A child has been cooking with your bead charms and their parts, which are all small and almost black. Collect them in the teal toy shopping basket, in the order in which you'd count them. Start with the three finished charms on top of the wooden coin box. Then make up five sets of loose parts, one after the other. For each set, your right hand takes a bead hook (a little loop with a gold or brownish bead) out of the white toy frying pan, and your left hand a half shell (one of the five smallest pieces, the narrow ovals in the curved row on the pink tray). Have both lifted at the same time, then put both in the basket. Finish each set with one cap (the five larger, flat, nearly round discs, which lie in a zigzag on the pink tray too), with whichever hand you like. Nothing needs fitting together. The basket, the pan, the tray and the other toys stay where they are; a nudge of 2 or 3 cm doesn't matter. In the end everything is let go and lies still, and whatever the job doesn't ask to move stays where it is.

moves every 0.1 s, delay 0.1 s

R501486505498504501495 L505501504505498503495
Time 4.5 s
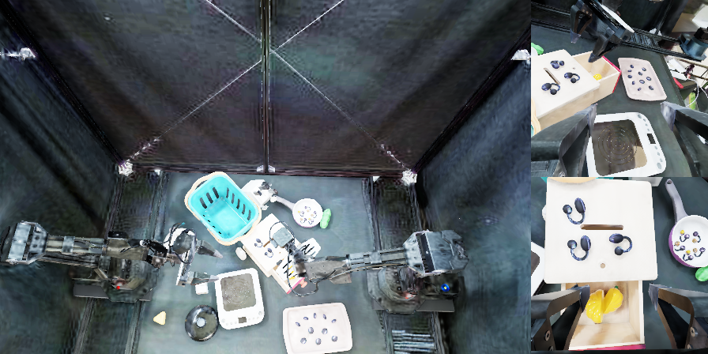C563 R518782320479589541422510438065 L464758302594530485495470405064

R502473509496508502495 L510502508511496506495
R506469527491523506494 L519500513520495513494
R508471541486536509494 L524497516524494517494
R506481534490528507494 L519496511517497514494
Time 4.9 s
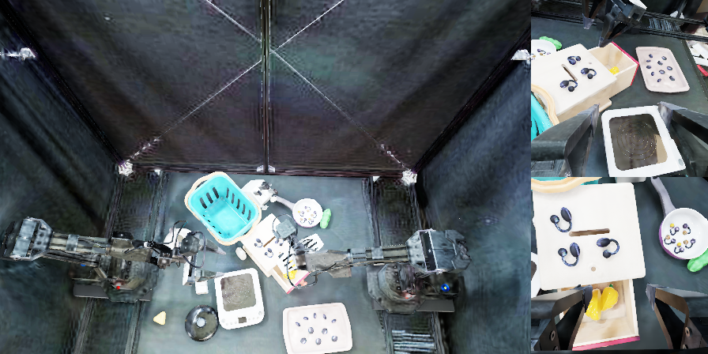C563 R521777325485592537413506451058 L468761307590543497503487401058

R509491539489533508494 L520496512515501520494
R511499545485542509494 L525496518519503527494
R517509560483553508494 L528496522519508534494
R520517567483556507494 L528496524518513537494
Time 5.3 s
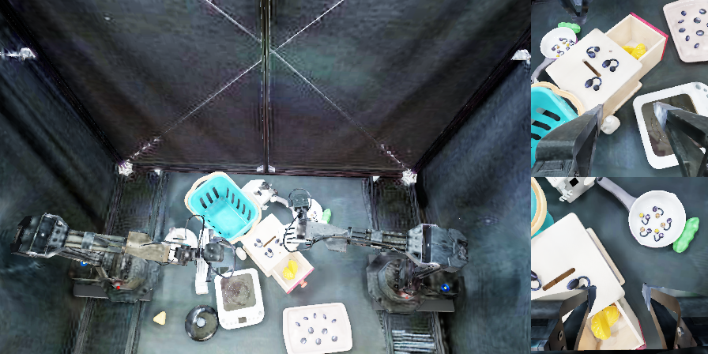C563 R526777339493596527400494495049 L475763312573568510498516401049

R519526564484555505494 L527496525512519537494
R518532562484554504494 L526496525508522536495
R515536551487545503494 L524500524503524535500
R511536541490535502494 L523503524499525534500
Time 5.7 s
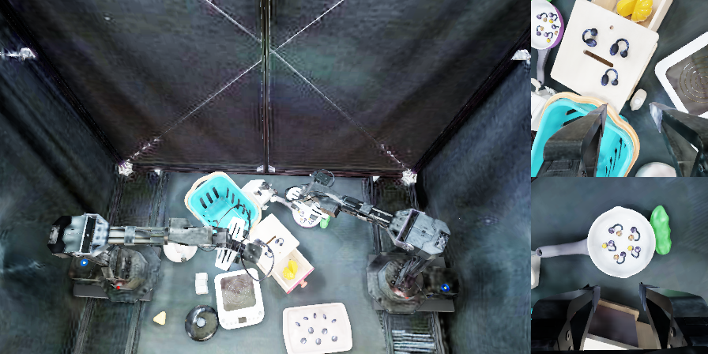C563 R535788360502600509420496560041 L483766322535593510462524410041

R504532525494521502494 L518510519496522528500
R500526514498511502495 L515514516495517521500
R497513507500505502500 L510514509497511511500
R498504503500503501500 L507513505498506504500
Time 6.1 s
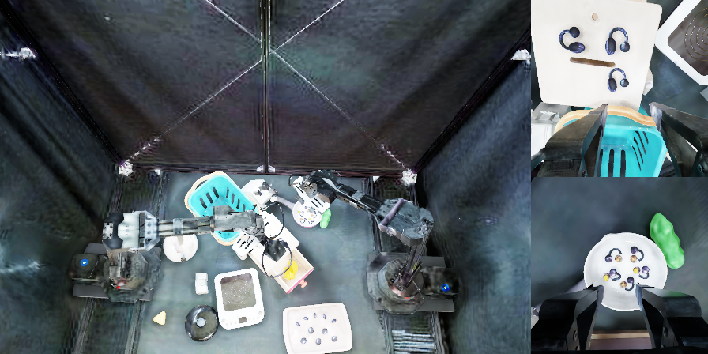C563 R537800368502600501437501578034 L488774328500600502436501423041

L505503502
R500499502 L504494501
R500498502 L503489501500500497500
R500498502 L503488500500501497500
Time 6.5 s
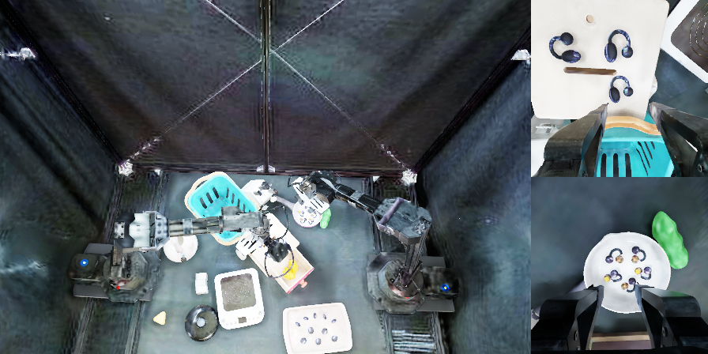C563 R537801368502600501438501578034 L489779329496600501433498426041

R500498502 L503487500500501497500
R500498502 L504487501500501496500
R500498502 L503488500500500497500
R500498501 L502489501
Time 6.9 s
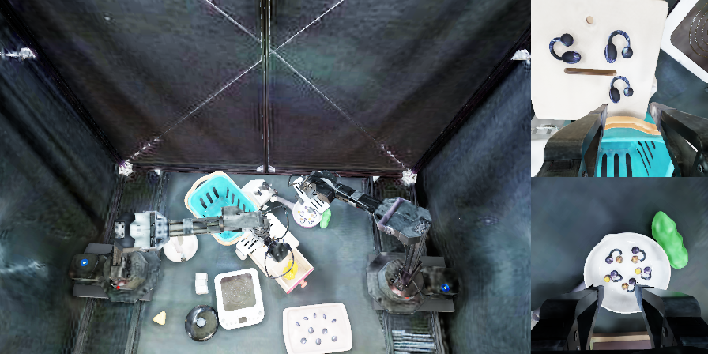C563 R537801369502600501438501579034 L489779329496600500433497426041

R499498501 L501491501
R499498500 L500494500
R499498501 L500497500
R499498501
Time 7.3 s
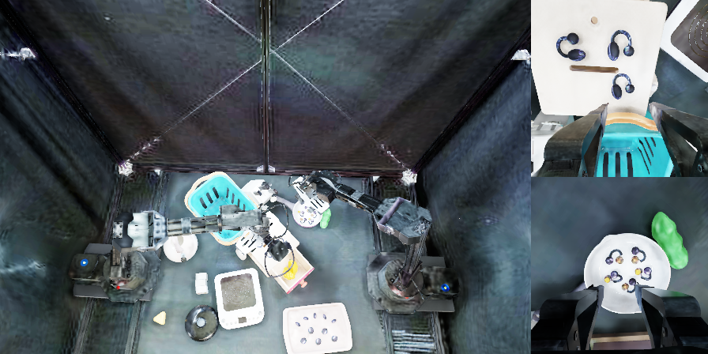C563 R537801369502600500439501579034 L489777329498600500433499426041

R499498501
R499498501
R499498501
L499509501500502499500
L498518502500504498500
L496526501500503499500
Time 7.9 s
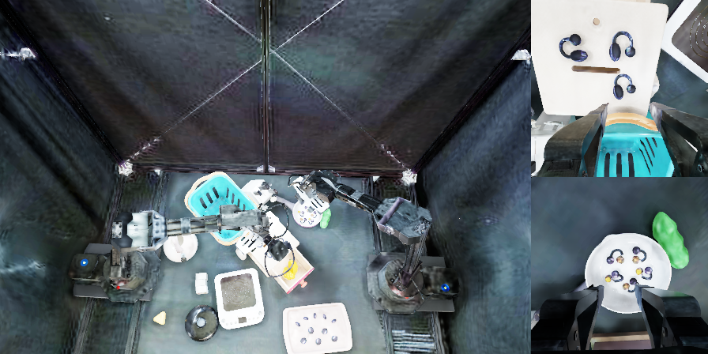C563 R537801369502600501439501579034 L490777329500600501432500427041

L496528501
L497524500
L497521499
L495519499
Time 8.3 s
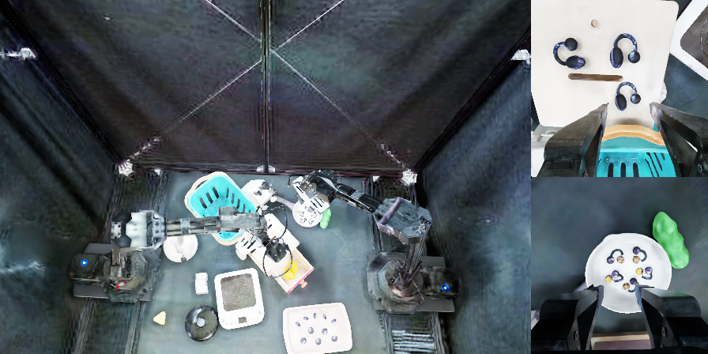C563 R537800369502600501439500579034 L490783330502600501431502428041

L495517499499501503500
L496517500499501503500
L498518500500501503500
L497517499500500503500
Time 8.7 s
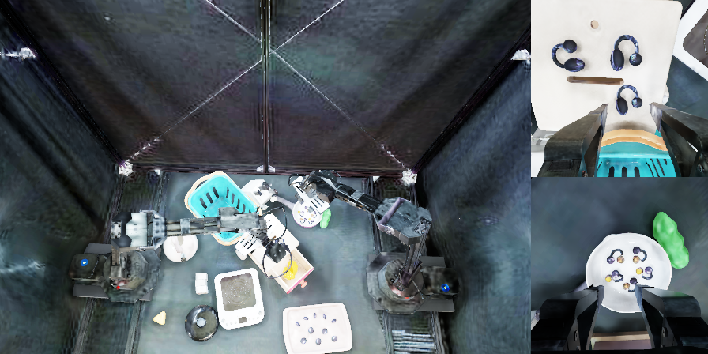C563 R537800369502600501439500579034 L490785330503600501431503428041

L496516499499500504500
L495514498499501504500
L495513498499501504500
L496512499500500503500
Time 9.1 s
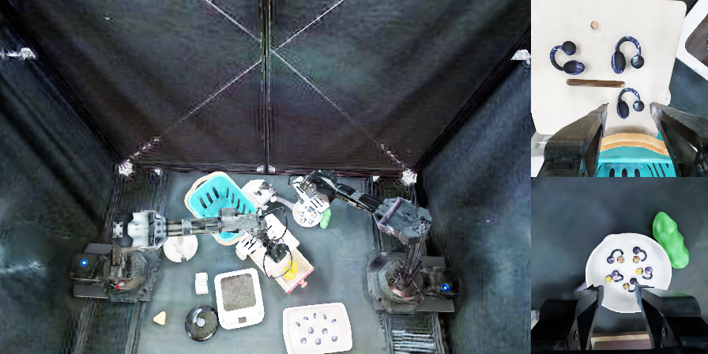C563 R537800369502600501439500579034 L490786330503600501431502428041

L496512499500500503500
L496509499
L497508499
L497508499
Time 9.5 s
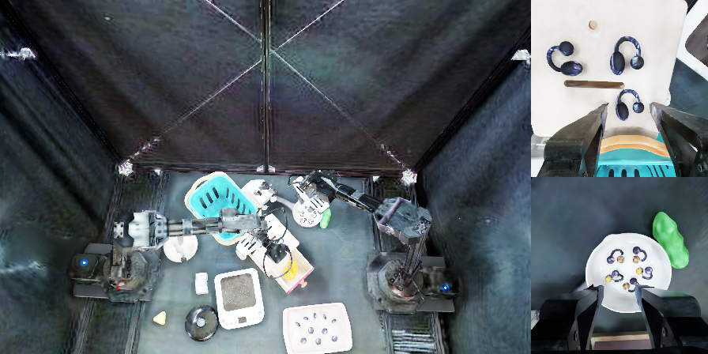C563 R537800369502600501439500579034 L490787330502600501431502428041

L497508499
L497508499
L497508499
L497508499
L497508499
L497508499
L497508499
L497508499
L497504499
L497500499
L497500499500501502495
L498500499500501502495
L500500499500500501494
L501500500500500500494
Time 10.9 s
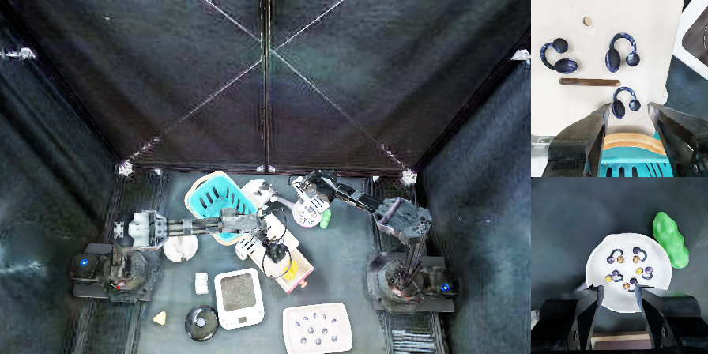C563 R537800369502600501439500579034 L489787330500600500431500428036

L502500500500500499494
L502500500500500499494
L502500500500500500494
L501500500500500500494
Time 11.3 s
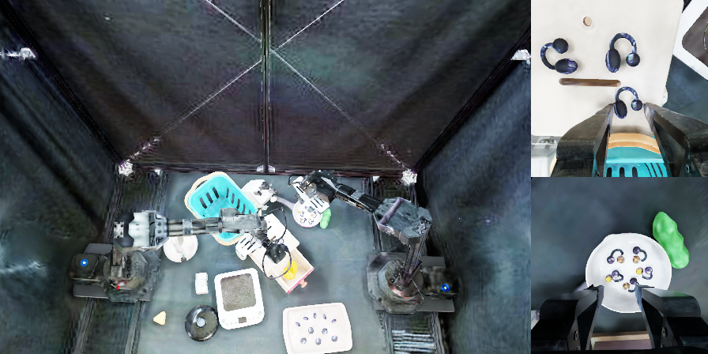C563 R537800369502600501439500579034 L489787330500600500431500428027

L500501499500500500494
L501500499500500500494
L500500500500500500495
L501500500500500500507
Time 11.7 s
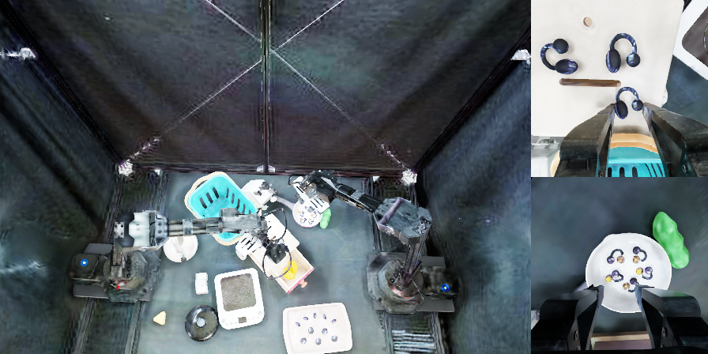C563 R537800369502600501439500579034 L489787330500600500431500428025

L501496500
L500493500
L500483500
L500474500
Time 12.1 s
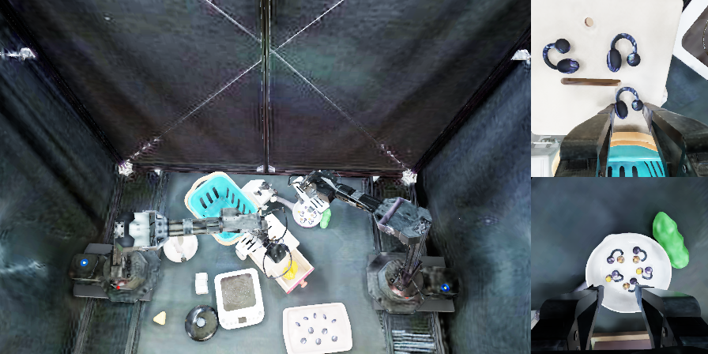C563 R537800369502600501439500579034 L489786330500600500431500428025

L500472499
L500471499
L501478499
L500486499
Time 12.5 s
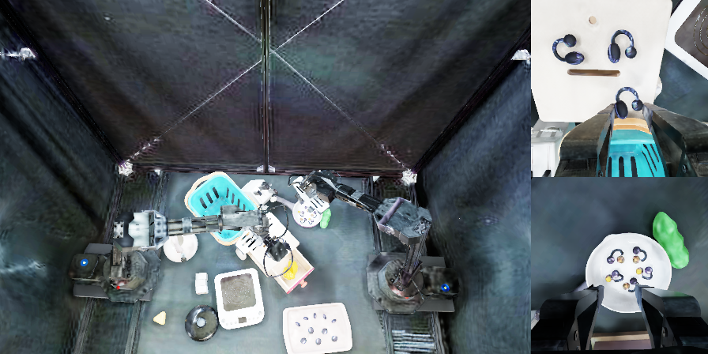C563 R537800369502600501439500579034 L489779330498600500431499428025

L500491499
L500492499
L500492499
L500492499
L500493499
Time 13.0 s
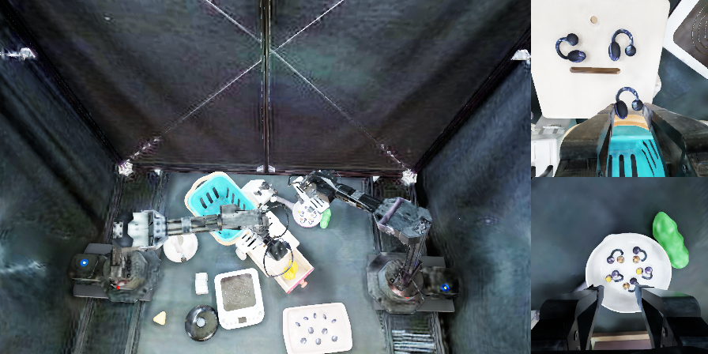C563 R537800369502600501439500579034 L489778330499600500431499428025

L500496500
L500498500
hold
hold
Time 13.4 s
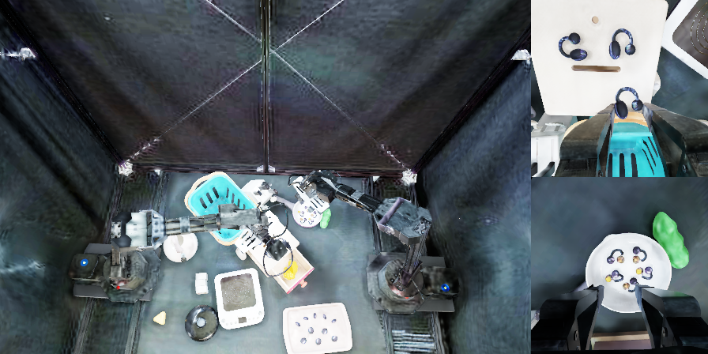C563 R537800369502600501439500579034 L489777330500600500431500428025

hold
L496498506500491496500
L492497513499482493500
L484498525497469489500
L478500534495459487500
L475502539492453485500
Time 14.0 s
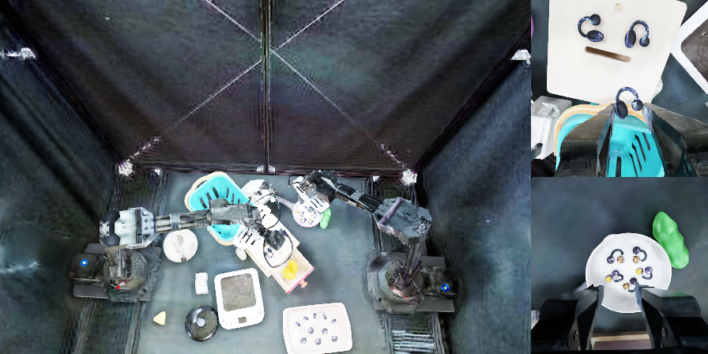C563 R537800369502600501439500579034 L487774334511599500452505412025

L474505539490452484500
L473514537487453484500
L473520535486454484500
L474540532486460486500
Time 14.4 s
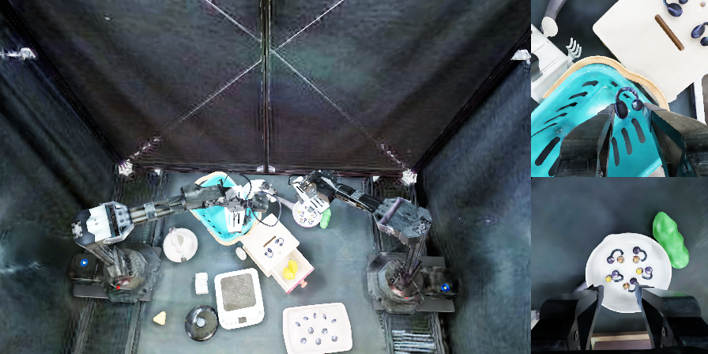C563 R537800369502600501439500579034 L480774347532595500510497401025

L475556529487465487500
L478568520490475492500
L481571514493482495500
L486565506496490499500
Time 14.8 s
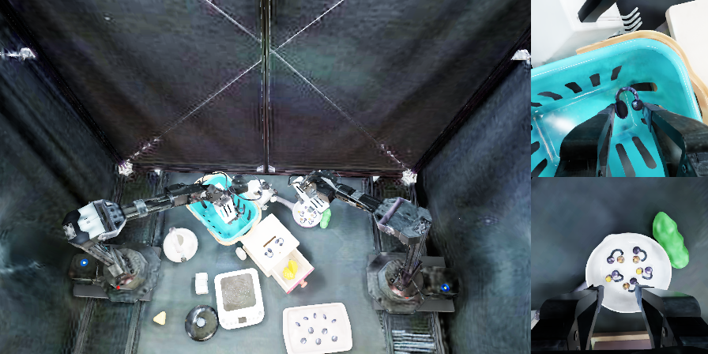C563 R537800369502600501439500579034 L474789357547588503545479413025

L488556501497494502500
L489544500498497503500
L489538499498498504500
L490528498498499503514
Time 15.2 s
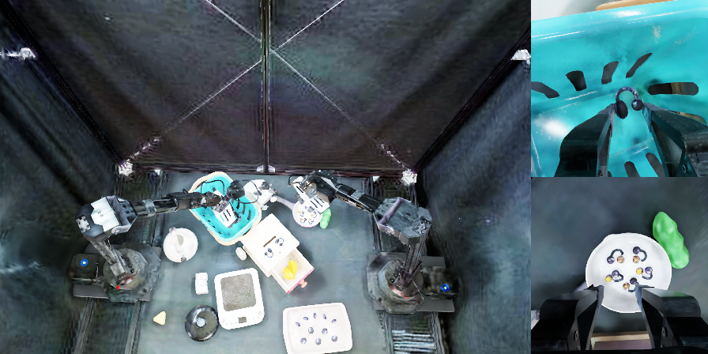C563 R537800369502600501439500579034 L472803358549587505550476417025

L491520497498500503510
L491516497498500504500
L491515498498499504500
L491515498498500504500
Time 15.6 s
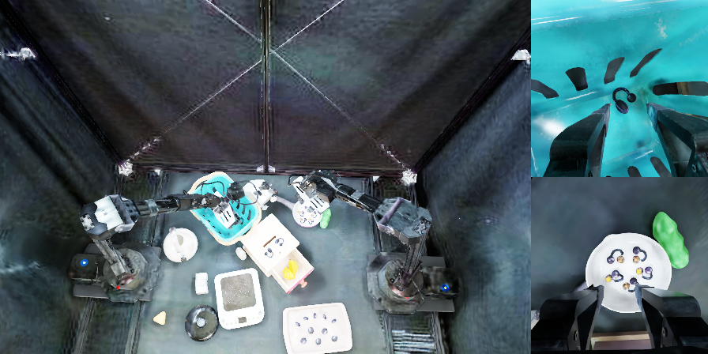C563 R537800369502600501439500579034 L472805358549587505550476417035

L491515497498500504500
L495493497
L500471497499502501500
L510439494502509502500
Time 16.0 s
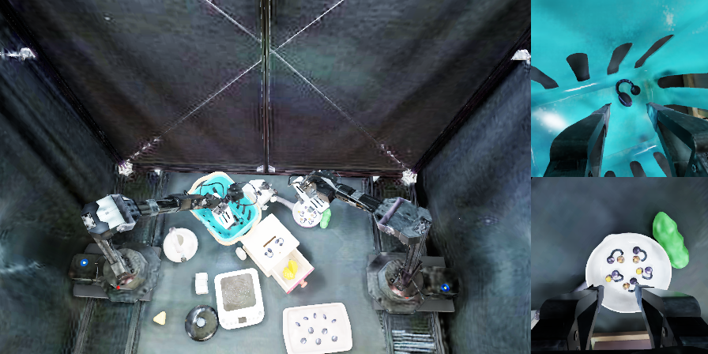C563 R537800369502600501439500579034 L470806357546589503552476418035

L517417492505514503500
L526413480510527508500
L533417468514537512500
L540434455515547515505
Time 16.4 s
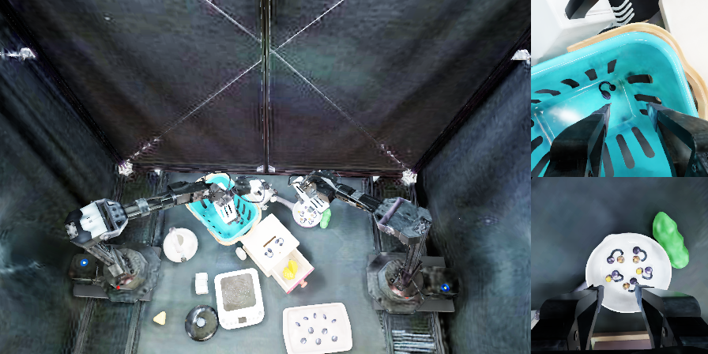C563 R537800369502600501439500579034 L474782353538592499534484407035

L544451448516553517505
L545473444514555518500
L546484442512555518500
L540501449509548516500
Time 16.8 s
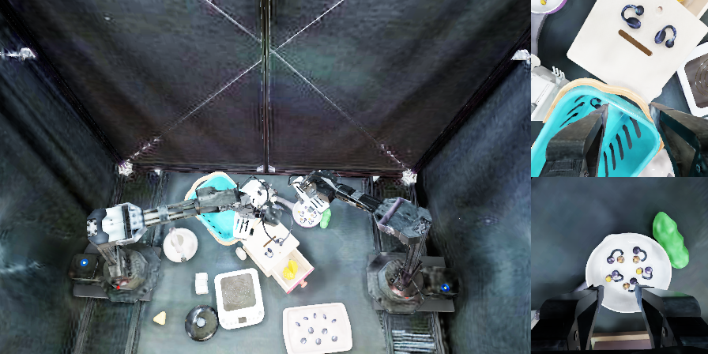C563 R537800369502600501439500579034 L488768336516599497471502404039

L533513455506541513500
L521520472504525507500
L512521486502513503500
L507510497501505500500
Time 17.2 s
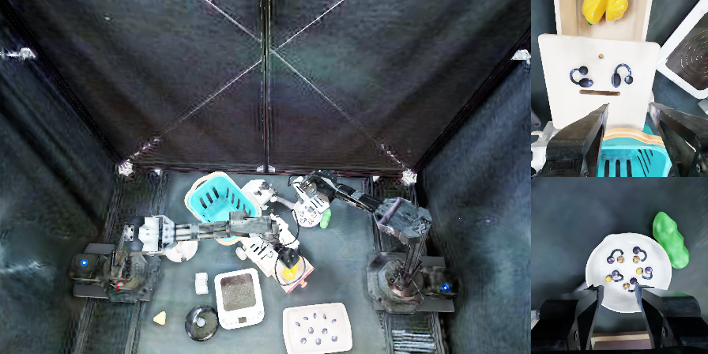C563 R537800369502600501439500579034 L497774322499600499432499426039

L504502499
L503498498
L502496498
L502496498
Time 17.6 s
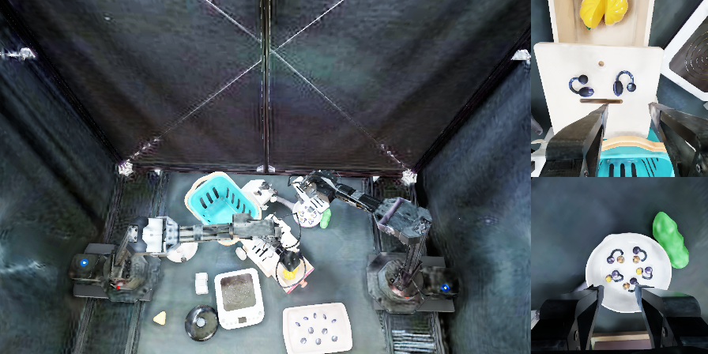C563 R537800369502600501439500579034 L498776322499600500431499428039

L502496499
L502496499
L502496499
L501496499
L501497499
L501497499
L501497499
L500498499
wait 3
L499507500
L498515499
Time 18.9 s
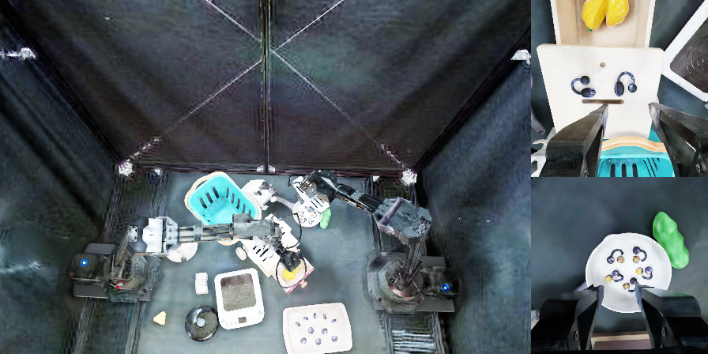C563 R537800369502600501439500579033 L499776322500600500430500428039

L497523499
L496526499
L497522500
L497519500
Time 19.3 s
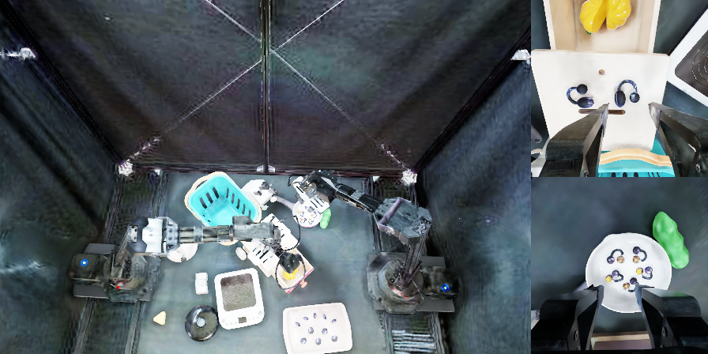C563 R537800369502600501439500579033 L499782322501600500430501428039

L498516500
L498514500
L498512500
L497512500
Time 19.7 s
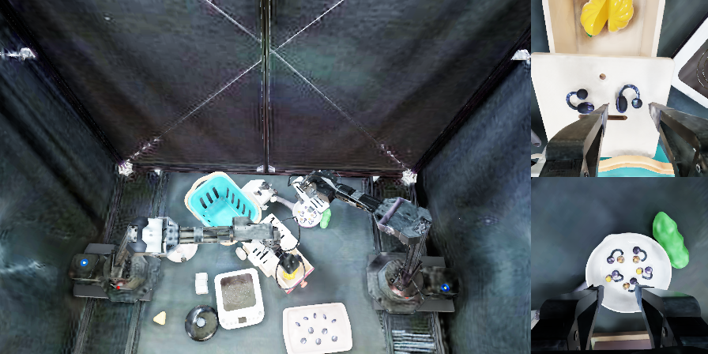C563 R537800369502600501439500579033 L500784322503600500430502428039

L496512500500499503495
L496511500500499502495
L496512500500499503494
L498508500500499502494
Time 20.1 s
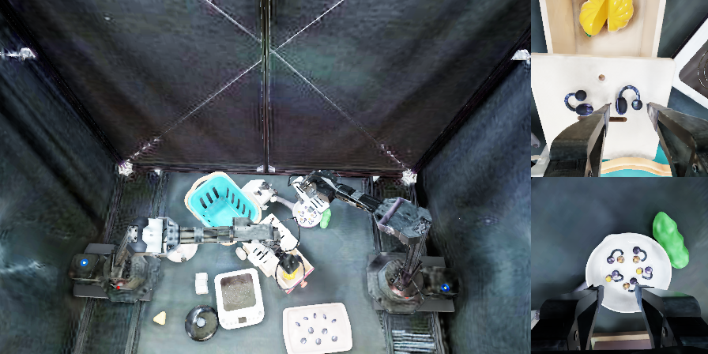C563 R537800369502600501439500579033 L499785322502600500430502428034

L498505500500500502494
L498503501500499501494
L499501500500499500494
L500500500500500500494
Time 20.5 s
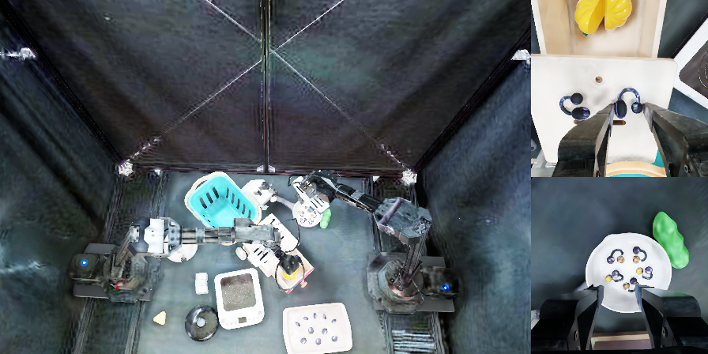C563 R537800369502600501439500579033 L499787322500600500430500428026

L500500501500500500494
L500500500500500500495
L500500500500500500495
L500496500500500500507
L500492500
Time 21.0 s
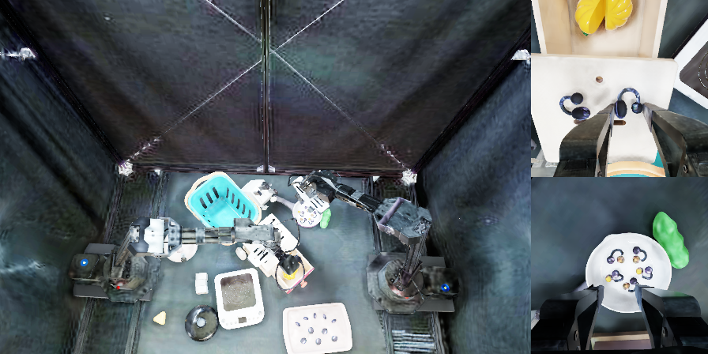C563 R537800369502600501439500579033 L499787322500600500431501428025

L500481501
L502470501
L504466500
L505467500500500497500
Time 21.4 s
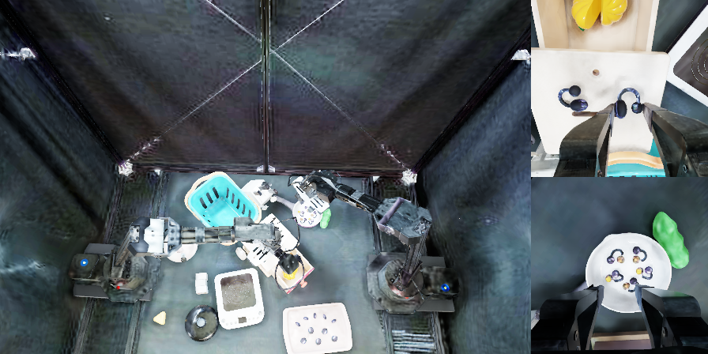C563 R537800369502600501439500579033 L498783322497600500431498428025

L504475501500500496500
L504481501500500496500
L504486500500500497500
L504486500500500497500
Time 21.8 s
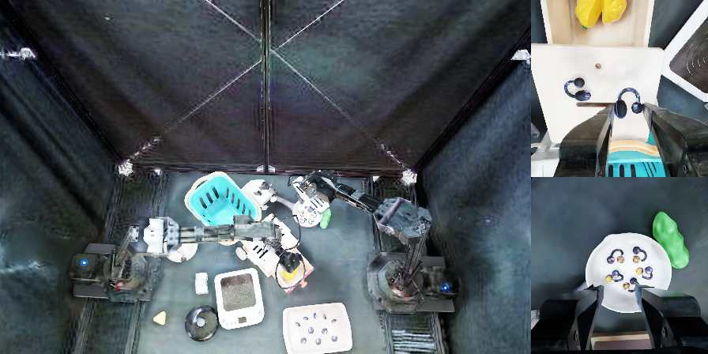C563 R537800369502600501439500579033 L498779322497600500431498428025

L504488500500500497500
L504489501500500497500
L503490500
L502493500
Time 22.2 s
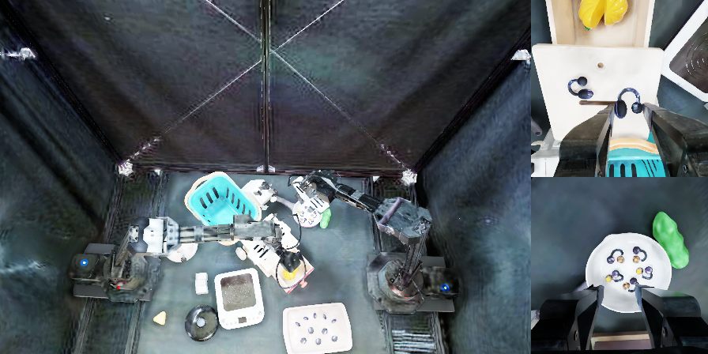C563 R537800369502600501439500579033 L499777322499600500430499428025

L501496500
hold
hold
hold
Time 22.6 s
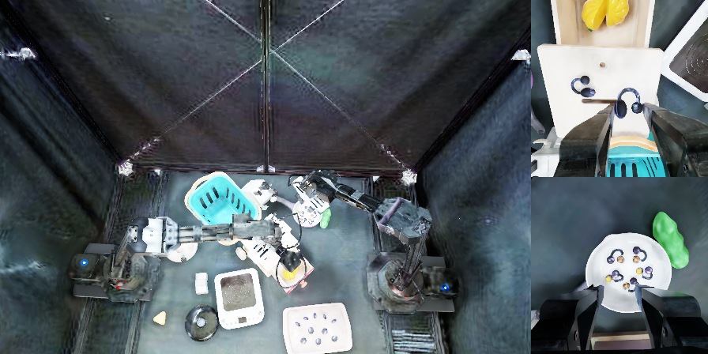C563 R537800369502600501439500579033 L499776322500600500430500428025

L489497512498488497500
L478497523497477496500
L463496542494460493500
L452500554492449491500
L446505557490444489500
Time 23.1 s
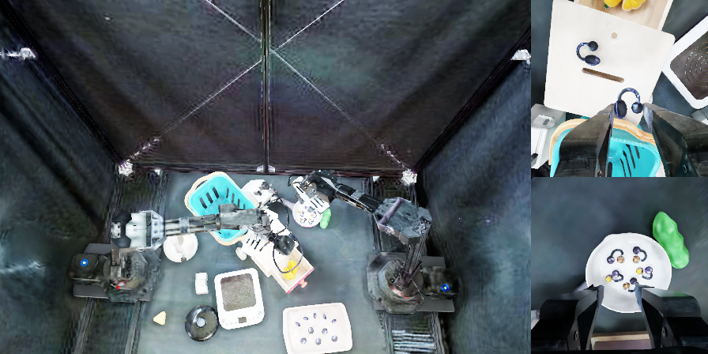C563 R537800369502600501439500579033 L491773329508600497458501409025

L445512555489443488500
L451530544488449488500
L456545537489454489500
L464566526491465492500
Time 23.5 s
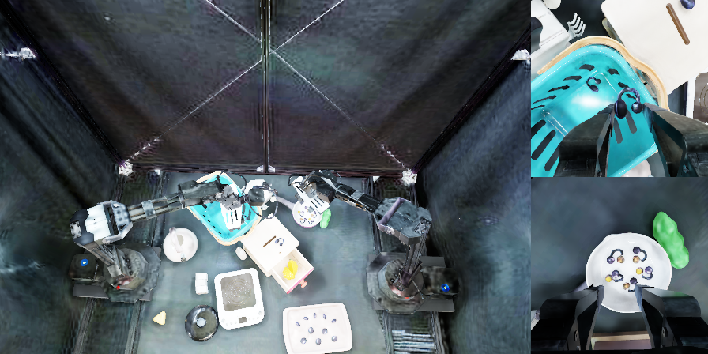C563 R537800369502600501439500579033 L475775348528596497523490403025

L470579519493473494500
L478575510495483497500
L484567504496490500500
L488553500497496502500
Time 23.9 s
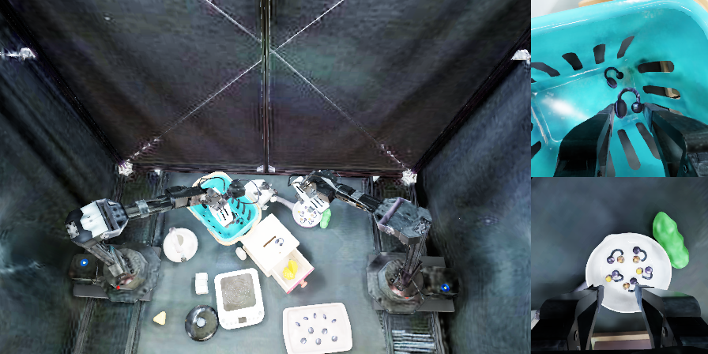C563 R537800369502600501439500579033 L468795355539592500550480416025

L489544498498498504500
L489531498498499504514
L490522497498499504509
L491517497498500504500
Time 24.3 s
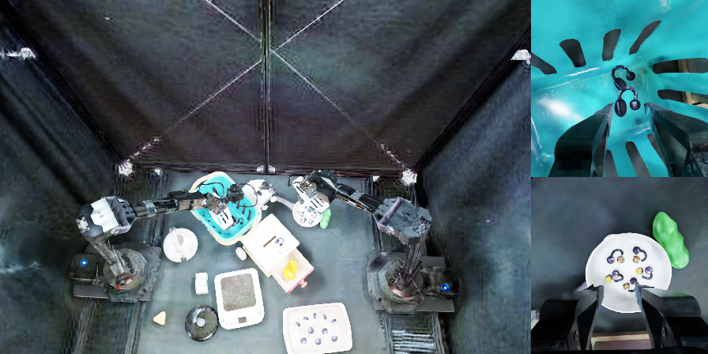C563 R537800369502600501439500579033 L467804355539592501552479417033

L491517497498500504500
L491516496498500504500
L491516497498500504500
L493512498499500503500
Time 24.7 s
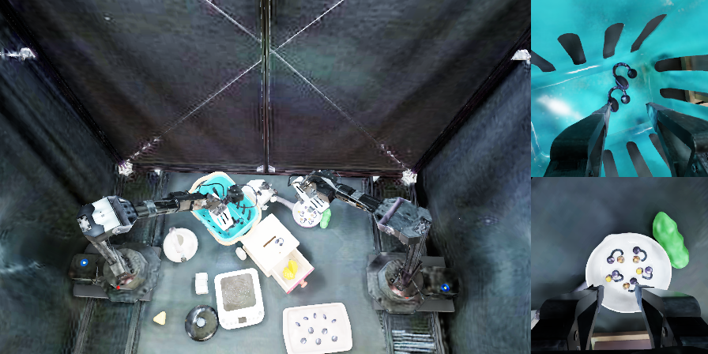C563 R537800369502600501439500579033 L466806355538593500552479417035

L497491499499501502500
L501471499500503501500
L511442498504514501500
L521421498508525502500
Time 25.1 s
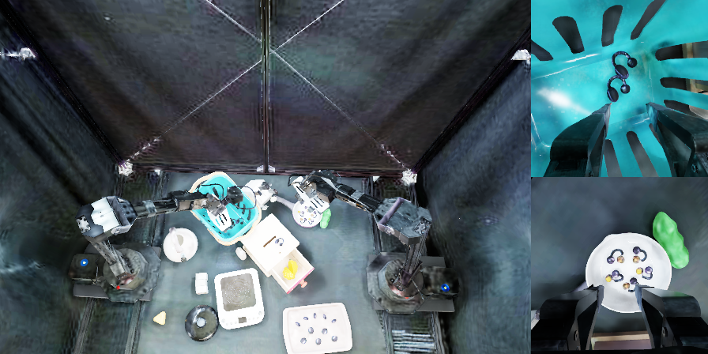C563 R537800369502600501439500579033 L464803353534594498550480416035

L529421492512539503500
L534427487515550504500
L537442483515554505500
L538455481514555505500
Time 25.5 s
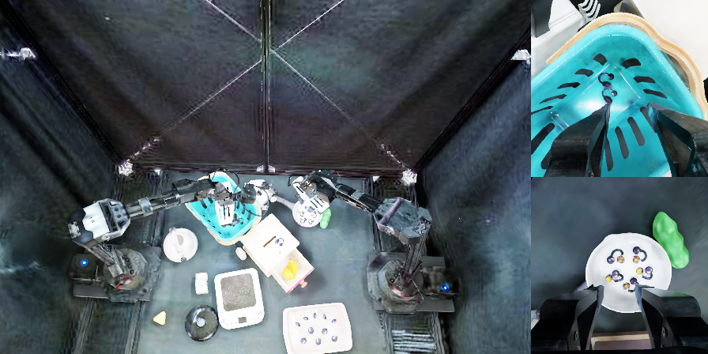C563 R537800369502600501439500579033 L472779352527596495503494400035

L538468478512555505500
L539473478511555505500
L540478477510554504506
L539482476510554504506
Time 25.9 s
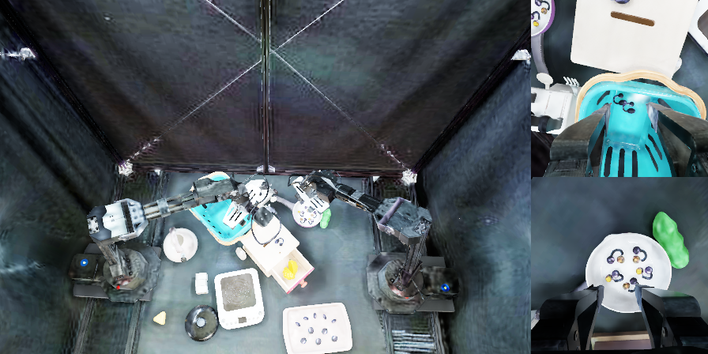C563 R537800369502600501439500579033 L485770346516598493437505422036

L538486476509554504500
L538488475508555503500
L537494476507554503500
L536497477507554502500
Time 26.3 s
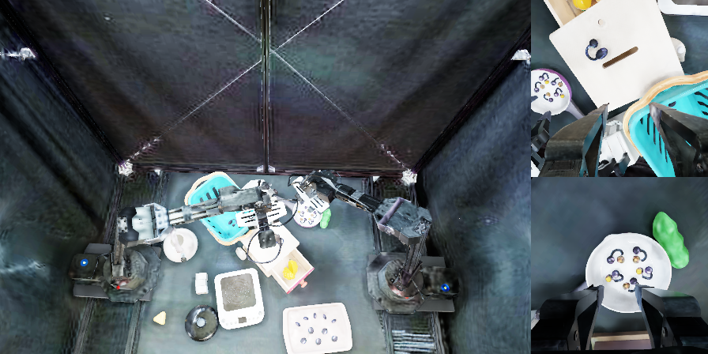C563 R537800369502600501439500579033 L498768339506600495402505483040

L529505479506546502500
L524509481505539501500
L516513487503525501500
L510516491502515500500
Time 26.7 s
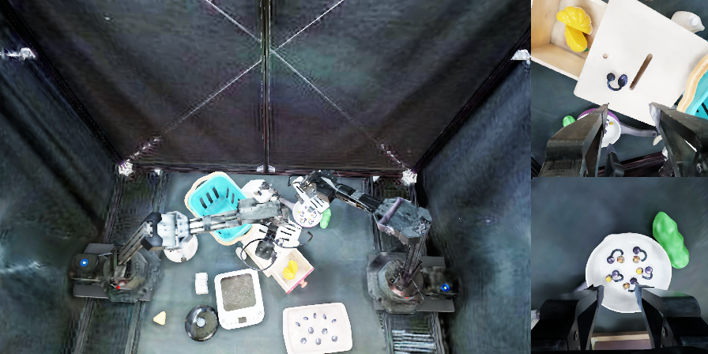C563 R537800369502600501439500579033 L507772333501600499408501538040

L506507495501507499500
L503501496501503499500
L500496496
L500496495
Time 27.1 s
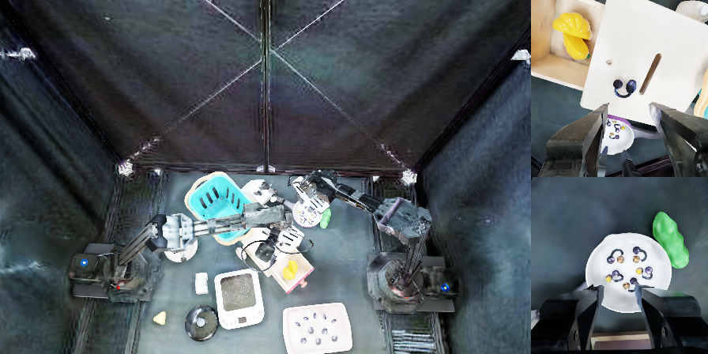C563 R537800369502600501439500579033 L510776332501600500411501546040

L499496495
L499496495
L500495496
L500494498
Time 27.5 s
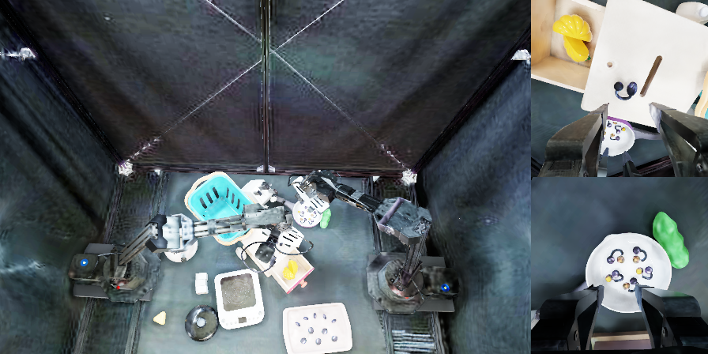C563 R537800369502600501439500579033 L509777331500600500412500547040

L500494499
L501494500
L501495500
L500496500
L501495500
L501497500
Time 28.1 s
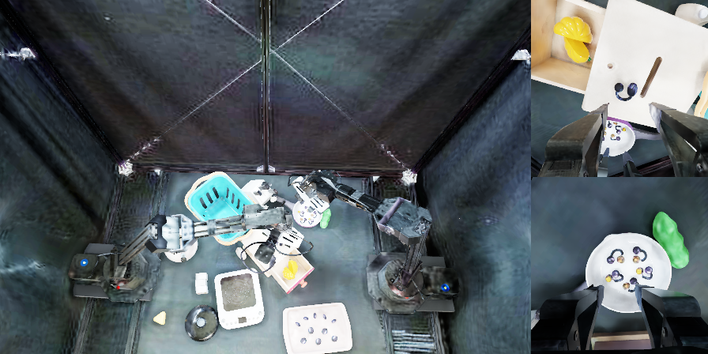C563 R537800369502600501439500579033 L509776331500600500412500547040

hold
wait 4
L500507499500504500500
L498517499500509500500
L497524499500508501500
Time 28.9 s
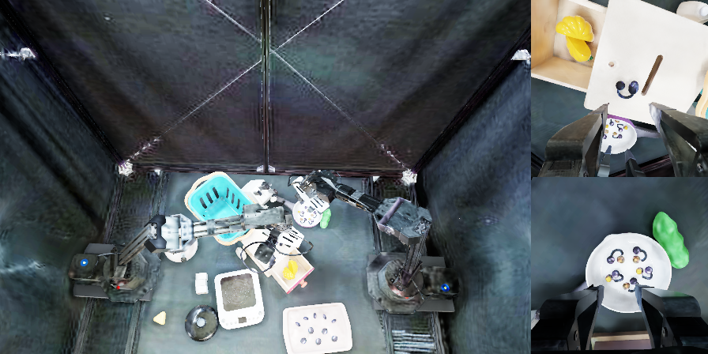C563 R537800369502600501439500579033 L510776331502600500413501550040

L497529499500504502500
L497525500
L497522500
L497517500
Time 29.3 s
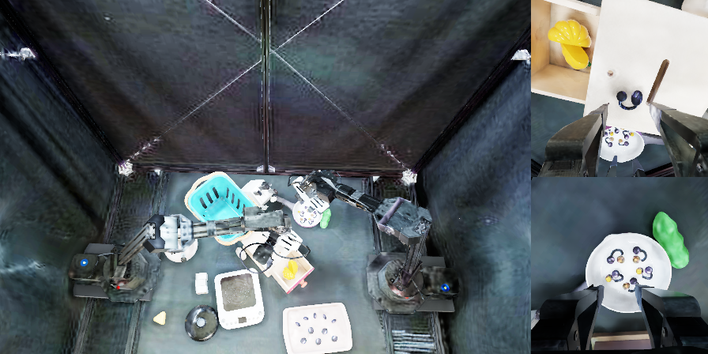C563 R537800369502600501439500579033 L510783331503600500416502554040

L498514500
L498513500
L497513500
L497512500500500503495
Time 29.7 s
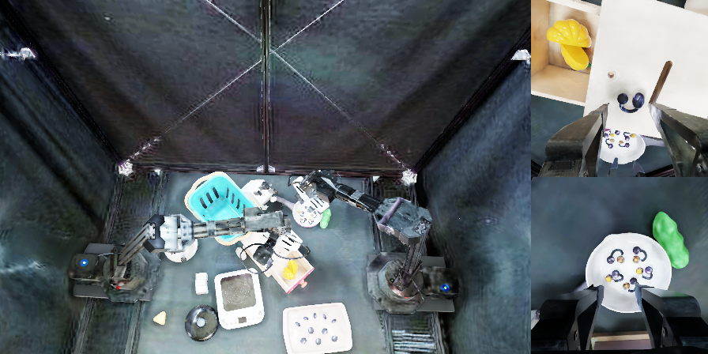C563 R537800369502600501439500579033 L510784331503600500416503554040

L497512500500500503495
L497512500500500503494
L497512499499500503494
L497510500499500502494
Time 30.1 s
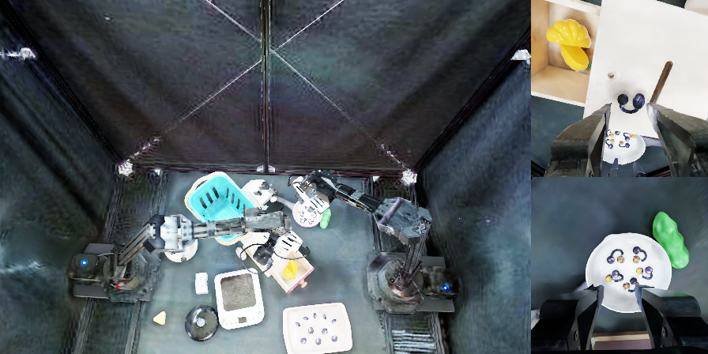C563 R537800369502600501439500579033 L510784331503600500416502554033

L497508500499500502494
L498504500500500501494
L499503500500500501494
L499501501500500500494
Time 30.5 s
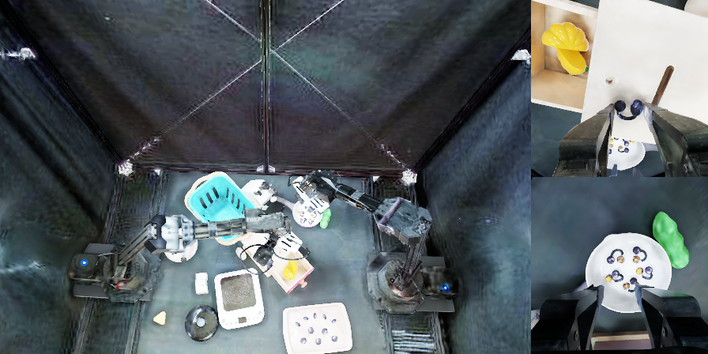C563 R537800369502600501439500579033 L510786331501600500416501554026

L499501501500500500495
L499501500500500500495
L499497500500500501507
L499494500
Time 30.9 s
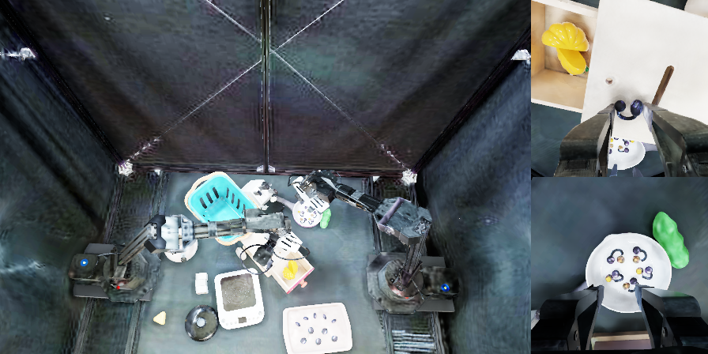C563 R537800369502600501439500579033 L510786331502600500416501554025

L499482501
L502471501
L503468501
L503470501
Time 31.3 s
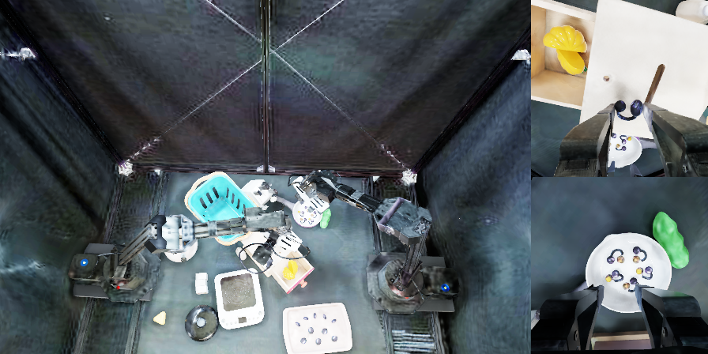C563 R537800369502600501439500579033 L509782331499600500416499554025

L503479501
L503487501
L503492501
L503492501
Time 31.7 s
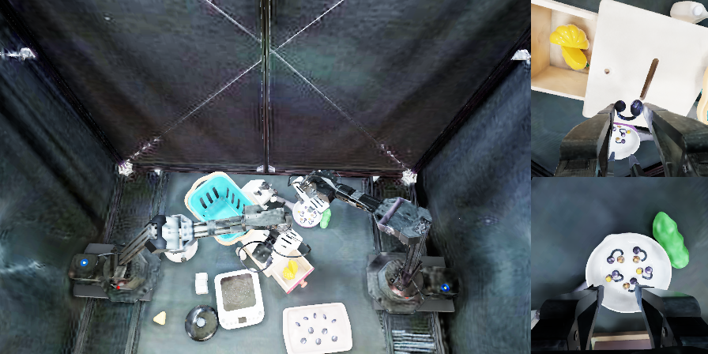C563 R537800369502600501439500579033 L509777330499600500416499554025

L504493501
L503494501
L502496500
L501497500
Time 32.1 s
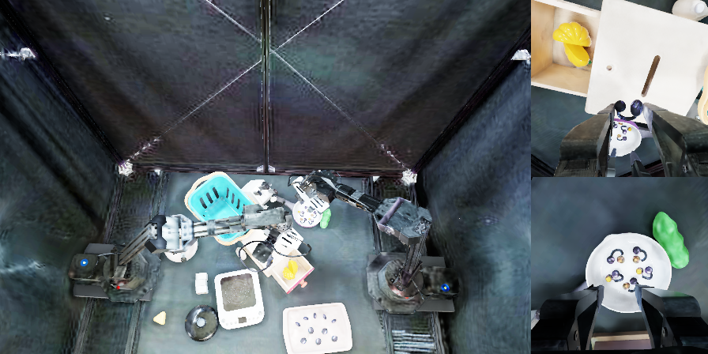C563 R537800369502600501439500579033 L509776331500600500416500554025

hold
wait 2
R498508501500500501500 L493499506500488499500
R496514502501501502500 L486498511500477498500
R498522501 L474497520500461497500
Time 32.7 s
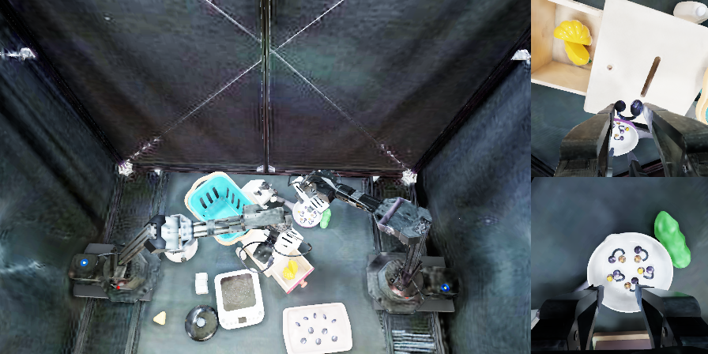C563 R536801370500600502439499579033 L509776331501600500412501547025

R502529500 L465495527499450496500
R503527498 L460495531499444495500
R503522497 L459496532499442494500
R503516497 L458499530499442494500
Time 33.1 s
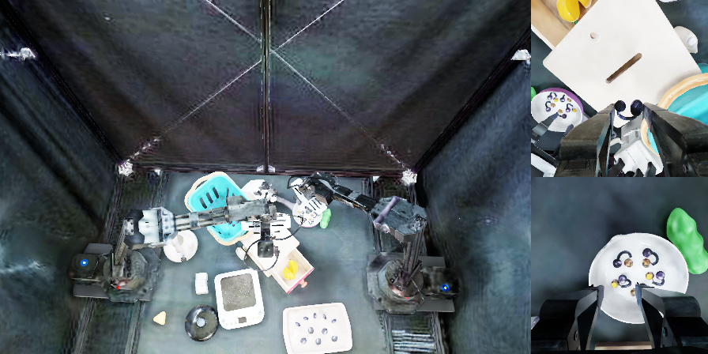C563 R535807370499600503439497579033 L498774339506600502401506487024

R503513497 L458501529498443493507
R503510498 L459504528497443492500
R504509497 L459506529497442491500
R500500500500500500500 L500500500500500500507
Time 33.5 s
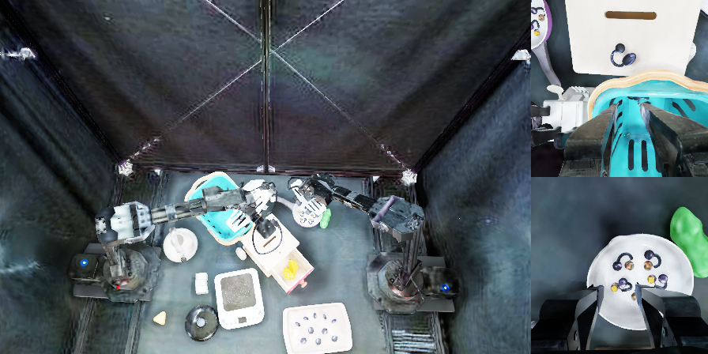C563 R535809371499600503439497579033 L484774348513599506437513423020

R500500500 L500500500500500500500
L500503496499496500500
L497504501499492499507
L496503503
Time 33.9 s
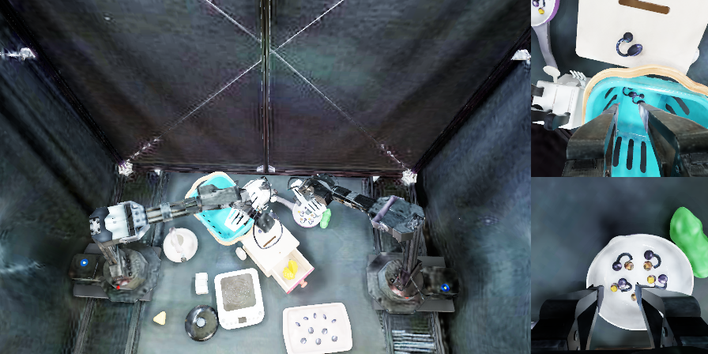C563 R535809370499600503439497579033 L483773349514599506443513419017

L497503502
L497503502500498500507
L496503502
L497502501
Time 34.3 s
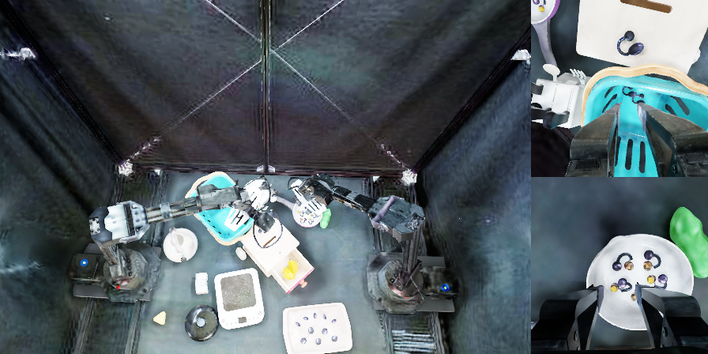C563 R535809370499600503439497579033 L483774349514599507444513418014

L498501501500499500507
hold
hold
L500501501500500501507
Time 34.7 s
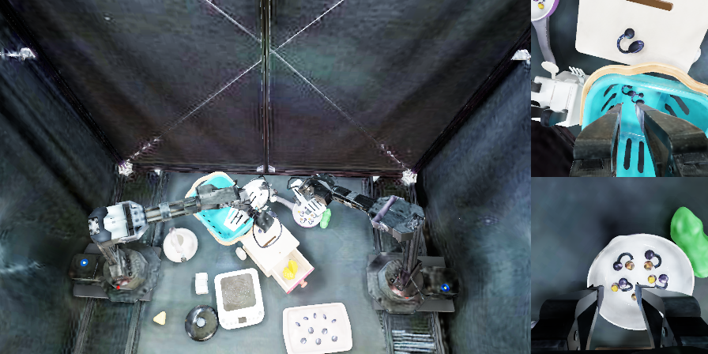C563 R535809371499600503439497579033 L482774349514599507445513417010

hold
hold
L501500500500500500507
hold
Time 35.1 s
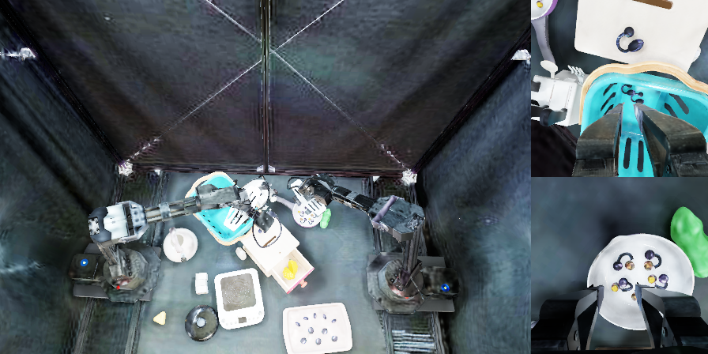C563 R535809371499600503439497579033 L482774349513599507445513417007

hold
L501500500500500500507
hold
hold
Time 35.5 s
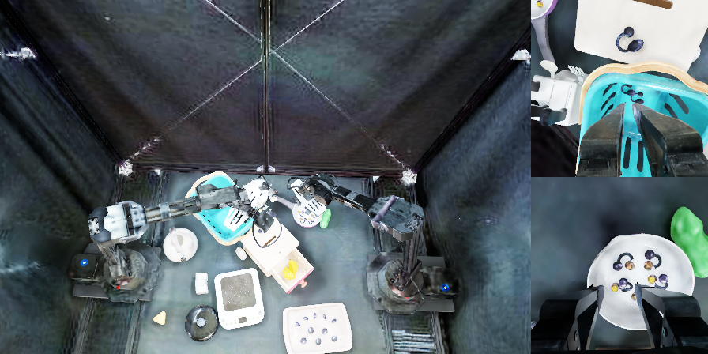C563 R535809371499600503439497579033 L482774349513599507445513417004

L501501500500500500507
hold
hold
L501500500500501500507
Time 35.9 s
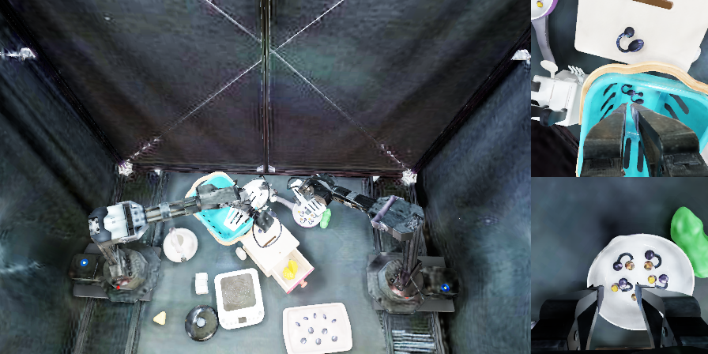C563 R535809371499600503439497579033 L482774349513599507445513417001

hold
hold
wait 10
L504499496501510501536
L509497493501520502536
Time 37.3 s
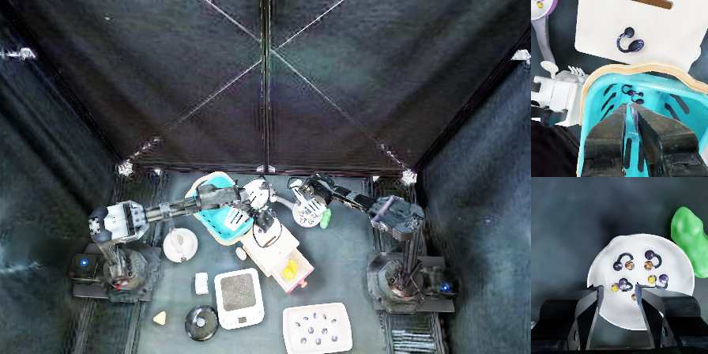C563 R535809371499600503439497579033 L482774349513599506443513419006

L515496488501535505523
L519497483501546507505
L521500480501551508500
L522501479501552507500
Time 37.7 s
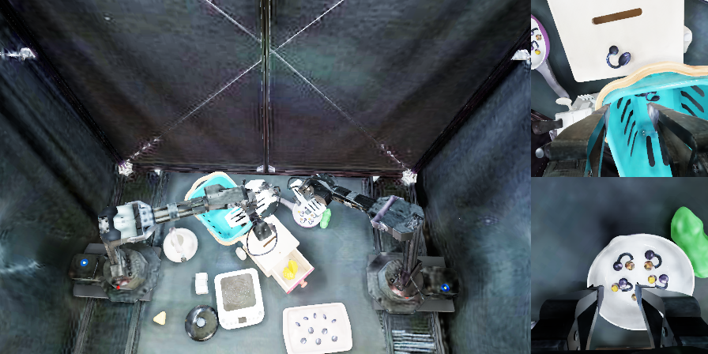C563 R535809371499600503439497579033 L487773347509600503412509453036

L519504482501544507500
L516505485501537506500
L510506489501525504500
L506505494500515502500
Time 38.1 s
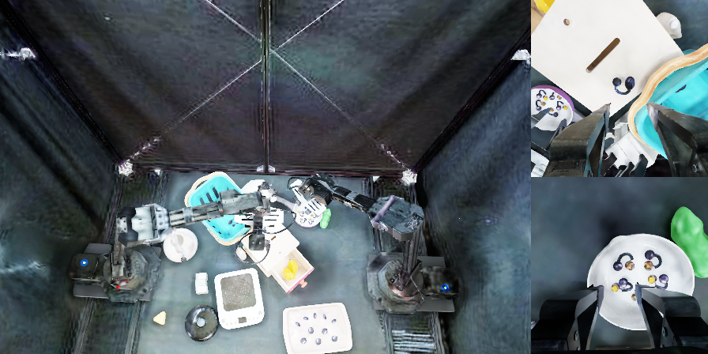C563 R535809371499600503439497579033 L494775342502600500400502505036

L502502497500507501500
L500501498
L500499498
L500499498
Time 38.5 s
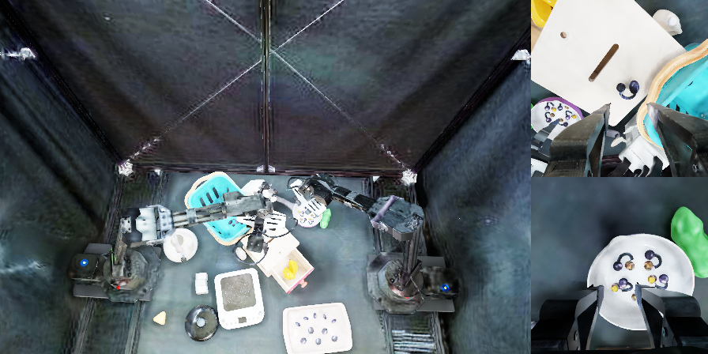C563 R535809371499600503439497579033 L495776341501600500401501515036

L500499498
L499499498
L500499498
L500500498
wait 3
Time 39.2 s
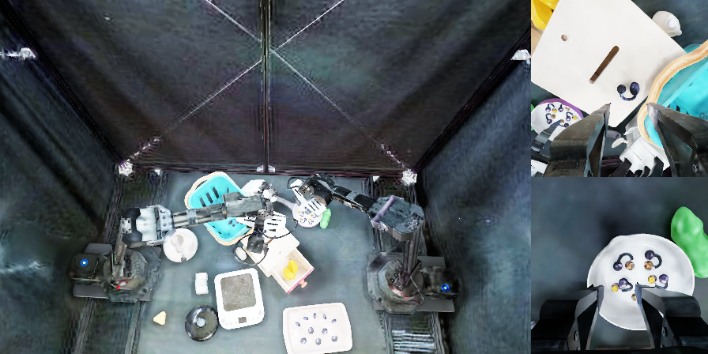C563 R535809371499600503439497579033 L495776341501600500401501515036

hold
L499508499
L498517498
L497524498
L497526499
L497522500
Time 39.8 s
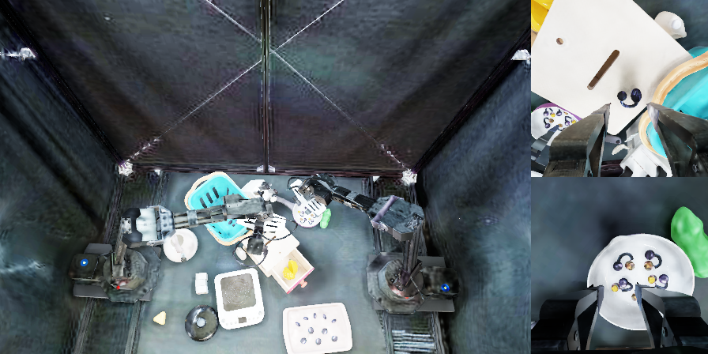C563 R535809371499600503439497579033 L495780340502600500401502515036

L497519500
L497515500
L497512500
L498511500
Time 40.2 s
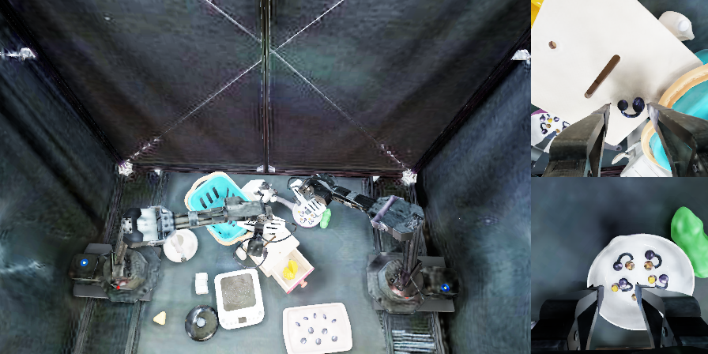C563 R535809371499600503439497579033 L495785340502600500401502515036

L498511500
L498509500
L497507500
L497506499
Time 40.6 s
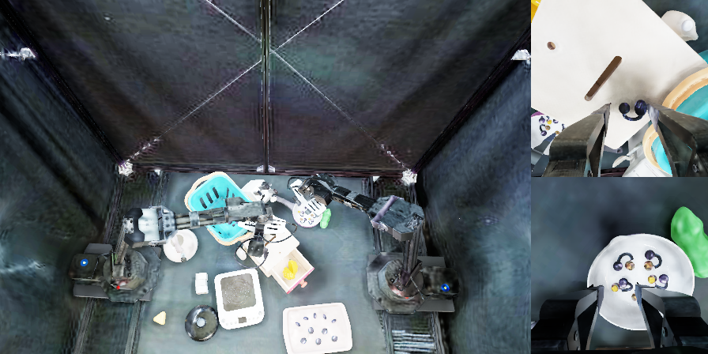C563 R535809371499600503439497579033 L496786340502600500401502515036

L497506500
L498504499
L498503500
L498503500
L498503500
L498503500
L499502500
L499502500
L498503500
L498503500
L499502500
L499502500
L498503500
L498501500
L498500500
L498500500500500501495
L498500500500500501495
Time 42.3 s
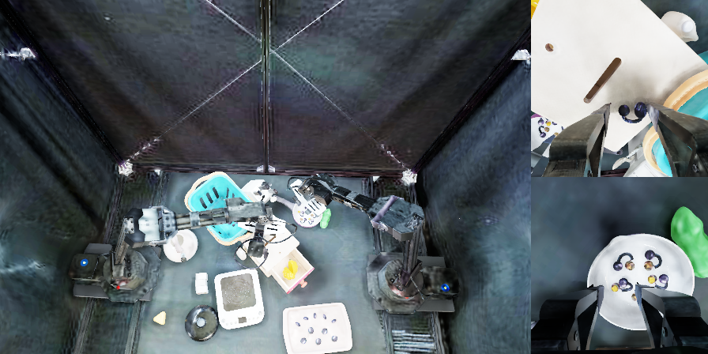C563 R535809371499600503439497579033 L496787340502600500401502515035

L499500500500499501494
L500500499500499500494
L501500499500500500494
L500500500500500500494
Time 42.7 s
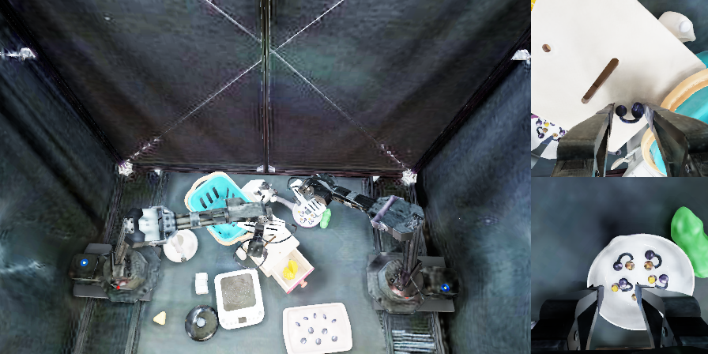C563 R535809371499600503439497579033 L495787340501600501401501516027

L500500500500500500494
L500500500500500500494
L500500500500500500495
L500500500500500500495
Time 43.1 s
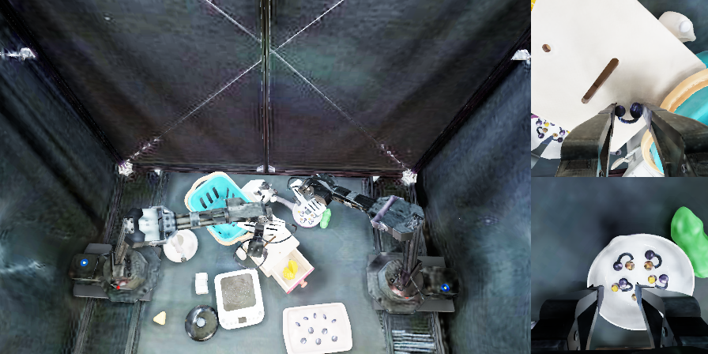C563 R535809371499600503439497579033 L495787340501600501401501516024

L500496500500500500507
L500491500
L500480500
L502470501
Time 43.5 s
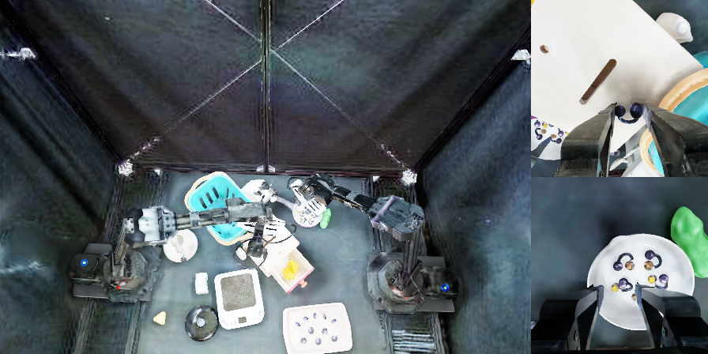C563 R535809371499600503439497579033 L494786340499600500401499516024

L504466501
L505465501
L504473502501500497500
L504481501501500497500
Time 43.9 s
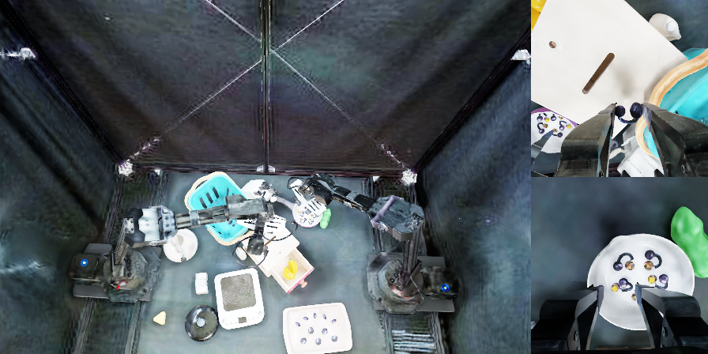C563 R535809371499600503439497579033 L494780340497600500401497516024

L504484501501500496500
L503486501501500496500
L503486501501500496500
L503487501501500496500
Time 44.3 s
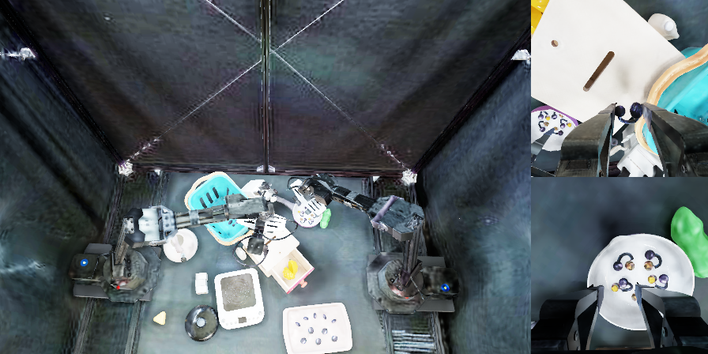C563 R535809371499600503439497579033 L494779340497600500401497516024

L503489501
L502493500
L502496501
L501498501
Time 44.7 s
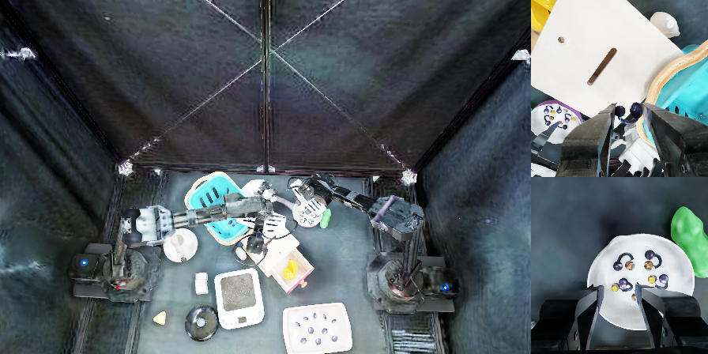C563 R535809371499600503439497579033 L495776340500600501401500516024

hold
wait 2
R501501499 L494499504500488499500
R502501498 L488498508500477498500
R504505496499501499500 L478499515499461497500
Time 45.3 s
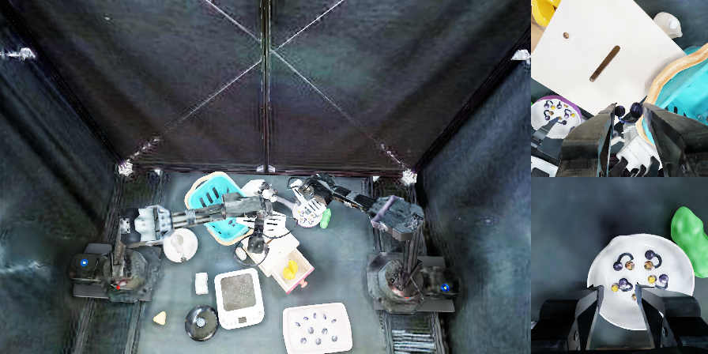C563 R535809371499600503439497579033 L495775340502600501400502507024

R506508495498501498500 L470501522499450496500
R505507495 L466502525498444494500
R505506496 L464503525498443493500
R504505496 L464507524498443493500
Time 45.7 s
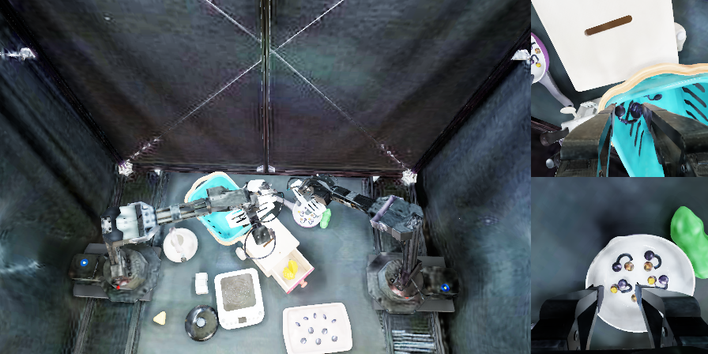C563 R535810370499600503439497579033 L486773347509600504416509447024

R504504496 L465509524497443492500
R504504496 L465513523496444491500
R504504496 L465517523495444491500
R503503497 L465530523494444491500
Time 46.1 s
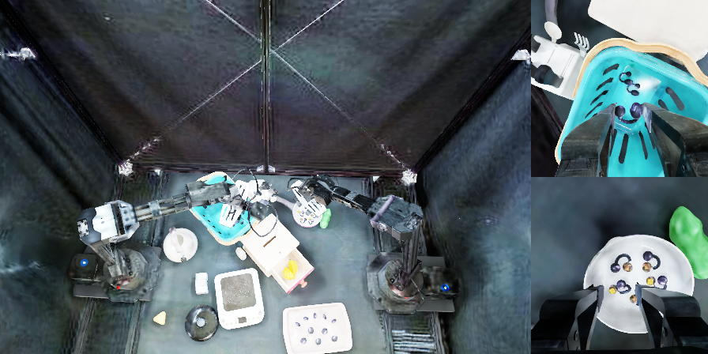C563 R536810370500600502439498580033 L475773354517598509474514404024

R502502498 L465541522494444490500
L469560517494452490500
L472574513494460491500
L479571507496476495500
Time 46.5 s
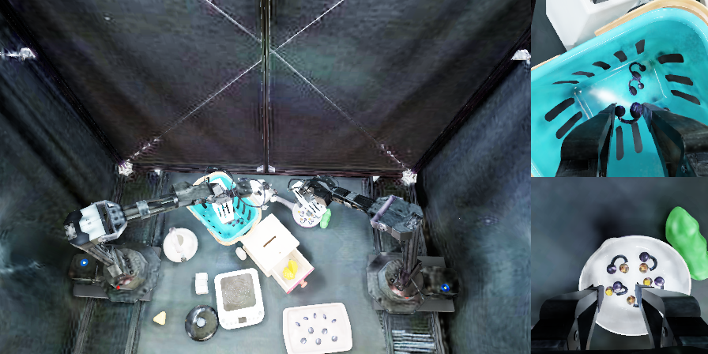C563 R536811369500600502440499580033 L465786360523596516541505409024

L485564503497488499500
L490549499498495501500
L490541498498498503500
L491528499498499503514
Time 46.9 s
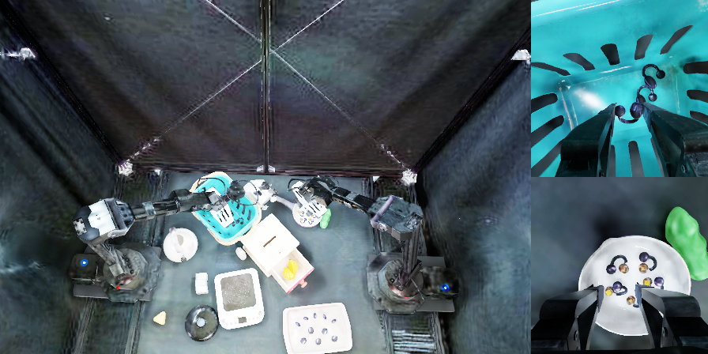C563 R536811369500600502440499580033 L463802362526595518555500417024

L491520499498499503511
L491515498499499503505
L491515498499499504500
L492514498498500504500
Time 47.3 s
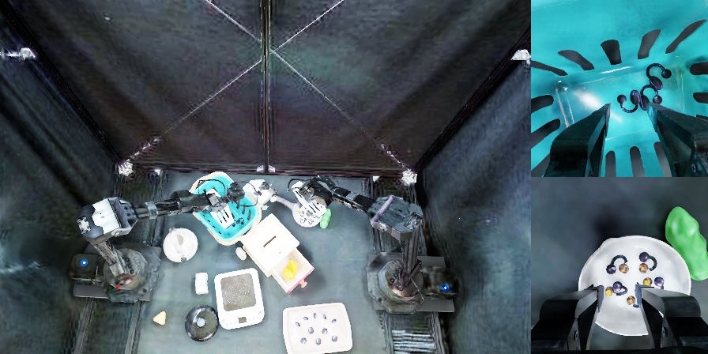C563 R536811369500600502440499580033 L463805362526595518556500417035

L493514497498500503500
L495493497499501503500
L499473497
L510446490500507503500
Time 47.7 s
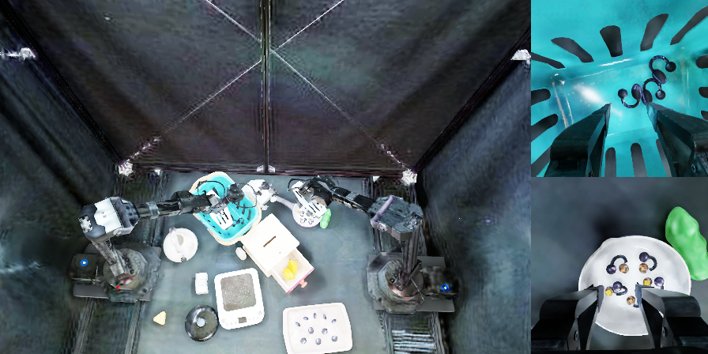C563 R536811369500600502440499580033 L460806361522596516556501417035

L522427483501512503500
L533425465500519503500
L540430452499524504500
L546446441498527504500
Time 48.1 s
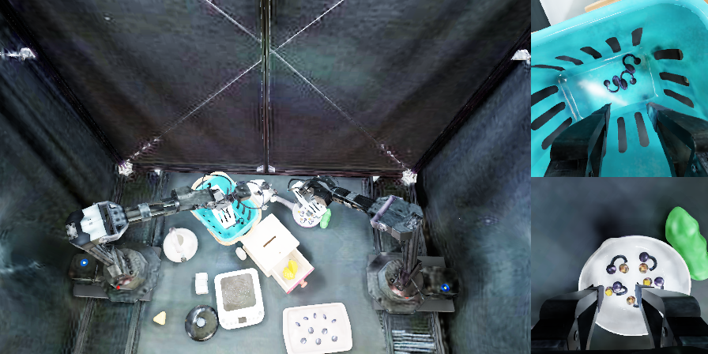C563 R536811369500600502440499580033 L466785354519597512543503410035

L550458433498529503500
L552477428498530504500
L553488425498530504500
L553497425499529503495
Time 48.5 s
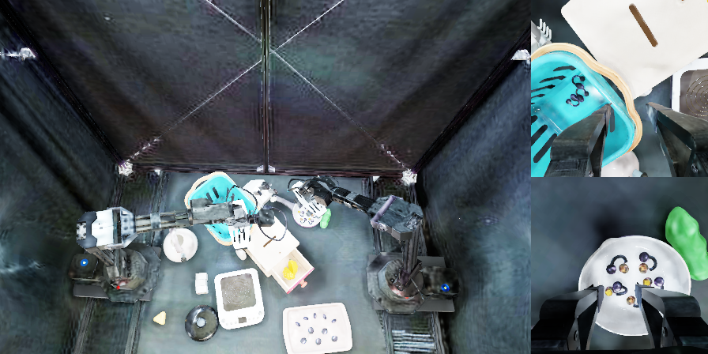C563 R536811369500600502440499580033 L482773331516599503509502400035

L553501426499528501495
L552507426499527500494
L552510426499527499494
L551515427498526498494
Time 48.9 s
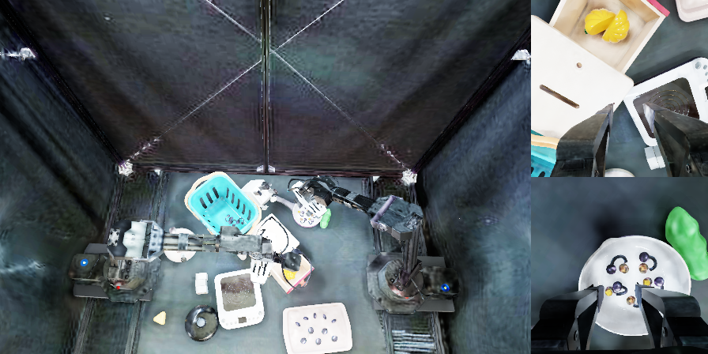C563 R536811369500600502440499580033 L500776305512599497475500403027

L550519426498525497494
L547526430498522496500
L545531433497521495500
L536533446497517495500
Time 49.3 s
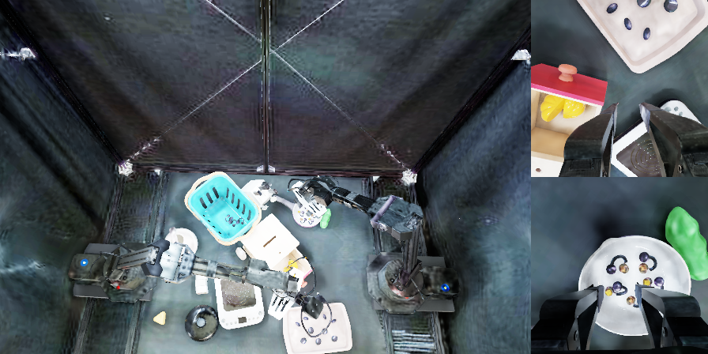C563 R536811369500600502440499580033 L516788281512599492448499415020

L528532458498513495500
L519523473498508495500
L513518484498504495500
L509504491498502496500
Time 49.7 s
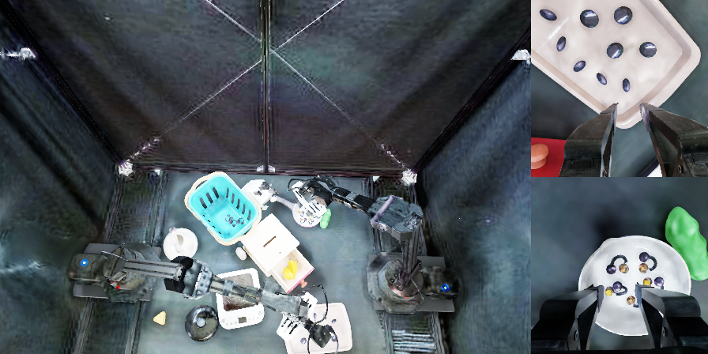C563 R536811369500600502440499580033 L524802268513598488436499423020

L505497495499501497500
L502493497
L503490497
L502490497
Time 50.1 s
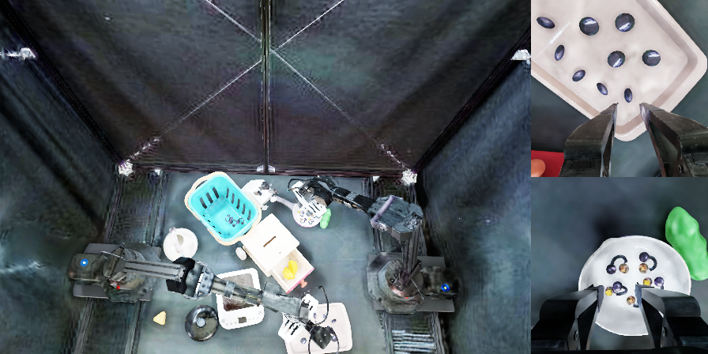C563 R536811369500600502440499580033 L525805267514598487436499423020

L502490497
L502490498
L502491498
L502491498
L502491498
L502492498
L501493498
L501495498
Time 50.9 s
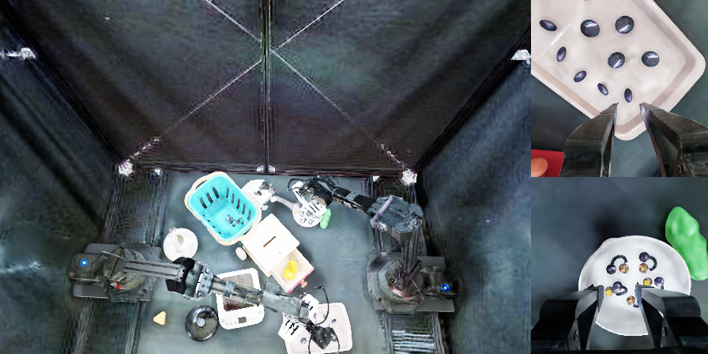C563 R536811369500600502440499580033 L525803267515598487436500423020

hold
hold
hold
hold
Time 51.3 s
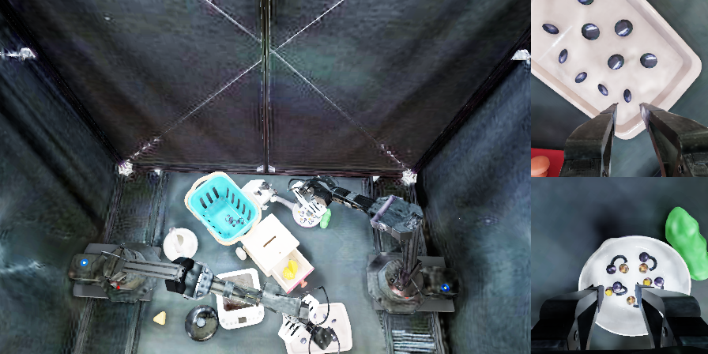C563 R536811369500600502440499580033 L526802266516598487435500424020

hold
hold
hold
L499502501
L499502501
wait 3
R500502500 L499511500500502501500
R500504500 L499519500500503500500
R499507499 L498526500
R500509499 L498528501
R500508499 L499522501
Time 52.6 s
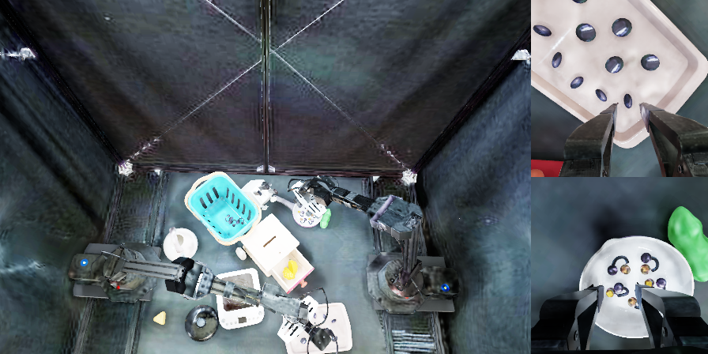C563 R536812370500600502440498580033 L526807266516598486434500425020

R501508499 L499520501
R500506499 L498517501
R500504499 L497517501
R500503499 L497518501
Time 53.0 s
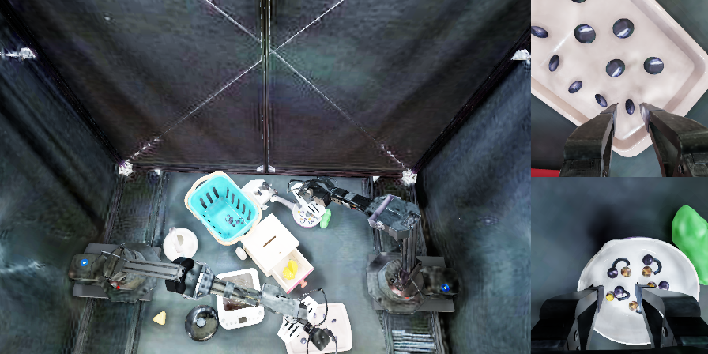C563 R536814370500600502440498580033 L526810266518597486434501425020

R500502499 L496519501501500503500
R500502499 L496516501
L497514501
L497513501
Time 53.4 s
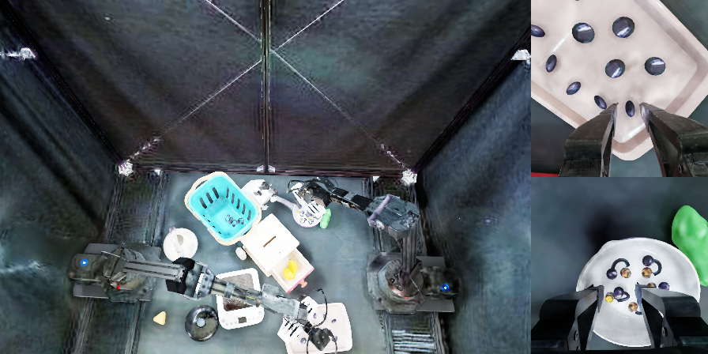C563 R536814370500600502440499580033 L526811266517597486434501425020

L497513501
L497511501
L498508501
L499505500
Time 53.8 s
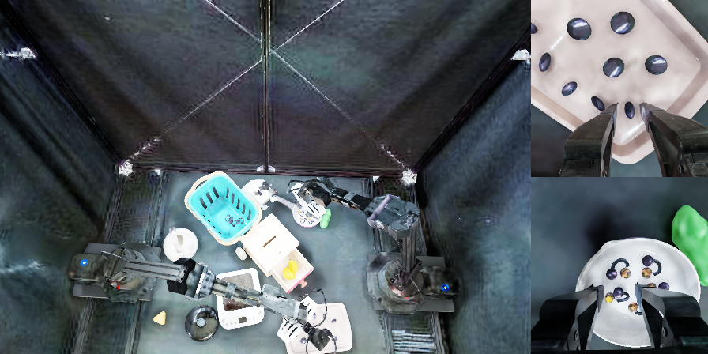C563 R536814370500600502440499580033 L526813266516598486434500425020

L499504500
L499503500
L499503500
L499503500
L499503500
L500502500
L500502500
L499503500
L499503500
L499503500
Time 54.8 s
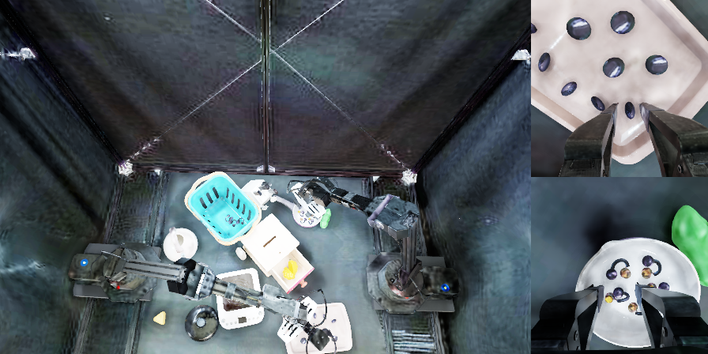C563 R536815370500600502440499580033 L526814266516598486434500425020

L499503500
L499502500
R500500500500500501495 L499503500500500500495
R500499500500500501495 L499502500500500500495
R501500500500500500494 L498502500500500501494
R501499500500500500494 L498502499500500501494
R501499500500500500494 L497502499500500501495
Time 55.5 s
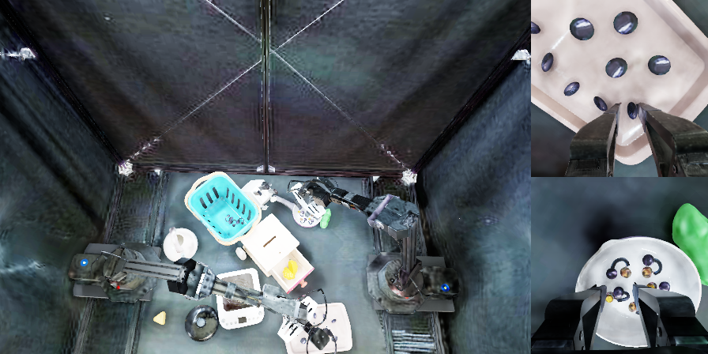C563 R536815370500600502440499580026 L526814267516598487434501425013

R501499500500500500494 L498502498500501501495
R501499500500500500494 L498502498500501501495
R500499500500500500494 L497502497500501501495
R500499500500500500494 L498501497
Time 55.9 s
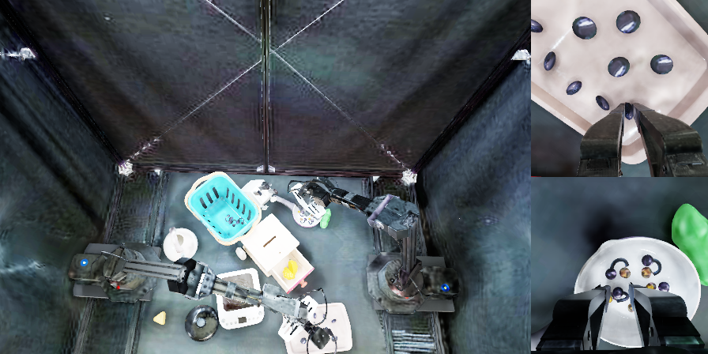C563 R536815369500600501440499580018 L526814267517598487434501425003

R500499500500500500494 L497502497
R500499501500500500495 L497502497
R500499501500500500495 L497502497
R499499501500500501495 L497502497500500501507
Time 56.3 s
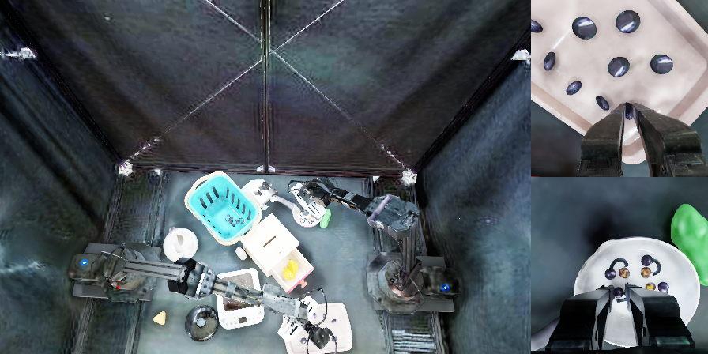C563 R536815369500600501440499580010 L526814267517598487434501425003

R499499501500500501495 L497501497
R499499501500500501495 L497501497
R500500501500500500495 L497502497
R500499501501500500507 L497501497
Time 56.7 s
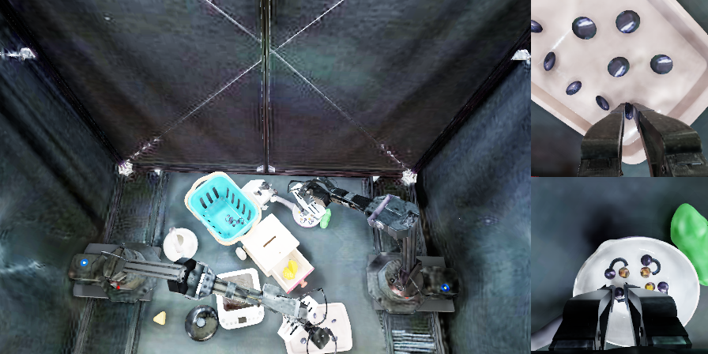C563 R536815369500600501440499580008 L526814267516598487434501425003

R499494501 L497497497
R499489500 L497493497
R499475500 L497482497
R499464500 L499470498
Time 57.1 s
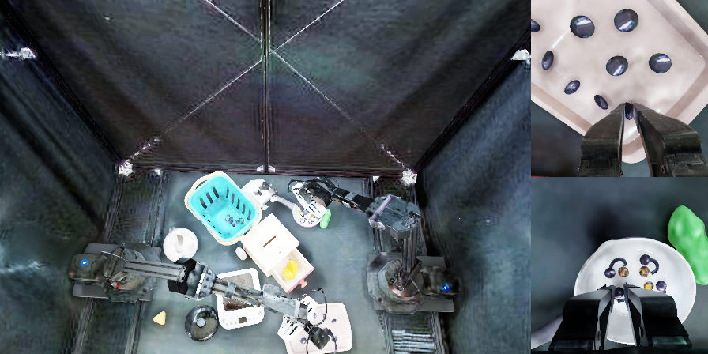C563 R537813369500600501440499580008 L525813267515598487433500425003

R497462501 L503464499
R497466502 L508460502499499496500
R496479503 L509466504499498495500
R497489503 L510472505498498495500
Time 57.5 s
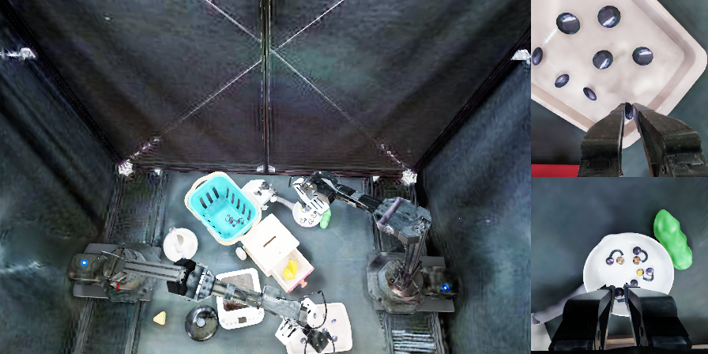C563 R537802369500600501440500580008 L522809266510599488432498427003

R497495503 L511475505498498494500
R496496503 L511475505499498494500
R497496503 L511476504499498494500
R497496503 L510476505499498494500
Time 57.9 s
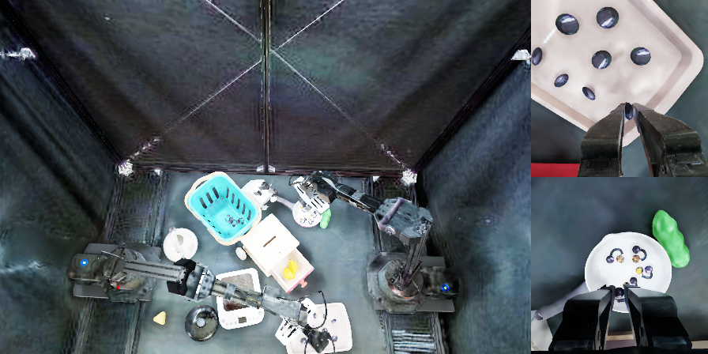C563 R537801369500600501440500580008 L523809265510599487432497427003

R498498502 L509478505499498495500
R498499501 L507484505499498496500
L504493505
L502497502
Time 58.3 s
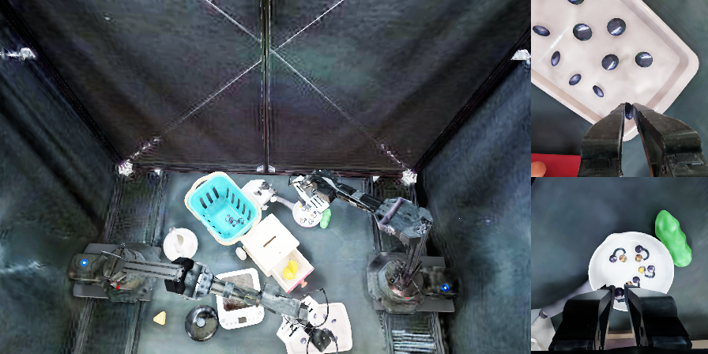C563 R536800370500600502440499580008 L525803266515598486433500426003

hold
hold
hold
R498484500500497500500 L494484502500499502500
R496468500499494499500 L489468503501497503500
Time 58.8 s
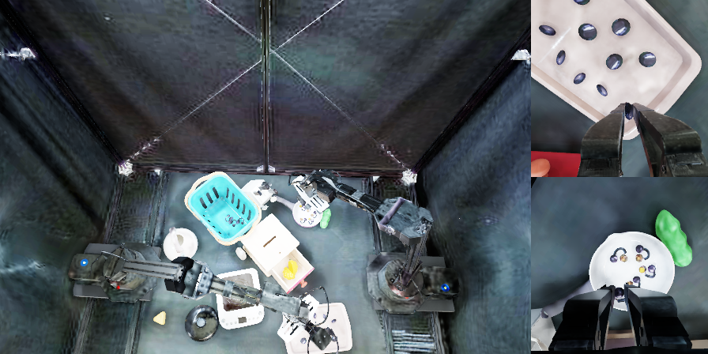C563 R536799370500600502440499580008 L525802267515598486433500425003

R487445501501481499500 L470461509501490505500
R479430501502469499500 L454461516501485506500
R470428501505456502500 L439474521501482507500
R466433501507449504500 L431487523501480508500
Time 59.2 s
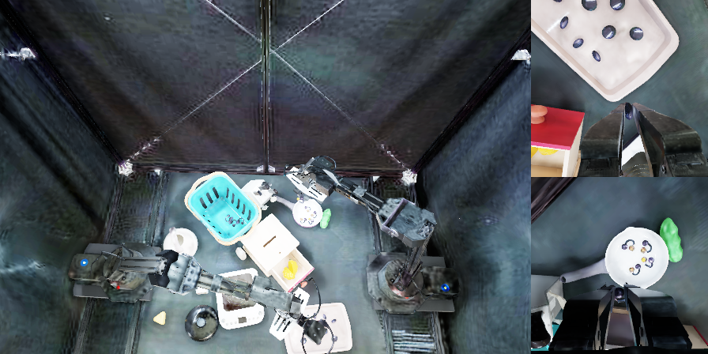C563 R531780371500600503421498561008 L514788270512599489445497417003

R459446504511447506500 L424498527502478507500
R455457505512447507500 L419503530502476506500
R443473506514447508500 L414507531502475505500
R434482508515448509500 L411509532502475504500
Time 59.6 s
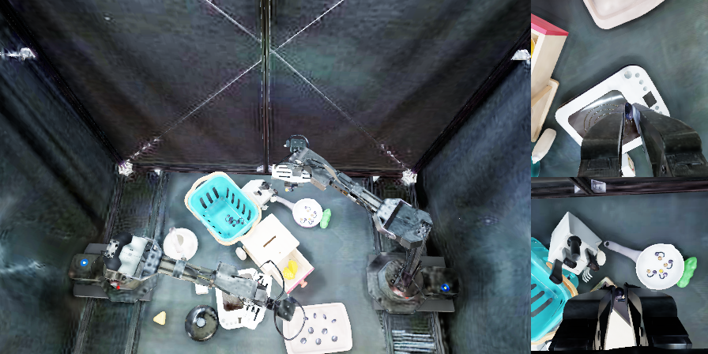C563 R517760373487598512401487497008 L489782279510599492472496404003

R422496506516448508500 L413512531501477504500
R415507503517448507500 L416513530501478503500
R420522495517447505500 L431515526501482504500
R428531487516447503500 L445515520502486504500
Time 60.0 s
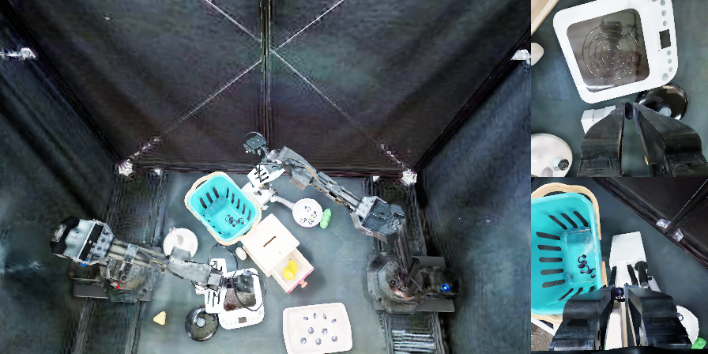C563 R491759376469594517426488434008 L461781289513599495501495400003

R436541483516448501500 L467516512502492505500
R439548480516447501500 L483516507502497505500
R443558480516452502500 L491516504502500505500
R445565480515458503500 L494515503502500506500
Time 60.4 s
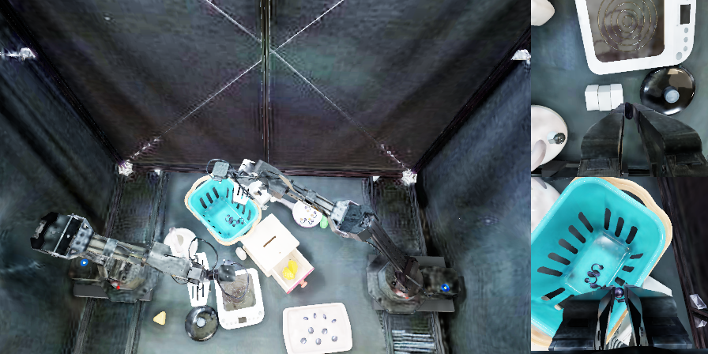C563 R469774372460591511485505401008 L451781293514599496511495401003

R452567484511470504500 L494515502502500506500
R459566488508479505500 L495515502502500506500
R470554494504489505500 L496513502501500505500
R477542498502495504500 L497508501501501503500
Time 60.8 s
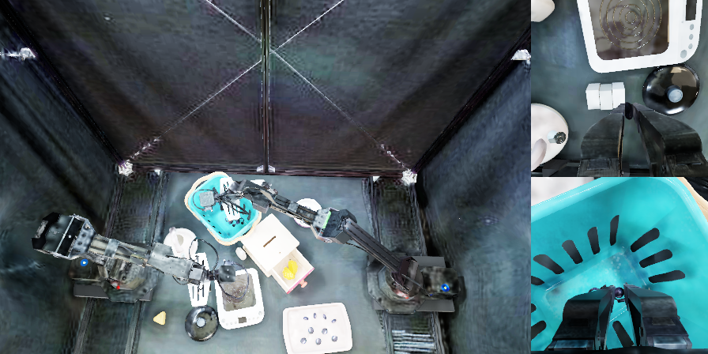C563 R454798367454589508521519404008 L450783293512599498512496401003

R483528499501498503500 L498505501
R487521500 L499502500
R491510497
R494503497
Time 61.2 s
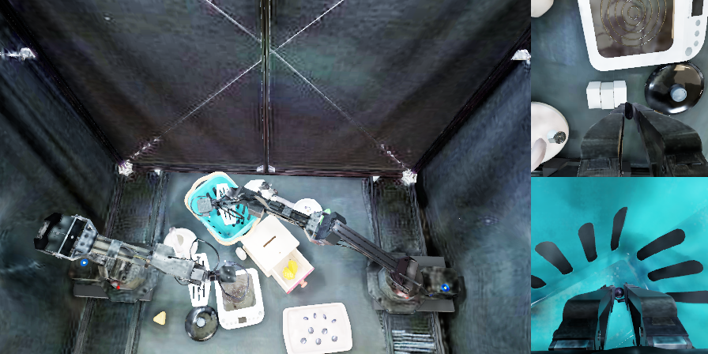C563 R450809368452588508522521405008 L450784293510600498512497401003

R495498496
R496498496
R497499496
R497499496
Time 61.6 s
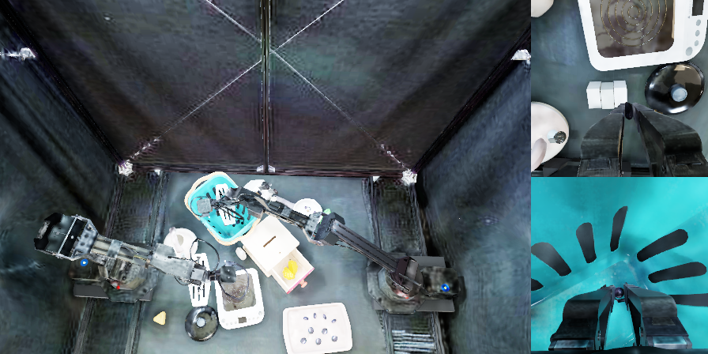C563 R449810368452587508522521405008 L450784293510600498511497401003

R497499497
R497499497
R499500498
hold
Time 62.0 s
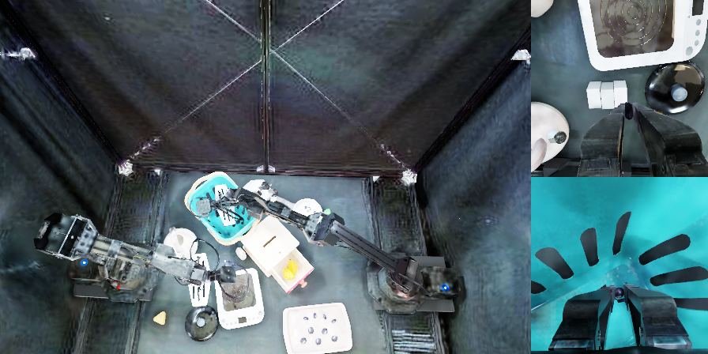C563 R448809367451587508523521405008 L450784293510600498511497401003

hold
hold
hold
hold
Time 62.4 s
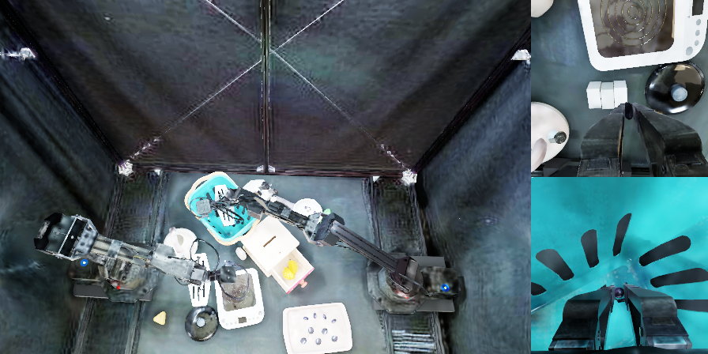C563 R448810367451587507523521405008 L450784293510600498511497401003

R500498501
R500497501
R500497501
R499497501
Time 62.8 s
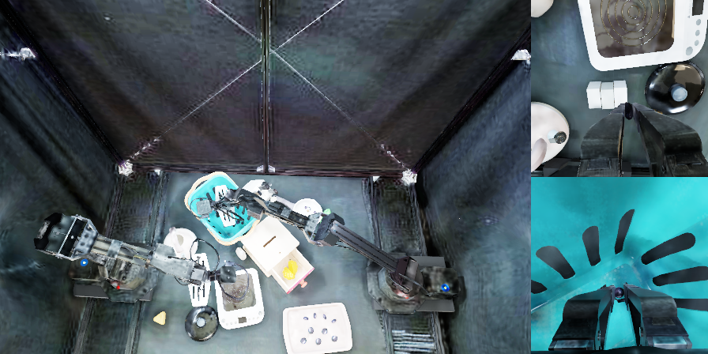C563 R449810367452587507523521405008 L450784293510600498511497401003

R499497501
R499496501500500501521
R499496501500500501521
R499498500500500500513
R499498501
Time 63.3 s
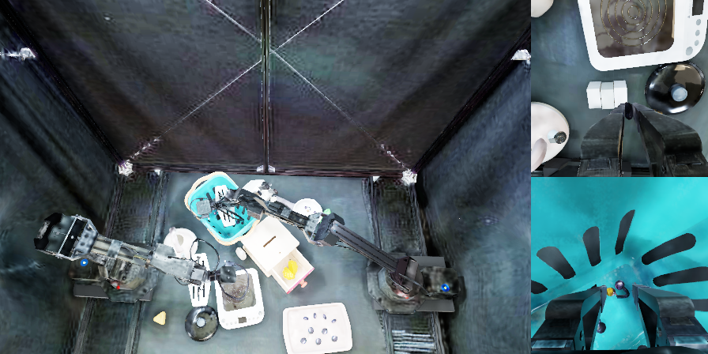C563 R449810367452587507523520405028 L450784293510600498511497401003

hold
R501505500
R501506500
R507492498
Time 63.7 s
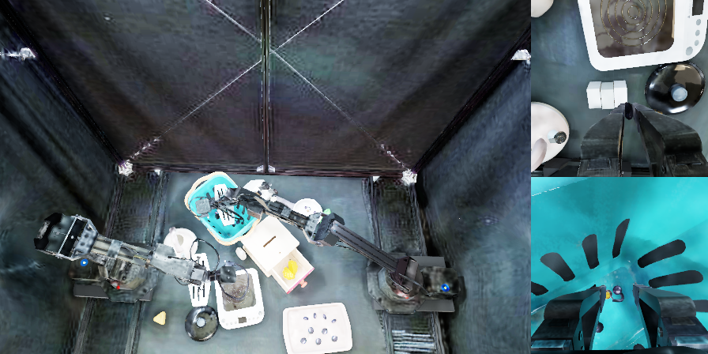C563 R448808367451587507523521405029 L450784293510600498511497401003

R513477496
R527451491500497497500
R537431488500495496500
R550430483500493493500
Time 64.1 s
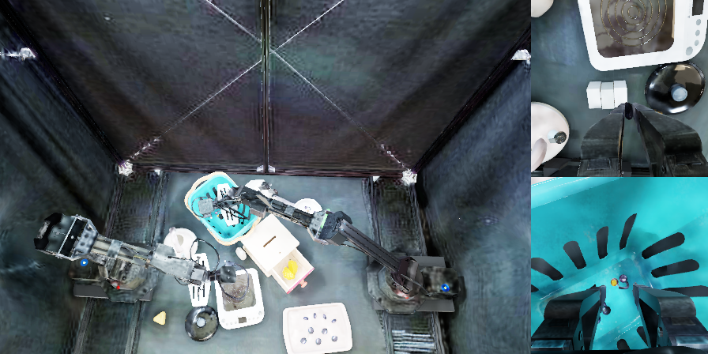C563 R454800364454589506526520406029 L450784293510600498511497401003

R560436480501491490500
R568448475503488488500
R573458471504485487500
R577470468505484486500
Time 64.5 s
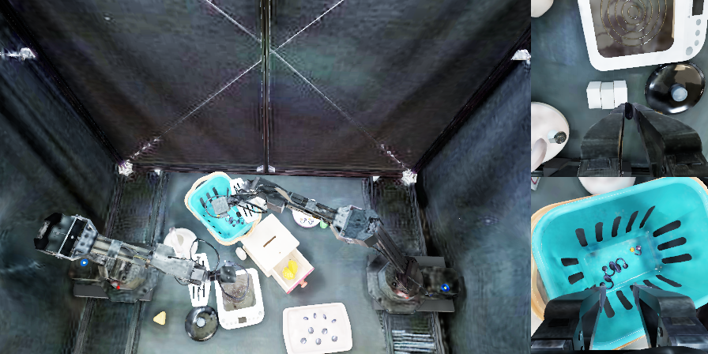C563 R474779357464593503540518410029 L450784293510600498511497401003

R579479465504484486500
R581489461503484485500
R581497459502485485500
R580504457501486486500
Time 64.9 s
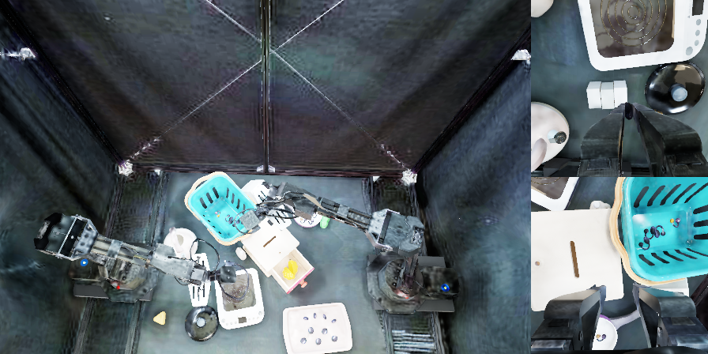C563 R501770345478598502559515421029 L450784293510600498511497401003

R579509454501485486500
R575514450500485486500 L501496515502495501500
R572518446499484486500 L502492529504490503500
R560524437499482487500 L506484553508482504500
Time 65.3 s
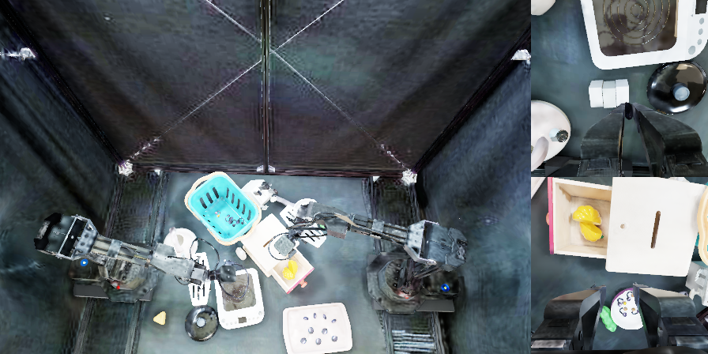C563 R527770329492600501574507433029 L449784296508600500513499401003

R551527430499481488500 L510478568510476503500
R534531422498480490500 L510477579512471501500
R522531419498481491500 L510478583513469500500
R508533418498483493500 L509482585513468498500
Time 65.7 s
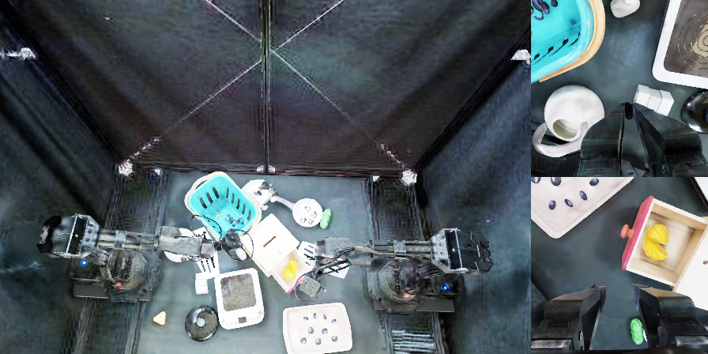C563 R541776304500600499587500451029 L452779318502599513541511409003

R500536418498484494500 L508487586513467496500
R493540422499486496500 L508498586514468494500
R488539425500487498500 L508506585514469492500
R485537437500490500500 L507524577514473491500
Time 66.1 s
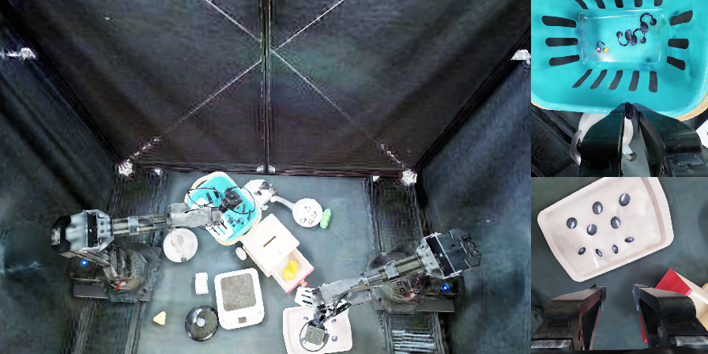C563 R539786276503600498595497469029 L455777347497596528573521435003

R486536448501492501500 L506540570513476490500
R491534468502495500500 L504551550510483491500
R495532481502497500500 L500558533506489493500
R498522492 L498550517503494496500
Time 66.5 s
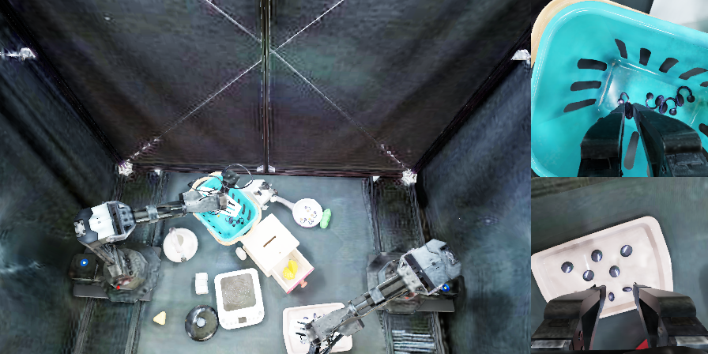C563 R534796259500600498598500478029 L458793369498592540590519461003

R501514498 L498540509502498498500
R503509501 L497528504
R504508501502500497500 L498521502
R504509501502500497500 L498511502
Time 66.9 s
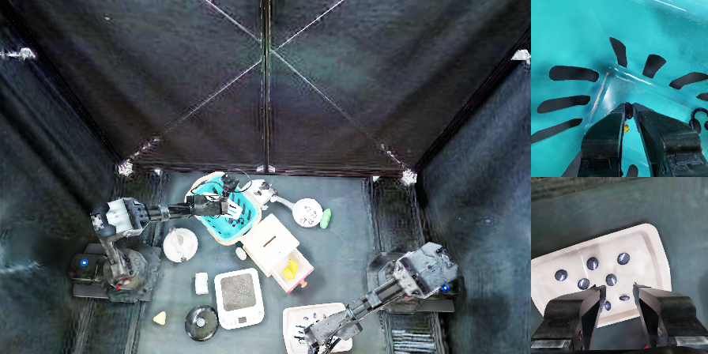C563 R533798258499600498598501478029 L458807372500591542592517464003

R504509501502500497500 L498504502
R503505500 L497500501
R502503500 L498498501
R501502500 L498498501
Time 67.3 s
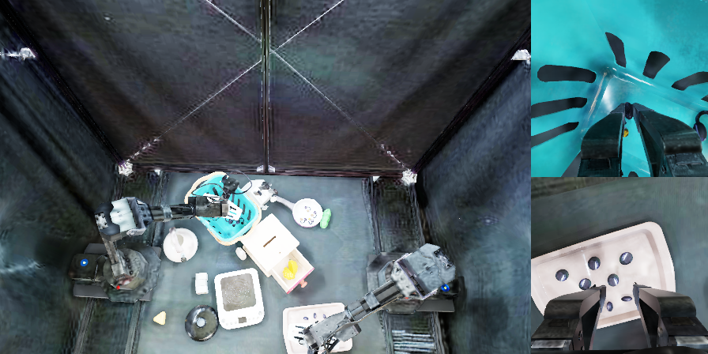C563 R533800258501600499598499478029 L457809372500591542592517464003

L499497502
L499498501
hold
hold
L501498501
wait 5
R507517509500499500500 L500500500499500499531
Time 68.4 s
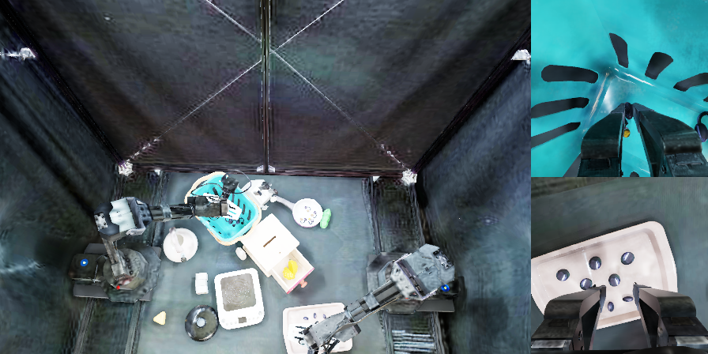C563 R534800258501600499598499479029 L457809372499591542592517465003

R514532518 L500500500499500499531
R514532517 L500483500500500500520
R508523512 L500467499
R504517506 L503442490499503501500
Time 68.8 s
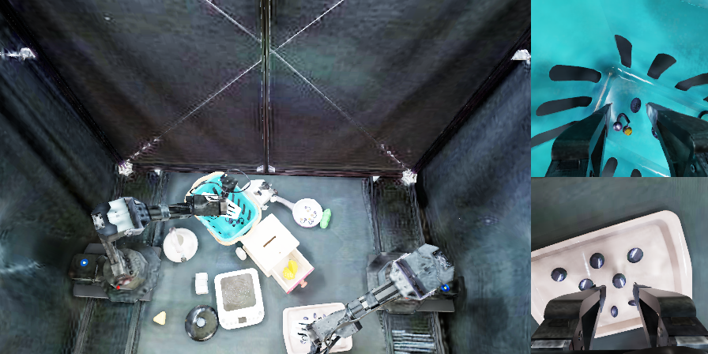C563 R536808261500600499598499479029 L456806372499591542592517465034

R504516505 L505427480498506501500
R504516505 L505429457494512501500
R504515505 L503439438491517502500
R504512505 L502460422488521502500
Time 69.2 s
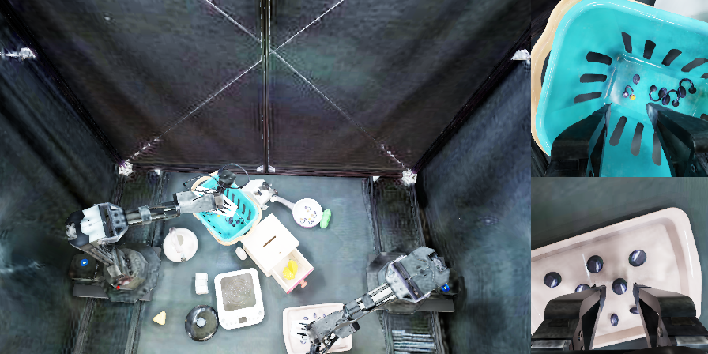C563 R536812261500600498598500479029 L455784363499593538588519456034

R503509505 L501475414486522502500
R503509505 L498494410485523502500
R502508504 L495508408485524503500
R502506504 L494518409486525502500
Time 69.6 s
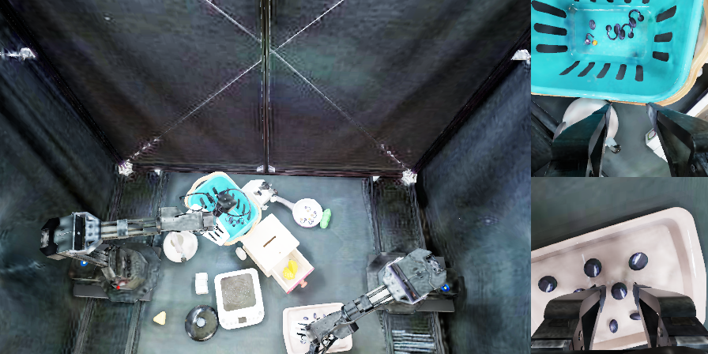C563 R536815261500600498598499479029 L454774334506597522573511433034

R503505505 L494522410487525501500
R503504505 L494522422488522501500
R503504505 L495521433490519500500
R503504505 L496517451493513500500
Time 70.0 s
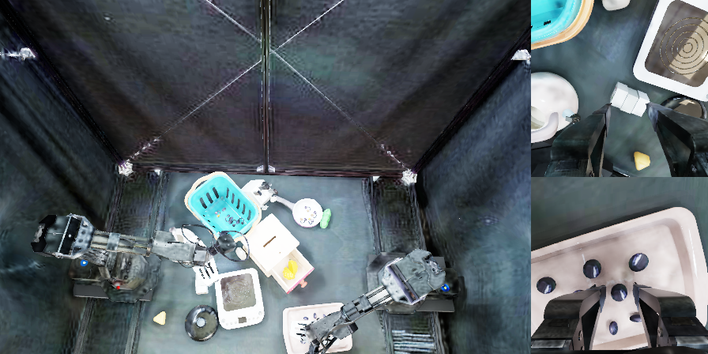C563 R536815261500600499598499479029 L451780305509599505551500414034

R503504505 L497514462494510500500
R502503504 L499510478496506501500
R502503504 L499507489498504501500
R503503504 L500507495
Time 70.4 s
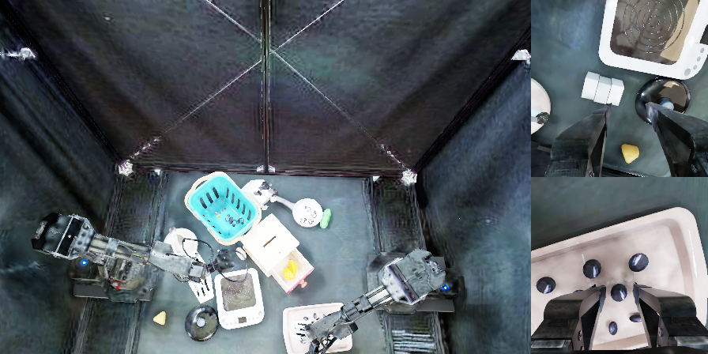C563 R536815261500600499598499480029 L450783294511599498543494410034

R503503504 L500506496
R503503504 L500506497
R503503504 L499506496
R503503504 L499505497
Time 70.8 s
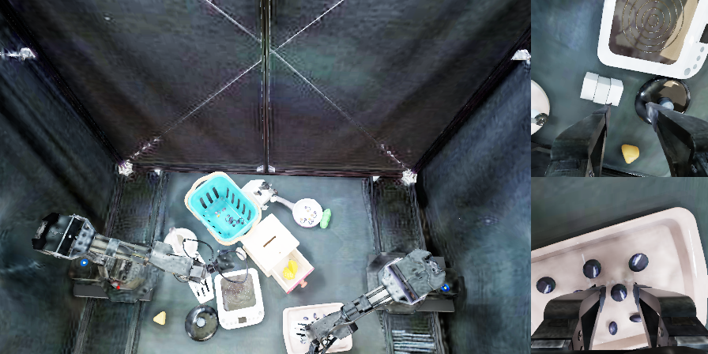C563 R536815261500600499598499480029 L450783294511599498542493409034

R503503504 L500503498
R503503504
R503503504
R503503504
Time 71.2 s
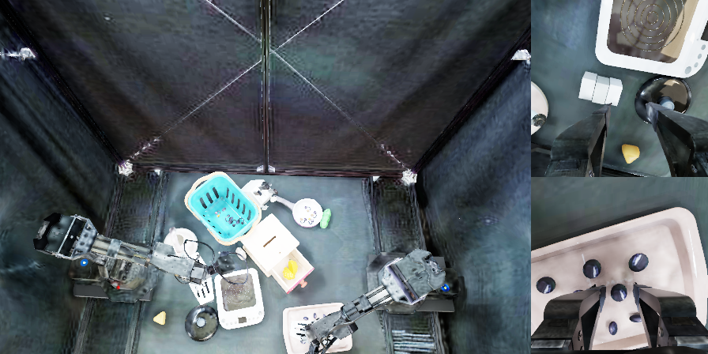C563 R536815261500600498598499480029 L450784293510600498541494409034

R503503504
R503503504
R503502505
R503501506
R503501506
R503501506
R503501506
R503501506
R502501506500500499495
R502501504500500499495
R502501503500500500494
R501501503501500500494
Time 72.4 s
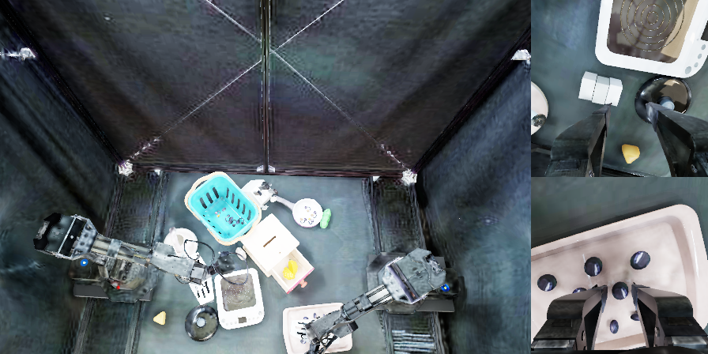C563 R537815261501600498598499480025 L450784293510600498541494409034

R500501503501500500494
R500501503501500500494
R500501502500500500494
R500501502500500500494
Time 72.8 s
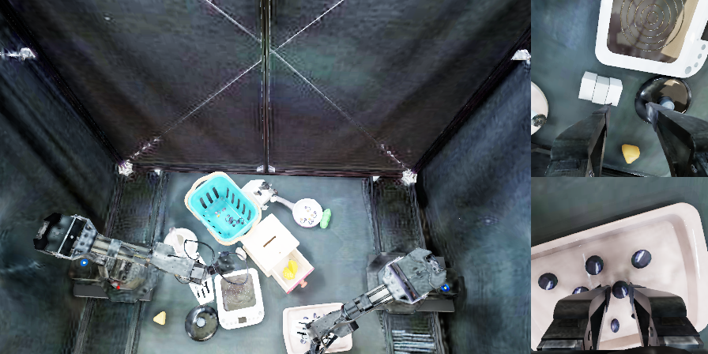C563 R537815262501600498598499480017 L450784293510600498541494409034

R499501502500500500494
R499501502500501500495
R499501502500501500495
R499501502500501500495
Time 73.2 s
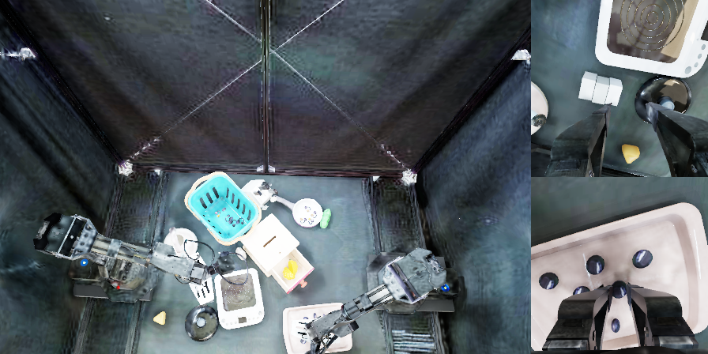C563 R537815262501600498598499481014 L450784293510600498541494409034

R500501502501500500507
R500497502
R500493503
R500483502
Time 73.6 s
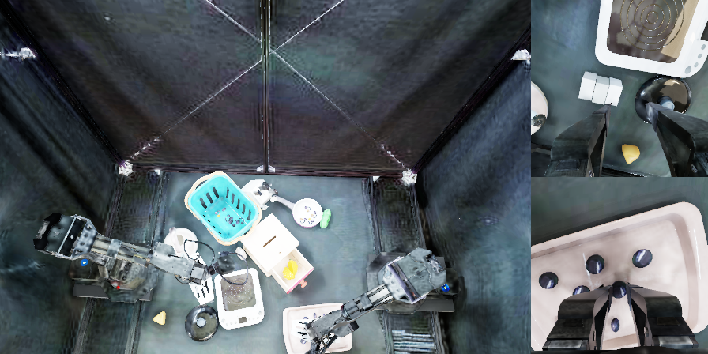C563 R537815262501600499598498481014 L450784293510600498541494409034

R499471499
R497468496
R494469495498500502500
R494478494498500503500
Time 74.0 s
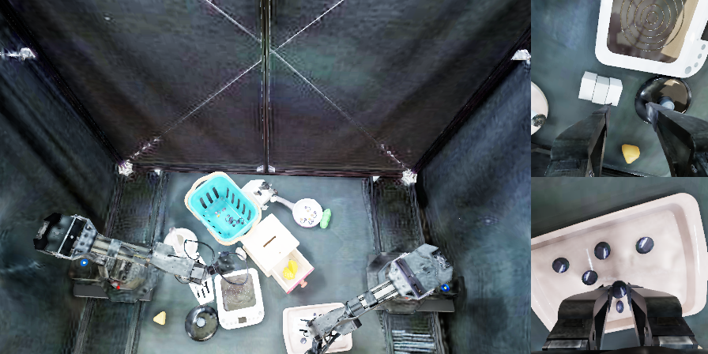C563 R539809264504600501598497480014 L450784293510600498541494409034

R494486494498500503500
R494491494498500502500
R494492494
R494492494
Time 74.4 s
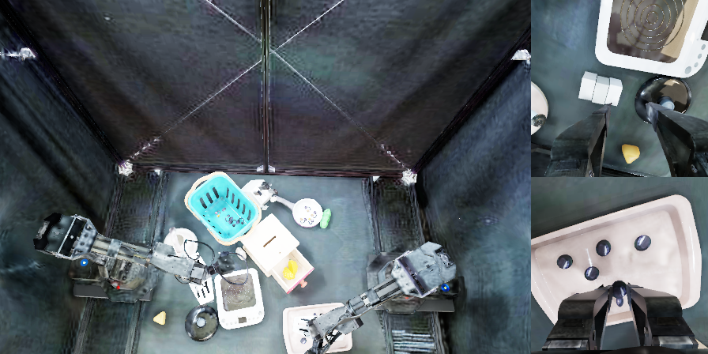C563 R539806264504600500598497480014 L450784293510600498541494409034

R494492494498500503500
R495494495
R497496496
R499498497
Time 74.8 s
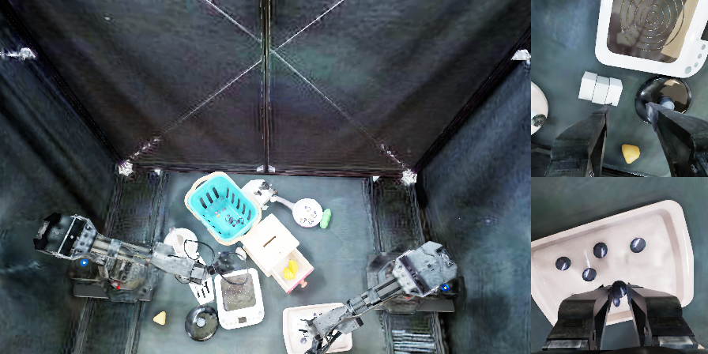C563 R537805263502600499598498480014 L450784293510600498541494409034

R500499498
hold
hold
hold
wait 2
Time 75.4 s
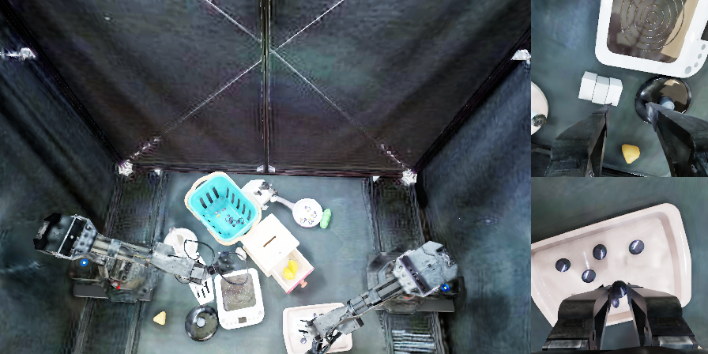C563 R537804263501600499598499480014 L450784293510600498541494409034

hold
R502487508500502498500
R505474516500503497500
R510465539499506495500
R513462560498509493500
R515466576499513492500
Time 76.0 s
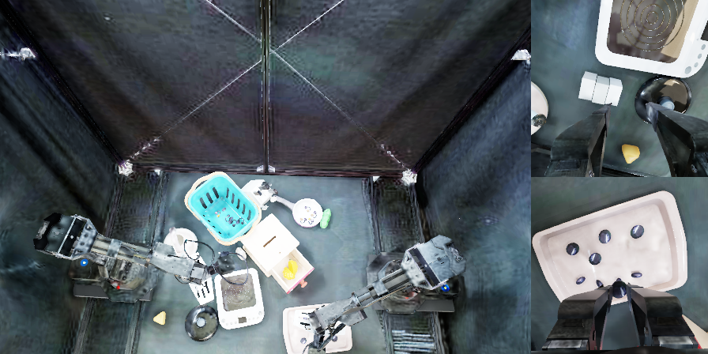C563 R539795270504600497597496478014 L450784293510600498541494409034

R518471582501514491500
R513475582501514492500
R507477582502514494500
R490477581502515498500
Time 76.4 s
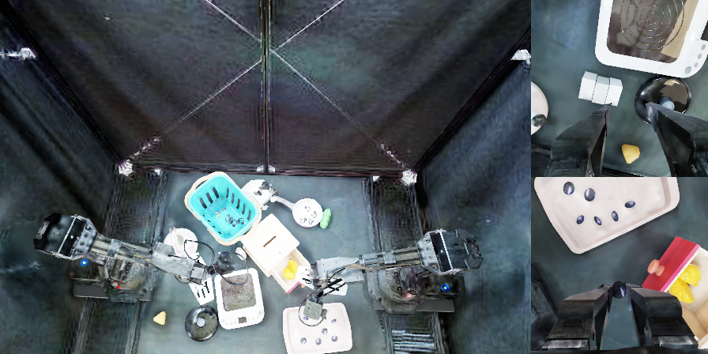C563 R543783297511599496592488462014 L450784293510600498541494409034

R477477579502515501500
R459482571501513504500
R447486564500512505500
R436490555499512508500
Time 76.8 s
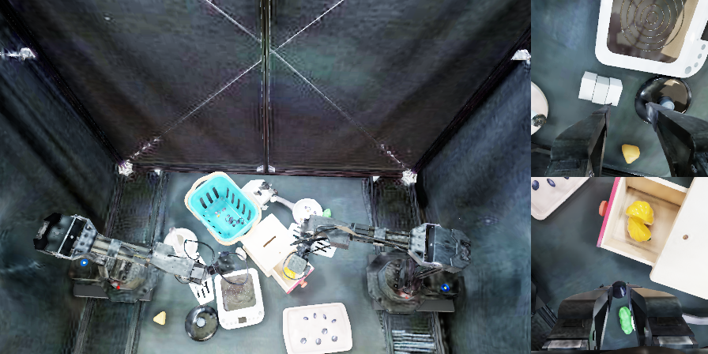C563 R533774324506600496584493447014 L450784293510600498541494409034

R430494548498511510500
R426498544498512513500 L515500496501503500495
R424502542499513515500 L530501492501506500495
R423507541498514516500 L554500485501511499494
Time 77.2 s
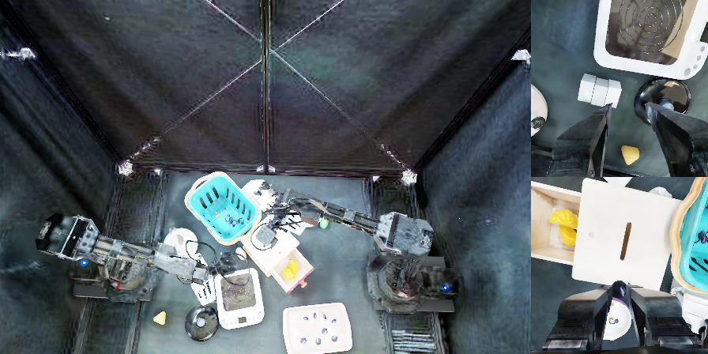C563 R507772341491600495577504436014 L452785293509600498539494408031

R422512541498514517500 L570499482502514498494
R424521539497516517500 L581500479502515497494
R426527538496517518500 L584500478502516496495
R429536534495517518500 L584500478502516496500
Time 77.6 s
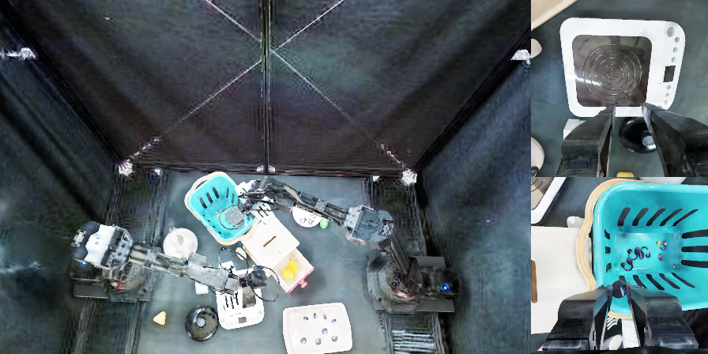C563 R479777354471596497563517424014 L476786286510599498523496403023

R433544532495517518500 L584500478502516495500
R444550527496515515500 L581501479502515494500
R452551522496513512500 L578501480501515492500
R466542517497509508500 L572504482501514491500
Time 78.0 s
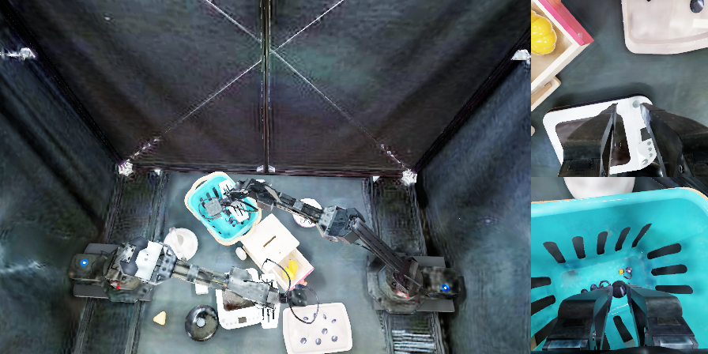C563 R457795363453588499544523413014 L505790279514599498503498400021

R476534512499505506500 L567506483501513490500
R484523509500503504500 L555512485500510491500
R489517507500502503500 L546514488500508490500
R493507505499502502520 L530513492500505492500
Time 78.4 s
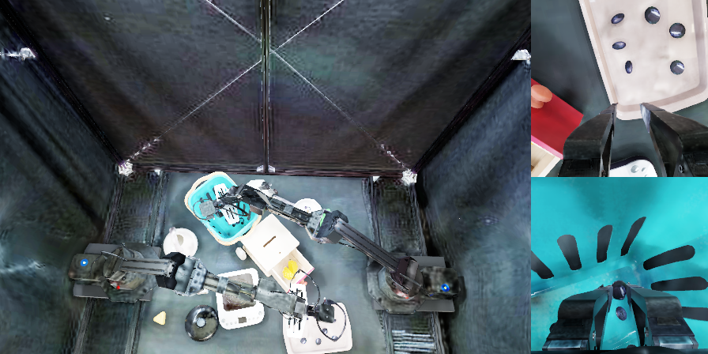C563 R449808366449586501538524411014 L526798273521598497488499401021

R497500503499501501520 L518511495500503494500
R504480501500501501512 L511499497499502495500
R511463501 L507491497499501496500
R521435504503499502500 L506486499499500496500
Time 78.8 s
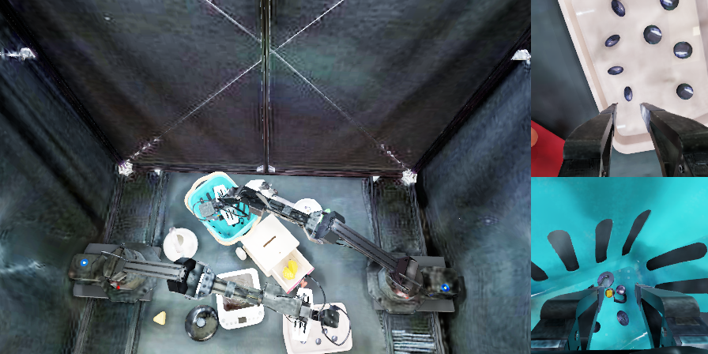C563 R449810366449586500538523410033 L531806271524597496484500401021

R528413508506497503500 L505485499499500497500
R536407515508495501500 L504485499499500497500
R543410522510494500500 L504485499499500497500
R554418527512492497500 L504485500499500497500
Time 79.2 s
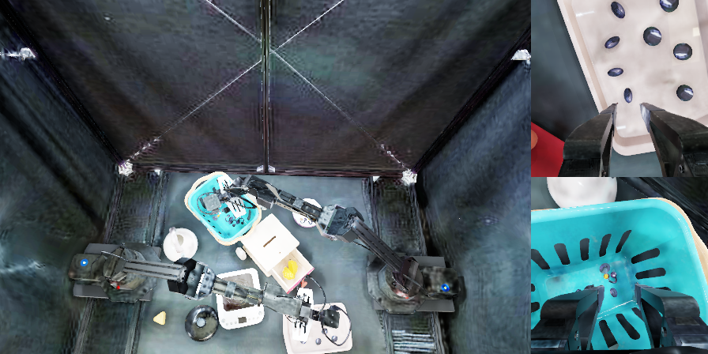C563 R457785367449586503544529415033 L531807271524597496484500401021

R560423527513489495500 L503486500
R571438526512487491500 L503487499
R579453522511485487500 L503490500
R588476515508484484500 L501494500
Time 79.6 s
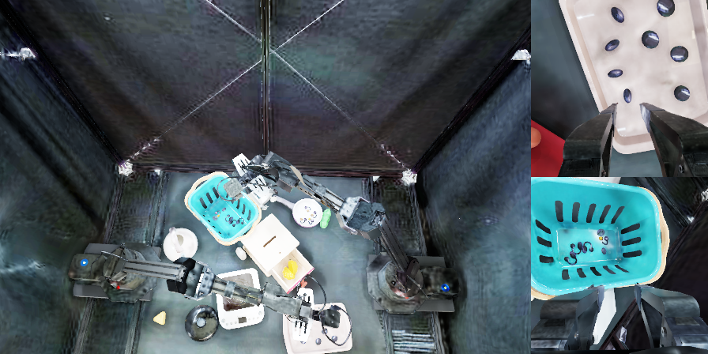C563 R478762375455589507560536429033 L532804271526597496484500401021

R592494508505484482500 L501496501
R591516502502485482500
R589531497500487481500
R583544494499489483500
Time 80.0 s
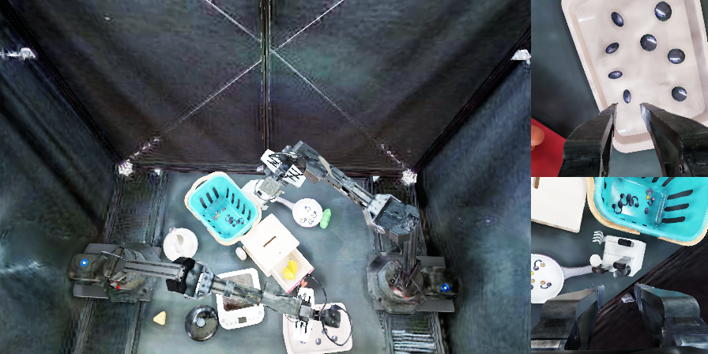C563 R508761377473596505581525447033 L532803271527596495484500401021

R578552491498490484500
R572560490498491486500
R569564490498492486500
R556560491498494489500
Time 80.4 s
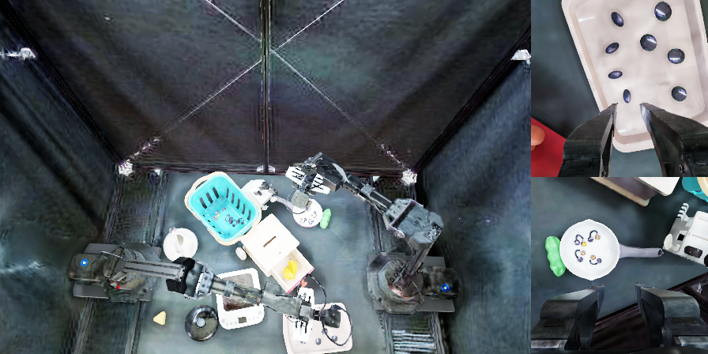C563 R534779373491600501591509459033 L532803271527596495483500401021

R545555492498496491500
R531544494498498494500
R521537495498499496500
R513525496498500497500
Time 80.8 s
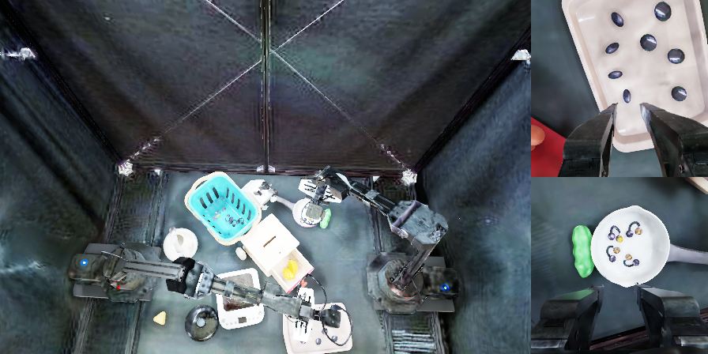C563 R546795371499600500593501464033 L532803271527596495483500401021

R511517497498500498500
R510511497498500498500
R508509497498500498500
R508508497497501497500
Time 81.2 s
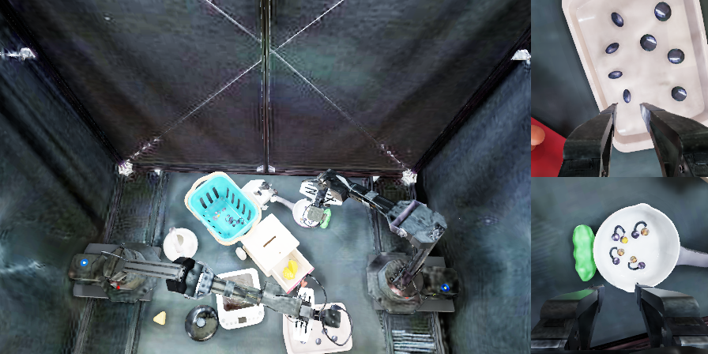C563 R547798371499600501594501465033 L532803271527596495483500401021

R508507497497501497500
R506506498
R505504499
R503503499
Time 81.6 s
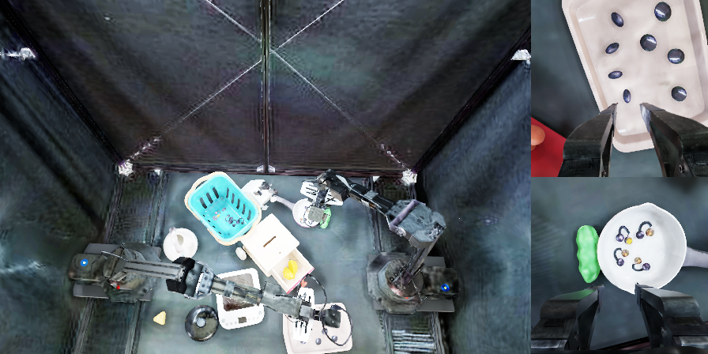C563 R549800370500600499593499464033 L532803271527596495483500401021

hold
hold
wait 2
R490502500501497500500
R480505499501495500500
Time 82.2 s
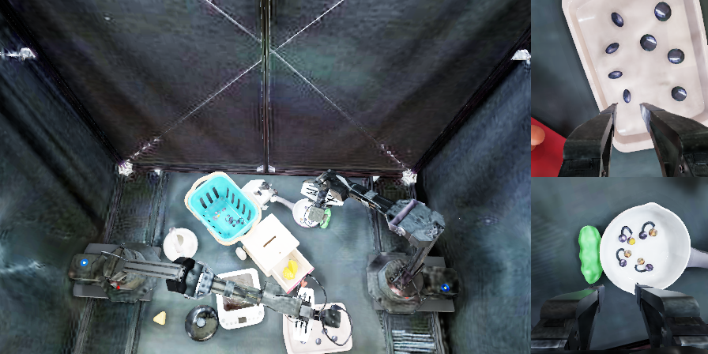C563 R549800370501600498593498464033 L532803271527596495483500401021

R470505500501493501500
R465503500501492502500
R475507501501494502500
R484511501501497502500
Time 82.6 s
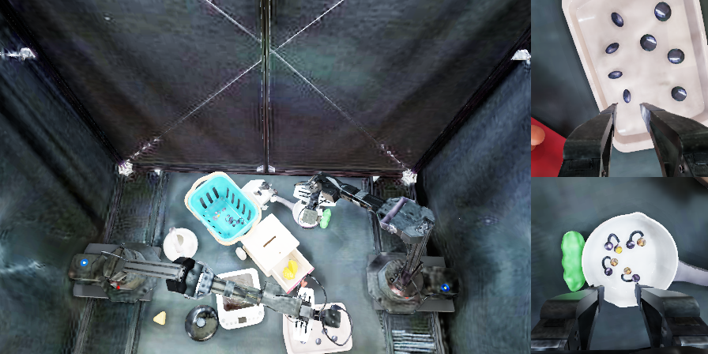C563 R543804370503600497596497471033 L532803271527596495483500401021

R491512502
R492510502
R494510500
R496510498
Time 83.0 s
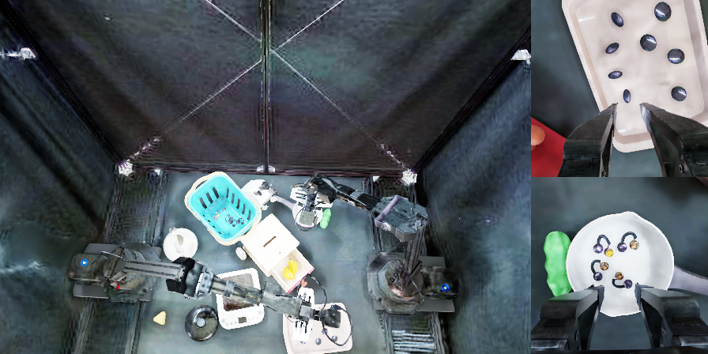C563 R540808371502600498596498472033 L532803271527596495483500401021

R496508498
R497506497
R497503497
R497500497
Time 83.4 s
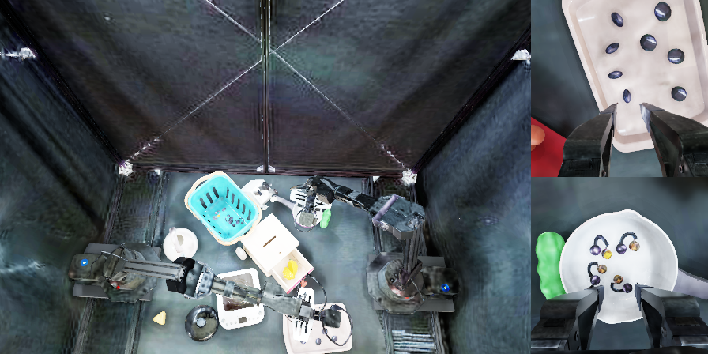C563 R540811371501600498596498472033 L532803271527596495483500401021

R496499498
R496499498
R497499497
R497499498
R497499499
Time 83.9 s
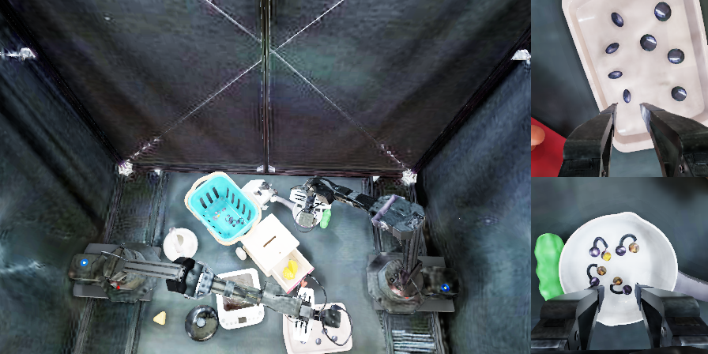C563 R540811370501600498596498472033 L532803271527596495483500401021

hold
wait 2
R500500500 L501509499500501500500
R499500500 L503517499500503500500
R499502500 L502525499
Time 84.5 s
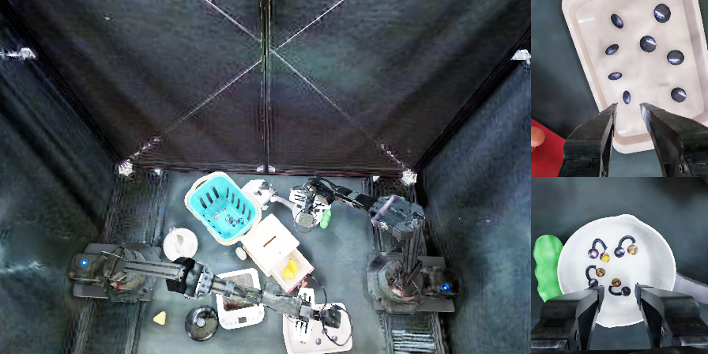C563 R539811370501600498596499472033 L533803271527596495483500402021

R499504500 L500527499
R500506500 L498524500
R501509499 L497522501
R501509499 L497518501
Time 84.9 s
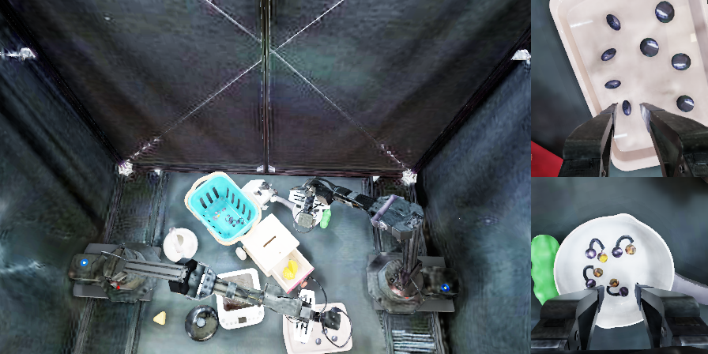C563 R539812370500600499596499472033 L534809270528596494481500402021

R502510498 L496516501
R501507498 L496514501
R502506498 L496513501
R501506498 L496512501
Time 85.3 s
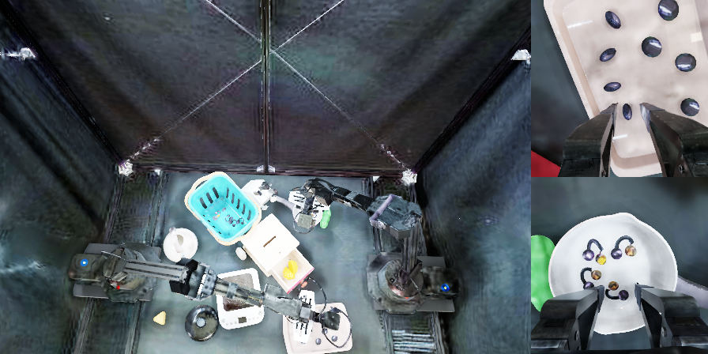C563 R539814371500600499596499472033 L534812270528596494481499402021

R501506499 L495511501
R501505499 L496509501
R501504499 L496508501
R502503499 L496507501
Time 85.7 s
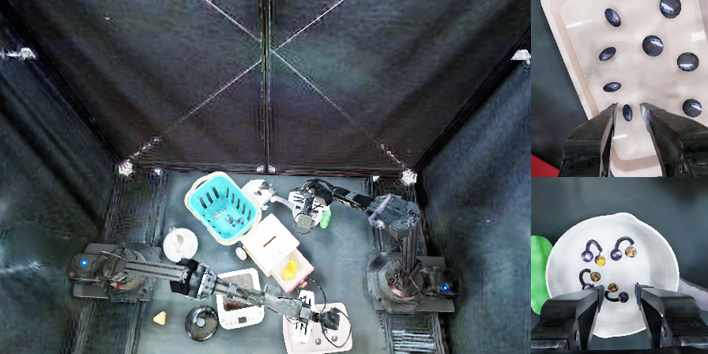C563 R539815370500600499596499472033 L534813270528596494481500402021

R502503499 L496507501
R501503499 L497505501
R501503499 L498504501
R501503499 L498504501
R502503499 L498504501
R502503499 L498504501
R502503499 L498504501
R502503499 L498504501
R502503499 L498504501
R502503499 L498504501
R502503499 L498504501
R502503499 L498504501
R501501498 L498504501
R501499497 L498504501
R501500497 L498504501
R501500496 L498504501
R500499497 L498503501
R500500497 L498502501
R499499497500500500495 L498502501500499501495
R500499497500500500495 L498502501500499501495
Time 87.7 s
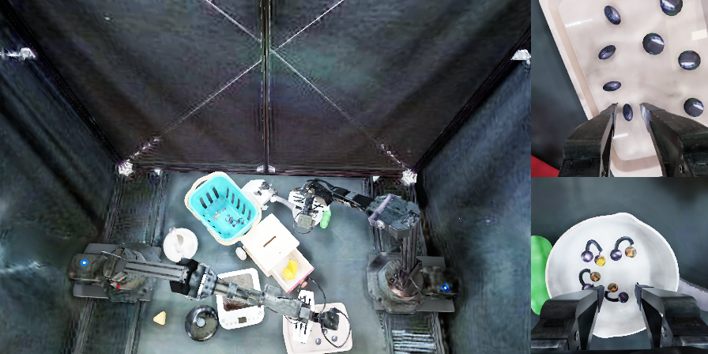C563 R539815370500600499596499473032 L533813270528596494481500402020

R500500497500500500494 L498502500500500501494
R499499497500500500494 L498502500500500501494
R499499497500500500494 L498502500500499501495
R499499497500500500494 L497502499500500501495
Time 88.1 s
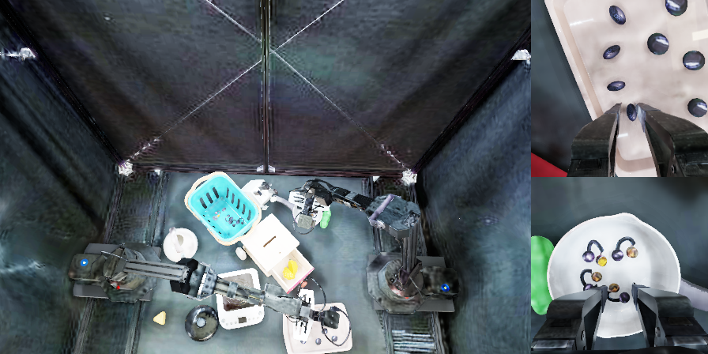C563 R539815370501600499596499473025 L534813271528596494481500402012

R499499497500500500494 L497502498500500501495
R499499497500500500494 L497502496500500501495
R499499497500500500494 L497502495500500501495
R499499497500500500494 L497502494
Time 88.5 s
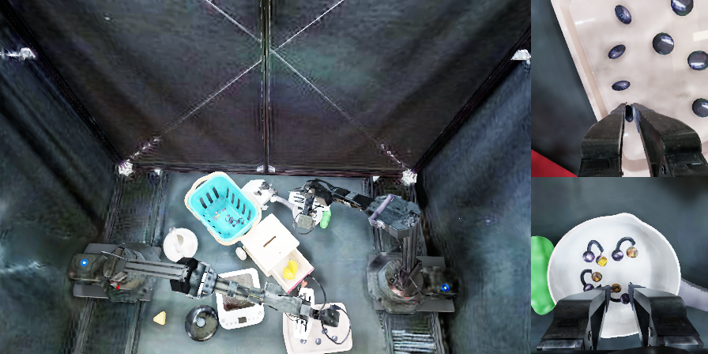C563 R539815370501600499596499473017 L534813272528596495482500402003

R499499497500500500494 L498502494
R499499497500500500495 L498502494
R499499497500500500495 L498502495500500501507
R499499497500500500495 L498501495
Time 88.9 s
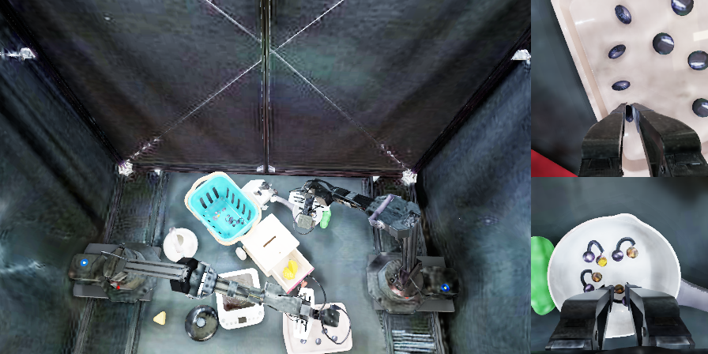C563 R539815370501600499596499473010 L534813272528596495482500402002

R499499498500500500495 L498501495
R499499497500500500495 L499501495
R499499498500500500495 L499501495
R499499498500500500507 L499501496
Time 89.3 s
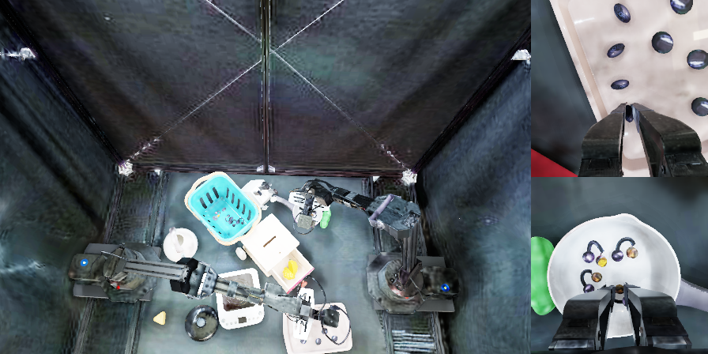C563 R539815370501600499596499472008 L533813272527596495482500402002

R499494498 L499497496
R499488498 L499494496
R501475500 L499482497
R501461504 L500471499
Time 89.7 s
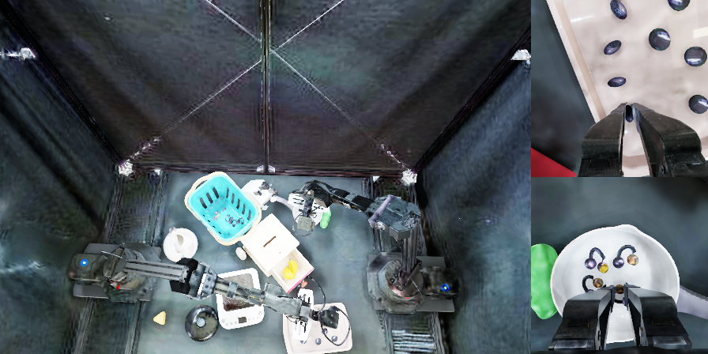C563 R539814368502600498596497474008 L532813271526597495481500402002

R500458507 L502465501
R498459509502501502500 L506458504499500495500
R498472509502501502500 L510461507499499494500
R498483509502501502500 L511467508499499494500
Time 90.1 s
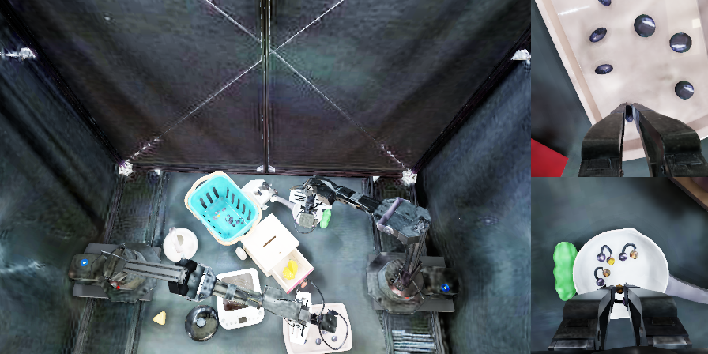C563 R540804367503600497596496474008 L529810269521598495480500402002

R497489510502501502500 L511474508499499494500
R497490510502501502500 L511475508499499494500
R498491509502501502500 L512475508500499494500
R498493507502501502500 L511476509500499494500
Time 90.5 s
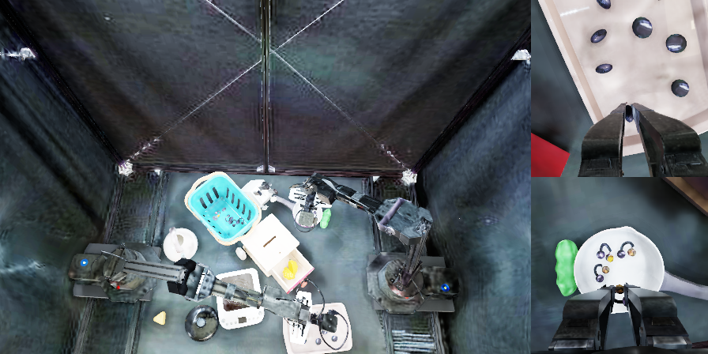C563 R539802368503600497596497474008 L529809269522597495480499402002

R500495506 L509479508500499495500
R501497505 L507486507500499496500
R501499503 L504495506
L502499503
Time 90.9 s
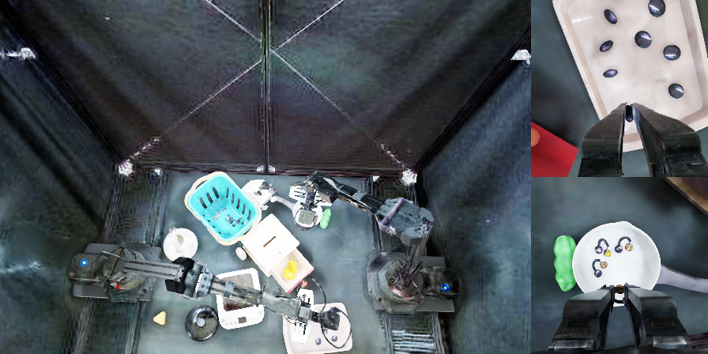C563 R539800369501600498596498473008 L531803270526596495481500402003

hold
hold
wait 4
R497484500499501500500 L495487501500499502500
R494468500 L491474502
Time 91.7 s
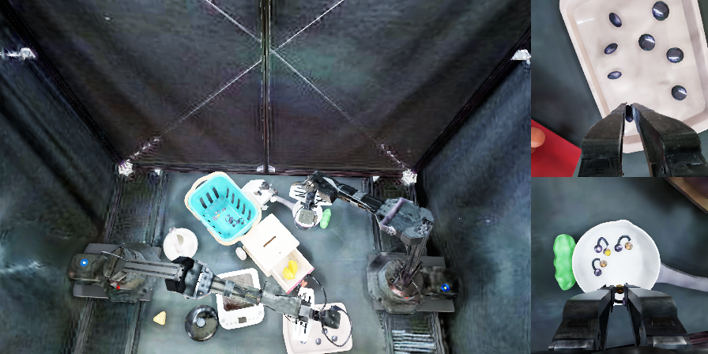C563 R539800369501600499596498473008 L532803271527596495481500402003

R483446498498508502500 L475463506499496504500
R473432496497513504500 L461459510499494506500
R460427493496522508500 L445471514499491508500
R451427489495528512500 L436483516499490508500
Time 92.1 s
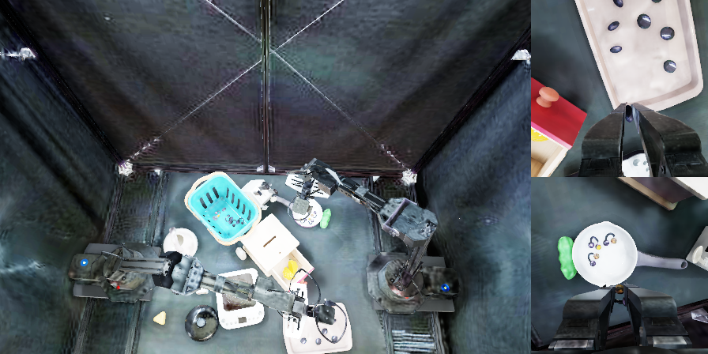C563 R533781371498600497591501460008 L522790273522597496485499401002

R439438485492531515500 L430493518499490508500
R430450484490531517500 L427498520499489507500
R420473483489523517500 L423502521499489507500
R413490483491514517500 L420505521499489506500
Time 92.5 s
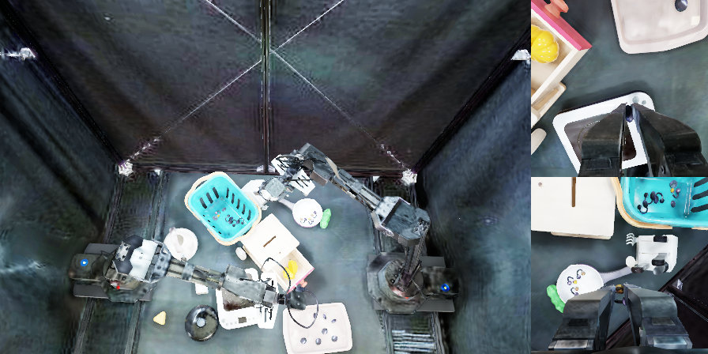C563 R511759368477597495567512426008 L498784280516599497497498400002

R412514486494508514500 L418507521499488506500
R413529488498505512500 L417508521499488505500
R421545492499507510500 L422510519499488505500
R427553494498509509500 L428511519499489505500
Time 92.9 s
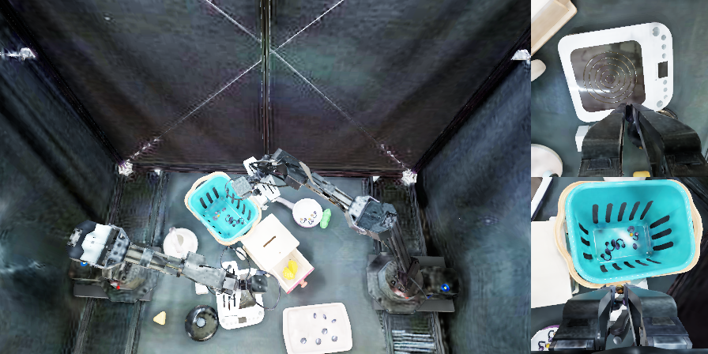C563 R482764366461592494554518418008 L471782288514599497510496401002

R435562498498510508500 L443513515500492505500
R442567500498511508500 L454514512500493505500
R450567501500508508500 L472514507500496505500
R456564501500506507500 L486513503501498505500
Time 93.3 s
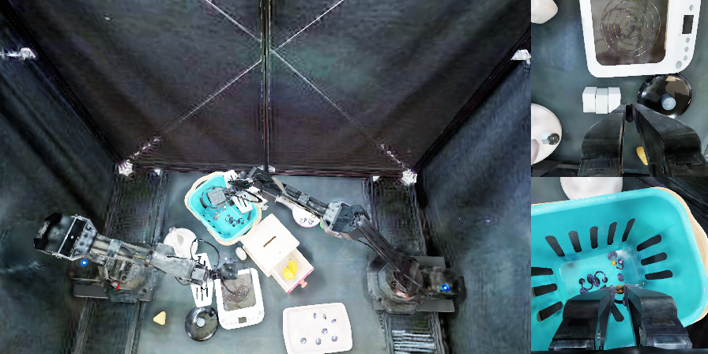C563 R461787367453588498542521412008 L452781293514599497519494402002

R467552501501503505500 L493513501501498506500
R475540500501502504500 L496513500501498505500
R482528498500501503500 L496513500501499505500
R486520498 L496513500501499505500
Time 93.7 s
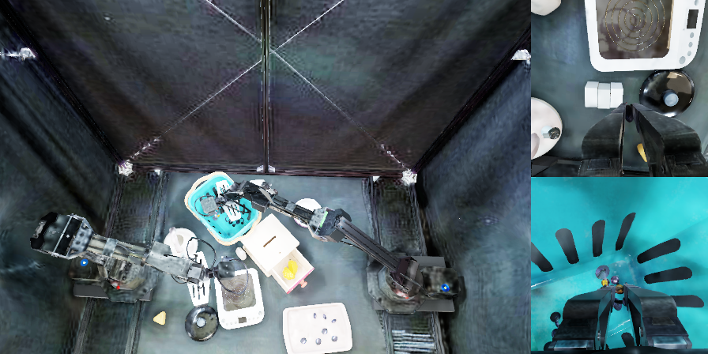C563 R451806368449586501537523410008 L451781293514599497521494402002

R491509497 L497511500501500505500
R494502495 L498507500500500503500
R495497495 L499503500
R495496495
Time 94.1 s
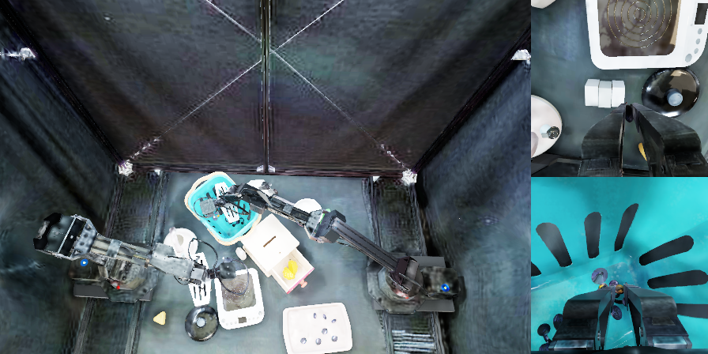C563 R449810369449586502537524410008 L450784293510599498521496402002

R495497495
R495497495
R496498495
R498499496
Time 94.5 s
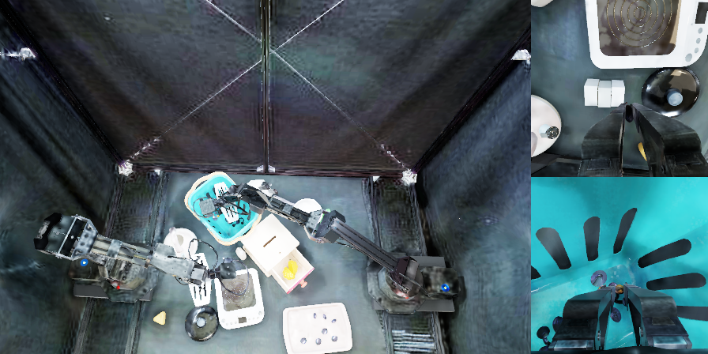C563 R448810369448585502536524410008 L450784293510600498521496402002

R499499498
hold
hold
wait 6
R500500500500500500521
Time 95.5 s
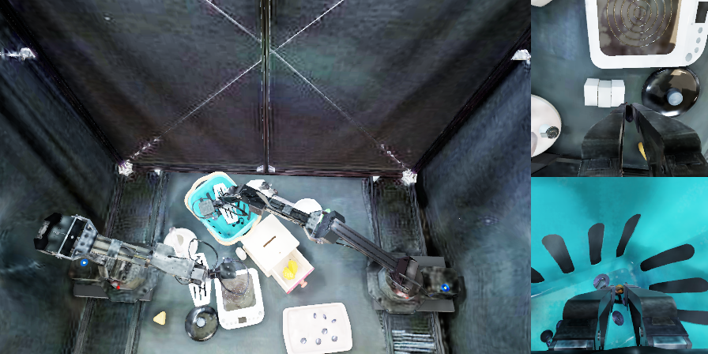C563 R448809368448585501536524410008 L450784293509600498521496402002

R500500500500500500521
R500500500500500500513
hold
hold
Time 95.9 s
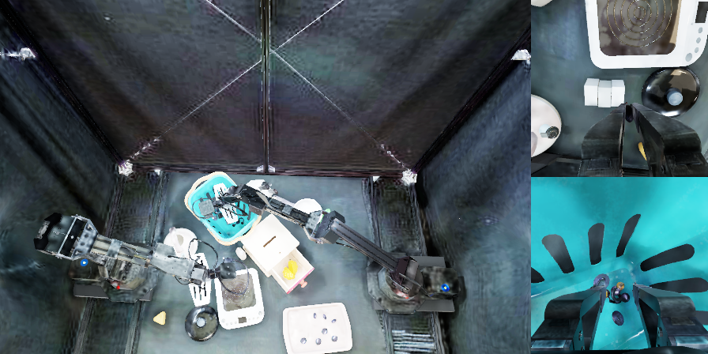C563 R448809368448585501536524410028 L450784293509600498521496402002

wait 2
R507484498
R514469496501499499500
R529443492502497497500
R542427489503494495500
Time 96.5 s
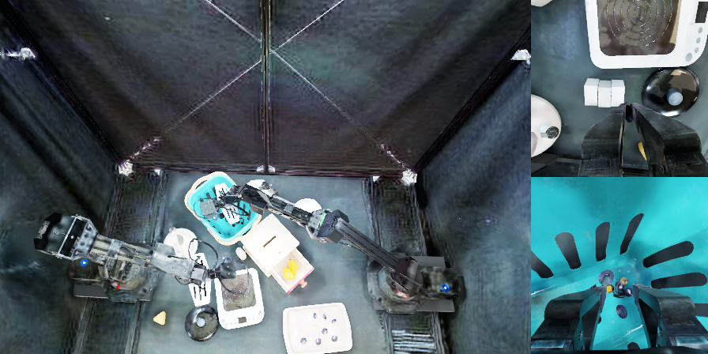C563 R451805366449586500537522410028 L450784293509600498521496402002

R557428482504492491500
R567436477504492488500
R576452472505492486500
R581463467505493484500
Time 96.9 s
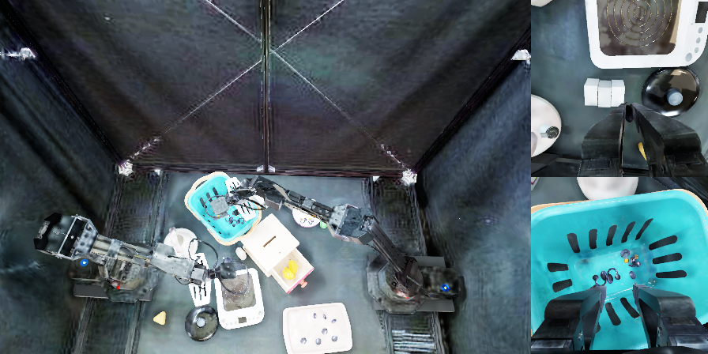C563 R469781359458591500547522414028 L450784293509600498521496402002

R584476463504495484500
R587485459503496484500
R587494457502498484500
R587501457501501484500
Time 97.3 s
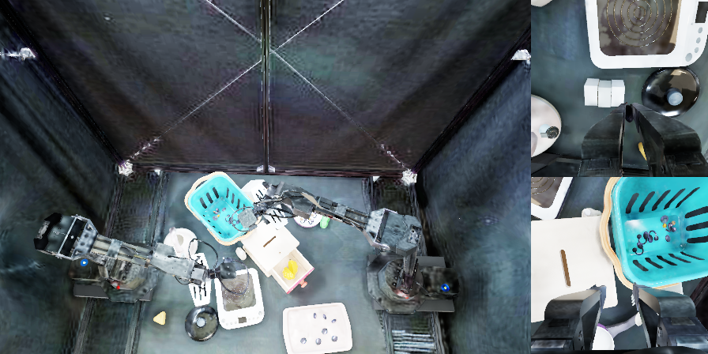C563 R498770347474597502555517418028 L450784293509600498521496402002

R586508453500503484500
R584511450499504485500
R577518442498504485500 L503495516502494500500
R570522436498504485500 L506491532503489501500
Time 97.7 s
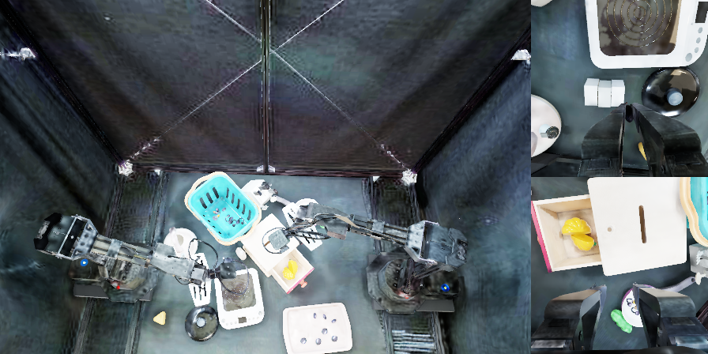C563 R526769329489599503552508415028 L450784294509600498522496402002

R548527426497503487500 L511483558505480500500
R530529419497502488500 L514478574506474500500
R508530415498501490500 L516479585507471498500
R495530414498500492500 L516482588507470497500
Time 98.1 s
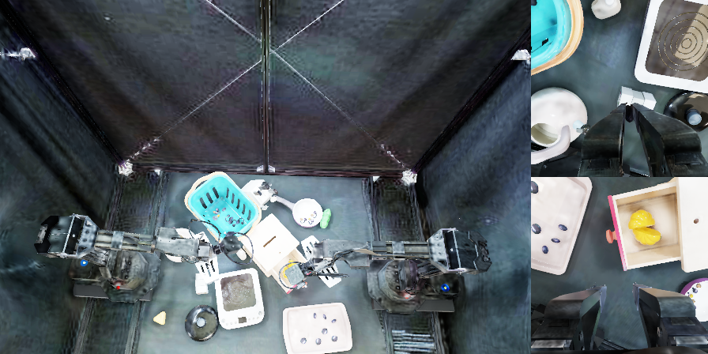C563 R539775302500600500547500412028 L454779314508599506544502410002

R482533417499501494500 L516491588507470494500
R470531419499502497500 L516498590507470492500
R463533423500503499500 L515517584507473490500
R460535425501504500500 L514532579507475489500
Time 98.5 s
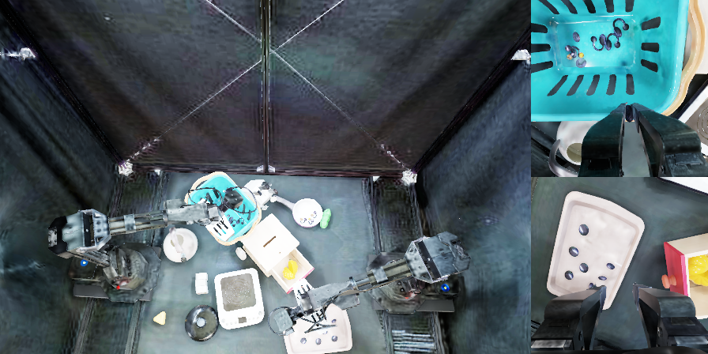C563 R531784273503600498543496410028 L460778344511598517573504432002

R464535437501503501500 L511549559505481490500
R469535448501502502500 L506562542503486491500
R478533467 L501559521501492494500
R486532482502500501500 L499550509501496497500
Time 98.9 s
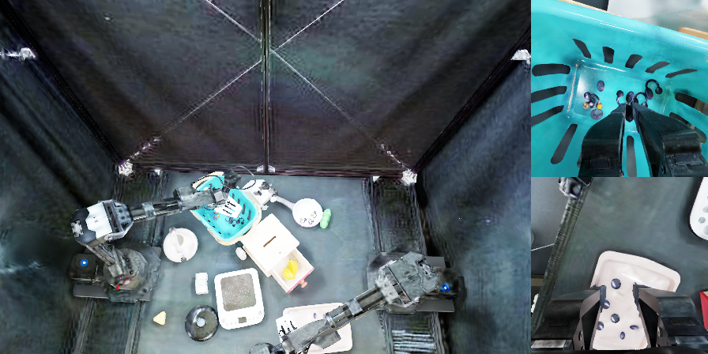C563 R518794251500600497538497408028 L464795365518595526587497451002

R493522493 L498536501
R497513498 L497528499
R500508501 L497516498
R501507501 L497508498
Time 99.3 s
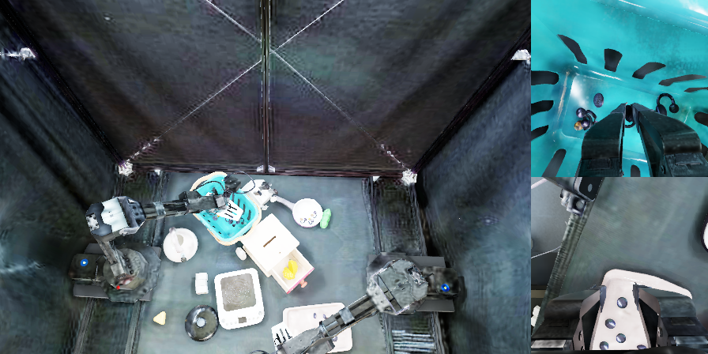C563 R515799248499600497538498407028 L465807366519594527588496452002

R501507501 L497503498
R502505501 L497503498
R501502500 L497502498
R501502501 L498501499
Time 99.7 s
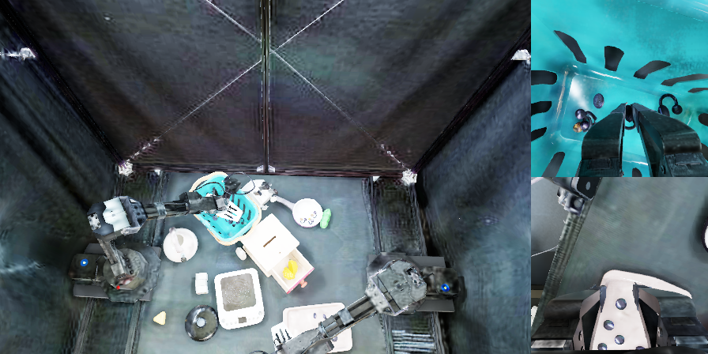C563 R515800248499600498538499408028 L464808366519594527588496452002

hold
hold
hold
hold
R516509508 L500499500500500499532
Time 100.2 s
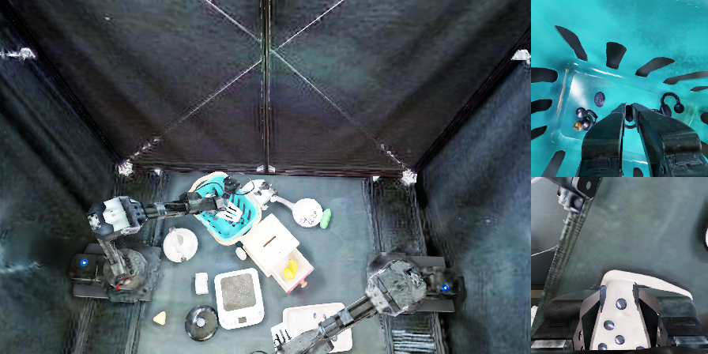C563 R515800248500600498538499408028 L464809366518595527588496453002

R530517516 L500499500500500499532
R539519521 L501484500500500500520
R540518521499499501500 L501468500
R527515513 L503444494499505504500
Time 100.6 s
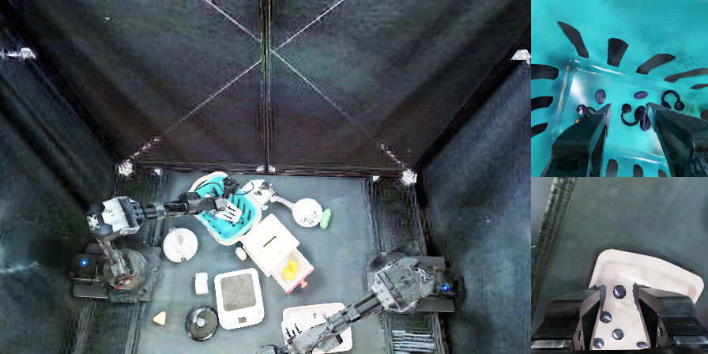C563 R525807253500600499539499408028 L463807365517595526588497453033

R513511506 L505428487499509506500
R506510502 L503428467498518508500
R503510502 L502433450497526509500
R503512502 L500452433496535510500
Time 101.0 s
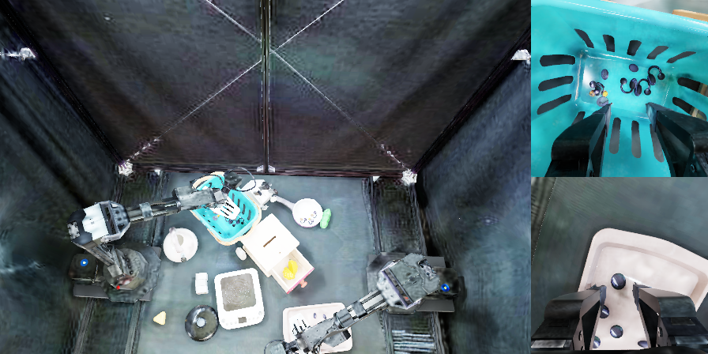C563 R529811255499600498539498408028 L461786359511597522581504441033

R504515502 L497467423496541510500
R503513502 L496484417496545509500
R502510501 L493496415496547509500
R503507502 L490510417496545507500
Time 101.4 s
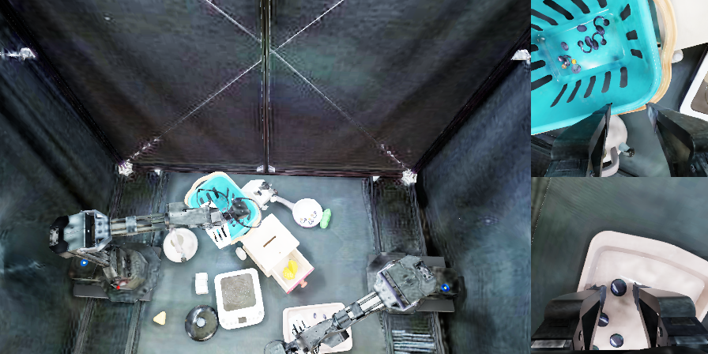C563 R529814255499600498539498408028 L459776333508599513541508409033

R503504502 L490517419495543505500
R502503502501499499495 L492519432495534502500
R502503502501499499495 L493518444495525499500
R502502501501499499494 L495515459495516497500
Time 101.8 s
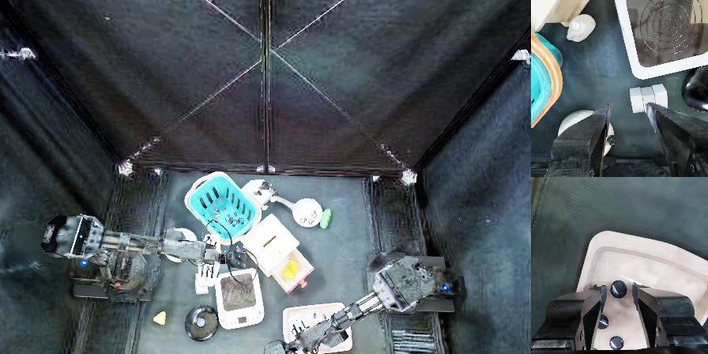C563 R529815255499600498539498408026 L455781307506600504493504400033

R502502502501500499494 L496512468496512497500
R502502502501500499494 L498507481498507498500
R501502503501500499494 L499503490499504499500
R501501502500500499494 L500501496
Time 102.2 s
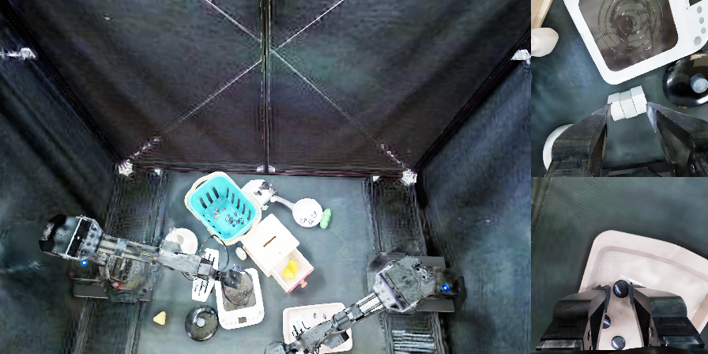C563 R529815254499600498540498408018 L454784298510600500481501402033

R501501502500500499494 L500501497
R500501503501501500495 L500501497
R500501503501501500495 L500501497
R500501503500501500495 L500501498
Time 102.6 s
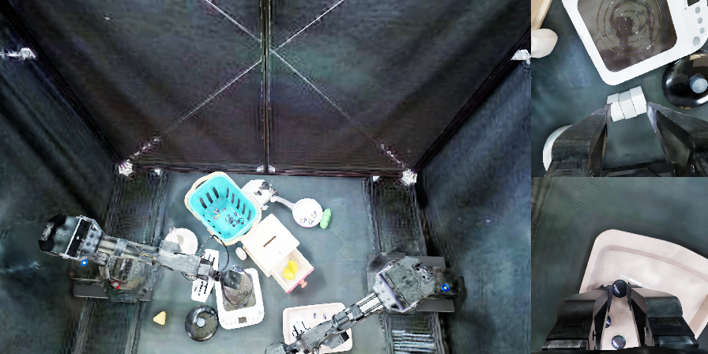C563 R530815254499600498540498409014 L454784298510599499481501402033

R500501502500501500495 L500501498
R501498503500501499507
R501493503
R500483502
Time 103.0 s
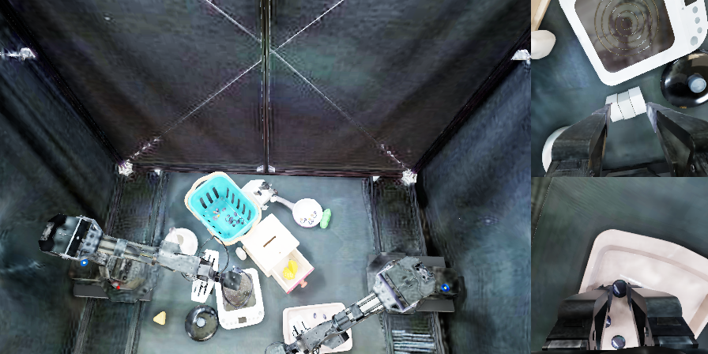C563 R530815254500600498540499408014 L454784297510599499480501402033

R499472499
R497466495498499503500
R494465492498499504500
R493474492498499504500
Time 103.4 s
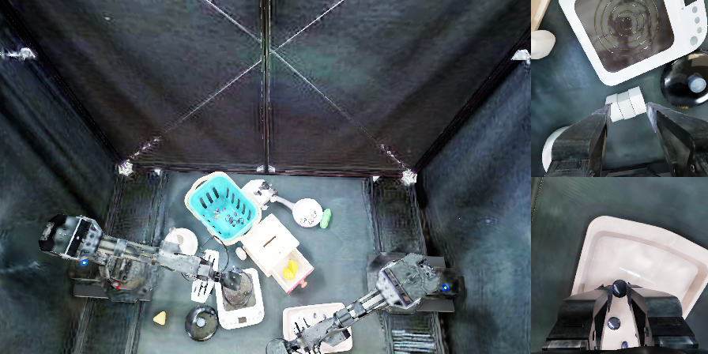C563 R532810257503600501539499408014 L454784297510599499480501402033

R493481492497499504500
R494486492497500504500
R494488491497500503500
R495488491498499503500
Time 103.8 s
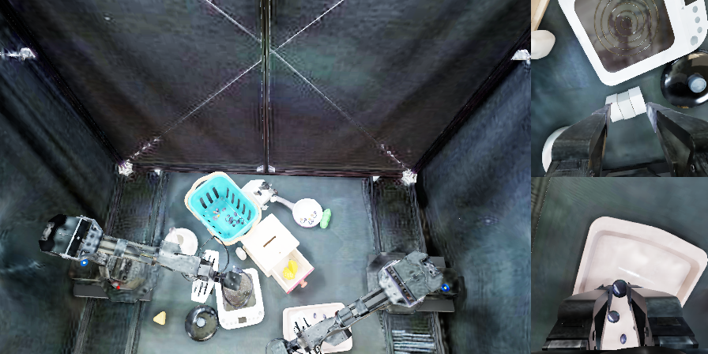C563 R531807257503600501539500408014 L454784297510600499480501402033

R494488492497499504500
R496491493498500503500
R497494495
R499497496
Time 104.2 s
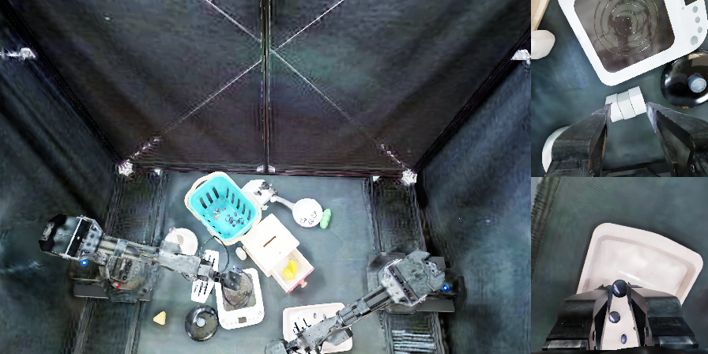C563 R530805256500600499540499408014 L454784297510600499480501402033

R500498498
hold
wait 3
R503488509499499498500
R507474517499499497500
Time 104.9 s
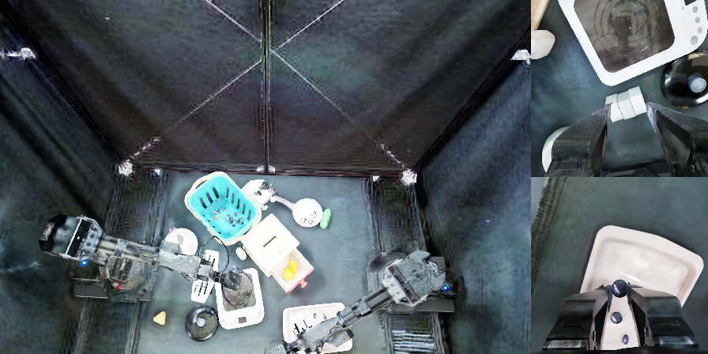C563 R530804255500600499540499408014 L454785297510600499480501402033

R515465541498498494500
R521464561497498491500
R526468578499498490500
R528473583500498490500
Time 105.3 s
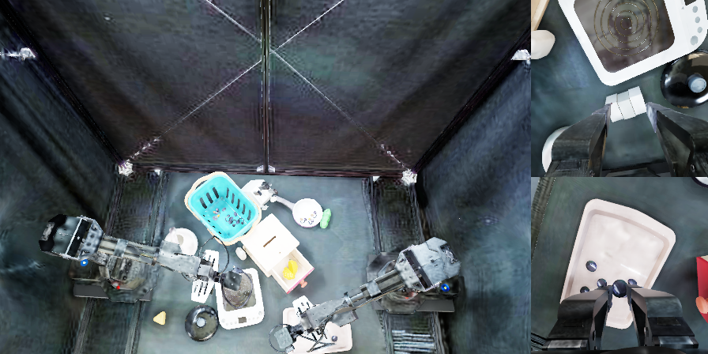C563 R535791269506600496544493410014 L454785297510600499480501402033

R524476584500498491500
R520478585501498492500
R508481586501499493500
R496481585501500495500
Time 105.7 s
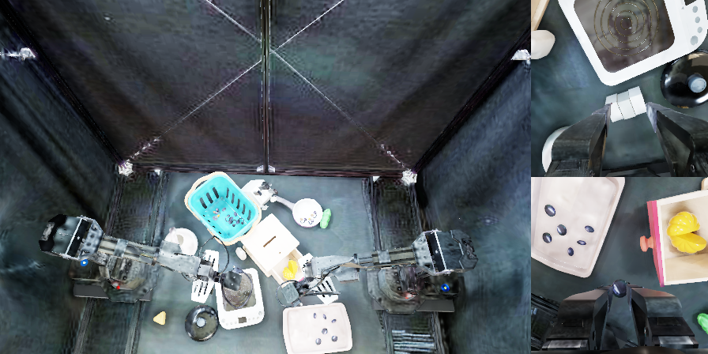C563 R542781298515599496546489412014 L454785297510600499480501402033

R472481578500501499500
R455484571499501502500
R438489559499500505500
R429494551499500506500
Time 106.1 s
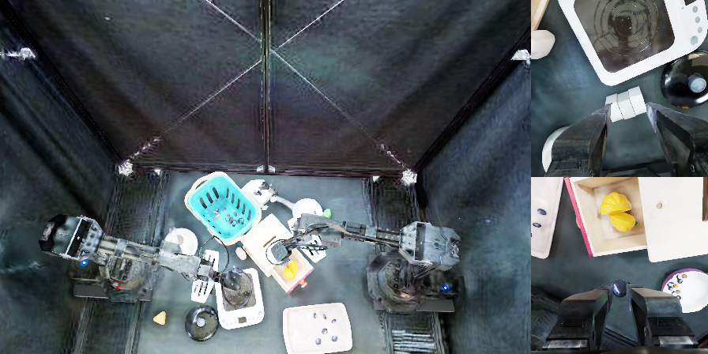C563 R531773324513599496546490412014 L454785297510600499480501402033

R424499545499501509500
R422502542499502511500
R421507542499505513500 L515499496499500501495
R421510543498508515500 L530498492498502502495
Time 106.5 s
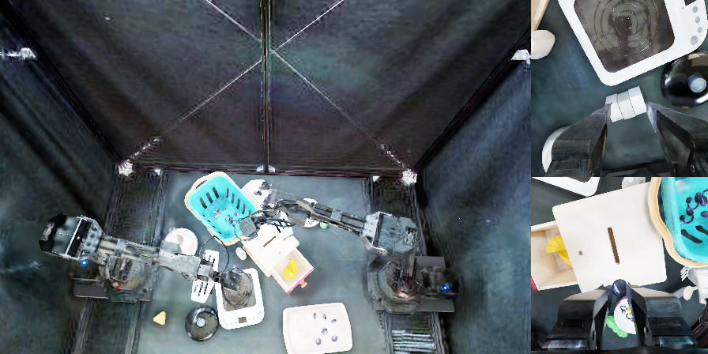C563 R504771340501600496546496411014 L454785297509600499480501402033

R422518543497511518500 L553495486497505502494
R425524545495514520500 L569493482496507502494
R429535543497513522500 L576494480494510503495
R433545541499512522500 L578494480492513502500
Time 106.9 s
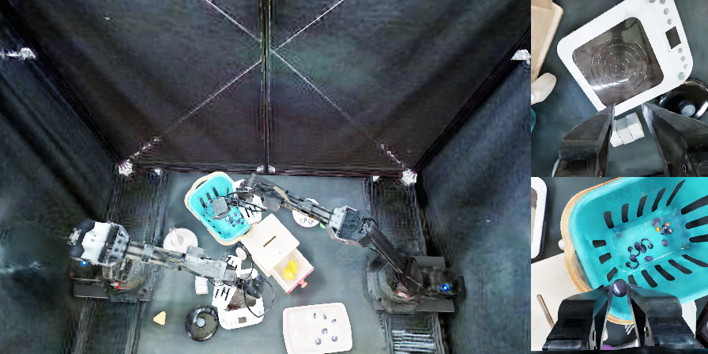C563 R476779354478597494535502406014 L473784291505600494472496404025

R443554529503508519500 L575495483491514501500
R452558519507504516500 L572495485490515499500
R464550510506501511500 L568496486489516496500
R475546502504499506500 L564496487489516494500
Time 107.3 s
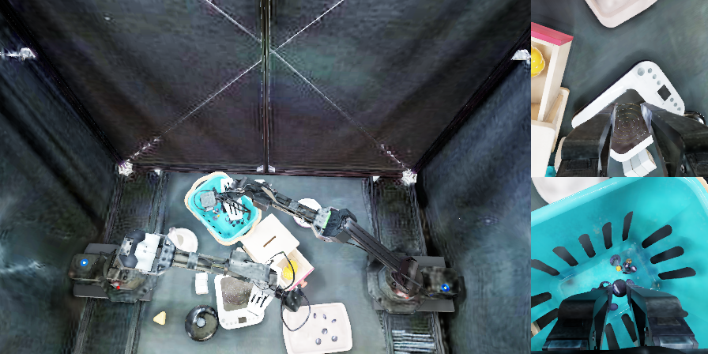C563 R457796365457590502524513404014 L498785284500599483454485412023

R484535498502499502500 L564499489489517489500
R488522500502500502500 L564502490489518485500
R493509502501500502518 L565510491489519477500
R496502503501500502518 L565518493488519471500
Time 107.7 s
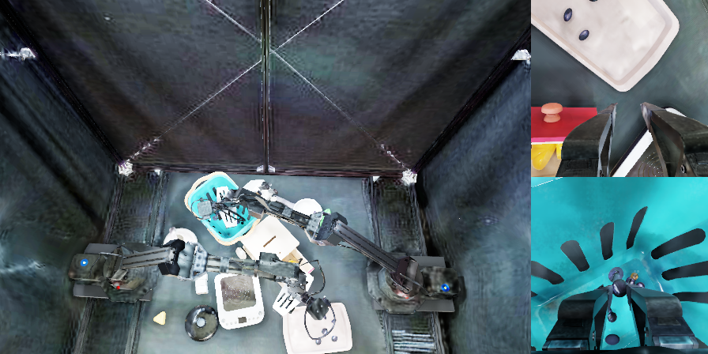C563 R451809364455589503525516405017 L520790278506595470433481428023

R504483504500501501510 L550517496491512473500
R511467505499503501500 L534512499494504478500
R520438507495510500500 L517510500497500486500
R526416508491518501500 L509505502498499490500
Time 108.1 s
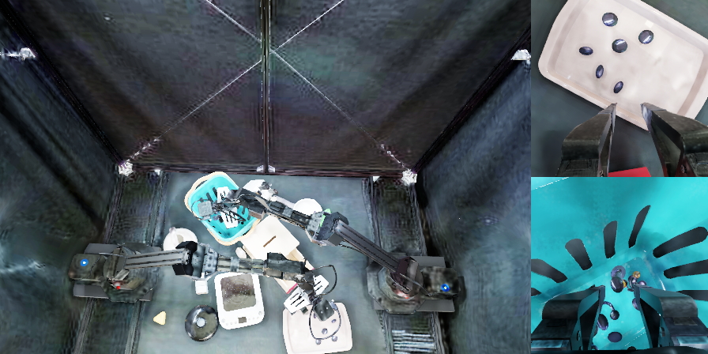C563 R453806363456590503523515404030 L535803276524588459419495441023

R537409508487528499500 L506491501498499493500
R544411506485534497500 L505481501498499495500
R554421498484542496500 L505474501499499496500
R561429492485547495500 L504474502499499496500
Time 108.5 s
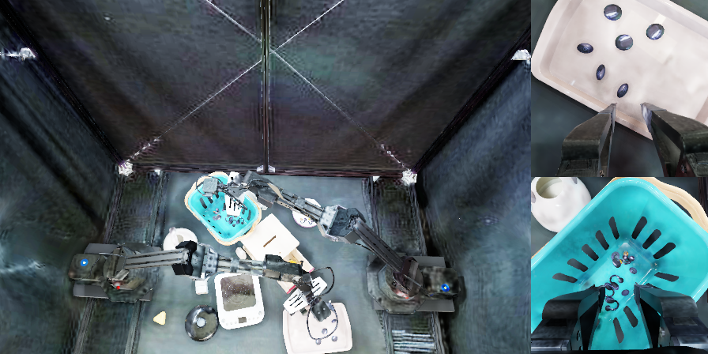C563 R464778363460591503486498401030 L536809276527586458419497441023

R565445490485551495500 L504475502499499496500
R567462491485552495500 L504475502499499496500
R568483494485554494500 L504480502499499497500
R569499498486554494500 L502489502
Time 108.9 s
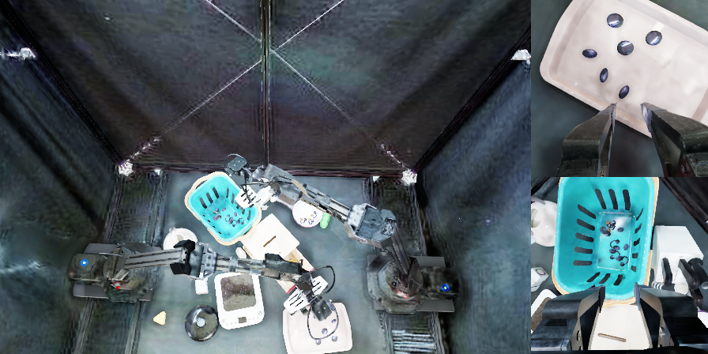C563 R485760359469595508428482432030 L537805276530586458419499441023

R568517503487554493500 L501495501
R566527505487554493500 L500497500
R563539509488554493500
R561547510489555493500
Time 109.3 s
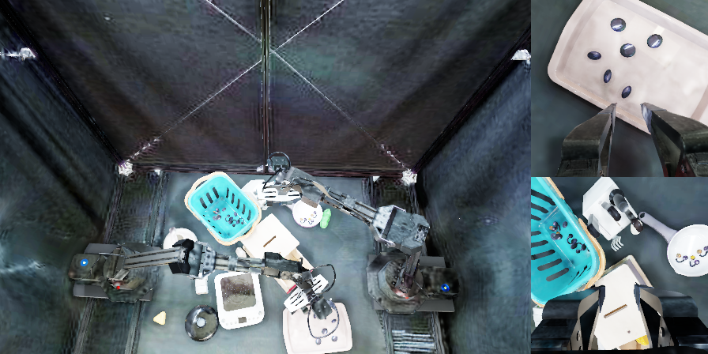C563 R508765358482598508402482498030 L537803277531585458420499441023

R558556511491555492500
R556562511492554492500
R547561509493545493500
R539557508495537494500
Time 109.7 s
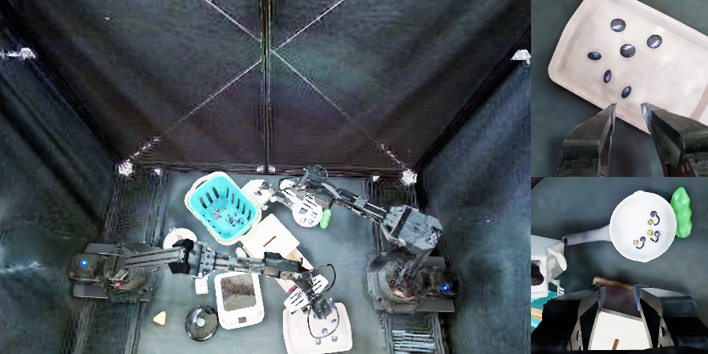C563 R526783360494600505423493564030 L537803277531585458420499441023

R527547505496523495500
R519542503497513496500
R512529501498506497500
R509518500498503497500
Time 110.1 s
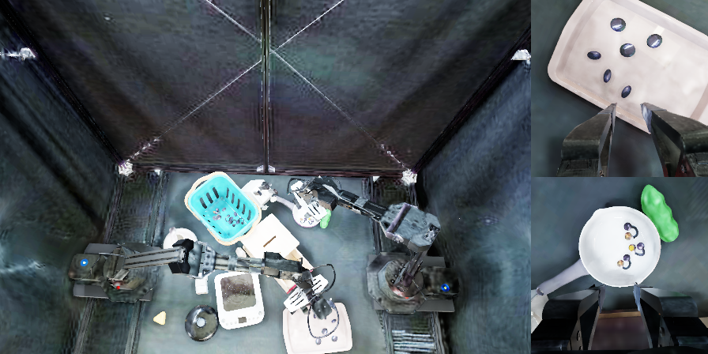C563 R533796362497600503443496582030 L537803277531585458420499440023

R508512499498501497500
R508510499498501497500
R508510499498501497500
R509510499498500497500
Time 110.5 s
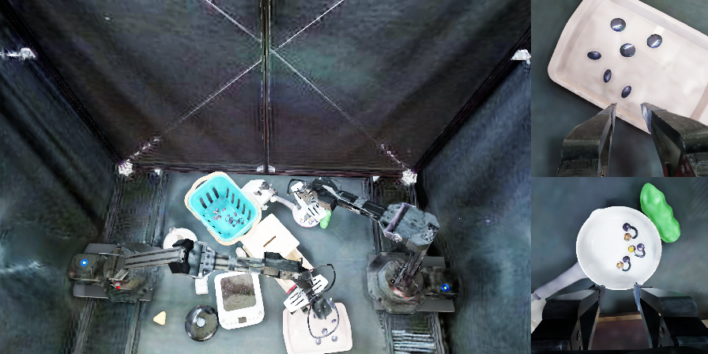C563 R533798362498600503444496583030 L537803277531585458420499440023

R507507501
R505505501
R502503500
hold
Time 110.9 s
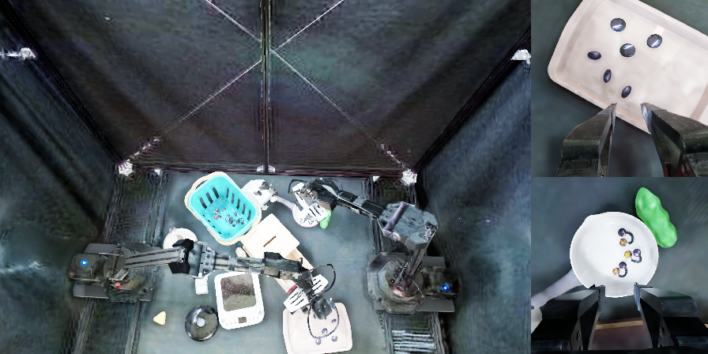C563 R535800362499600501445499584030 L537803277531585458420499440023

hold
hold
hold
R500505500
R500511500
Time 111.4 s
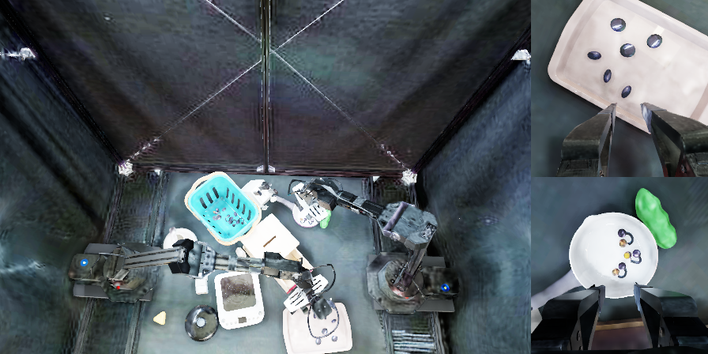C563 R535800362500600501445499583030 L537803277531585458420499440023

R500522500
R500528500
R500524500
R500517500
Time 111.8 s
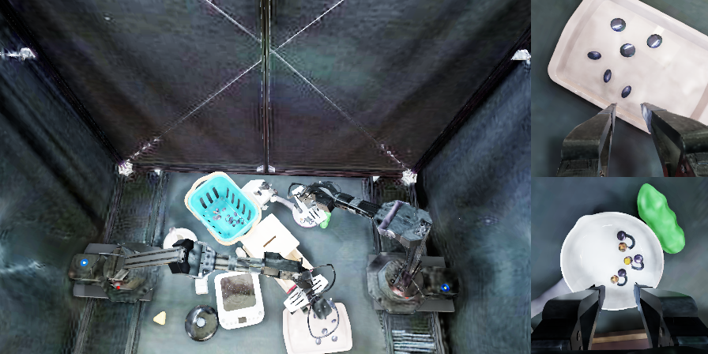C563 R536807362500600501445499583030 L537803277531585458420499440023

R500511500
R499506499
R499503500
hold
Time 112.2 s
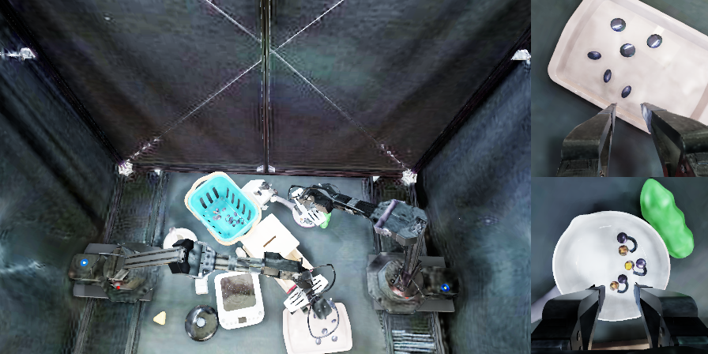C563 R536811362500600501445499583030 L537803277531585458420499440023

hold
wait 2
R500502500 L504504495
R500504500 L506510492500501500500
R499506500 L509514488
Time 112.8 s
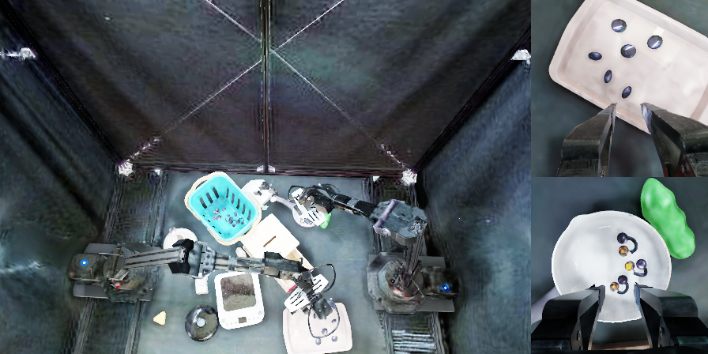C563 R536812362500600501445499583030 L538802277531585457420500440023

R500507500 L508520485500503501500
R500507499 L505524486
R500506500 L501528490
R499504500 L500526495
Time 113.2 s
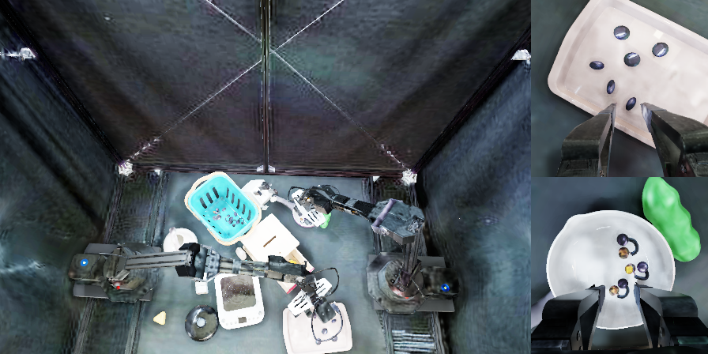C563 R536814362500600501445499583030 L541806274531585457419499441023

R499502500 L500524496
L498523497
L497521496
L497519497
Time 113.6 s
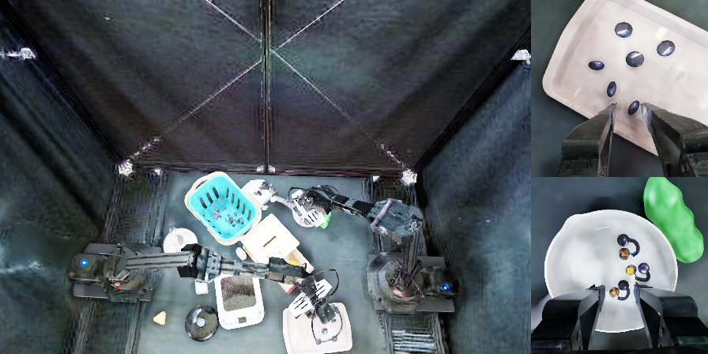C563 R536815362500600501445499583030 L541810274532584457420500441023

L496519496
L496517497
L496516497
L497514497
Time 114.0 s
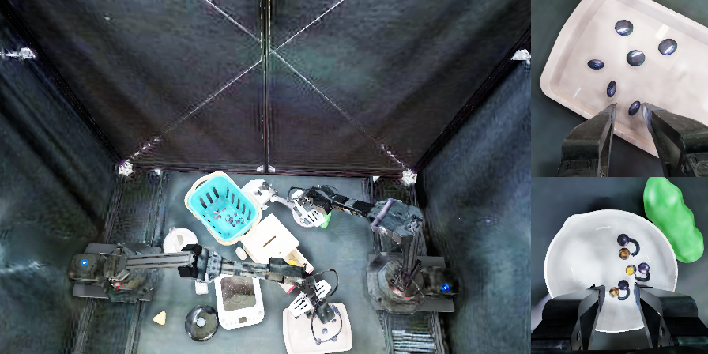C563 R536815362500600501445499583030 L541811274532584457420500441023

L496514497
L496513497
L496513497
L497511497
L498507497
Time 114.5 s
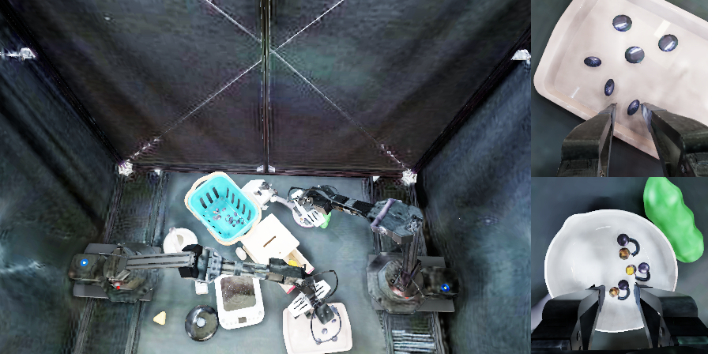C563 R535815362500600501445499583030 L541813274531585457419500441023

L499505497
L499505497
L498505497
L498504498
L498504498
L498504498
L498504498
L498504498
L498504498
L498504498
R502500501 L498503497
R503500503 L498502496
R504501503 L498502495
R504501503 L498502495
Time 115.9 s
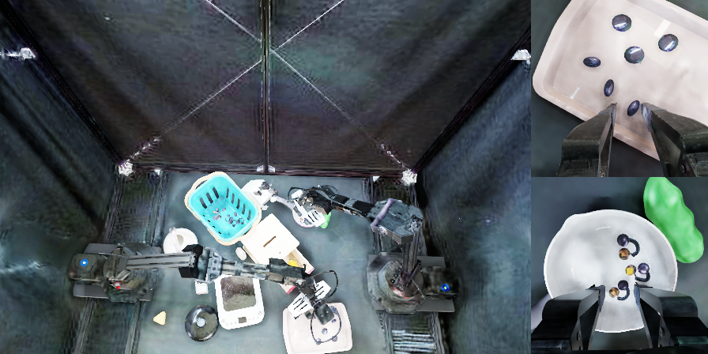C563 R536815362500600501444499583030 L541813274531584456419500441023

R503500503 L498502495
R502500502 L498502495
R501500501501500500495 L498502495501500501495
R501500501501500500495 L498502495501500501495
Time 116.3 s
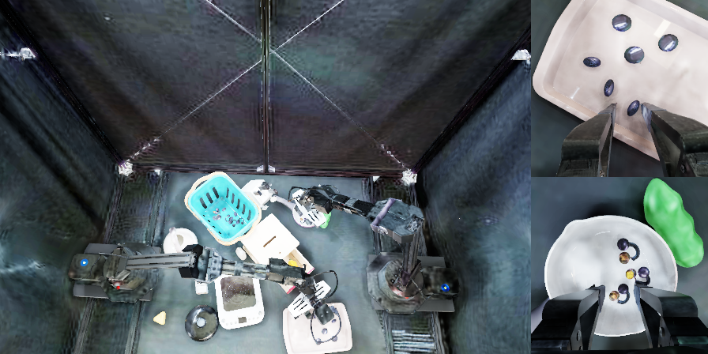C563 R536815363500600501444499583030 L541813274531584457419500441022

R501500500500500500494 L497502494500500501494
R501500500500501500494 L497502494500501501494
R501500500500501500494 L498501495500500501494
R500500500500500500494 L497501495500501501495
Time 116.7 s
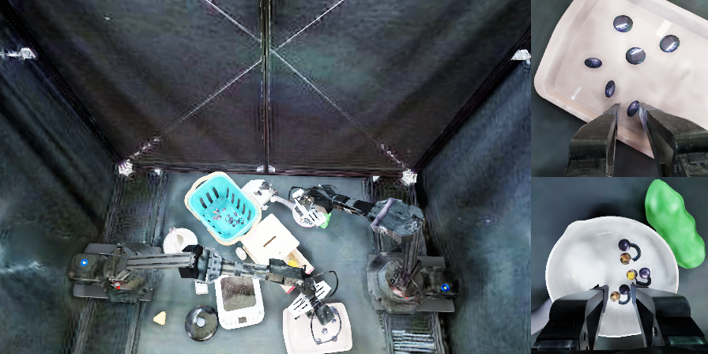C563 R536815363500600502444499583022 L541813274532585457419501441015

R501500500500500500494 L497501496500501501495
R501500499500500500494 L498501496500500501495
R500500500500500500494 L498501497500500501495
R499500500500500500495 L498501497500500501495
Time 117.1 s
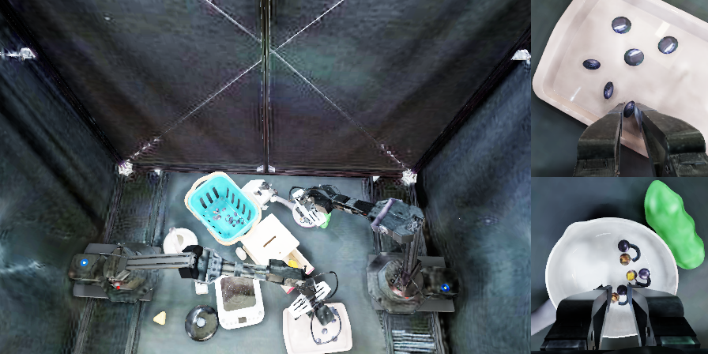C563 R537815363500600502444498583014 L541813273532585457419500441006

R499500500500500500495 L498501498
R500500499500500500495 L498501498
R499500500500500500495 L498501498
R500500500500500500495 L498501498
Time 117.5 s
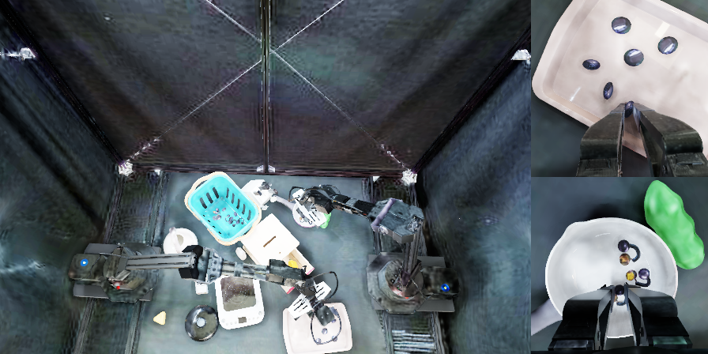C563 R537815363500600502444498583008 L541813273532585457419500441004

R500500500500500500495 L498501498500501501507
R500500500500500500507 L498501498
R500494500 L498497499
R500489500 L498494499
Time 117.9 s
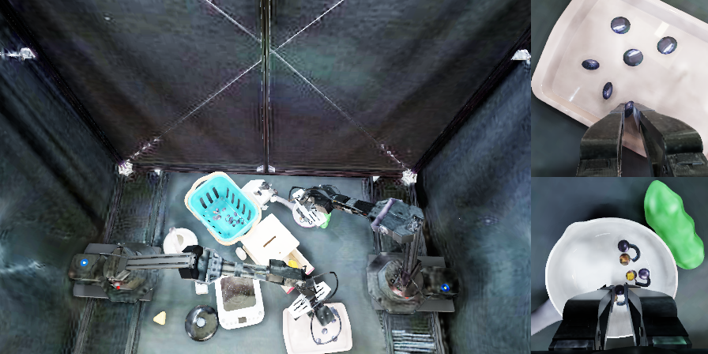C563 R537815363500600501444499583008 L541813273531585457419500441004

R499474500 L496482503
R498461502 L494471508
R496458504 L494466514
R495461504 L497459520500498496500
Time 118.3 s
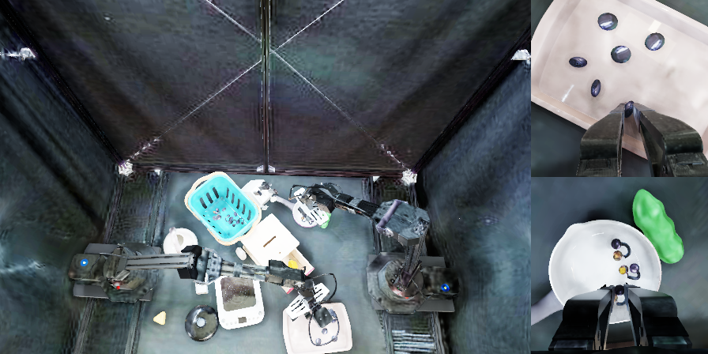C563 R538808361502600500444501583008 L537813272526586457418496443004

R495474504 L502463520500498495500
R495484505 L506469519499497495500
R494491505 L508476517499497495500
R494493505 L508477516500498495500
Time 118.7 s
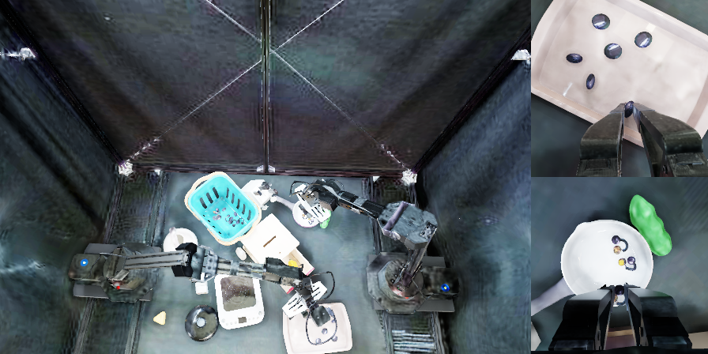C563 R538802361502600500444501583008 L535809273526586457418496443004

R495493505 L509476515500498495500
R496494504 L509475515500498495500
R498496502 L508481513500498496500
R499498502 L506486508500499497500
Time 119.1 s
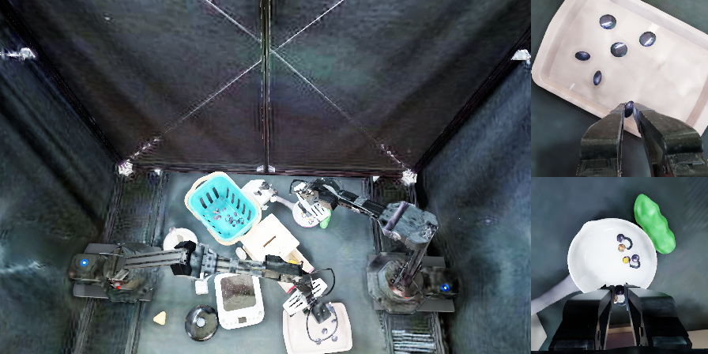C563 R537800362500600501444499583008 L536806275528586457418497442004

L503493502
L502496499
L501497499
L500498499
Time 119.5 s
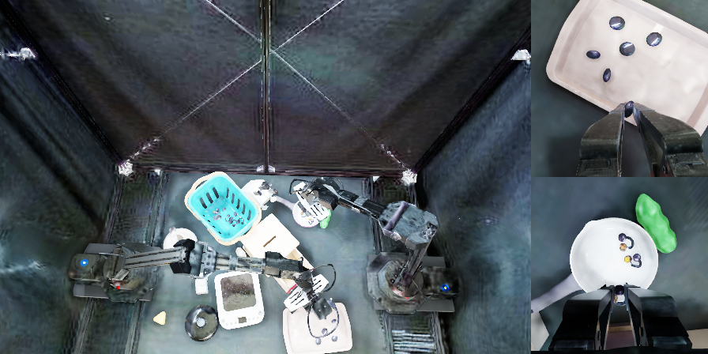C563 R537800363500600501444499583008 L537803277530585457419499442004

L500499499
hold
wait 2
R496485500500497499500 L498488500500500502500
R492469499500495499500 L497475499500500504500
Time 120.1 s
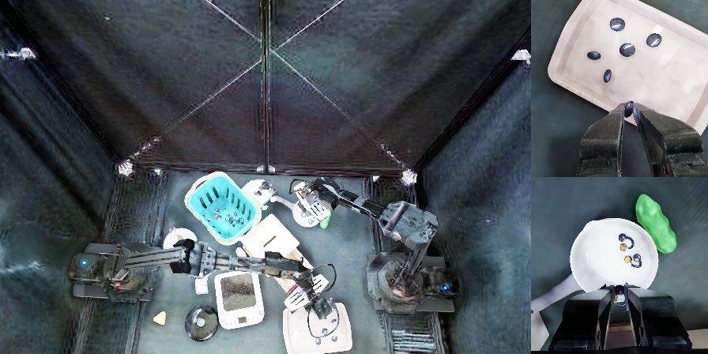C563 R536799363500600501444499583008 L537802277530585457419499442004

R476449497502480502500 L482465502504498512500
R462437494503467504500 L467464506508497519500
R453437492507455508500 L449471509511496521500
R451443490510449510500 L438475510513495519500
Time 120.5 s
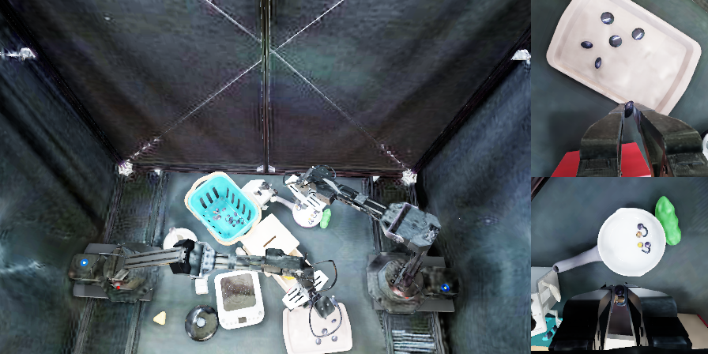C563 R528782364497600504424495565008 L530790279518591463421491439004

R450452491514446510500 L435484511513495514500
R449456490516446510500 L436494512513496510500
R446463492516446509500 L436504514512496506500
R443470494516447507500 L435508514512497504500
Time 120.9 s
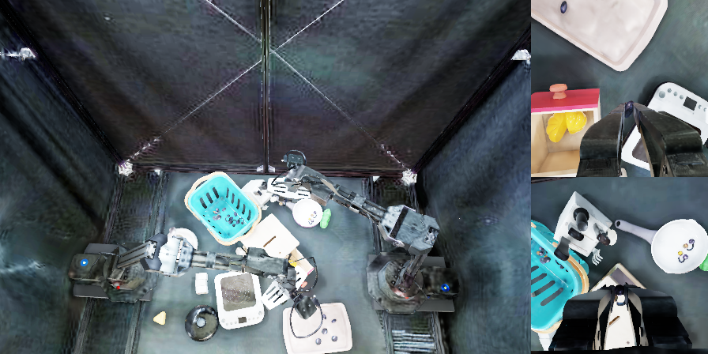C563 R511765362480597512402479501008 L509781284507597478426490433004

R440484499516447505500 L431511516511497502500
R437492500516446504500 L427514517511498500500
R435508503516447504500 L427516519510500500500
R434519504516447504500 L428518518508501500500
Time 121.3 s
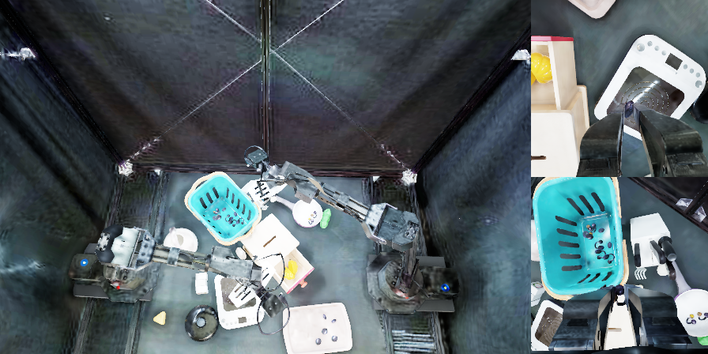C563 R491759363466593513426481435008 L486780290510599491428501431004

R434536506517447504500 L439519516506501501500
R434548507518448505500 L450519513505500502500
R441562504517454504500 L470517508504500503500
R447569499517459503500 L483516503502500504500
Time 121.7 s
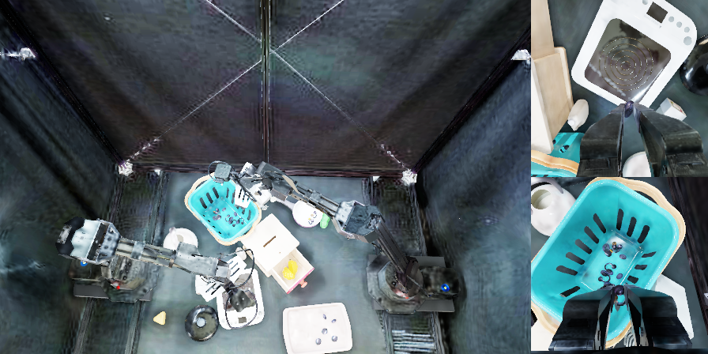C563 R470772368457590506483499401008 L468781295514599497427508432004

R457570492514469502500 L491516501501500505500
R463569487511478501500 L493516501501499505500
R471554487506487502500 L494516501501499505500
R477543489504492501500 L494516501501499505500
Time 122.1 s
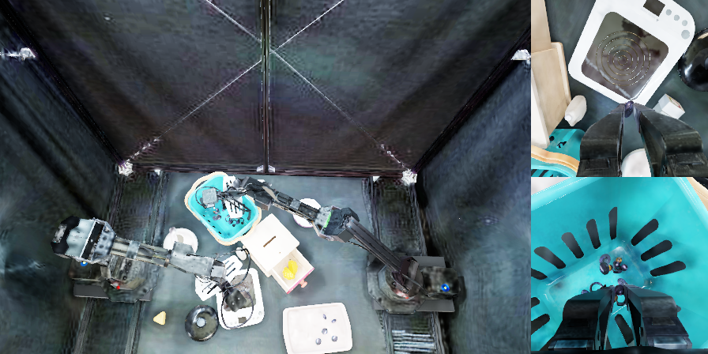C563 R457798367455589505520515403008 L466781296514599498427509432004

R482528492502496502500 L496515500501500505500
R486520493 L497510500501500503500
R490509494 L498505500
R492502493 L499502500
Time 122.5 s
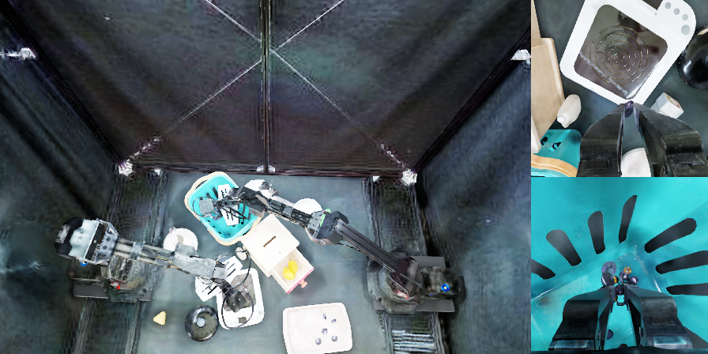C563 R453810367455589505523517404008 L465784296511599498427507432004

R493497494
R494496494
R495497493
R495497493
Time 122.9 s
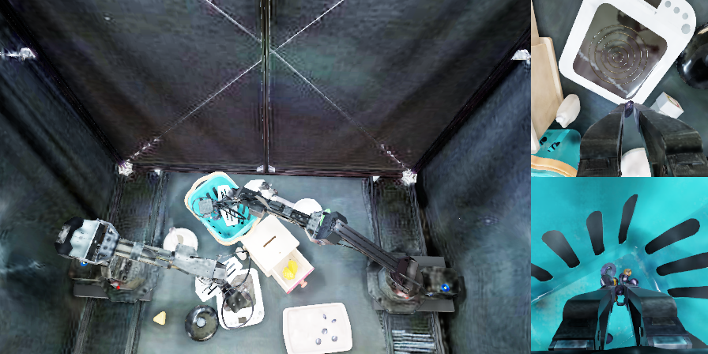C563 R452810367455589505523517404008 L465784296510599499427507432004

R496497494
R497497496
R498498498
hold
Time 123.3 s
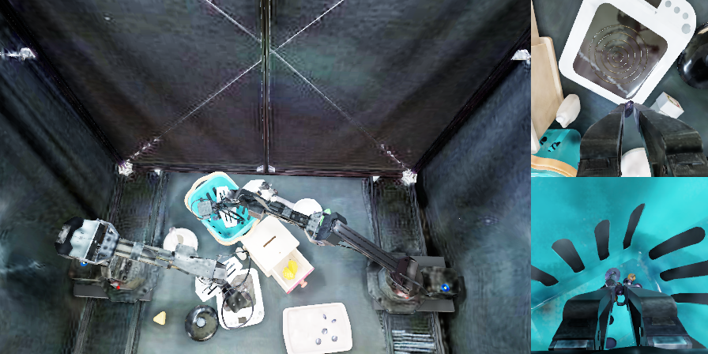C563 R451810365454589505524517405008 L465784296510599499427507432004

hold
hold
R500500501500500500521
R501500501500500500521
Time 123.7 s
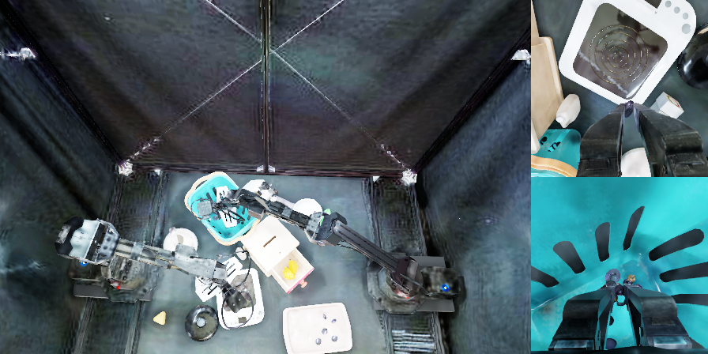C563 R451809365454589504524518405012 L465784296510599499427507432004

R501501501500500500513
hold
hold
hold
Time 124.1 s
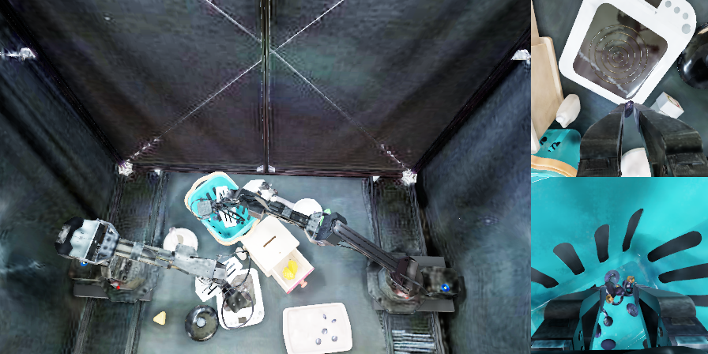C563 R450809365453588505525518405028 L465784296510599499427507432004

R501502500
R508485500499500498500
R514468501
R528444499496499494500
R537423499494500491500
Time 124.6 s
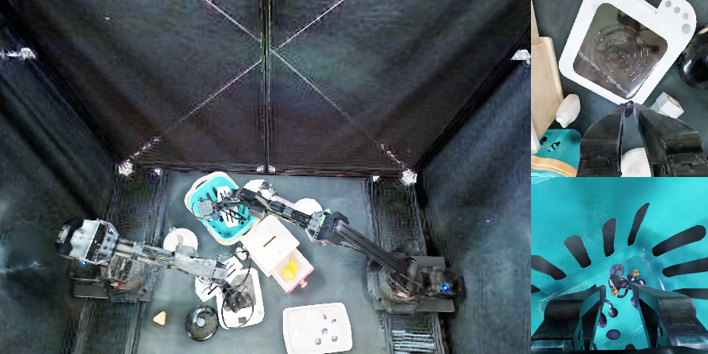C563 R454806363457590502526515405028 L465784296510599499427507432004

R552423493494502484500
R559424484495503480500
R566433474498506475500
R569441466500509472500
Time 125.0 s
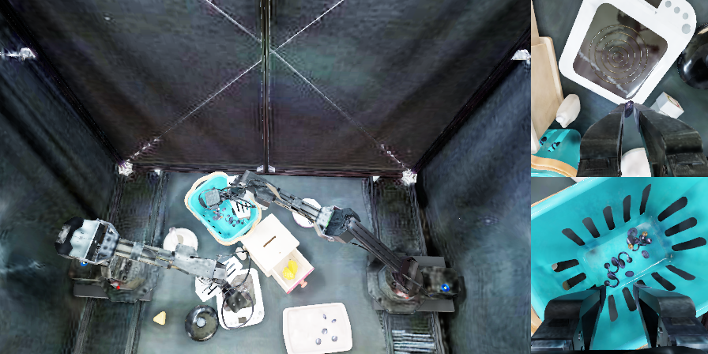C563 R473784360478597495525501403028 L465784296510599499427507432004

R572451460504510471500
R577462457505509469500
R580472458506504470500
R583478460505500471500
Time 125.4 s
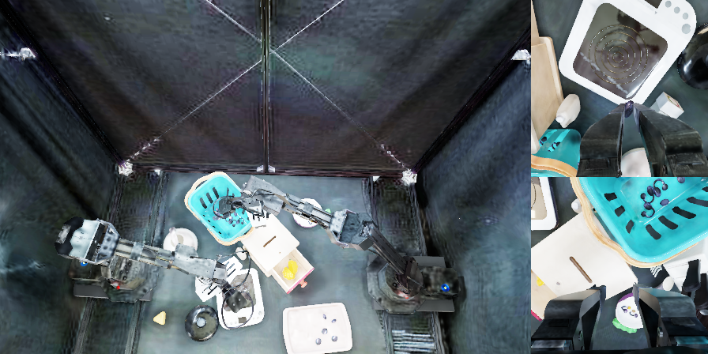C563 R498768346513599498514497401028 L465784296510599499427507432004

R583486457501489473500
R582492455497480475500
R576499448490469479500
R571504442485462482500
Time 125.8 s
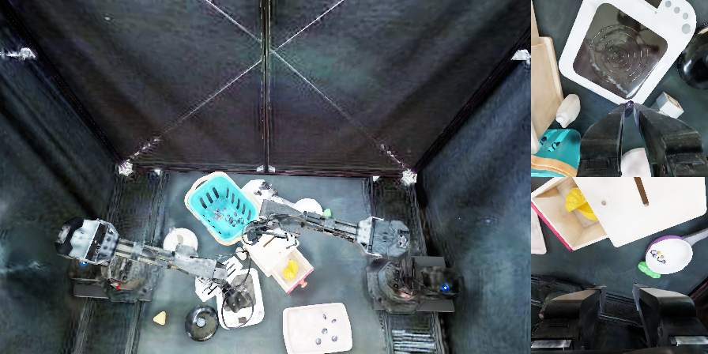C563 R526762330542591502528489405028 L465784296510599499427507432004

R556512432484463488500 L501494515500493502500
R543519424485466493500 L501488529499487503500
R527524418488473501500 L504477554497472501500
R517528416490479506500 L506471571496461499500
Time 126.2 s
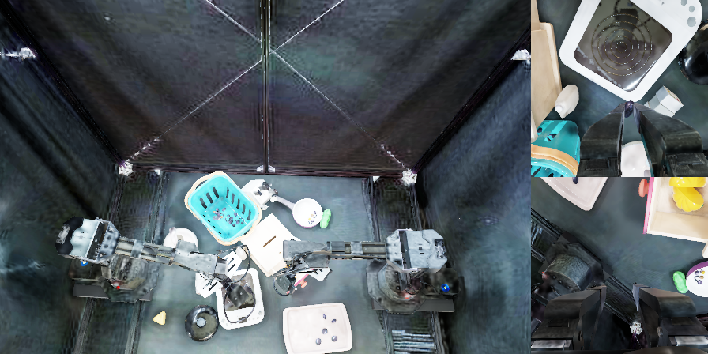C563 R544765305549587506563469429028 L464783301507600499434504425004

R508532416492485512500 L505473580494452495500
R503535417492489515500 L503478580492448491500
R497539418493493519500 L503489577490447488500
R494542420494496522500 L503498574490448487500
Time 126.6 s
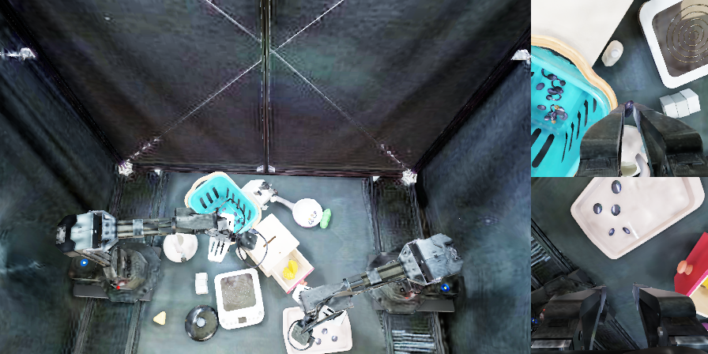C563 R545776276532595505580476445028 L465777327512599496488498401004

R493541433496498521500 L502518566491454487500
R494540445496499519500 L499537558492460489500
R496538466498500512500 L497555542494471490500
R498537481500500506500 L495563531497480491500
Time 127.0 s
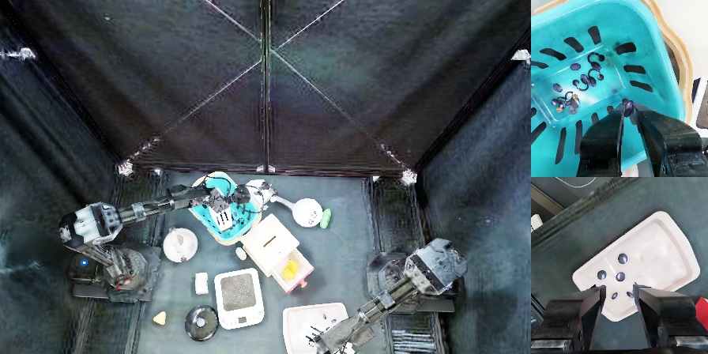C563 R542788252505600498585495448028 L467785349528596497541485410004

R500526493 L496556518499488494500
R501517499 L496546511501494497500
R503511501503500499500 L496533505
R503510502503500498500 L496525504
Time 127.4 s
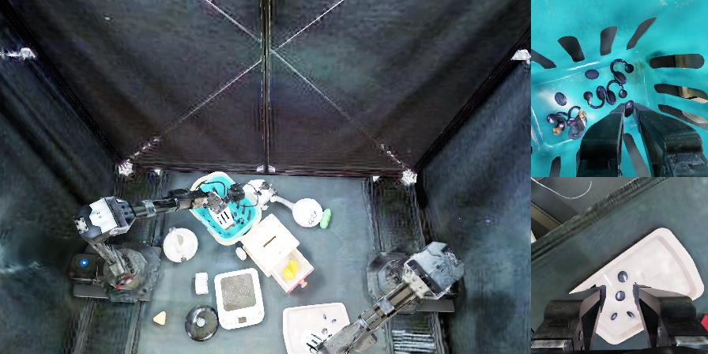C563 R540793248499600496585499447028 L466804354535594499552480417004

R503509502503500498500 L497514503
R503509502502500498500 L497507503
R503507501 L498502502
R502505501 L498501502
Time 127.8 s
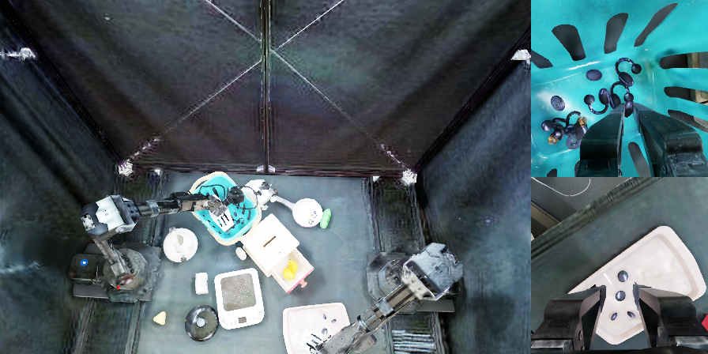C563 R541795249500600498585499447028 L466808354536593500553480417004

R501502500 L498500503
L498500503
L498500503
L499500501
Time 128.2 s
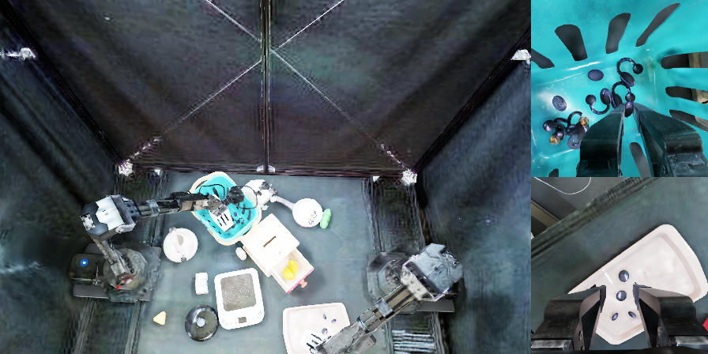C563 R541795249500600498585499447028 L465808355536593500553480417004

L499501500
hold
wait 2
R501513506500502500500 L500500500500500500530
R503526511500504500500 L500500500500500500530
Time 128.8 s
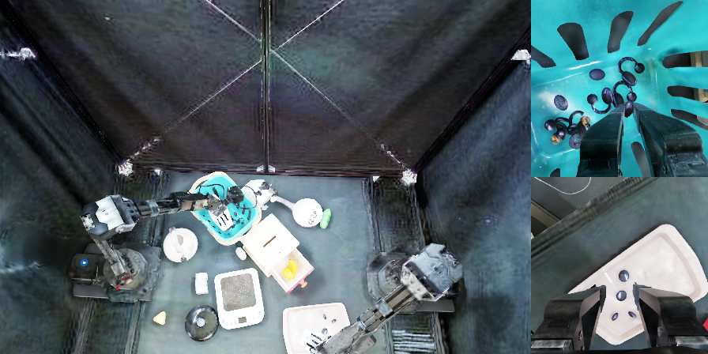C563 R541796249500600498585499447028 L465809355535594500552480417009

R503534515500505500500 L501485499500500500519
R502536517500506500500 L503470499499501500500
R501528512500504499500 L506445494500505502500
R500519506 L510427490500508503500
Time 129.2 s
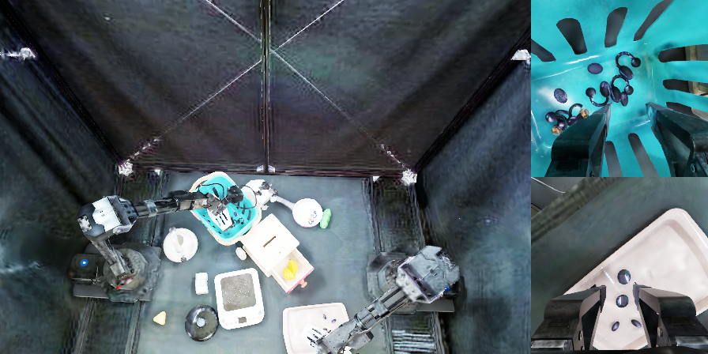C563 R543807253500600498582499443028 L464804354533594498552480417034

R499514502 L509425477503517505500
R500514502 L508431465505524507500
R500513502 L507448450509534508500
R499512502 L506461441511541508500
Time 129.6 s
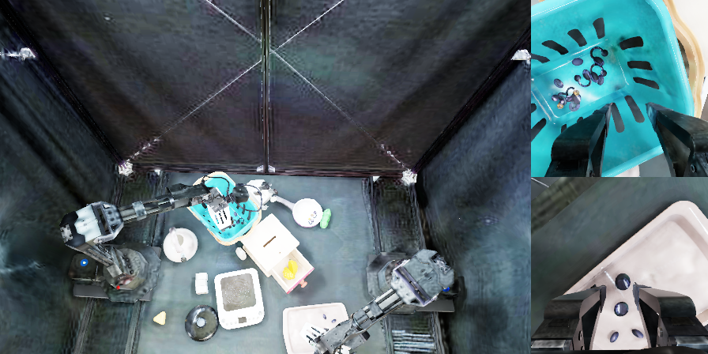C563 R543812254501600498582498442028 L465782346524597495534487407034

R498510501 L506478432511548508500
R498507501 L506489428511550508500
R498504501 L504501426509548506500
R498502501 L504509425508547504500
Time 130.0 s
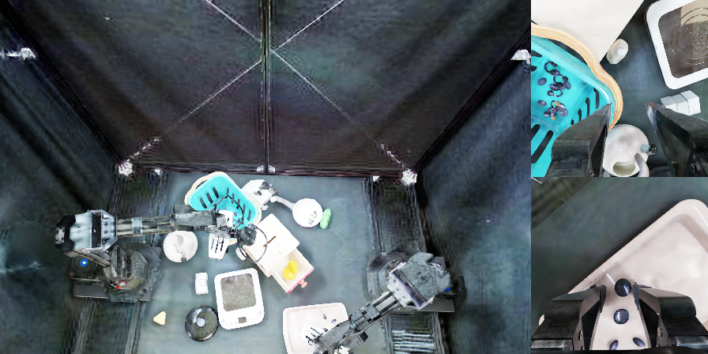C563 R543815253501600498582498442028 L465777322510599497477499403034

R499502502500501500495 L503515436505536501500
R499502502500501500495 L500519447503527499500
R498502501500501500494 L499517462501517498500
R499502502501501500494 L499514471500512498500
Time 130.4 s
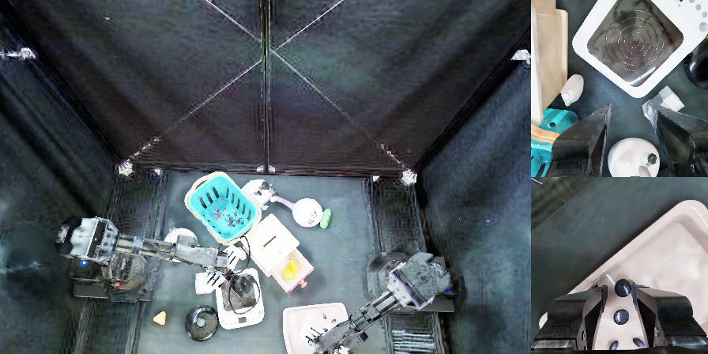C563 R543815253501600498582498442025 L465782301508600499438504422034

R498502502501500500494 L499508483500507498500
R499502501500500500494 L500503492500503499500
R499502503500500500494 L500501497
R498502502500500500494
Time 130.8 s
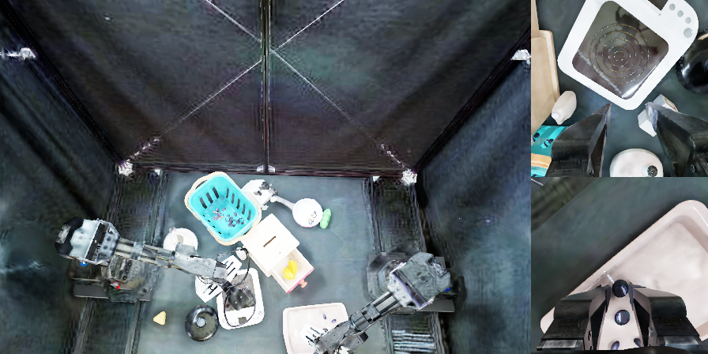C563 R543815253501600498581498442017 L465785296510599498432506427034

R498502503501500500494
R498502503501500500495
R498502503501500500495
R498502503501500500495
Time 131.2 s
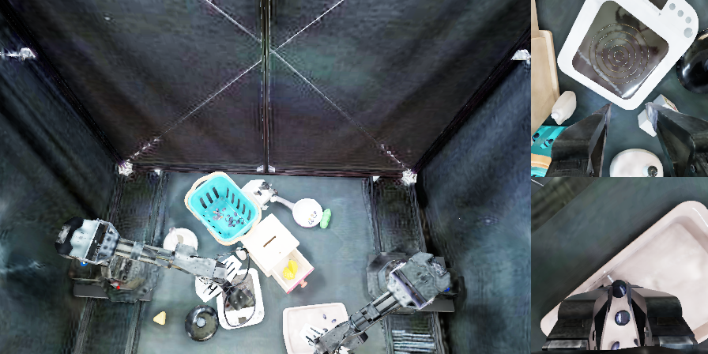C563 R543815253501600498581498442014 L465785296510599498432506427034

R498498503501500500507
R499494502
R499483503
R498472501
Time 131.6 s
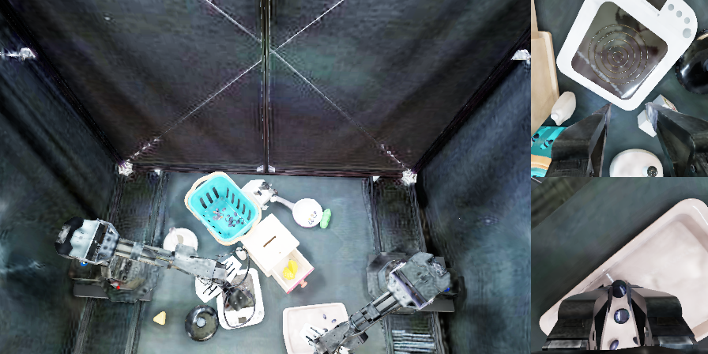C563 R543815254502600499582498442014 L465785296510599498432506427034

R496467498
R494469497
R494478497
R495486497
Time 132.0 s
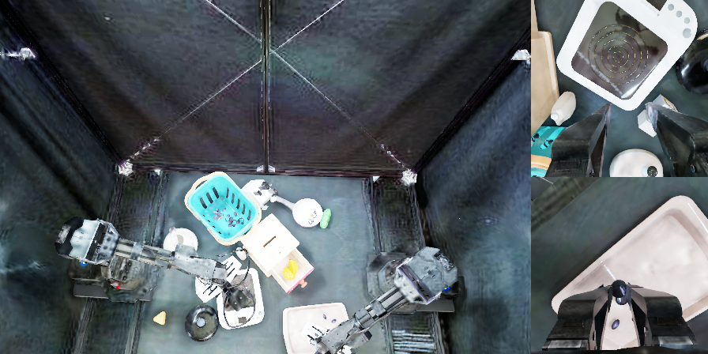C563 R544807255503600500582498442014 L465785296510599498432506427034

R494491497
R495492497
R494492497498501502500
R495492497
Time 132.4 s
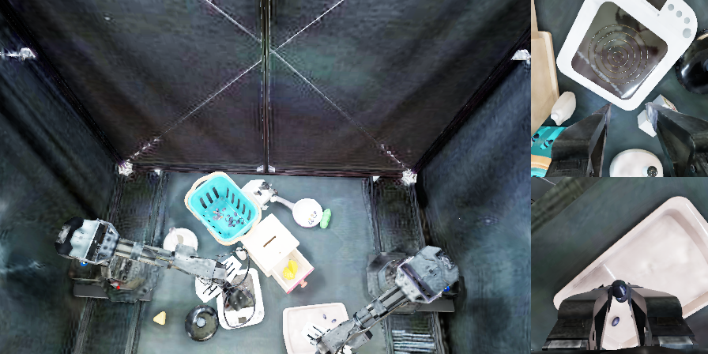C563 R544806254502600500582498442014 L465785296510599498432506427034

R495493498
R497496499
R499498499
hold
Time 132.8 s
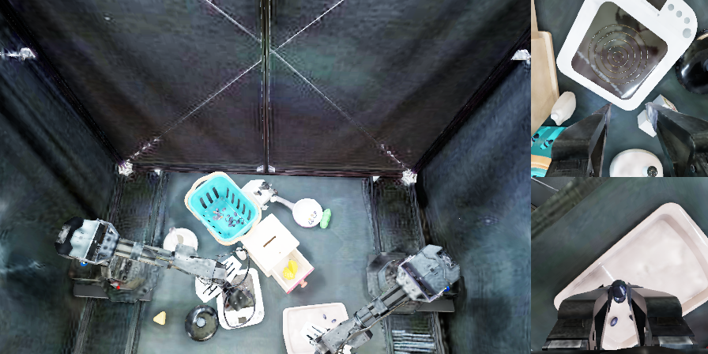C563 R543805254501600499581499442014 L465785296510599498432506427034

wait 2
R501487509499499498500
R502474518498497496500
R505465543495493491500
R508463562492491488500
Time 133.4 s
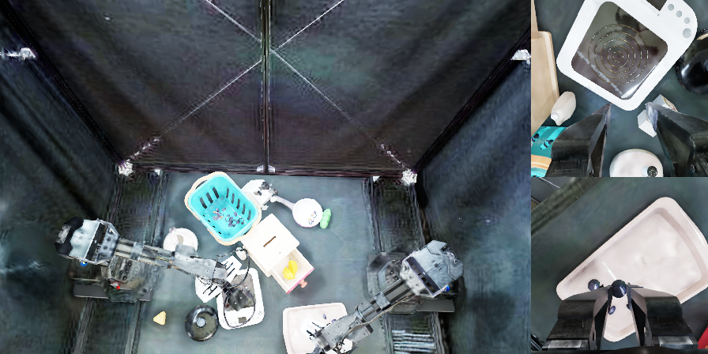C563 R543799258504600497583495444014 L465785296510599498432506427034

R507467577492491487500
R508471581492491488500
R505474581493491489500
R500474581493492491500
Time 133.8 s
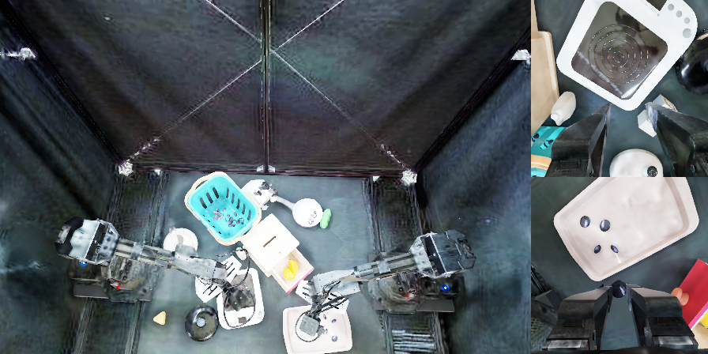C563 R545786285519598489588478457014 L465785296510599498432506427034

R490477580493493493500
R482479580494494495500
R468483575495497498500
R456484570495500501500
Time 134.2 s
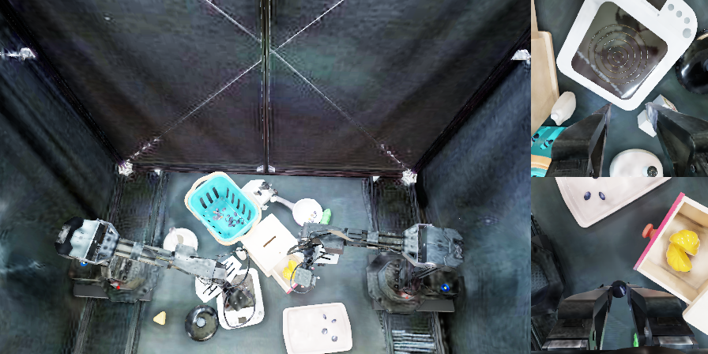C563 R540777314524595482589471466014 L465785296510599498432506427034

R442489560497504505500
R434491552498506507500
R426497544500509511500
R423499540502511513500
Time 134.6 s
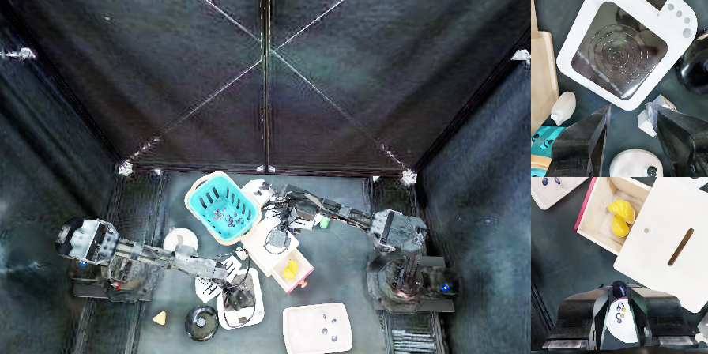C563 R519772336515597479589477461014 L465785296510599498432506427034

R421506538504516515500 L518498495498499500495
R420510537505519517500 L535497491497498500495
R420518537506522519500 L561496484494498499494
R421523537506524521500 L577495480491497498494
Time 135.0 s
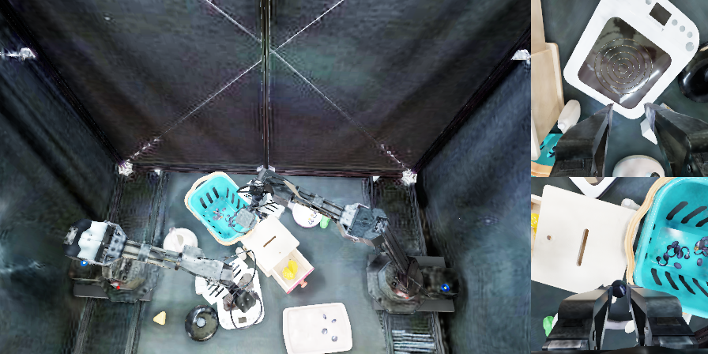C563 R491774350493599485581497442014 L472784293510599496432504427029

R426534536506526522500 L588495479489497497495
R430542535506527522500 L591495480487497496500
R441550530505523519500 L591498481486499493500
R450555525503519516500 L591501481484500490500
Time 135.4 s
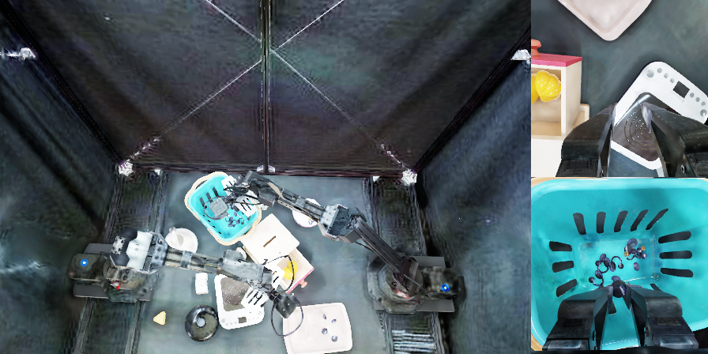C563 R466788364466594499556520419014 L502785285512598484435496425023

R463547516502512511500 L590509483483500484500
R472539509502507507500 L589515485482501479500
R481526502501503504500 L574521490486500476500
R486519499 L558525494489499477500
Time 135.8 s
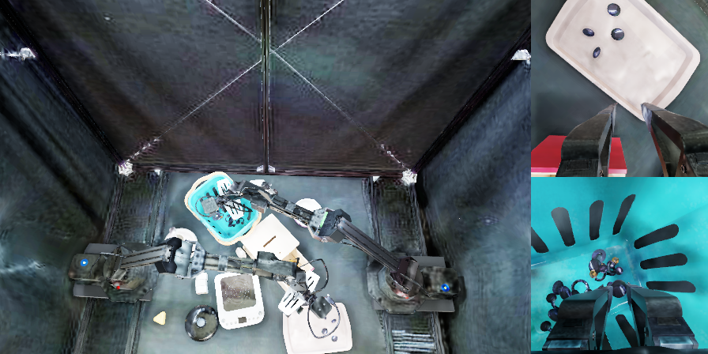C563 R454805371456590508540527412014 L531793278528590465432492427023

R491508498501500502518 L537522497493499483500
R494501498501500501518 L521519499496499489500
R501481494500500501511 L509509501497498494500
R508466490 L504501503498498497500
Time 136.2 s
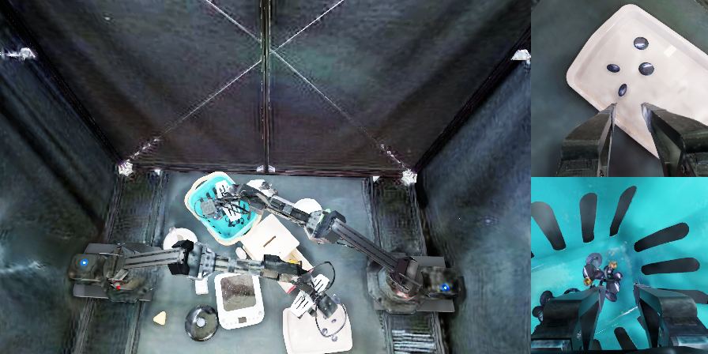C563 R453809372456589509539528412030 L543803275543580459432499427023

R519437485501503501500 L503495503
R527416483502507502500 L502493502
R537409482501512501500 L502493502
R545414481499516499500 L502492503
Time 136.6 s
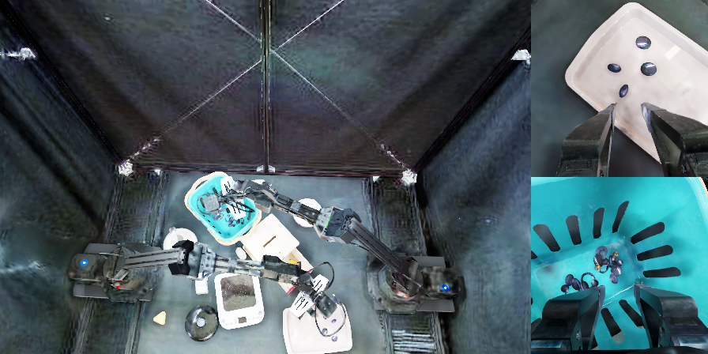C563 R460792369457590512532527409031 L544805275544580458432499427023

R556423483496524498500 L502493503
R564431484494530498500 L502493502
R574448488490539497500 L502492501
R581465493487545497500 L501493500
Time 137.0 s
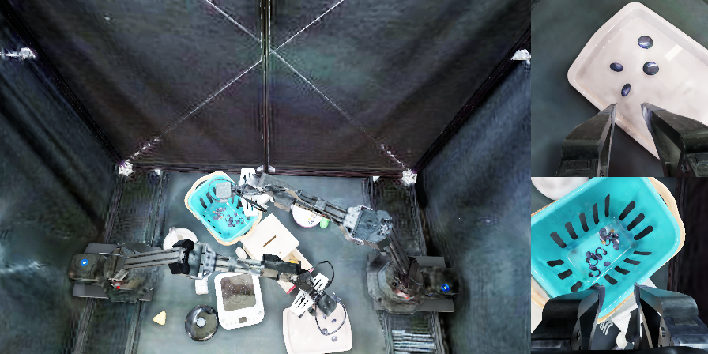C563 R479766364464591519500520402031 L544804276544579458433499426023

R584492499484549496500 L501493499
R586512506483552495500 L501494499
R583535509482553495500 L500496499
R579548508482553494500 L500497499
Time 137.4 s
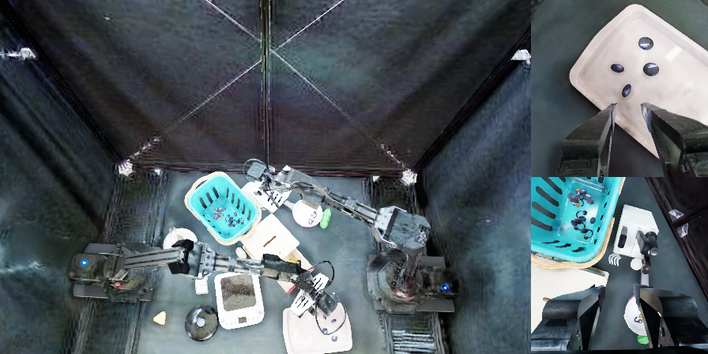C563 R508763363480596518441503419031 L544804276545579458433499426023

R572560507483550494500 L500498499
R566566506485548494500
R552563504488538495500
R541558503491530495500
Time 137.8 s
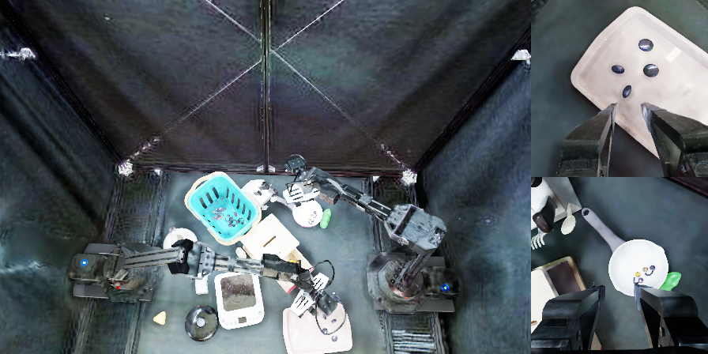C563 R532783366494600507404496471031 L544803276545579458433499426023

R526548500494518496500
R516542497496510497500
R509527496498503497500
R506516496
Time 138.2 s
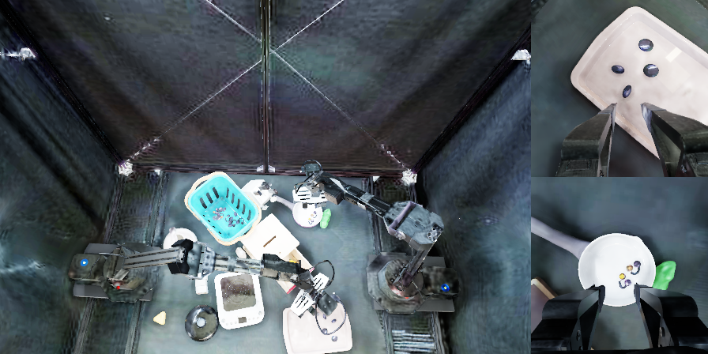C563 R540796367497600502400497494031 L544803276545579458433499426023

R505510497
R505509497
R505509496
R505509496
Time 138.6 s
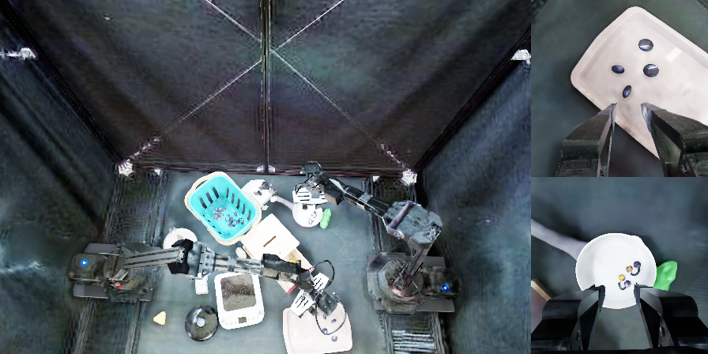C563 R540798367497600502400497494031 L544803276545579458433499426023

R504506497
R502504499
R501502499
hold
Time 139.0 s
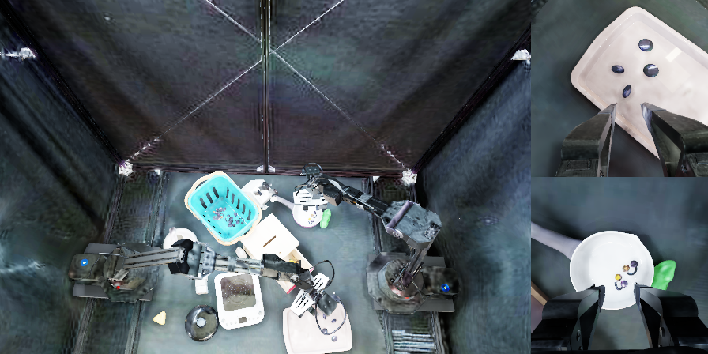C563 R541799366499600501400499494031 L544803276545579458433499426023

hold
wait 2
R500506489
R500513479
R498517482
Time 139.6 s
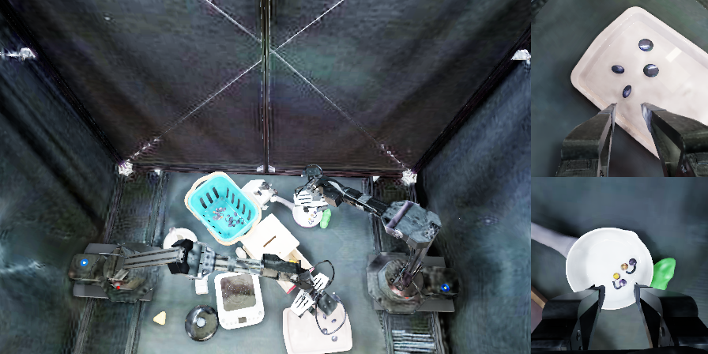C563 R542802364500600500400500494031 L544803276545579458433499426023

R498516491
R499514499
R500514501
R501513501
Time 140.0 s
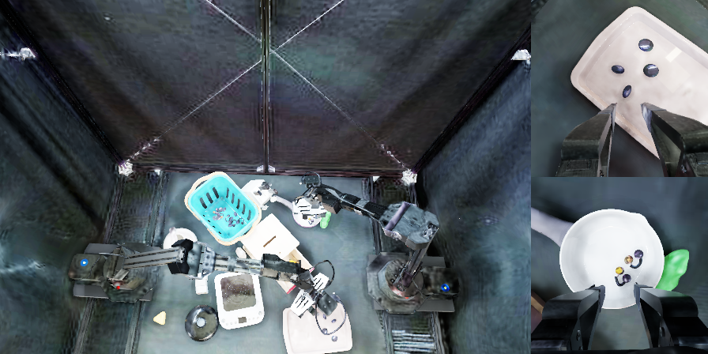C563 R541807361499600501400499493031 L544803276545579458433499426023

R501512500
R501510500
R501507501
R501504501
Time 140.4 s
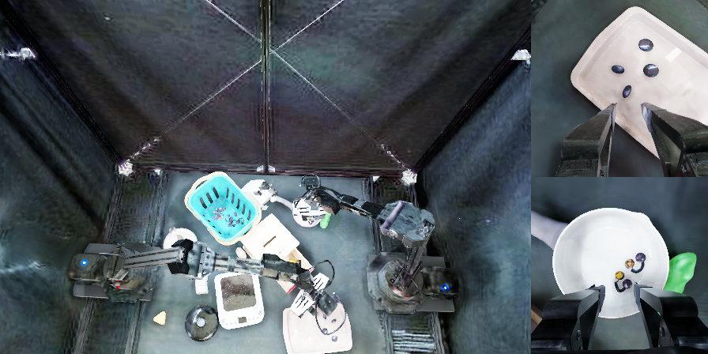C563 R541811361499600501400499493031 L544803276545579458433499426023

R501502500
hold
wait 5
R500501501 L505505496
L510509491500499500500
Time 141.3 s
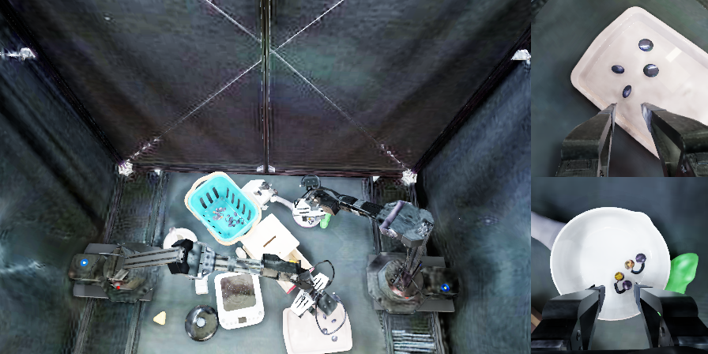C563 R541811361499600501400499493031 L544803276545579458433499426023

R501502501 L513513487
R500503501 L513517483500499501500
R500505501 L509521487
R501506501 L504525493
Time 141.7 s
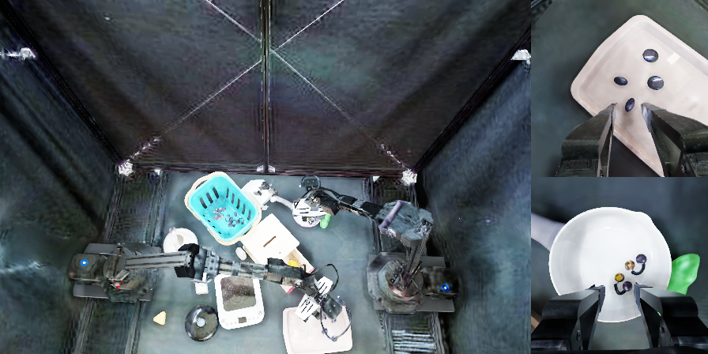C563 R541812361499600501400499493031 L548805273546579459434499425023

R501506501 L502523498
R501505501 L501519499
R500503501 L500517500
R500502501 L499515500
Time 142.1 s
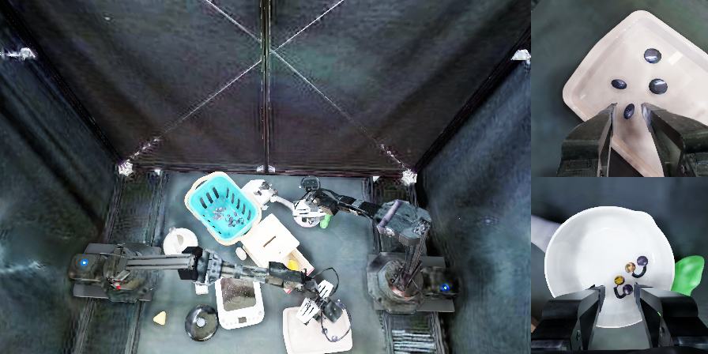C563 R541814361499600501400499493031 L549810272546578459434499425023

R500502501 L499515500
L498516500
L498514500
L499512500
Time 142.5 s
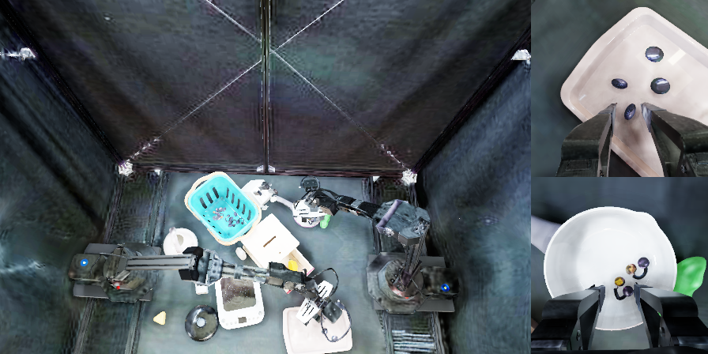C563 R541815361499600501400499493031 L549811272547578459434499425023

L498512500
L498511500
L499509500
L498510500
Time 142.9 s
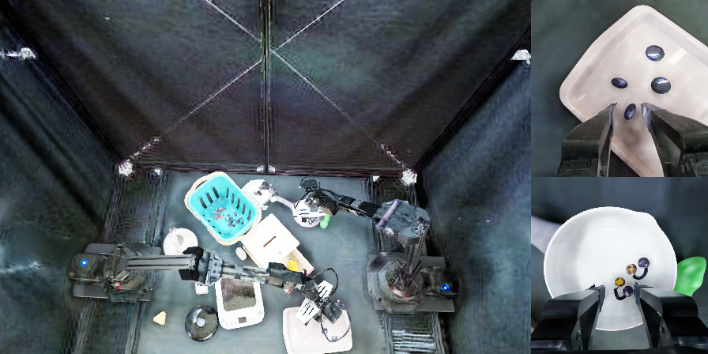C563 R541815361499600501400499493031 L549812272546579459434499425023

L499507500
L499506500
L499506501
L499505500
L499505501
L499505501
L499505501
L499505500
L498504500
L498505500
L498504500
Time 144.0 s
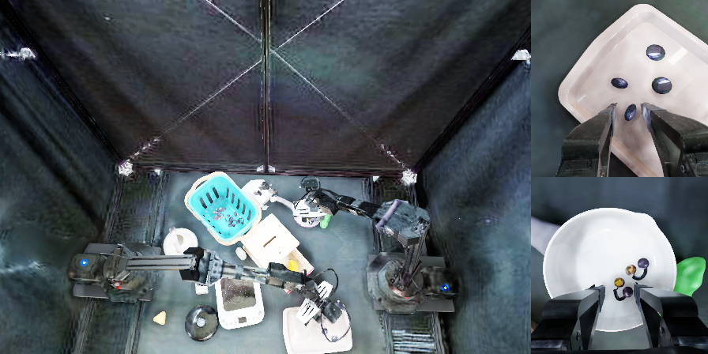C563 R541815361499600501400499494031 L549813272546578459434499425023

L498505500
L499504501
L498505500
L498504500
R500500502 L498503500
R500500504 L497502500
R499501505 L497503500
R499501505 L497502500
R499501503 L497502500
R499500502 L497501500
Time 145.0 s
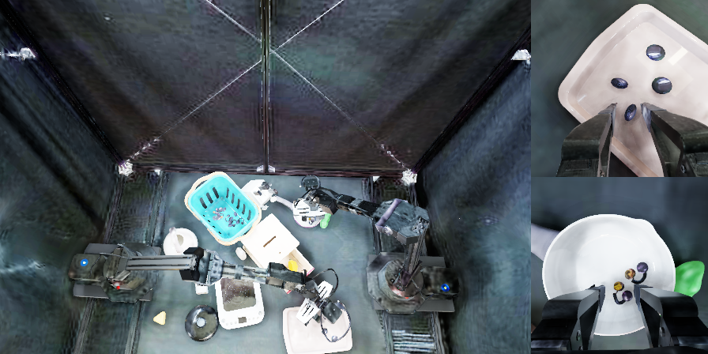C563 R542815362499600501400499494031 L550813272547578459434499425023

R499500502500500501495 L497502501500500501495
R499500501500500500495 L498501501500500500495
R499500501500500500494 L497502500500500501494
R498500500500500501494 L496502499501500501494
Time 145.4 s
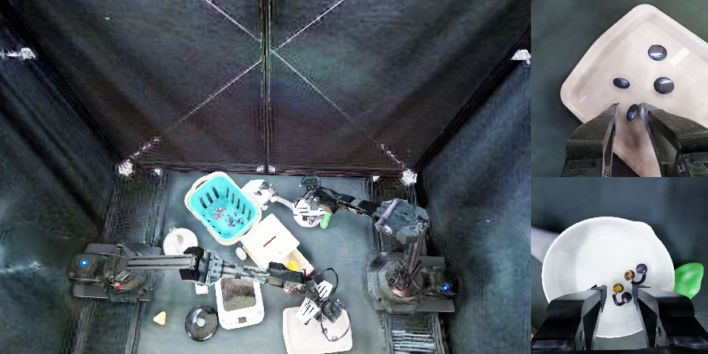C563 R542815362499600501400499494026 L550813272547578459434500425018

R499500499500500500494 L496501499501500501494
R500500500500500500494 L496501498500500502495
R499500500500500500494 L496501498500500502495
R499500500500500500494 L495502497500501502495
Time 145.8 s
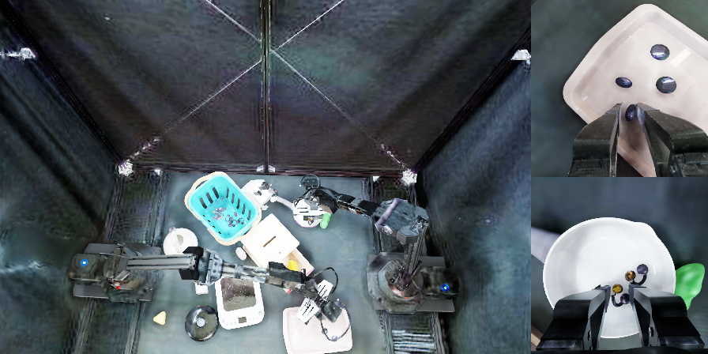C563 R541815362499600501400499494018 L550813273548578459435501424011

R499500500500500500494 L495502497500501502495
R500500499500500500495 L495502497500501502495
R500500499500500500495 L496503497
R500500500500500500495 L497501497
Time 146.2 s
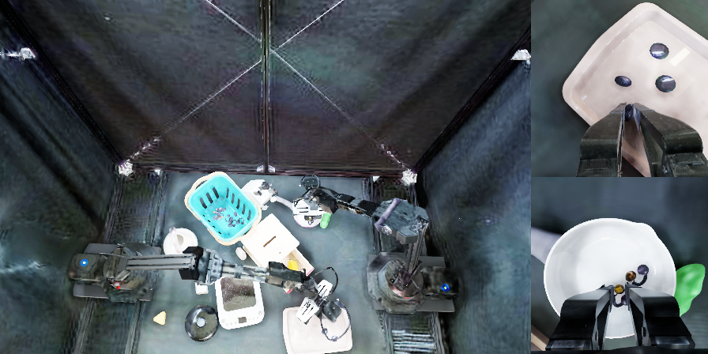C563 R541815362499600501400499494010 L550813273547578459435500424004

R500500500500500500495 L497502497
R500500500500500500495 L497502497500500501507
R500500500500500500495 L497502497
R500500500500500500507 L498502497
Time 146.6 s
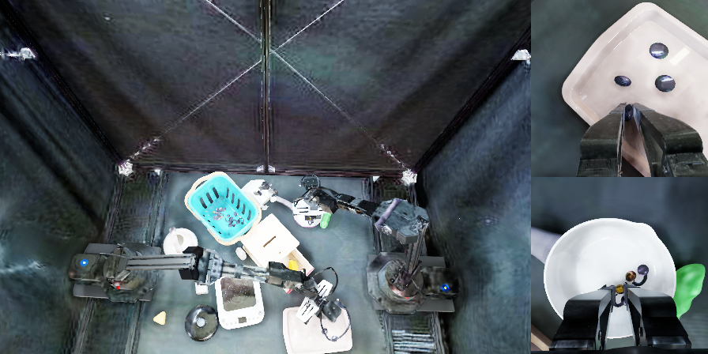C563 R541815362499600501400499494008 L550813273547578459435500424004

R500494500 L497497497
R500488500 L497493498
R500474500 L493483501
R498459502 L490472505
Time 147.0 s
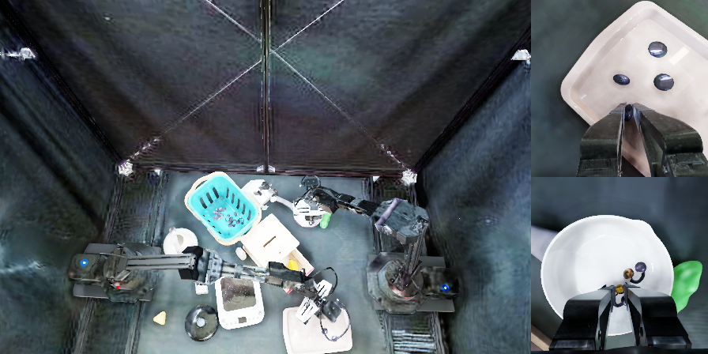C563 R542814362500600500400500494008 L549813273546579459435499424004

R497457502 L489466510
R497462502 L492460513
R498476501 L499462512499499495500
R499486502 L505467510499499495500
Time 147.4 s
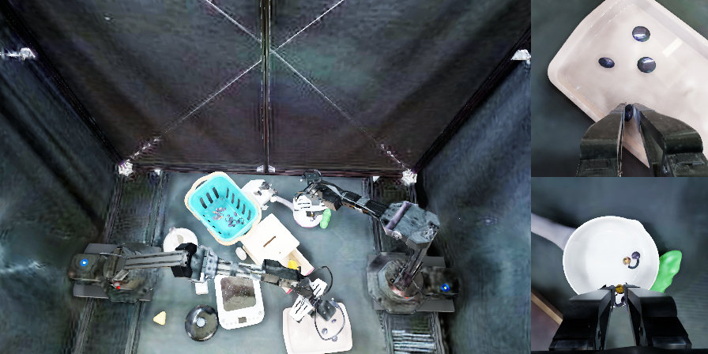C563 R542803362500600500400500494008 L542810274542581459433496425004

R498492501 L507474507500499495500
R498493502 L508475504500499495500
R497493502 L509474504499499494500
R497493502 L508475503499499494500
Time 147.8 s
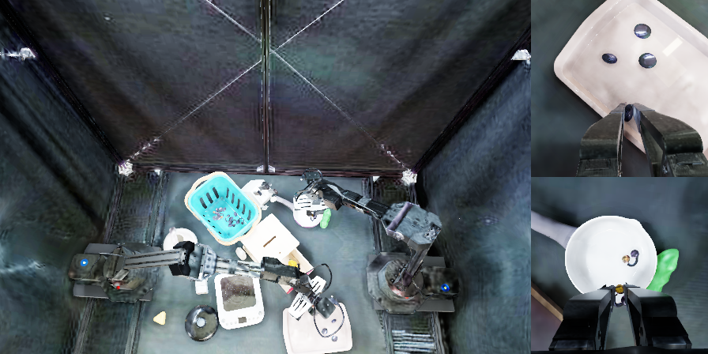C563 R542801362500600500400500494008 L542809275542581459434497425004

R498495502 L507478503499499495500
R499498501 L505488504
L502495503
L501498501
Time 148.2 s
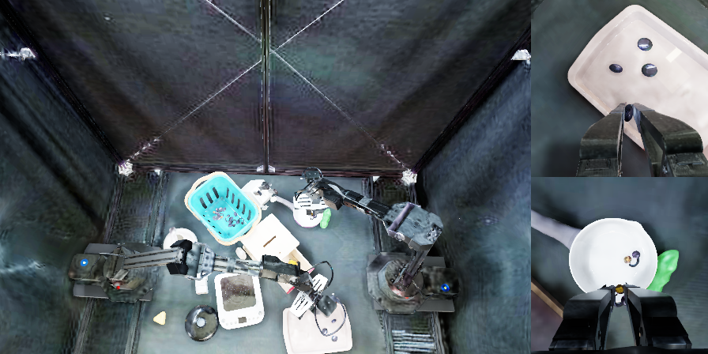C563 R541800362499600500400499494008 L544804276545579459434499425004

L501498500
L501498500
L501498499
hold
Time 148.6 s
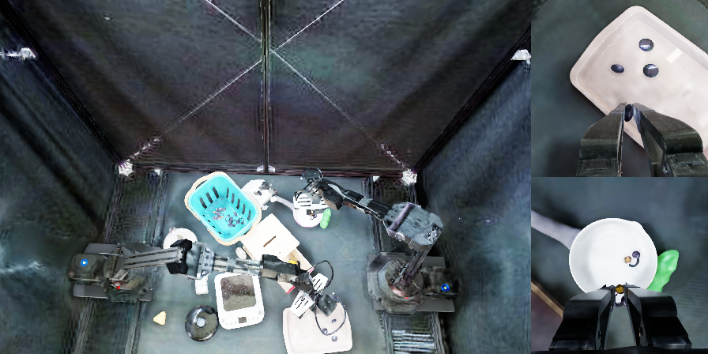C563 R541800362499600501400499494008 L544803276546579459434499425004

hold
R496483501500497501500 L495485500501500502500
R491467503500495501500 L489470500501499503500
R476446506501488503500 L465460501503495508500
R464433507502481505500 L442460502504493513500
R451429508503473508500 L421475501506491517500
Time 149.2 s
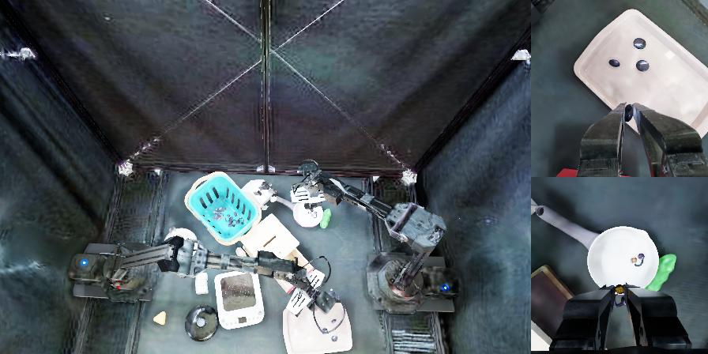C563 R536787365497600502401497486008 L537792278543582463438497422004

R444430508503468509500 L411489499508491518500
R437444508504463508500 L406499500509491518500
R433457508505459507500 L405505501510491518500
R430476505507456506500 L404508504510491517500
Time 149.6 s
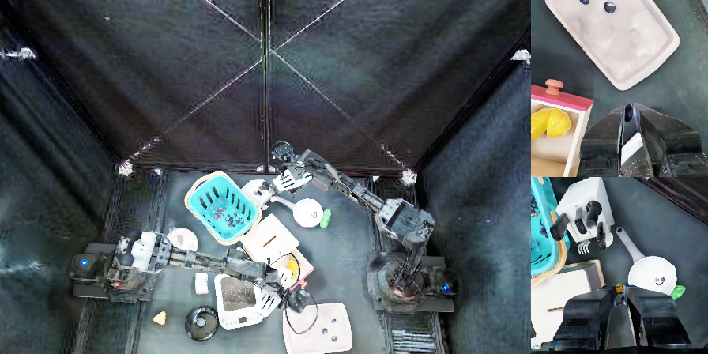C563 R516763370484599504416489447008 L508783279531592475450493414004

R429488504509454505500 L404511505511492516500
R429507501512451505500 L409512505511493515500
R428520498514447507500 L413513505511494514500
R430535493516446507500 L428514505509495512500
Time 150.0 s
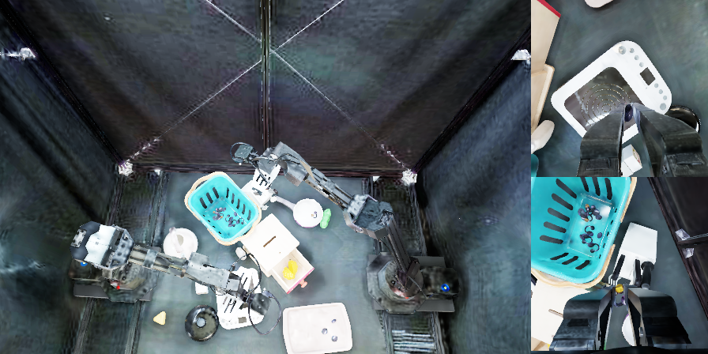C563 R491759373475597505462495407008 L476781281519597488461496408004

R432543491518446507500 L443514505508496510500
R438557489518451506500 L466515504506498508500
R443567488517456506500 L483514502504500506500
R454572490512469507500 L492514502503500505500
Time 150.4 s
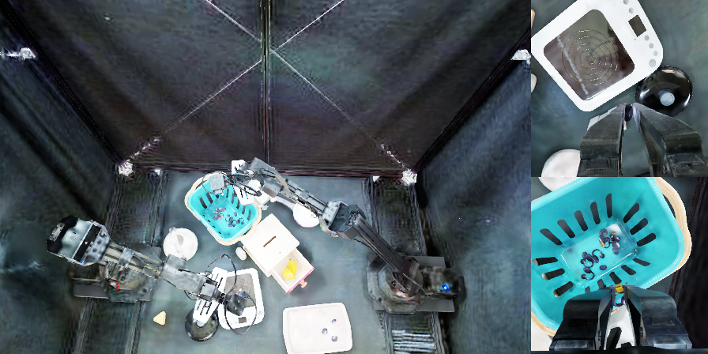C563 R469776371465594506527516405008 L460781283513599495465500406004

R465575491507481506500 L494514501502500504500
R478566494503491504500 L494514501502500504500
R485555496500496502500 L495515501502500504500
R491540497 L496513500502500504500
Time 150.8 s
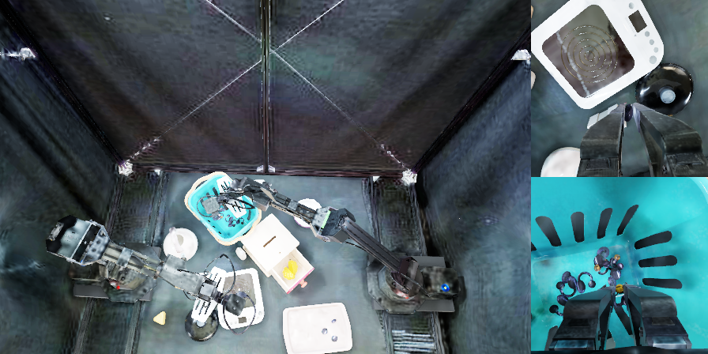C563 R457799370457590507547528416008 L459782283512599495465500406004

R492531495 L498509500502500503500
R493515495 L499504500
R495504496 L499502500
R496499496
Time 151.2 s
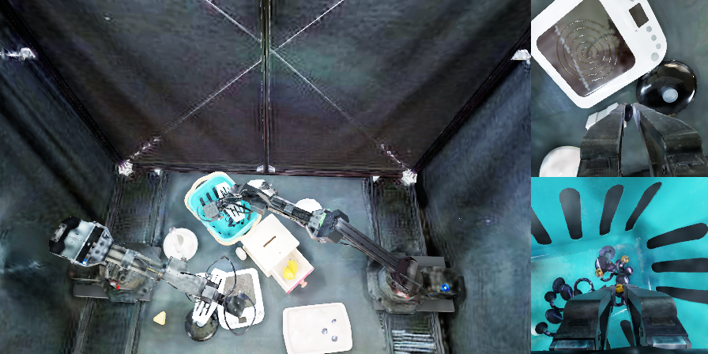C563 R455809370458591506547527416008 L458784283510599497465501406004

R497498496
R497499495
R498499495
R498500496
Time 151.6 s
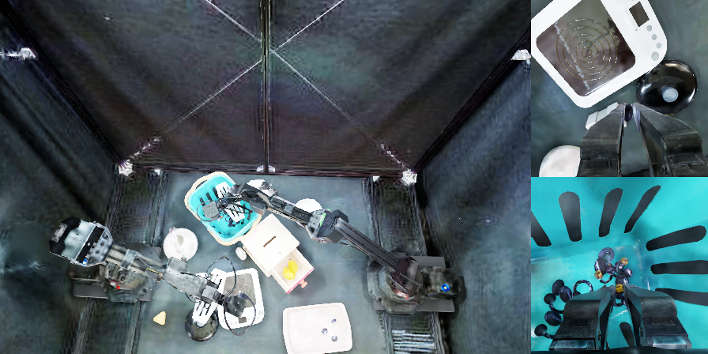C563 R455809370458590506547527416008 L458785283509600497465501406004

R499500497
hold
hold
hold
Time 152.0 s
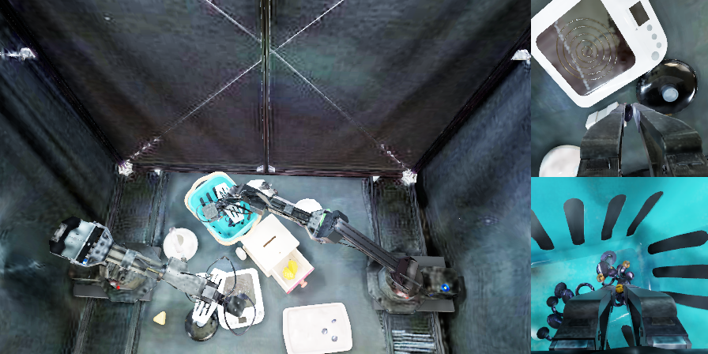C563 R454809369457590505548527416008 L458785283509600497465501406004

hold
R500500500500500501521
R500499501500500501521
R501499500500500500513
R501496501
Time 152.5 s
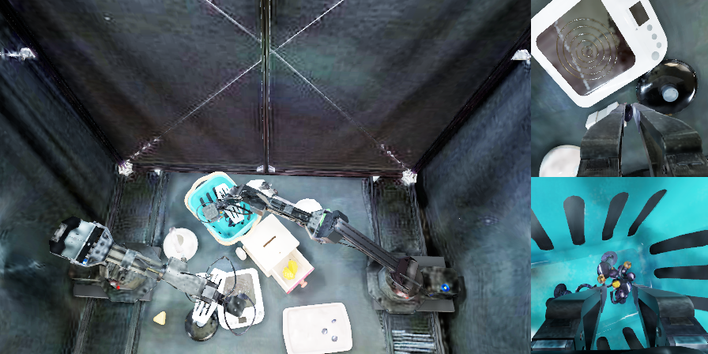C563 R454810369457590505548527416027 L458785283509600497465501406004

R501496501
R501496501
R500495501
R505479501
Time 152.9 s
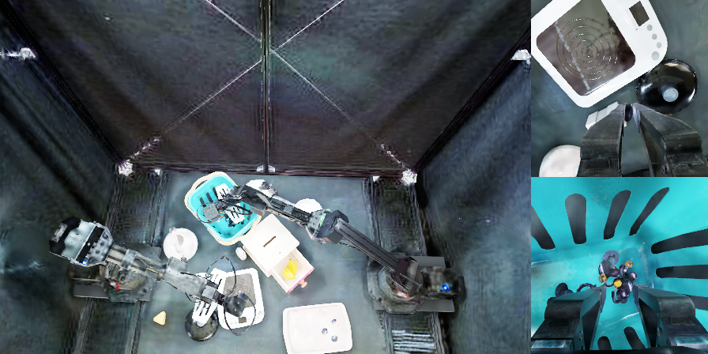C563 R455810368457590505548527416028 L458785283509600497465501406004

R511466499500500499500
R523447494499499492500
R533437490499500486500
R547436481499504480500
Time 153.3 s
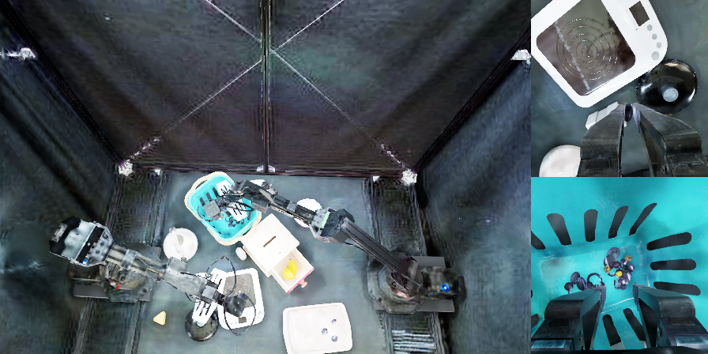C563 R460798367463593503551523417028 L458785283509600497465501406004

R556439473500508476500
R564452463501509473500
R569463456502510471500
R575476456502508472500
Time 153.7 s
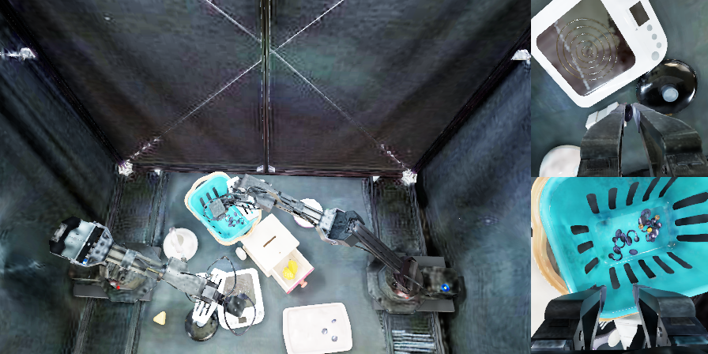C563 R481778357492600505546508412028 L458785283509600497465501406004

R579485458501506472500
R581493460501505475500
R582498460501504477500
R580504457500502481500
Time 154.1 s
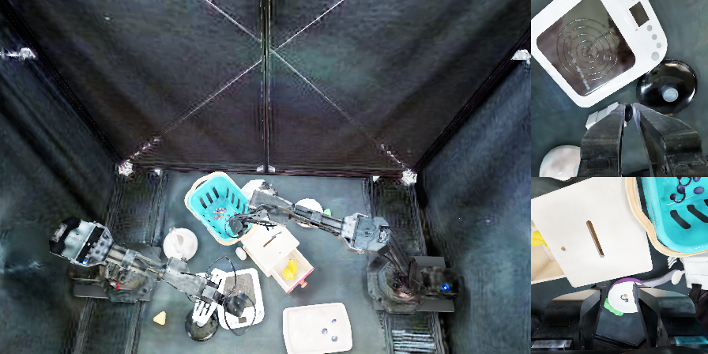C563 R508770342523597505540496408028 L458785283509600497465501406004

R578508453500501484500
R571513446500501490500
R564516439499500493500
R552521430498498499500 L501497516500493499500
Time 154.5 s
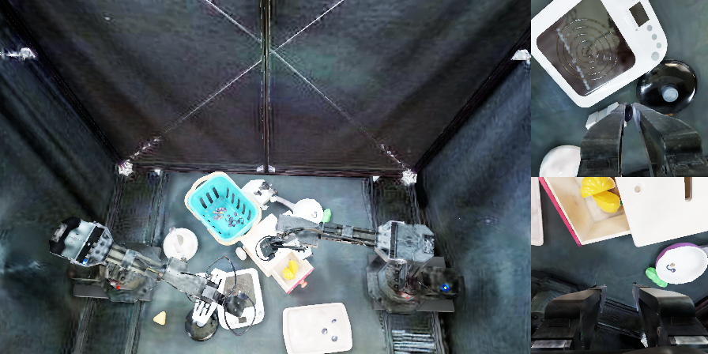C563 R534770324536593505536491407028 L458785283509600497465501406004

R544524425497498502500 L502493531501486499500
R534528420497498507500 L503487557503474498500
R527531418496498510500 L502483574504466497500
R518534418496497513500 L501482584504461496500
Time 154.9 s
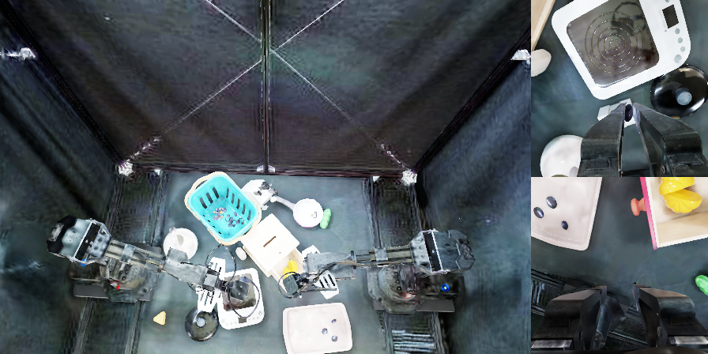C563 R548776296527596503538492408028 L460782294511599501484503401003

R514537419497497515500 L501483587504460495500
R510538431497497514500 L501486588503459494500
R507538443498497512500 L503488589503459492500
R504537465500499507500 L503496589503459490500
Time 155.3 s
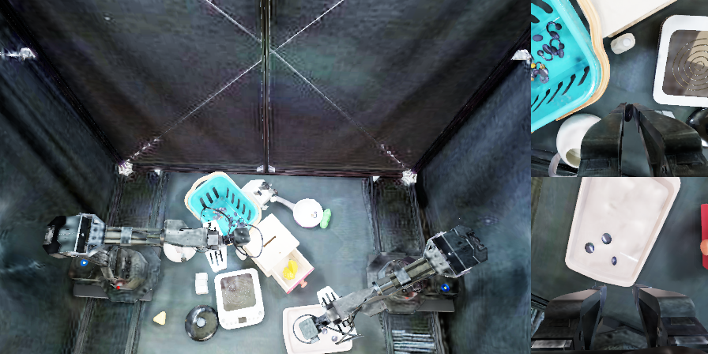C563 R552785269505600498542496409028 L462777324514598512534506406003

R503536480501499503500 L503506588503460490500
R502529493 L502525581502463491500
R501520499503500498500 L502540575502466491500
R502515502503500497500 L500554555501474493500
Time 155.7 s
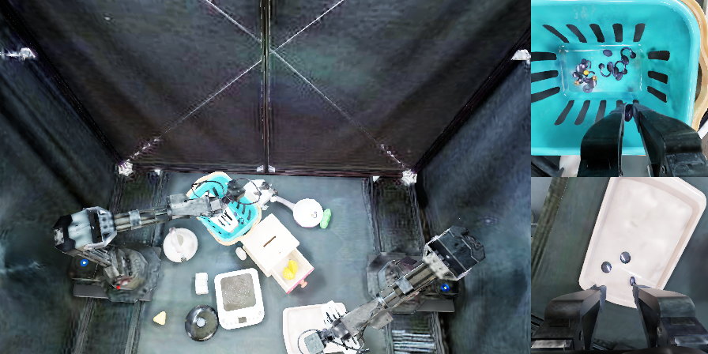C563 R551792261497600495543497410028 L464781353518596522575501434003

R503514502503499496500 L497563538500481494500
R503513502503499496500 L495557518500490497500
R503513502504499496500 L494548508500495499500
R502509502503499498500 L494535503
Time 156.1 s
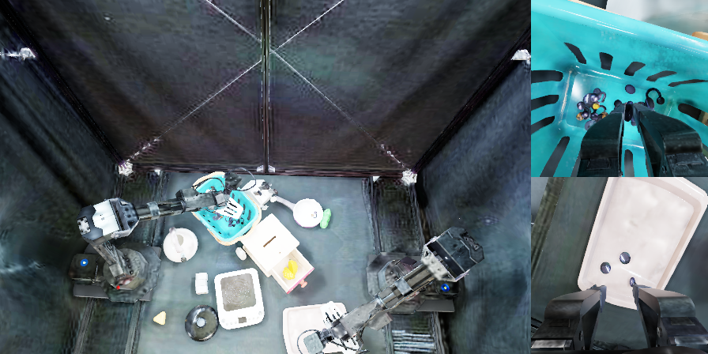C563 R552794261498600497543498410028 L466800365520594527587496452003

R501505501 L493527501
R501503500 L492516500
L492509500
L493505500
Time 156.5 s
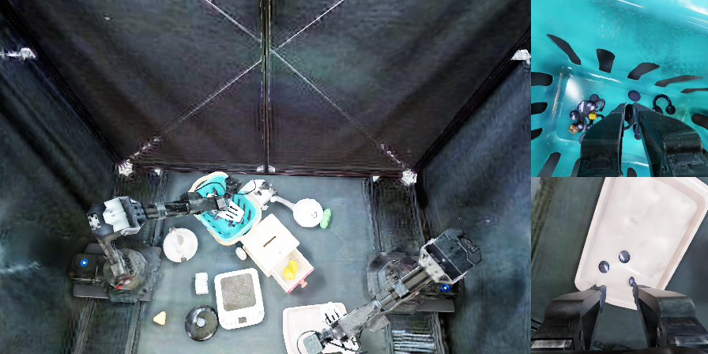C563 R552795262500600498544499410028 L466808366520594527588495452003

L493504501
L493504500
L493503501
L494502500
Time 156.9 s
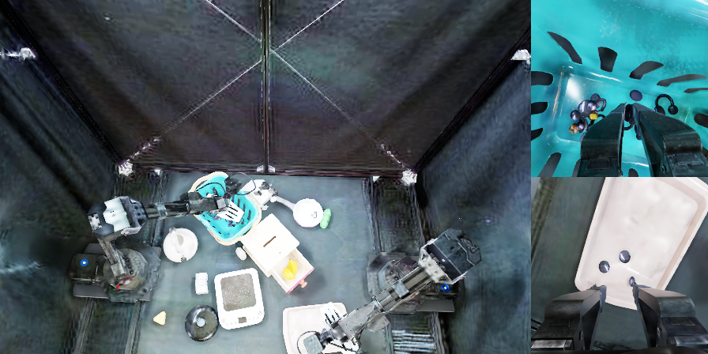C563 R552796262500600499544499410028 L465808366519594527588496452003

L497501500
hold
hold
hold
R497512501 L500499500499500499531
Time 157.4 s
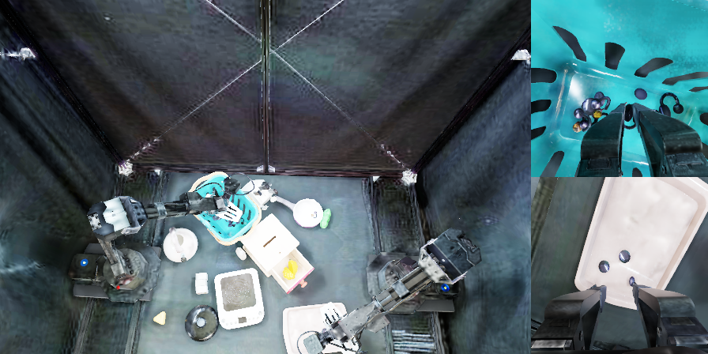C563 R552796262500600499544499410028 L464809366518595527588496453003

R493525502 L500499500500500499531
R490535503 L501482500500501500519
R488536503 L501465499
R492527503 L505441488498503504500
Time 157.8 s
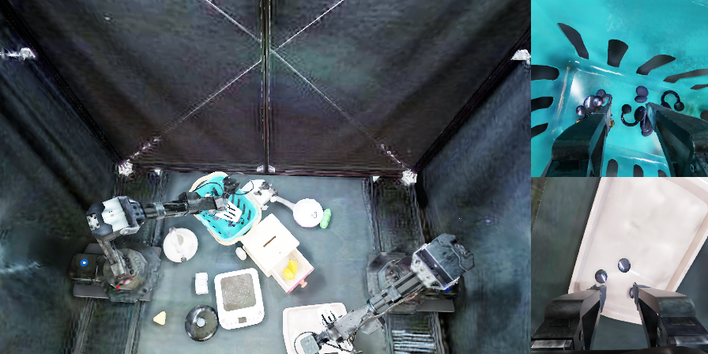C563 R550804261500600499544499410028 L463807365518595526588497453033

R495518502 L510425476497506506500
R498514502 L512427451495509507500
R499513503 L513436433493511506500
R499513503 L511454419493513505500
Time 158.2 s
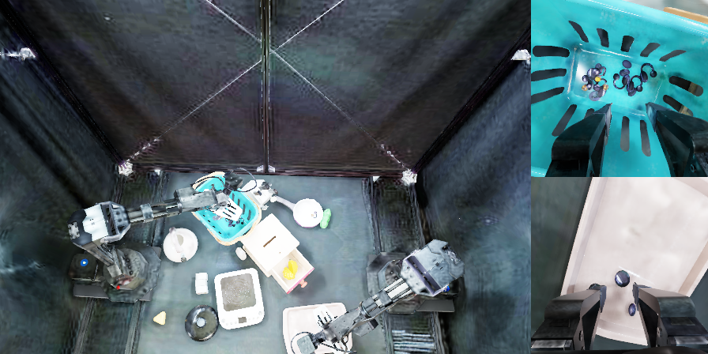C563 R549811261500600498543499410028 L464785355510597521586502448033

R499512503 L509467413494514504500
R499509502 L507479409495516504500
R498507501 L506486407496517503500
R498503501 L503491407496517503500
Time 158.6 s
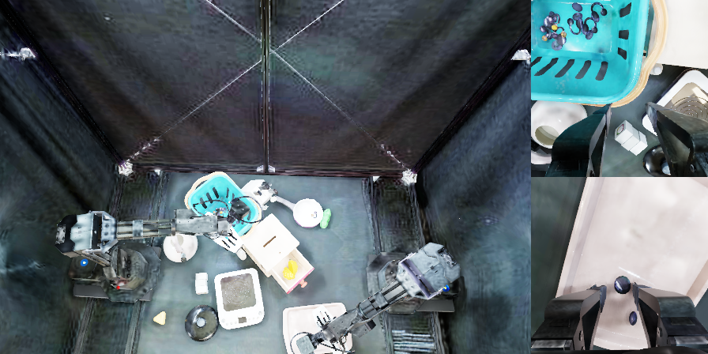C563 R549815261500600498544499410028 L465775325506599513575504434033

R498502502 L501494407495517502500
R498502502500501499495 L498497407494518501500
R498502502500501500495 L496499408494518500500
R498501502500500500494 L495501418493516499500
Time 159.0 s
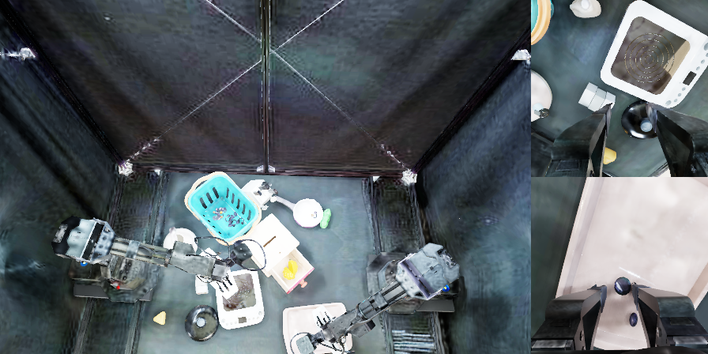C563 R549815261500600498543499410026 L463774293505600506559502420033

R498502503500500500494 L494501429493514498500
R498502503500500500494 L497501447493510497500
R498502503500500500494 L498500459494508498500
R498502503500500499494 L501499476496504498500
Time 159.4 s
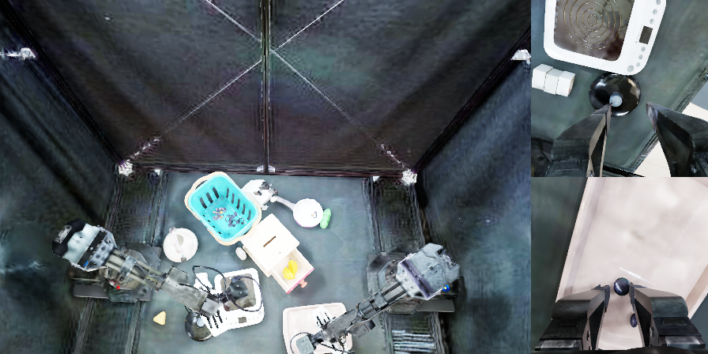C563 R548815261500600498543498410019 L460775271508600498546495411033

R499502504501500499494 L502499487
R499502503501500500494 L503499493
R499502503501501500495 L503499494
R499502503500500499495 L502499495
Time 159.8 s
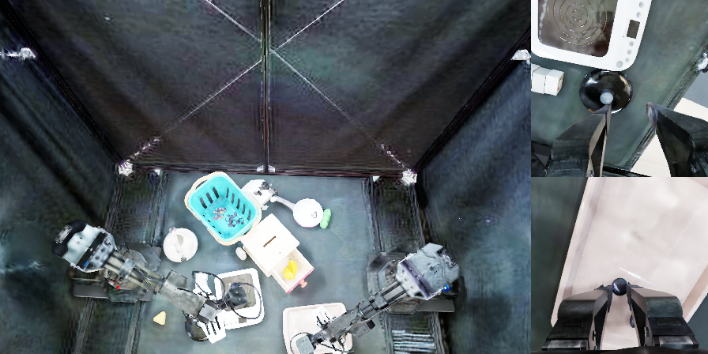C563 R548815261500600498544498410014 L460775268509600496544492411033

R499502503500500499495 L502499495
R499498503500500499507 L502499495
R499494504 L501499496
R499483503
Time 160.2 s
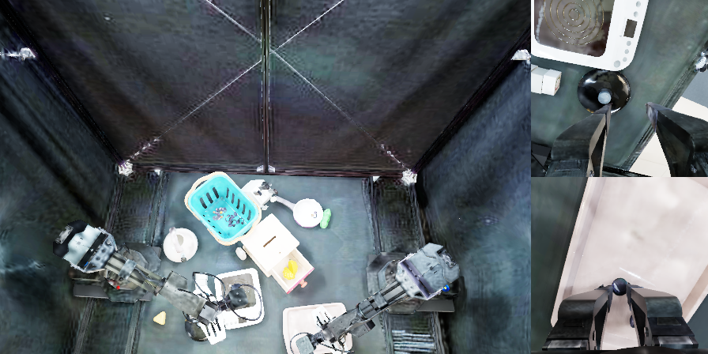C563 R549815261500600498544498410014 L460775267509599495544492410033

R497472501
R494468499
R493470499
R493480499
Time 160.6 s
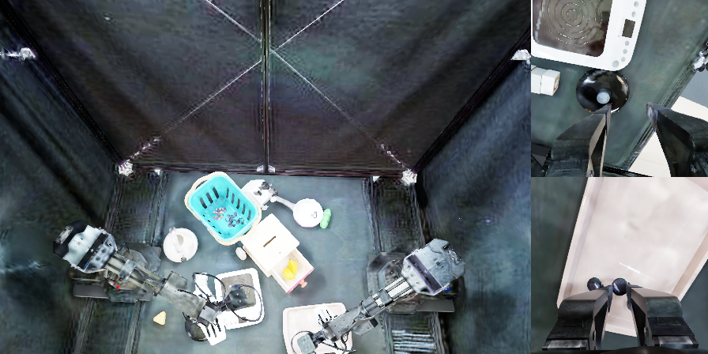C563 R550809262502600499543498410014 L460775267509599495544491410033

R493487498
R494492498
R493493498
R495495498
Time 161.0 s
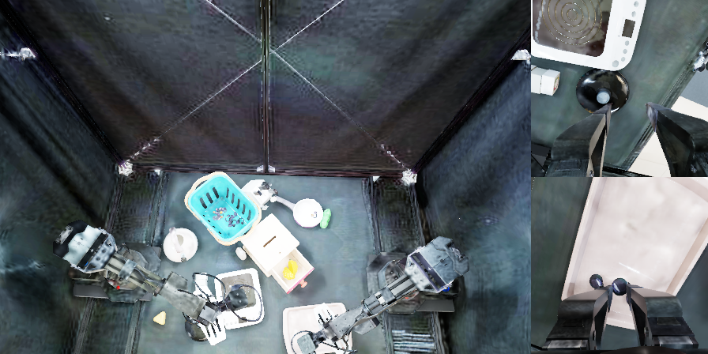C563 R549806262502600499544498410014 L460775267509599495544491410033

R497497499
hold
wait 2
R500486508500500499500
R500473515499501498500
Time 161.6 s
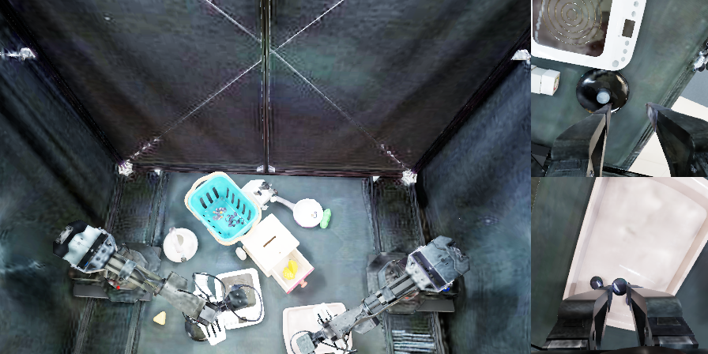C563 R548804262501600498544498410014 L460775267509599495544491410033

R501463538498501495500
R501461557497502492500
R499463572498503491500
R497466577499502492500
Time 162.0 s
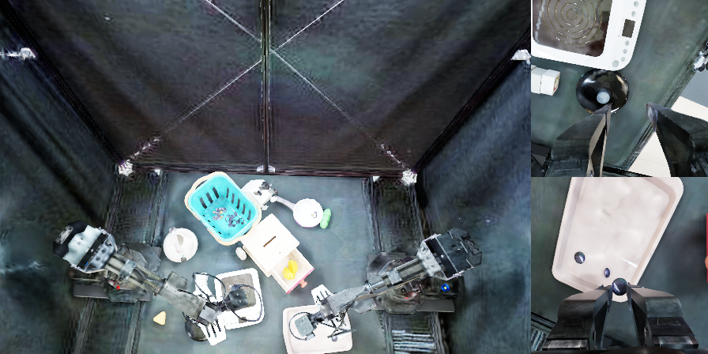C563 R548792277507600496544493410014 L460775267509599495544491410033

R491470578500501494500
R486472578500500495500
R476475576501500497500 L516502500502500497495
R467478574501499499500 L532504501504501493495
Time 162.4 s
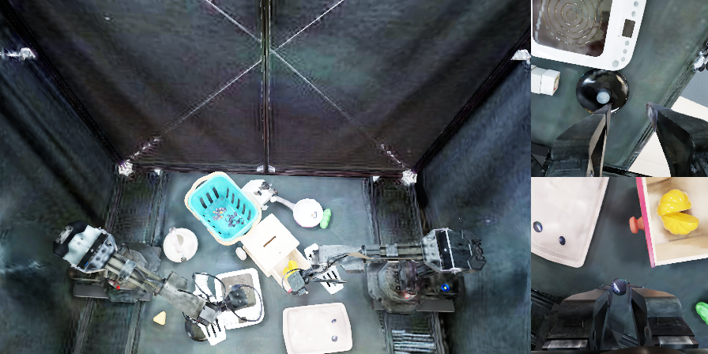C563 R544780304513599494544489411014 L461775267509599495544492410032

R454482566500498501500 L555508501507501488494
R445484560500498503500 L571510502509501484494
R435488552500497506500 L582511502510502482500
R429492546501496508500 L586511504511502481500
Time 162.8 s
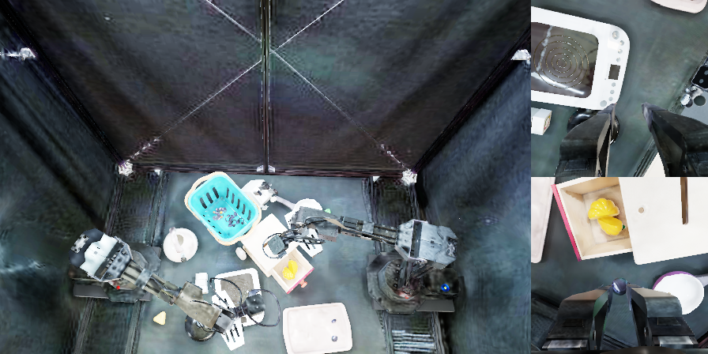C563 R528773328510599495546491412014 L479778266523597503541493409024

R425497541501496511500 L587511505511502480500
R424500539502497512500 L588510505511502479500
R423506539502499514500 L588511506511503479500
R422510539502500516500 L587512506511503479500
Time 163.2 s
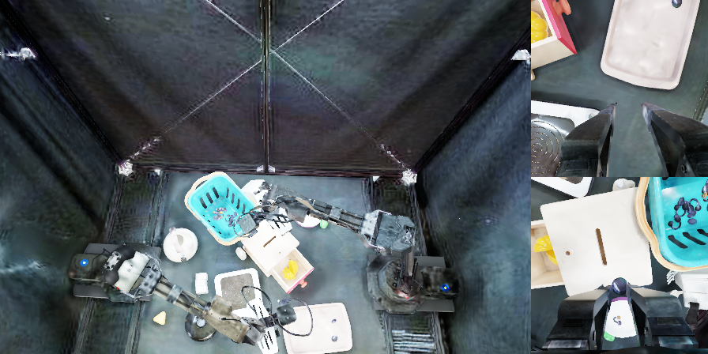C563 R501772344496600498551500414014 L509784265545588513537495407024

R424518539502502518500 L585516506511503479500
R427525539502504520500 L581519506510503479500
R432536537503505520500 L565522506508503482500
R436545534503505520500 L551522506506502485500
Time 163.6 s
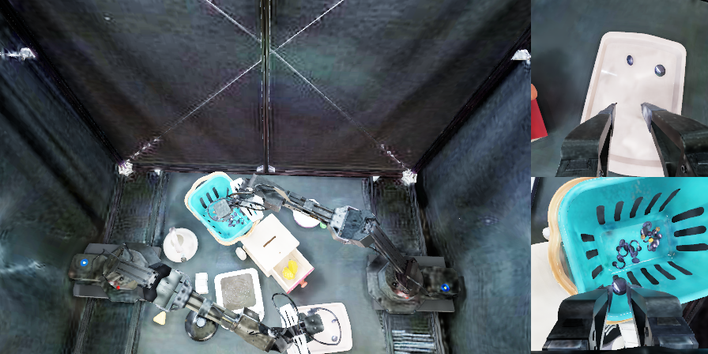C563 R475780358475597501548513413014 L537794265564574521533498405024

R447551528503504517500 L532519506504501490500
R455552522504503514500 L519515505503501493500
R467543515503502509500 L510504504502501496500
R475535510502501506500 L507494504501500497500
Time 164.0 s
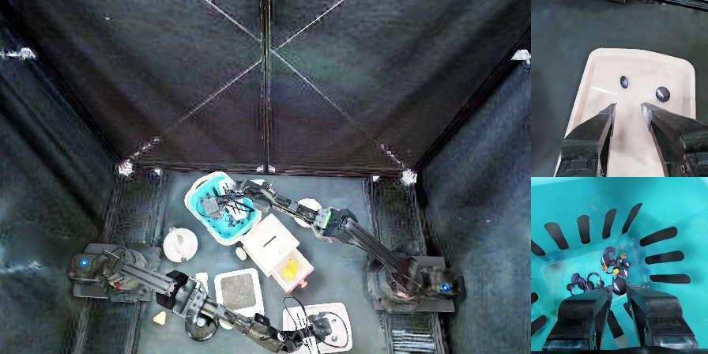C563 R457799368459591507541525412014 L547805265571567523531499405024

R483523506501501504500 L505488504
R488516503500500503500 L505487505
R492505501500500503516 L504488504
R495498500500500502516 L504488504
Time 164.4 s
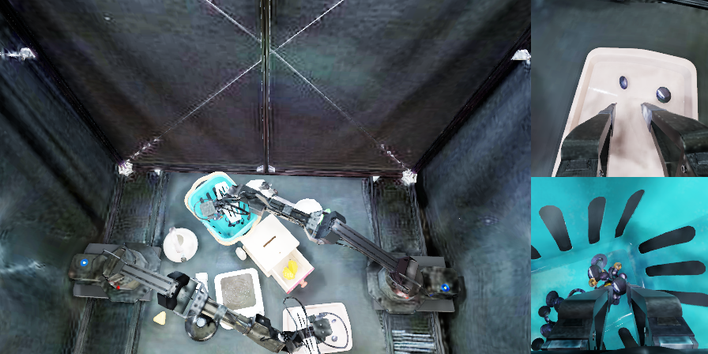C563 R453810371456590508540528413016 L547806265571566523531500405024

R496494500500501502509 L504490504
R498495499 L503490503
R498494499 L502491502
R498495499 L501494502
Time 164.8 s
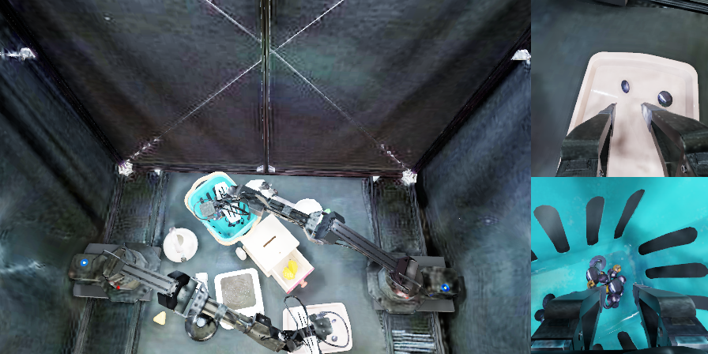C563 R452810371455589508540528413028 L548805266572565523531500405024

R505479496 L500494499
R511464493500500500500 L501493499
R521436490500498498500 L500496499
R530420487500497496500
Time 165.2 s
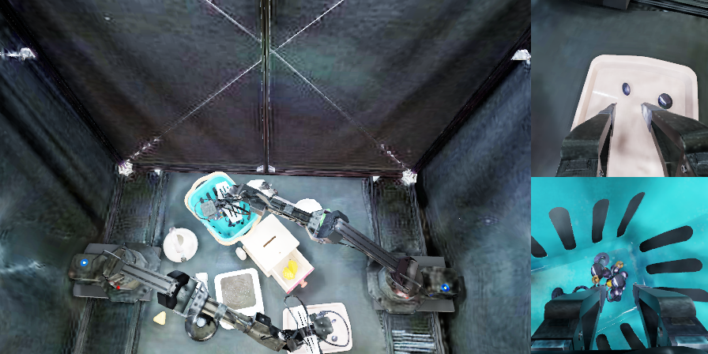C563 R455805369457590508540527412028 L548804266572565523531499405024

R542415487499497494500
R551417488498497492500
R561426490497501492500
R569434491495505492500
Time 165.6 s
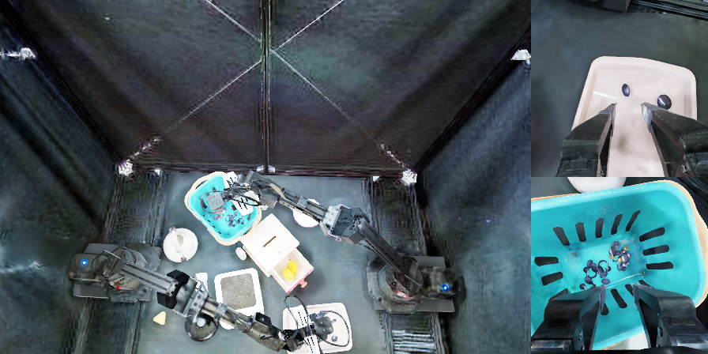C563 R468778364464593504545522413028 L548803266573565523531499405024

R578450495495509491500
R584463496495512490500
R588488501495513488500
R590508506496513486500
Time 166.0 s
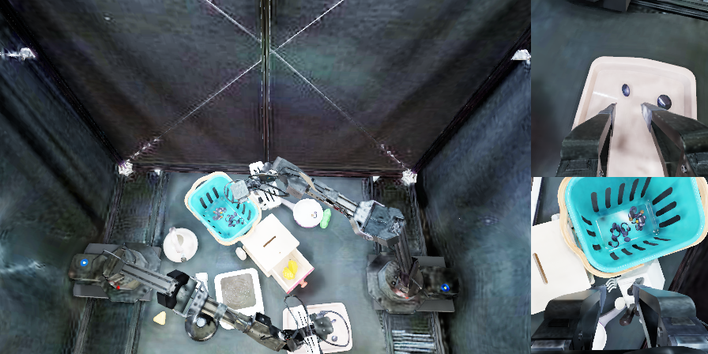C563 R495760362474596502537512408028 L549803266573565523531499405024

R588531510496513485500
R583544512496512486500
R576556511496511487500
R573562509496511488500
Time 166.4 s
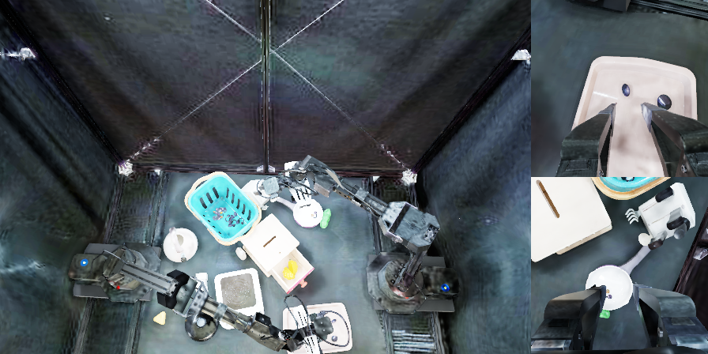C563 R524769365489599501524503403028 L548803266573565523531499405024

R559560506497508491500
R547556503498506494500
R530546500499504497500
R519538498500502498500
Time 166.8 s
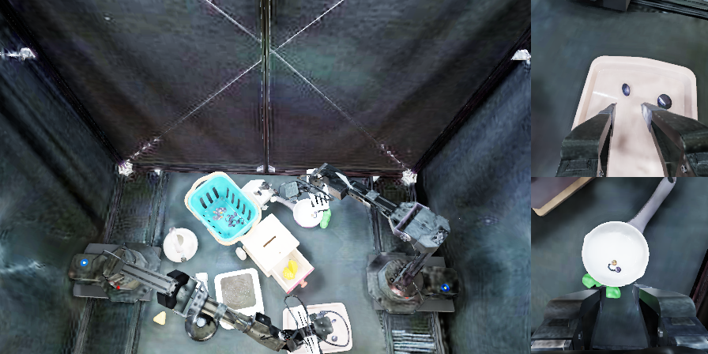C563 R543788368498600499513499401028 L548803266572565523531499405024

R510523498
R506514497
R506510497498500497500
R506509497498500497500
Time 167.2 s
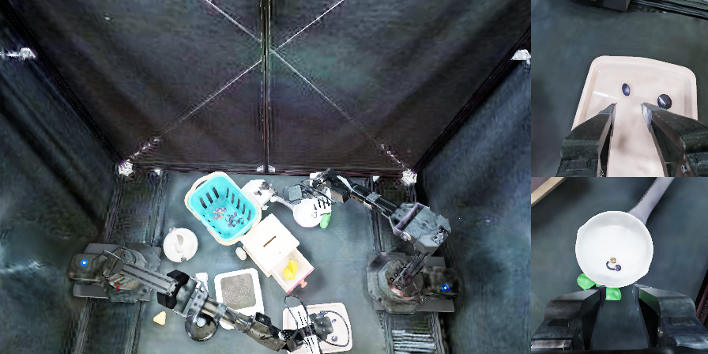C563 R546793368497600500512501401028 L548803266572565523531499405024

R506509497498499497500
R505509497498500498500
R504508497
R503505498
R502503499
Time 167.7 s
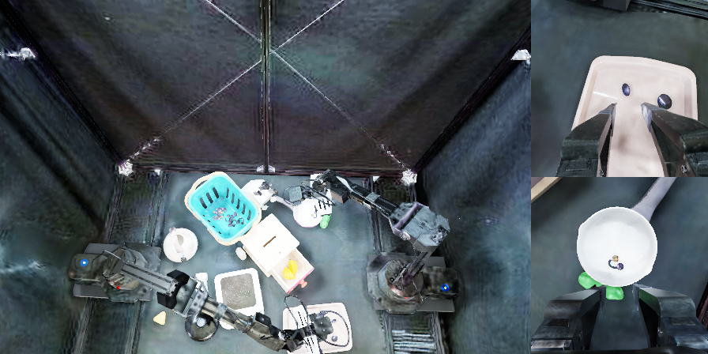C563 R547795367499600499512499401028 L548803266572565523531499405024

hold
hold
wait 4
R491515495
R483530491
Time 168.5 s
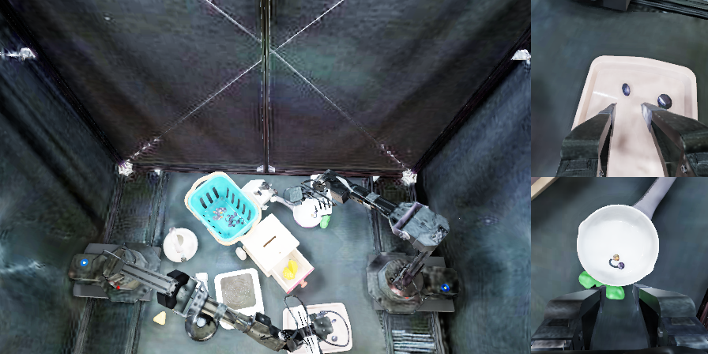C563 R547796367499600499511499401028 L548803266572565523531499405024

R485531491
R491525493
R497518497
R499515498
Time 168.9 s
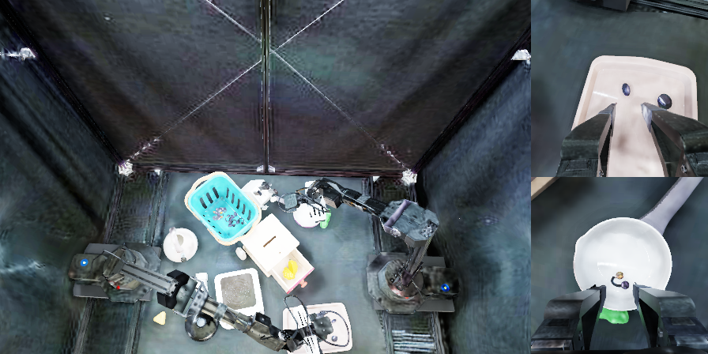C563 R543805365499600499512499401028 L548803266572565523531499405024

R498513499
R498512499
R499509499
R499506499
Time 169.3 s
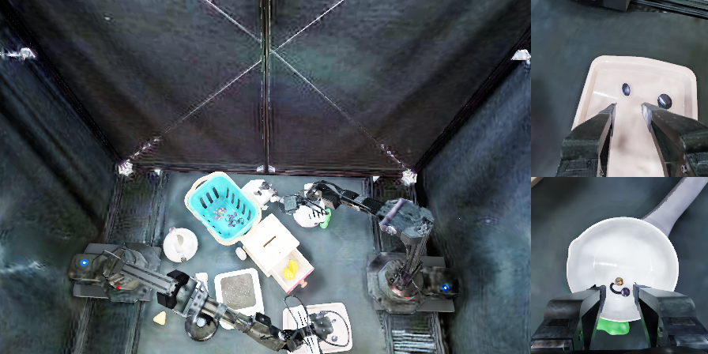C563 R543810365499600499512499401028 L548803266572565523531499405024

R499503499
R499502499
hold
hold
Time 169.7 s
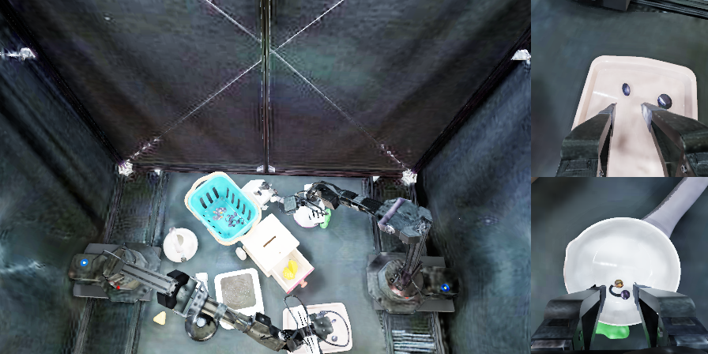C563 R543811366499600499512499401028 L548803266572565523531499405024

hold
hold
hold
hold
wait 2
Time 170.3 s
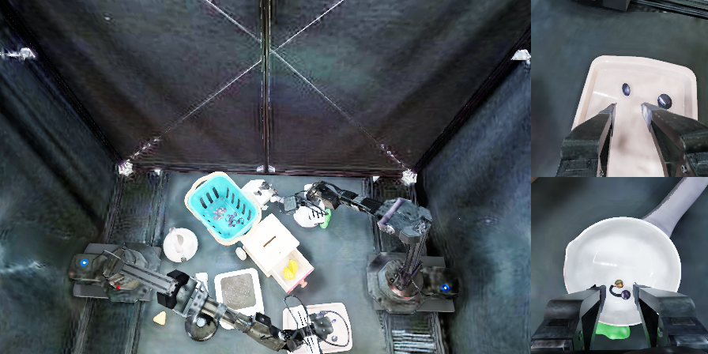C563 R543811365499600499512499401028 L548803266572565523531499405024

R499500498 L506503502
R499500498 L511506504500501500500
R500502498 L518510506
R500504499 L522517510
R500507499 L521518511500500501500
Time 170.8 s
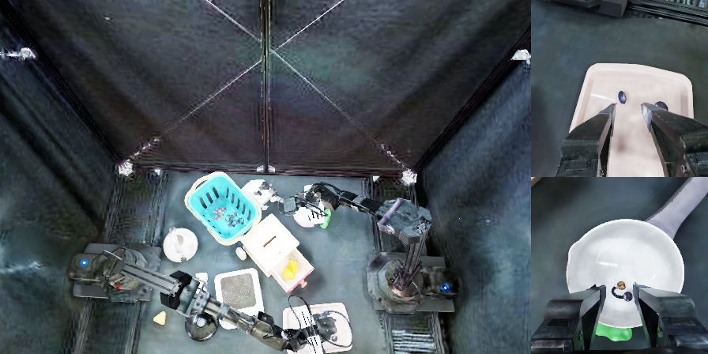C563 R543812365499600499512499401028 L552803266573564522530499405024

R500508500 L518517510
R500507500 L511519506
R500506501 L505521503
R500504501 L502521501
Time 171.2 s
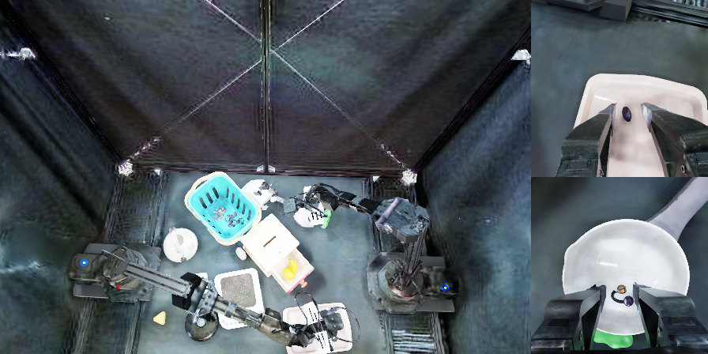C563 R543814365499600499512499401028 L557808269573565522530499405024

R499503501 L502519500
L502515500
L502512500
L502511500
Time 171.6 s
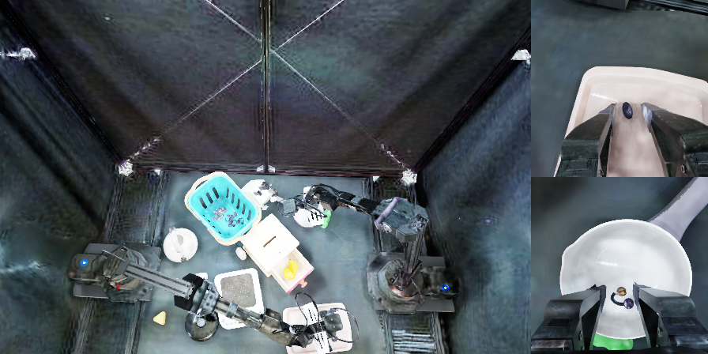C563 R543815365499600498512499401028 L557812269573565522530499404024

L502510500
L501509500
L501508501
L501509501
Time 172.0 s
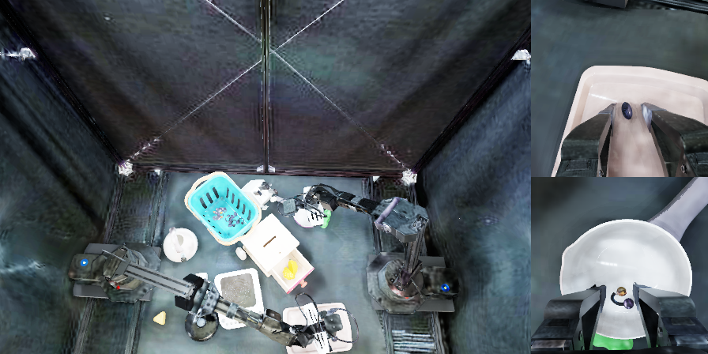C563 R543815365499600498512499401028 L558813269573565522530499404024

L500509501
L501508502
L500508501
L500507501
L499507501
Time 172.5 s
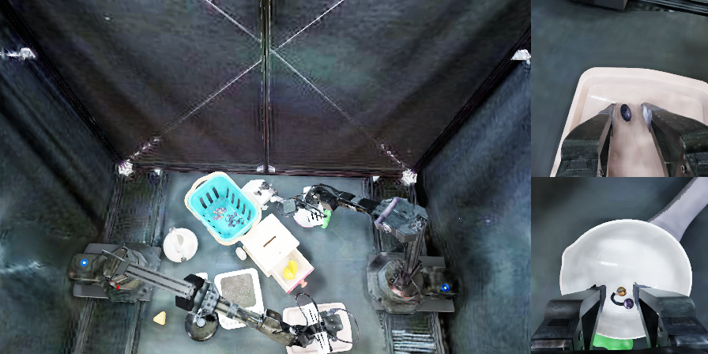C563 R543815365499600499512499401028 L558813268574564522529499404024

L498507501
L498506501
L498507502
L498506502
L498506502
L498506502
L498506502
L498506502
L497504502
L496502502
L495501502
L495501501
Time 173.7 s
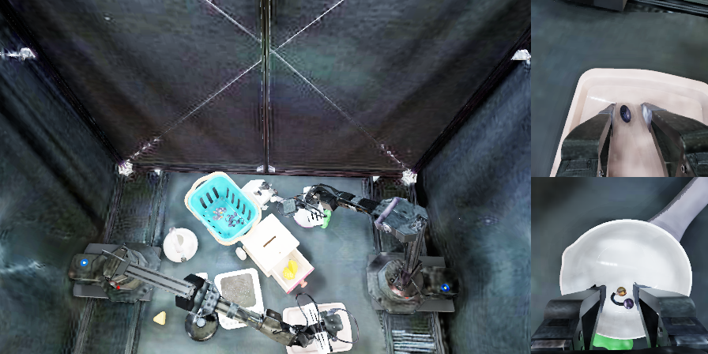C563 R543815365499600499512499401028 L558813268574564521529499404023

L495501501
L496501501
R501500500500500499495 L497501501500500501495
R500500500500500499495 L497500501500500501495
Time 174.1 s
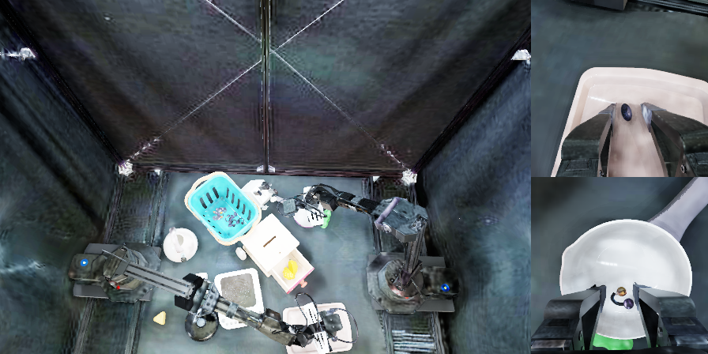C563 R543815365499600499512499401028 L558813269574564521529499404022

R500500500500499499494 L497502501500500501494
R500500500500499500494 L497502500500500501494
R501500500500499500494 L497501499500500501494
R500500501500500500494 L497502499500500501495
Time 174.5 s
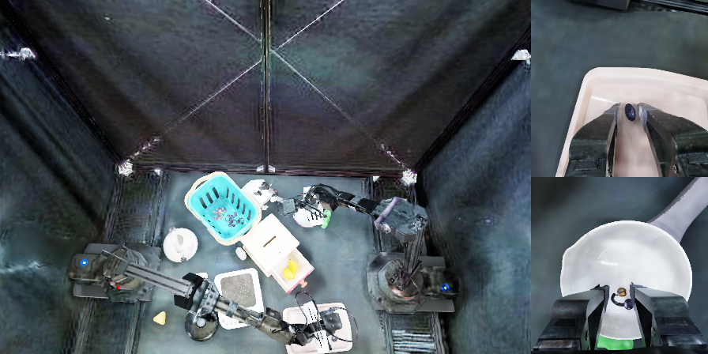C563 R543815365499600498512499401020 L558813270574564522529499404014

R501500500500500500494 L497502498500500501495
R501500501500500500494 L497502497499500501495
R501500501500500500495 L497502496499500501495
R501500501500500500495 L497503495499500501495
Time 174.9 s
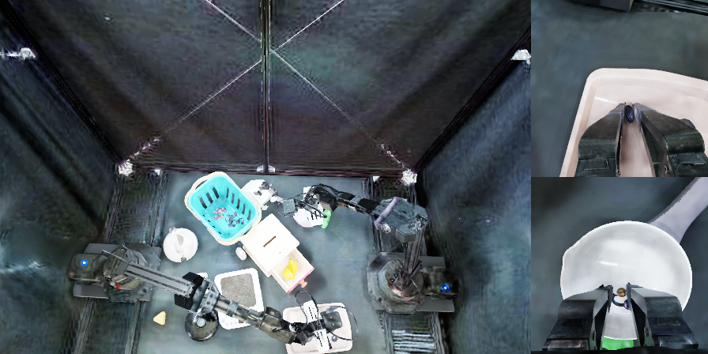C563 R543815365499600498512499401013 L558813271574564522529499404005

R501500500500500500495 L497501495
R500500500500499500495 L497501495
R500500501500500500495 L497503495
R501500500500500500495 L497501495500500501507
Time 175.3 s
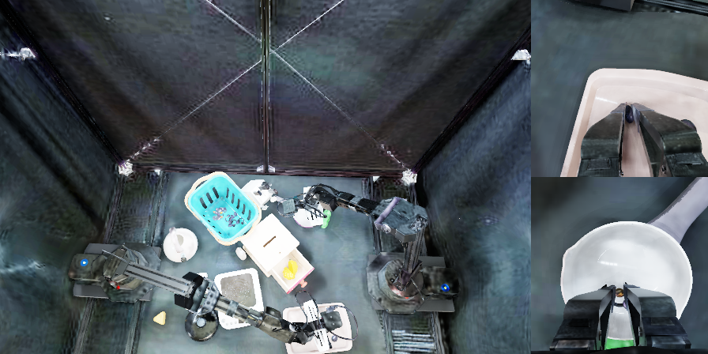C563 R543815365499600498512499401007 L558813271574564522530499404003

R501500500500500500495 L497501495
R500500500500500500507 L497501495
R501495500 L496498495
R500489500 L496493494
R500474500 L489483492
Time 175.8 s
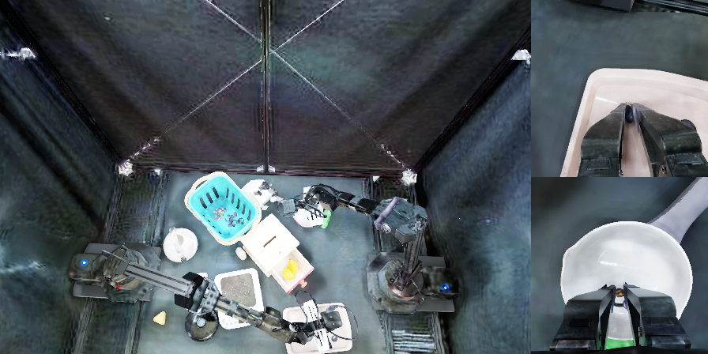C563 R543815364500600498512498401007 L558813271574564522530499405003

R499460501 L483473490
R497456503 L478467487
R496459504 L477462485
R496472504 L488463489500502496500
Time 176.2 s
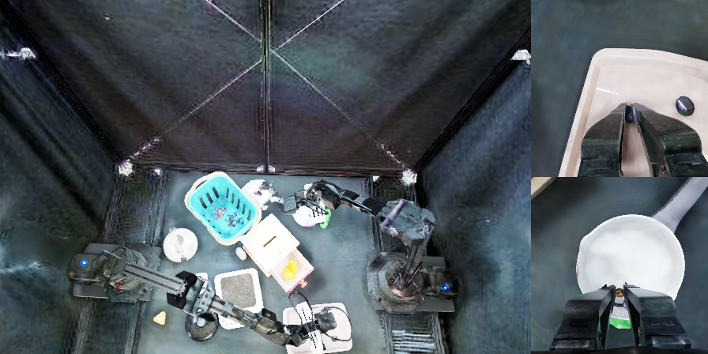C563 R544806363501600496512496401007 L550812269570568523531500405003

R497482504 L498468493500502496500
R497488504 L503475498500502496500
R497489504 L504477499500501496500
R497490504 L504476499500501496500
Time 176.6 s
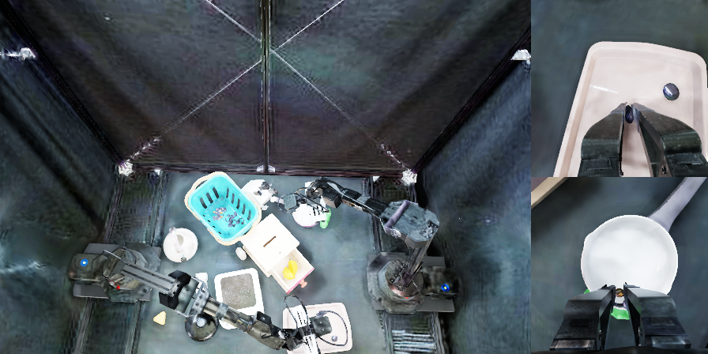C563 R544803364501600496512496401007 L547809266570568522530500405003

R497490504 L505475500500501496500
R497492502 L504480500500501496500
R498495502 L502490500
R499498501 L501496500
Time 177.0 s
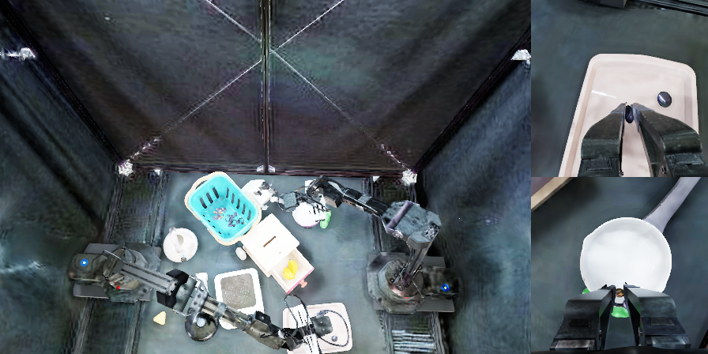C563 R543801364500600498512498401007 L548804266573565521529499404003

L501498500
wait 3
R496483502 L495485500499499501500
R491467503500499500500 L490471501499499503500
R477448506500496501500 L466463502495498508500
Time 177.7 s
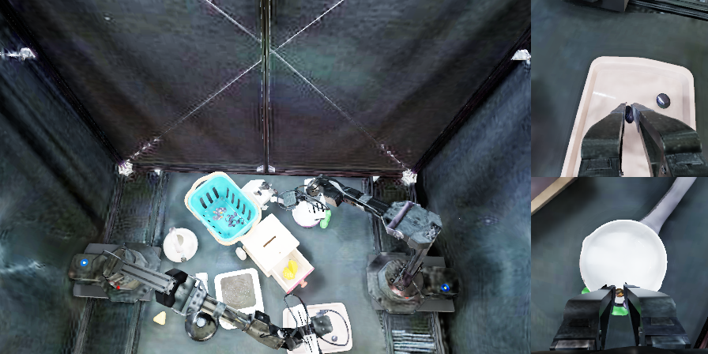C563 R542797365499600498512498401007 L548801266573565521530498405003

R464436508500494502500 L445464503492496513500
R450432510501492505500 L426475502489495517500
R442437509502491506500 L416485500489495519500
R433447510503490508500 L410496499488494520500
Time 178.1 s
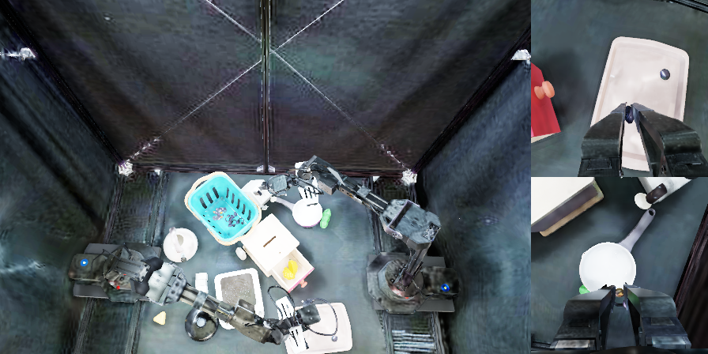C563 R529774371495600501517502401007 L529787269561577518536493407003

R428455509504490509500 L409501498488494520500
R425470509505490511500 L408505499488494520500
R423481507505490512500 L408507500489494520500
R419500502506489513500 L408510501490494520500
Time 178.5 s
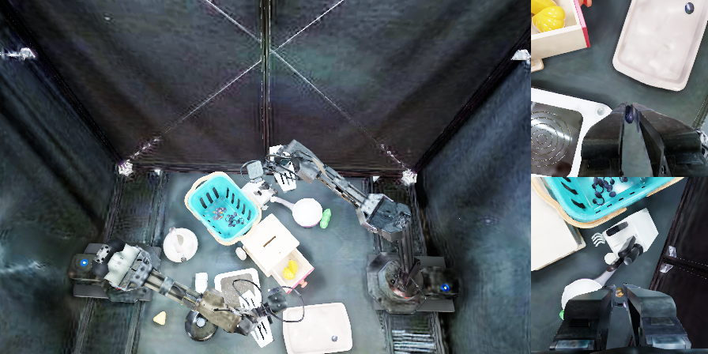C563 R505758377482598507526511404007 L498783270542590510546488412003

R418514497506488513500 L408510501490494520500
R421535487505487512500 L412512501490494520500
R426549480504486510500 L417512501491494519500
R436564476502485508500 L433513500494496516500
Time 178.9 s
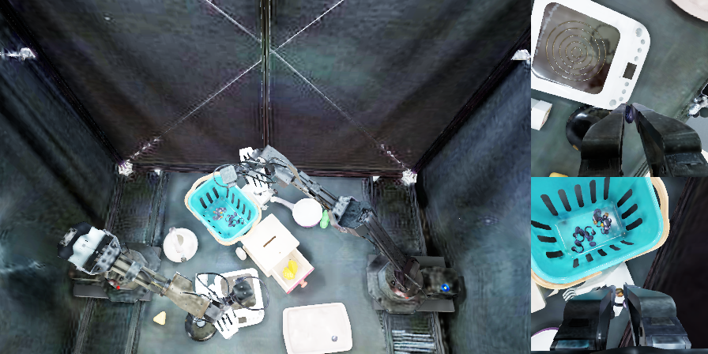C563 R478765377467594510536523410007 L468782272523597500556487418003

R446572475501486505500 L446513499496497514500
R460575480500491504500 L467513498498498511500
R471579483498495503500 L483512498499499507500
R480566487498497503500 L492513498501500505500
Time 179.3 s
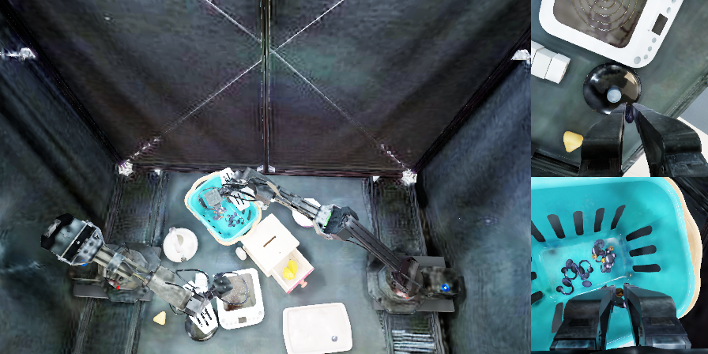C563 R460788371459591507547528416007 L452781272513599495560488421003

R485555491 L495513499501500505500
R489541493 L496513499501501505500
R491532492 L496513499501501505500
R492514493 L496511499501501504500
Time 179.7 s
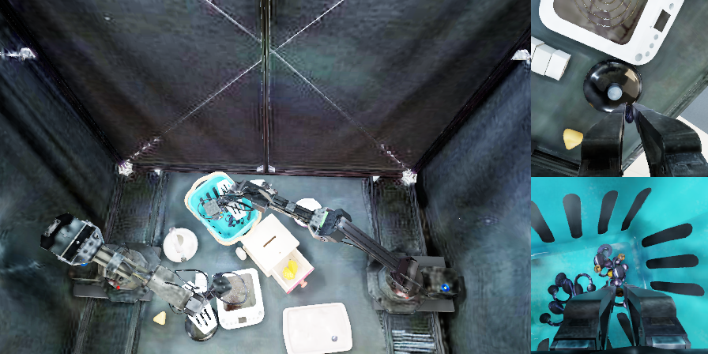C563 R456807370458591506548527416007 L451782272512599494560488421003

R493505493 L498508500
R495500493 L498505500
R496500493 L499502500
R496500493
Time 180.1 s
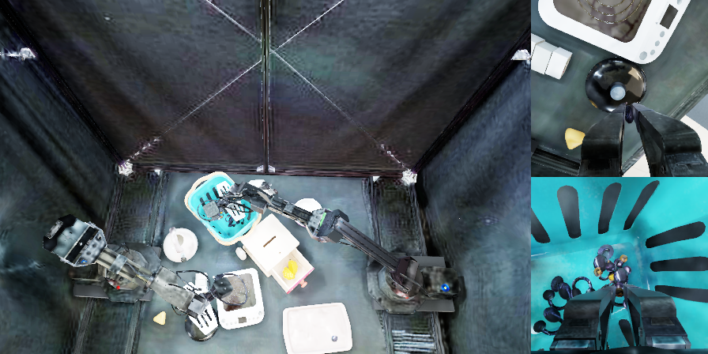C563 R456809371458591506548527416007 L451784272509599495560491421003

R496500493
R497499494
R498499496
R499499498
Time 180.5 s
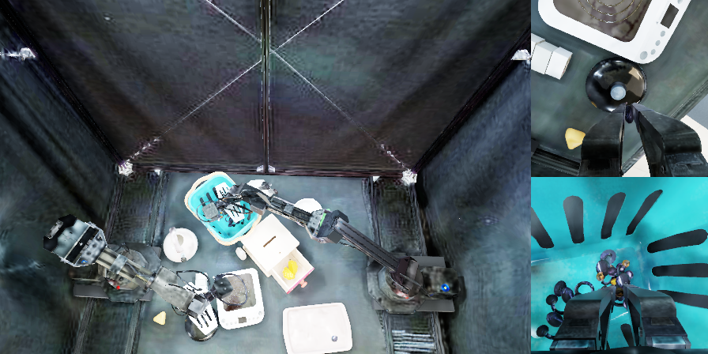C563 R455809369458590505548527417007 L451785272509599495560491421003

R500501501
hold
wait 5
R500499501500500501522
R501500501500500500522
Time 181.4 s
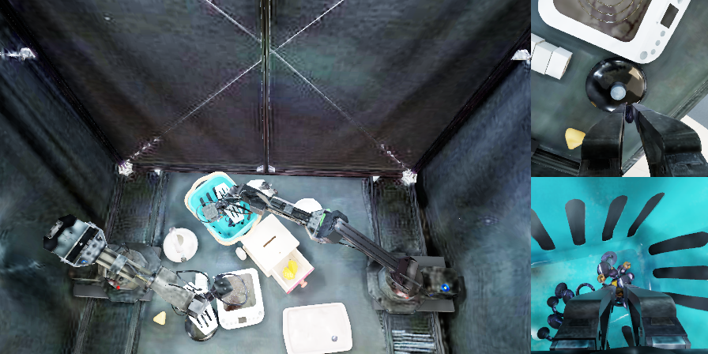C563 R454809369457590505548527417011 L451785272509599495560491421003

R501500501500501500514
hold
hold
hold
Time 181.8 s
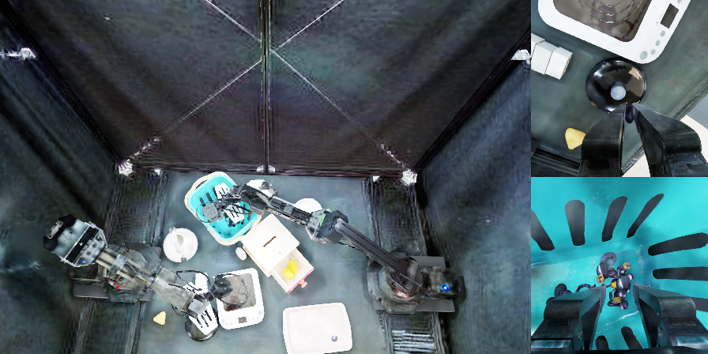C563 R454809369457590505548527417029 L451785272509599495560491421003

hold
R505482498
R511467497499500499500
R521442492498502496500
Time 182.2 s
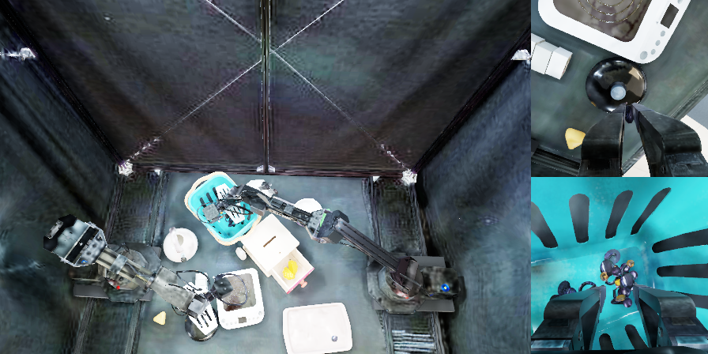C563 R456809368459591504549526417029 L451785272509599495560491421003

R530429489497505492500
R543428480497508487500
R552434472498510483500
R561448463501510481500
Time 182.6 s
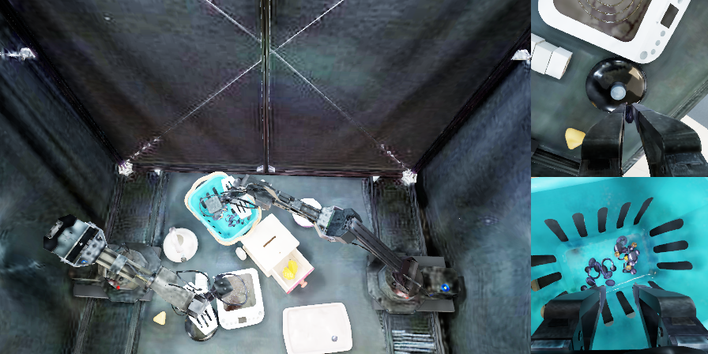C563 R468787364470595503544517412029 L451785272509600495560491421003

R567464457503510480500
R570479458505507483500
R572489461507504485500
R574498465507500489500
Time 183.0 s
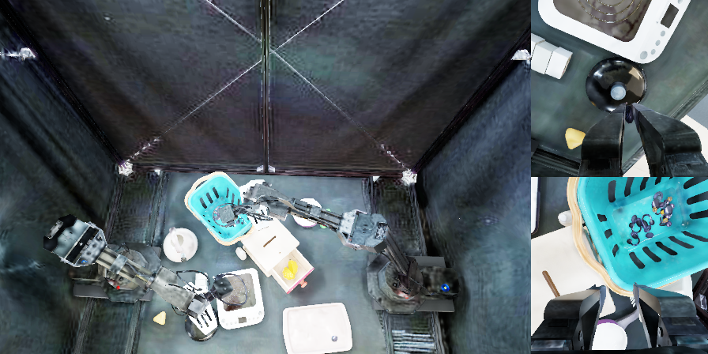C563 R491774350492599509536511407029 L451785272509600495560491421003

R574504465507497491500
R575510462506494493500
R575514459505492494500
R571519452503491495500
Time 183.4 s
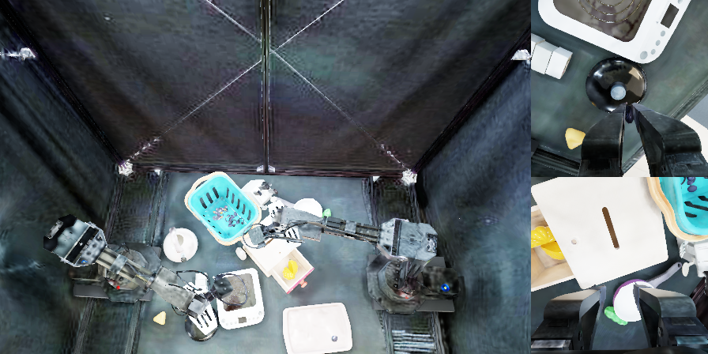C563 R517774336501599517540515410029 L451785272509600495560491421003

R567522448502491495500
R558524439500491496500 L503496517503496502500
R551525433498492496500 L506492534505492503500
R542525426496495496500 L512486561508486504500
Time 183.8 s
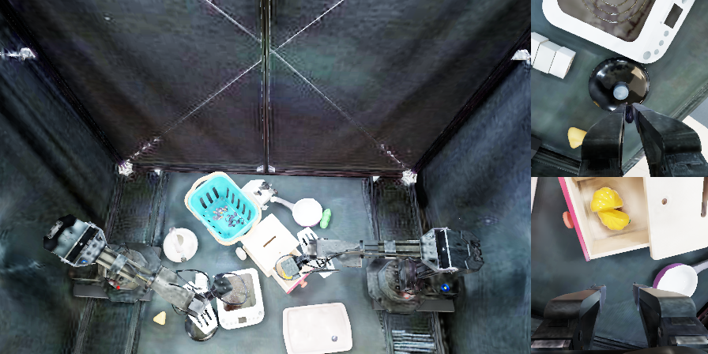C563 R539779316501598518548515414029 L450785274506600497562494421003

R537524423495498497500 L517480578510482504500
R532524420494501497500 L518478589510480502500
R529524420493504497500 L517478591509481500500
R526526420492507498500 L516483593508481498500
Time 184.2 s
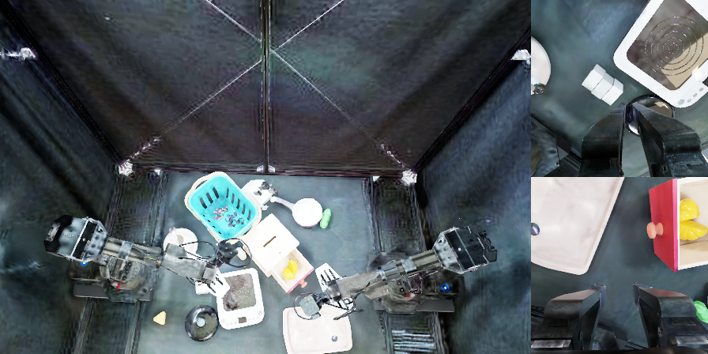C563 R551784288500599511548510413029 L455780300500600509576505436003

R523529421493509498500 L515485594507482497500
R519531433494508498500 L514493594507483495500
R516532445496506498500 L513499594507484494500
R510532466498505498500 L512516590507485492500
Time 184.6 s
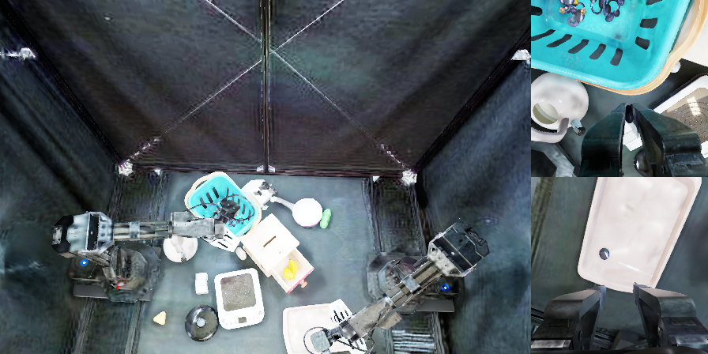C563 R557791261498600500537500407029 L460777332500599516589507454003

R507533480500502498500 L511529587508487492500
R505525492501500497500 L509547569507490491500
R504517499502500497500 L506558553506492491500
R504511502503499497500 L502555531504495493500
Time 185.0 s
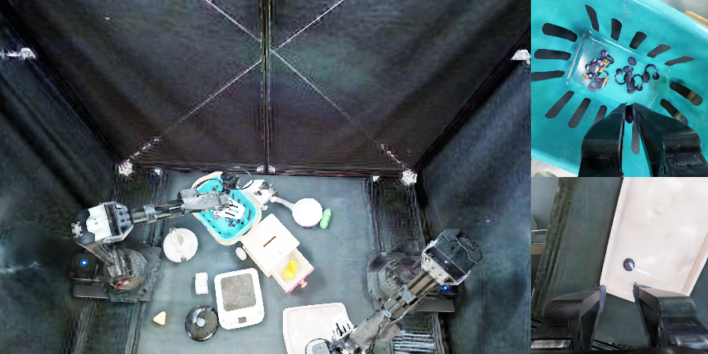C563 R558798253497600496533497406029 L463790360506597524595502469003

R504510502503499497500 L501548516502497496500
R504510502503499497500 L500535507501499498500
R504510502503499497500 L499526504
R503507502503499498500 L499513503
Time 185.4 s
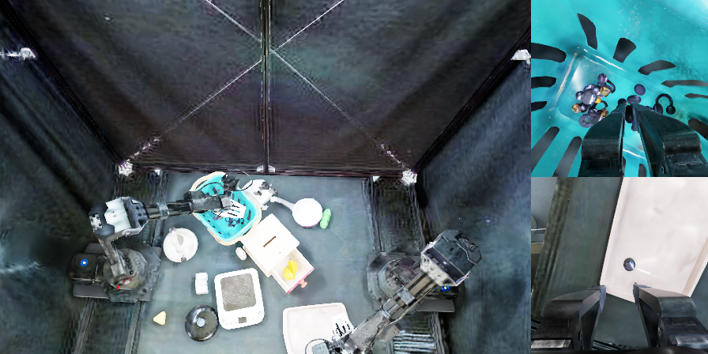C563 R558799253498600497533497406029 L464806365509596526596498471003

R502504501 L499505503
R501503501 L499500503
L499499503
L499499503
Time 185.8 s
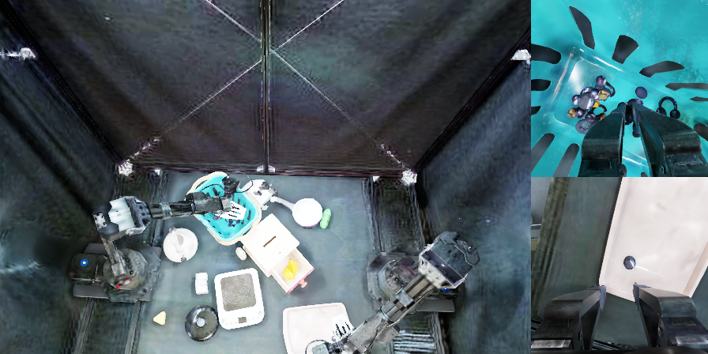C563 R559800254500600498534499406029 L464809365510596526596498471003

L499499503
L498499502
hold
hold
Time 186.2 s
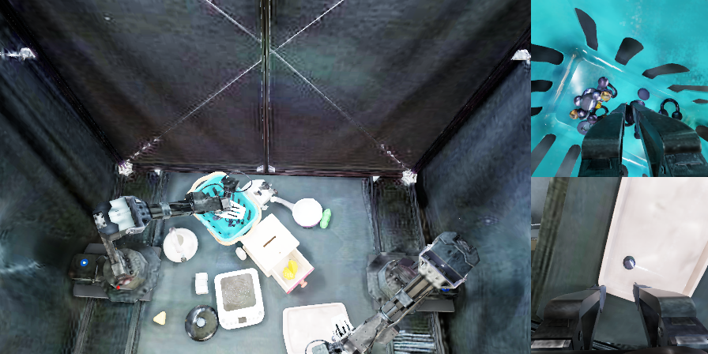C563 R559801254500600499534499406029 L464809365509596526596498472003

L501498500
L501498501
hold
L501498501
L500498500
L501498501
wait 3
R493515506500501500500 L500500499500500500532
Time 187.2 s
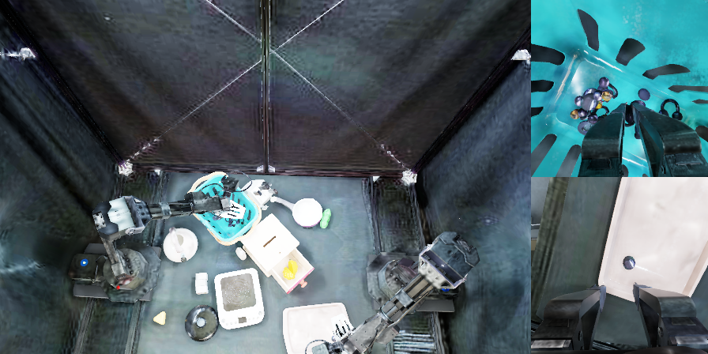C563 R559801254500600499534499406029 L464809366510596526596498472003

R487531512 L501500500500500499532
R489530511 L501484499500500500520
R494521507 L500469499
R499514502 L499447490499502503500
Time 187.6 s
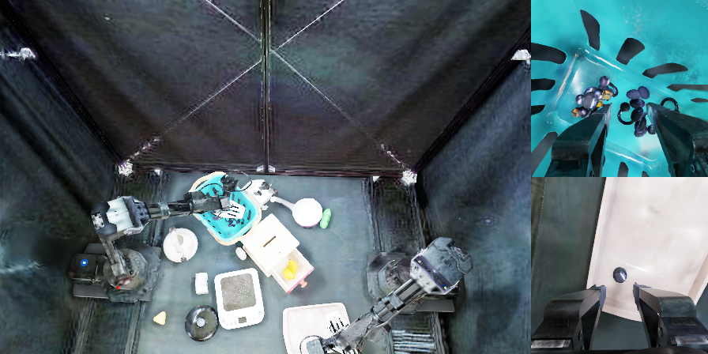C563 R556809256500600499532499405029 L463807365509596526596498472034

R500513501 L499432483499505505500
R500513501 L495433463497508507500
R501513501 L492438447495510507500
R500509500 L486455433495512506500
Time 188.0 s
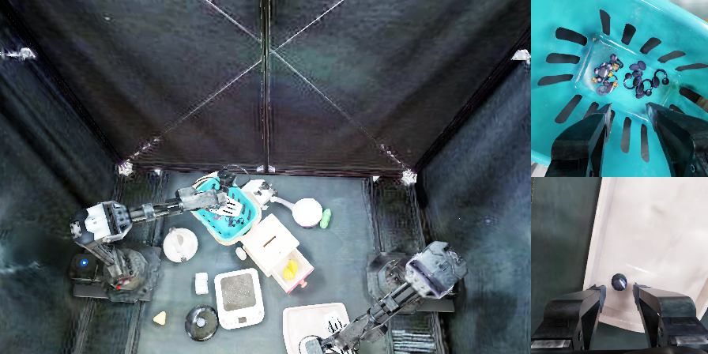C563 R556813256500600499532499405029 L460786358503597523595505468034

R499507500 L483469426495514505500
R498504500 L478487420495516505500
L475499418495518505500
R499501500500500500495 L474508418495519504500
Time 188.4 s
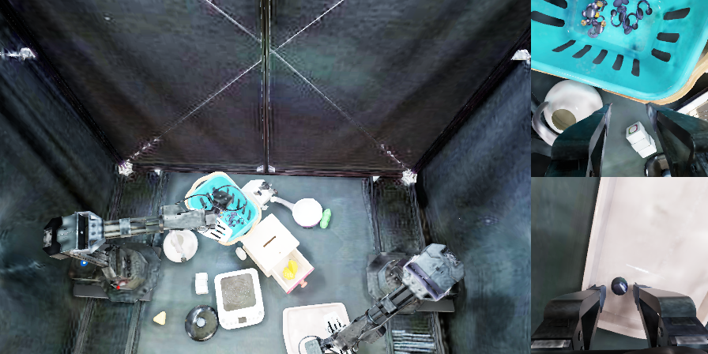C563 R556815256500600499532499405029 L453775332502598518587507451034

R499501500500500500495 L473514419494520503500
R499501500500500500494 L473518421493521501500
R499501501500500500494 L473521423491521500500
R499501501500500500494 L477520435491517499500
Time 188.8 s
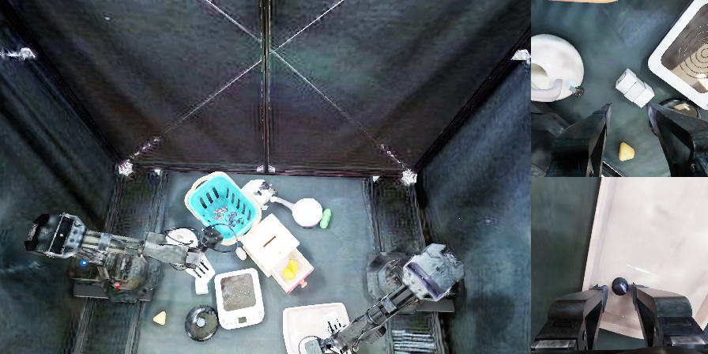C563 R556815256500600498532498405023 L443778304505599509572503431034

R499501501500500500494 L480519445491514498500
R500501501500500500494 L485516459493511498500
R500501501500500500494 L488513468494508499500
R500501501500500500494 L492509482497505501500
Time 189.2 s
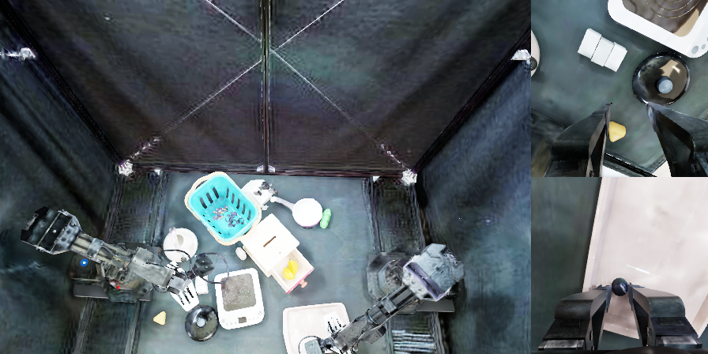C563 R556815256500600498532498405016 L437783287510600498559493420034

R500501501500500500495 L496506491
R500501501500500500495 L498506497
R500501502500500500495 L499505498
R500501502500500500495 L498505498
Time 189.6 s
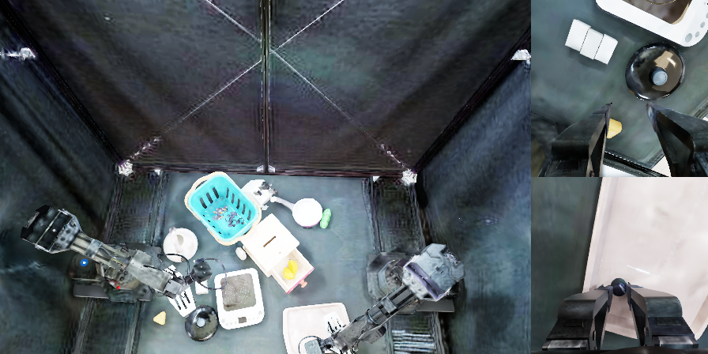C563 R556815256500600498532498405014 L436783284510599496557491418034

R500501501500500500507 L498505498
R500497501 L498505498
R500493501 L499503498
R500483501 L499502499
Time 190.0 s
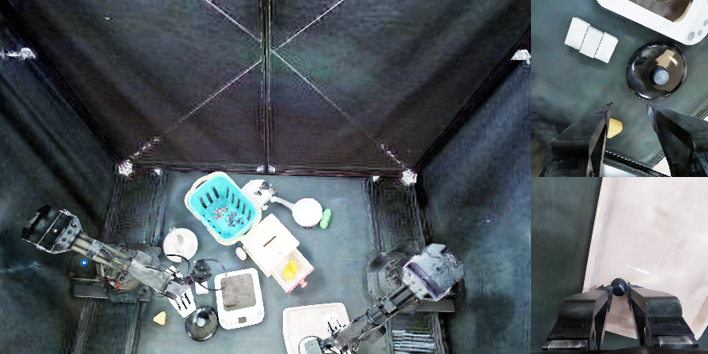C563 R556815256500600498532498405014 L435784283509600496557492418034

R499472500
R497468498
R495470496
R496479496
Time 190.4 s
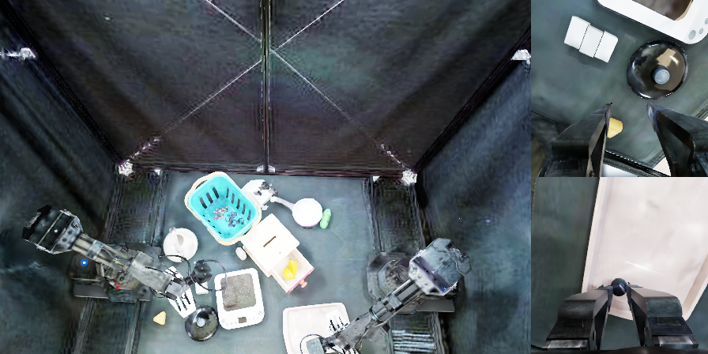C563 R557809257502600500532499405014 L435785283508600496557492418034

R495487496
R495491496
R495493495
R495493495
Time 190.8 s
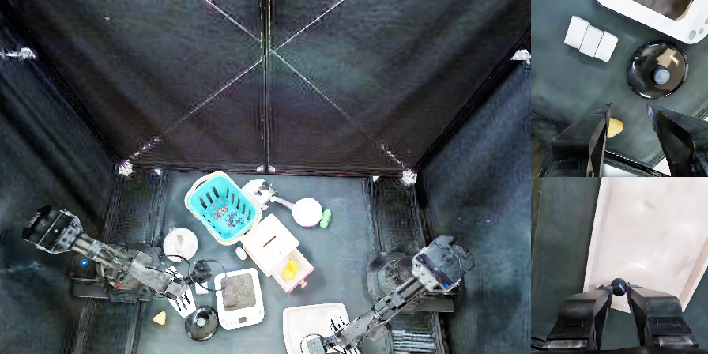C563 R557806258502600500532499405014 L435785283508600496557492418034

R495493495
R496494497
R497496498
R499498499
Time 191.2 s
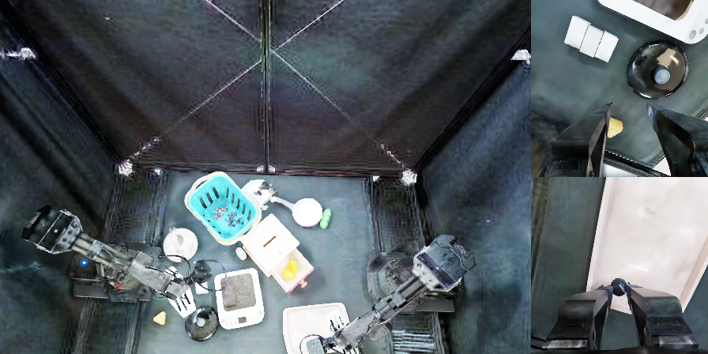C563 R556805257500600498532499405014 L435785283508600496557492418034

hold
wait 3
R499487508500502498500
R498474517501503496500
R494465540501509493500
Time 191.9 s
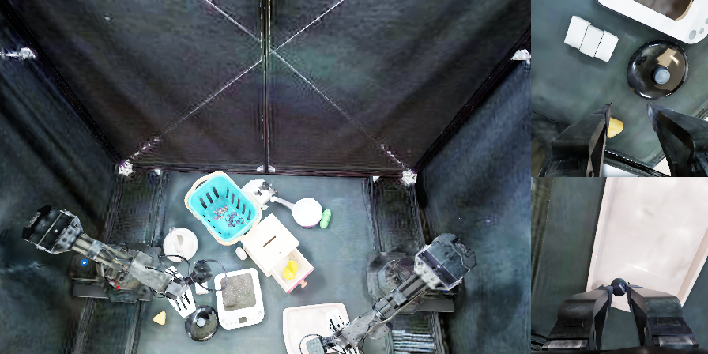C563 R556802258501600499532498405014 L435785283508600496557492418034

R492462560501513490500
R488465574502516489500
R486467579503517489500
R483471579504516490500
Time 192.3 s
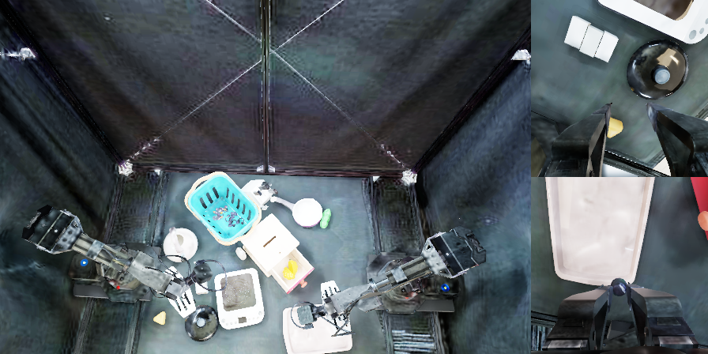C563 R552789279512599499517497402014 L435785283508600496557492418034

R480474579504515492500
R473478578504514494500
R468480577504514495500
R457483571503513498500
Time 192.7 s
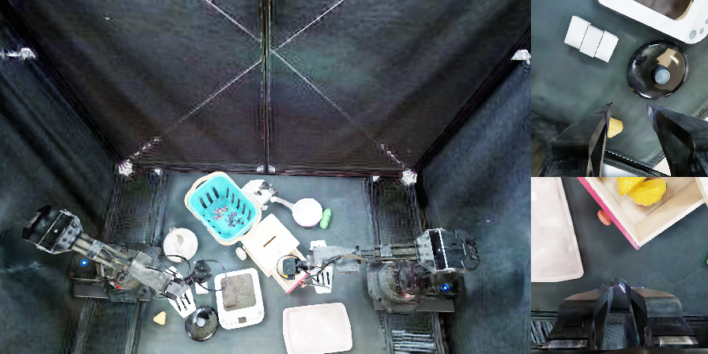C563 R544779307520598501499501400014 L435785283508600496557492418034

R449484566503512500500
R438488557502509504500
R431490550501507507500
R424495544501503511500
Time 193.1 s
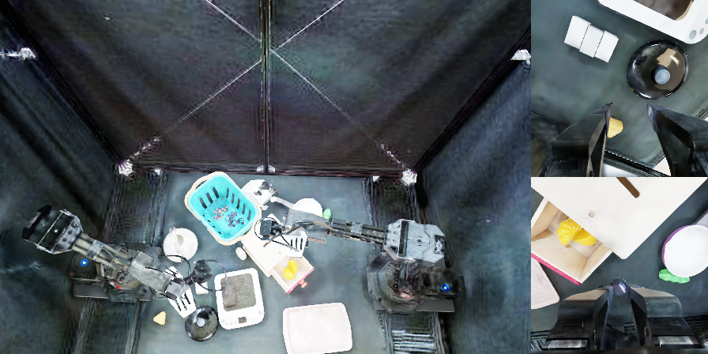C563 R525773330517598501485504401014 L435785283508600496557492418034

R421498540501501513500
R420503536500498516500
R420506535499496519500
R421513537499493522500
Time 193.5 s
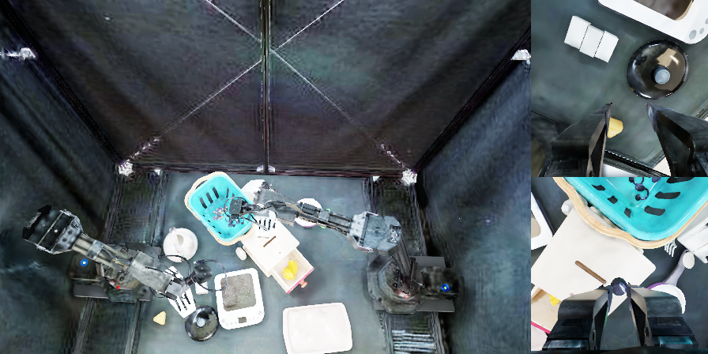C563 R497774344501600502485502401014 L435785283508600496557492418034

R422519539499490524500
R428531538501486524500
R432539535503482524500
R443548526506482520500
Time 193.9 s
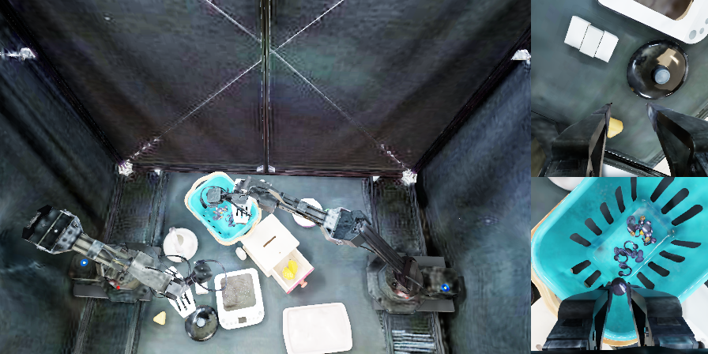C563 R471784358474597500501501400014 L435785283508600496557492418034

R451552516508483517500
R463544506507489511500
R472535501504493507500
R480523496502496504500
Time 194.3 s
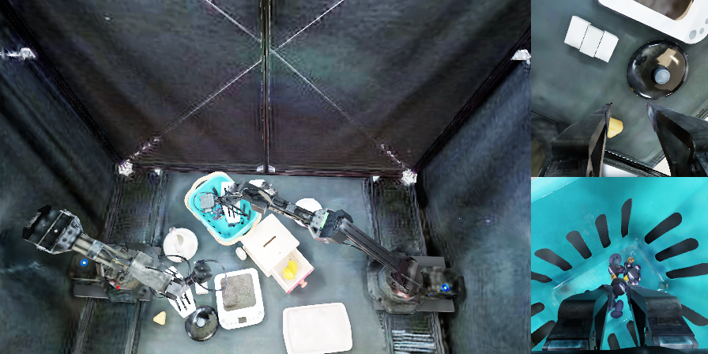C563 R456803365459591502519510402014 L435785283508600496557492418034

R484514494501498504500
R489504494500499503521
R492497495500500503521
R494493497500500502512
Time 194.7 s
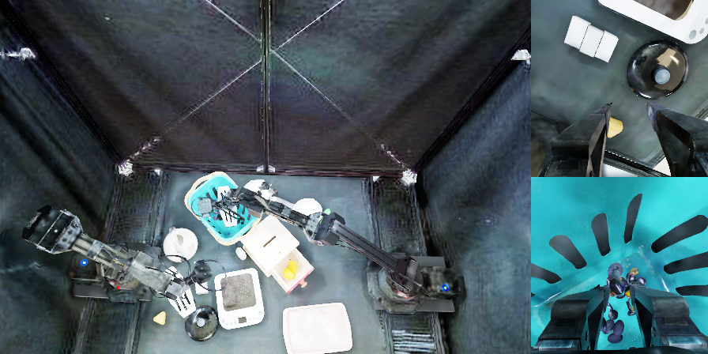C563 R452811365458591502521512403027 L435785283508600496557492418034

R495492496
R496493496
R496492496
R503477498
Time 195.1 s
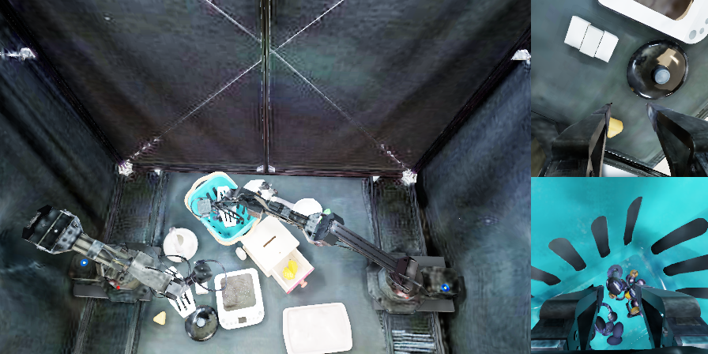C563 R452810364457590502521512403033 L435785283508600496557492418034

R511461501
R518434505498503502500
R521415508497505503500
R529410506499504502500
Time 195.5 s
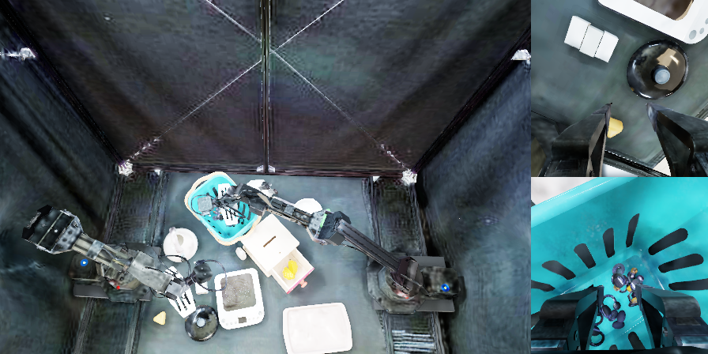C563 R455798363457590501520511403033 L435785283508600496557492418034

R535410504502503501500
R534428492503500501500
R532449483503498500500
R526471479501497499500
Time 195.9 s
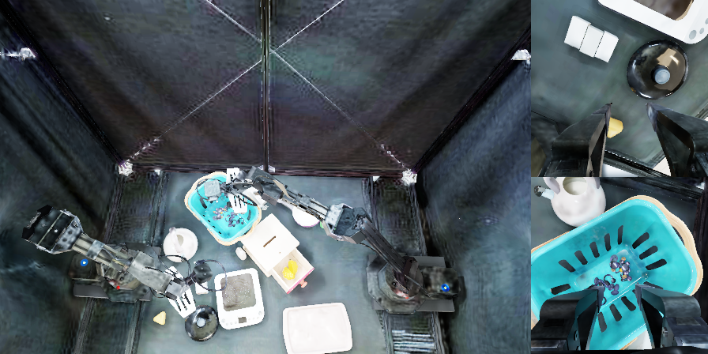C563 R465770363455589503518512402033 L435785283508600496557492418034

R520483477500497499500
R512493484
R506496493
R504498498
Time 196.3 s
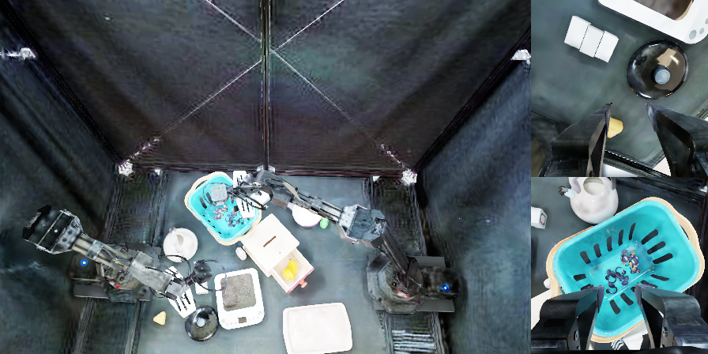C563 R470765356456590502520513403033 L435785283508600496557492418034

R503499500
R503498499
R503498500
R502498500
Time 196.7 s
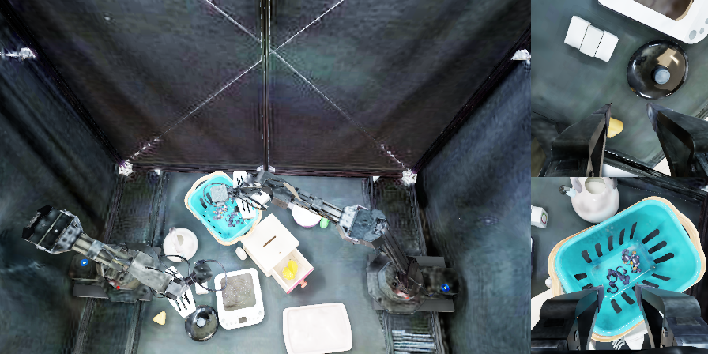C563 R470765356456590502520512403033 L435785283508600496557492418034

hold
hold
hold
hold
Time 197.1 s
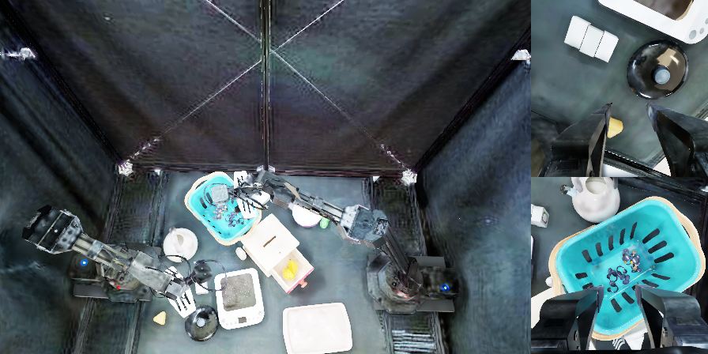C563 R471764356456590502521513403033 L435785283508600496557492418034

hold
hold
hold
hold
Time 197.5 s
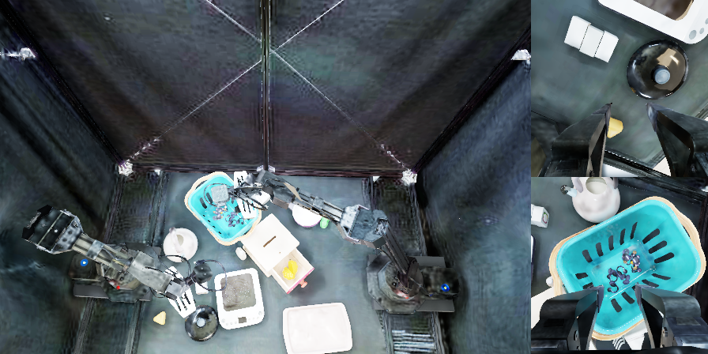C563 R471764356456590502521513403033 L435785283508600496557492418034

hold
hold
hold
hold
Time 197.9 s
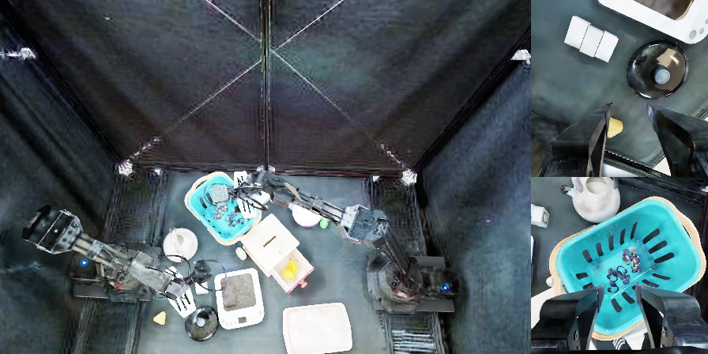C563 R471764356456590502521513403033 L435785283508600496557492418034

hold
hold
hold
hold
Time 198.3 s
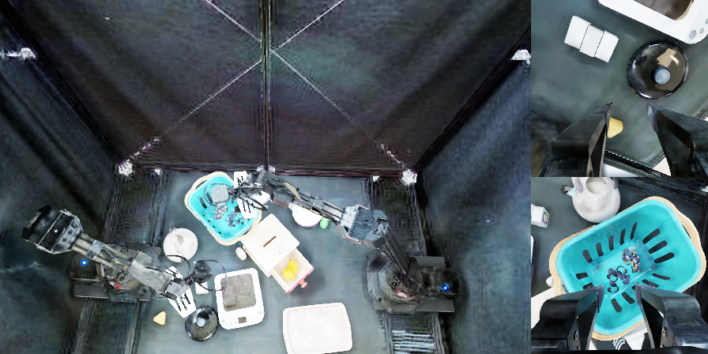C563 R471764356456590502521513403033 L435785283508600496557492418034

done
